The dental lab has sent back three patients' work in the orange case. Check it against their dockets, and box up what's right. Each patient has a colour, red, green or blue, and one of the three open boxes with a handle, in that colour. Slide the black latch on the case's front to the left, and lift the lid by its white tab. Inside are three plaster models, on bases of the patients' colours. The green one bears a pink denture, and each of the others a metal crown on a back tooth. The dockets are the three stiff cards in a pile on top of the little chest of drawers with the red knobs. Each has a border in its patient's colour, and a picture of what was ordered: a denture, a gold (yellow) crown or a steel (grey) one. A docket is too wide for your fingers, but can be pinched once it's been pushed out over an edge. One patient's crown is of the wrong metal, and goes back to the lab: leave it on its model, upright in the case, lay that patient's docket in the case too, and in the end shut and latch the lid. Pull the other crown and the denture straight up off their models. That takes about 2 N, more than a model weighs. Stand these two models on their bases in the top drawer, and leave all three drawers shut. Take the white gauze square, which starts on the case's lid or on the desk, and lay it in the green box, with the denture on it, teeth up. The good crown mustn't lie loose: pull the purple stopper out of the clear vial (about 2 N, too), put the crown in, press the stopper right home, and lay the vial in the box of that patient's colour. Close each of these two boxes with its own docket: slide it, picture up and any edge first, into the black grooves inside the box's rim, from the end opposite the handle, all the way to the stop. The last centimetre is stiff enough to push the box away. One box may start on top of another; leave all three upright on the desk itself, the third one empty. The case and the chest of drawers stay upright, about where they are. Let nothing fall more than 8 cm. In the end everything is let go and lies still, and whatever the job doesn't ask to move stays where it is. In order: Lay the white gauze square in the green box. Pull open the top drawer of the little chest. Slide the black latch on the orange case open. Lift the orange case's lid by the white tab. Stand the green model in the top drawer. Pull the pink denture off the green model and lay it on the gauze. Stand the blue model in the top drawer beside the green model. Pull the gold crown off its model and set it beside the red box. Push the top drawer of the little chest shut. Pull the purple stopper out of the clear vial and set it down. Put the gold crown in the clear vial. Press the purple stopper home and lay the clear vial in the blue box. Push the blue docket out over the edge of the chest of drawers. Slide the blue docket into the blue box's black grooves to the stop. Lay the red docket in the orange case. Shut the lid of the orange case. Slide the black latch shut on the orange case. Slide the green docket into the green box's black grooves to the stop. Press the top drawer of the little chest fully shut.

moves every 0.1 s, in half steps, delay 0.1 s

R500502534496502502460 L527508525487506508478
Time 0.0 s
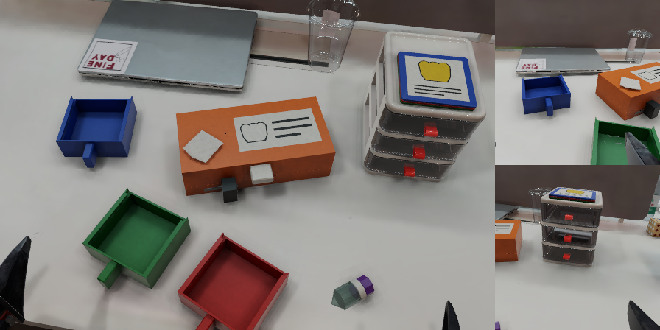C555 R563612288502506600600493498088 L430610307528506596596495472088

R498504569492504503460 L554514550475510513478
R500488601498508504464 L578506575470514520488
R502468619505510507482 L587500588470514522500
R503468627505512507493 L594508593464516522500
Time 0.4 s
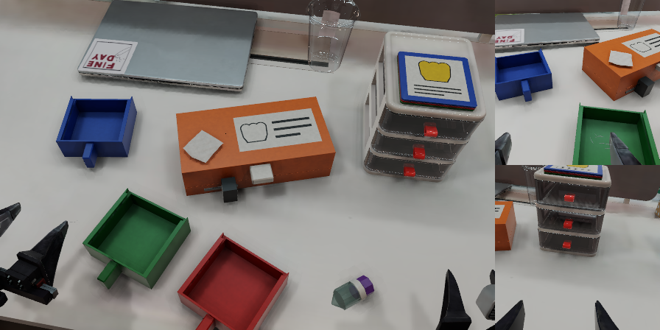C555 R563618302504518598600494497043 L442616316535531589593497464067

R501476627501512508500 L595516589461518525500
R501486623497512508500 L595522585457520525500
R502494617495510507500 L595530581453520528500
R501496595495510507500 L592532575453520526500
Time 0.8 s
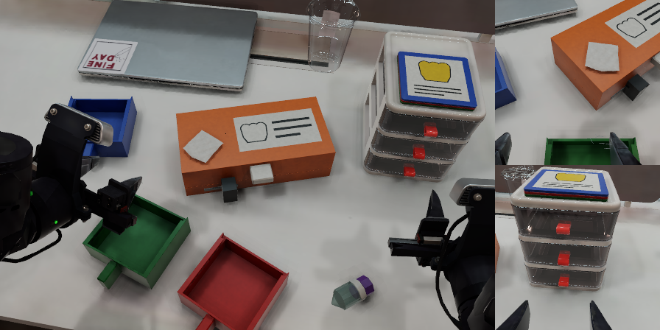C555 R563616327509522597600497491039 L460619335537558573589501454067

R501500574493508505500 L591532569453520526500
R502502552495506505500 L573528554458518523500
R503502538496504502500 L559524539464516520500
R504500520 L539518523473512513500
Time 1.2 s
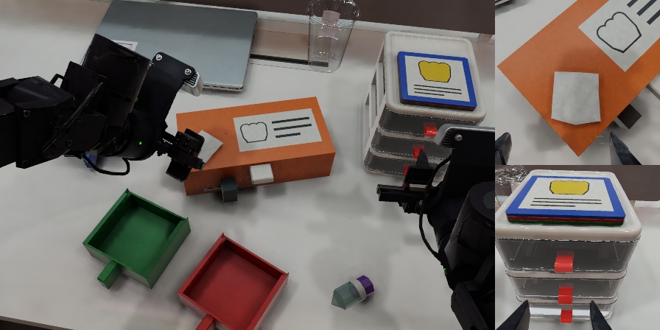C555 R562616341512526596599499488039 L477624350533580550583500444067

R505498507 L528512513481508510500
R504496502 L512504503489506505500
R502496502 L503500496494504503500
R502496502 L501498494
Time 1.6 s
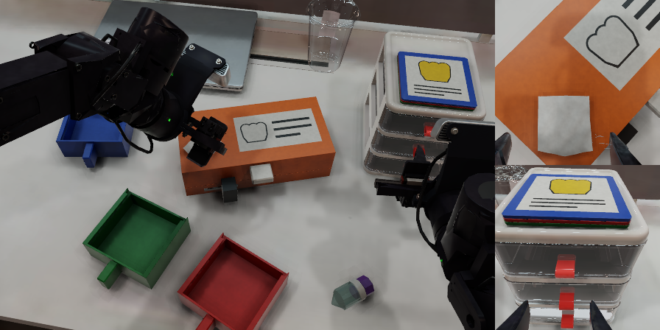C555 R562617342512527596599499488039 L482626353530587540581499441067

R502494502 L502498498
R502496500
L502496498
L502496498
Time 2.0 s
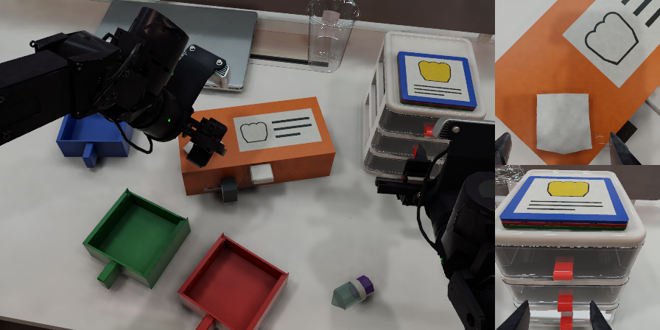C555 R563616342513526596599499487039 L482626353530587539580499441067

hold
hold
hold
R502498516 L500518502
R504498532502502502500 L501536506
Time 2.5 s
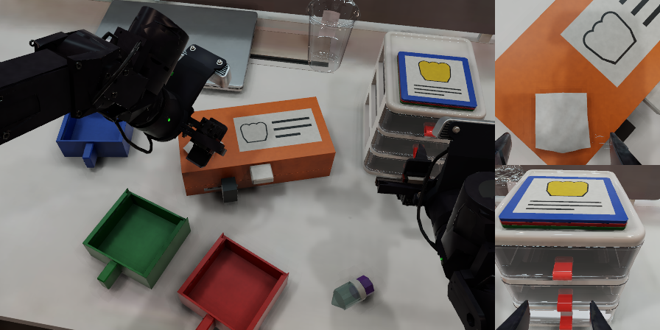C555 R563616342513526596599499487039 L482626353530587539580499440067

R504502536 L503538508
R506506530 L503530510
R503502522 L503520510
R500500518 L503516508
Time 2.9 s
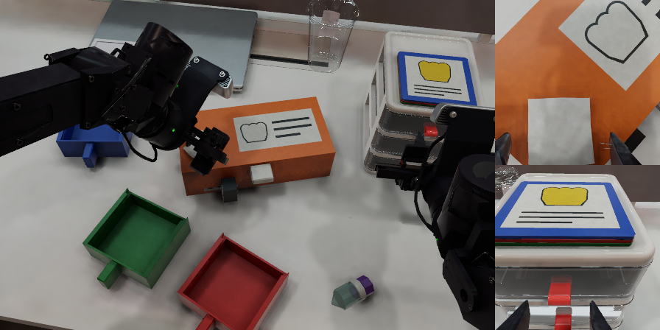C555 R564617348514526595599500486039 L482632354530587539580499440067

R500500516 L500512504
R500500514 L500506502
R497500508 L498504502500500498467
R497498504 L498504502500500498467
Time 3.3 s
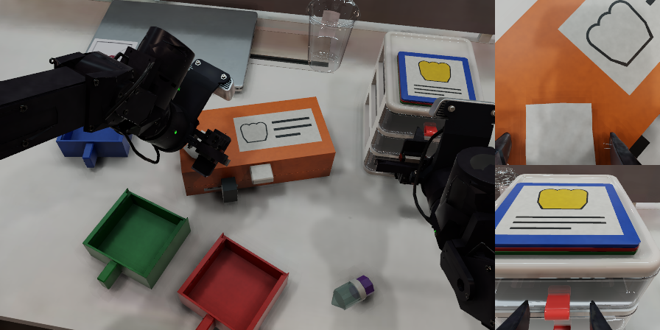C555 R564617351514526595599500485039 L483633354530587539580499440060

R496498502 L498504502500500500480
R496498502 L498504500500500500490
L498504500500500500491
L498502500500500500491
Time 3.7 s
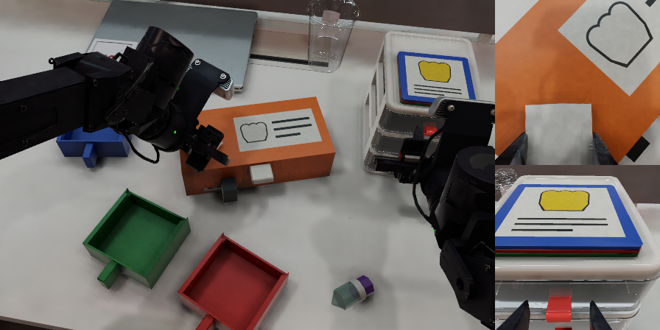C555 R564617351514526596599500486039 L483633354531587539580498440044

R500500500500498500468
R500500500500498500468
R500500500500500500482
R500500500500500498493
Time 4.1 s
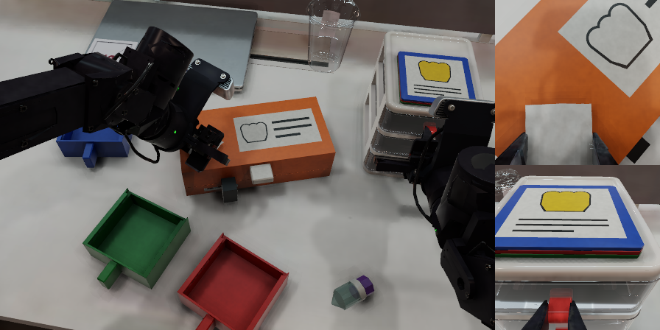C555 R564617351513526596599501487015 L483633355531587539580498440044

R502500500500500498493
R502500500500500500493
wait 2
R494502468
R490502437
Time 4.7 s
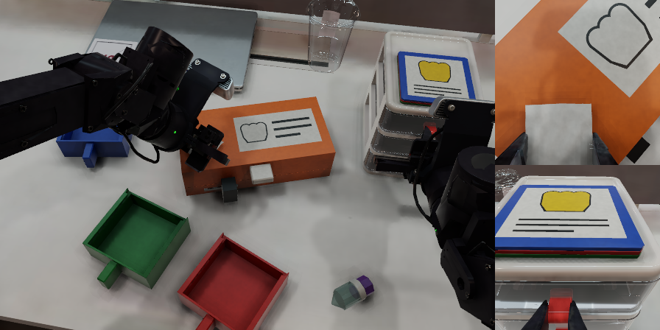C555 R564617350513526596599501487015 L483633355531587539580498440044

R492504416
R492504414
R492504414
R492504416
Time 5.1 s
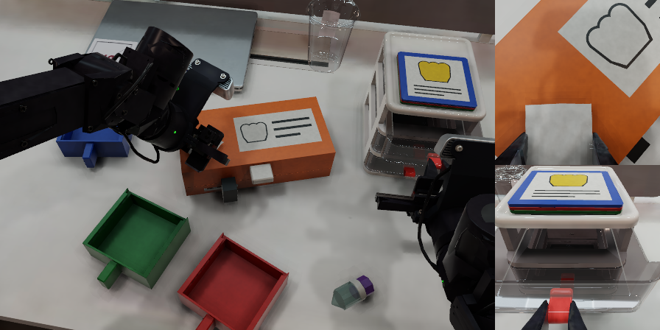C555 R562617337512525596599501487015 L483633355531587539580498440044

R494504430
R495504442
R497502458
R498502468
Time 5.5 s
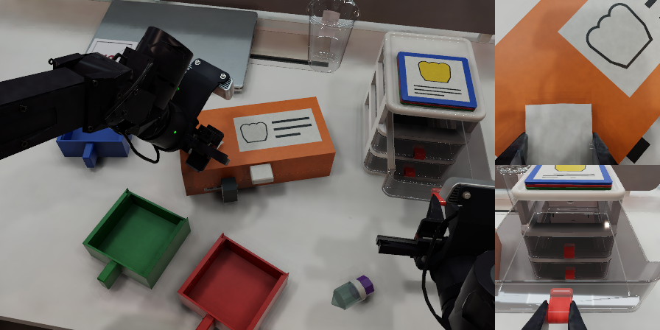C555 R560617322512525596599501487015 L483633355531587539580498440043

R499502476
R500504482
R501504490
R501502494
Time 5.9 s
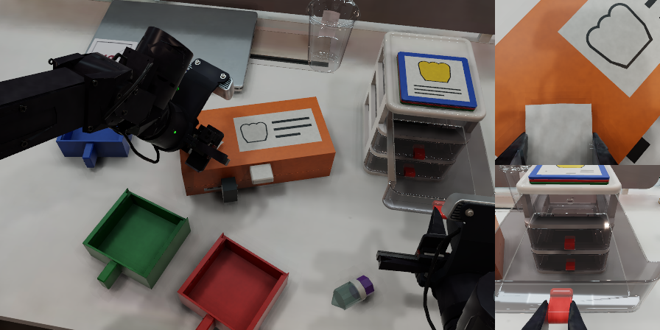C555 R559617318512525596599501487015 L483633355531587539580498440043

R502502496
R502502498
R502502498
R502502498
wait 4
L500480498
L497460494
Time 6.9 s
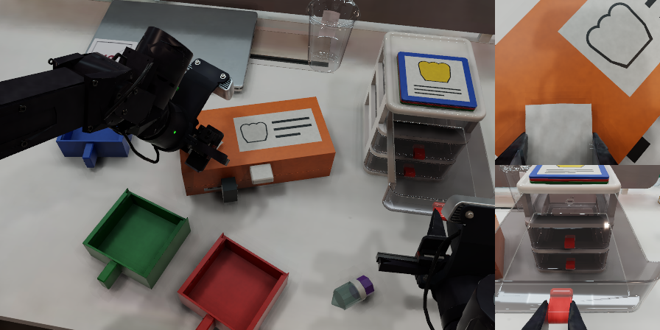C555 R559617318512525596599501487015 L483633354531587538580498440043

L490460483500496500490
L489462477506496497490
L476474455506492497490
L466486434504490498490
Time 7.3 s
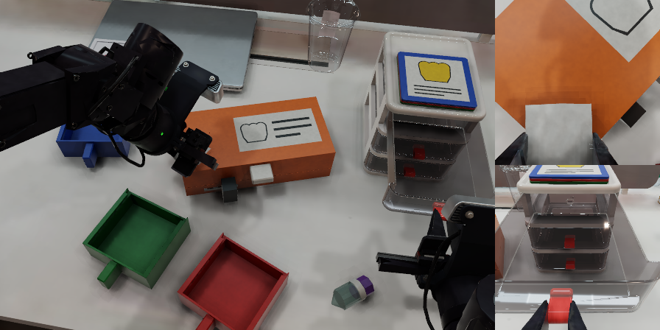C555 R559617318513525596599501487015 L477631348527590535581498442043

L459488424505488495490
L456488423507486495490
L464494440507486495490
L475500457507488495490
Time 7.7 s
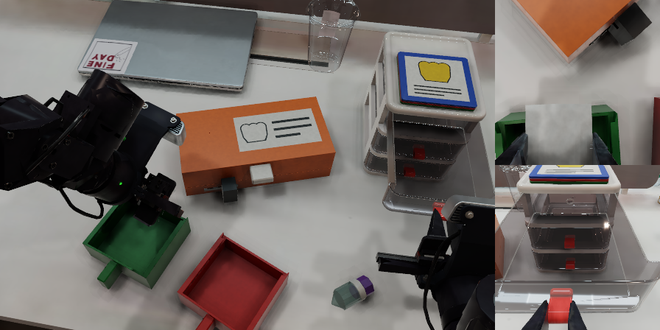C555 R559617318513525596599501487015 L466633329522592534586499448043

L488504481507492495490
L496504497507496495490
L507496509509498493490
L512488515509500493490
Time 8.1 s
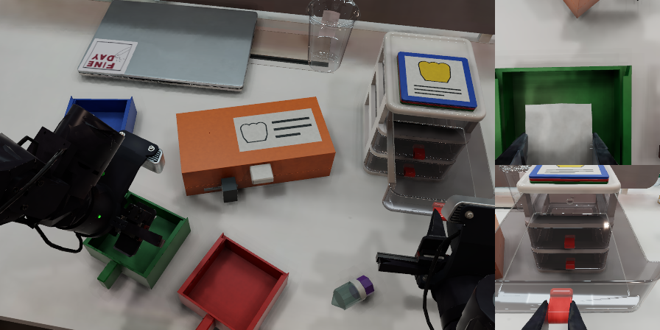C555 R559617318513525596599501487015 L461636322519592533588499453043

L514482518511500493490
L514482518509500493490
L514482518509500493490
L514482518509500493490
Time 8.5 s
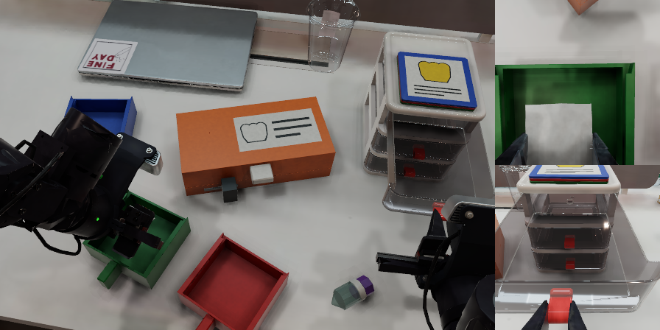C555 R559617318513525596599501487015 L460637322519592534588499453043

L512486515507500495490
L509490509
L504494503
L504498502
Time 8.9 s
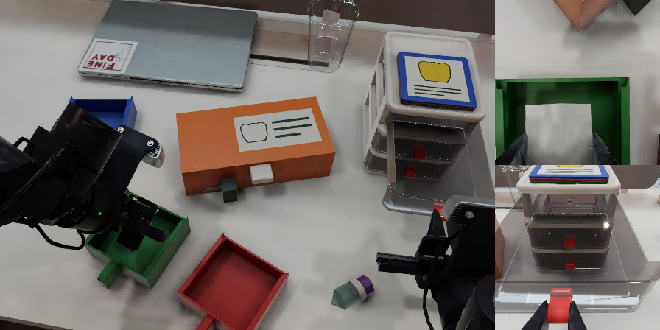C555 R559617318513525596599501487015 L462635324521591537588498453043

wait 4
L500524500
L500550500
L500562500
L502554502
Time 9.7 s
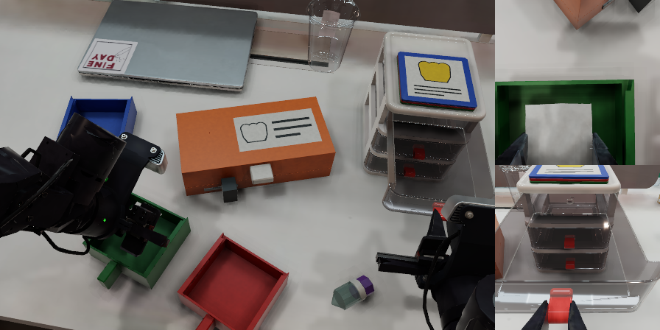C555 R559617318513525596599501487015 L462640324521590537588498453043

L502538502
L500532500
L500524500
L500520500
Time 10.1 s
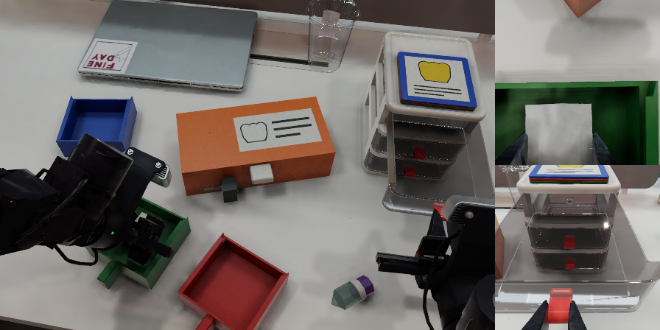C555 R559617318513525596599501487015 L462647325522590538588498453043

L498512498
L498508496
L498506496
L498506496
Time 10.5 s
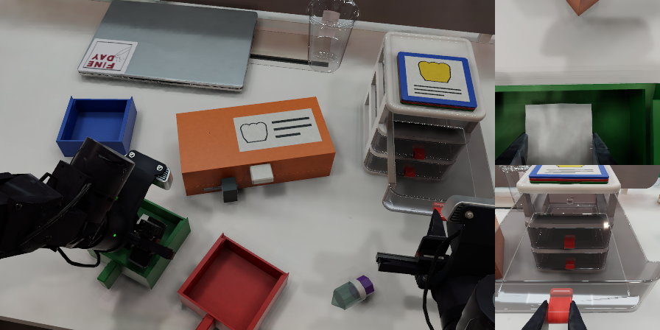C555 R559617318513525596599501487015 L463648325522590538588498453043

L498506496
L498504498
hold
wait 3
R500500500498500500522 L500500500500500500514
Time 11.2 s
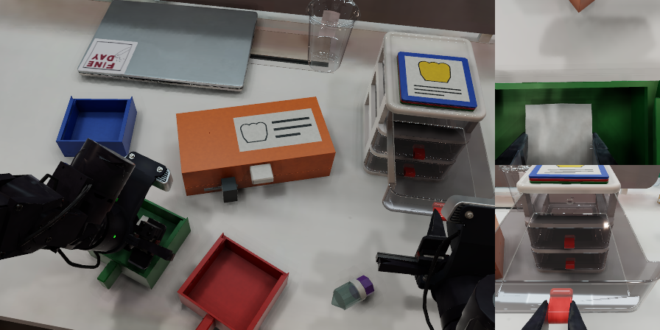C555 R559617318513525596599501487015 L462649325522590537588498453043

R500502500498500500522 L500500500500500500508
R498498502500500502515
R497490504
R498490504
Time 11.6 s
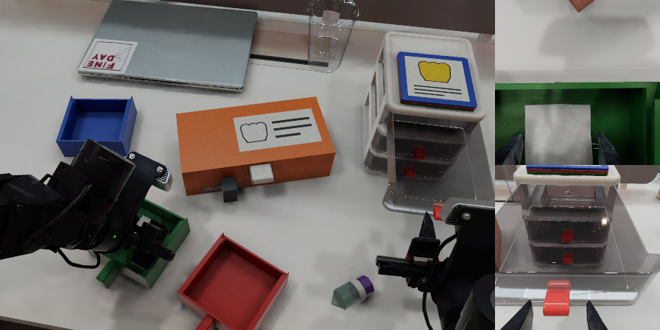C555 R560619317513527595599499486035 L462649325522590537588498453051

R498492502
R498496502
R494492481 L498464498
R489486459 L498428498
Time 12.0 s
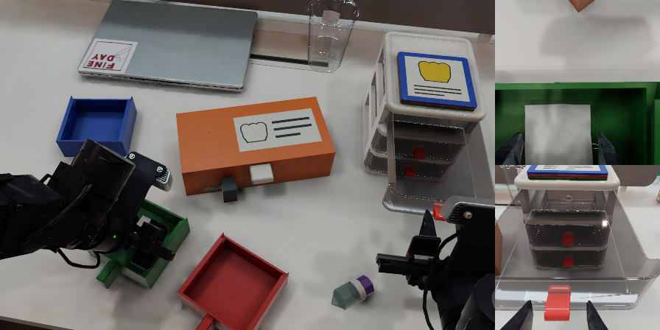C555 R559617317513526596599500486035 L462648324521590537588498453051

R475502459492498499500 L493414493505512495513
R462524470482498498500 L486428484507526493513
R440540485474494499500 L479450472508548487507
R425540495470492500500 L476462465514564480500
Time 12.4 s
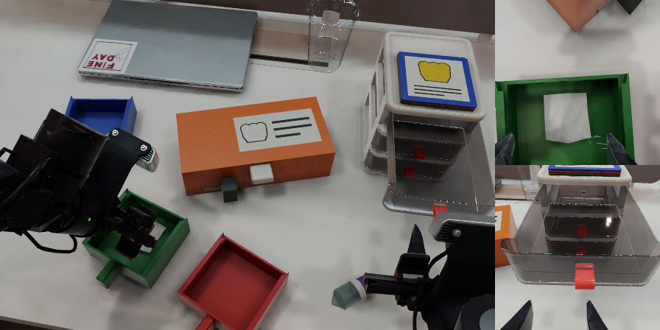C555 R553617312510530595599500489035 L460634324529588539584497445063

R405542516466490498500 L475470461517576476500
R397544533461488497500 L477472460521580475500
R395544545460488499500 L479474458521582473500
R397542547460488499500 L478474454521584473500
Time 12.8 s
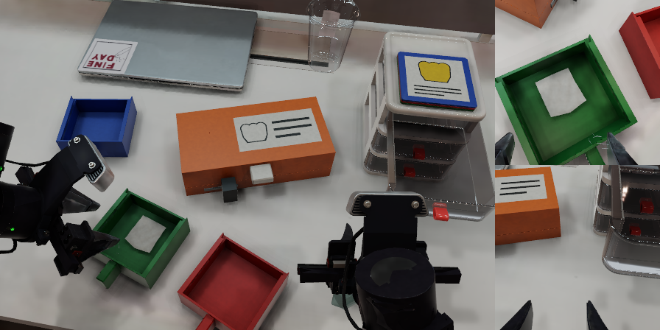C555 R533623317503549587600498498035 L453629318555578528553493416063

R395544547460486499500 L483474458519576474500
R395544547459486497500 L487474459517566476500
R397542545459486497500 L497480472512540482500
R400540542459486497500 L504486483507520489500
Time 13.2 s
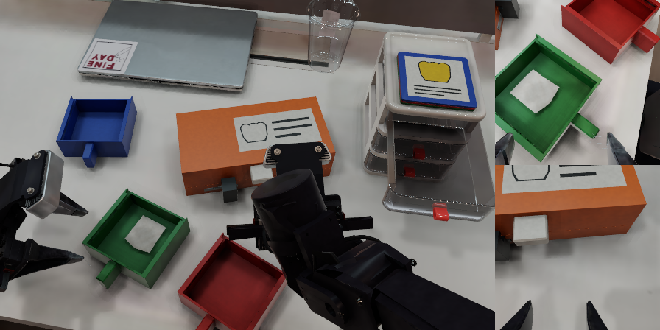C555 R512630329496568573600498508035 L448626312573568509515497401063

R421536530465488496500 L509490493503508494500
R438532520469490496500 L507492495499504494500
R459522509477492497500 L507492495499502494500
R470516504482494498500 L507490495499502494500
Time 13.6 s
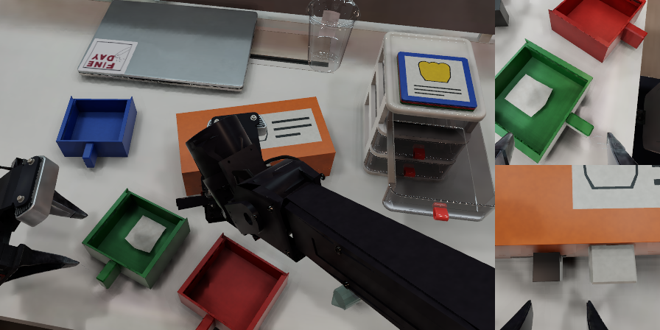C555 R496635337491580559599500515035 L448625311575566506509499400063

R488512497490496497500 L506492497
R497508492494498497500 L504496498
R503506492
R503504494
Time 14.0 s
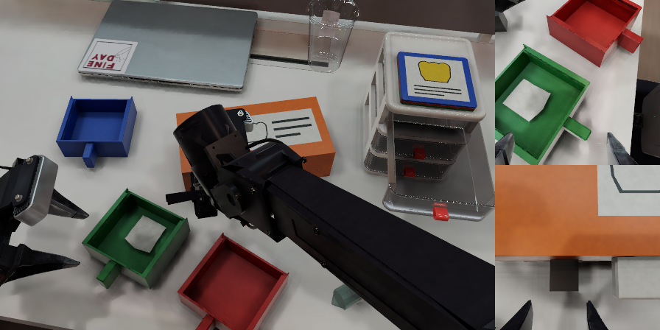C555 R493636338490583555599500517035 L449625310576565506509499400063

R503504494
R503504494
R502502496
hold
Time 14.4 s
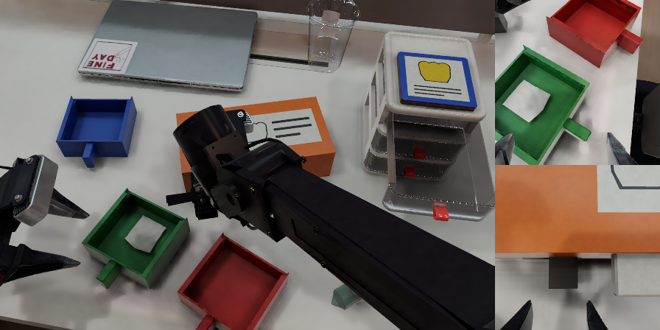C555 R493637338491584554599500517035 L449624310576565506508499400063

hold
hold
hold
R497516508
R494532517
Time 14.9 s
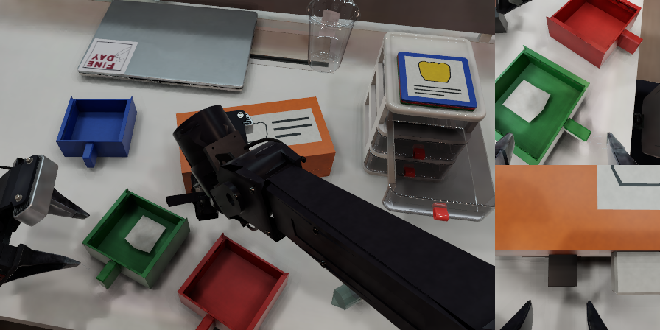C555 R493637338491584553599500517035 L449624310576565506508499400063

R494534519
R496524521
R496512519
R498510516
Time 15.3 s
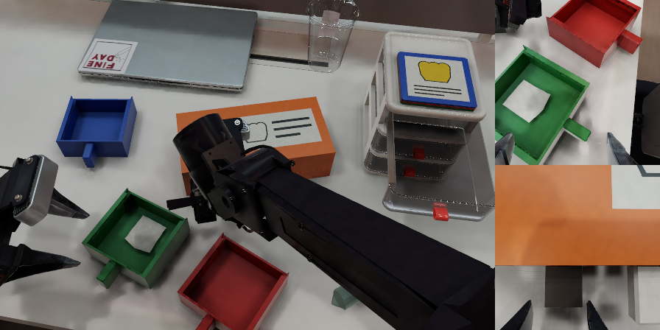C555 R492643340492585553599499517035 L449624310576565506508499400063

R499508512
R499506510
R489502505
R476500503
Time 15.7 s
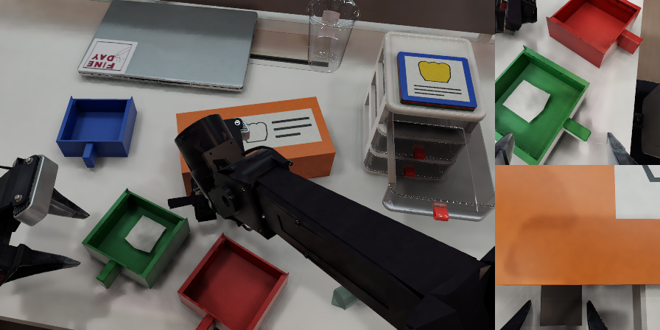C555 R492645341491584553599499517035 L449624310576565506508499400063

R471498497
R473500495
R479500496
R481500496
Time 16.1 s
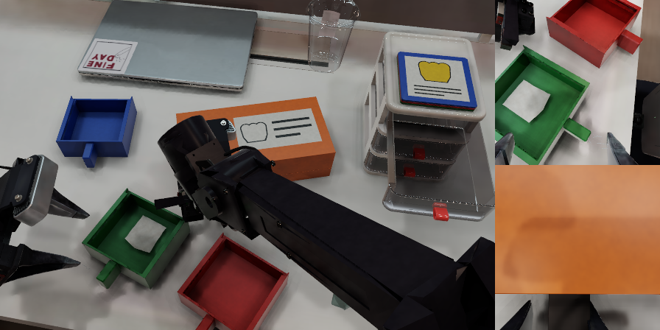C555 R487645341491584553598499518035 L449624310576565506508499400063

R488498497
R490498497
R494500499
hold
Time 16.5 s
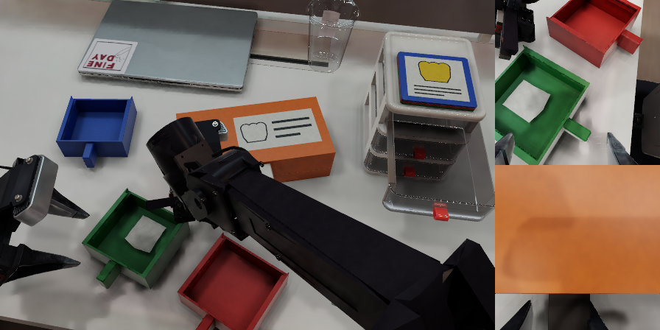C555 R485645341491584553598499518035 L449624310576565506508499400063

hold
hold
R508478485502500502515
R516458470504500502515
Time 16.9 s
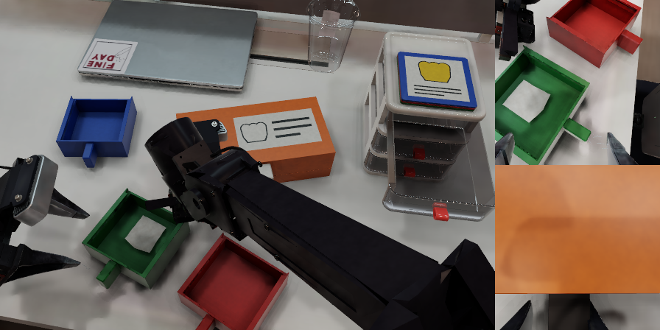C555 R485645340492584553598499517038 L449624310576565506508499400063

R536456461521500506508
R549466460539502509500
R560474479552504510500
R560468499558502511500
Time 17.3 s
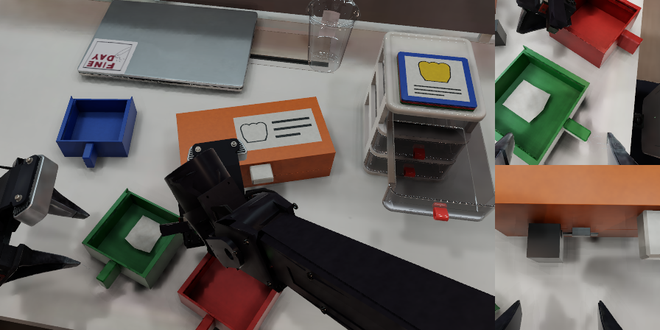C555 R492641331489577563598500518049 L449624310576565506508499400063

R558458529560502513500
R556454548558502511500
R544458547547502508500
R533464536537502506500
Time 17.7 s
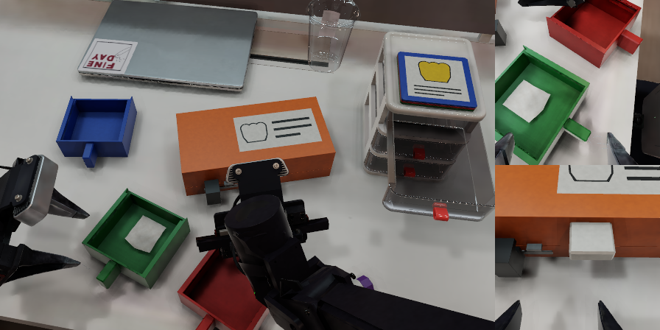C555 R502638333485555582598500518049 L449624310576565506508499400063

R517474522521500504500
R507490509508500501500
R502496502
hold
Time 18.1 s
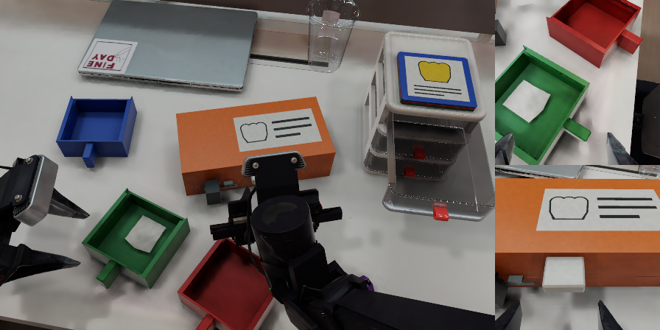C555 R506634337485542589599500517049 L449624310576565506508499400063

hold
R500504516
R498510532504498500500
R496512535
R498508531
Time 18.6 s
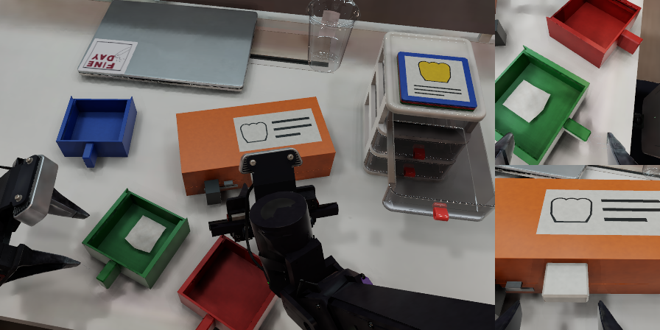C555 R505636340484541590598500518049 L449624310576565506508499400063

R497502523
R496502519
R500502514
R499502512
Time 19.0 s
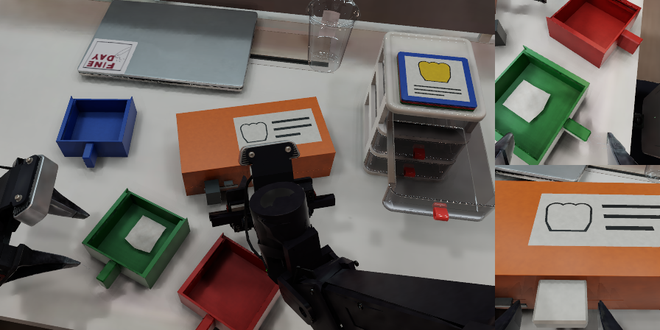C555 R505637344484541590598500518049 L449624310576565506508499400063

R499500508
R501498506
R502496504500500502495
R502496504500500502495
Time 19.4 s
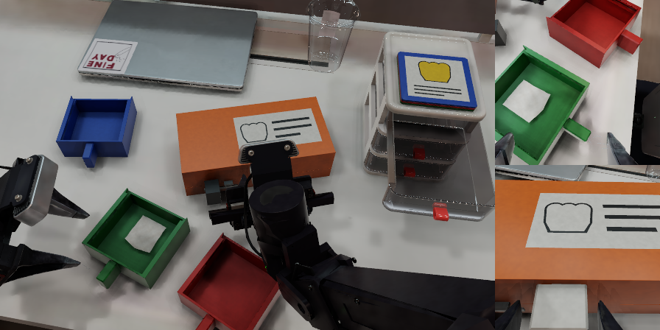C555 R505638345484541590598500518049 L449624310576565506508499400063

R500496502500500502493
R500496502500500500493
R500498502500500500493
R502500500500500500493
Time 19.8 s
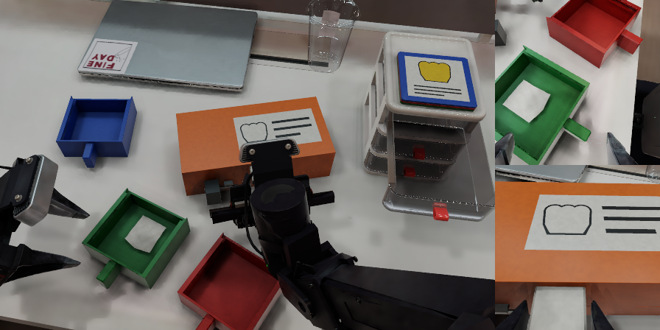C555 R505637346483541590598500518040 L449624310576565506508499400063

R502500500500500500493
R500500500500500500493
R500500500500500500493
R500500500500500500493
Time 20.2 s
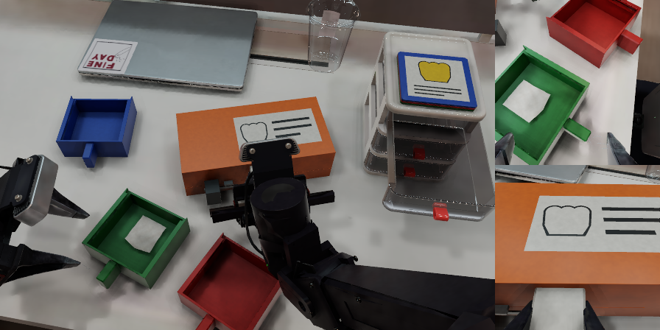C555 R505637346483541590598500518032 L449624310576565506508499400063

R500500500500500500495
R500500500500500500495
R500500500500500500506
hold
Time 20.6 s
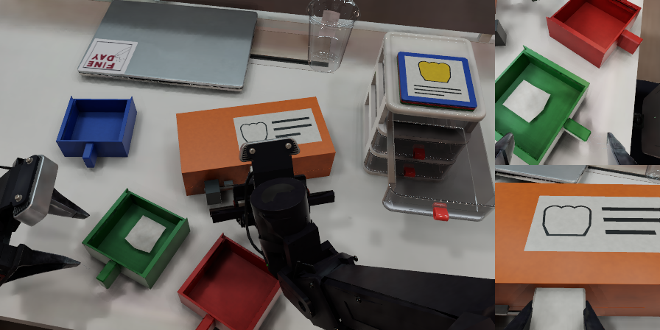C555 R505637346483541590598500518032 L449624310576565506508499400063

R499468510
R497438523502500500500
R492416537504500502500
R490400550510500503500
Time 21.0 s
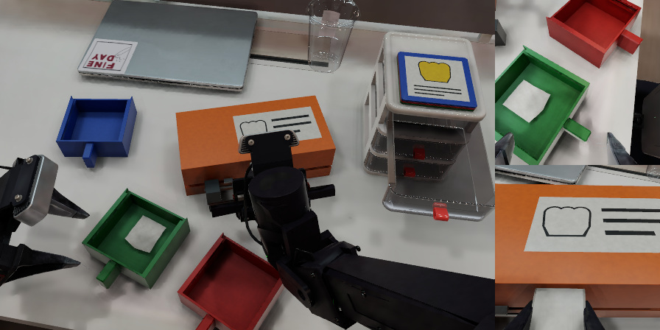C555 R505636346484544588598500518032 L449624310576565506508499400063

R487402560512500503500
R488414564510500503500
R486430568508500501500
R486444570506500501500
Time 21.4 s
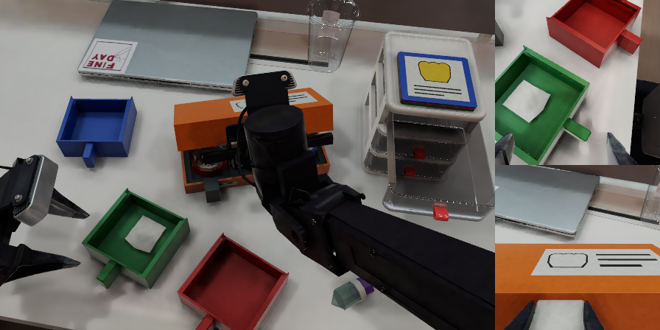C555 R503619357483540590598500518032 L449624310576565506508499400063

R486458566
R487470560
R489480558504500500500
R489486556
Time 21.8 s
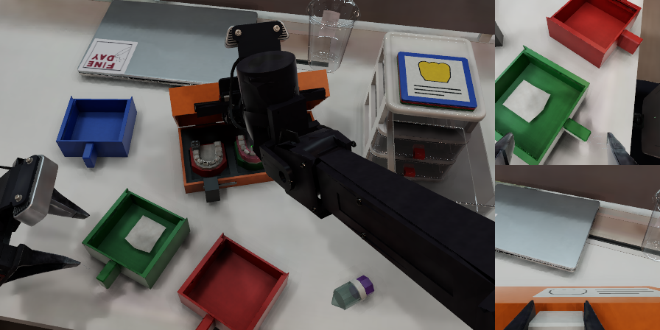C555 R500611371483537591598501518032 L449624310576565506508499400063

R489492556
R489498558502500500500
R488504552
R491506545
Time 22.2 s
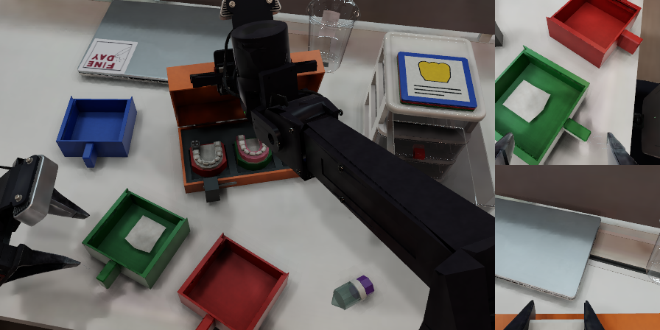C555 R498609382483535592598501518032 L449624310576565506508499400063

R494510535500500500500
R493510529
R496510521
R498510514
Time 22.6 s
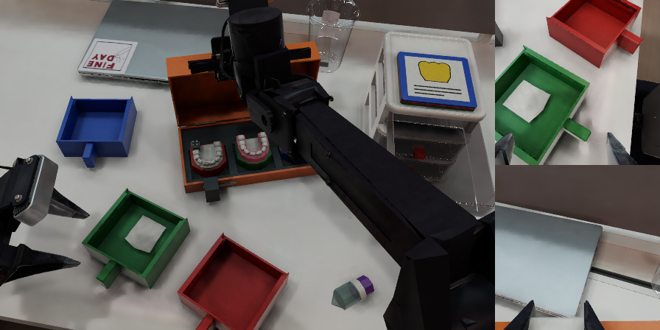C555 R497609389483534592598501518032 L449624310576565506508499400063

R499508508
R498508504
R500506502
R500506502
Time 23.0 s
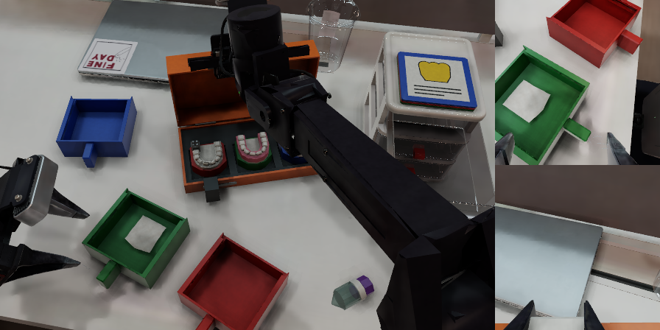C555 R496610391483534592598501518032 L449624310576565506508499400063

R500508500
R498506500
R500506500
R500506500
R500506500
R500504500
R500504500
R500504500
R500504500
R500504500
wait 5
R500504500500500500519
R500502500500500500519
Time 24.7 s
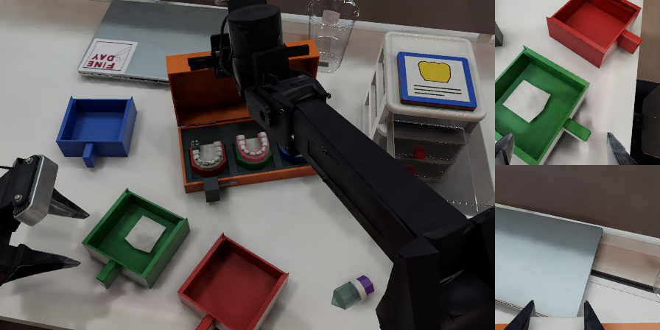C555 R496610391483535592598500518035 L449624310576565506508499400063

R500496500502500500512
R500482500
R498480500506500501500
R498480500
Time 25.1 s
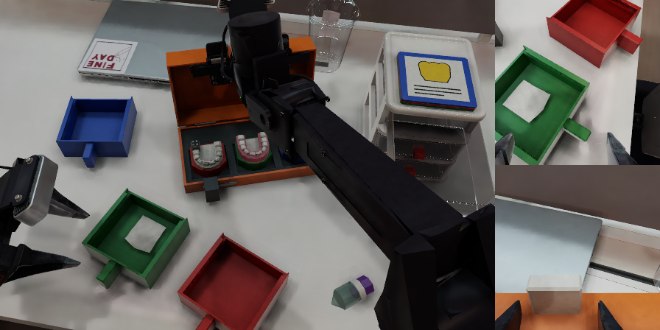C555 R497613391484537592598500517050 L449624310576565506508499400063

R500482500
R506476467
R512470434
R514468416502500502521
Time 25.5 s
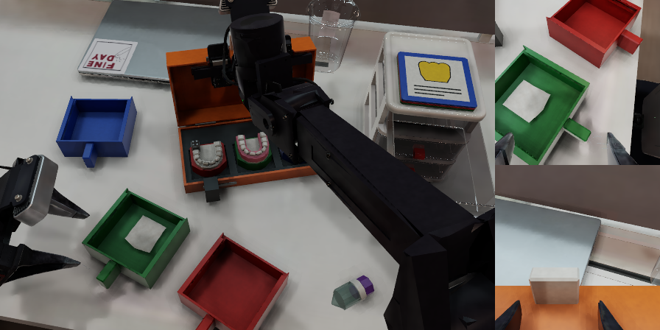C555 R497612389484536592598500517050 L449624310576565506508499400063

R513472412500500502521
R517514409492500501511
R517546407488502499500
R518574403482502498500
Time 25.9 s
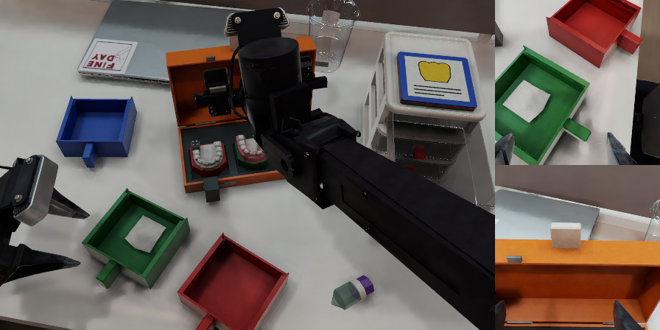C555 R501609369483538591598500519069 L449624310576565506508499400063

R518586399479502496500
R516574415484502498500
R514562430486502500500
R510542452490502501500
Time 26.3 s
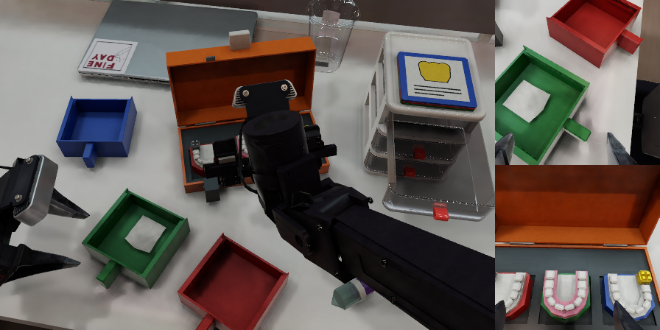C555 R504623350484550585598499519069 L449624310576565506508499400063

R508530467494502501500
R506516483
R503508494
hold
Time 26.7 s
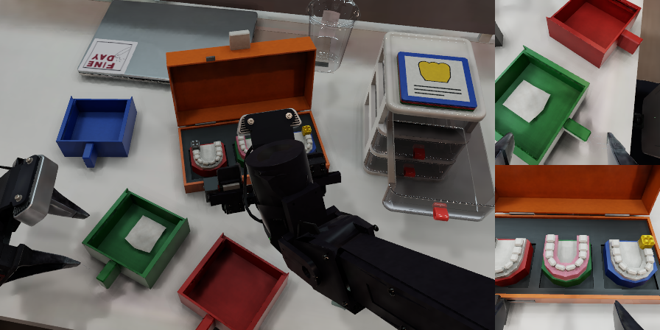C555 R505628344484552584598500519069 L449624310576565506508499400063

R502504500
R502506500
R502506500
R502506500
R502504500
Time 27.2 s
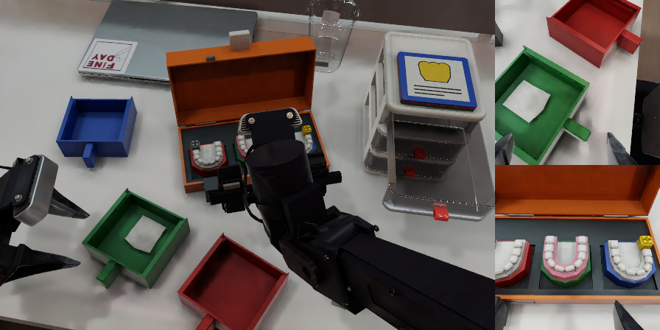C555 R505627344484552584598500518069 L449624310576565506508499400063

R500504500
R500504500
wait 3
R493520527502500500500
R488536554506500499500
R487544562508500501500
R489538560510498503500
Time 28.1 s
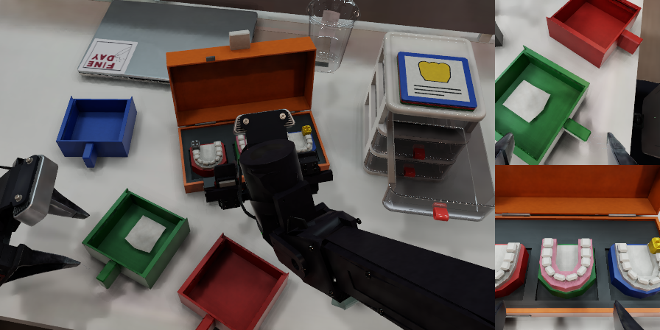C555 R504632348485552584598500518069 L449624310576565506508499400063

R487530546508496503500
R490526533506496501500
R491518521
R494512517
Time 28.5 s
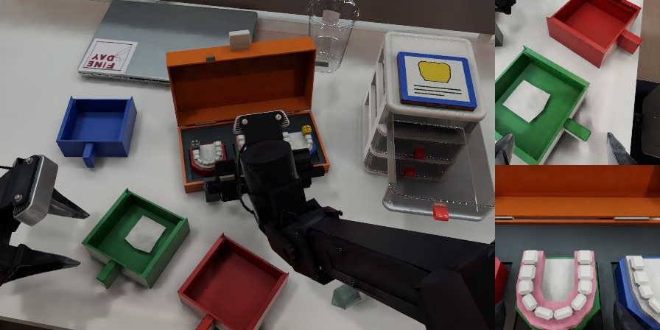C555 R503641357485549586598500517069 L449624310576565506508499400063

R495508513
R495504511
R497500508
R497496506
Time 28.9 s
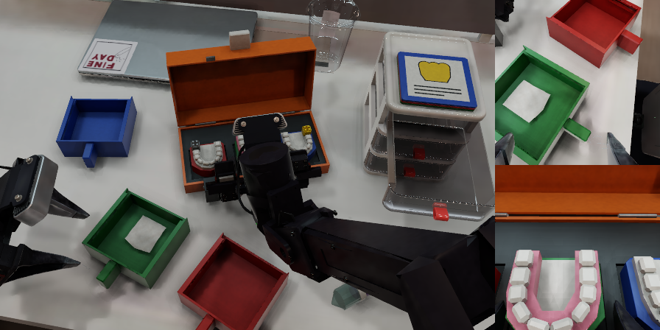C555 R502644359485549586598500517069 L449624310576565506508499400063

R498496504502498500471
R498496502500498500471
R498496502500498500482
R498496502500498500486
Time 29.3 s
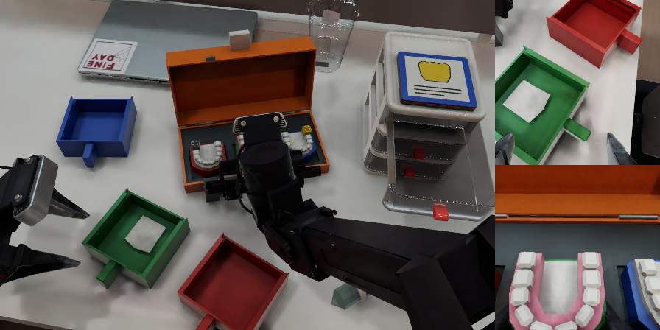C555 R502644359485548586598500518056 L449624310576565506508499400063

R498496502500498500486
R498496502500500500486
hold
hold
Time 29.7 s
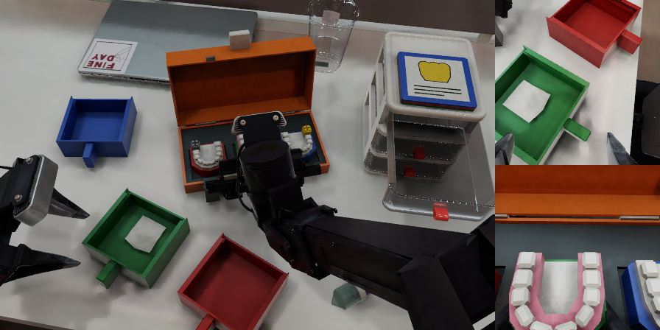C555 R502644359484549586598500518056 L449624310576565506508499400063

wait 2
R500470498502498500490 L531496504500506502500
R499442494502496500490 L561492509500512502500
R495434474502478500490 L592488515501516506500
R491440459502462502490 L605490519499518508500
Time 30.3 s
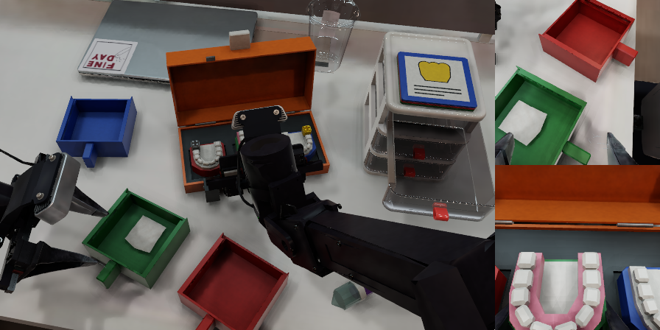C555 R502639358482549585598499521056 L458623310576565501501500400063

R486470431500442500490 L607490521499518508500
R484486415500430498490 L603492520499516508500
R478490406502422498490 L583494518501512508500
R476488402506420499490 L566494516501510506500
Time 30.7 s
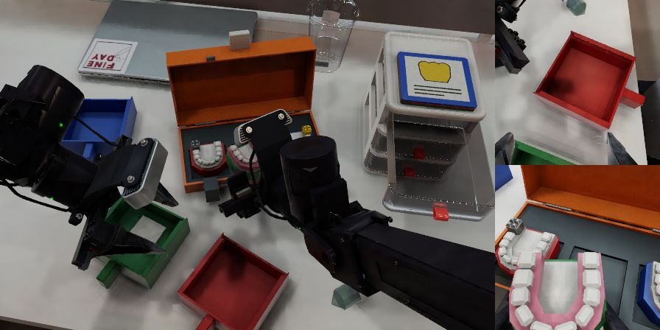C555 R500633346454550573585501553056 L478621313573567490487499401063

R476494398504418500490 L544498513501506506500
R477500394502418498490 L533500508501504506500
R481500396502422498490 L515502506
R486500399500428498490 L503504506
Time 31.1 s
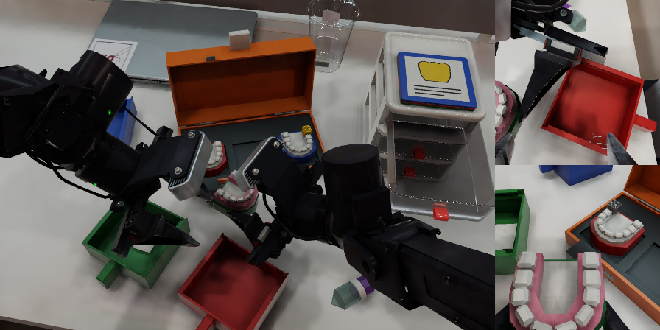C555 R497632328425549543550500587056 L487620314571569486481499402063

R488500421500444500490 L497504504
R491498439500456502490 L498504504
R494496465500474502490 L498504504
R495496478498486502490 L498504504
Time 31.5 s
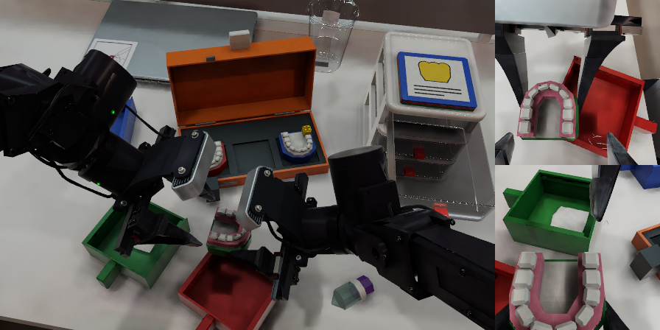C555 R495632316415550518520499598056 L488620315571569486481499402063

R499498488496494502490 L498502504
R499498490497496504490
R497498490497496504490
R497498490497496504490
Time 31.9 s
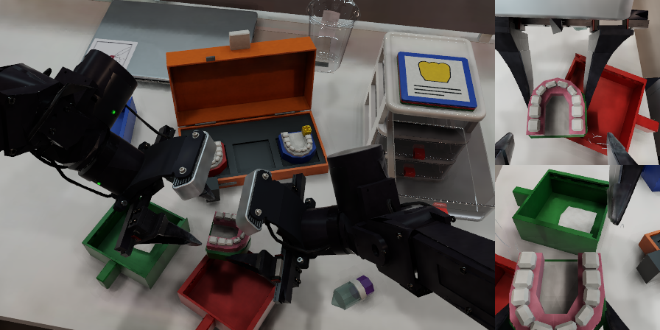C555 R495632315415550517518498598056 L488620315570570486482499402063

R499500492
R499502494
hold
hold
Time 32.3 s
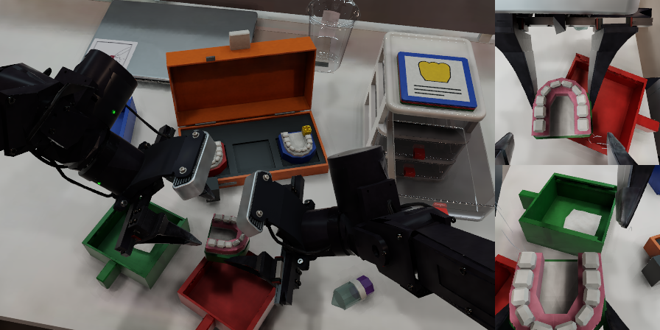C555 R495632314414549515516499599056 L488620315570570487482499402063

hold
L508514499498498500500
L518528498496498500500
L522532497
L520526496
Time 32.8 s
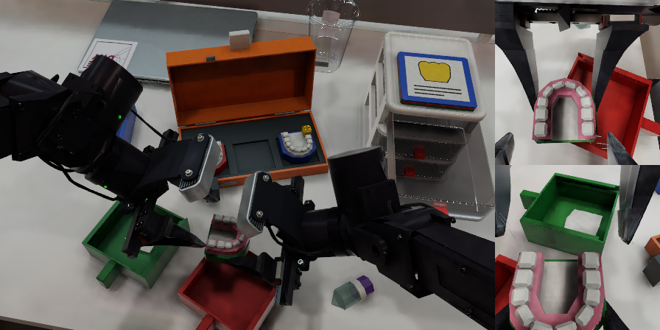C555 R495632314414549514516500599056 L489623315570570486483498401063

L514516496
L510514499
L510512499
L508510499
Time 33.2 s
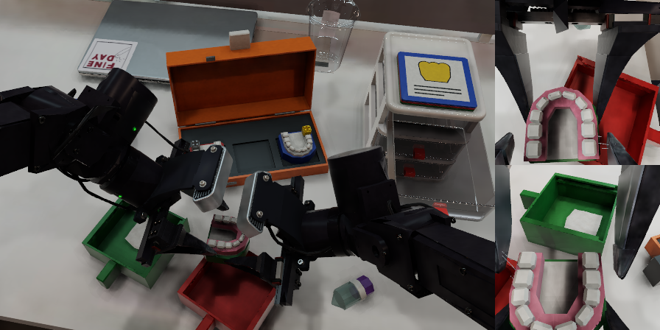C555 R495632314414549514516500599056 L492626314570570486483497401063

L504506498
L502504498
L502504498500500500473
L502502498500500498473
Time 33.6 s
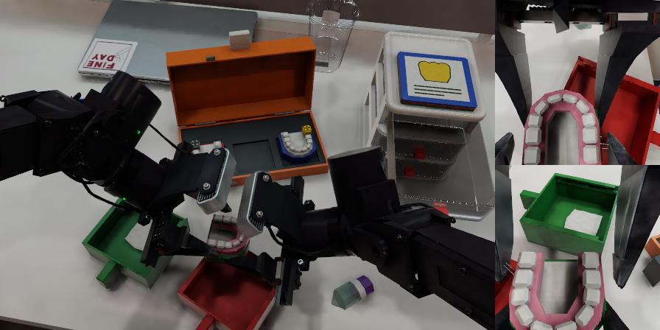C555 R495632314414549514516500599056 L493627314570570486483497401057

L500502498500500500484
L500500500500500500487
L498500500500500500487
L498500498500500500487
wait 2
L498494500
L498486500
L498476500
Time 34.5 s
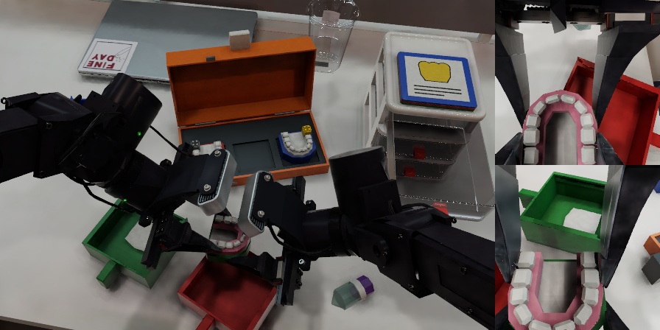C555 R495632314414549515517500599056 L493627314570570486483497401049

L500468502
R502502504 L500464502
R504504502 L502462502
L502476500
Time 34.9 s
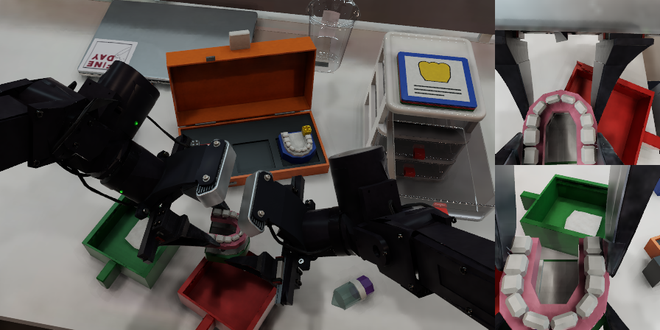C555 R495632314414549514516500599056 L492623314570570486483497401049

L502488500
L502492500
L502492500
L502492500
L502492500
L502494500
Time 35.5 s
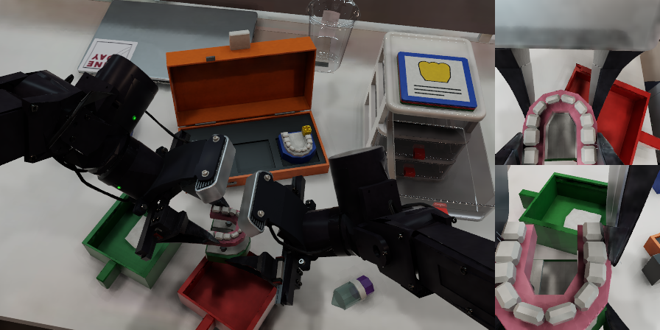C555 R495632314414549515517500599056 L492621314570570486484497401049

L502494500
L502496500
hold
hold
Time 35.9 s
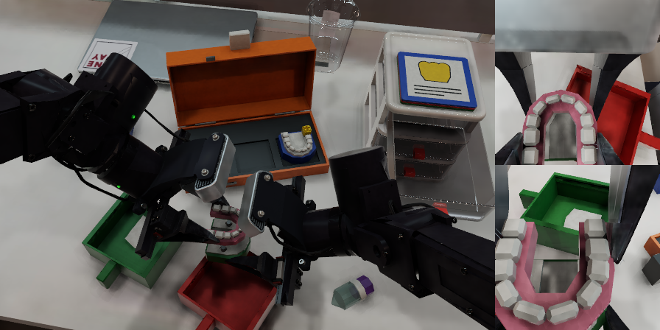C555 R495632314414549515517500599056 L492621314570570486483497401049

hold
R536502496
R569502490
R585494486
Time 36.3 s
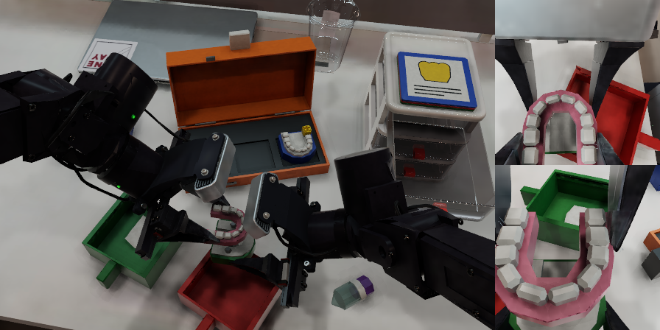C555 R499632314414549515517500598056 L493621314570570486483497401049

R578486480
R548462478500494502490 L479508507498474504490
R524444479 L457518513495448509490
R509422493498514502490 L445522525495430511490
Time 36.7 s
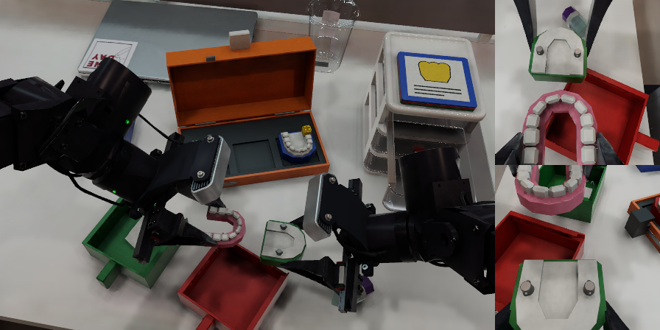C555 R513628312415550516519500598056 L490621314570570491492496400050

R507414505494536501490 L441526529495426513490
R513430523490558497490 L441526529495426513490
R518450534486570498490 L439526530495424513490
R533466542486576498490 L437526528495424513490
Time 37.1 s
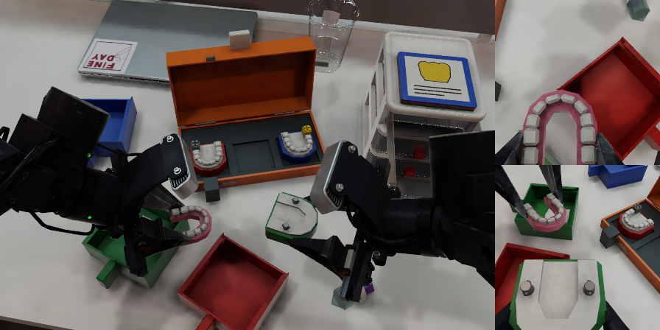C555 R515613313422552535541500591056 L479625317563576518535494406050

R542468545488578497490 L437524526495424513490
R561474551488578497490 L439524526495426513490
R575478555490576497490 L438524524495426513490
R599482565489576495490 L446520521497438510490
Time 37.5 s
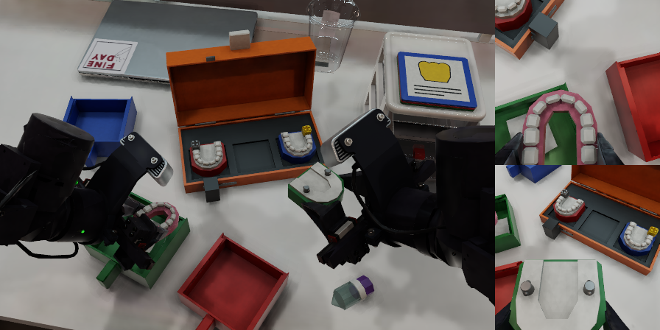C555 R523608320448558562578504562056 L468630320543581539572495431050

R615484569491576495490 L454516516499450508490
R628490571491574495490 L471512510501470506490
R629494569491572495490 L485506506500486504490
R612494559493562495490 L493502505502494504490
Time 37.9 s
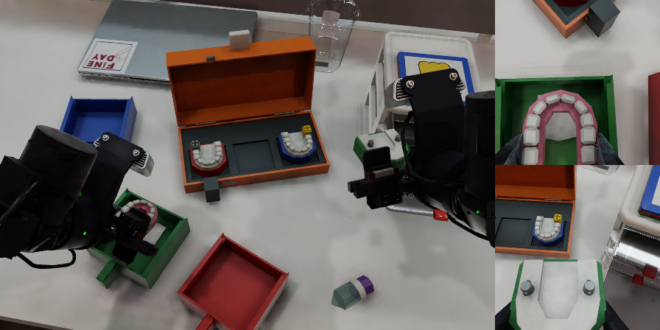C555 R544605333482564575598503521056 L462632322529583547587497451050

R592494547493552495490 L493502505502496504490
R567496534496538497490 L493502505502496504490
R549496524498528498490 L493502505502496504490
R528496515500516498490 L495502505
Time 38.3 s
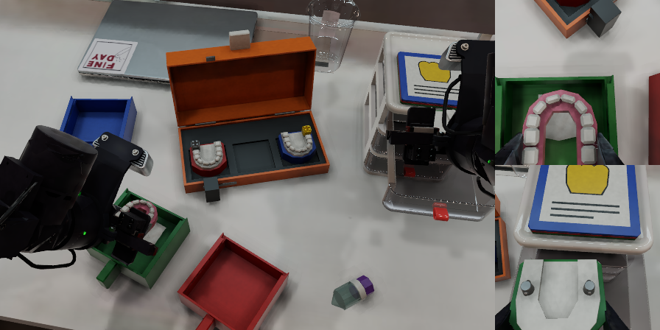C555 R560605341506567574600500492056 L462632322529583547588497452050

R513498508502508498490 L496502502
R507498505
R505496505
R505496505
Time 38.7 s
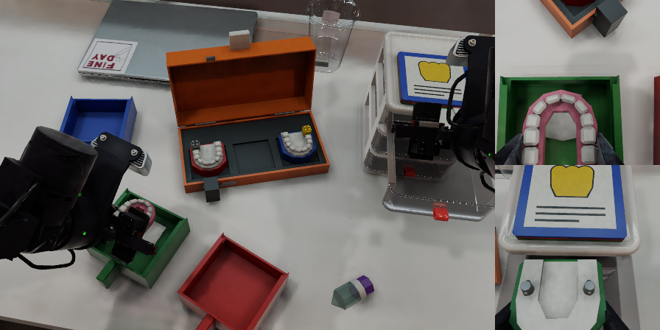C555 R562605341509568573599500488056 L461632322528583548588498453050

R505498505
R505498505
R503498506
hold
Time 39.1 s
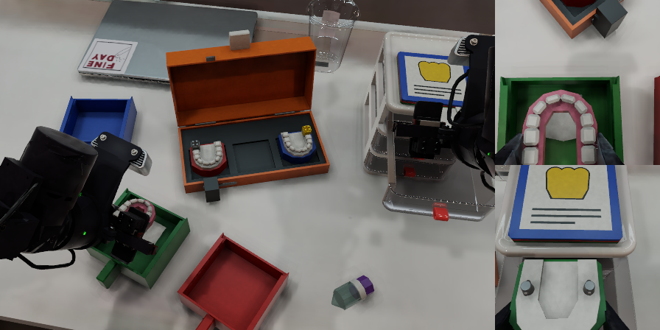C555 R562604342510567573599499487056 L461632322527583548588498453050

hold
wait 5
R500522500 L500524500
R500542500 L500548502
R500554498 L500552502
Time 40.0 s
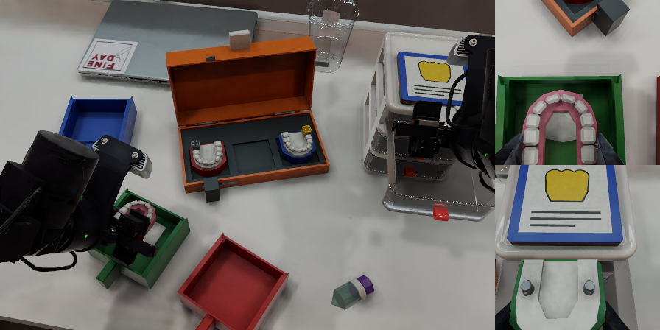C555 R563605343511566574599500486056 L461633322527583549588498453050

R500550500 L503540506
R500538502 L503528506
R500530504 L502522504
R501520512 L502514504
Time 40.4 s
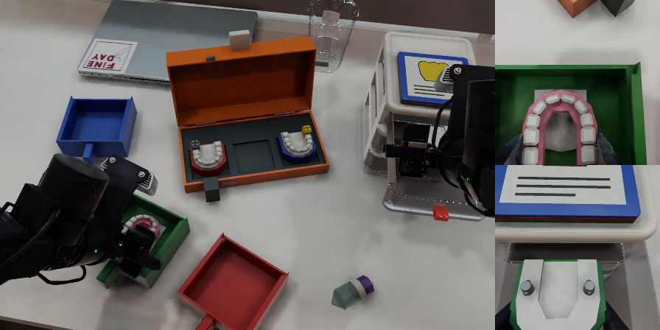C555 R562615342511567574599499486056 L461643322527583548588498453050

R502514520 L500512504
R503508522 L500506502
R503502522
R500500516
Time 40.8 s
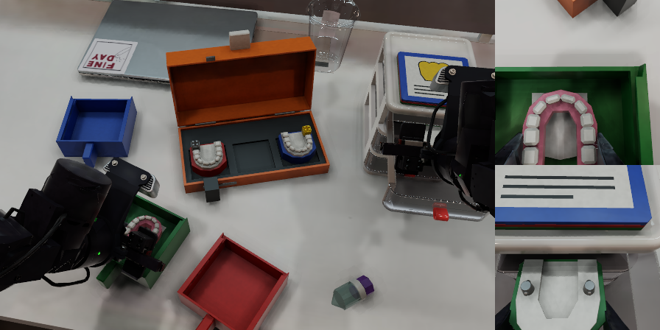C555 R563617346511567573599499486056 L461645323528583549588498453050

R499502512
R499502506
R498502502
hold
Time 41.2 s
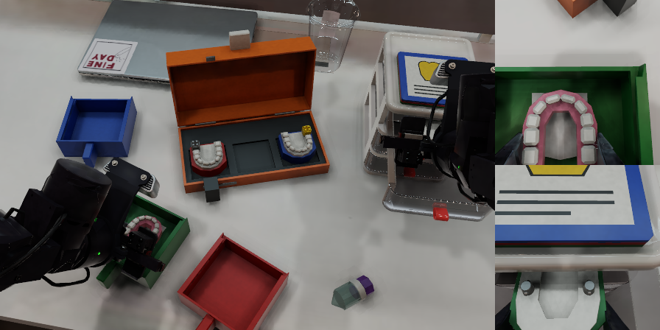C555 R564618348511567573599500485056 L461645323528583549588498453050

hold
R496502500
R496502498
hold
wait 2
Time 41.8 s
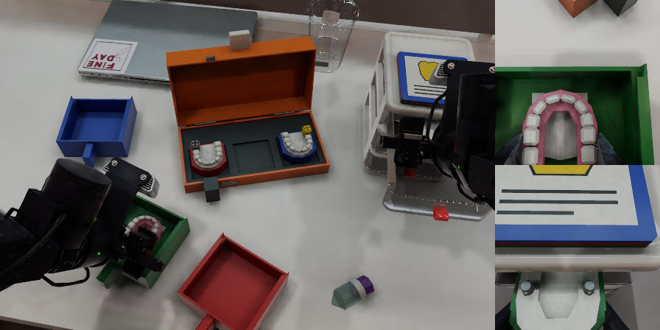C555 R563618348511567573599500486056 L461645323528583549588498453050

hold
R500500500498500502514 L500502498498500502514
R500500500498500502508 L500500498498500502508
hold
R500506496 L505494505
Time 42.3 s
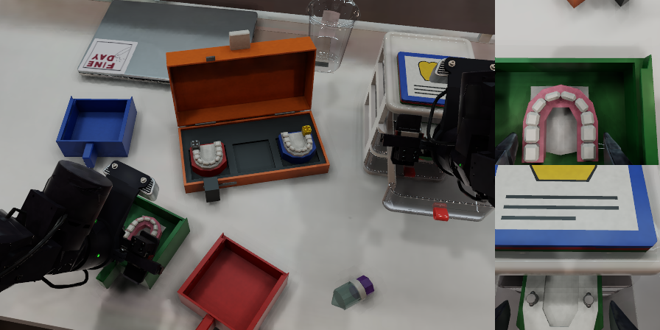C555 R563617348510567574599500487064 L461646322526584547588499453058

R500504498 L505494505
L502494504
R499472494 L502462502
R497440490 L502430502
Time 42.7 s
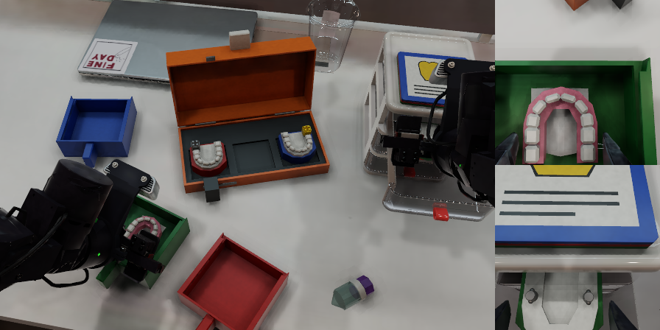C555 R563617348510568573599500487063 L461645322526584548588499453057

R481438490502500500505 L500426496504512498500
R465452492502500500505 L495448489502522496500
R431478494 L496464484503540494473
R409486499 L502468484507552489473
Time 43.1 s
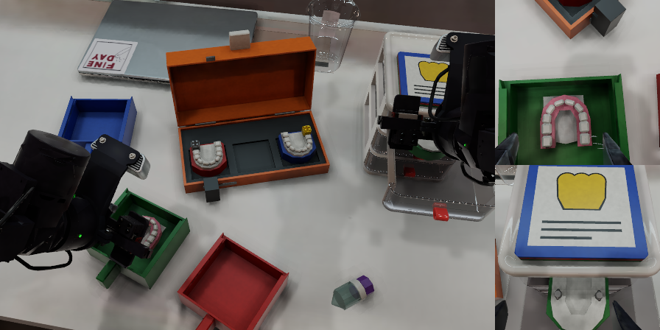C555 R558607347509567574599500487067 L461632323532582548584498446051

R387506512502498500500 L506474481508566487485
R380522521502496500500 L507482477510572487500
R385542534506492501500 L509484473512578484500
R394550541512490501500 L509484475514580482500
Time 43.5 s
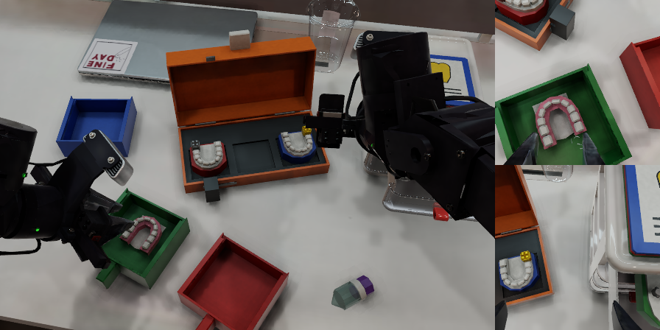C555 R535610350506567574600500493068 L460628320555576536559496419031

R422562542514488500500 L509484473514582480500
R448570537514488500500 L506482469514582480500
R475574529514486500500 L507486473508554487500
R489572526514486500500 L506492479503526492500
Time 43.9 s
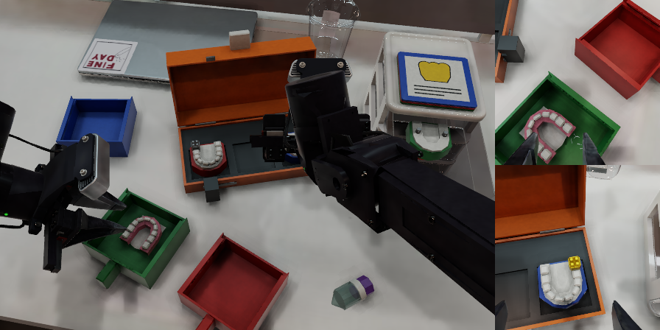C555 R521624356499563578600500501068 L461625318573567511516499401031

R496550521512488501500 L507494489499510494500
R496532517510492501500 L505494493497504494500
R497510510506494501500 L505494493497502494500
R497502504 L505494493497502494500
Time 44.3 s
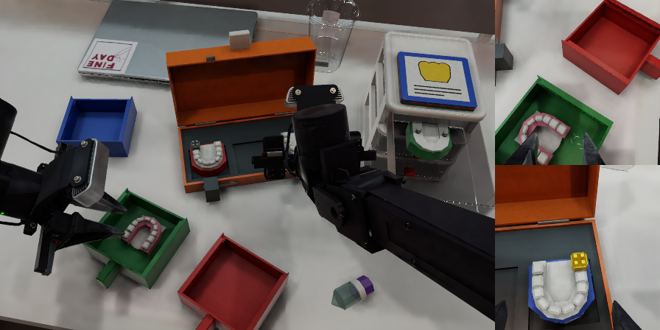C555 R521634359494559581600501507068 L461625317574566507509500400031

L503496494
L502498496
hold
hold
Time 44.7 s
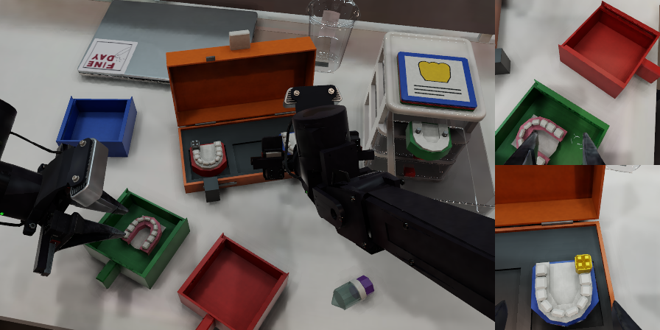C555 R520634359493558581600501509068 L461624316576565506509499400031

hold
R501518508
R500534516
R498538516
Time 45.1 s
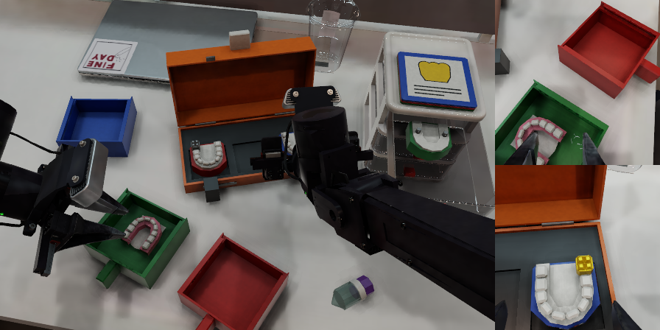C555 R520636360493558581600501509068 L461624316576565506509499400031

R498528518
R496512517
R498510514
R497508510
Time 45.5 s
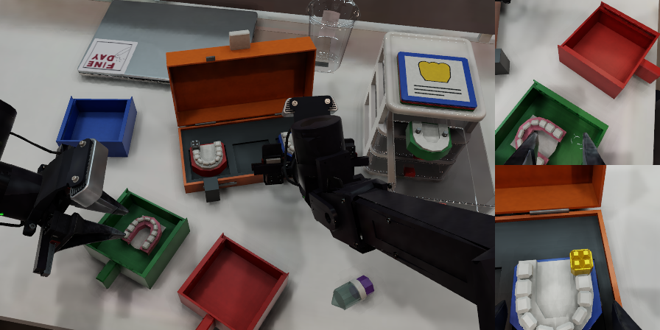C555 R521643362493559581600500508068 L461624316576565506509499400031

R497506508
R499500506
R498496504
R498496502502500500473
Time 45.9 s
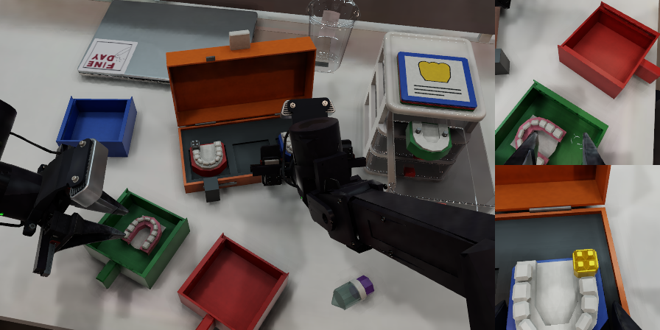C555 R520644363493559581600500509068 L461624316576565506509499400031

R498496502502500500473
R500496504502500500483
R502498502502500500484
R500498502502500500484
hold
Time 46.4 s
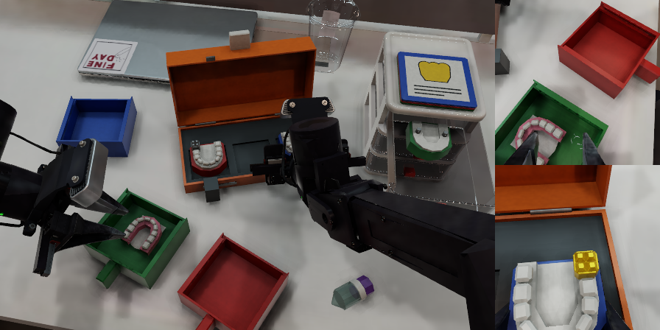C555 R520644363493558581600500509057 L461624316576565506509499400031

hold
hold
hold
hold
hold
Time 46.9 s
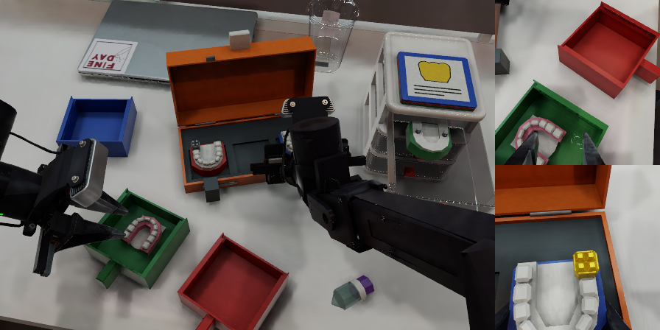C555 R520644363493558581600500509057 L461624316576565506509499400031

R500472498 L535496504500508498500
R499446494500498500490 L569492508500518496500
R489446473500482500490 L604488511501526492500
R479454458502468500490 L617486514501528490500
R463480426500444498490 L602488514499522492500
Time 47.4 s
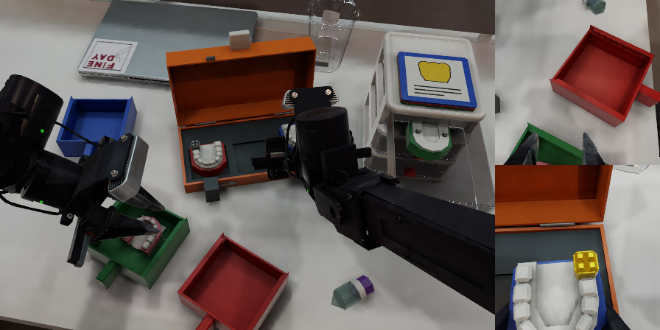C555 R520637361488558581599500515057 L475623317578562496495499400031

R454490405500428498490 L584490510499518494500
R445484394502420500490 L559494507500512496500
R443478392504416502490 L545496505500510498500
R444482390504416502490 L523498503
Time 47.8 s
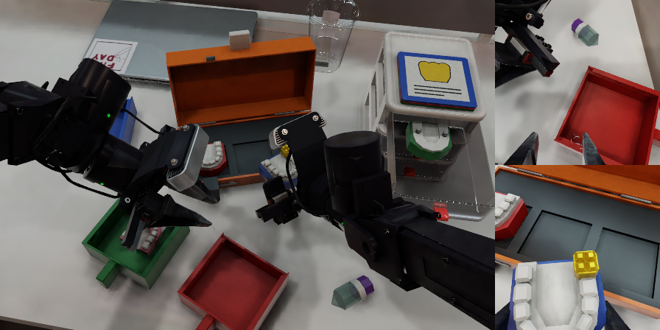C555 R512635343456559568584500554057 L490621319579560487484500401031

R445488382500414500490 L508500501
R452492387500422498490
R457492394498428500490
R466496418498444500490
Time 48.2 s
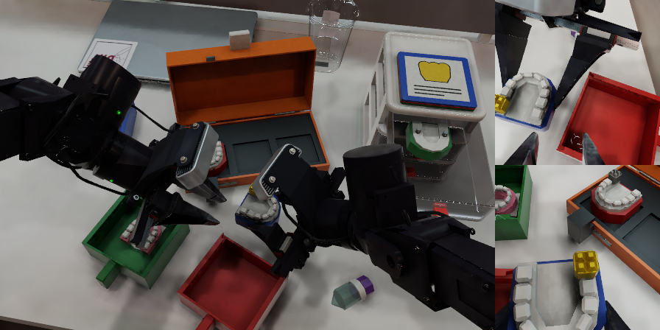C555 R504632324429558540549499587057 L492621319579560485482499402031

R472494435498458502490
R483492462498476502490
R489490479498488504490
R495492489498494504490
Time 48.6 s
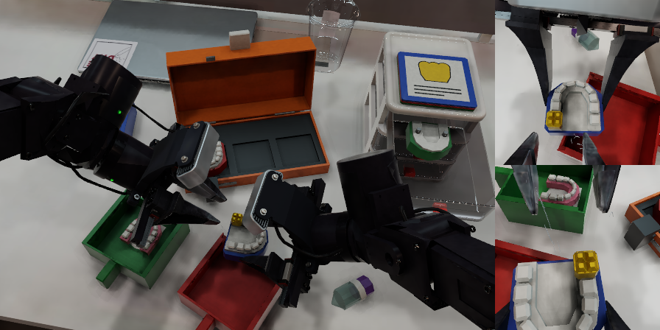C555 R500633315423559524529499596057 L492621319579560485482499402031

R495492491497494504490
R495492489497496504490
R495492489497496504490
R497496492
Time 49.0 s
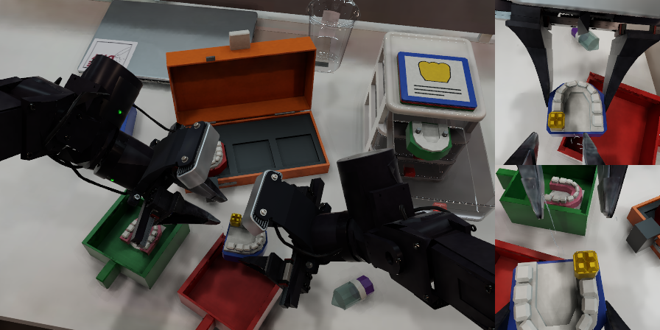C555 R500632314422558524528499596057 L492621319579560485482499402031

R497498494
R500500496
hold
hold
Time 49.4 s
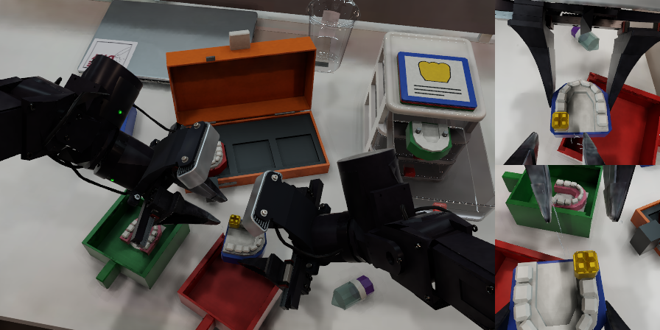C555 R500632314421558522527500596057 L492621319579560485482499402031

hold
L512510499502502500500
L524522499502504502500
L524524499
L518522500
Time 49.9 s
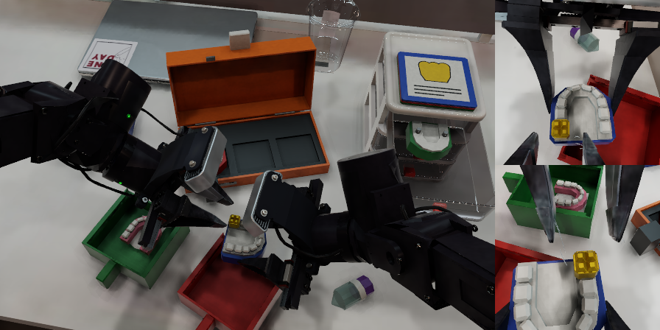C555 R500631314421557522527500596057 L494623319579559484481500402031

L511516505
L507516505
L502512504
L498508504
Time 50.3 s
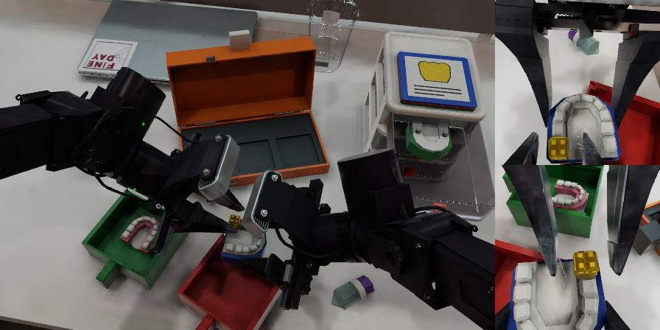C555 R500632314421557522527500596057 L498625318579559483479500402031

L497508504502498502476
L496508502502498502476
L496506502502498502488
L496506502500498504494
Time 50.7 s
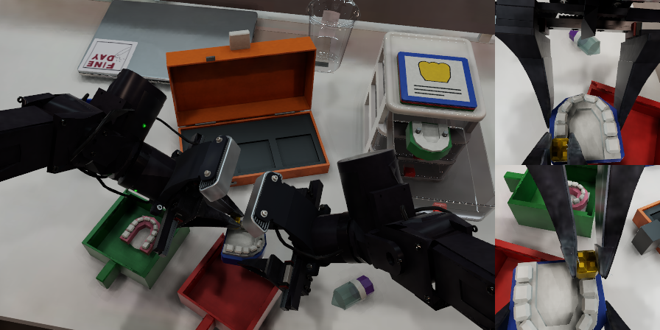C555 R500632313421558522527501596057 L498626318579559484479501402013

L496504502500498504494
L496504502500498504495
L496504502
L496504502
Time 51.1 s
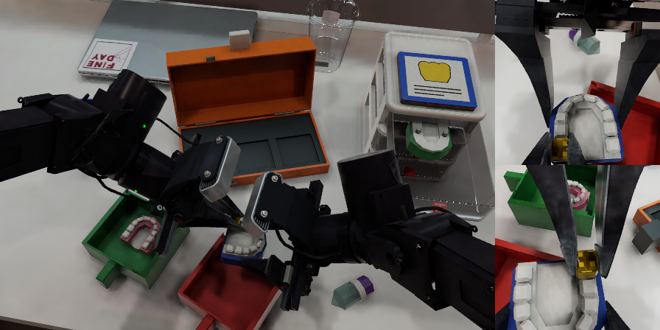C555 R500632313421558522527501596057 L498626318579559484479500402013

L496494502
L498486502
L498474502
L500464500
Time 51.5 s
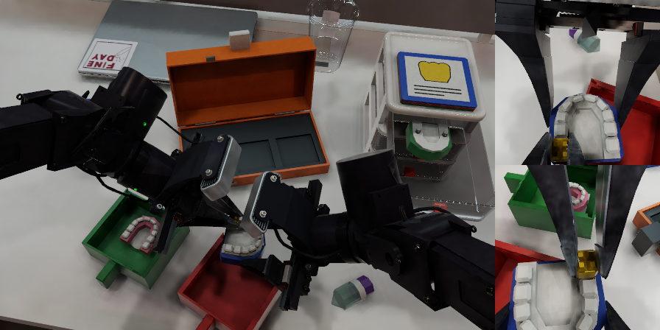C555 R499631313421557522527500596057 L497625318578561484480499402013

L502468500
R504510498 L504476500501502494490
R504512498497502494490 L506480499501502492490
R506512499497502494490 L506480499503502492490
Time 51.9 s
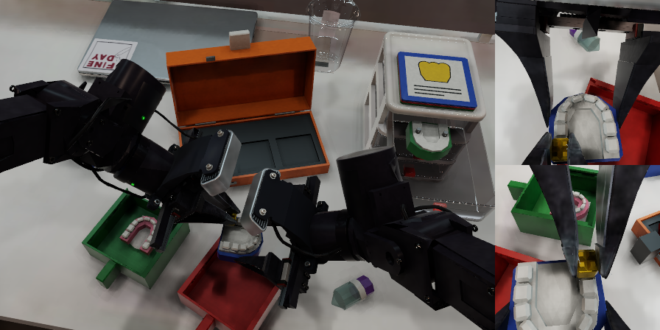C555 R499630313420555522526499597057 L497624318576563484481499402013

R506510497 L506480499503502492490
R504508500 L506480501503502492490
R502506500 L504486502501502494490
R494492501503498506490 L504494498
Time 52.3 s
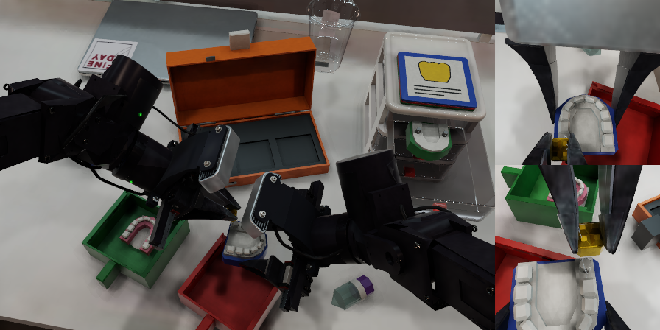C555 R500632313423560522528501596057 L497622319578561486481501402013

R492490503503496506490 L503498496
R492490501503496506490
R494492501
R498494500
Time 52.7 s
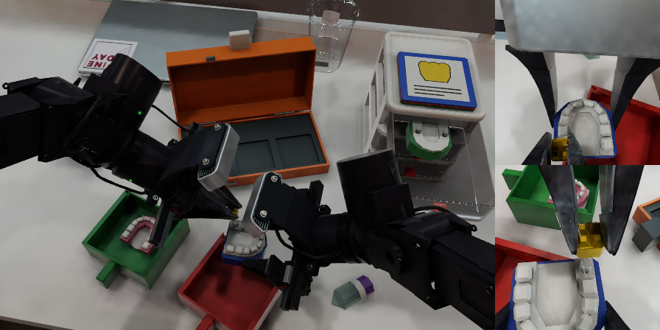C555 R500632313422558522527501596057 L497621318578560485481501402013

hold
hold
hold
hold
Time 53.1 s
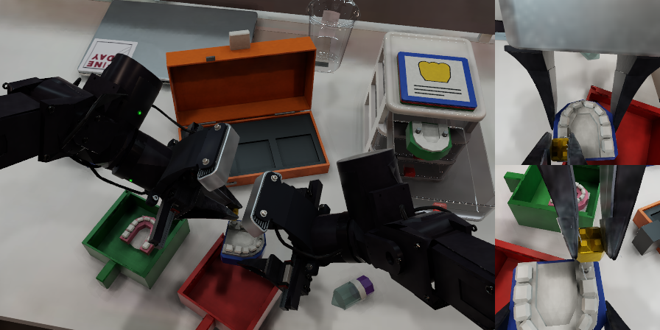C555 R500632313421558522527501596057 L497621318578560485480501402013

R530500496
R561500491
R562490493498518496490
R541480493496532497490
R515464506491554495490 L475508477500488500490
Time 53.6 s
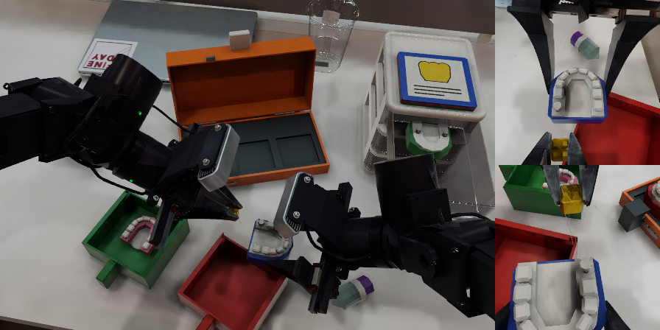C555 R509630312423558527533500594057 L497621318578560485480501402013

R504456520489570495490 L450514456498478500490
R521446528489576495490 L427516442500464500490
R546444533489576495490 L414518440504456500490
R585440536487572495490 L419532443502454500490
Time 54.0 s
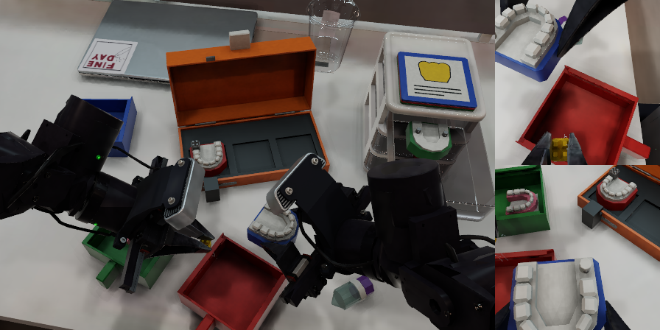C555 R511620315440562551566502575057 L487624307580560494494498400013

R609438537489564495490 L430540452502454498490
R627444537489560493490 L450554472502458500490
R633454536489560493490 L469560490502462500490
R635470536489564493490 L484560502504470500490
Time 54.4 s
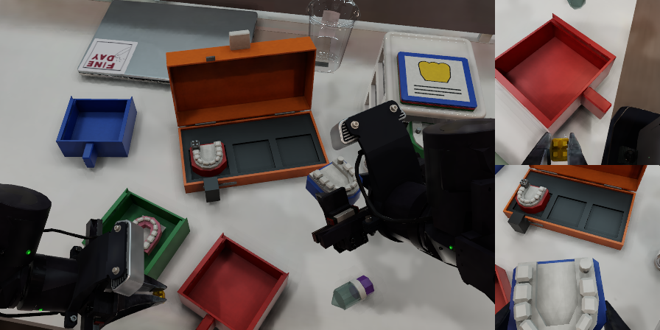C555 R530608322464566566590504544057 L475634295579560514519498402013

R636482538489570493490 L491552507504474500490
R619496536489566493490 L495540513506482499490
R600506530489560493490 L498532514506488499490
R573506521493546495490 L498522514506492499490
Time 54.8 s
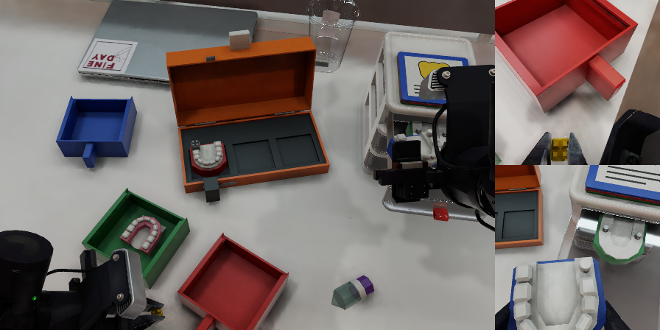C555 R553604330494571571600503506057 L473644294577560523530497405013

R554502514495534495490 L497518512504494500490
R533500506498520496490 L497514510
R521500504500512496490 L497512508
R512500501500506496490 L497510508
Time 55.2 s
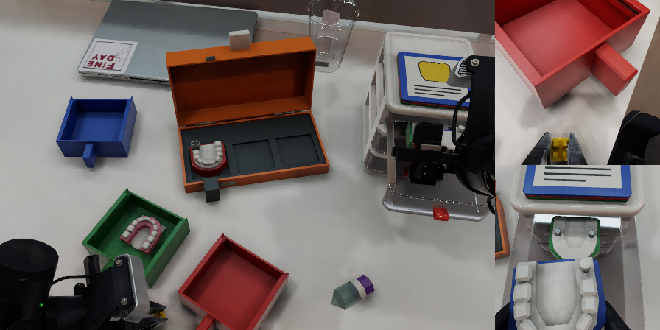C555 R560605332506573569599502490057 L473648294577559524531498405013

R510500501500506496490 L497508508
R510500501500506496490 L495506507
R512500501500506496490 L495506505
R508500501 L494508503
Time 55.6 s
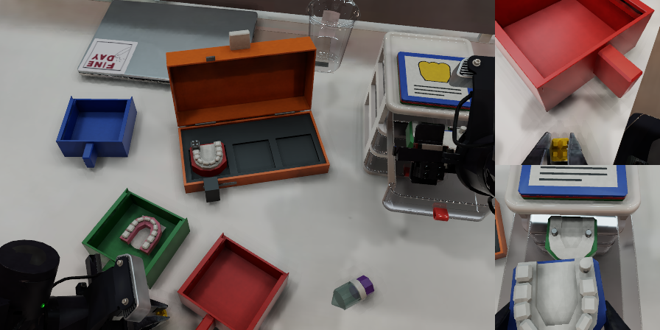C555 R560605332507573568599501488057 L474648295578558525531499405013

R504498502 L494508503
L492508503
L492508503
L494506503
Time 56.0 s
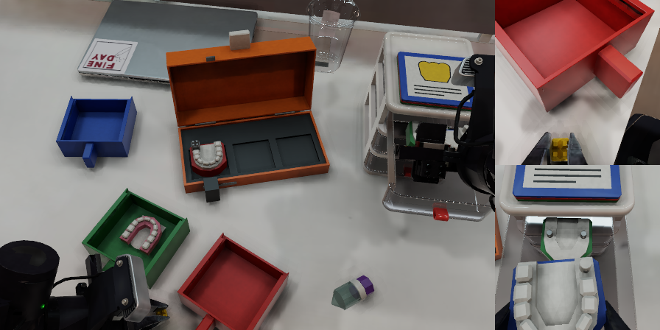C555 R561605332509573568599500487057 L474648295578558525531499405013

L494506503
L494506503
L494506503
L494506503
L496506502
L496504502
L496504500
L496506500
L496504500
L496504500
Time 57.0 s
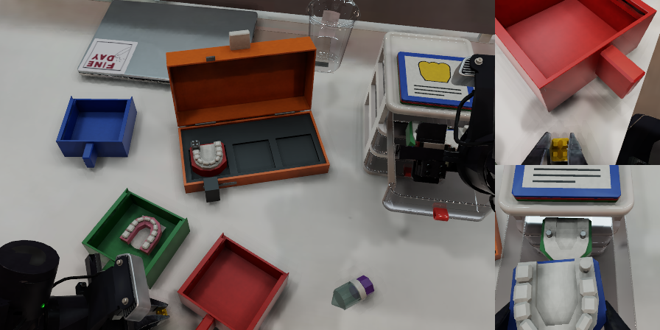C555 R561605332509573568599500487057 L474648295578558525532499405013

L496504500
L496504500
L496504500
L496504500
L496504500
R500524500 L498504500500498502514
R500546500 L498504500500500502514
R500554500 L487472494500500500511
R500546504 L483432490
R501532506 L493400493501516494516
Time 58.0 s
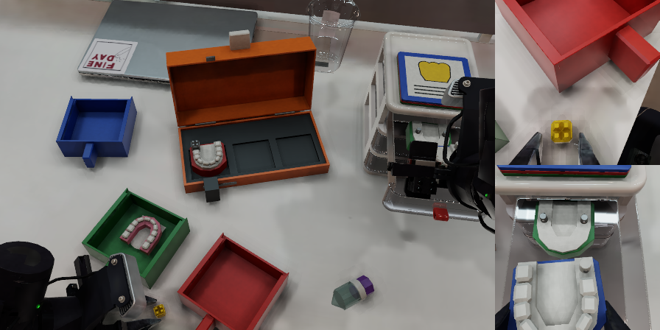C555 R561613332509574567599500487057 L469648296572563529538500407026

R501526506 L506382499501528492516
R498518504 L511392507499534492508
R498516502 L509406511499534492500
R500508502 L504430534503534490500
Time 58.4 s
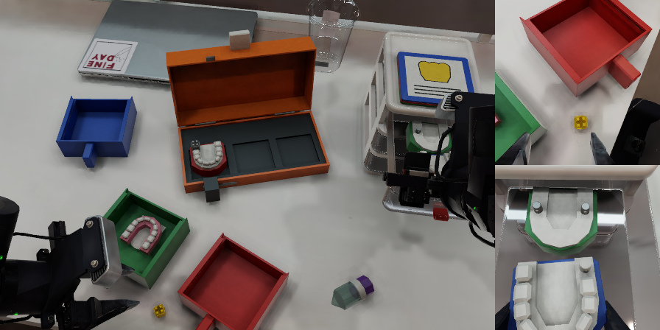C555 R561617332509573568599500487057 L465633299571567523531499405041

L500444552505534489500
L501458558506532487500
L505460558508530485500
L510464545508526485500
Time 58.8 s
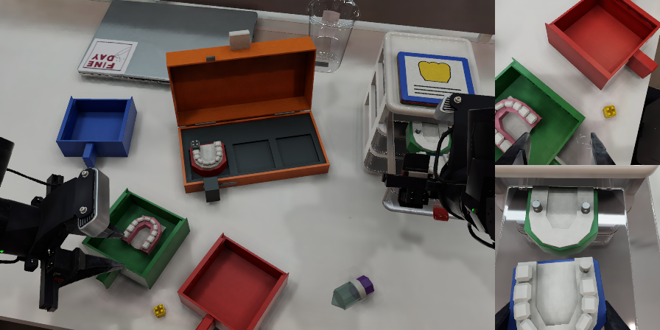C555 R561618332509573568599500486057 L460629310570570511519496402041

L514464535510522483500
L520464518510516481500
L525464509510510481500
L527462507510508481500
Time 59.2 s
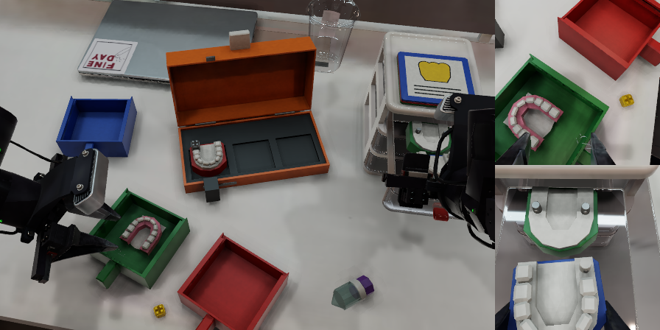C555 R561618333509572568599500486057 L458629315570571506512496401041

L527462507510508481500
L527462507510508481500
L527462507510508481500
L523468505508508483500
L516478502505506487500
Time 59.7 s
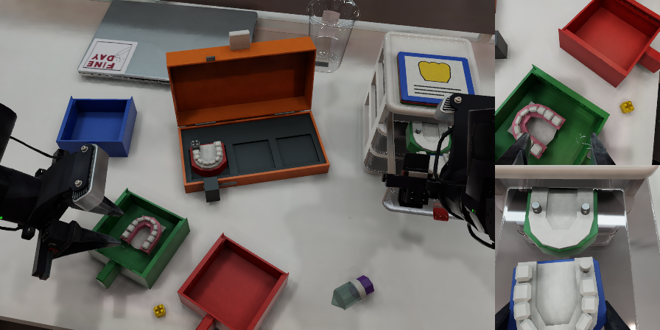C555 R561618333509572568599500486057 L460626316573568506511498401041

L510488499501502492500
L506494499
hold
hold
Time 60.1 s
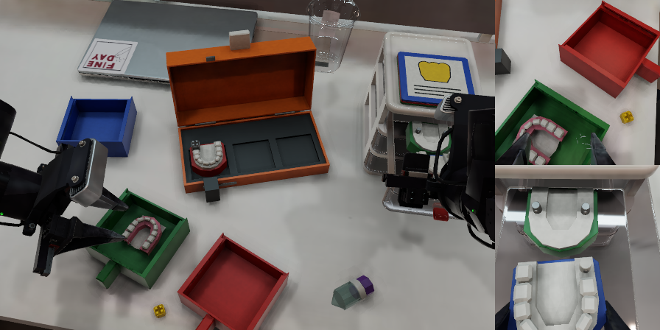C555 R561618333509572568599500486057 L461624316576565506509499400041

hold
hold
R500502498500500500514
R500502500500500500508
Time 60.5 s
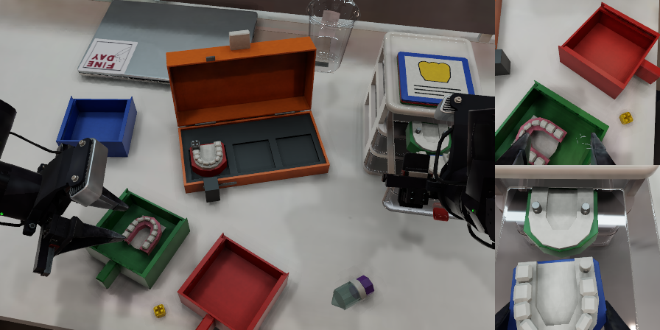C555 R561618333509572568599500486058 L462624316576565506509499400041

R500500500500500500505
R500500498
hold
hold
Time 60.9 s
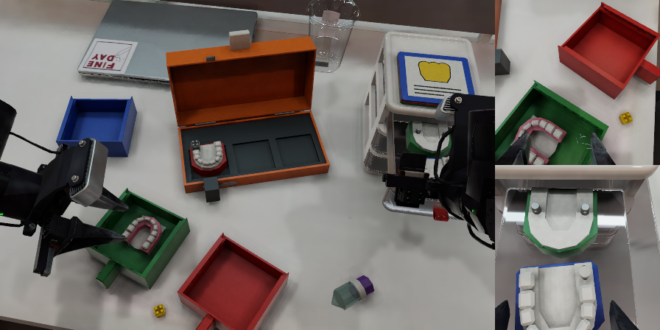C555 R561618333509572569599500486065 L462624316576565506509499400041

R499472494
R499442490
R498438486504500500481
R498448482506500499481
R496476464510500497489
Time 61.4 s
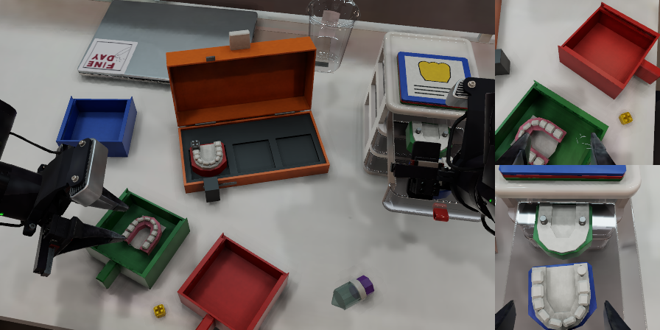C555 R561610331509572569599500487052 L462624316576565506509499400041

R496488450516502496500
R493498442526502497500
R493500442530502498500
R495512462530502498500
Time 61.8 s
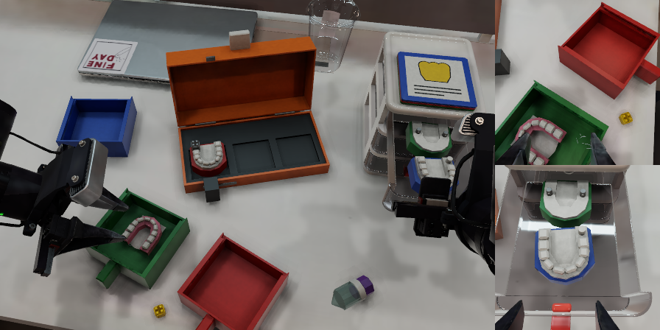C555 R560610319510565575599500488046 L462624316576565506509499400041

R500522480530504496500
R501524492524504497500
R500514500520502498500
R501498506516502500500
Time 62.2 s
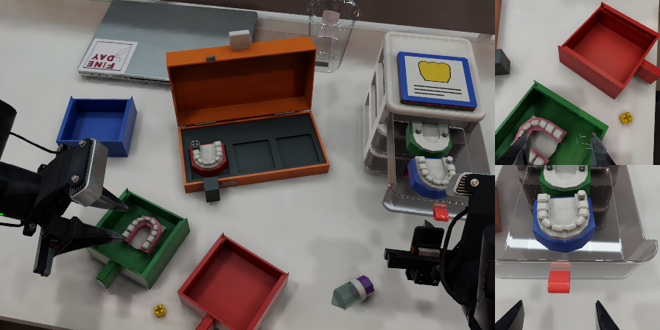C555 R559617313511555583599500487046 L462624316576565506509499400041

R501490506510502501500
R501486506506502499500
R503490506
R503490506
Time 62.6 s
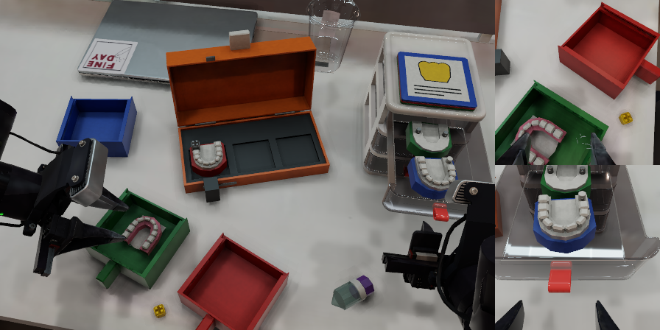C555 R559617313511552585599500487046 L462624316576565506509499400041

R502490504
R500492504
R500494504
R500494502
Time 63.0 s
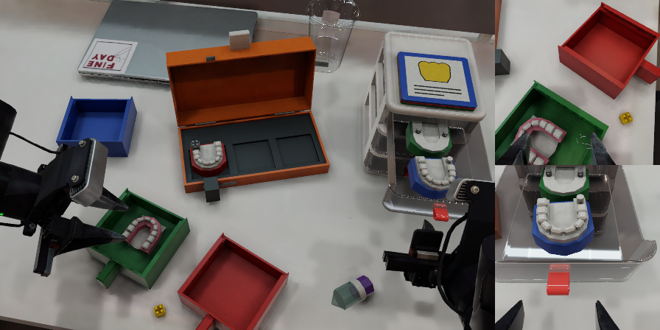C555 R559617314512551585599500486046 L462624316576565506509499400041

hold
hold
hold
R502500514
R504500530
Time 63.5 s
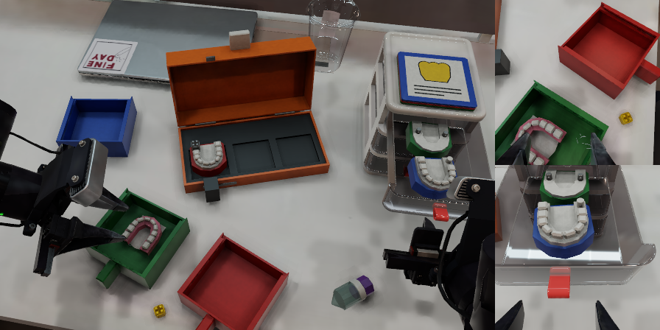C555 R559616314512551585599500486046 L462624316576565506509499400041

R503498538
R503498538
R504498550
R506498564
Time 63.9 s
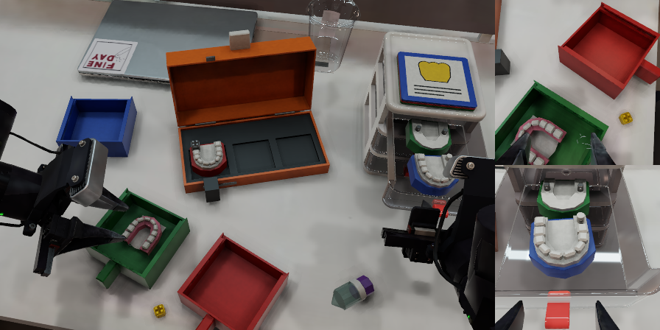C555 R560616321513551585599500486046 L462624316576565506509499400041

R507496576
R508498582
R508498582
R507496578
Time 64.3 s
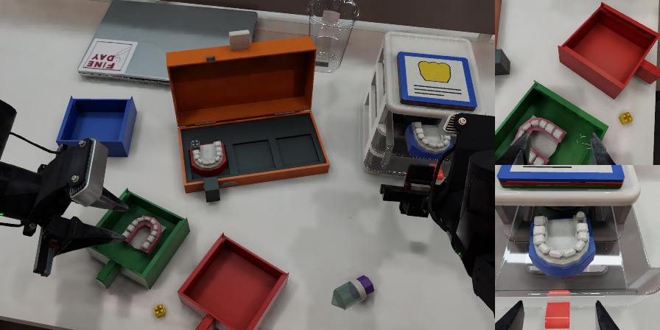C555 R562616334513551585599500485046 L462624316576565506509499400041

R504498564
R502498550
R502498536
R501498528
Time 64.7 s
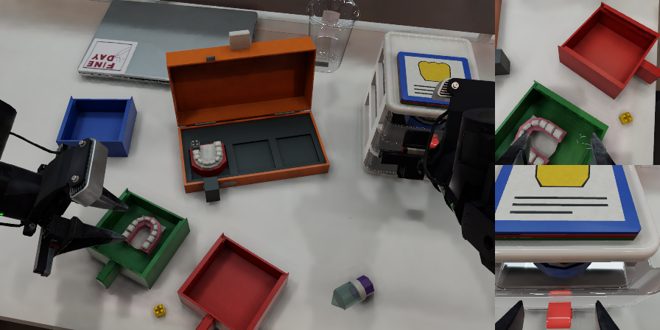C555 R563616347513551585599500485046 L462624316576565506509499400041

R500500520
R500502514
R499502506
hold
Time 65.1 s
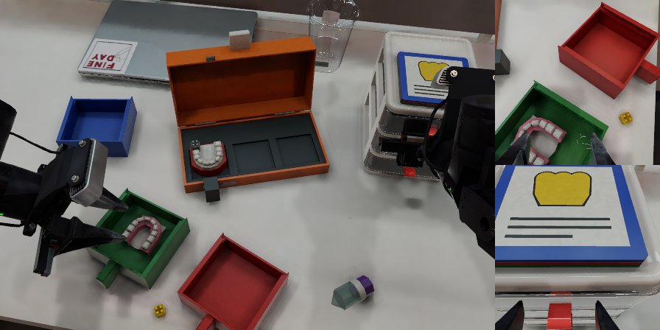C555 R564616351512551585599500486046 L462624316576565506509499400041

hold
hold
R492504469498500502500
R487508439495502505500
R475518426478516517500
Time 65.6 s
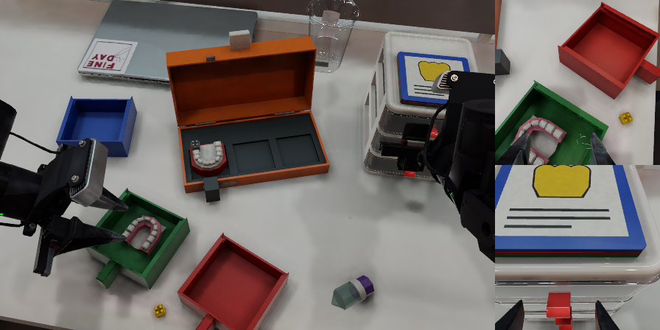C555 R563617348512552585599500486046 L462624316576565506509499400041

R463530428463528527500
R458546422450538534500
R460548420446542537500
R460550418444546537500
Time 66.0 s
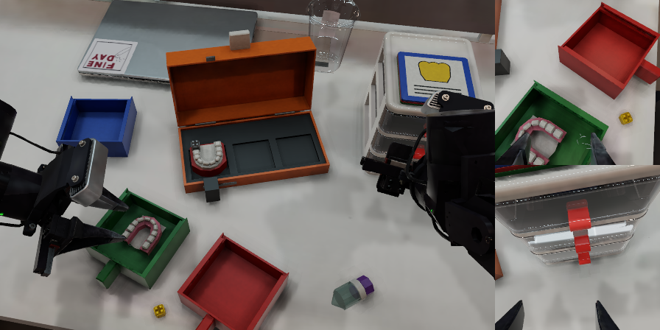C555 R556620336514571569595511470046 L462624316576565506509499400041

R457554415442546537500
R457552413440544538500
R453548413442544537500
R453546413442544537500
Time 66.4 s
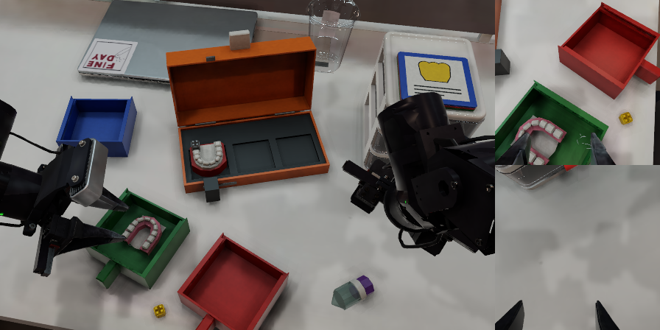C555 R547628323509592538579516441046 L462624316576565506509499400041

R451544413442542537500
R454540417444540535500
R456536423448538533500
R466526438458530523500
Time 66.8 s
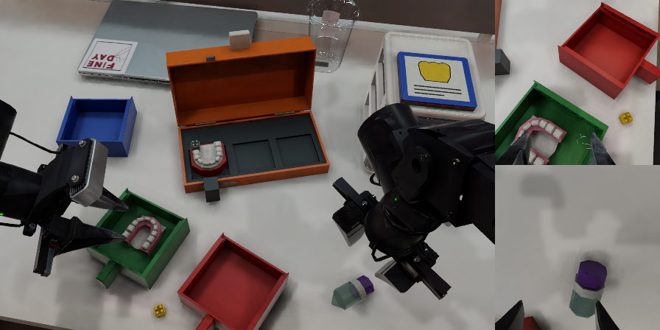C555 R539635311494599509561511422046 L462624316576565506509499400041

R474518451468524518500
R488510469481514508500
R497506478488506503500
R502504484492502499500
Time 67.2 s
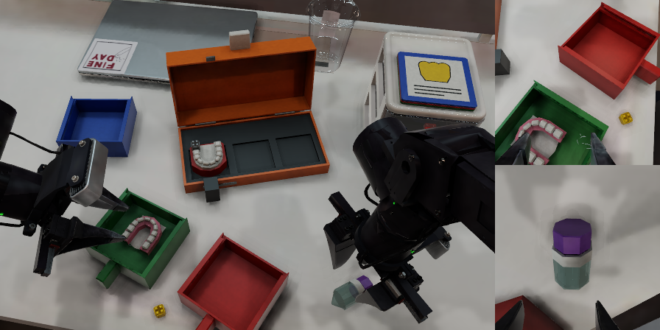C555 R533638303481598493548503412046 L462624316576565506509499400041

R504504485492502499500
R504504485494502499500
R503504488494502499500
R501502490
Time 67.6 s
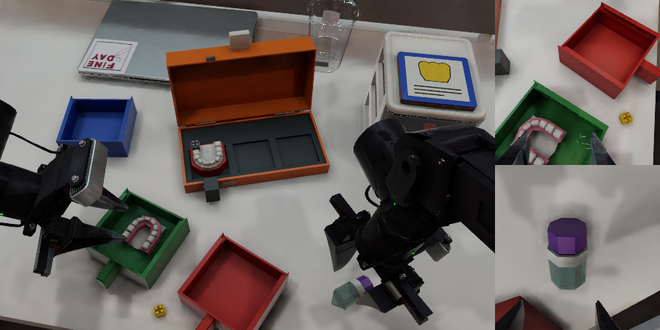C555 R533639303481598491547501412046 L462624316576565506509499400041

R501502494
hold
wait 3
R500518500
R502538502
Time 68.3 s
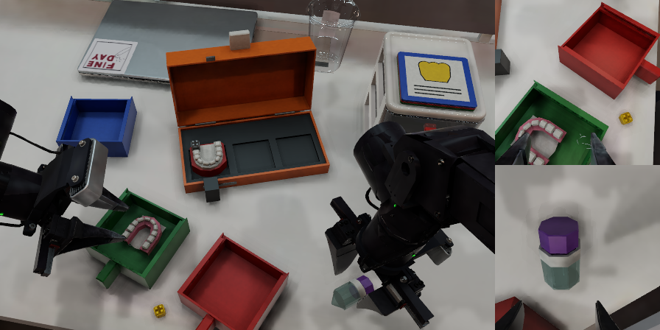C555 R534639301481598490547500412046 L462624316576565506509499400041

R501540506
R499534508
R499524508
R499520506
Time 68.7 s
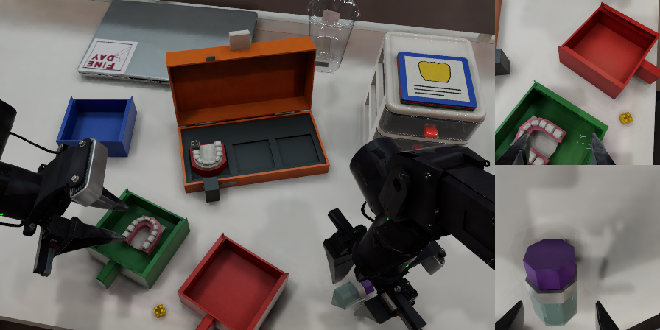C555 R534646301481598489547499412046 L462624316576565506509499400041

R498514504
R500512504
R500506504
R498502504
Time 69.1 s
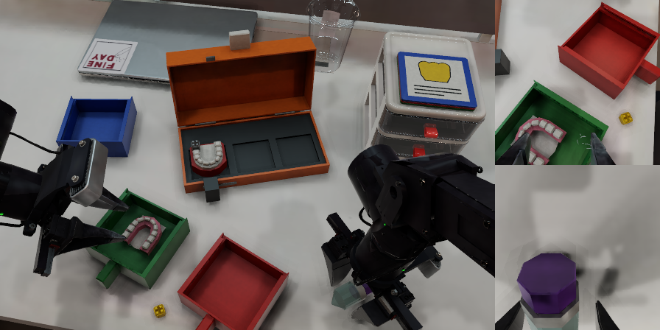C555 R534649301481598489547499412046 L462624316576565506509499400041

R500500504502500500468
R500500504502500500468
R500500504502500500481
R500500502502500500488
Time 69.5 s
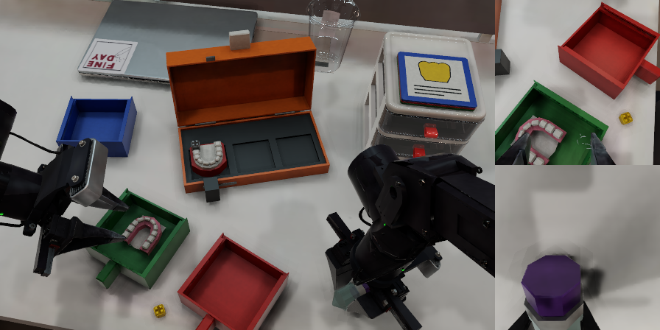C555 R534649302481598489547499411028 L462624316576565506509499400041

R500500502502500500488
R500500502500500500487
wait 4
R498474502504498502490 L533498506502506500500
R498448502506494501490 L566496512502514500500
R489442507523478503490 L599492520502518500500
R483450512537462506490 L614494524500518502500
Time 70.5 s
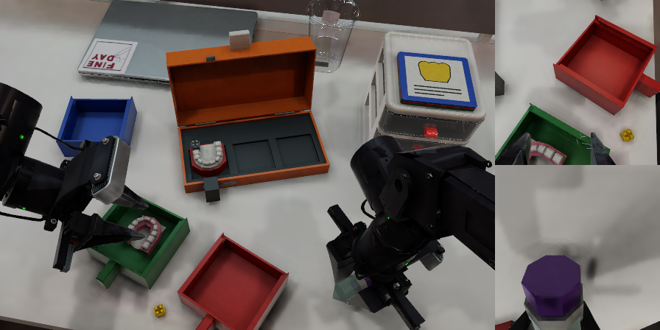C555 R534646303481598492547502412028 L468624316577564502503499400041

R476462517549450506490 L616494526500518502500
R473468523555446507490 L614496524500518504500
R469468528557446507490 L591496521500514504500
R469466530560446509490 L572500515500510504500
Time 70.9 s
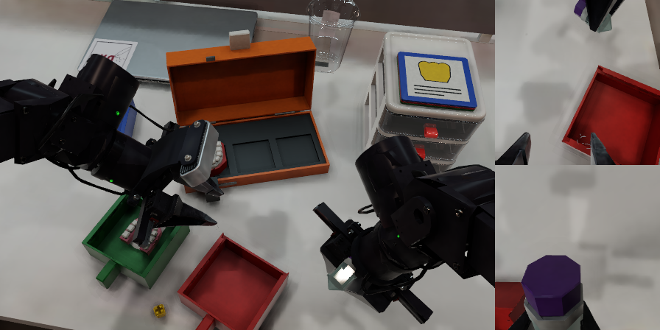C555 R530637305475596515570528435028 L493622321577563490487500401041

R467466530560444509490 L548502512500506504500
R465468530560444509490 L535502510
R465470530560444509490 L515502506
R463472529560444511490 L503502506
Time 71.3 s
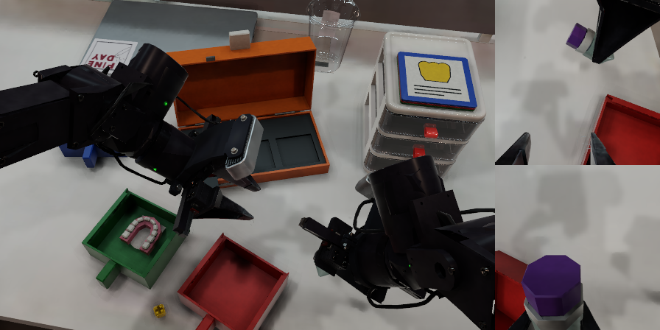C555 R524633310462585536584548474028 L503622322576564486482499402041

R463474531562442511490 L499502506
R463474529564442510490 L499504506
R463478529564442510490 L499504506
R461484527564442510490 L497504506
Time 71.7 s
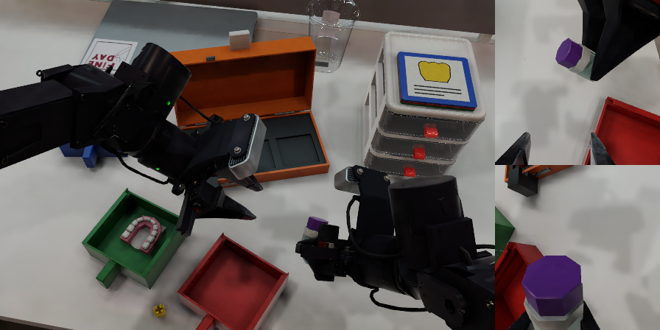C555 R520632313445570546583554515028 L503621322576564486482499402041

R463490525564442510490 L498502504
R462492523564442510490
R462494521564442510490
R462498519564442510490
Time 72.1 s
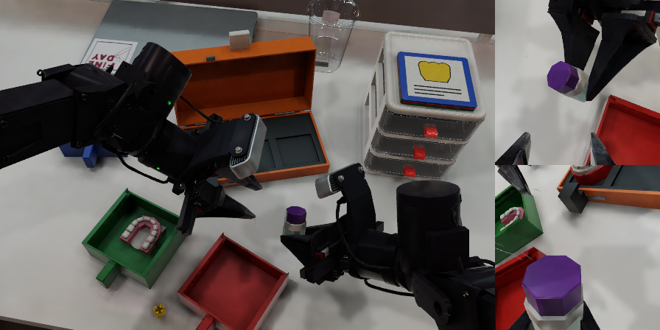C555 R514633318426550545567546559028 L503622323575565487483500401041

R464498518566442512490
R464498517566442512490
R467498512562446511490
R469498510558448511490
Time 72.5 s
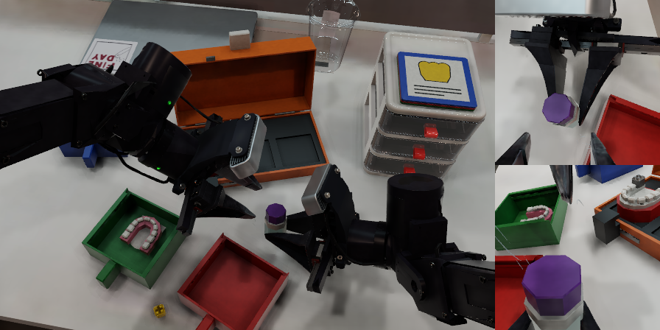C555 R508636321410532531539523589028 L503622323575565487483500401041

R480494502537466508490
R491492495519484506490
R497490494506492503490
R498490496504494503490
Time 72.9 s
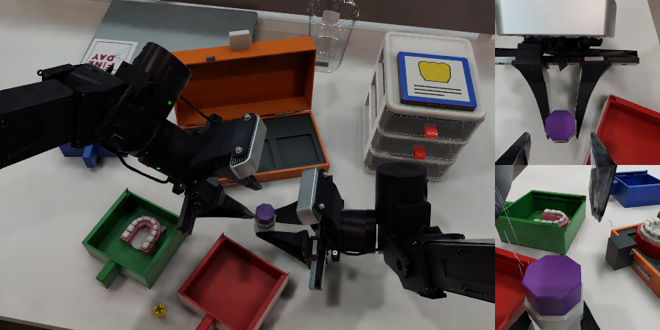C555 R504637323404523518519502598028 L503622323575565487483500401041

R497492494502496504490
R497492494
R500494496
R500496496
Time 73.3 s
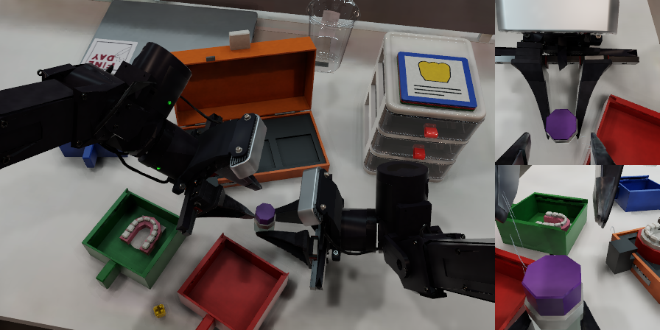C555 R504637323404522517517500598028 L503622323575565487483500401041

hold
hold
hold
hold
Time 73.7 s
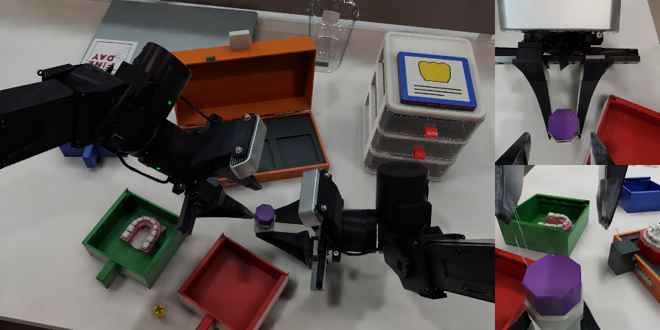C555 R504636323404521516517500599028 L503622323575565487483500401041

L512514497500504500500
L522530495
L524530495
L522522495
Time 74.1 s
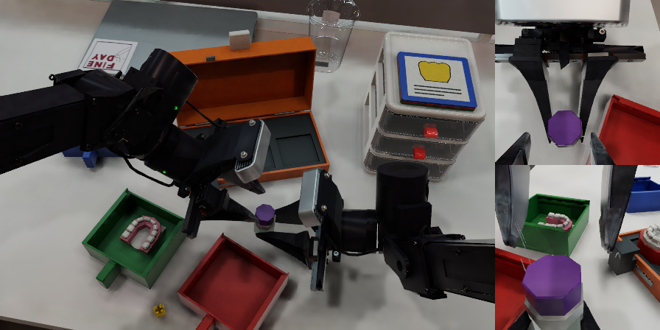C555 R504636322404521516517500599028 L505625323575565486482499402041

L516514496
L512514499
L508508499
L504504498
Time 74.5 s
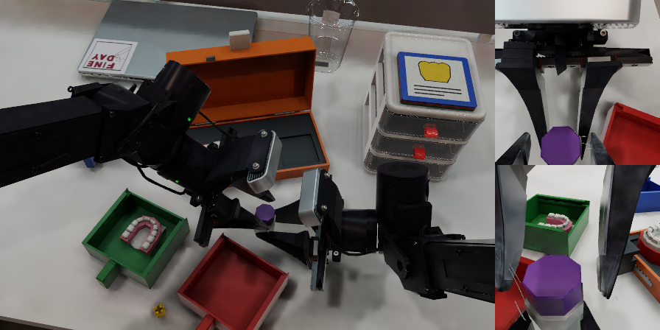C555 R504636322404521516517500599028 L508628322575565485481499402041

L502502498500502500471
L502502498500502500471
L502500498500502500483
L502500498500500500488
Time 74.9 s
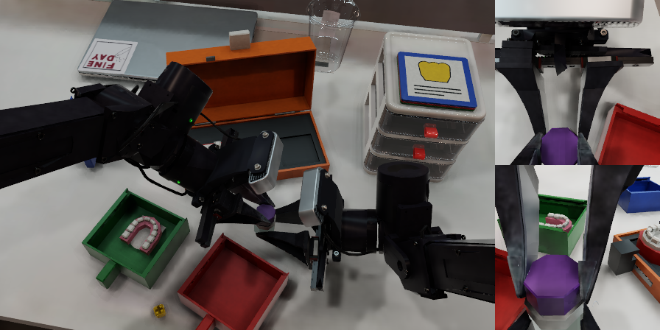C555 R504636323404521516517500599028 L508628322574565485481499402024

L502500498500500500488
L502500500502500500488
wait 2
L498494500
L498488498
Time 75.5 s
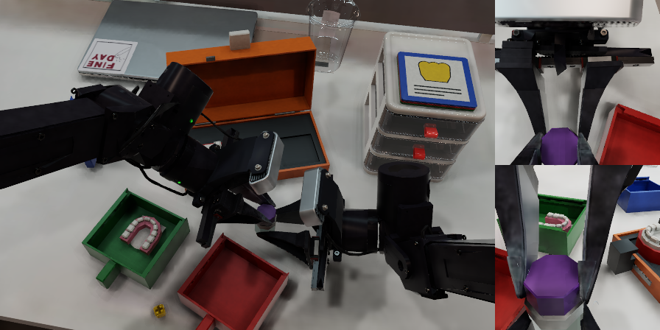C555 R504636323404521517517500599028 L508629322575565485481500402024

L498478498
L500470498
R500504504 L500464500
R500508504 L500462500
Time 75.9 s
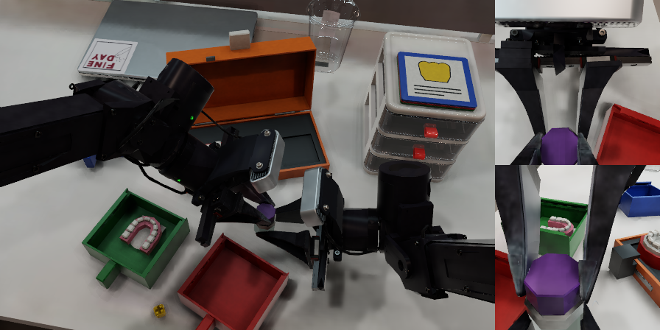C555 R504635322403520515516499599028 L508627322573566485482498402024

R500510504 L502466500
R500506500 L502482498
L500492498
L500492498
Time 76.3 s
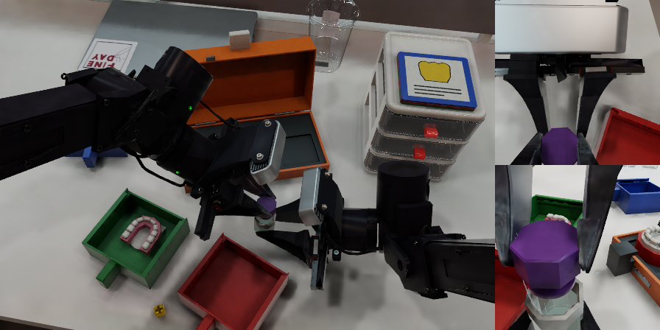C555 R504636323404521517517500599028 L508623322574566486482500402024

L502492498
L502492498
L502492498
L500492500
L500496500
hold
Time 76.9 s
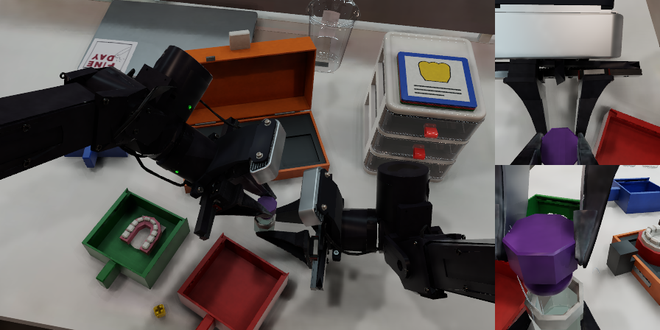C555 R504636323404521517517500599028 L508623322574565485481499402024

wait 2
L472502520
L443506541
L411518561
L399530567
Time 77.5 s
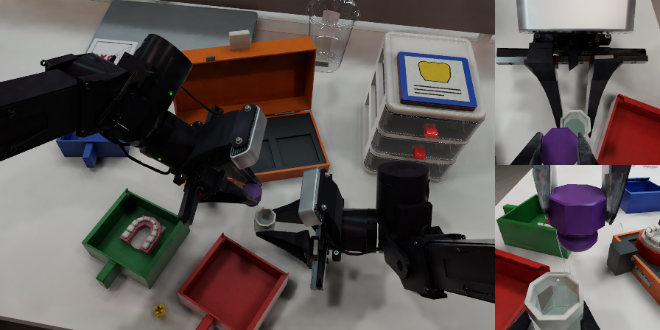C555 R504636323404521517517500599028 L501622327575564487482500402024

L397546563
L401554560
L414560553
L423560546498502500490
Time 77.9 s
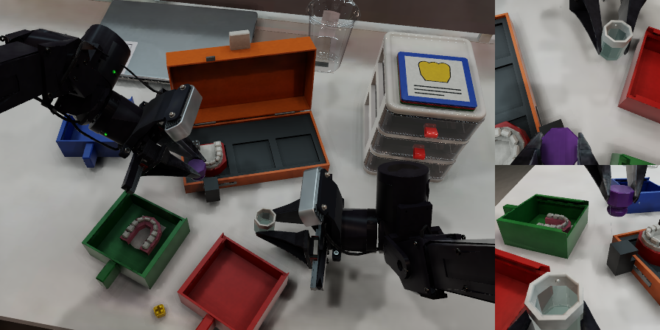C555 R504636323404521517517500599028 L481629341575565487483500401024

L443552531
L455544524
L475538513
L487538506
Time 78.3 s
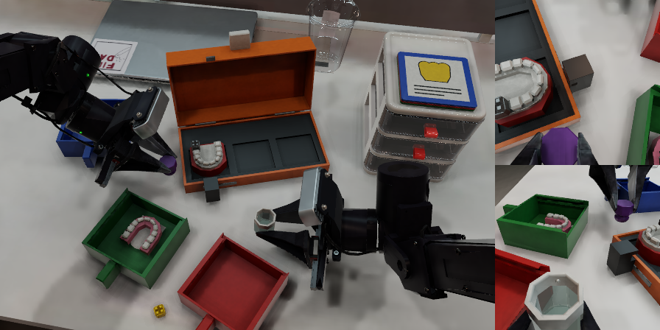C555 R504636323404521517517500599028 L470638349575565488483501401024

L496534498
L500528498
L500524496
L500522496
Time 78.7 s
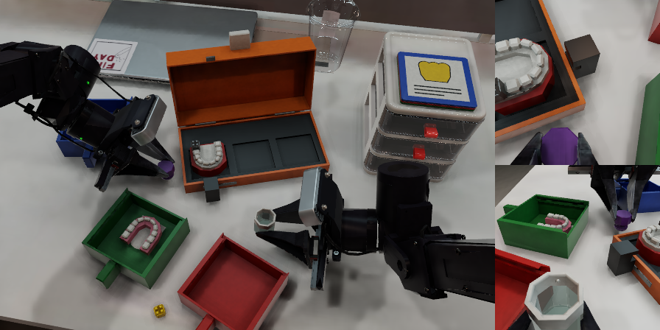C555 R504636323404521517517500599028 L469642349575565487483501402024

L500520496
L500518496
L499514494
L499512494
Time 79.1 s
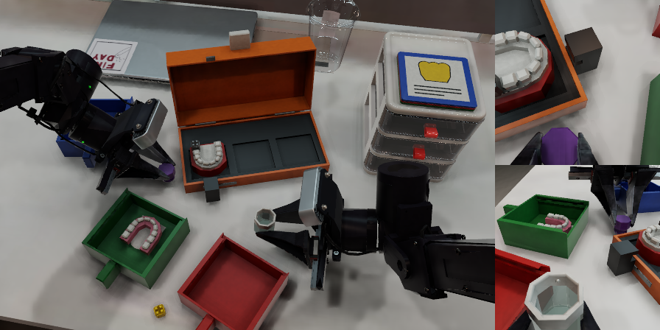C555 R504636323404521516517500599028 L469644349575565487483501402024

L499510494
L499510494
L499510494
L500508496
L500504498
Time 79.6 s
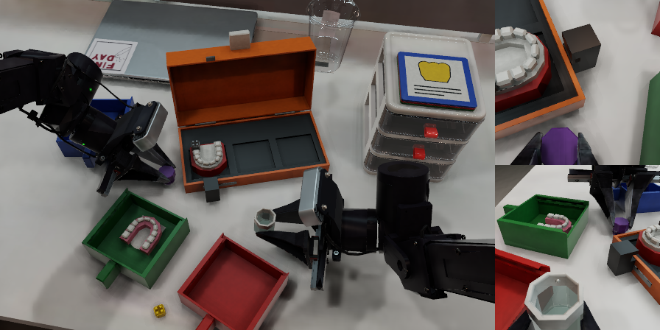C555 R504636323404521516517500599028 L469645349575564487483500402024

hold
hold
hold
L500500498498500500514
L500500500498500502514
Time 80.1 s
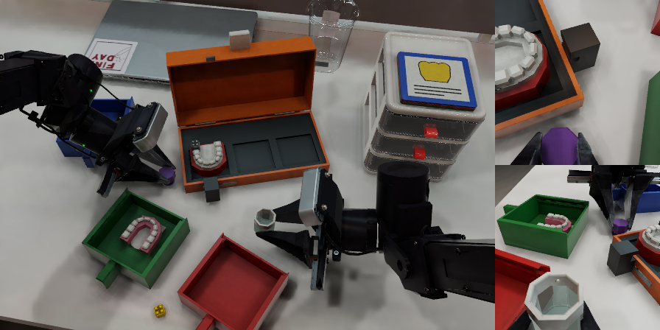C555 R504636323404521517517500599028 L469646349575564486482499402025

L500500500500500502510
hold
hold
hold
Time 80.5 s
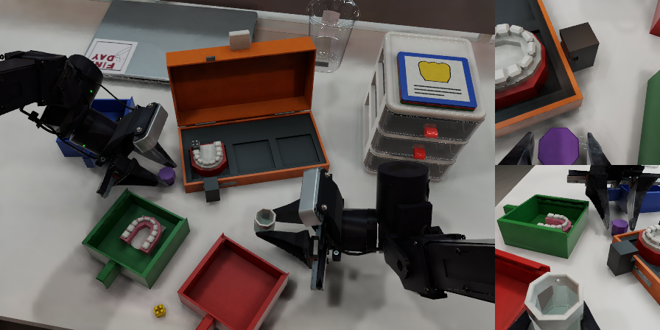C555 R504636323404521517517500599028 L469646349575564486482499402036

hold
L488474501
L476448501
L474446485500496500493
L478460468500492500493
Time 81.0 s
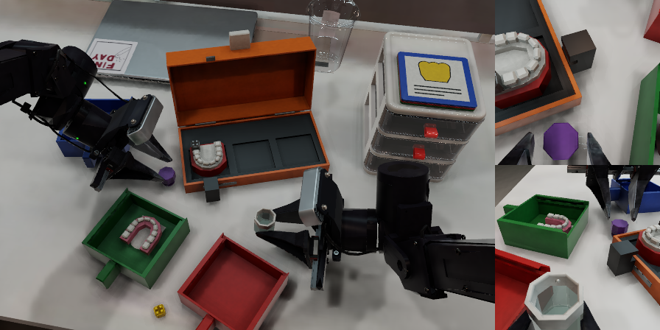C555 R504636323404521517517500599028 L467641349575565486483499401035

L490480437500484500500
L494488418500478500500
L496488402502472500500
L497490392504468500500
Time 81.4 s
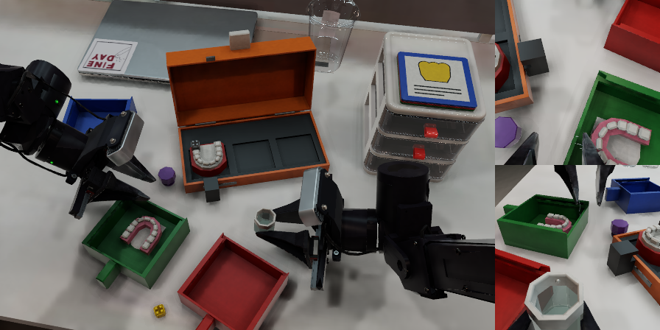C555 R504636323404521517517500599028 L465637336576565491491497400030

L496490388504464498500
L499490389504462498500
L504496399502464498500
L509504408500464498500
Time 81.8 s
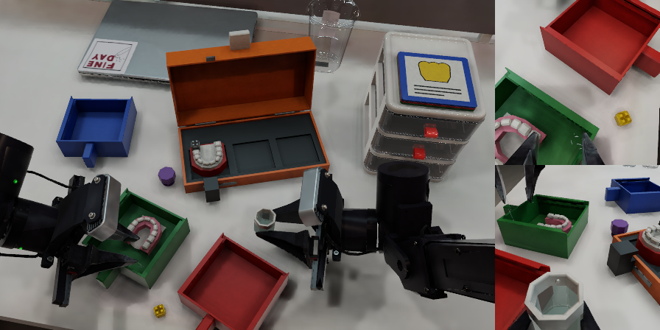C555 R504636323404521517517500599028 L464635309576565509513499401030

L519516437500470500500
L526524463500474500500
L524524485500478498500
L521520493502482498500
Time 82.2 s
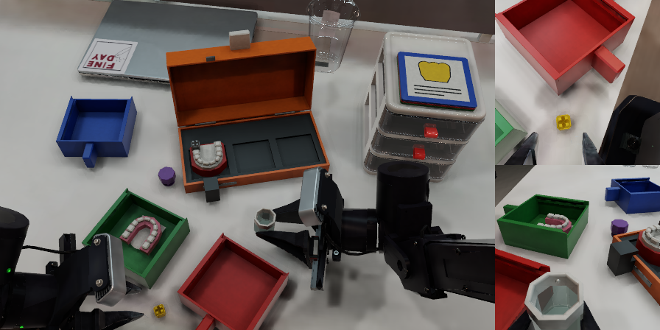C555 R504636323404521517517500599028 L467638294573565520528499404030

L512508503502488498500
L505498509504492500500
L501496510
L501498508
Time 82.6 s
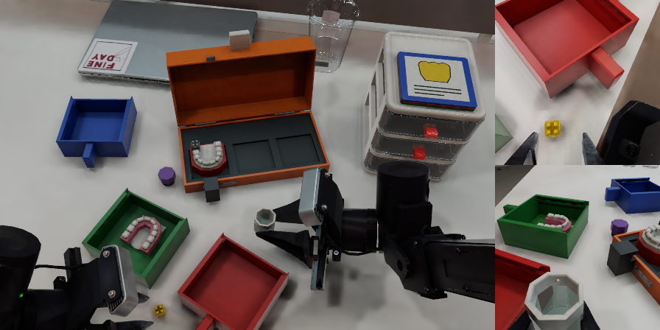C555 R504636323404521517517500599028 L469640293572565524533498406030

L501498508
L501498506
L500500504
hold
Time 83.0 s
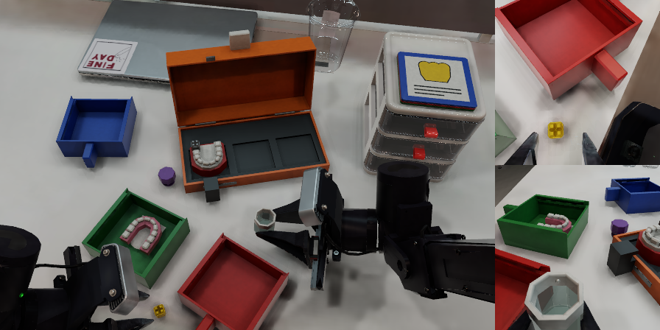C555 R504636323404521516517500599028 L469640294572565526534499406030

hold
hold
hold
L503516506498494498500
L506532513498488498500
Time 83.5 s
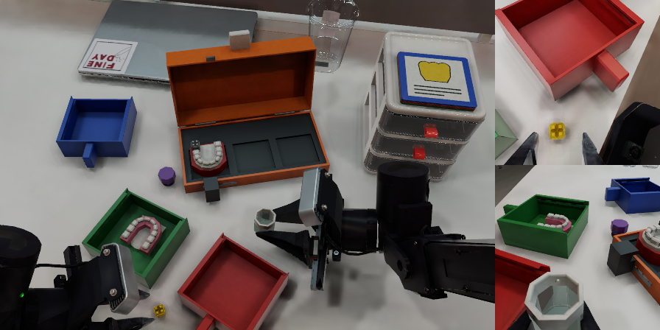C555 R504636323404521516517500599028 L470641294572565526535499406030

L510532515500490500500
L512522515504494498500
L509514511
L509512507
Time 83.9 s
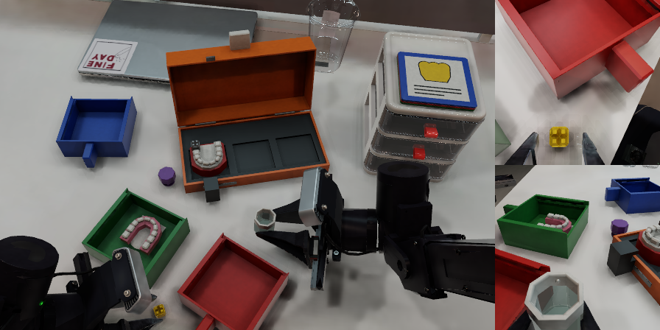C555 R504636323404521516517500599028 L471647296570565529539499408030

L507508505
L504508503
L502504504
hold
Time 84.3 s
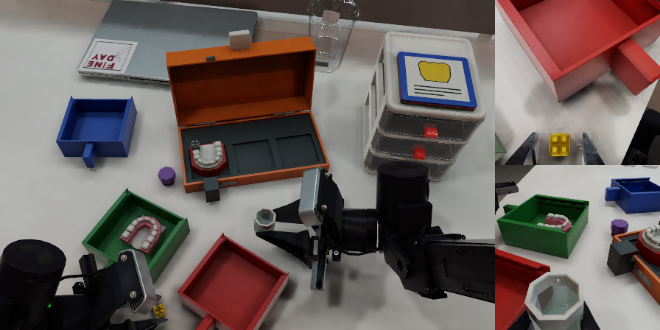C555 R504636323404521516517500599028 L472649297570565529539499408030

L500498502500500500476
L500498500500500500476
L500500500500500500489
L500500500500500500494
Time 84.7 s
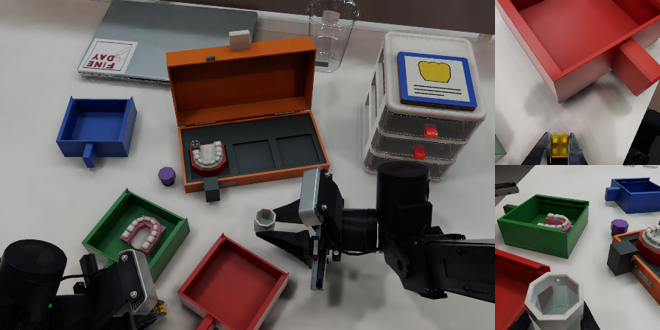C555 R504636323404521516517500599028 L472649297570565530539499408013

L500498500500500500494
L500500500500500500494
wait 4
L502466502
L502434502500504500490
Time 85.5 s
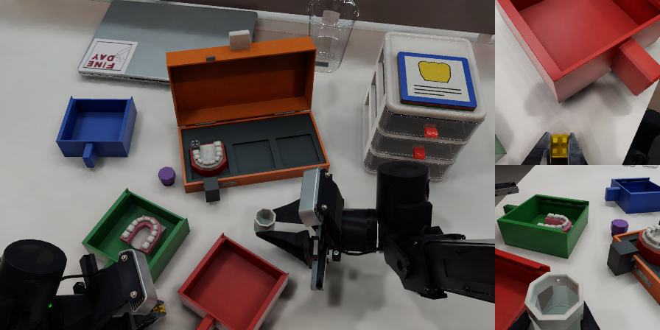C555 R504636323404521516517500599028 L472648297570565530539499408013

L513416506500516502490
L519420506497526504490
L534434512495534505490
L545446519496536502490
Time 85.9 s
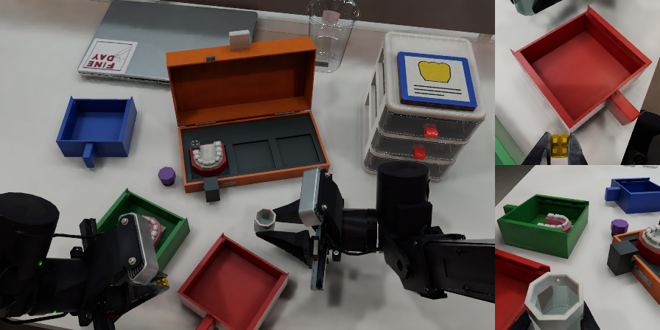C555 R504636323404521516517500599028 L475634300572564526533501406013

L565466536496540502490
L583476550498544500490
L591488555500544500490
L593494553500544500490
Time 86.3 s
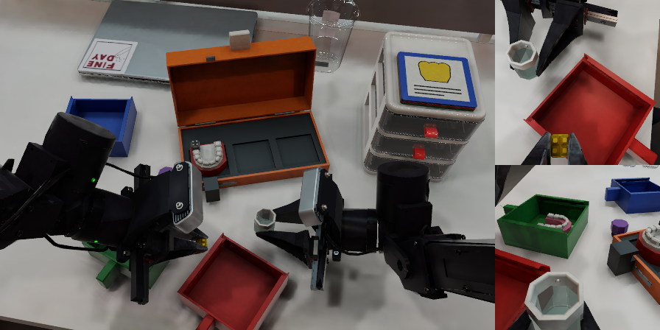C555 R504636323404521516517500599028 L489625311575565506508500400013

L578496543498538500490
L560498529498532498490
L540496515498522498490
L529496509498516498490
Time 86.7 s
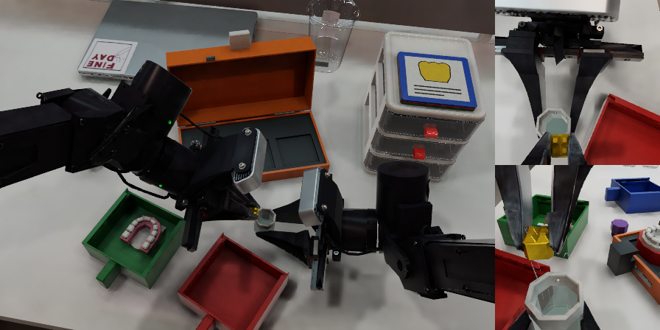C555 R504636323404521516517500599028 L504625321575566491487500401013

L516494500496510498490
L507496493496508498490
L501496490496504498490
L501494490
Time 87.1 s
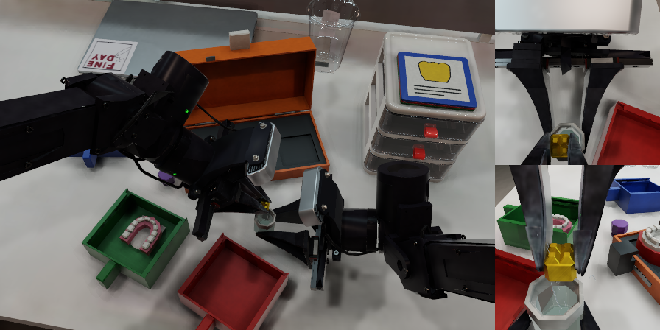C555 R504636323404521516517500599028 L507626323574566487483500401013

L501494492
L501494492
L501496494
L502496496
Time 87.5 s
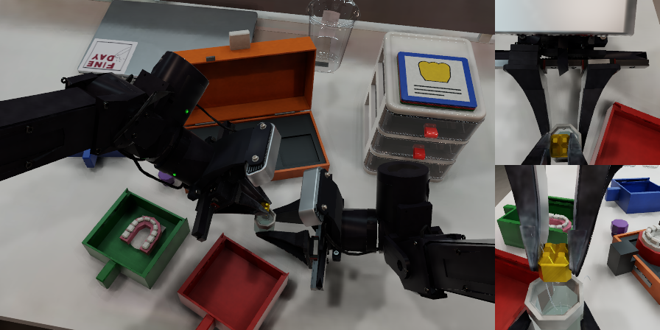C555 R504636323404521516517500599028 L507625322574566486482499402013

L500496498
L500498498
hold
hold
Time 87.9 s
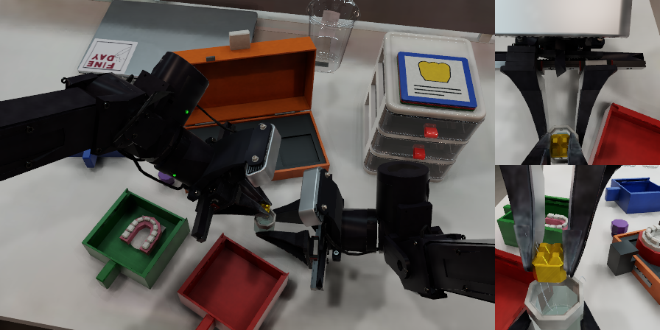C555 R504636323404521516517500599028 L507625322574565485482498402013

L502506500
L502514500
L502516502
L502516504
L502516502
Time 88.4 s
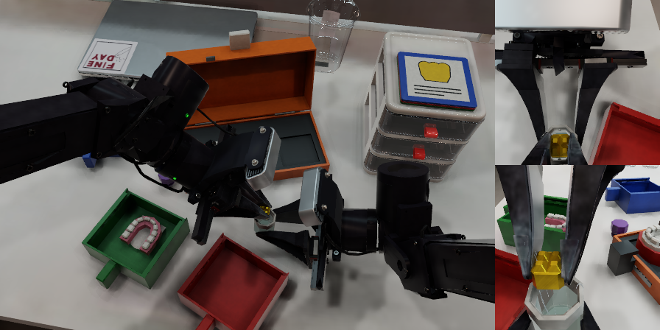C555 R504636323404521516517500599028 L507626322574565485482499402013

L502516502
L502512502
L500508502
L500508502
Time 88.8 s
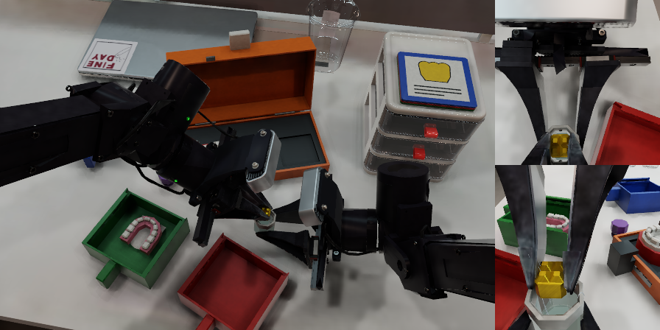C555 R504636323404521516517500599028 L507628322574565485482499402013

L500508502
L500508502
L500504502
hold
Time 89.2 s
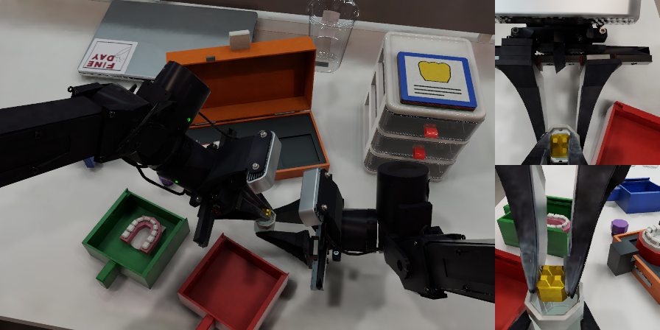C555 R504636323404521516517500599028 L507628322574565485482499402013

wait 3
L500500500498498500514
L500500500500498500512
L500500500500500500509
hold
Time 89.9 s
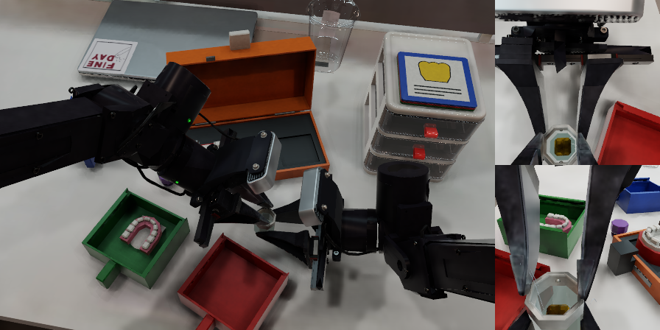C555 R504636323404521517517500599028 L507629322574565485482499402024

hold
hold
L498482500
L496462502
L479472511500500500518
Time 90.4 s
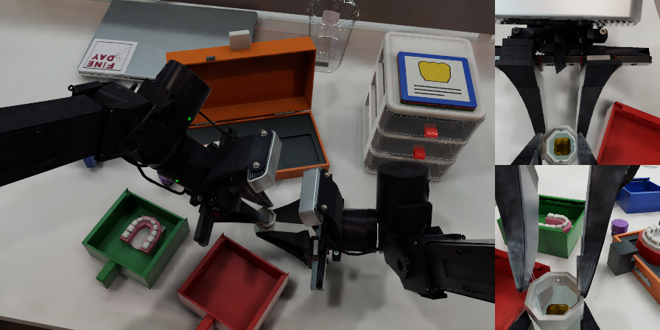C555 R504636323404521517517500599028 L507628322574565485482498402024

L464488520500500500518
L438512538500500500509
L421524550
L405534560
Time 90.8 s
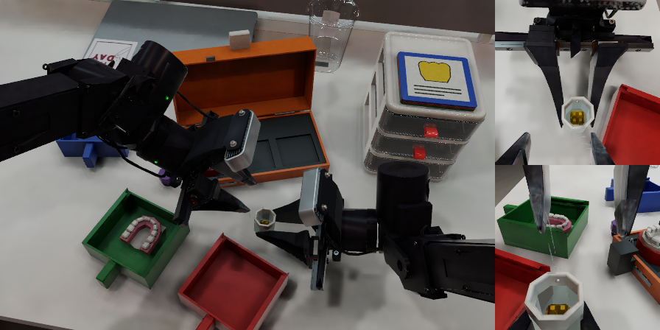C555 R504636323404521517517500599028 L499626328575565486483498401041

L397536563
L397534561502504500500
L398534559
L415528547
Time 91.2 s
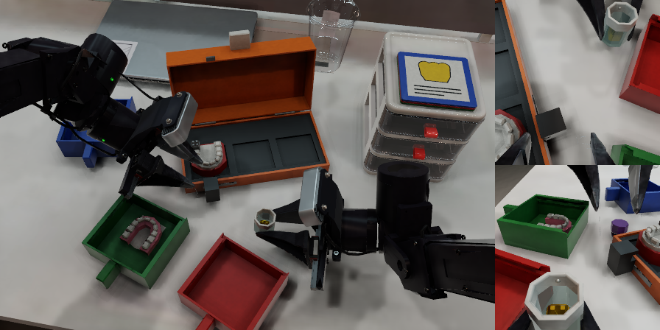C555 R504636323404521517517500599028 L479632342575565487484498401041

L432522535
L456514521
L469510514
L484504504
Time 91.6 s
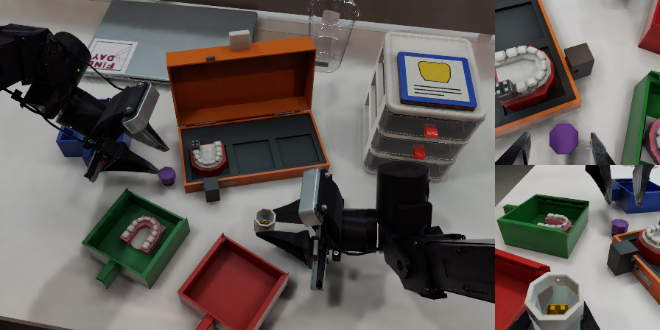C555 R504636323404521517517500599028 L467636350574565487483499401041

L494502497
L501500494
L502500496
L502500496
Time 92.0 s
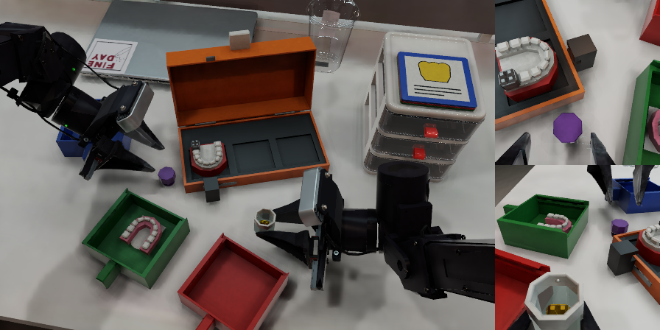C555 R504636323404521517517500599028 L465637350575565487482500402041

L502500496
L502500496
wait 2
L510516497500498500500
L517532494
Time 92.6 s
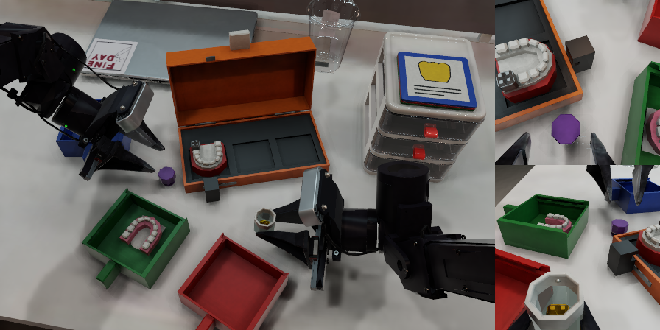C555 R504636323404521517517500599028 L465638350575565486482499402041

L520530500
L517522504
L510518503
L506518503
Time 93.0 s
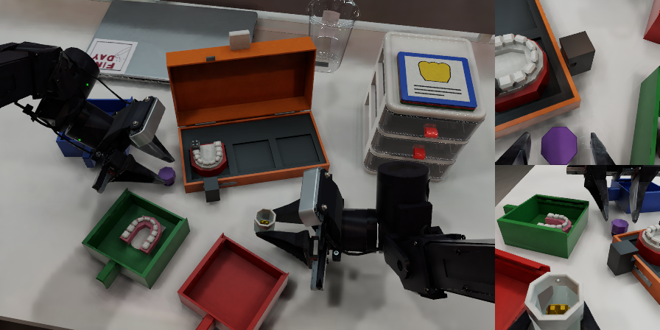C555 R504636323404521517517500599028 L469643348575565486482499402041

L504514503
L504512502
L502508502
L502504502
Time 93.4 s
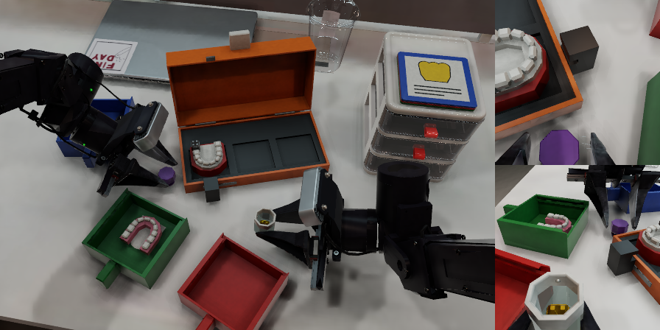C555 R504636323404521517517500599028 L470645349575565486482499402041

L500502502500498500471
L500502502500498500471
L500502502500498500483
L500500502500498500488
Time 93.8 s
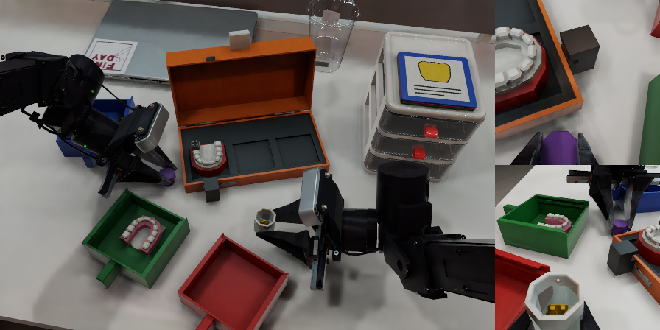C555 R504636323404521517517500599028 L470646348575564486483499401024

L498500502502500502488
L498502500502500502488
hold
hold
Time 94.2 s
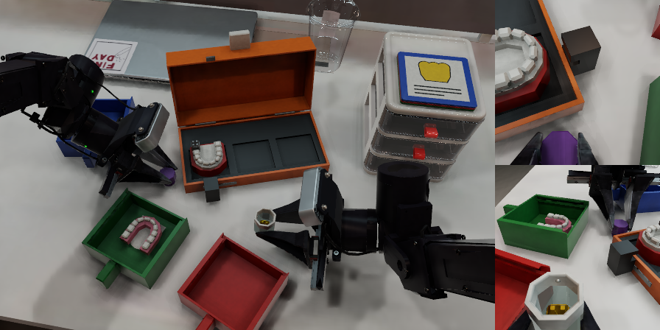C555 R504636323404521517517500599028 L470646349576564487483499401024

hold
hold
L500474498
L502448498
L520430485
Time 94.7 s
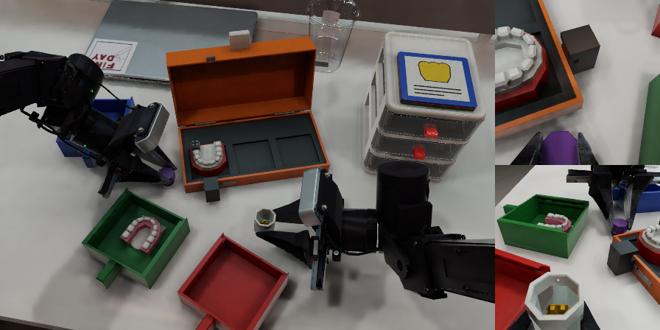C555 R504636323404521517517500599028 L470644348575565487483499401024

L539430473
L559426457
L574420447
L586422443498500498490
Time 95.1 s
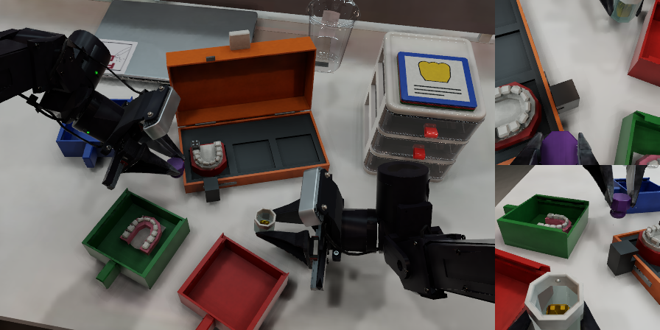C555 R504636323404521517517500599028 L477631343574566487483500401024

L593432438
L595464436
L593482440498498496490
L581498454
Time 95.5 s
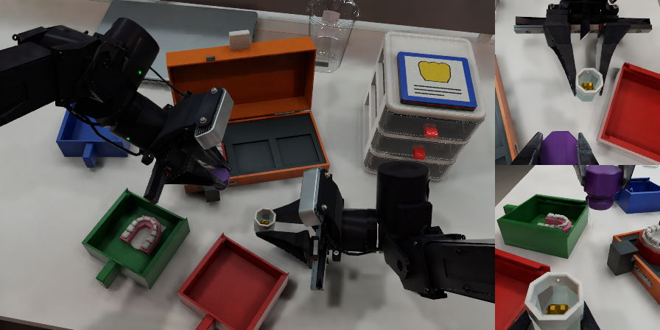C555 R504636323404521517517500599028 L495621330574566485481499402024

L568502463
L547500476
L536498483
L520494496
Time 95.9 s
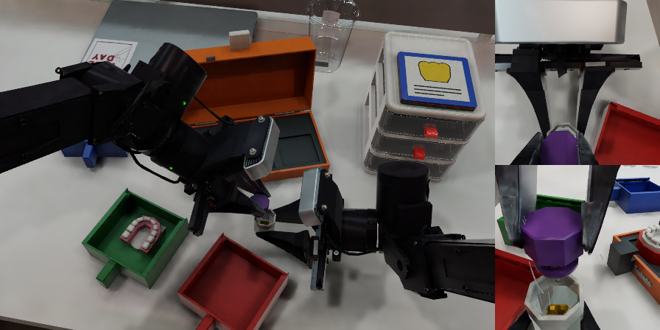C555 R504636323404521517517500599028 L507623322574566485481498402024

L508492501
L502492504
L502492504
L502492504
L502492502
L502492502
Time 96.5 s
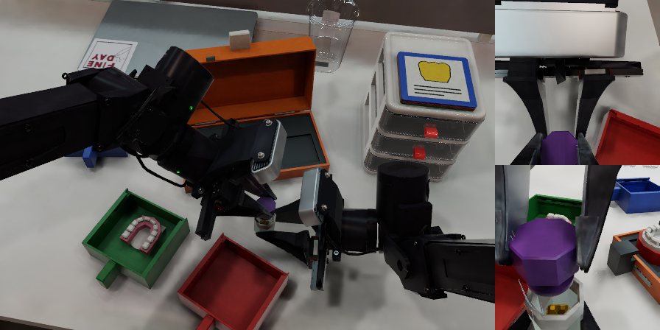C555 R504636323404521517517500599028 L508623322574566486482498402024

L502494502
hold
hold
hold
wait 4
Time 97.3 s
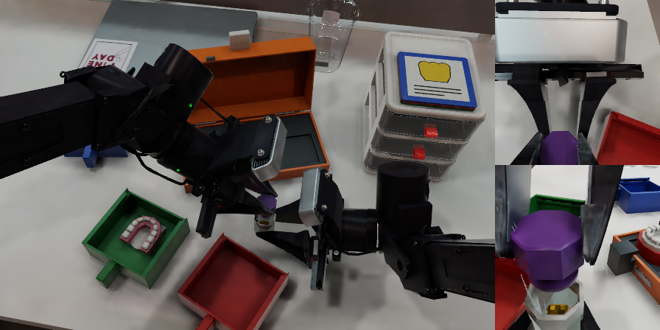C555 R504636323404521517517500599028 L508622322575565486482499402024

hold
L500508498498500498490
L500516498497496494490
L498522498
L500516500
L500510502
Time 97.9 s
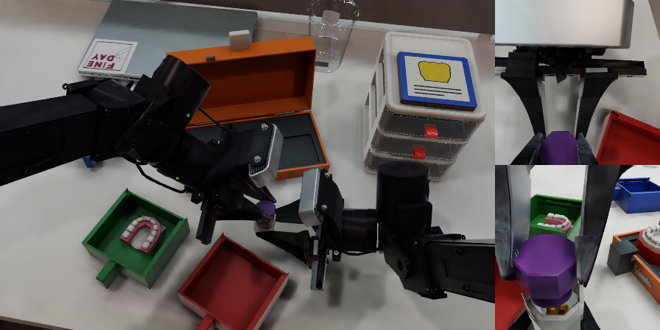C555 R504636323404521516517500599028 L508625322576563486484498401024

L500514500
L500516500
L500518498
L500520498
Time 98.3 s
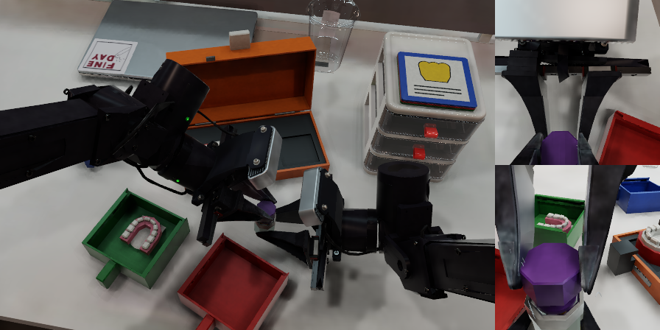C555 R504636323404521517517500599028 L508626322577563487484499401024

L500520498
L498518498
L498516498
L498516498
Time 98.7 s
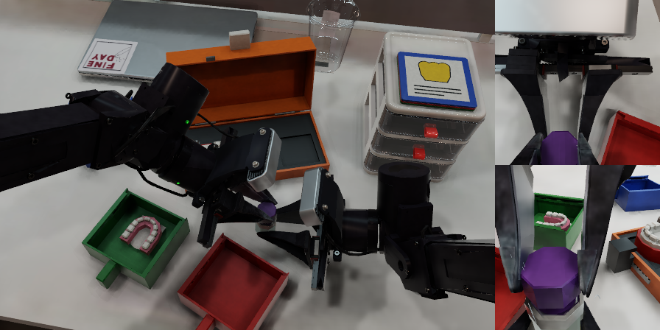C555 R505637323404521517518500598028 L509627322578562487484500401024

L498516498
L498516498
L498514498
L498510498
L498506498
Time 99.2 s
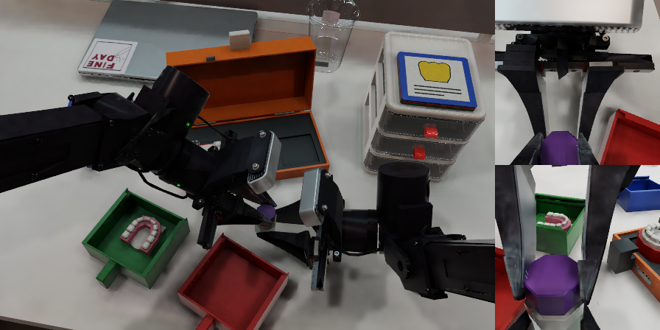C555 R504636323404521517517501599028 L508628322577562486484499401024

L498506500
L498506500
L498504500
L498504500
L498504500
L498504500
L498504500
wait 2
R500498500500498500519
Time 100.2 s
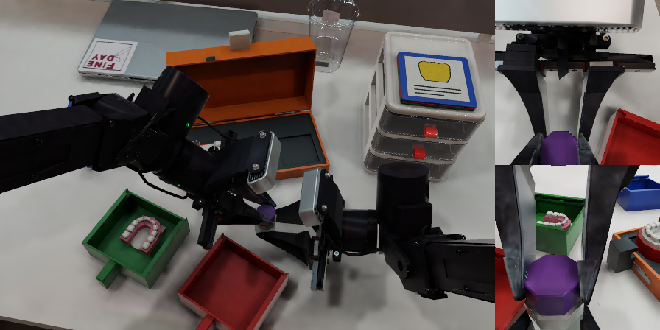C555 R504637323404521517517501598028 L508629322577562487484499401024

R500498500500498500519
R502502500500500498514 L502496498
R504510502498504496500 L508482501501504494490
R504510502496504497500 L508482501503504492490
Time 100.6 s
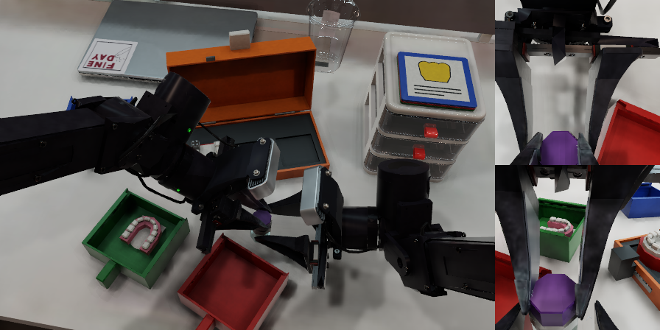C555 R504635323403520515515499599045 L507631322575565487485497401024

R502506502 L506486499501502494490
R502504502 L504492500
R536494498 L502494500
R569486492500504500500 L502494498
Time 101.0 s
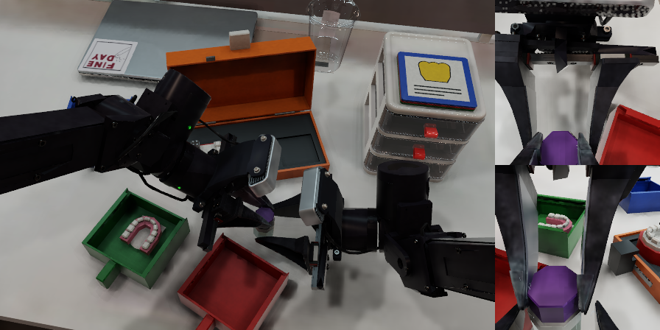C555 R505636323404521516516501599045 L508630322576564486484498401024

R587470503496526498505 L481480508498492500490
R585460518491544495505 L460466519497484504490
R579446539491562493500 L433452542489462511490
R582444548489574493500 L417448561484442518490
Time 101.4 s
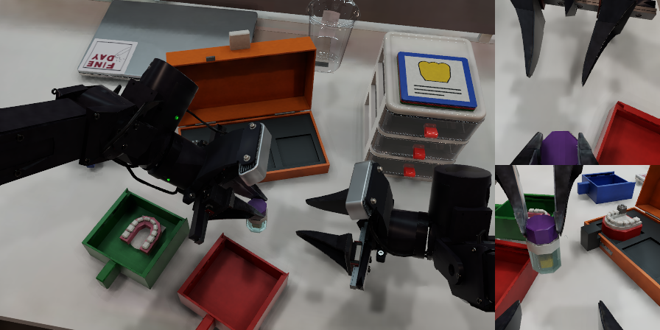C555 R521630324409525534536502593050 L504625324577564491490497401024

R585444552487580494500 L406456574481430523490
R587446554485580496500 L401468579479426525490
R589448552485580496500 L393492580477424525490
R590452547483580496500 L389506580477424525490
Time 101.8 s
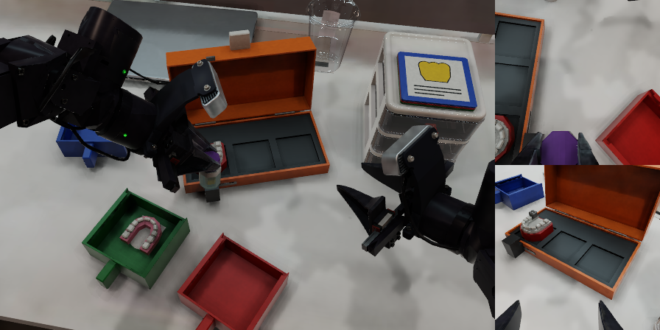C555 R534619332433531567571503570050 L490616336569571510526489404024

R591448549483582494500 L385518582479424525490
R590448547485582494500 L383526585479424525490
R587456540485576496500 L381534585477422525490
R583458534487570495500 L381532583477422525490
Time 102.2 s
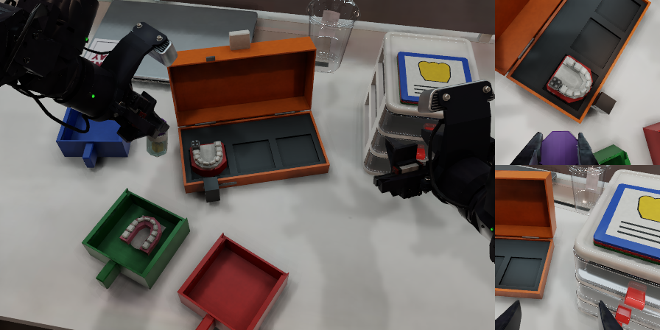C555 R552608342480542589598503521050 L467618353546583530572485432025

R561470525490554497500 L381530579479422525490
R547482519492542499500 L378530575479424525490
R525496509494522499500 L393528563481432523490
R511500505498510500500 L407526550482442520490
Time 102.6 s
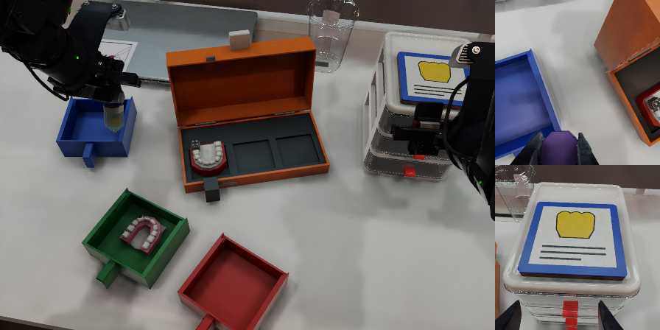C555 R563602347509547588599500490050 L447622369520592535596490473025

R502500504 L433520530486458516490
R503498506 L446516519490468513490
R503498506 L465510506493482511490
R503498506 L478508501495490509490
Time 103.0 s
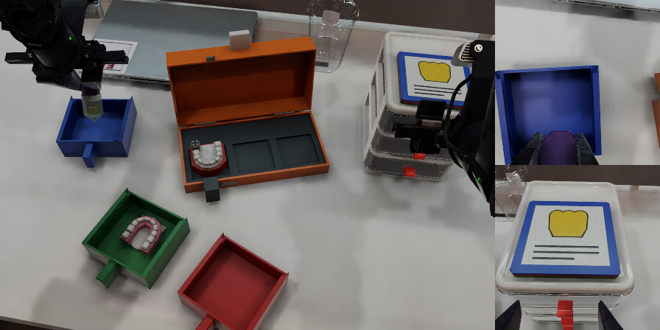C555 R563603347511548587599500488050 L438624376506595531600495496025

R502496504 L484506498497494506490
R500496502 L486508500499496506490
L486508500499496508490
L484506500499496508490
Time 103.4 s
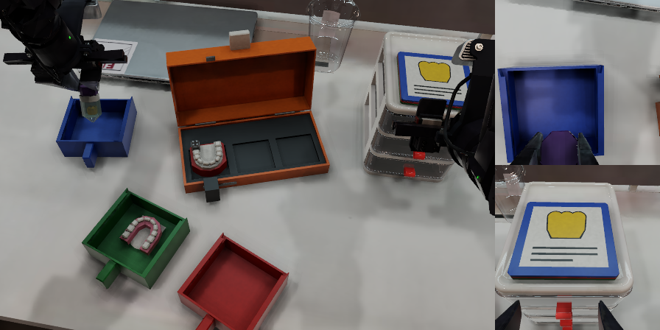C555 R564602347512548587599500487050 L437624376505595530600495498025

L488504501499496506490
L494504501
L496502498
hold
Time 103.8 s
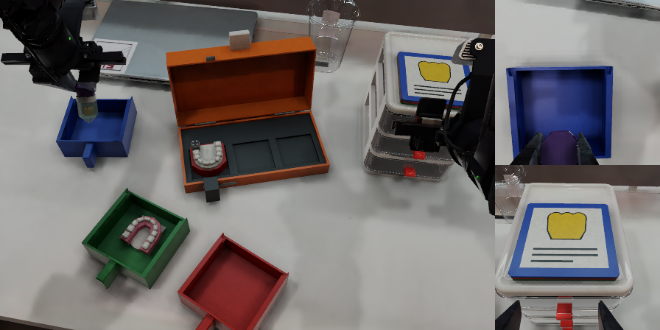C555 R564602347512548587599500487050 L436625376502595530600498499025

hold
hold
R505498538498500500500 L498524500
R511498575496500500500 L500550502
R514504601490500501500 L500554504
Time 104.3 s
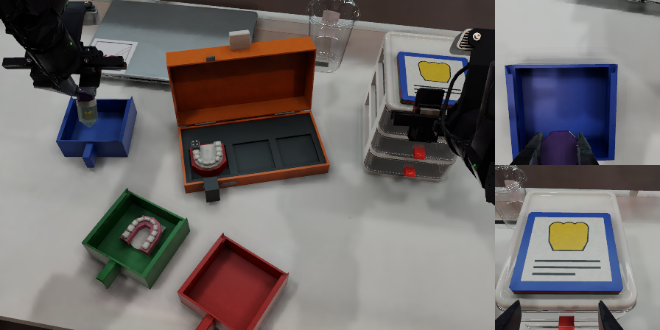C555 R563601350512547588599500487050 L435627375502596529600499499025

R517508607488498499500 L501538510506500497490
R513508609488496499500 L501522510508500497490
R513508609486496502500 L503516508506500499490
R511510593486498502500 L503508506
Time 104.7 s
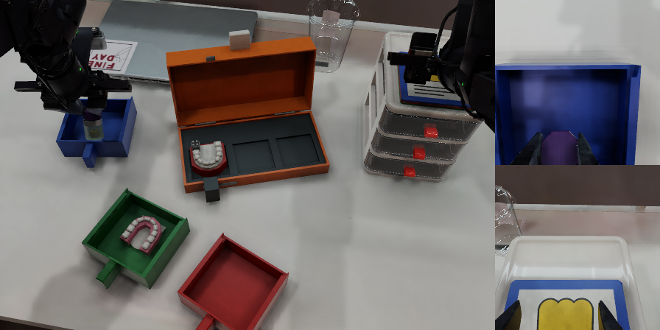C555 R567601376512551585599501486050 L435638375501596528600499500024

R511516577488498499500 L505504505
R508532549490498499500 L504502503
R503546526492498501500 L504500500
R501542510494498501500 L504498498
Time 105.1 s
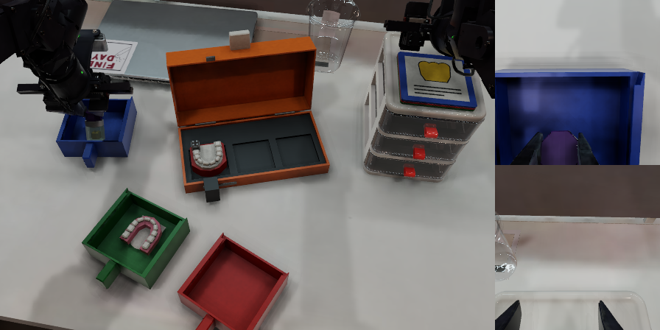C555 R569604390511555583599500486050 L435640376501595530600499500024

R501530506 L504498498
R500514496 L504500498
R500512486 L503500496
R499504474 L504500498
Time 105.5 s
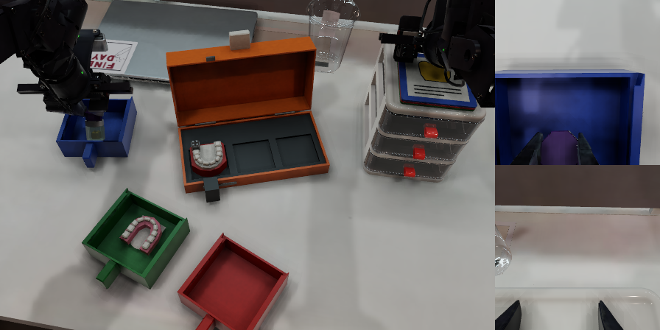C555 R569610391511556582599501486050 L435640376501595530600499500024

R496504468 L504500498
R496504466
R498504466
R498504466
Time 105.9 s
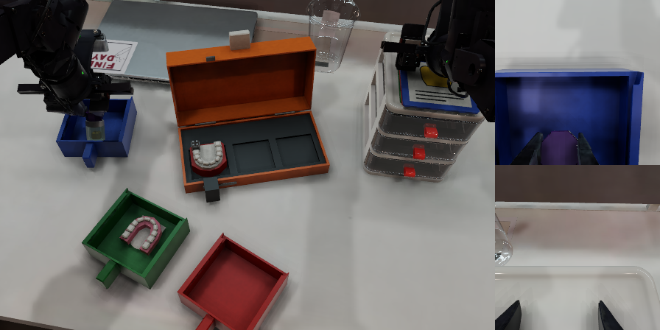C555 R569610386511555583599501486050 L435640376501595530600499500024

R496506466
R496506466
R496506468
R497506472
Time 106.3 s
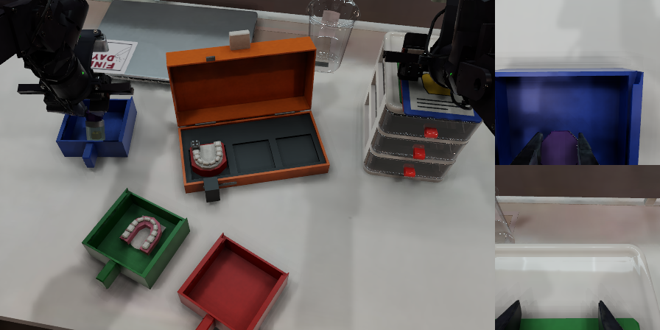C555 R568609381511555583599501486050 L435640376501595530600499500024

R497508476
R500504496488498499500
R502500516480498500500
R503502522468498504500
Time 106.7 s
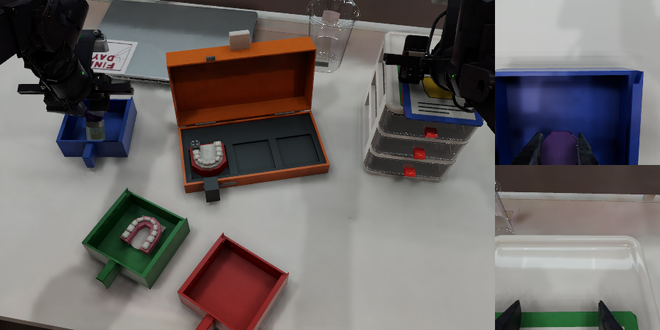C555 R568608380511557582599500486050 L435640376501595530600499500024

R504510514458498505500
R502526496466498504500
R502542480476500503500
R497526476488500501500
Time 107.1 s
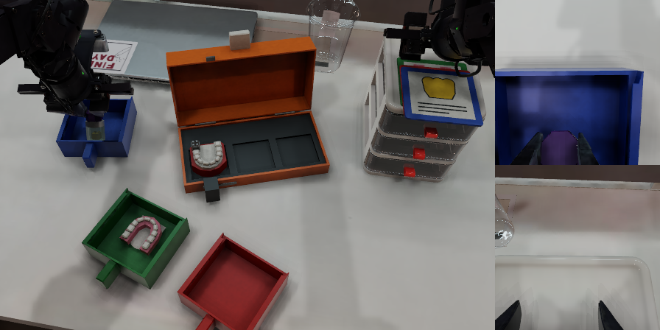C555 R568607385510568572599500487050 L435640376501595530600499500024

R497510474
R498506466
R498506464
R496506466
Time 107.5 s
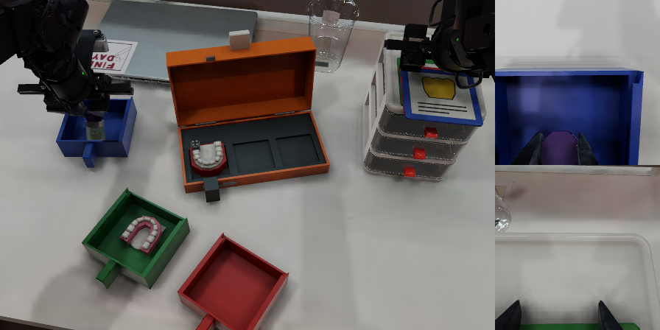C555 R568610381510571570599500486050 L435640376501595530600499500024

R496506468
R497508472
R497508474494498501500
R499506488494498501500
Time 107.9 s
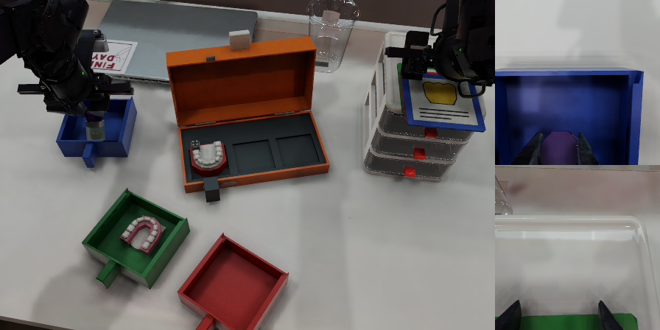C555 R568610377510570570599500486050 L435640376501595530600499500024

R500506500494498501500
R500506500
R500508498
R500504496
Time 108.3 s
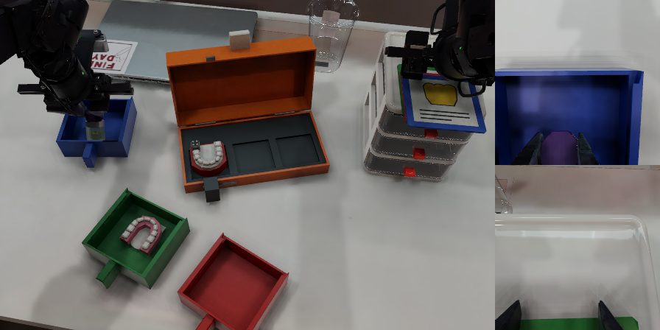C555 R568610377510571570599500486050 L435640376501595530600499500024

R499504494
R499504494
R499506494
R500504496
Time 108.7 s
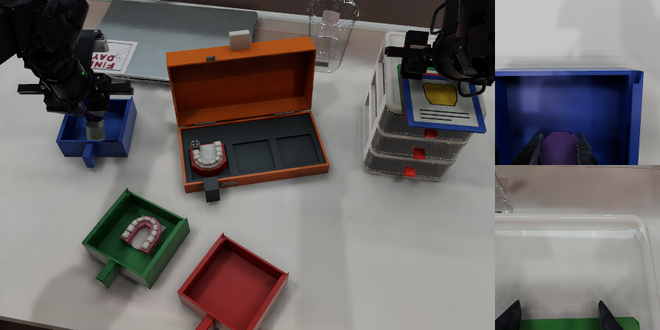C555 R567610377509572569599500486050 L435640376501595530600499500024

R500502496
R500502496
R498504496
R500504496
R500502496
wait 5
R502480502 L500500500500500500516
R502458504500500498500 L500500500500500500516
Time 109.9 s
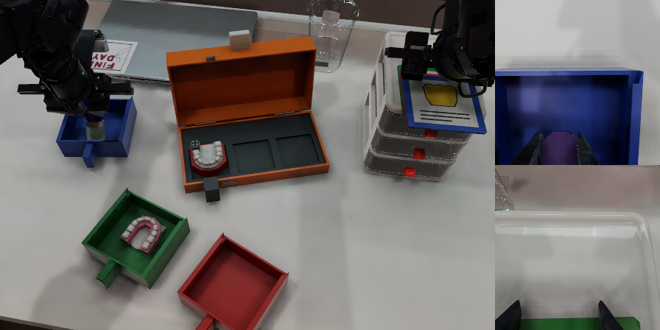C555 R567610377509572569599501487050 L435640376501595530600499500024

R499458490508494487470 L500474498502500500511
R498472470515490476470 L498450498
R495474442529484460482 L499450490510500499500
R493458426542476449500 L497466478518500500500
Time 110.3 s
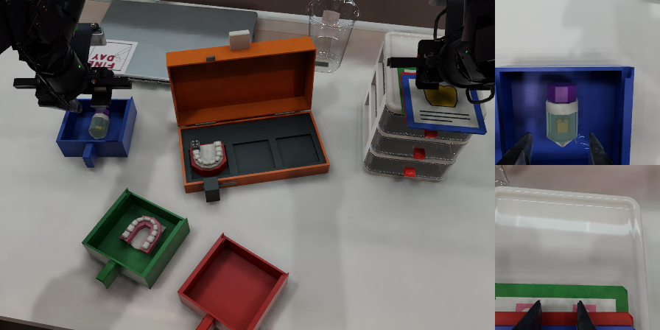C555 R567608369512572569599492492022 L435635375501595530600499500039

R492456414547472440500 L495492460534500500500
R493458412549472438500 L496504452550500500500
R492458416549472438500 L496508448566498500500
R490462421549472438500 L496506450577498501500
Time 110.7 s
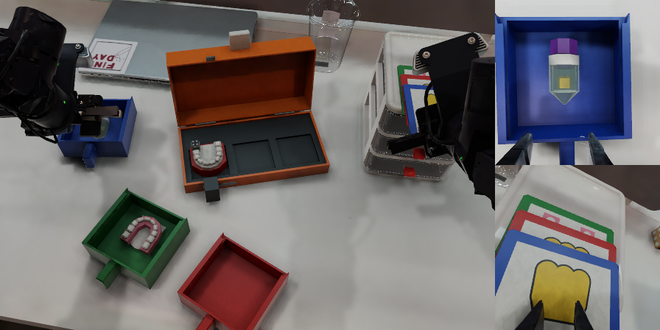C555 R565606349517550585591458506021 L434635362503588548600498498039

R491472445544478446500 L500508464572496499500
R492482465537482455500 L503504477564496500500
R493494489530488468500 L507504493550496500500
R492498503525490477500 L506500503538498499500
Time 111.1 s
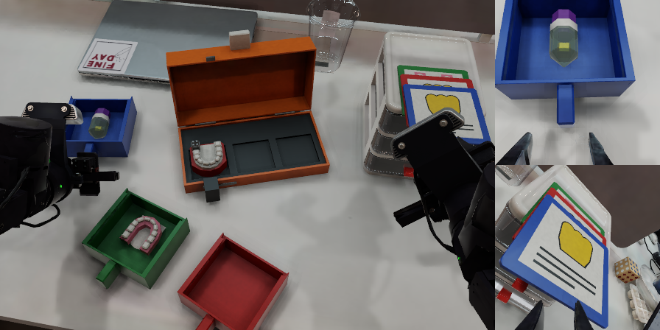C555 R563608336515528595571431509021 L435641351502565576600499498039

R493488509521494487500 L503494510524498499500
R497480508513496494500 L499494510512498501500
R499476508512500499500 L497494508506498501500
R499480506508500501500 L497498506
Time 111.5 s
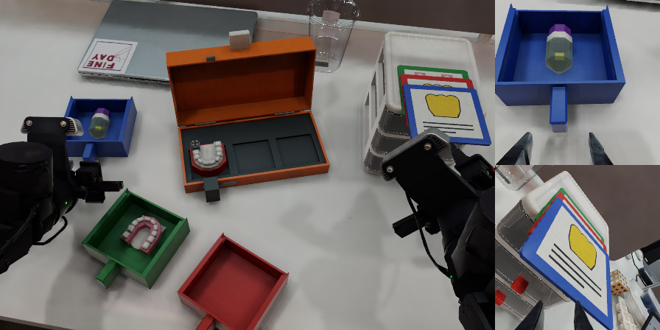C555 R562610336513521597565424508021 L436641351503555584600498498039

R501480506508502501500 L497500504
R503484506508502501500 L497500504
R503484506506502501500 L498498504
R500488504
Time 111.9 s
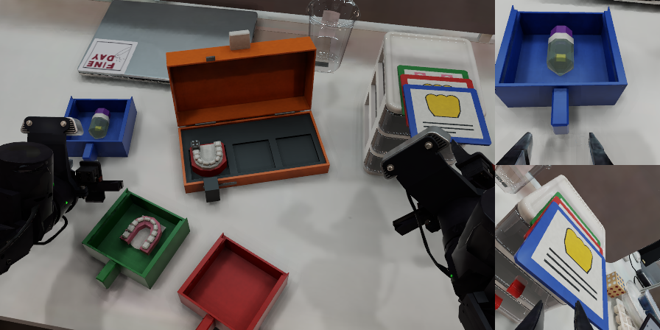C555 R562608337513519597565424506021 L435641352502554584600498498039

R500496502
hold
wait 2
R502502500503496477500 L500510516
R504504500506492453500 L500518532
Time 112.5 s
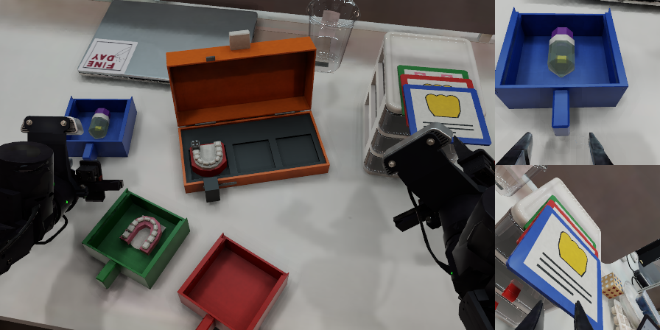C555 R562607337514518597565424505021 L435641352502554584600499499039

R504504498509490439500 L498520532
R504502498510490434500 L499514528
R504500498510490432500 L501510522
R504500498510490432500 L500508516
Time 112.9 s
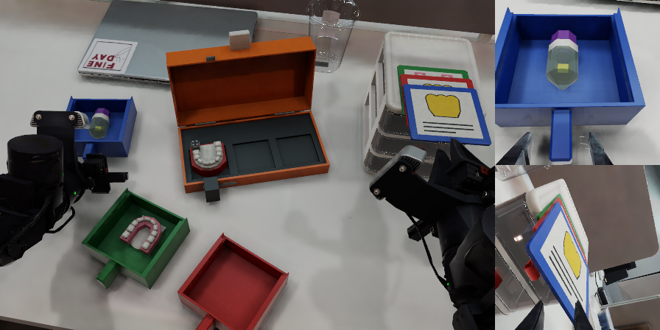C555 R563609337512508599533406504021 L435645358501554584600500500039

R502498504509492444500 L501508510
R501498510507492457500 L501506510
R502498514503496475500 L501502506
R502498518503498488500
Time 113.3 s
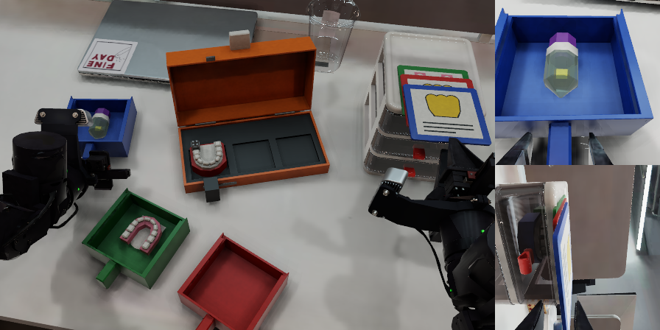C555 R563610338509501600505400500021 L435646360501554584600500500039

R502498518 L500500500500500498461
R504500516 L500500500500500498461
R501498508 L500500500500500500476
L500500500500500500488
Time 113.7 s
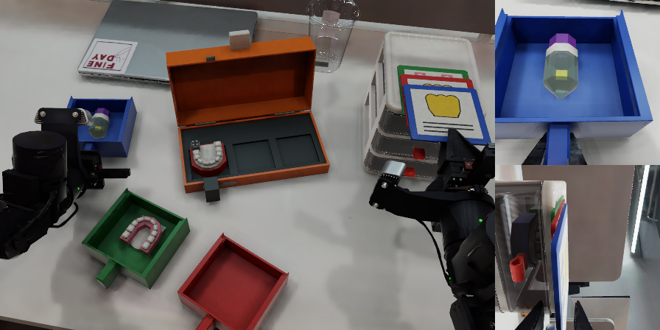C555 R564610341509499600500400499021 L435646360501554584600499499013

R498500500498498498479 L500500500500500500488
R498502500498498498479 L500500500500500500488
R498502500498498500492
hold
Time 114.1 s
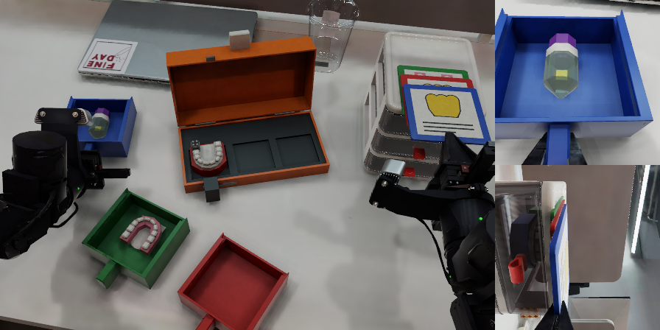C555 R564610342508500600500400500002 L435646360501554584600499499013

hold
hold
hold
hold
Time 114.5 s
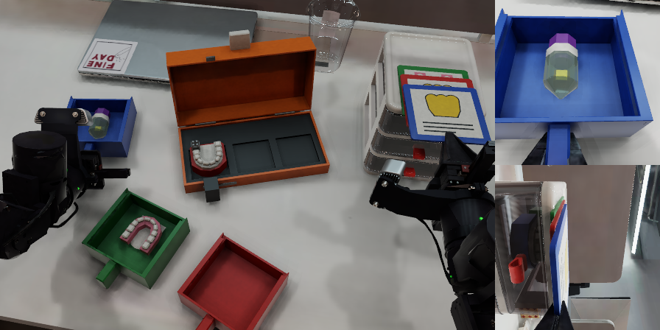C555 R564609342508500600500400500003 L435646360501554584600499499013

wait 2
R493486475500486500499 L504476498500506500490
R484468450500472498499 L507452493500510500490
R471462431502450498499 L524436481500534500490
R461470426500434498499 L537426473504554500490
R450496434498426498499 L550434462504568502490
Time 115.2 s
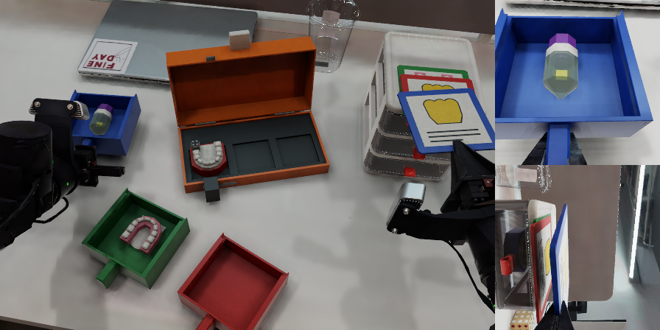C555 R561603332487499599500400499003 L437639358512555583599499487013

R440514439498422498499 L557444455504574503490
R437534447498424498499 L564458448502578502490
R436540453500424500499 L568466445504578502490
R433550460502424500499 L573474441506578499490
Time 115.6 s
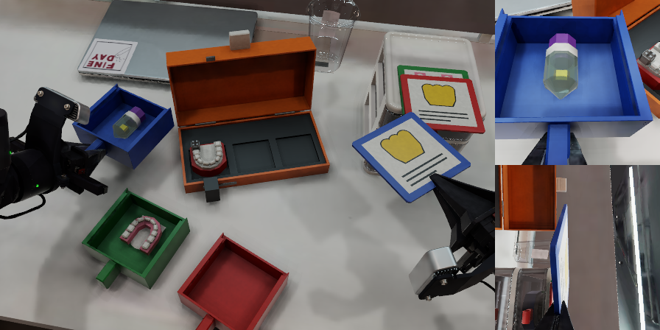C555 R551607321442501581500400501003 L447630349546556569584498445013

R433552464504424500499 L573482437506578499490
R433558464506424497499 L574488433504580500490
R435562464506424497499 L574496431504580500490
R442556467504436500499 L575502424502580498490
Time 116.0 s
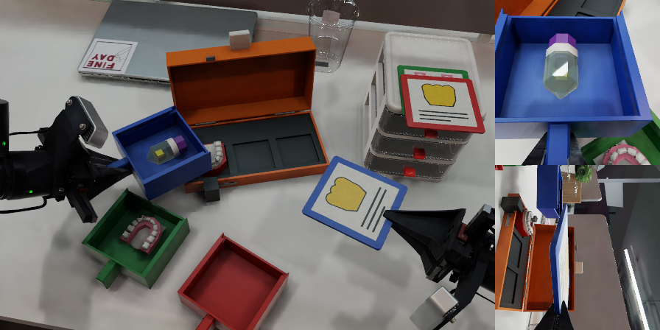C555 R540618315410500544501400501003 L459628339572555541550499413013

R450546472502448500499 L577502420502582496490
R460524485504472500499 L571498423501576494490
R465510496504488500499 L563496426499570494490
R480502502 L549494440499556492490
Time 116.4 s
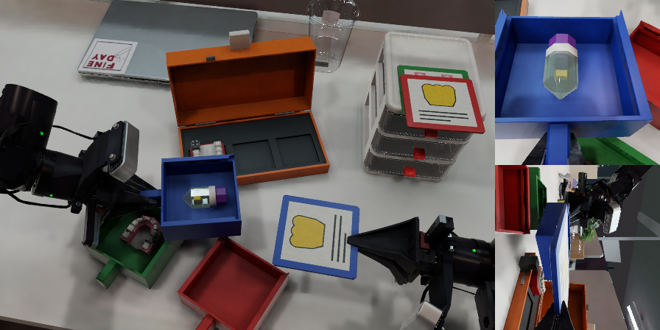C555 R531624310401499516501400500003 L471631327582557505506500400013

R494504503 L538492449497542490490
R500504502 L522488465497524490490
R500504502 L513484478497512490490
R500504502 L508482487497506490490
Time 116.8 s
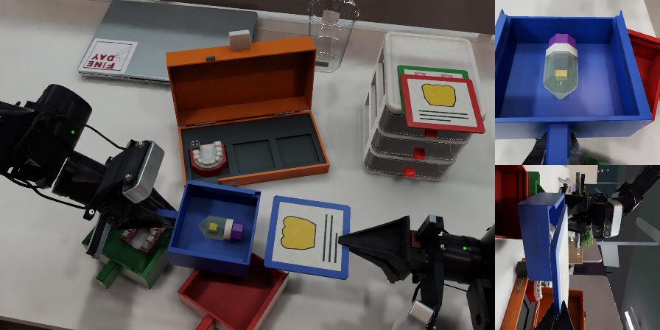C555 R529624310401499515501400499003 L476632321581557488485500401013

R500504502 L509482489495504489490
R500504502 L509482489495504489490
L511482489495504489490
L507488493495502493490
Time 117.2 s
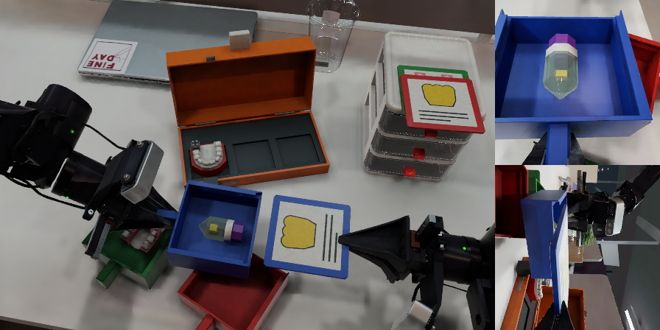C555 R529625311401499516501400499003 L477631320582556486483500401013

L503492496
L503496496
L502498498
hold
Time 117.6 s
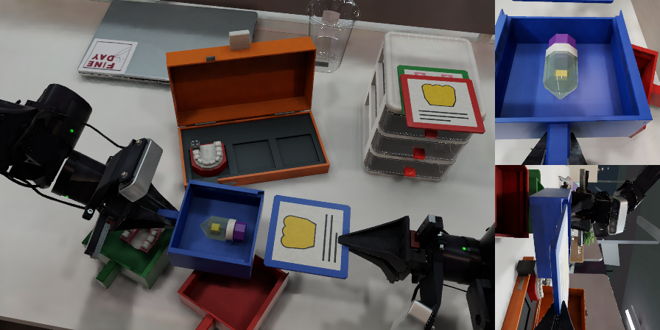C555 R529625311401499516501400499003 L477630320583554485483499401013

hold
hold
R492500499498502498499
R486500498494504499499
R480498500
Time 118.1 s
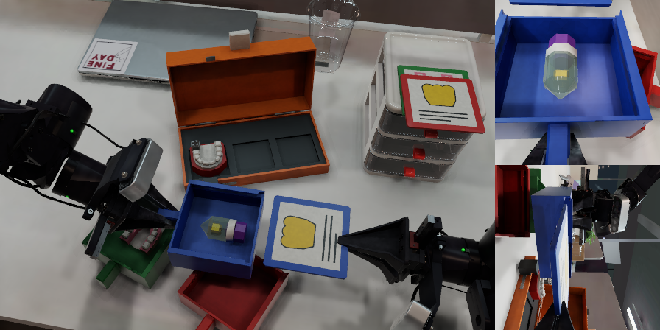C555 R529625311401499517501400500003 L477630320583553485483499402013

R478498503
R476498503
R472496505
R459498507
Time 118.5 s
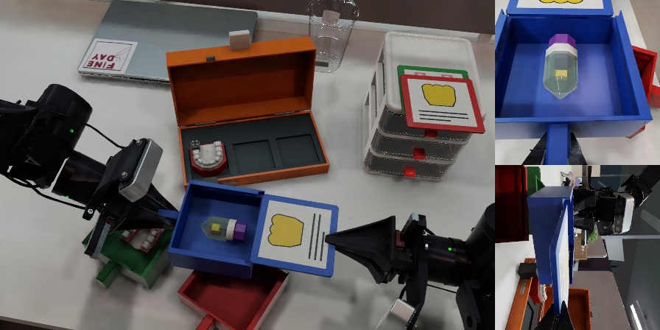C555 R524625311402500518500400502003 L477630320583553485483499402013

R449498510
R443498511
R443496511
R451496510
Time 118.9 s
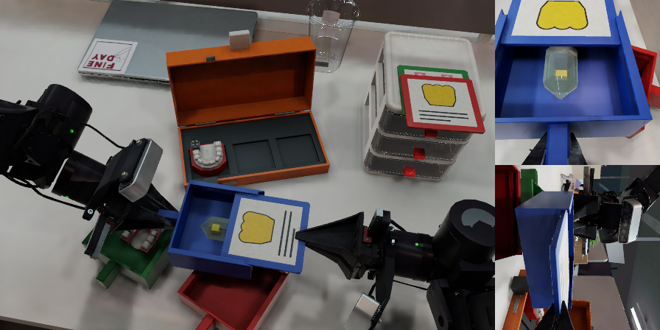C555 R514625313402501517500400502002 L477630319583553485483499401013

R459498509
R469498508
R475498507
R482498504
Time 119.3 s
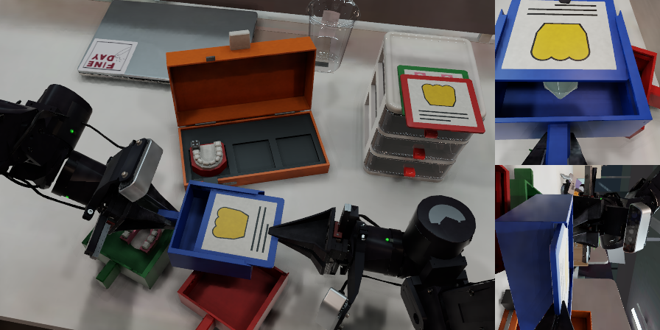C555 R507625314402501518499400502002 L477630319583553485483498401013

R486498504
R492498503
R496500502
hold
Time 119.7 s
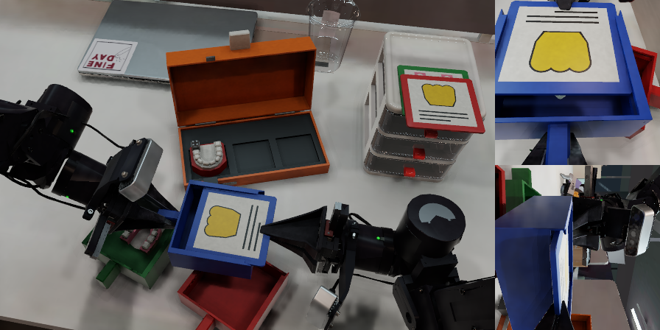C555 R505625314402501518499400502002 L477630320583553485483499401013

hold
R498500502500500502514
R498498500500500502510
R498498500500500502506
hold
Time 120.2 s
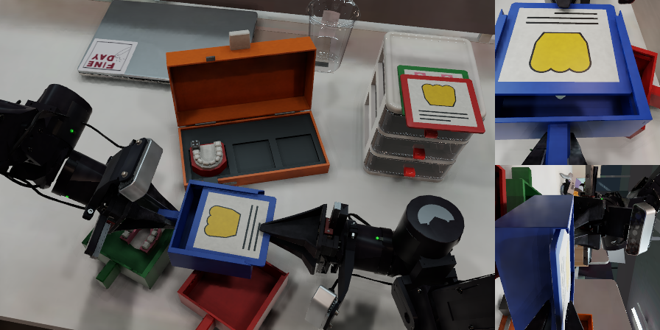C555 R505626315402500518500400502012 L477630320583553485483499401013

hold
hold
R514500498
R526500499496498500500
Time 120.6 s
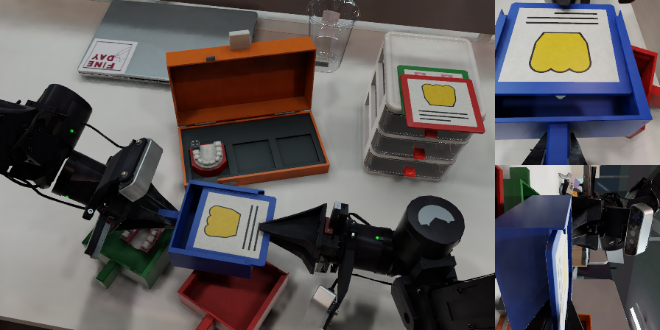C555 R505625315402500518500400502012 L477630320583553485483499401013

R526502497465498506500
R517502494433498512500
R507500495413498515500
R503500496407498515500
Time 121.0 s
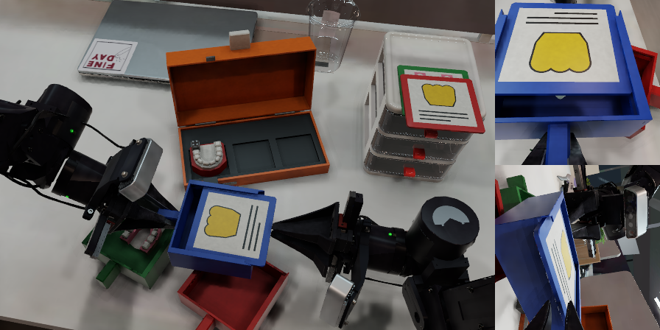C555 R508625314402500518505404527012 L477630320583553485483499401013

R496500498419498514500
R492498501433498512500
R486498504463500507500
R478500503484500502500
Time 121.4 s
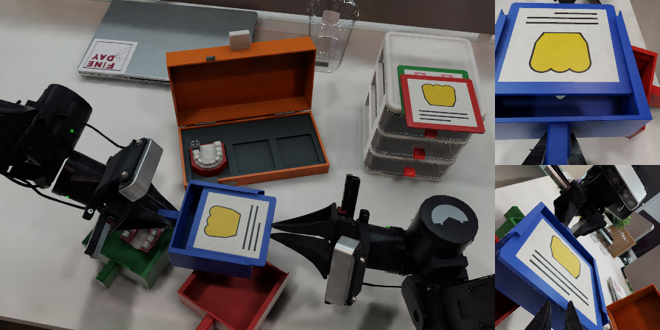C555 R508625314401500517512426567012 L477630320583553485483499401013

R478502503
R478504505
R480504502
R482506500
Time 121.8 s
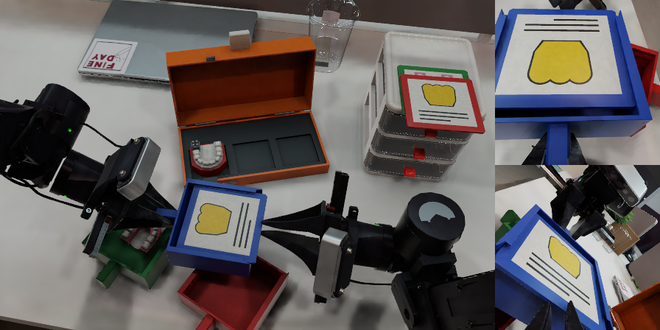C555 R505625315402500518512429569012 L477630320583554486484499401013

R488504497 L504498498
R492502497
R503500496
R513500494
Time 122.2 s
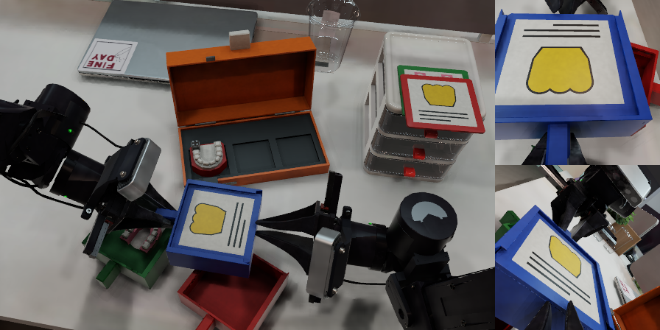C555 R503625316402500518512429570012 L477630320583554485483499401013

R517498494
R517496494
R512496497 L496500502
R506498497 L494502503
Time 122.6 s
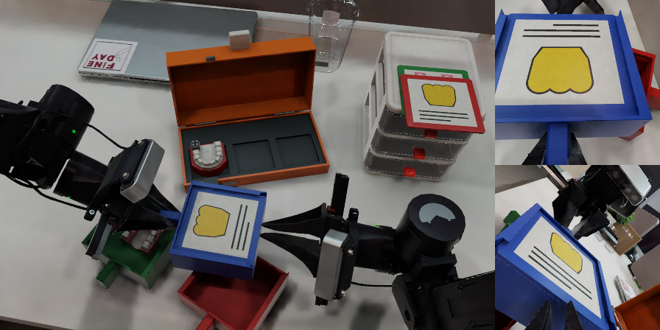C555 R505625315401500517512430570012 L478629319583553484482499402013

R502498498 L496502502
R502498498
R502496498
hold
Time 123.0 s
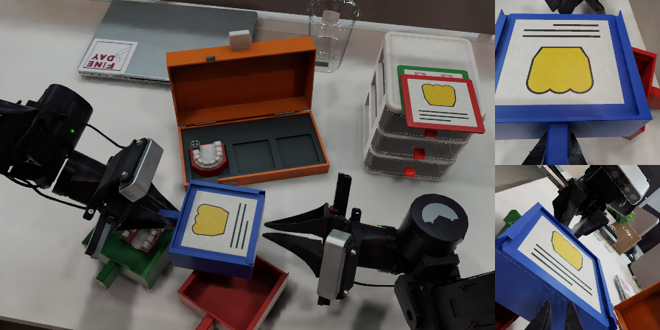C555 R506625315401500517512430570012 L478629319583553485482499402013

hold
hold
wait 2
R526498499500504500509 L475498525500474500490
R550496500500510500509 L452494550500448500490
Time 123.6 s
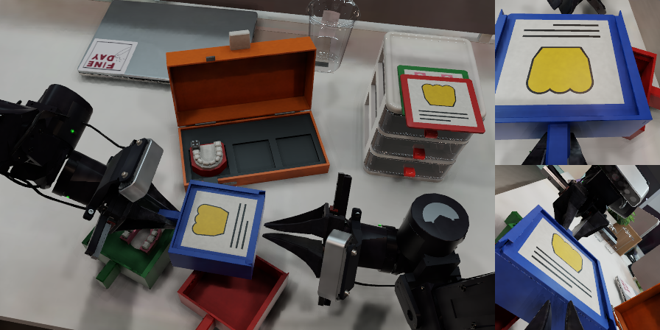C555 R506625314402500517512430570013 L477630319584553486485499401013

R570486516498532496505 L437490574502430502490
R574476529497552494500 L437488580502424500490
R582474542499566492500 L435488580502422500490
R586476548497572490500 L434486583502422500490
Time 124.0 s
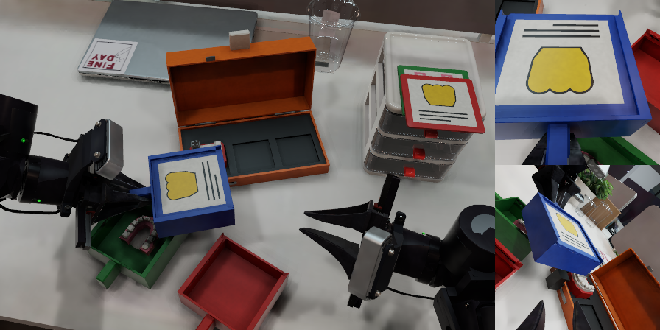C555 R519621317408503539526431567020 L466629330582554521526498403013

R590476547497574490500 L432486583504422500490
R592476547495574491500 L430488583504420500490
R592478547495574491500 L429496581506418499490
R594476547495574491500 L427500579506418499490
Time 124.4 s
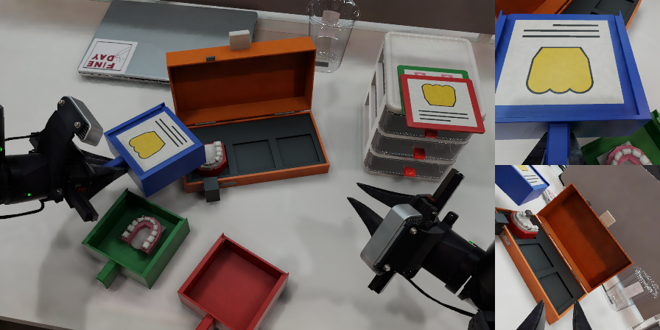C555 R535616325436509576550430551020 L454629342563555555567497426013

R596478545495574491500 L433512575508418501490
R596476541493574491500 L434524572508418501490
R587476538495568491500 L437538564508420501490
R583476532495562493500 L441538558508422501490
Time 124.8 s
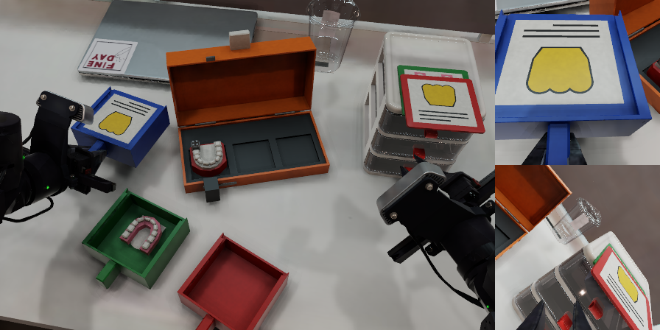C555 R552611333477515596563427527020 L443635353531557576593498464013

R563484525497548494500 L449530546510438501490
R547484519500536496500 L460520537512454501490
R524490511500518498500 L475508527514472500490
R511496505500508500500 L482502520512482503490
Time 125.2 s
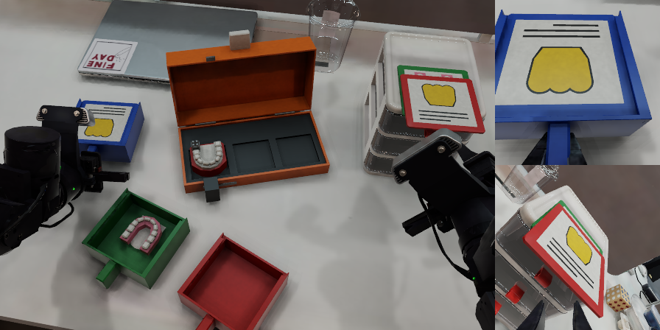C555 R563608337505518598565425510020 L437644358507557582600499493013

R502498504 L486502514508488503490
R502496504 L485506510506490503490
R500496504 L485504506504490503490
R500496504 L486502504503492506490
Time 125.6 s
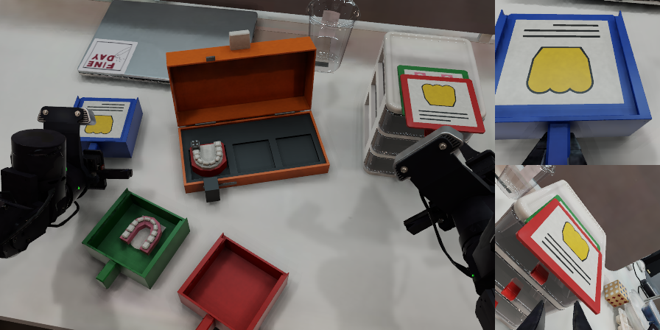C555 R564609338507518598565425510020 L437645360505554584600498496013

R500494504 L486502504503492506490
R500494502 L486502502503492506490
L484502502503492506490
L486502504503492506490
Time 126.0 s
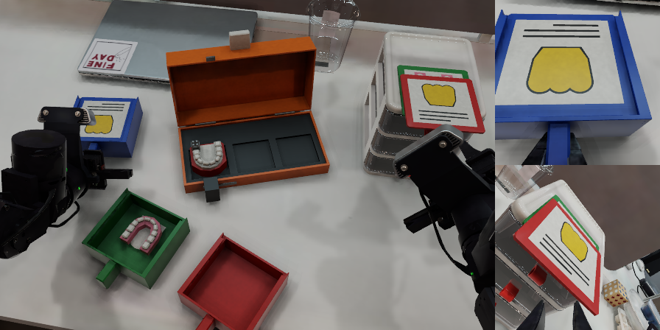C555 R564608338507518598565425509020 L437645360505554584600498496013

L486500504502492504490
L490500501500494502490
L492498501
L494500501
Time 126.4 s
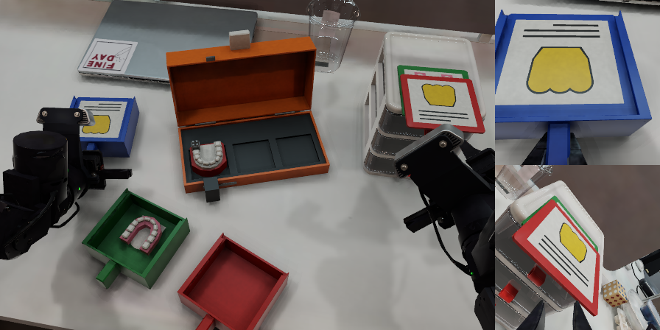C555 R564608338507518598565425509020 L436646360502553584600499498013

L496500500
hold
hold
hold
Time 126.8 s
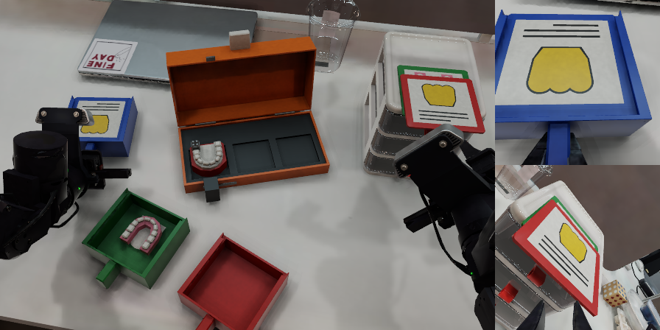C555 R564608338507518598565425509020 L435646360501553585600500499013

hold
R500502504503500477500 L498500500500500500522
R501502510509498455500 L498500500500500500522
R501502510509498440500 L503484471500502500516
R501502510510498436500 L509468444500508500500
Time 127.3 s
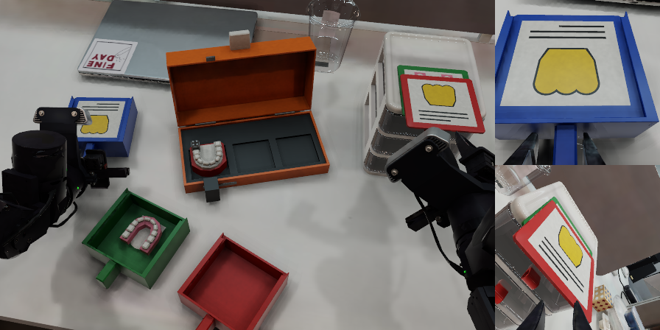C555 R564608339509513599552415507020 L434645360500554584600500500032

R501500510510498436500 L524462433498530502500
R501500510510498436500 L538470435495554505500
R502500514507498445500 L553478435493570505500
R502502516506500453500 L555480435493576507500
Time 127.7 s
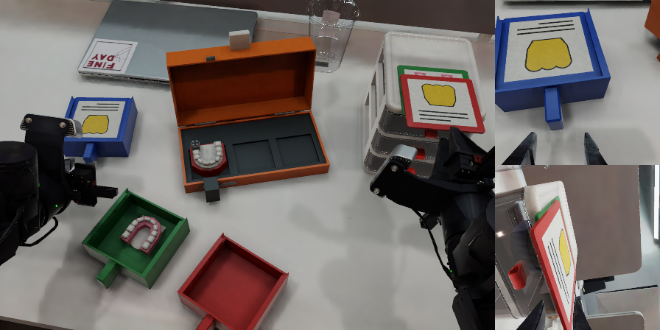C555 R564609342510504599517401502020 L438638349515554583598502481033

R500502520505500471500 L557482435493578507500
R501502522502498486500 L556482431491580507500
R502502518 L558482428491580505500
R502504514 L556478427493580505500
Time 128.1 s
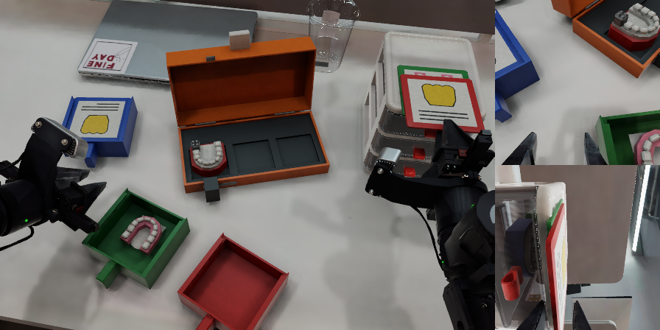C555 R564610346510500600501400499020 L446633338547559566580503440033

R501504506 L555480425493580505500
L553478423493580505500
R500502500500500498480 L549478424492576503500
R500502500500500498480 L545482424490572501500
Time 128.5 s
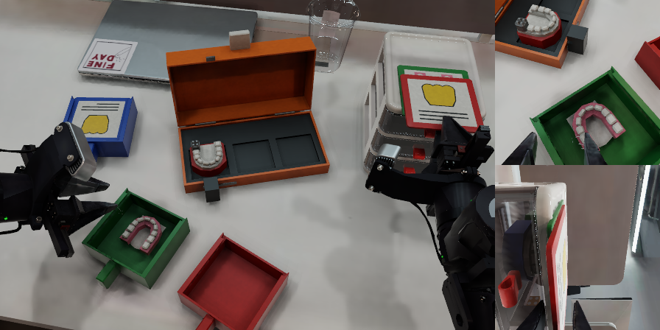C555 R564610347509500600501400499014 L455628327568563536544504410033

R500502500500500498492 L538484435492560499500
L533486444492548497500
L522492463494528497500
L513494478495514495500
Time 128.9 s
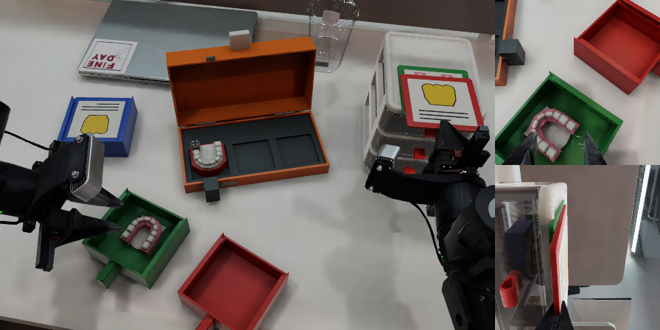C555 R564610347509500600500400500002 L460625318574567511513501401033

L510494487497506492500
L511494489497504492500
L511494491497504492500
L511494491497504492500
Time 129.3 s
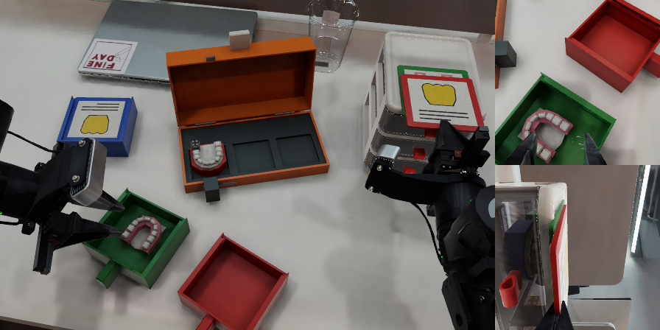C555 R564610347509499600500400499002 L460625317574567508510501401033

L507496493497504494500
L503498494
L502500496
hold
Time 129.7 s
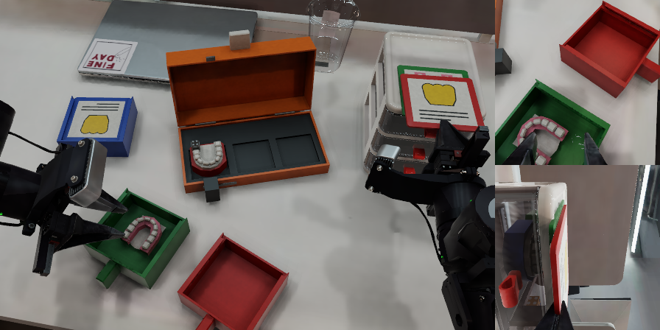C555 R564610347509499600500400499002 L461624316576565506509500400033

hold
hold
R495490491
R490480481498498500499
R469472490494496501499
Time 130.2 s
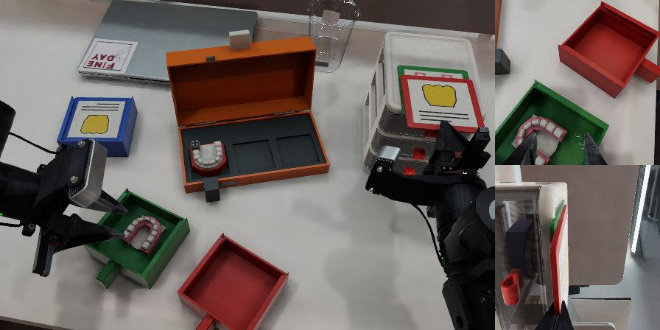C555 R564609346509500600500400500002 L461624316576565506508499400033

R446476503490494499499
R415476514482492500499
R399470516478490499499
R391488517476488499499
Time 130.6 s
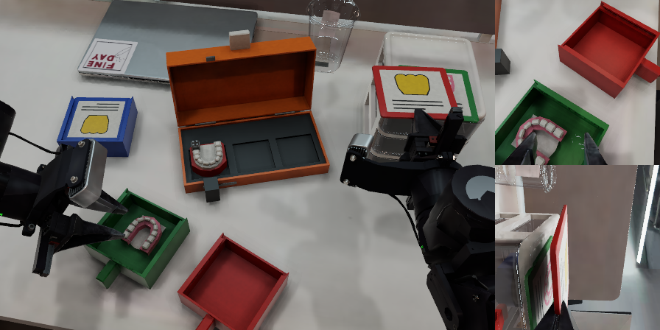C555 R551603347503506600499400506003 L461624316576565506508499400033

R391512517474488499499
R395550517472488499499
R397574517470488500499
R407590517472488499499
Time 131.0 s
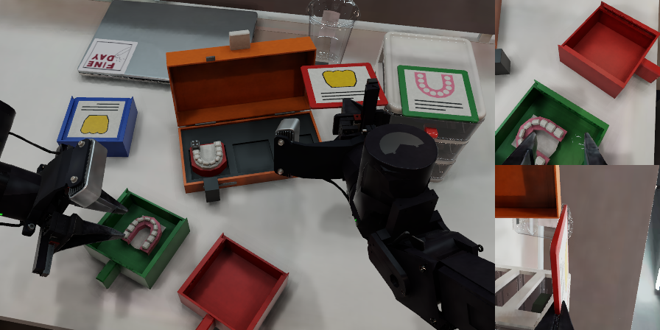C555 R531604350494518598497402518003 L461624316576565506508499400033

R413592515476488499499
R429578513480490500498
R441562509484492502499
R459540507490494501498
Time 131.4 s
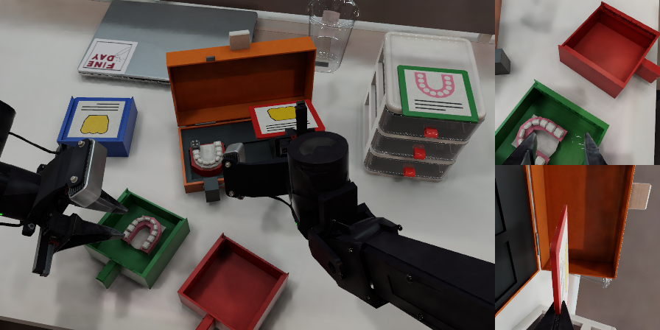C555 R513623353486535593493406534003 L461624316576565506508499400033

R468530506492496501498
R484514504
R494502501
hold
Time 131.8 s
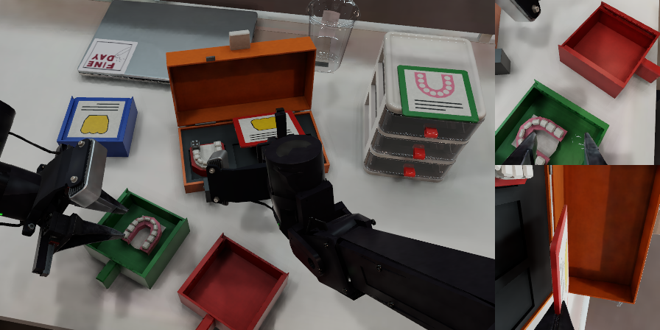C555 R508628354484539591492408538003 L461624316576565506508499400033

hold
hold
hold
hold
hold
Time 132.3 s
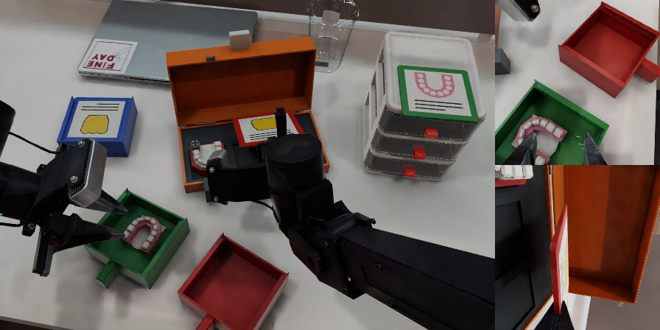C555 R508628354484539591493408538003 L461624316576565506508499400033

hold
hold
R497514506
R495530513
R496534515
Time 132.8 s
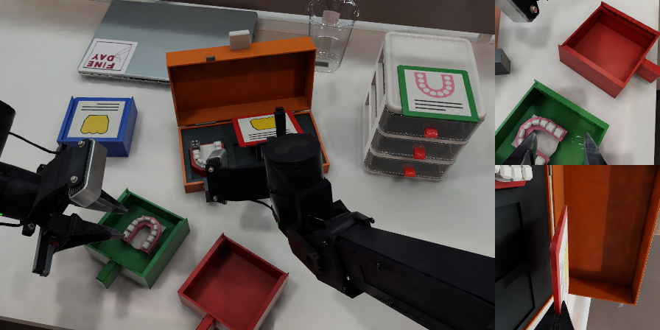C555 R508629355484539591493408539003 L461624316576565506508499400033

R499530512
R499518512
R499514512
R501512510
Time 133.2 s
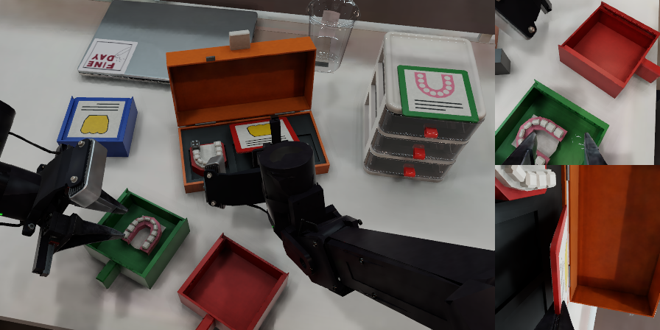C555 R507635356483540590493408539003 L461624316576565506508499400033

R501510506
R502506504
R502504504
R502504504502500500540
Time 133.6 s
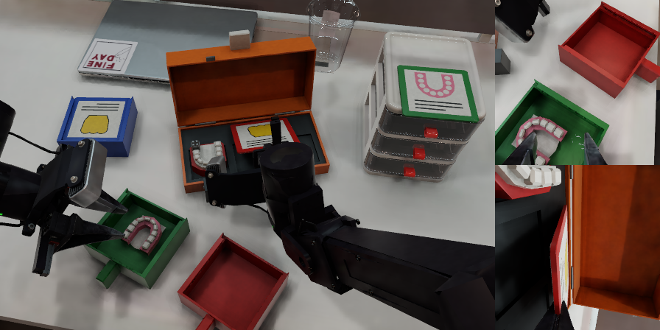C555 R507636357484539590493408539003 L461624316576565506508499400033

R502504502502500500540
R502502502500500500532
R502504502500500500513
R502506500
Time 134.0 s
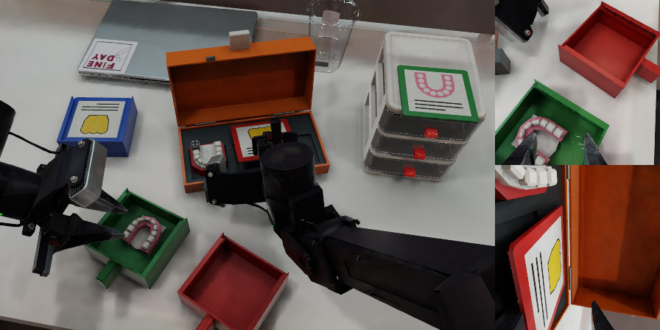C555 R507636357483539591494408538041 L461624316576565506508499400033

R502504500
hold
hold
hold
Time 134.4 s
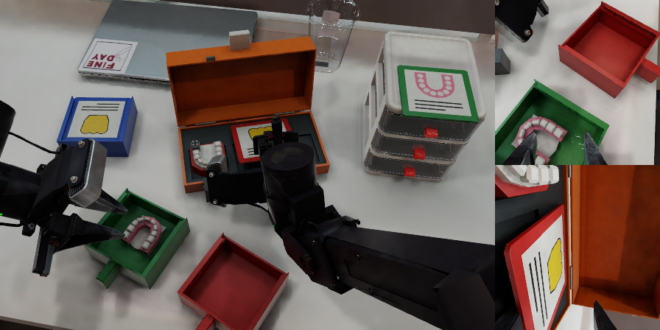C555 R507636358483539591494408538044 L461624316576565506508499400033

hold
R501498492
R502494484
R502490482
R500480486
R501484490
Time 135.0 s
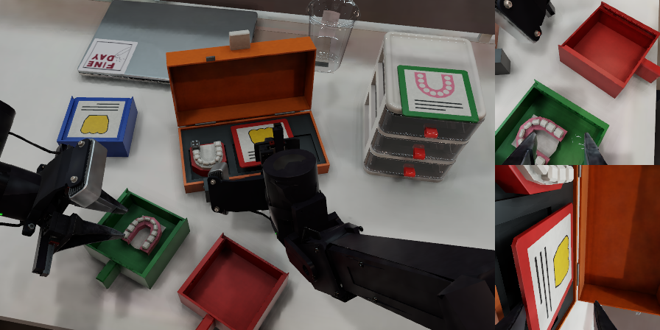C555 R508637355483540590493408539044 L461624316576565506508499400033

R503486492
R501488494
R502490498
R500492500
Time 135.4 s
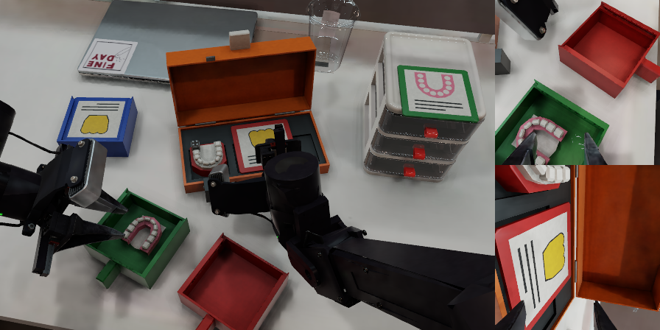C555 R508636354483539590493408539044 L461624316576565506508499400033

R500492500
R500492500
R500492500
R500492500
R500494500
hold
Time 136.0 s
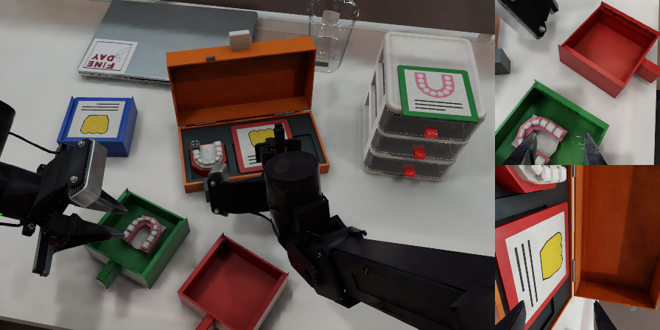C555 R508635353483539591493408538044 L461624316576565506508499400033

hold
hold
R501480492
R502462486498502504500
R500466486494508515500
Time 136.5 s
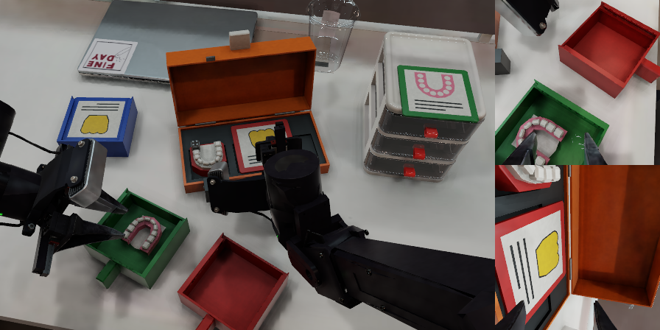C555 R508632353483538591494408538044 L461624316576565506508499400033

R501486488491514525500
R501502488486520536506
R499500488485524546506
R497500488483528557500
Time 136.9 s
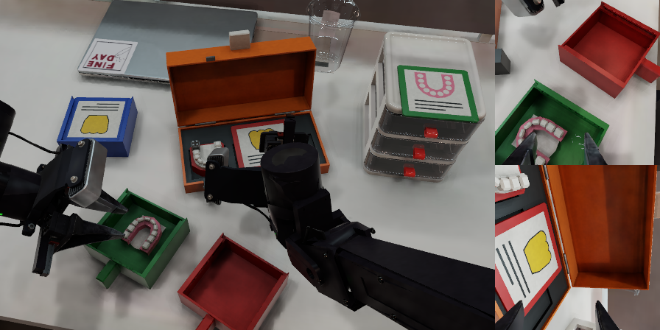C555 R508628351485540591509409541046 L461624316576565506508499400033

R495500489481532563500
R495502489480534567500
R495504489478536569500
R497504488478536569500
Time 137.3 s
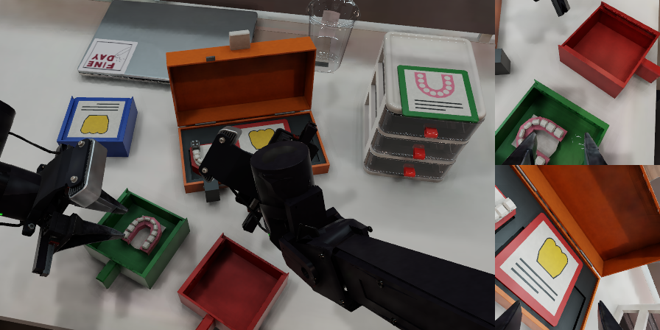C555 R506628348487545588554429544049 L461624316576565506508499400033

R497504488480536569500
R495504489480536569500
R493504489480536569500
R493504489480534569500
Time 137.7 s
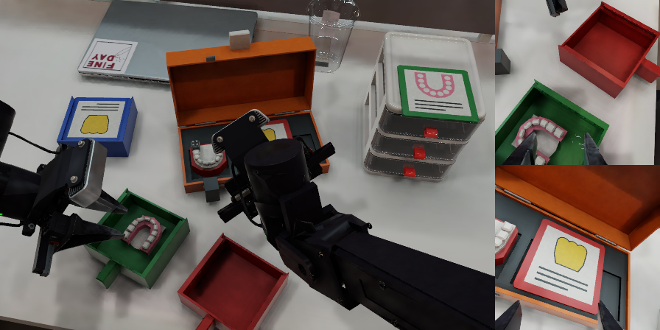C555 R506628346487550586587464534049 L461624316576565506508499400033

R493504489480534569500
R495504493485522546500
R496502497492508521500
hold
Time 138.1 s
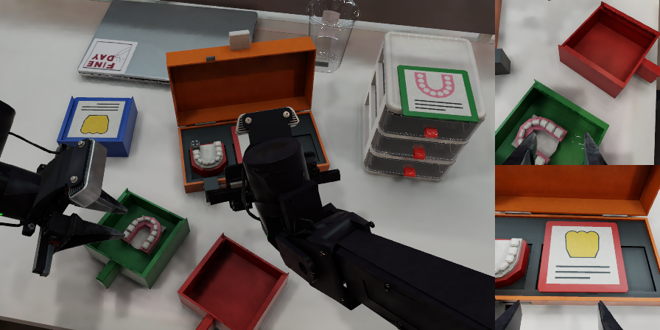C555 R505628345486553584598498518049 L461624316576565506508499400033

hold
hold
hold
hold
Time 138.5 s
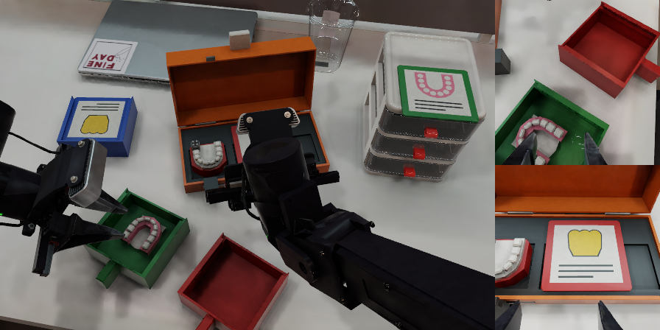C555 R505628345485554583598500518049 L461624316576565506508499400033

hold
hold
R496484531504500500500
R489468560510500501500
R485456590514500502500
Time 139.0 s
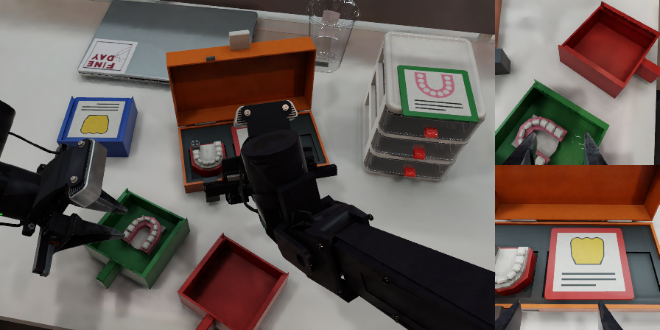C555 R503625348484551584598501518049 L461624316576565506508499400033

R484458601514500500500
R481454607514500500500
R481452607514500500500
R482460597512498499500
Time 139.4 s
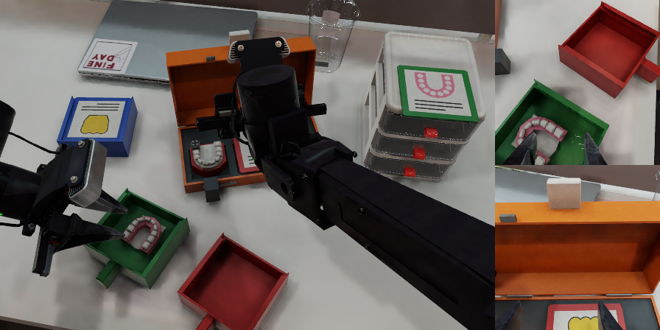C555 R500614369484541590599502517049 L461624316576565506508499400033

R483466589510498499500
R483490575506498497500
R488510564
R490524548
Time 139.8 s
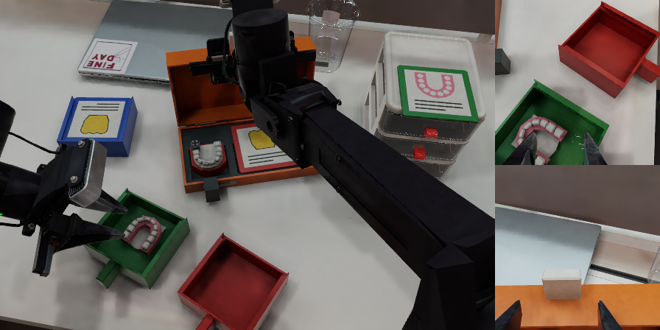C555 R497607386483534593598502517049 L461624316576565506508499400033

R492528537
R493522527
R494518521
R496516515
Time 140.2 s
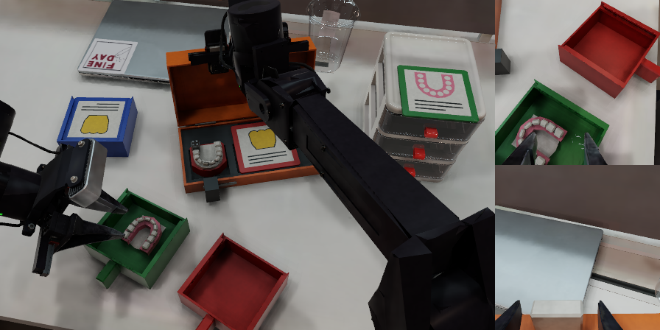C555 R496610394483535592598501518049 L461624316576565506508499400033

R495514513
R497512506
R498512502
R498510500500500498495
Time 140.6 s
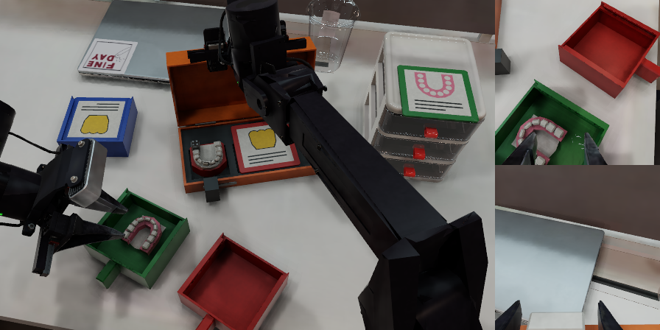C555 R496611395483535592598501518049 L461624316576565506508499400033

R498508500502500498495
R498508500502500500493
R500504502502500500493
R500498502502500500493
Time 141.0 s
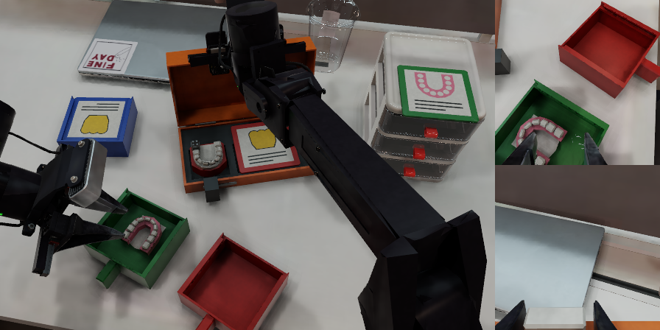C555 R496612395483535592598501518042 L461624316576565506508499400033

R500496500502500500493
R500498500500500500493
R500500500500500500493
R500500500500500500493
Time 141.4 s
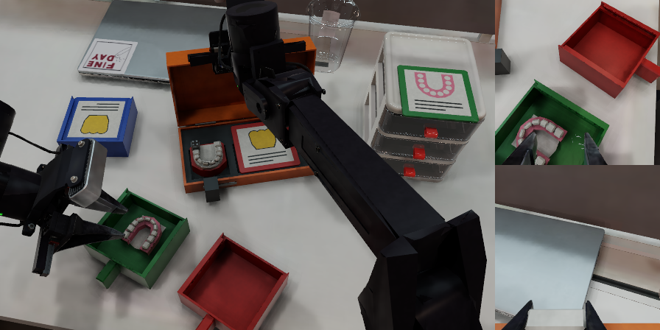C555 R495612395483535592598501518033 L461624316576565506508499400033

R500500500500500500493
R500500500500500500495
R500500500500500500495
R502500500500500500506
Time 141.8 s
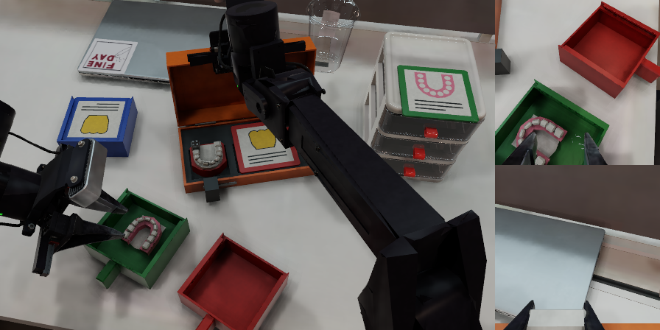C555 R495612395483535592598501518032 L461624316576565506508499400033

hold
R505494473
R510486446498500500500
R514488430
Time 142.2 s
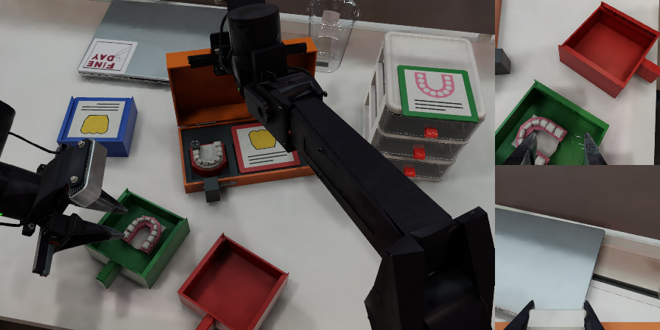C555 R496611392483534592598501518032 L461624316576565506508499400033

R513492428496500498500
R513498428
R513506428496502498500
R514514430
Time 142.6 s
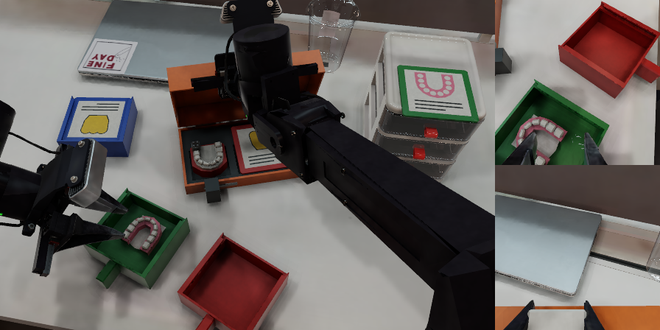C555 R499609378483536592598500518032 L461624316576565506508499400033

R514520430496500500500
R512528432
R512534434
R511542438498502498500
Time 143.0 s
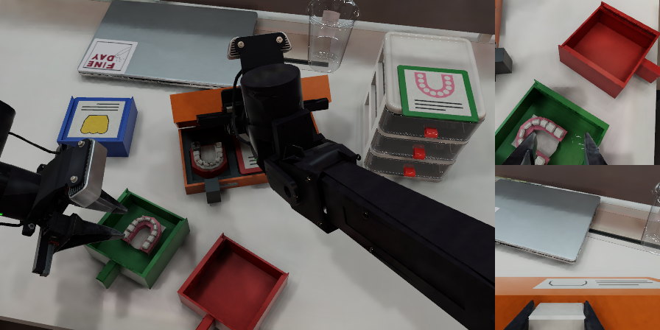C555 R501613365483538591598500519032 L461624316576565506508499400033

R509548442
R508554449496500498500
R508560453
R507564459
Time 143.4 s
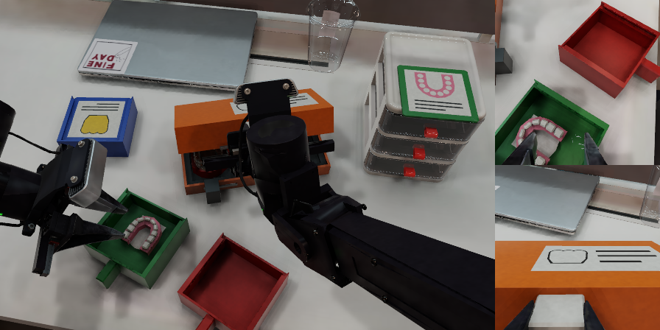C555 R503621354483539591598501518032 L461624316576565506508499400033

R506566465496500498500
R503552477
R502544484
R501540488
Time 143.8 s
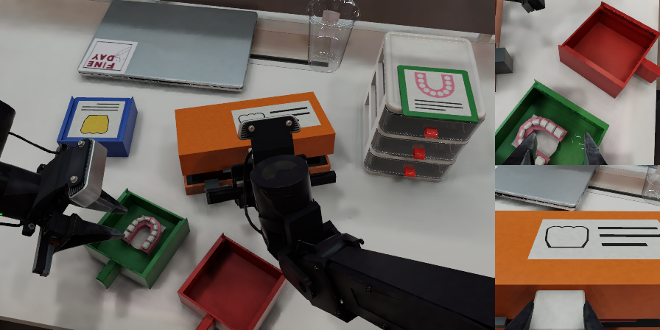C555 R504630349483538591598501518032 L461624316576565506508499400033

R501544488494500499500
R501538490494500497500
R501534490494500499500
R501528492494500499500
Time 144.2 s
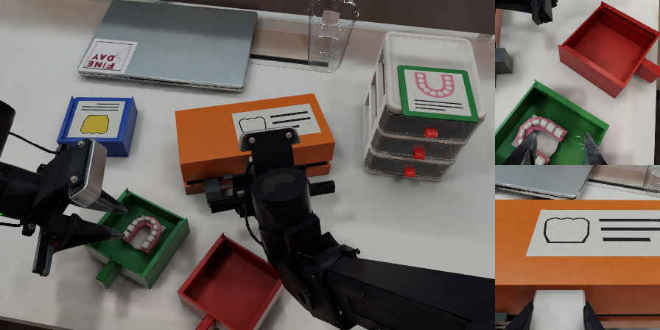C555 R504633348483538591598501518032 L461624316576565506508499400033

R499524494494500497500
R499522494494500497500
R499522494494500497500
R499522494494500499500
R499522494494500499500
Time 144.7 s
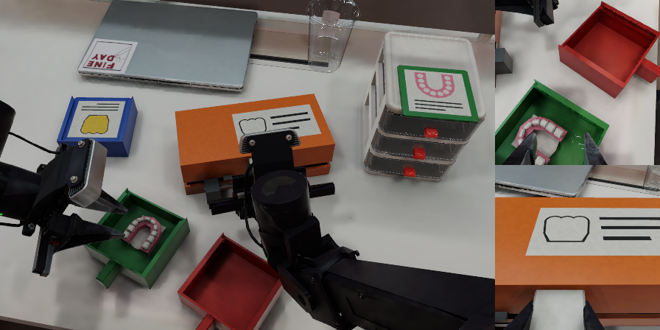C555 R504634347483539591598501518032 L461624316576565506508499400033

R500518496
R500510496
R500506498
R500504498
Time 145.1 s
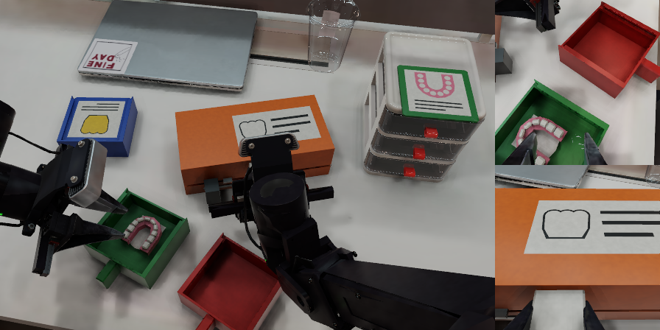C555 R504636347484540590598501518032 L461624316576565506508499400033

R500504498
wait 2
R500502498500500498515
R500502500500500500515
R500494502502500502510
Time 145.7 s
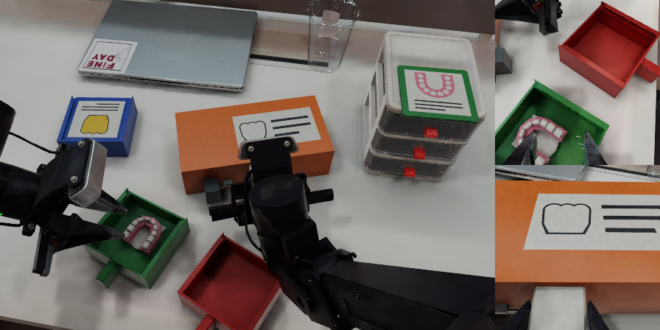C555 R504638346484542589598500518040 L461624316576565506508499400033

R501488506
R501488506
R500490504
R500492504
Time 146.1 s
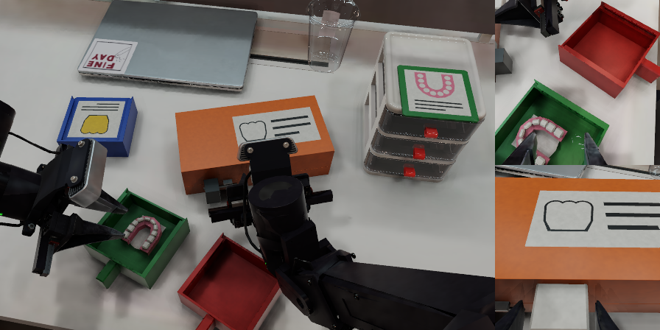C555 R504638346483542589598500518046 L461624316576565506508499400033

R505482475500500500500
R509472444
R503478441488502497486
R494494454477502495486
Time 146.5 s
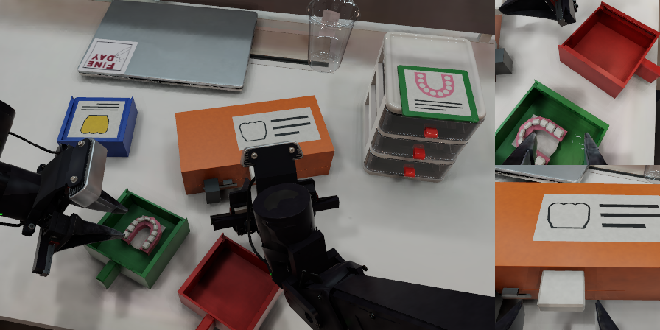C555 R505634341483542589598500519043 L461624316576565506508499400033

R471514473457502491492
R448520486444502489500
R434528490438500487500
R438544485434500484500
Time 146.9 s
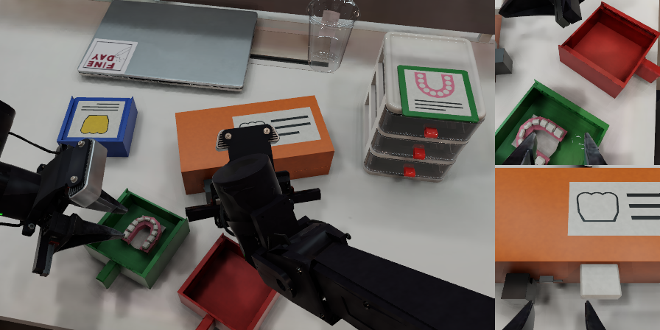C555 R498631338484558580598502518033 L461624316576565506508499400033

R456540485446500486500
R472530483458500489500
R488520485475502493500
R498514486487500495500
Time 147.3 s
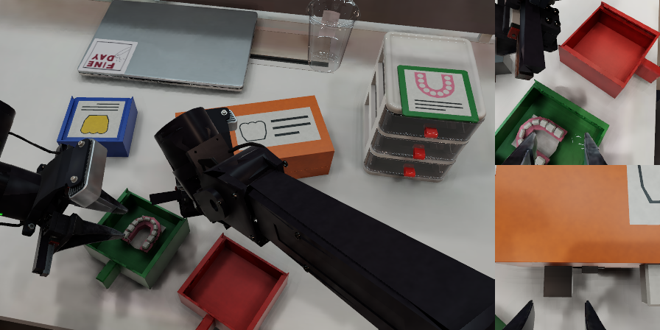C555 R487636339489582556598501518033 L461624316576565506508499400033

R503510490494500497500
R501506494
R501506494
R501506494
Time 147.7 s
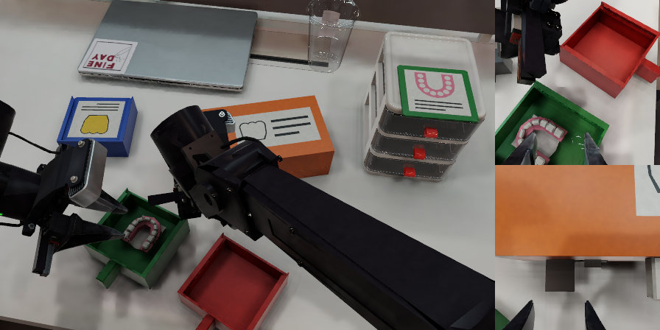C555 R487637338490584554598501518033 L461624316576565506508499400033

R502504496
hold
hold
hold
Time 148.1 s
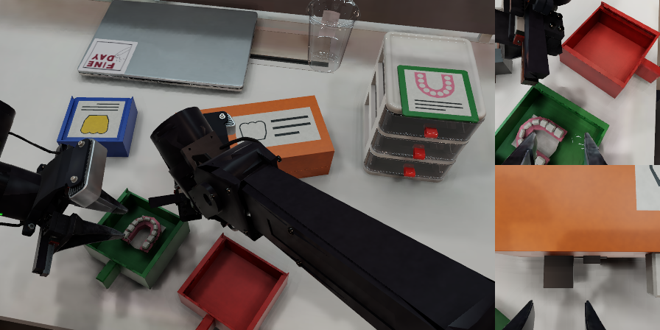C555 R488637337490584553598500518033 L461624316576565506508499400033

hold
R497514508
R496530517
R496532521
R496524521
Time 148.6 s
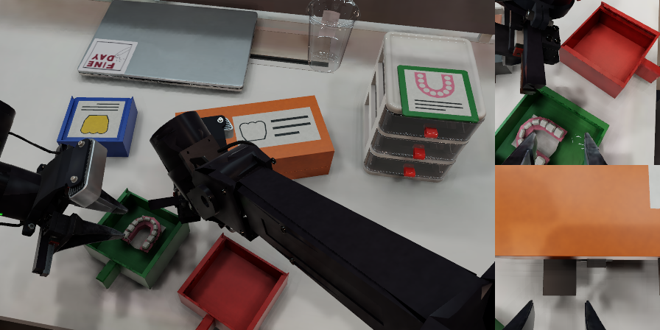C555 R487641338491585552598500518033 L461624316576565506508499400033

R496512519
R498510516
R499508512
R499506512
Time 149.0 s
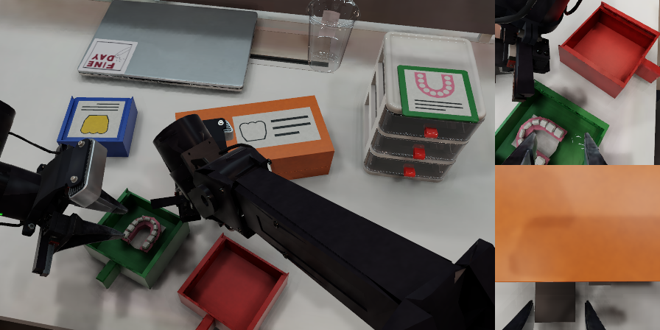C555 R487645341491585552598500517033 L461624316576565506508499400033

R511502511
R523500509
R529498509
R529490511
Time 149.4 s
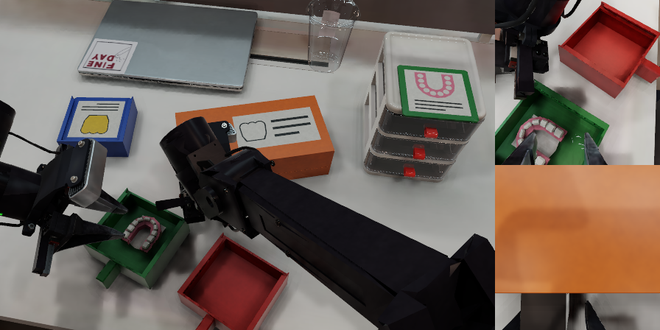C555 R488647341491585552598500518033 L461624316576565506508499400033

R526488511
R519488510
R515488508
R515488508
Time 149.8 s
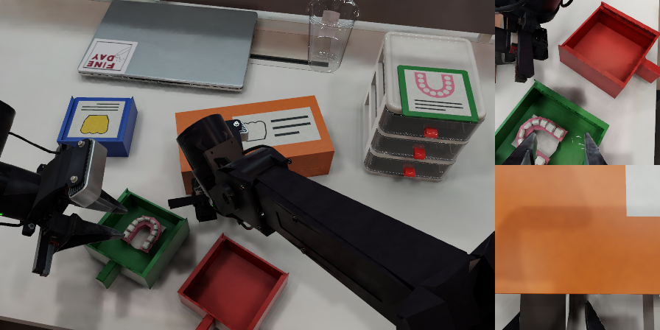C555 R492647342490585551598501518033 L461624316576565506508499400033

R511488509
R509488507
R507488505
R505488505
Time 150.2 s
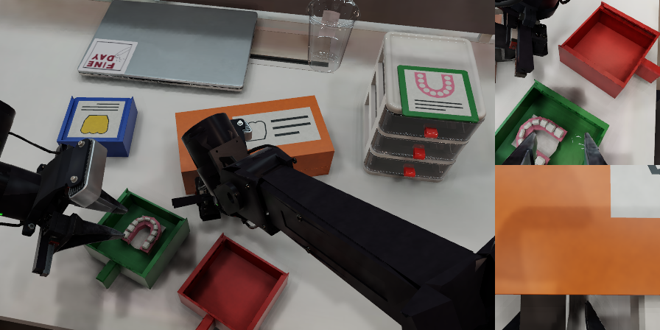C555 R493647342490585551598501518033 L461624316576565506508499400033

R505490505
R505490505
R505492505
R505494505
R505496505
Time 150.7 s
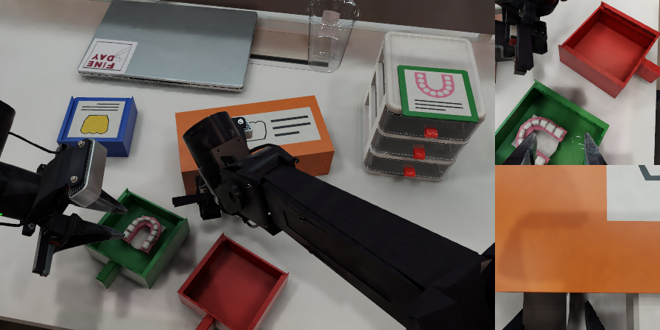C555 R493646342490585552598501519033 L461624316576565506508499400033

R504496503
R502496504
R502498504
R502498504
R502500504
R502500504
R502498504
R502498504
R502498504
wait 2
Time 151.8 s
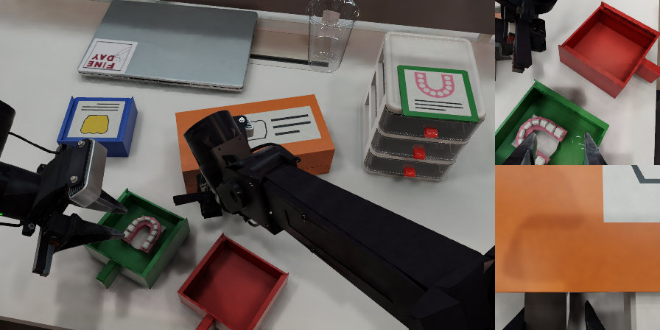C555 R493646343490585552598501518033 L461624316576565506508499400033

hold
R500482484 L493514489500474500500
R500460470502500498500 L483526478500450498500
R519458461507498493488 L479530478500434498500
R535472457511494489488 L478528487500430498500
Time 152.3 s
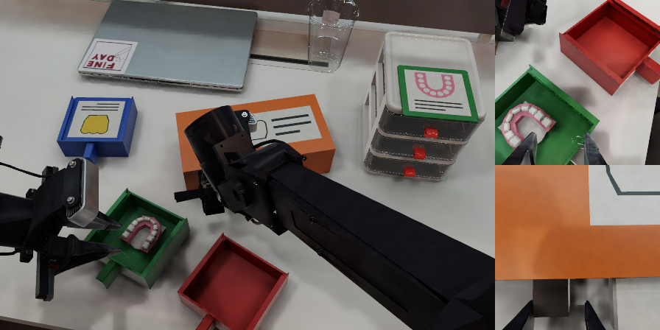C555 R495642342491583554598499517033 L460627312575565515521499402033

R561480456518490480492 L476530487500428498500
R579474456525488473500 L474528487502426498500
R595462472532486468500 L472528485502426498500
R603456487536484465500 L472526487502426496500
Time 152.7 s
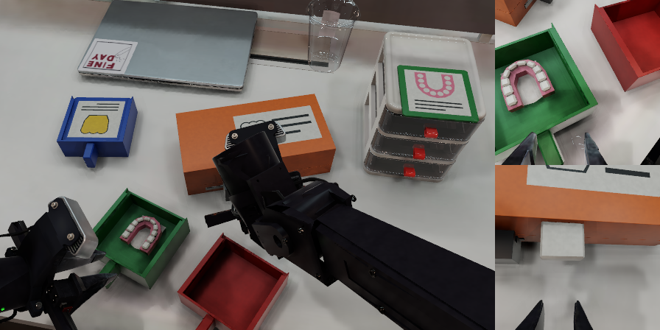C555 R510633334502574567596481519021 L455635305559566547563499423033

R605452503536482465500 L473522491502436496500
R603450516536480463500 L475516495502446496500
R600450524538480463500 L482506502502466498500
R598450526538480463500 L489500505502482498500
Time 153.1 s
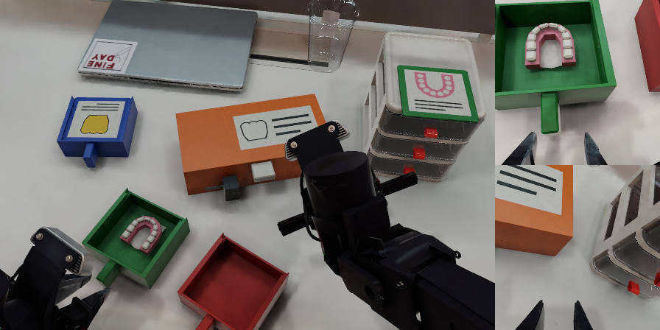C555 R531624335511557582589458517021 L452640302541566563584499446033

R590450527536478465500 L493496507504492500500
R584448528536476465500 L497498504
R563458525529476470500 L497498504
R545466519523478475500 L497496506
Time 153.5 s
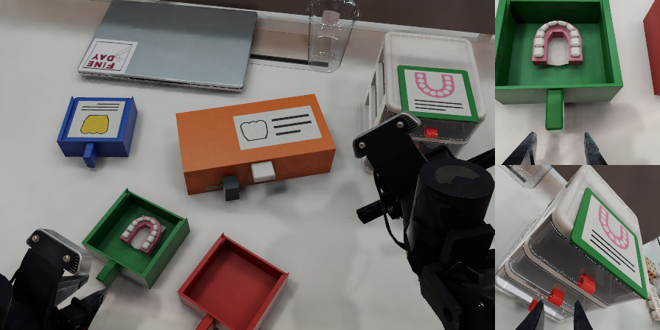C555 R557613341517530594574433507021 L451640302538565565587498451033

R520478512516480482500 L497496504
R507490509510482487500 L498498502
R491502505503484494500
R478512503500486498500
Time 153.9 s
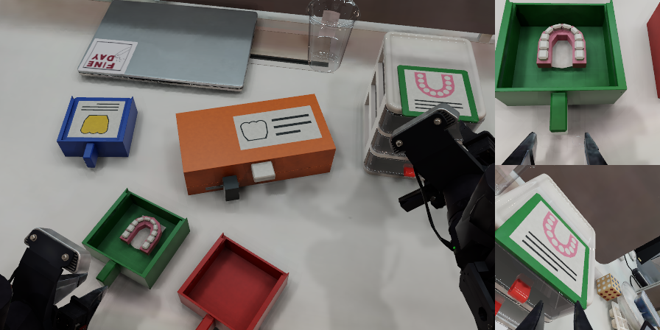C555 R565607343516517597566425502021 L451640302537565567588499452033

R476514501498488500500
R478516501496488502500
R478516501496488502500
R476516499496488502500
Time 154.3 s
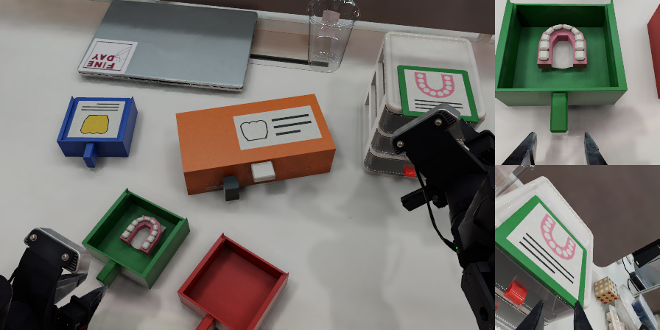C555 R565607344514515598565424503021 L451639302537565567588499452033

R484512500496492502500
R490506499
R494506501
R496504500
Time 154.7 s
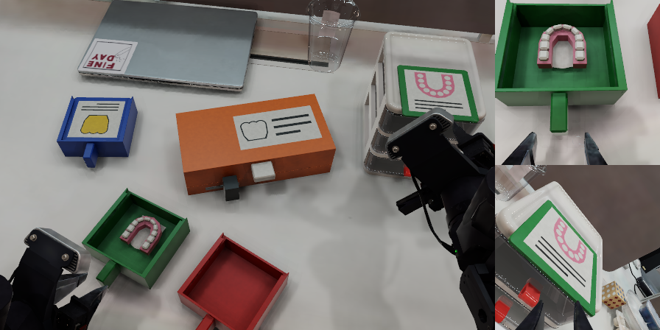C555 R563608344510517598565425506021 L451639302537565567588499452033

hold
hold
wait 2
R500502504503500477495 L506512513
R501502510507498457495 L513524527
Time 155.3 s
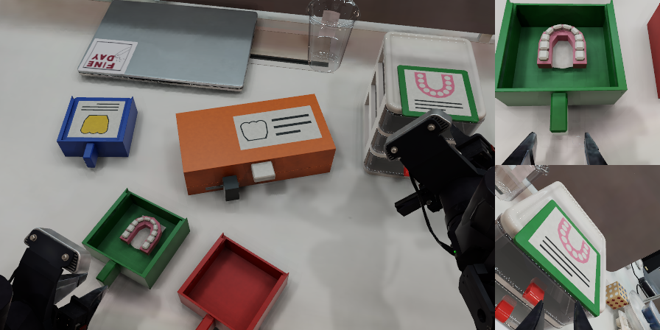C555 R563609344510517598566425507021 L451639302537565567588499452033

R503502512509498442500 L516522528
R505496511511498438500 L515512526
R505494511510498436500 L513508521
R505496511510498436500 L510506517
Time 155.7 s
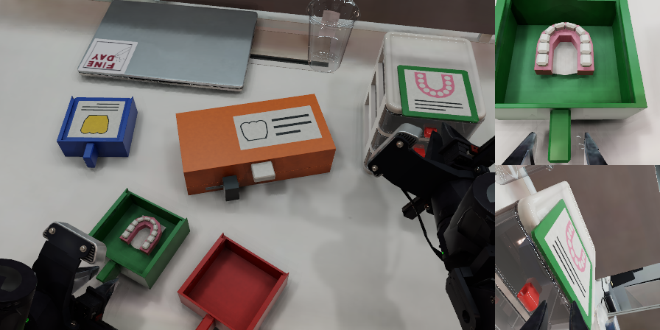C555 R563611346511510599536407505016 L453645307535566567589499454033

R506496513511498444500 L510504513
R506494513510498450500 L509502511
R506490515508500469500 L507498507
R504488520506500483500 L504496503
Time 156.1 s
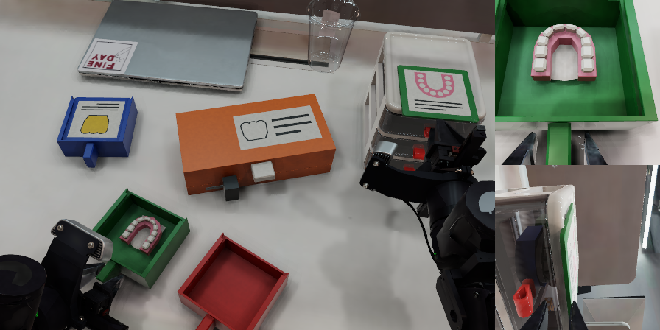C555 R563612349510502599505400502016 L454647309535565567589499454033

R504490518503500494500 L504496502500502498467
R506494513 L502496502500502498467
R505498507 L502496502500502500481
R502500504 L502498502500502500488
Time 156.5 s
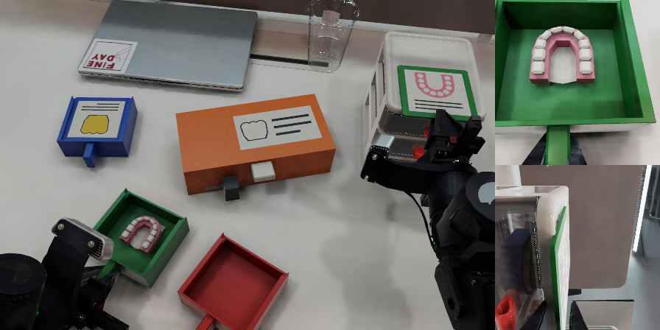C555 R563611351510500600501400500016 L454646309536565567588499453013

R502500502500502498484 L502498502500502500488
R502498502500502498484 L502498502500502500488
R504500500500502498495
R506500499
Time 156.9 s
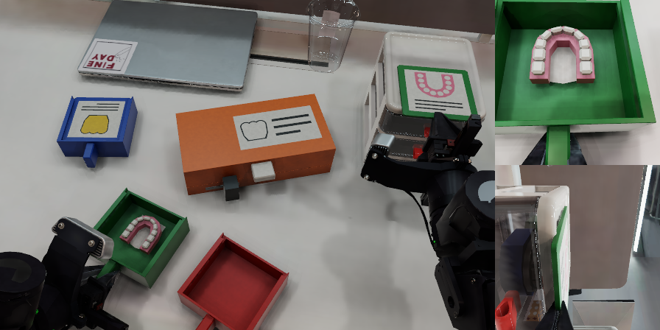C555 R563611352510500600501400500002 L454646309536565567588499453013

R504500500
hold
hold
hold
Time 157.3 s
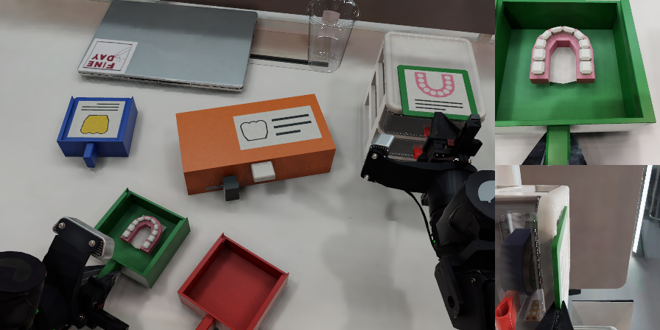C555 R563611352510500600500400500002 L454646309536565566588499453013

hold
hold
hold
R493484475500486500499 L504466502502512500490
R486468447500472500499 L508434503502524500490
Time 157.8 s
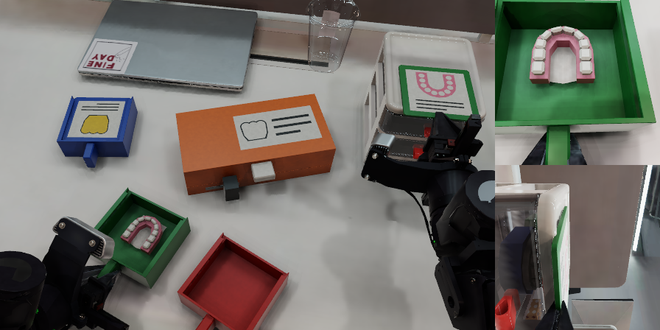C555 R564611351510500600500400500002 L454646309537565566588499452013

R471460427502448498499 L521424506502550502490
R458462419502430498499 L527436503498570504490
R446486418500420498499 L538454499497582504490
R438504421500416498499 L546464500498586504490
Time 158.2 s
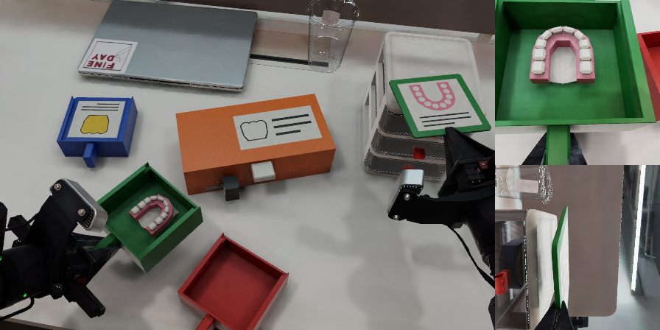C555 R560604338479500598500400500002 L458632313555565553569499428013

R433526428498416498499 L555480503500588502490
R429532432500418500499 L561492507502586500490
R428548434500418500499 L565504508500584498490
R428556436502418500499 L566508510500582498490
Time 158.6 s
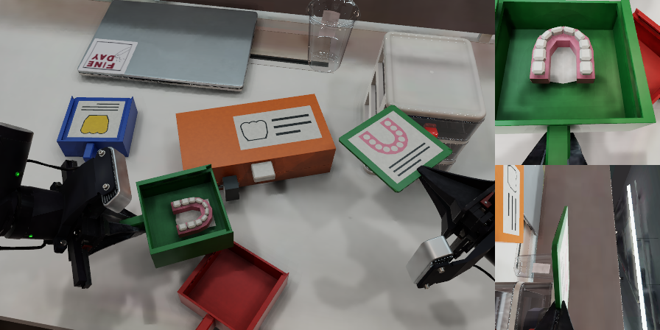C555 R549609325434501575500400501002 L467628318573566518525500403013

R430558438502418500499 L555508501498570496490
R432560436504418500499 L543504491498556496490
R441552445502432500499 L524498483495532495490
R450540454502446500499 L512492480493514493490
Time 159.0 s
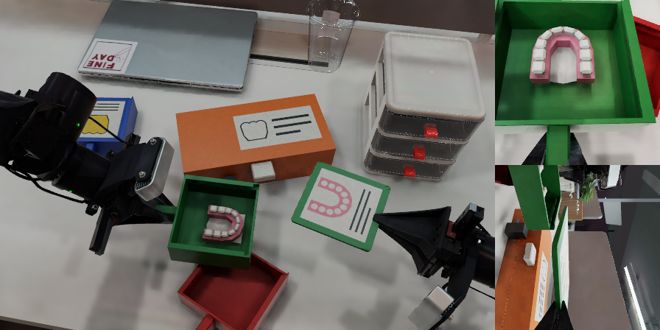C555 R538621315406500535501400501002 L476631322573568491486501401013

R461520475502468500499 L508490481493506493490
R466506488502484500499 L508490485493504493490
R479500494 L506490485493502493490
R492502497 L506490485491502493490
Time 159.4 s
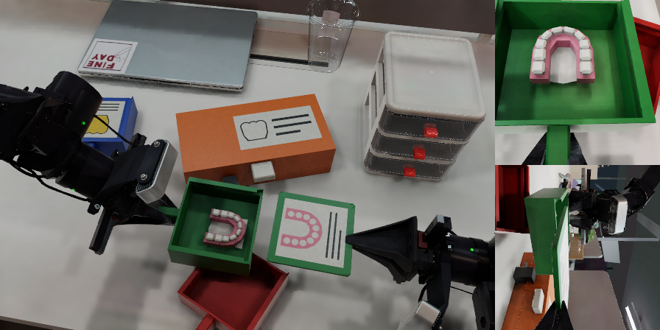C555 R531625311401499517501400500002 L477631321573567488483501401013

L505494487493502495490
L503496492
L502498496
hold
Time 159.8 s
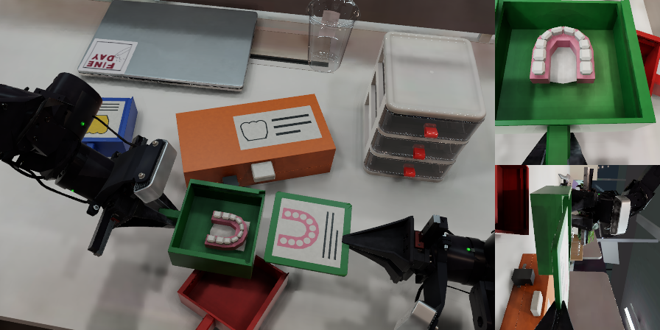C555 R530625311401499517501400499002 L477630320575565486482499402013

hold
hold
R493500495
R485500494498502498499
R479498496
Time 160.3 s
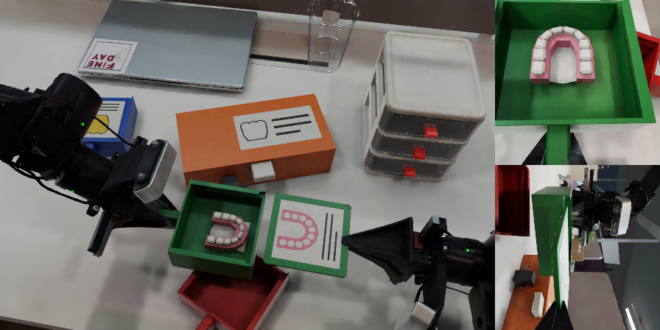C555 R529625310401499516501400500002 L477630319575565486482499402013

R478498503
R478500505
R474498505
R461496509
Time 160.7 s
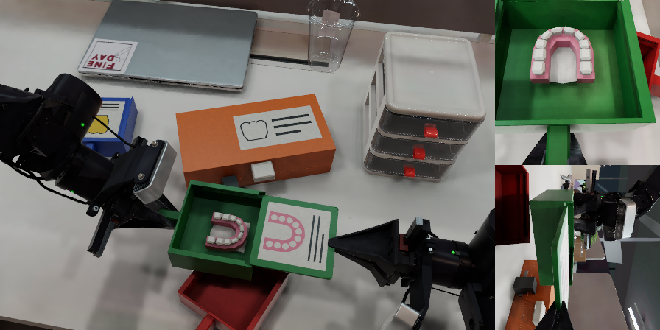C555 R525625310401500517500400501002 L477630319575565485482499402013

R449496510
R443496513
R441496513
R447498512500502502499
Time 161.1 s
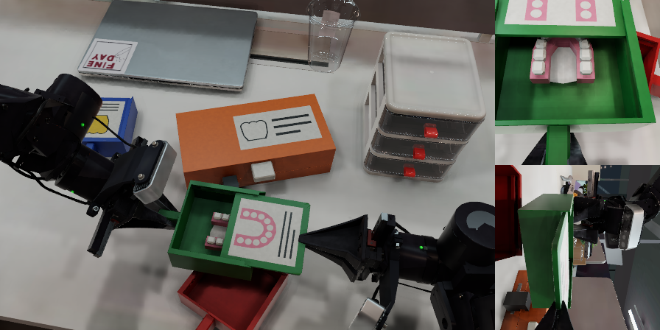C555 R515625311401500517500400500002 L477630319575565485482499402013

R453498512
R465496510
R473496509
R483496508
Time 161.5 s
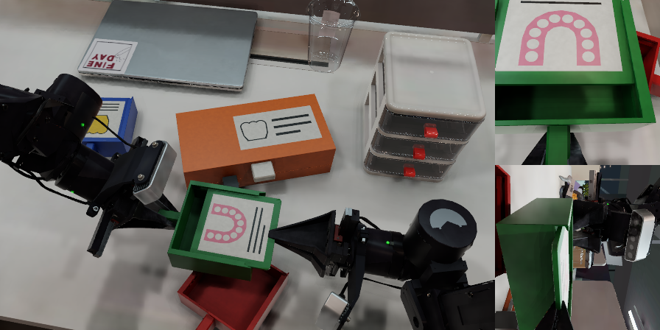C555 R507625313401500517500400500002 L477630319575565485482499402013

R487498506
R493498505
R497498504
R497498504
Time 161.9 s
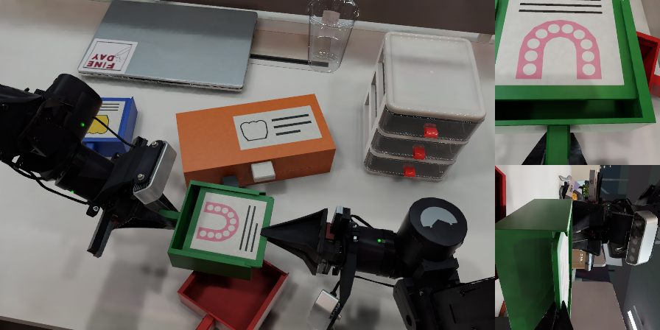C555 R505625313401500517500400500002 L477630319575565485482499402013

R497498504
R497498504
hold
hold
hold
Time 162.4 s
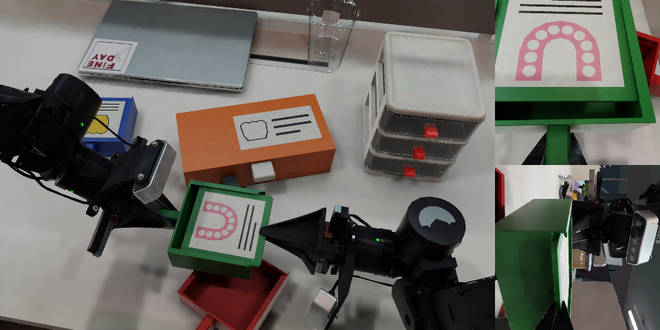C555 R504625314401500517500400500002 L477630319575565486482499402013

hold
R500500502500502500514
R500500502500502500510
R502500500500500500506
R501500494
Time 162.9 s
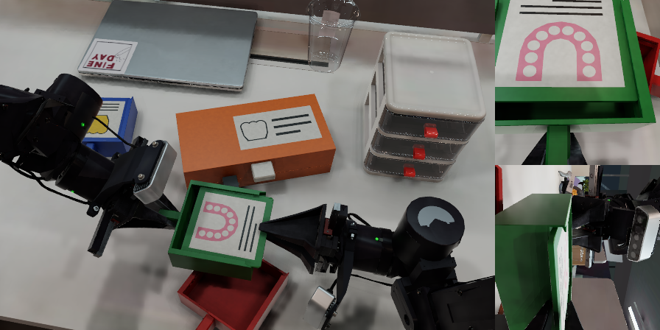C555 R504625315402500519500400500012 L477630319575565485482499402013

R501500494
hold
R512500497494498501500
R522500497490498503500
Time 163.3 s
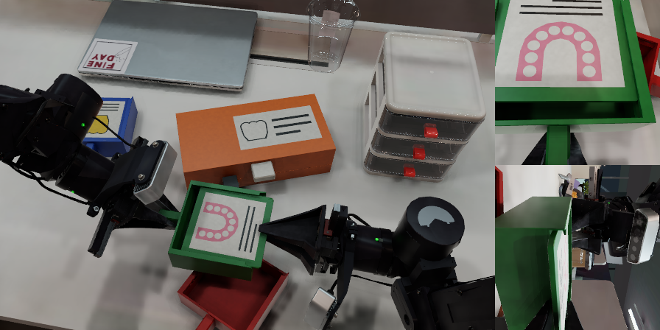C555 R504625314402500518500400501012 L477630319575565485482499402013

R522500497461498507500
R514500496435498512500
R508502497417500514500
R502500498411500515500
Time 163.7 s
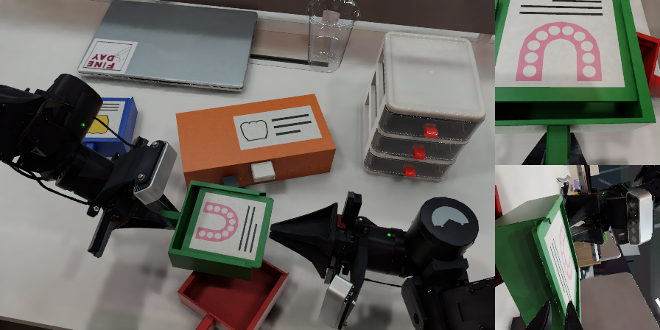C555 R508625314401500517505404527012 L477630319575565485482499402013

R496500500421498514500
R492500501431500510500
R486500504459500507500
R480502504480500502500
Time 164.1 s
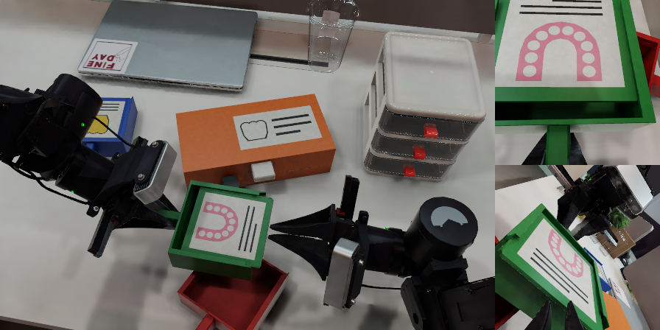C555 R507625314401500517512426567012 L477630319575565485482499402013

R481502506
R480504504
R480504502
R482504500 L504498500
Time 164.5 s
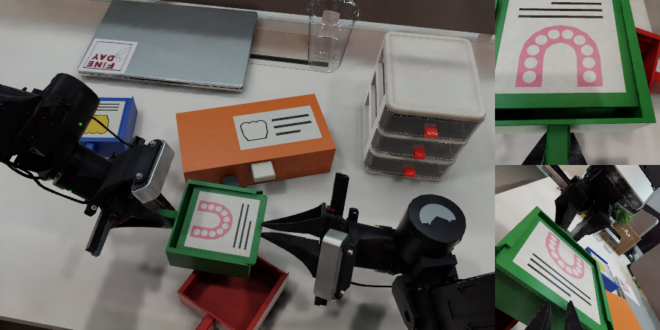C555 R505625315402500518513430570012 L476630320574565486483499402013

R488502499 L506498499
R492502499 L506498499
R504500498 L504498500
R514500496 L504498500
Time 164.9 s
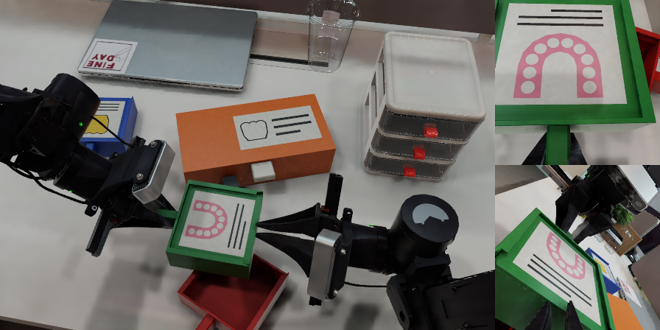C555 R503625315402500517512430570012 L476630320574566486483499402013

R518498496
R516496496
R510496497 L496500502
R504496498 L494502503
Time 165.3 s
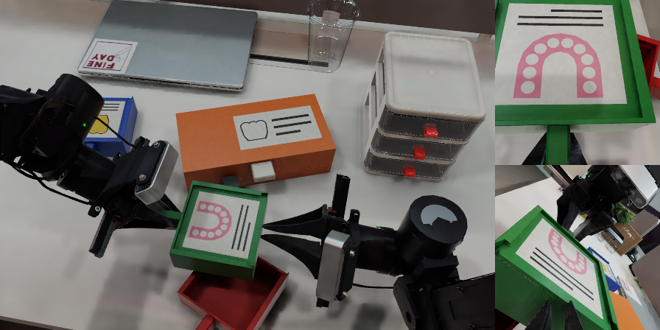C555 R505625314401500517512430571012 L478630319575564485481499402013

L496502500
L496502500
hold
hold
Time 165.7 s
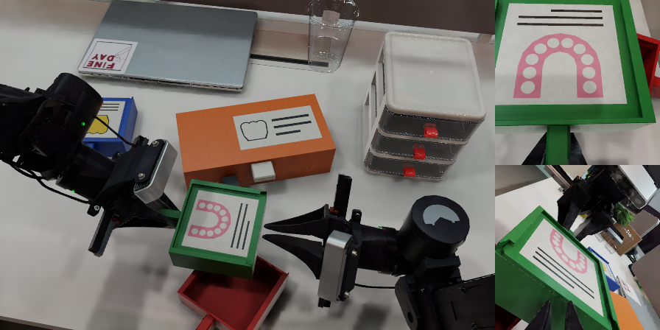C555 R506625314401500517512430571012 L478630319575564485482499402013

hold
hold
hold
R528498495494508503540 L476498489500472502490
R553498491489516505540 L453492478500446500490
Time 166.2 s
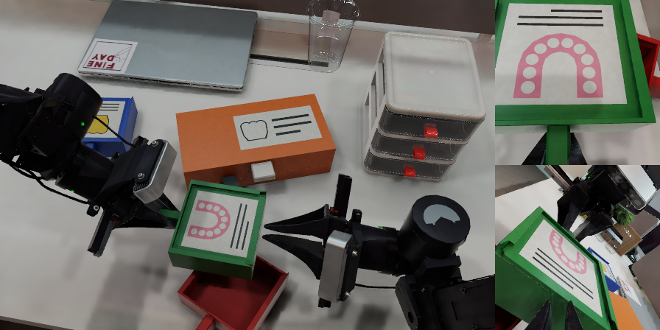C555 R506625313402500517512431571018 L477630318575565487484498401013

R562488493477536509535 L443484481502428500490
R556482493467550512517 L446484490504424498490
R552480500462560515506 L449498494502424498490
R555482503460562517500 L449506496502422496490
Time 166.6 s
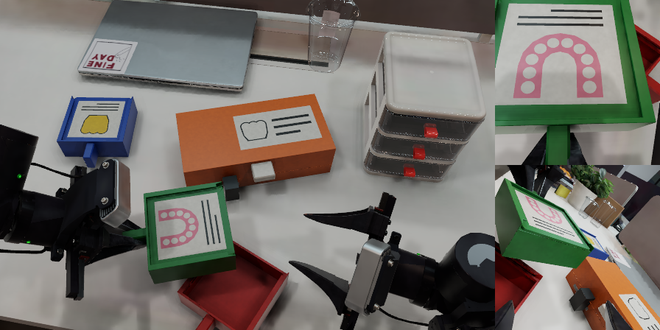C555 R516623311407500536529442576059 L468628312575565513519499402013

R557484503458564517500 L456522499502422498490
R559488503456564517500 L462530505504422498490
R561492501454564518500 L465540510504422498490
R560498499452562518500 L467544514505420495490
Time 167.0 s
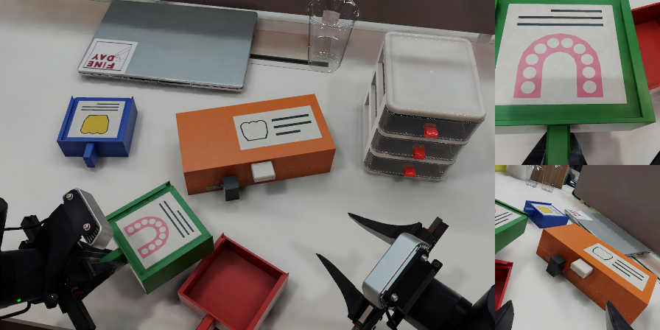C555 R527618310431506572567468567060 L459635307559566546564497423013

R560502497450562518500 L468542518508432497490
R560506495450562516500 L474532519508448497490
R554508495455556514500 L489512524512472497490
R548508496461548513500 L493506523512484497490
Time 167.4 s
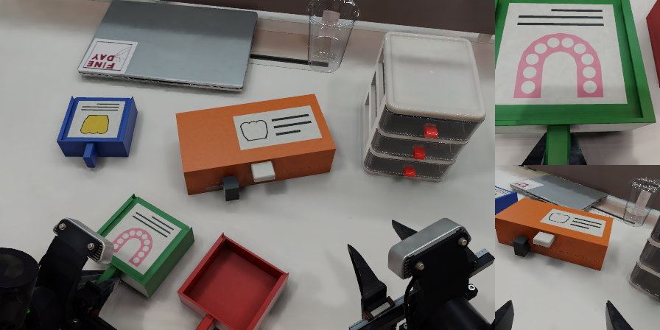C555 R536615309457521588588490546060 L455645306540568561585497447013

R530508498477528507500 L494504519510490499490
R514506500490512503500 L494506513508492501490
L491504509506492501490
R500494504 L491502507504494502490
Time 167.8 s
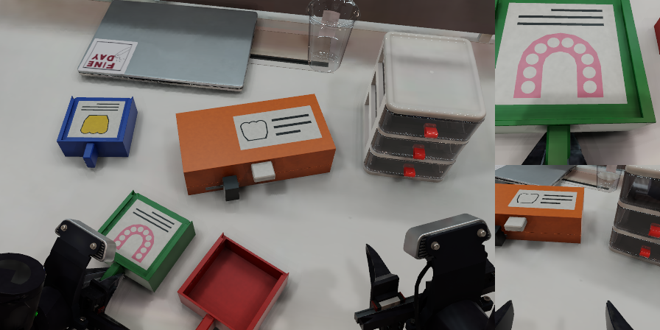C555 R542617308474534590596501528060 L456646308540565565587497450013

R500494504 L489502507502494504490
R500494504 L489502507502494504490
R500494504 L489502505502494504490
R500496502 L489502505502492504490
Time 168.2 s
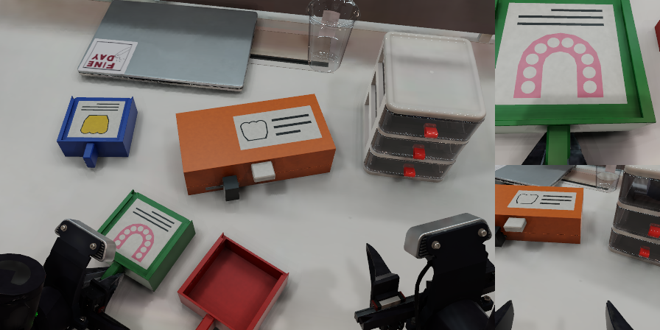C555 R542617308474534590596501527060 L456646309540564566587497450013

L491502505502494502490
L493502505
L494500503
L496500500
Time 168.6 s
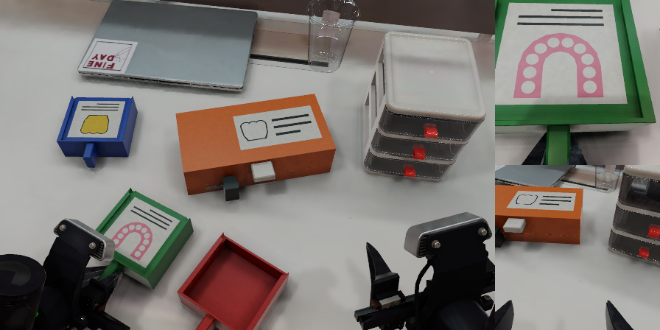C555 R542617308474534590596501527060 L455646309538564567588498452013

hold
hold
hold
hold
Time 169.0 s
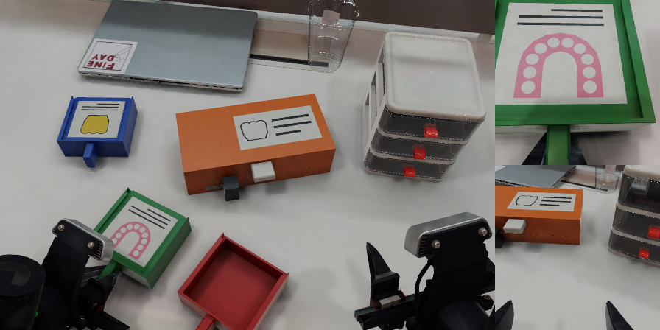C555 R542616308474534591596501527060 L454646309537564567588499453013

L500500500500500500522
L502500500500500500522
L502500500500500500516
hold
hold
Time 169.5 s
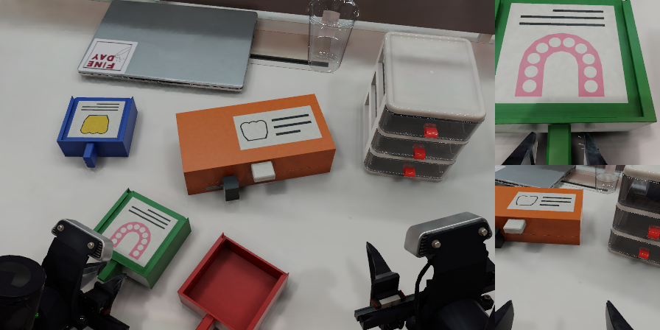C555 R542616309474534591596501527060 L454646309537564567588499453033

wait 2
L492480481
L479462460
L467446448502504500527
L463442442502506500527
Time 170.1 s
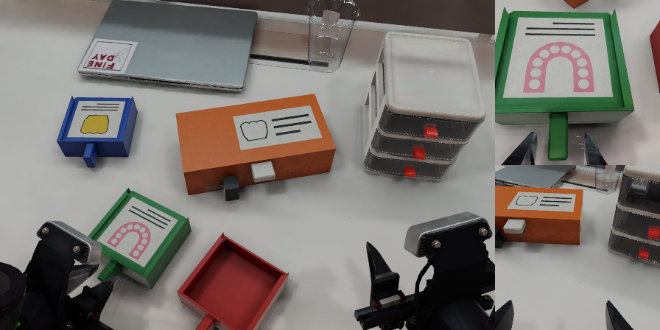C555 R542616309474534591596501527060 L453640305539561569588498452039

L461434442504508500515
L463430442506508499500
L470444451504508500500
L477458460502508500500
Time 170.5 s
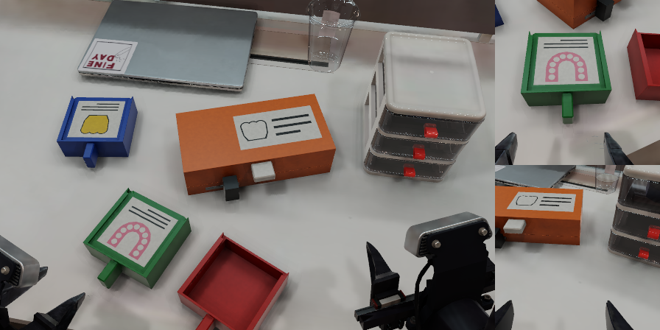C555 R542616309474534591596501527060 L446626297542555572587498450059

L484470472502508500500
L491474477502506500500
L496486486
L499494494
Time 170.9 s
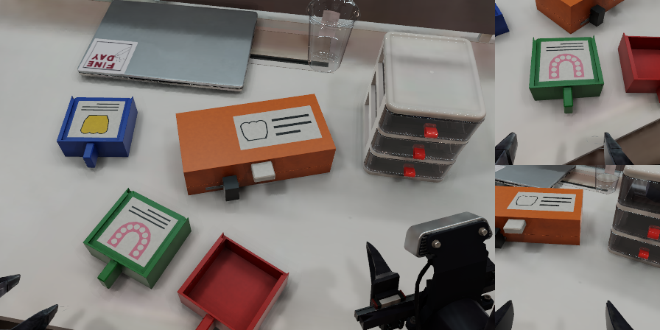C555 R542616309474534591596501527060 L443619291545553572585499447059

hold
L502496500
L502496500
L502496500
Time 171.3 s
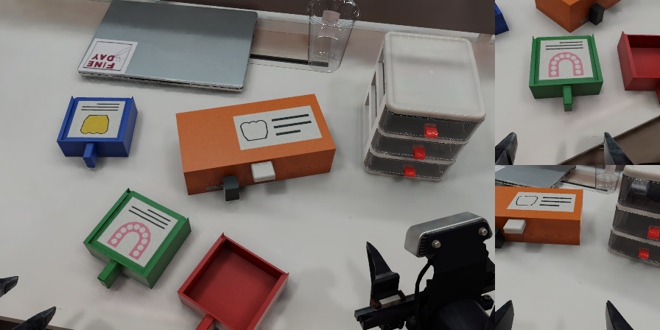C555 R542616309474534591596501527060 L442619291545554571585499447059

hold
hold
hold
hold
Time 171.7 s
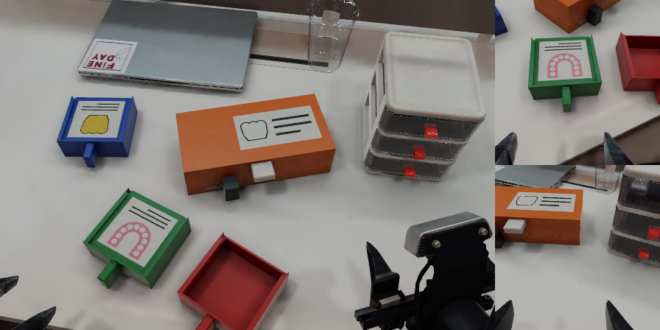C555 R542616309474534591596501527060 L443618291546553571584499446059

R516500532496510498491
R534500564492520499491
R554498596488532499494
R564498609486536502500
R566502611484538502500
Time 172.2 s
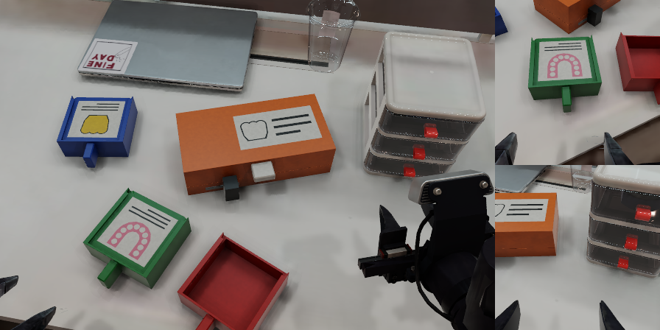C555 R547616320484538591599500517051 L443618291546553571584499446059

R565508605482538500500
R555508584484532500500
R546508565486526502500
R530510547490516501500
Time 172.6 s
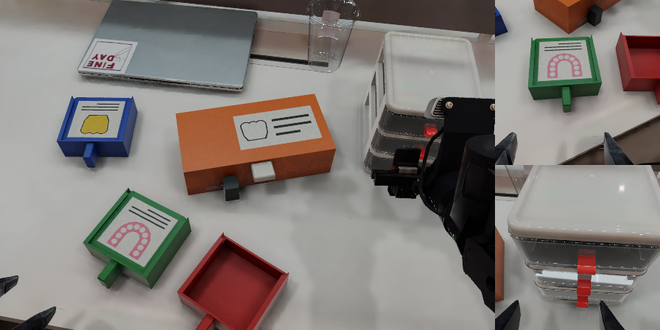C555 R559615343506546589600501492051 L443618291546553571584499446059

R521510538492510501500
R511508527496506500500
R508506519
R508506513
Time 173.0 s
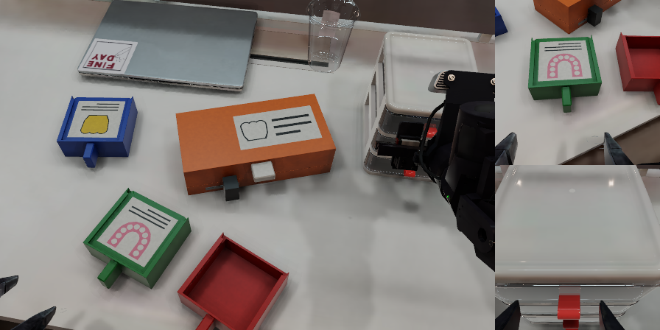C555 R562615350511548587599501487051 L443618291546553571584499446059

R507504511
R505504505
R502506502
R502504500
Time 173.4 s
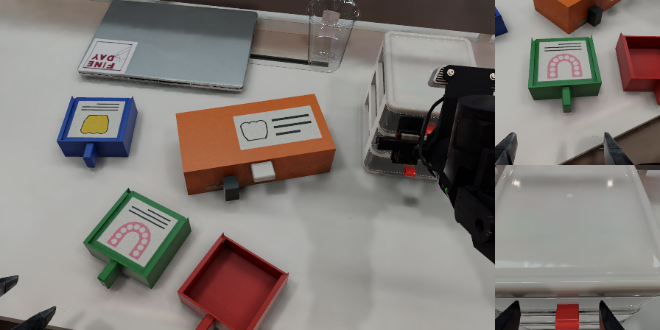C555 R563616352512548587599501486051 L443618291546553571584499446059

R502504500
R502504500
R502504500
R502504500
R502504498
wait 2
R495502462
R491504427
R489498413
R486494417
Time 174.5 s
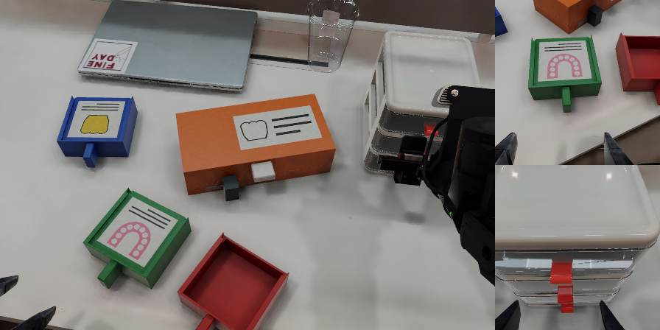C555 R563617343512550586599501485051 L443618291546553571584499446059

R490496437
R492496455
R495498476
R497500490
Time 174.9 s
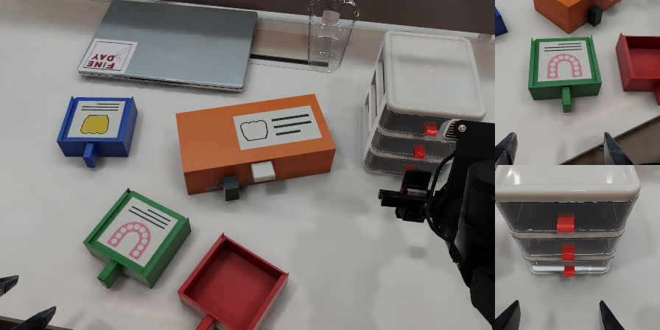C555 R561616332512549586599501485051 L443618291546553571584499446059

R500502496
R500500496
hold
hold
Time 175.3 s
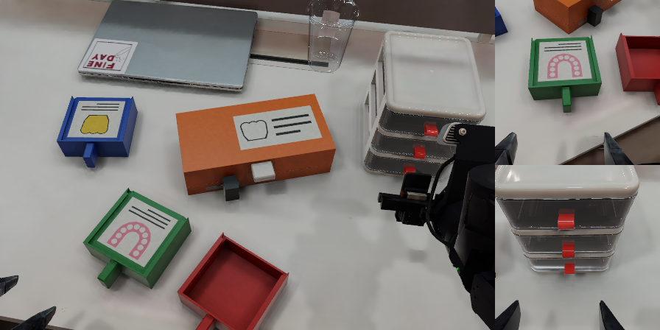C555 R561616331512549586599501485051 L443618291546553571584499446059

hold
hold
hold
hold
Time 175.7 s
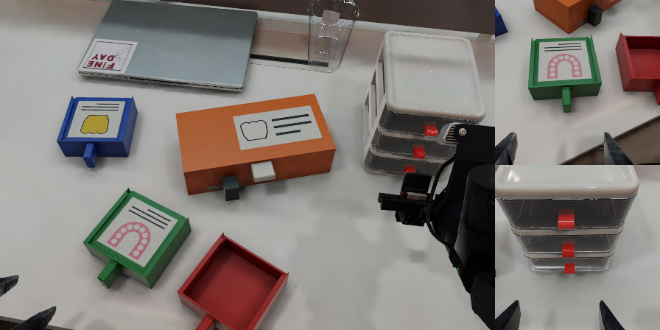C555 R561616331512549586599501485051 L443618291546553571584499446059

hold
hold
hold
hold
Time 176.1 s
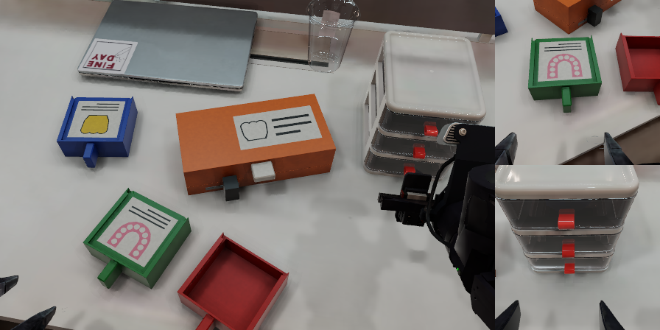C555 R561616331512549586599501485051 L443618291546553571584499446059

hold
hold
hold
hold
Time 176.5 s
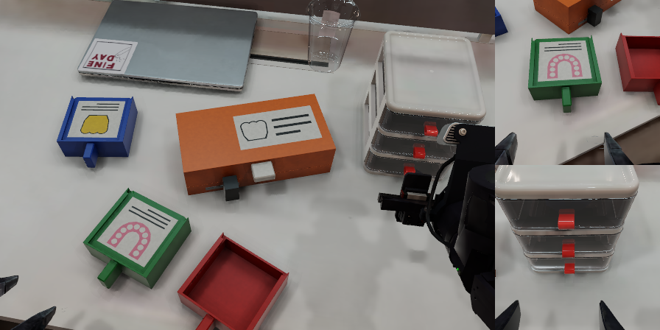C555 R561616331512549586599501485051 L443618291546553571584499446059

done
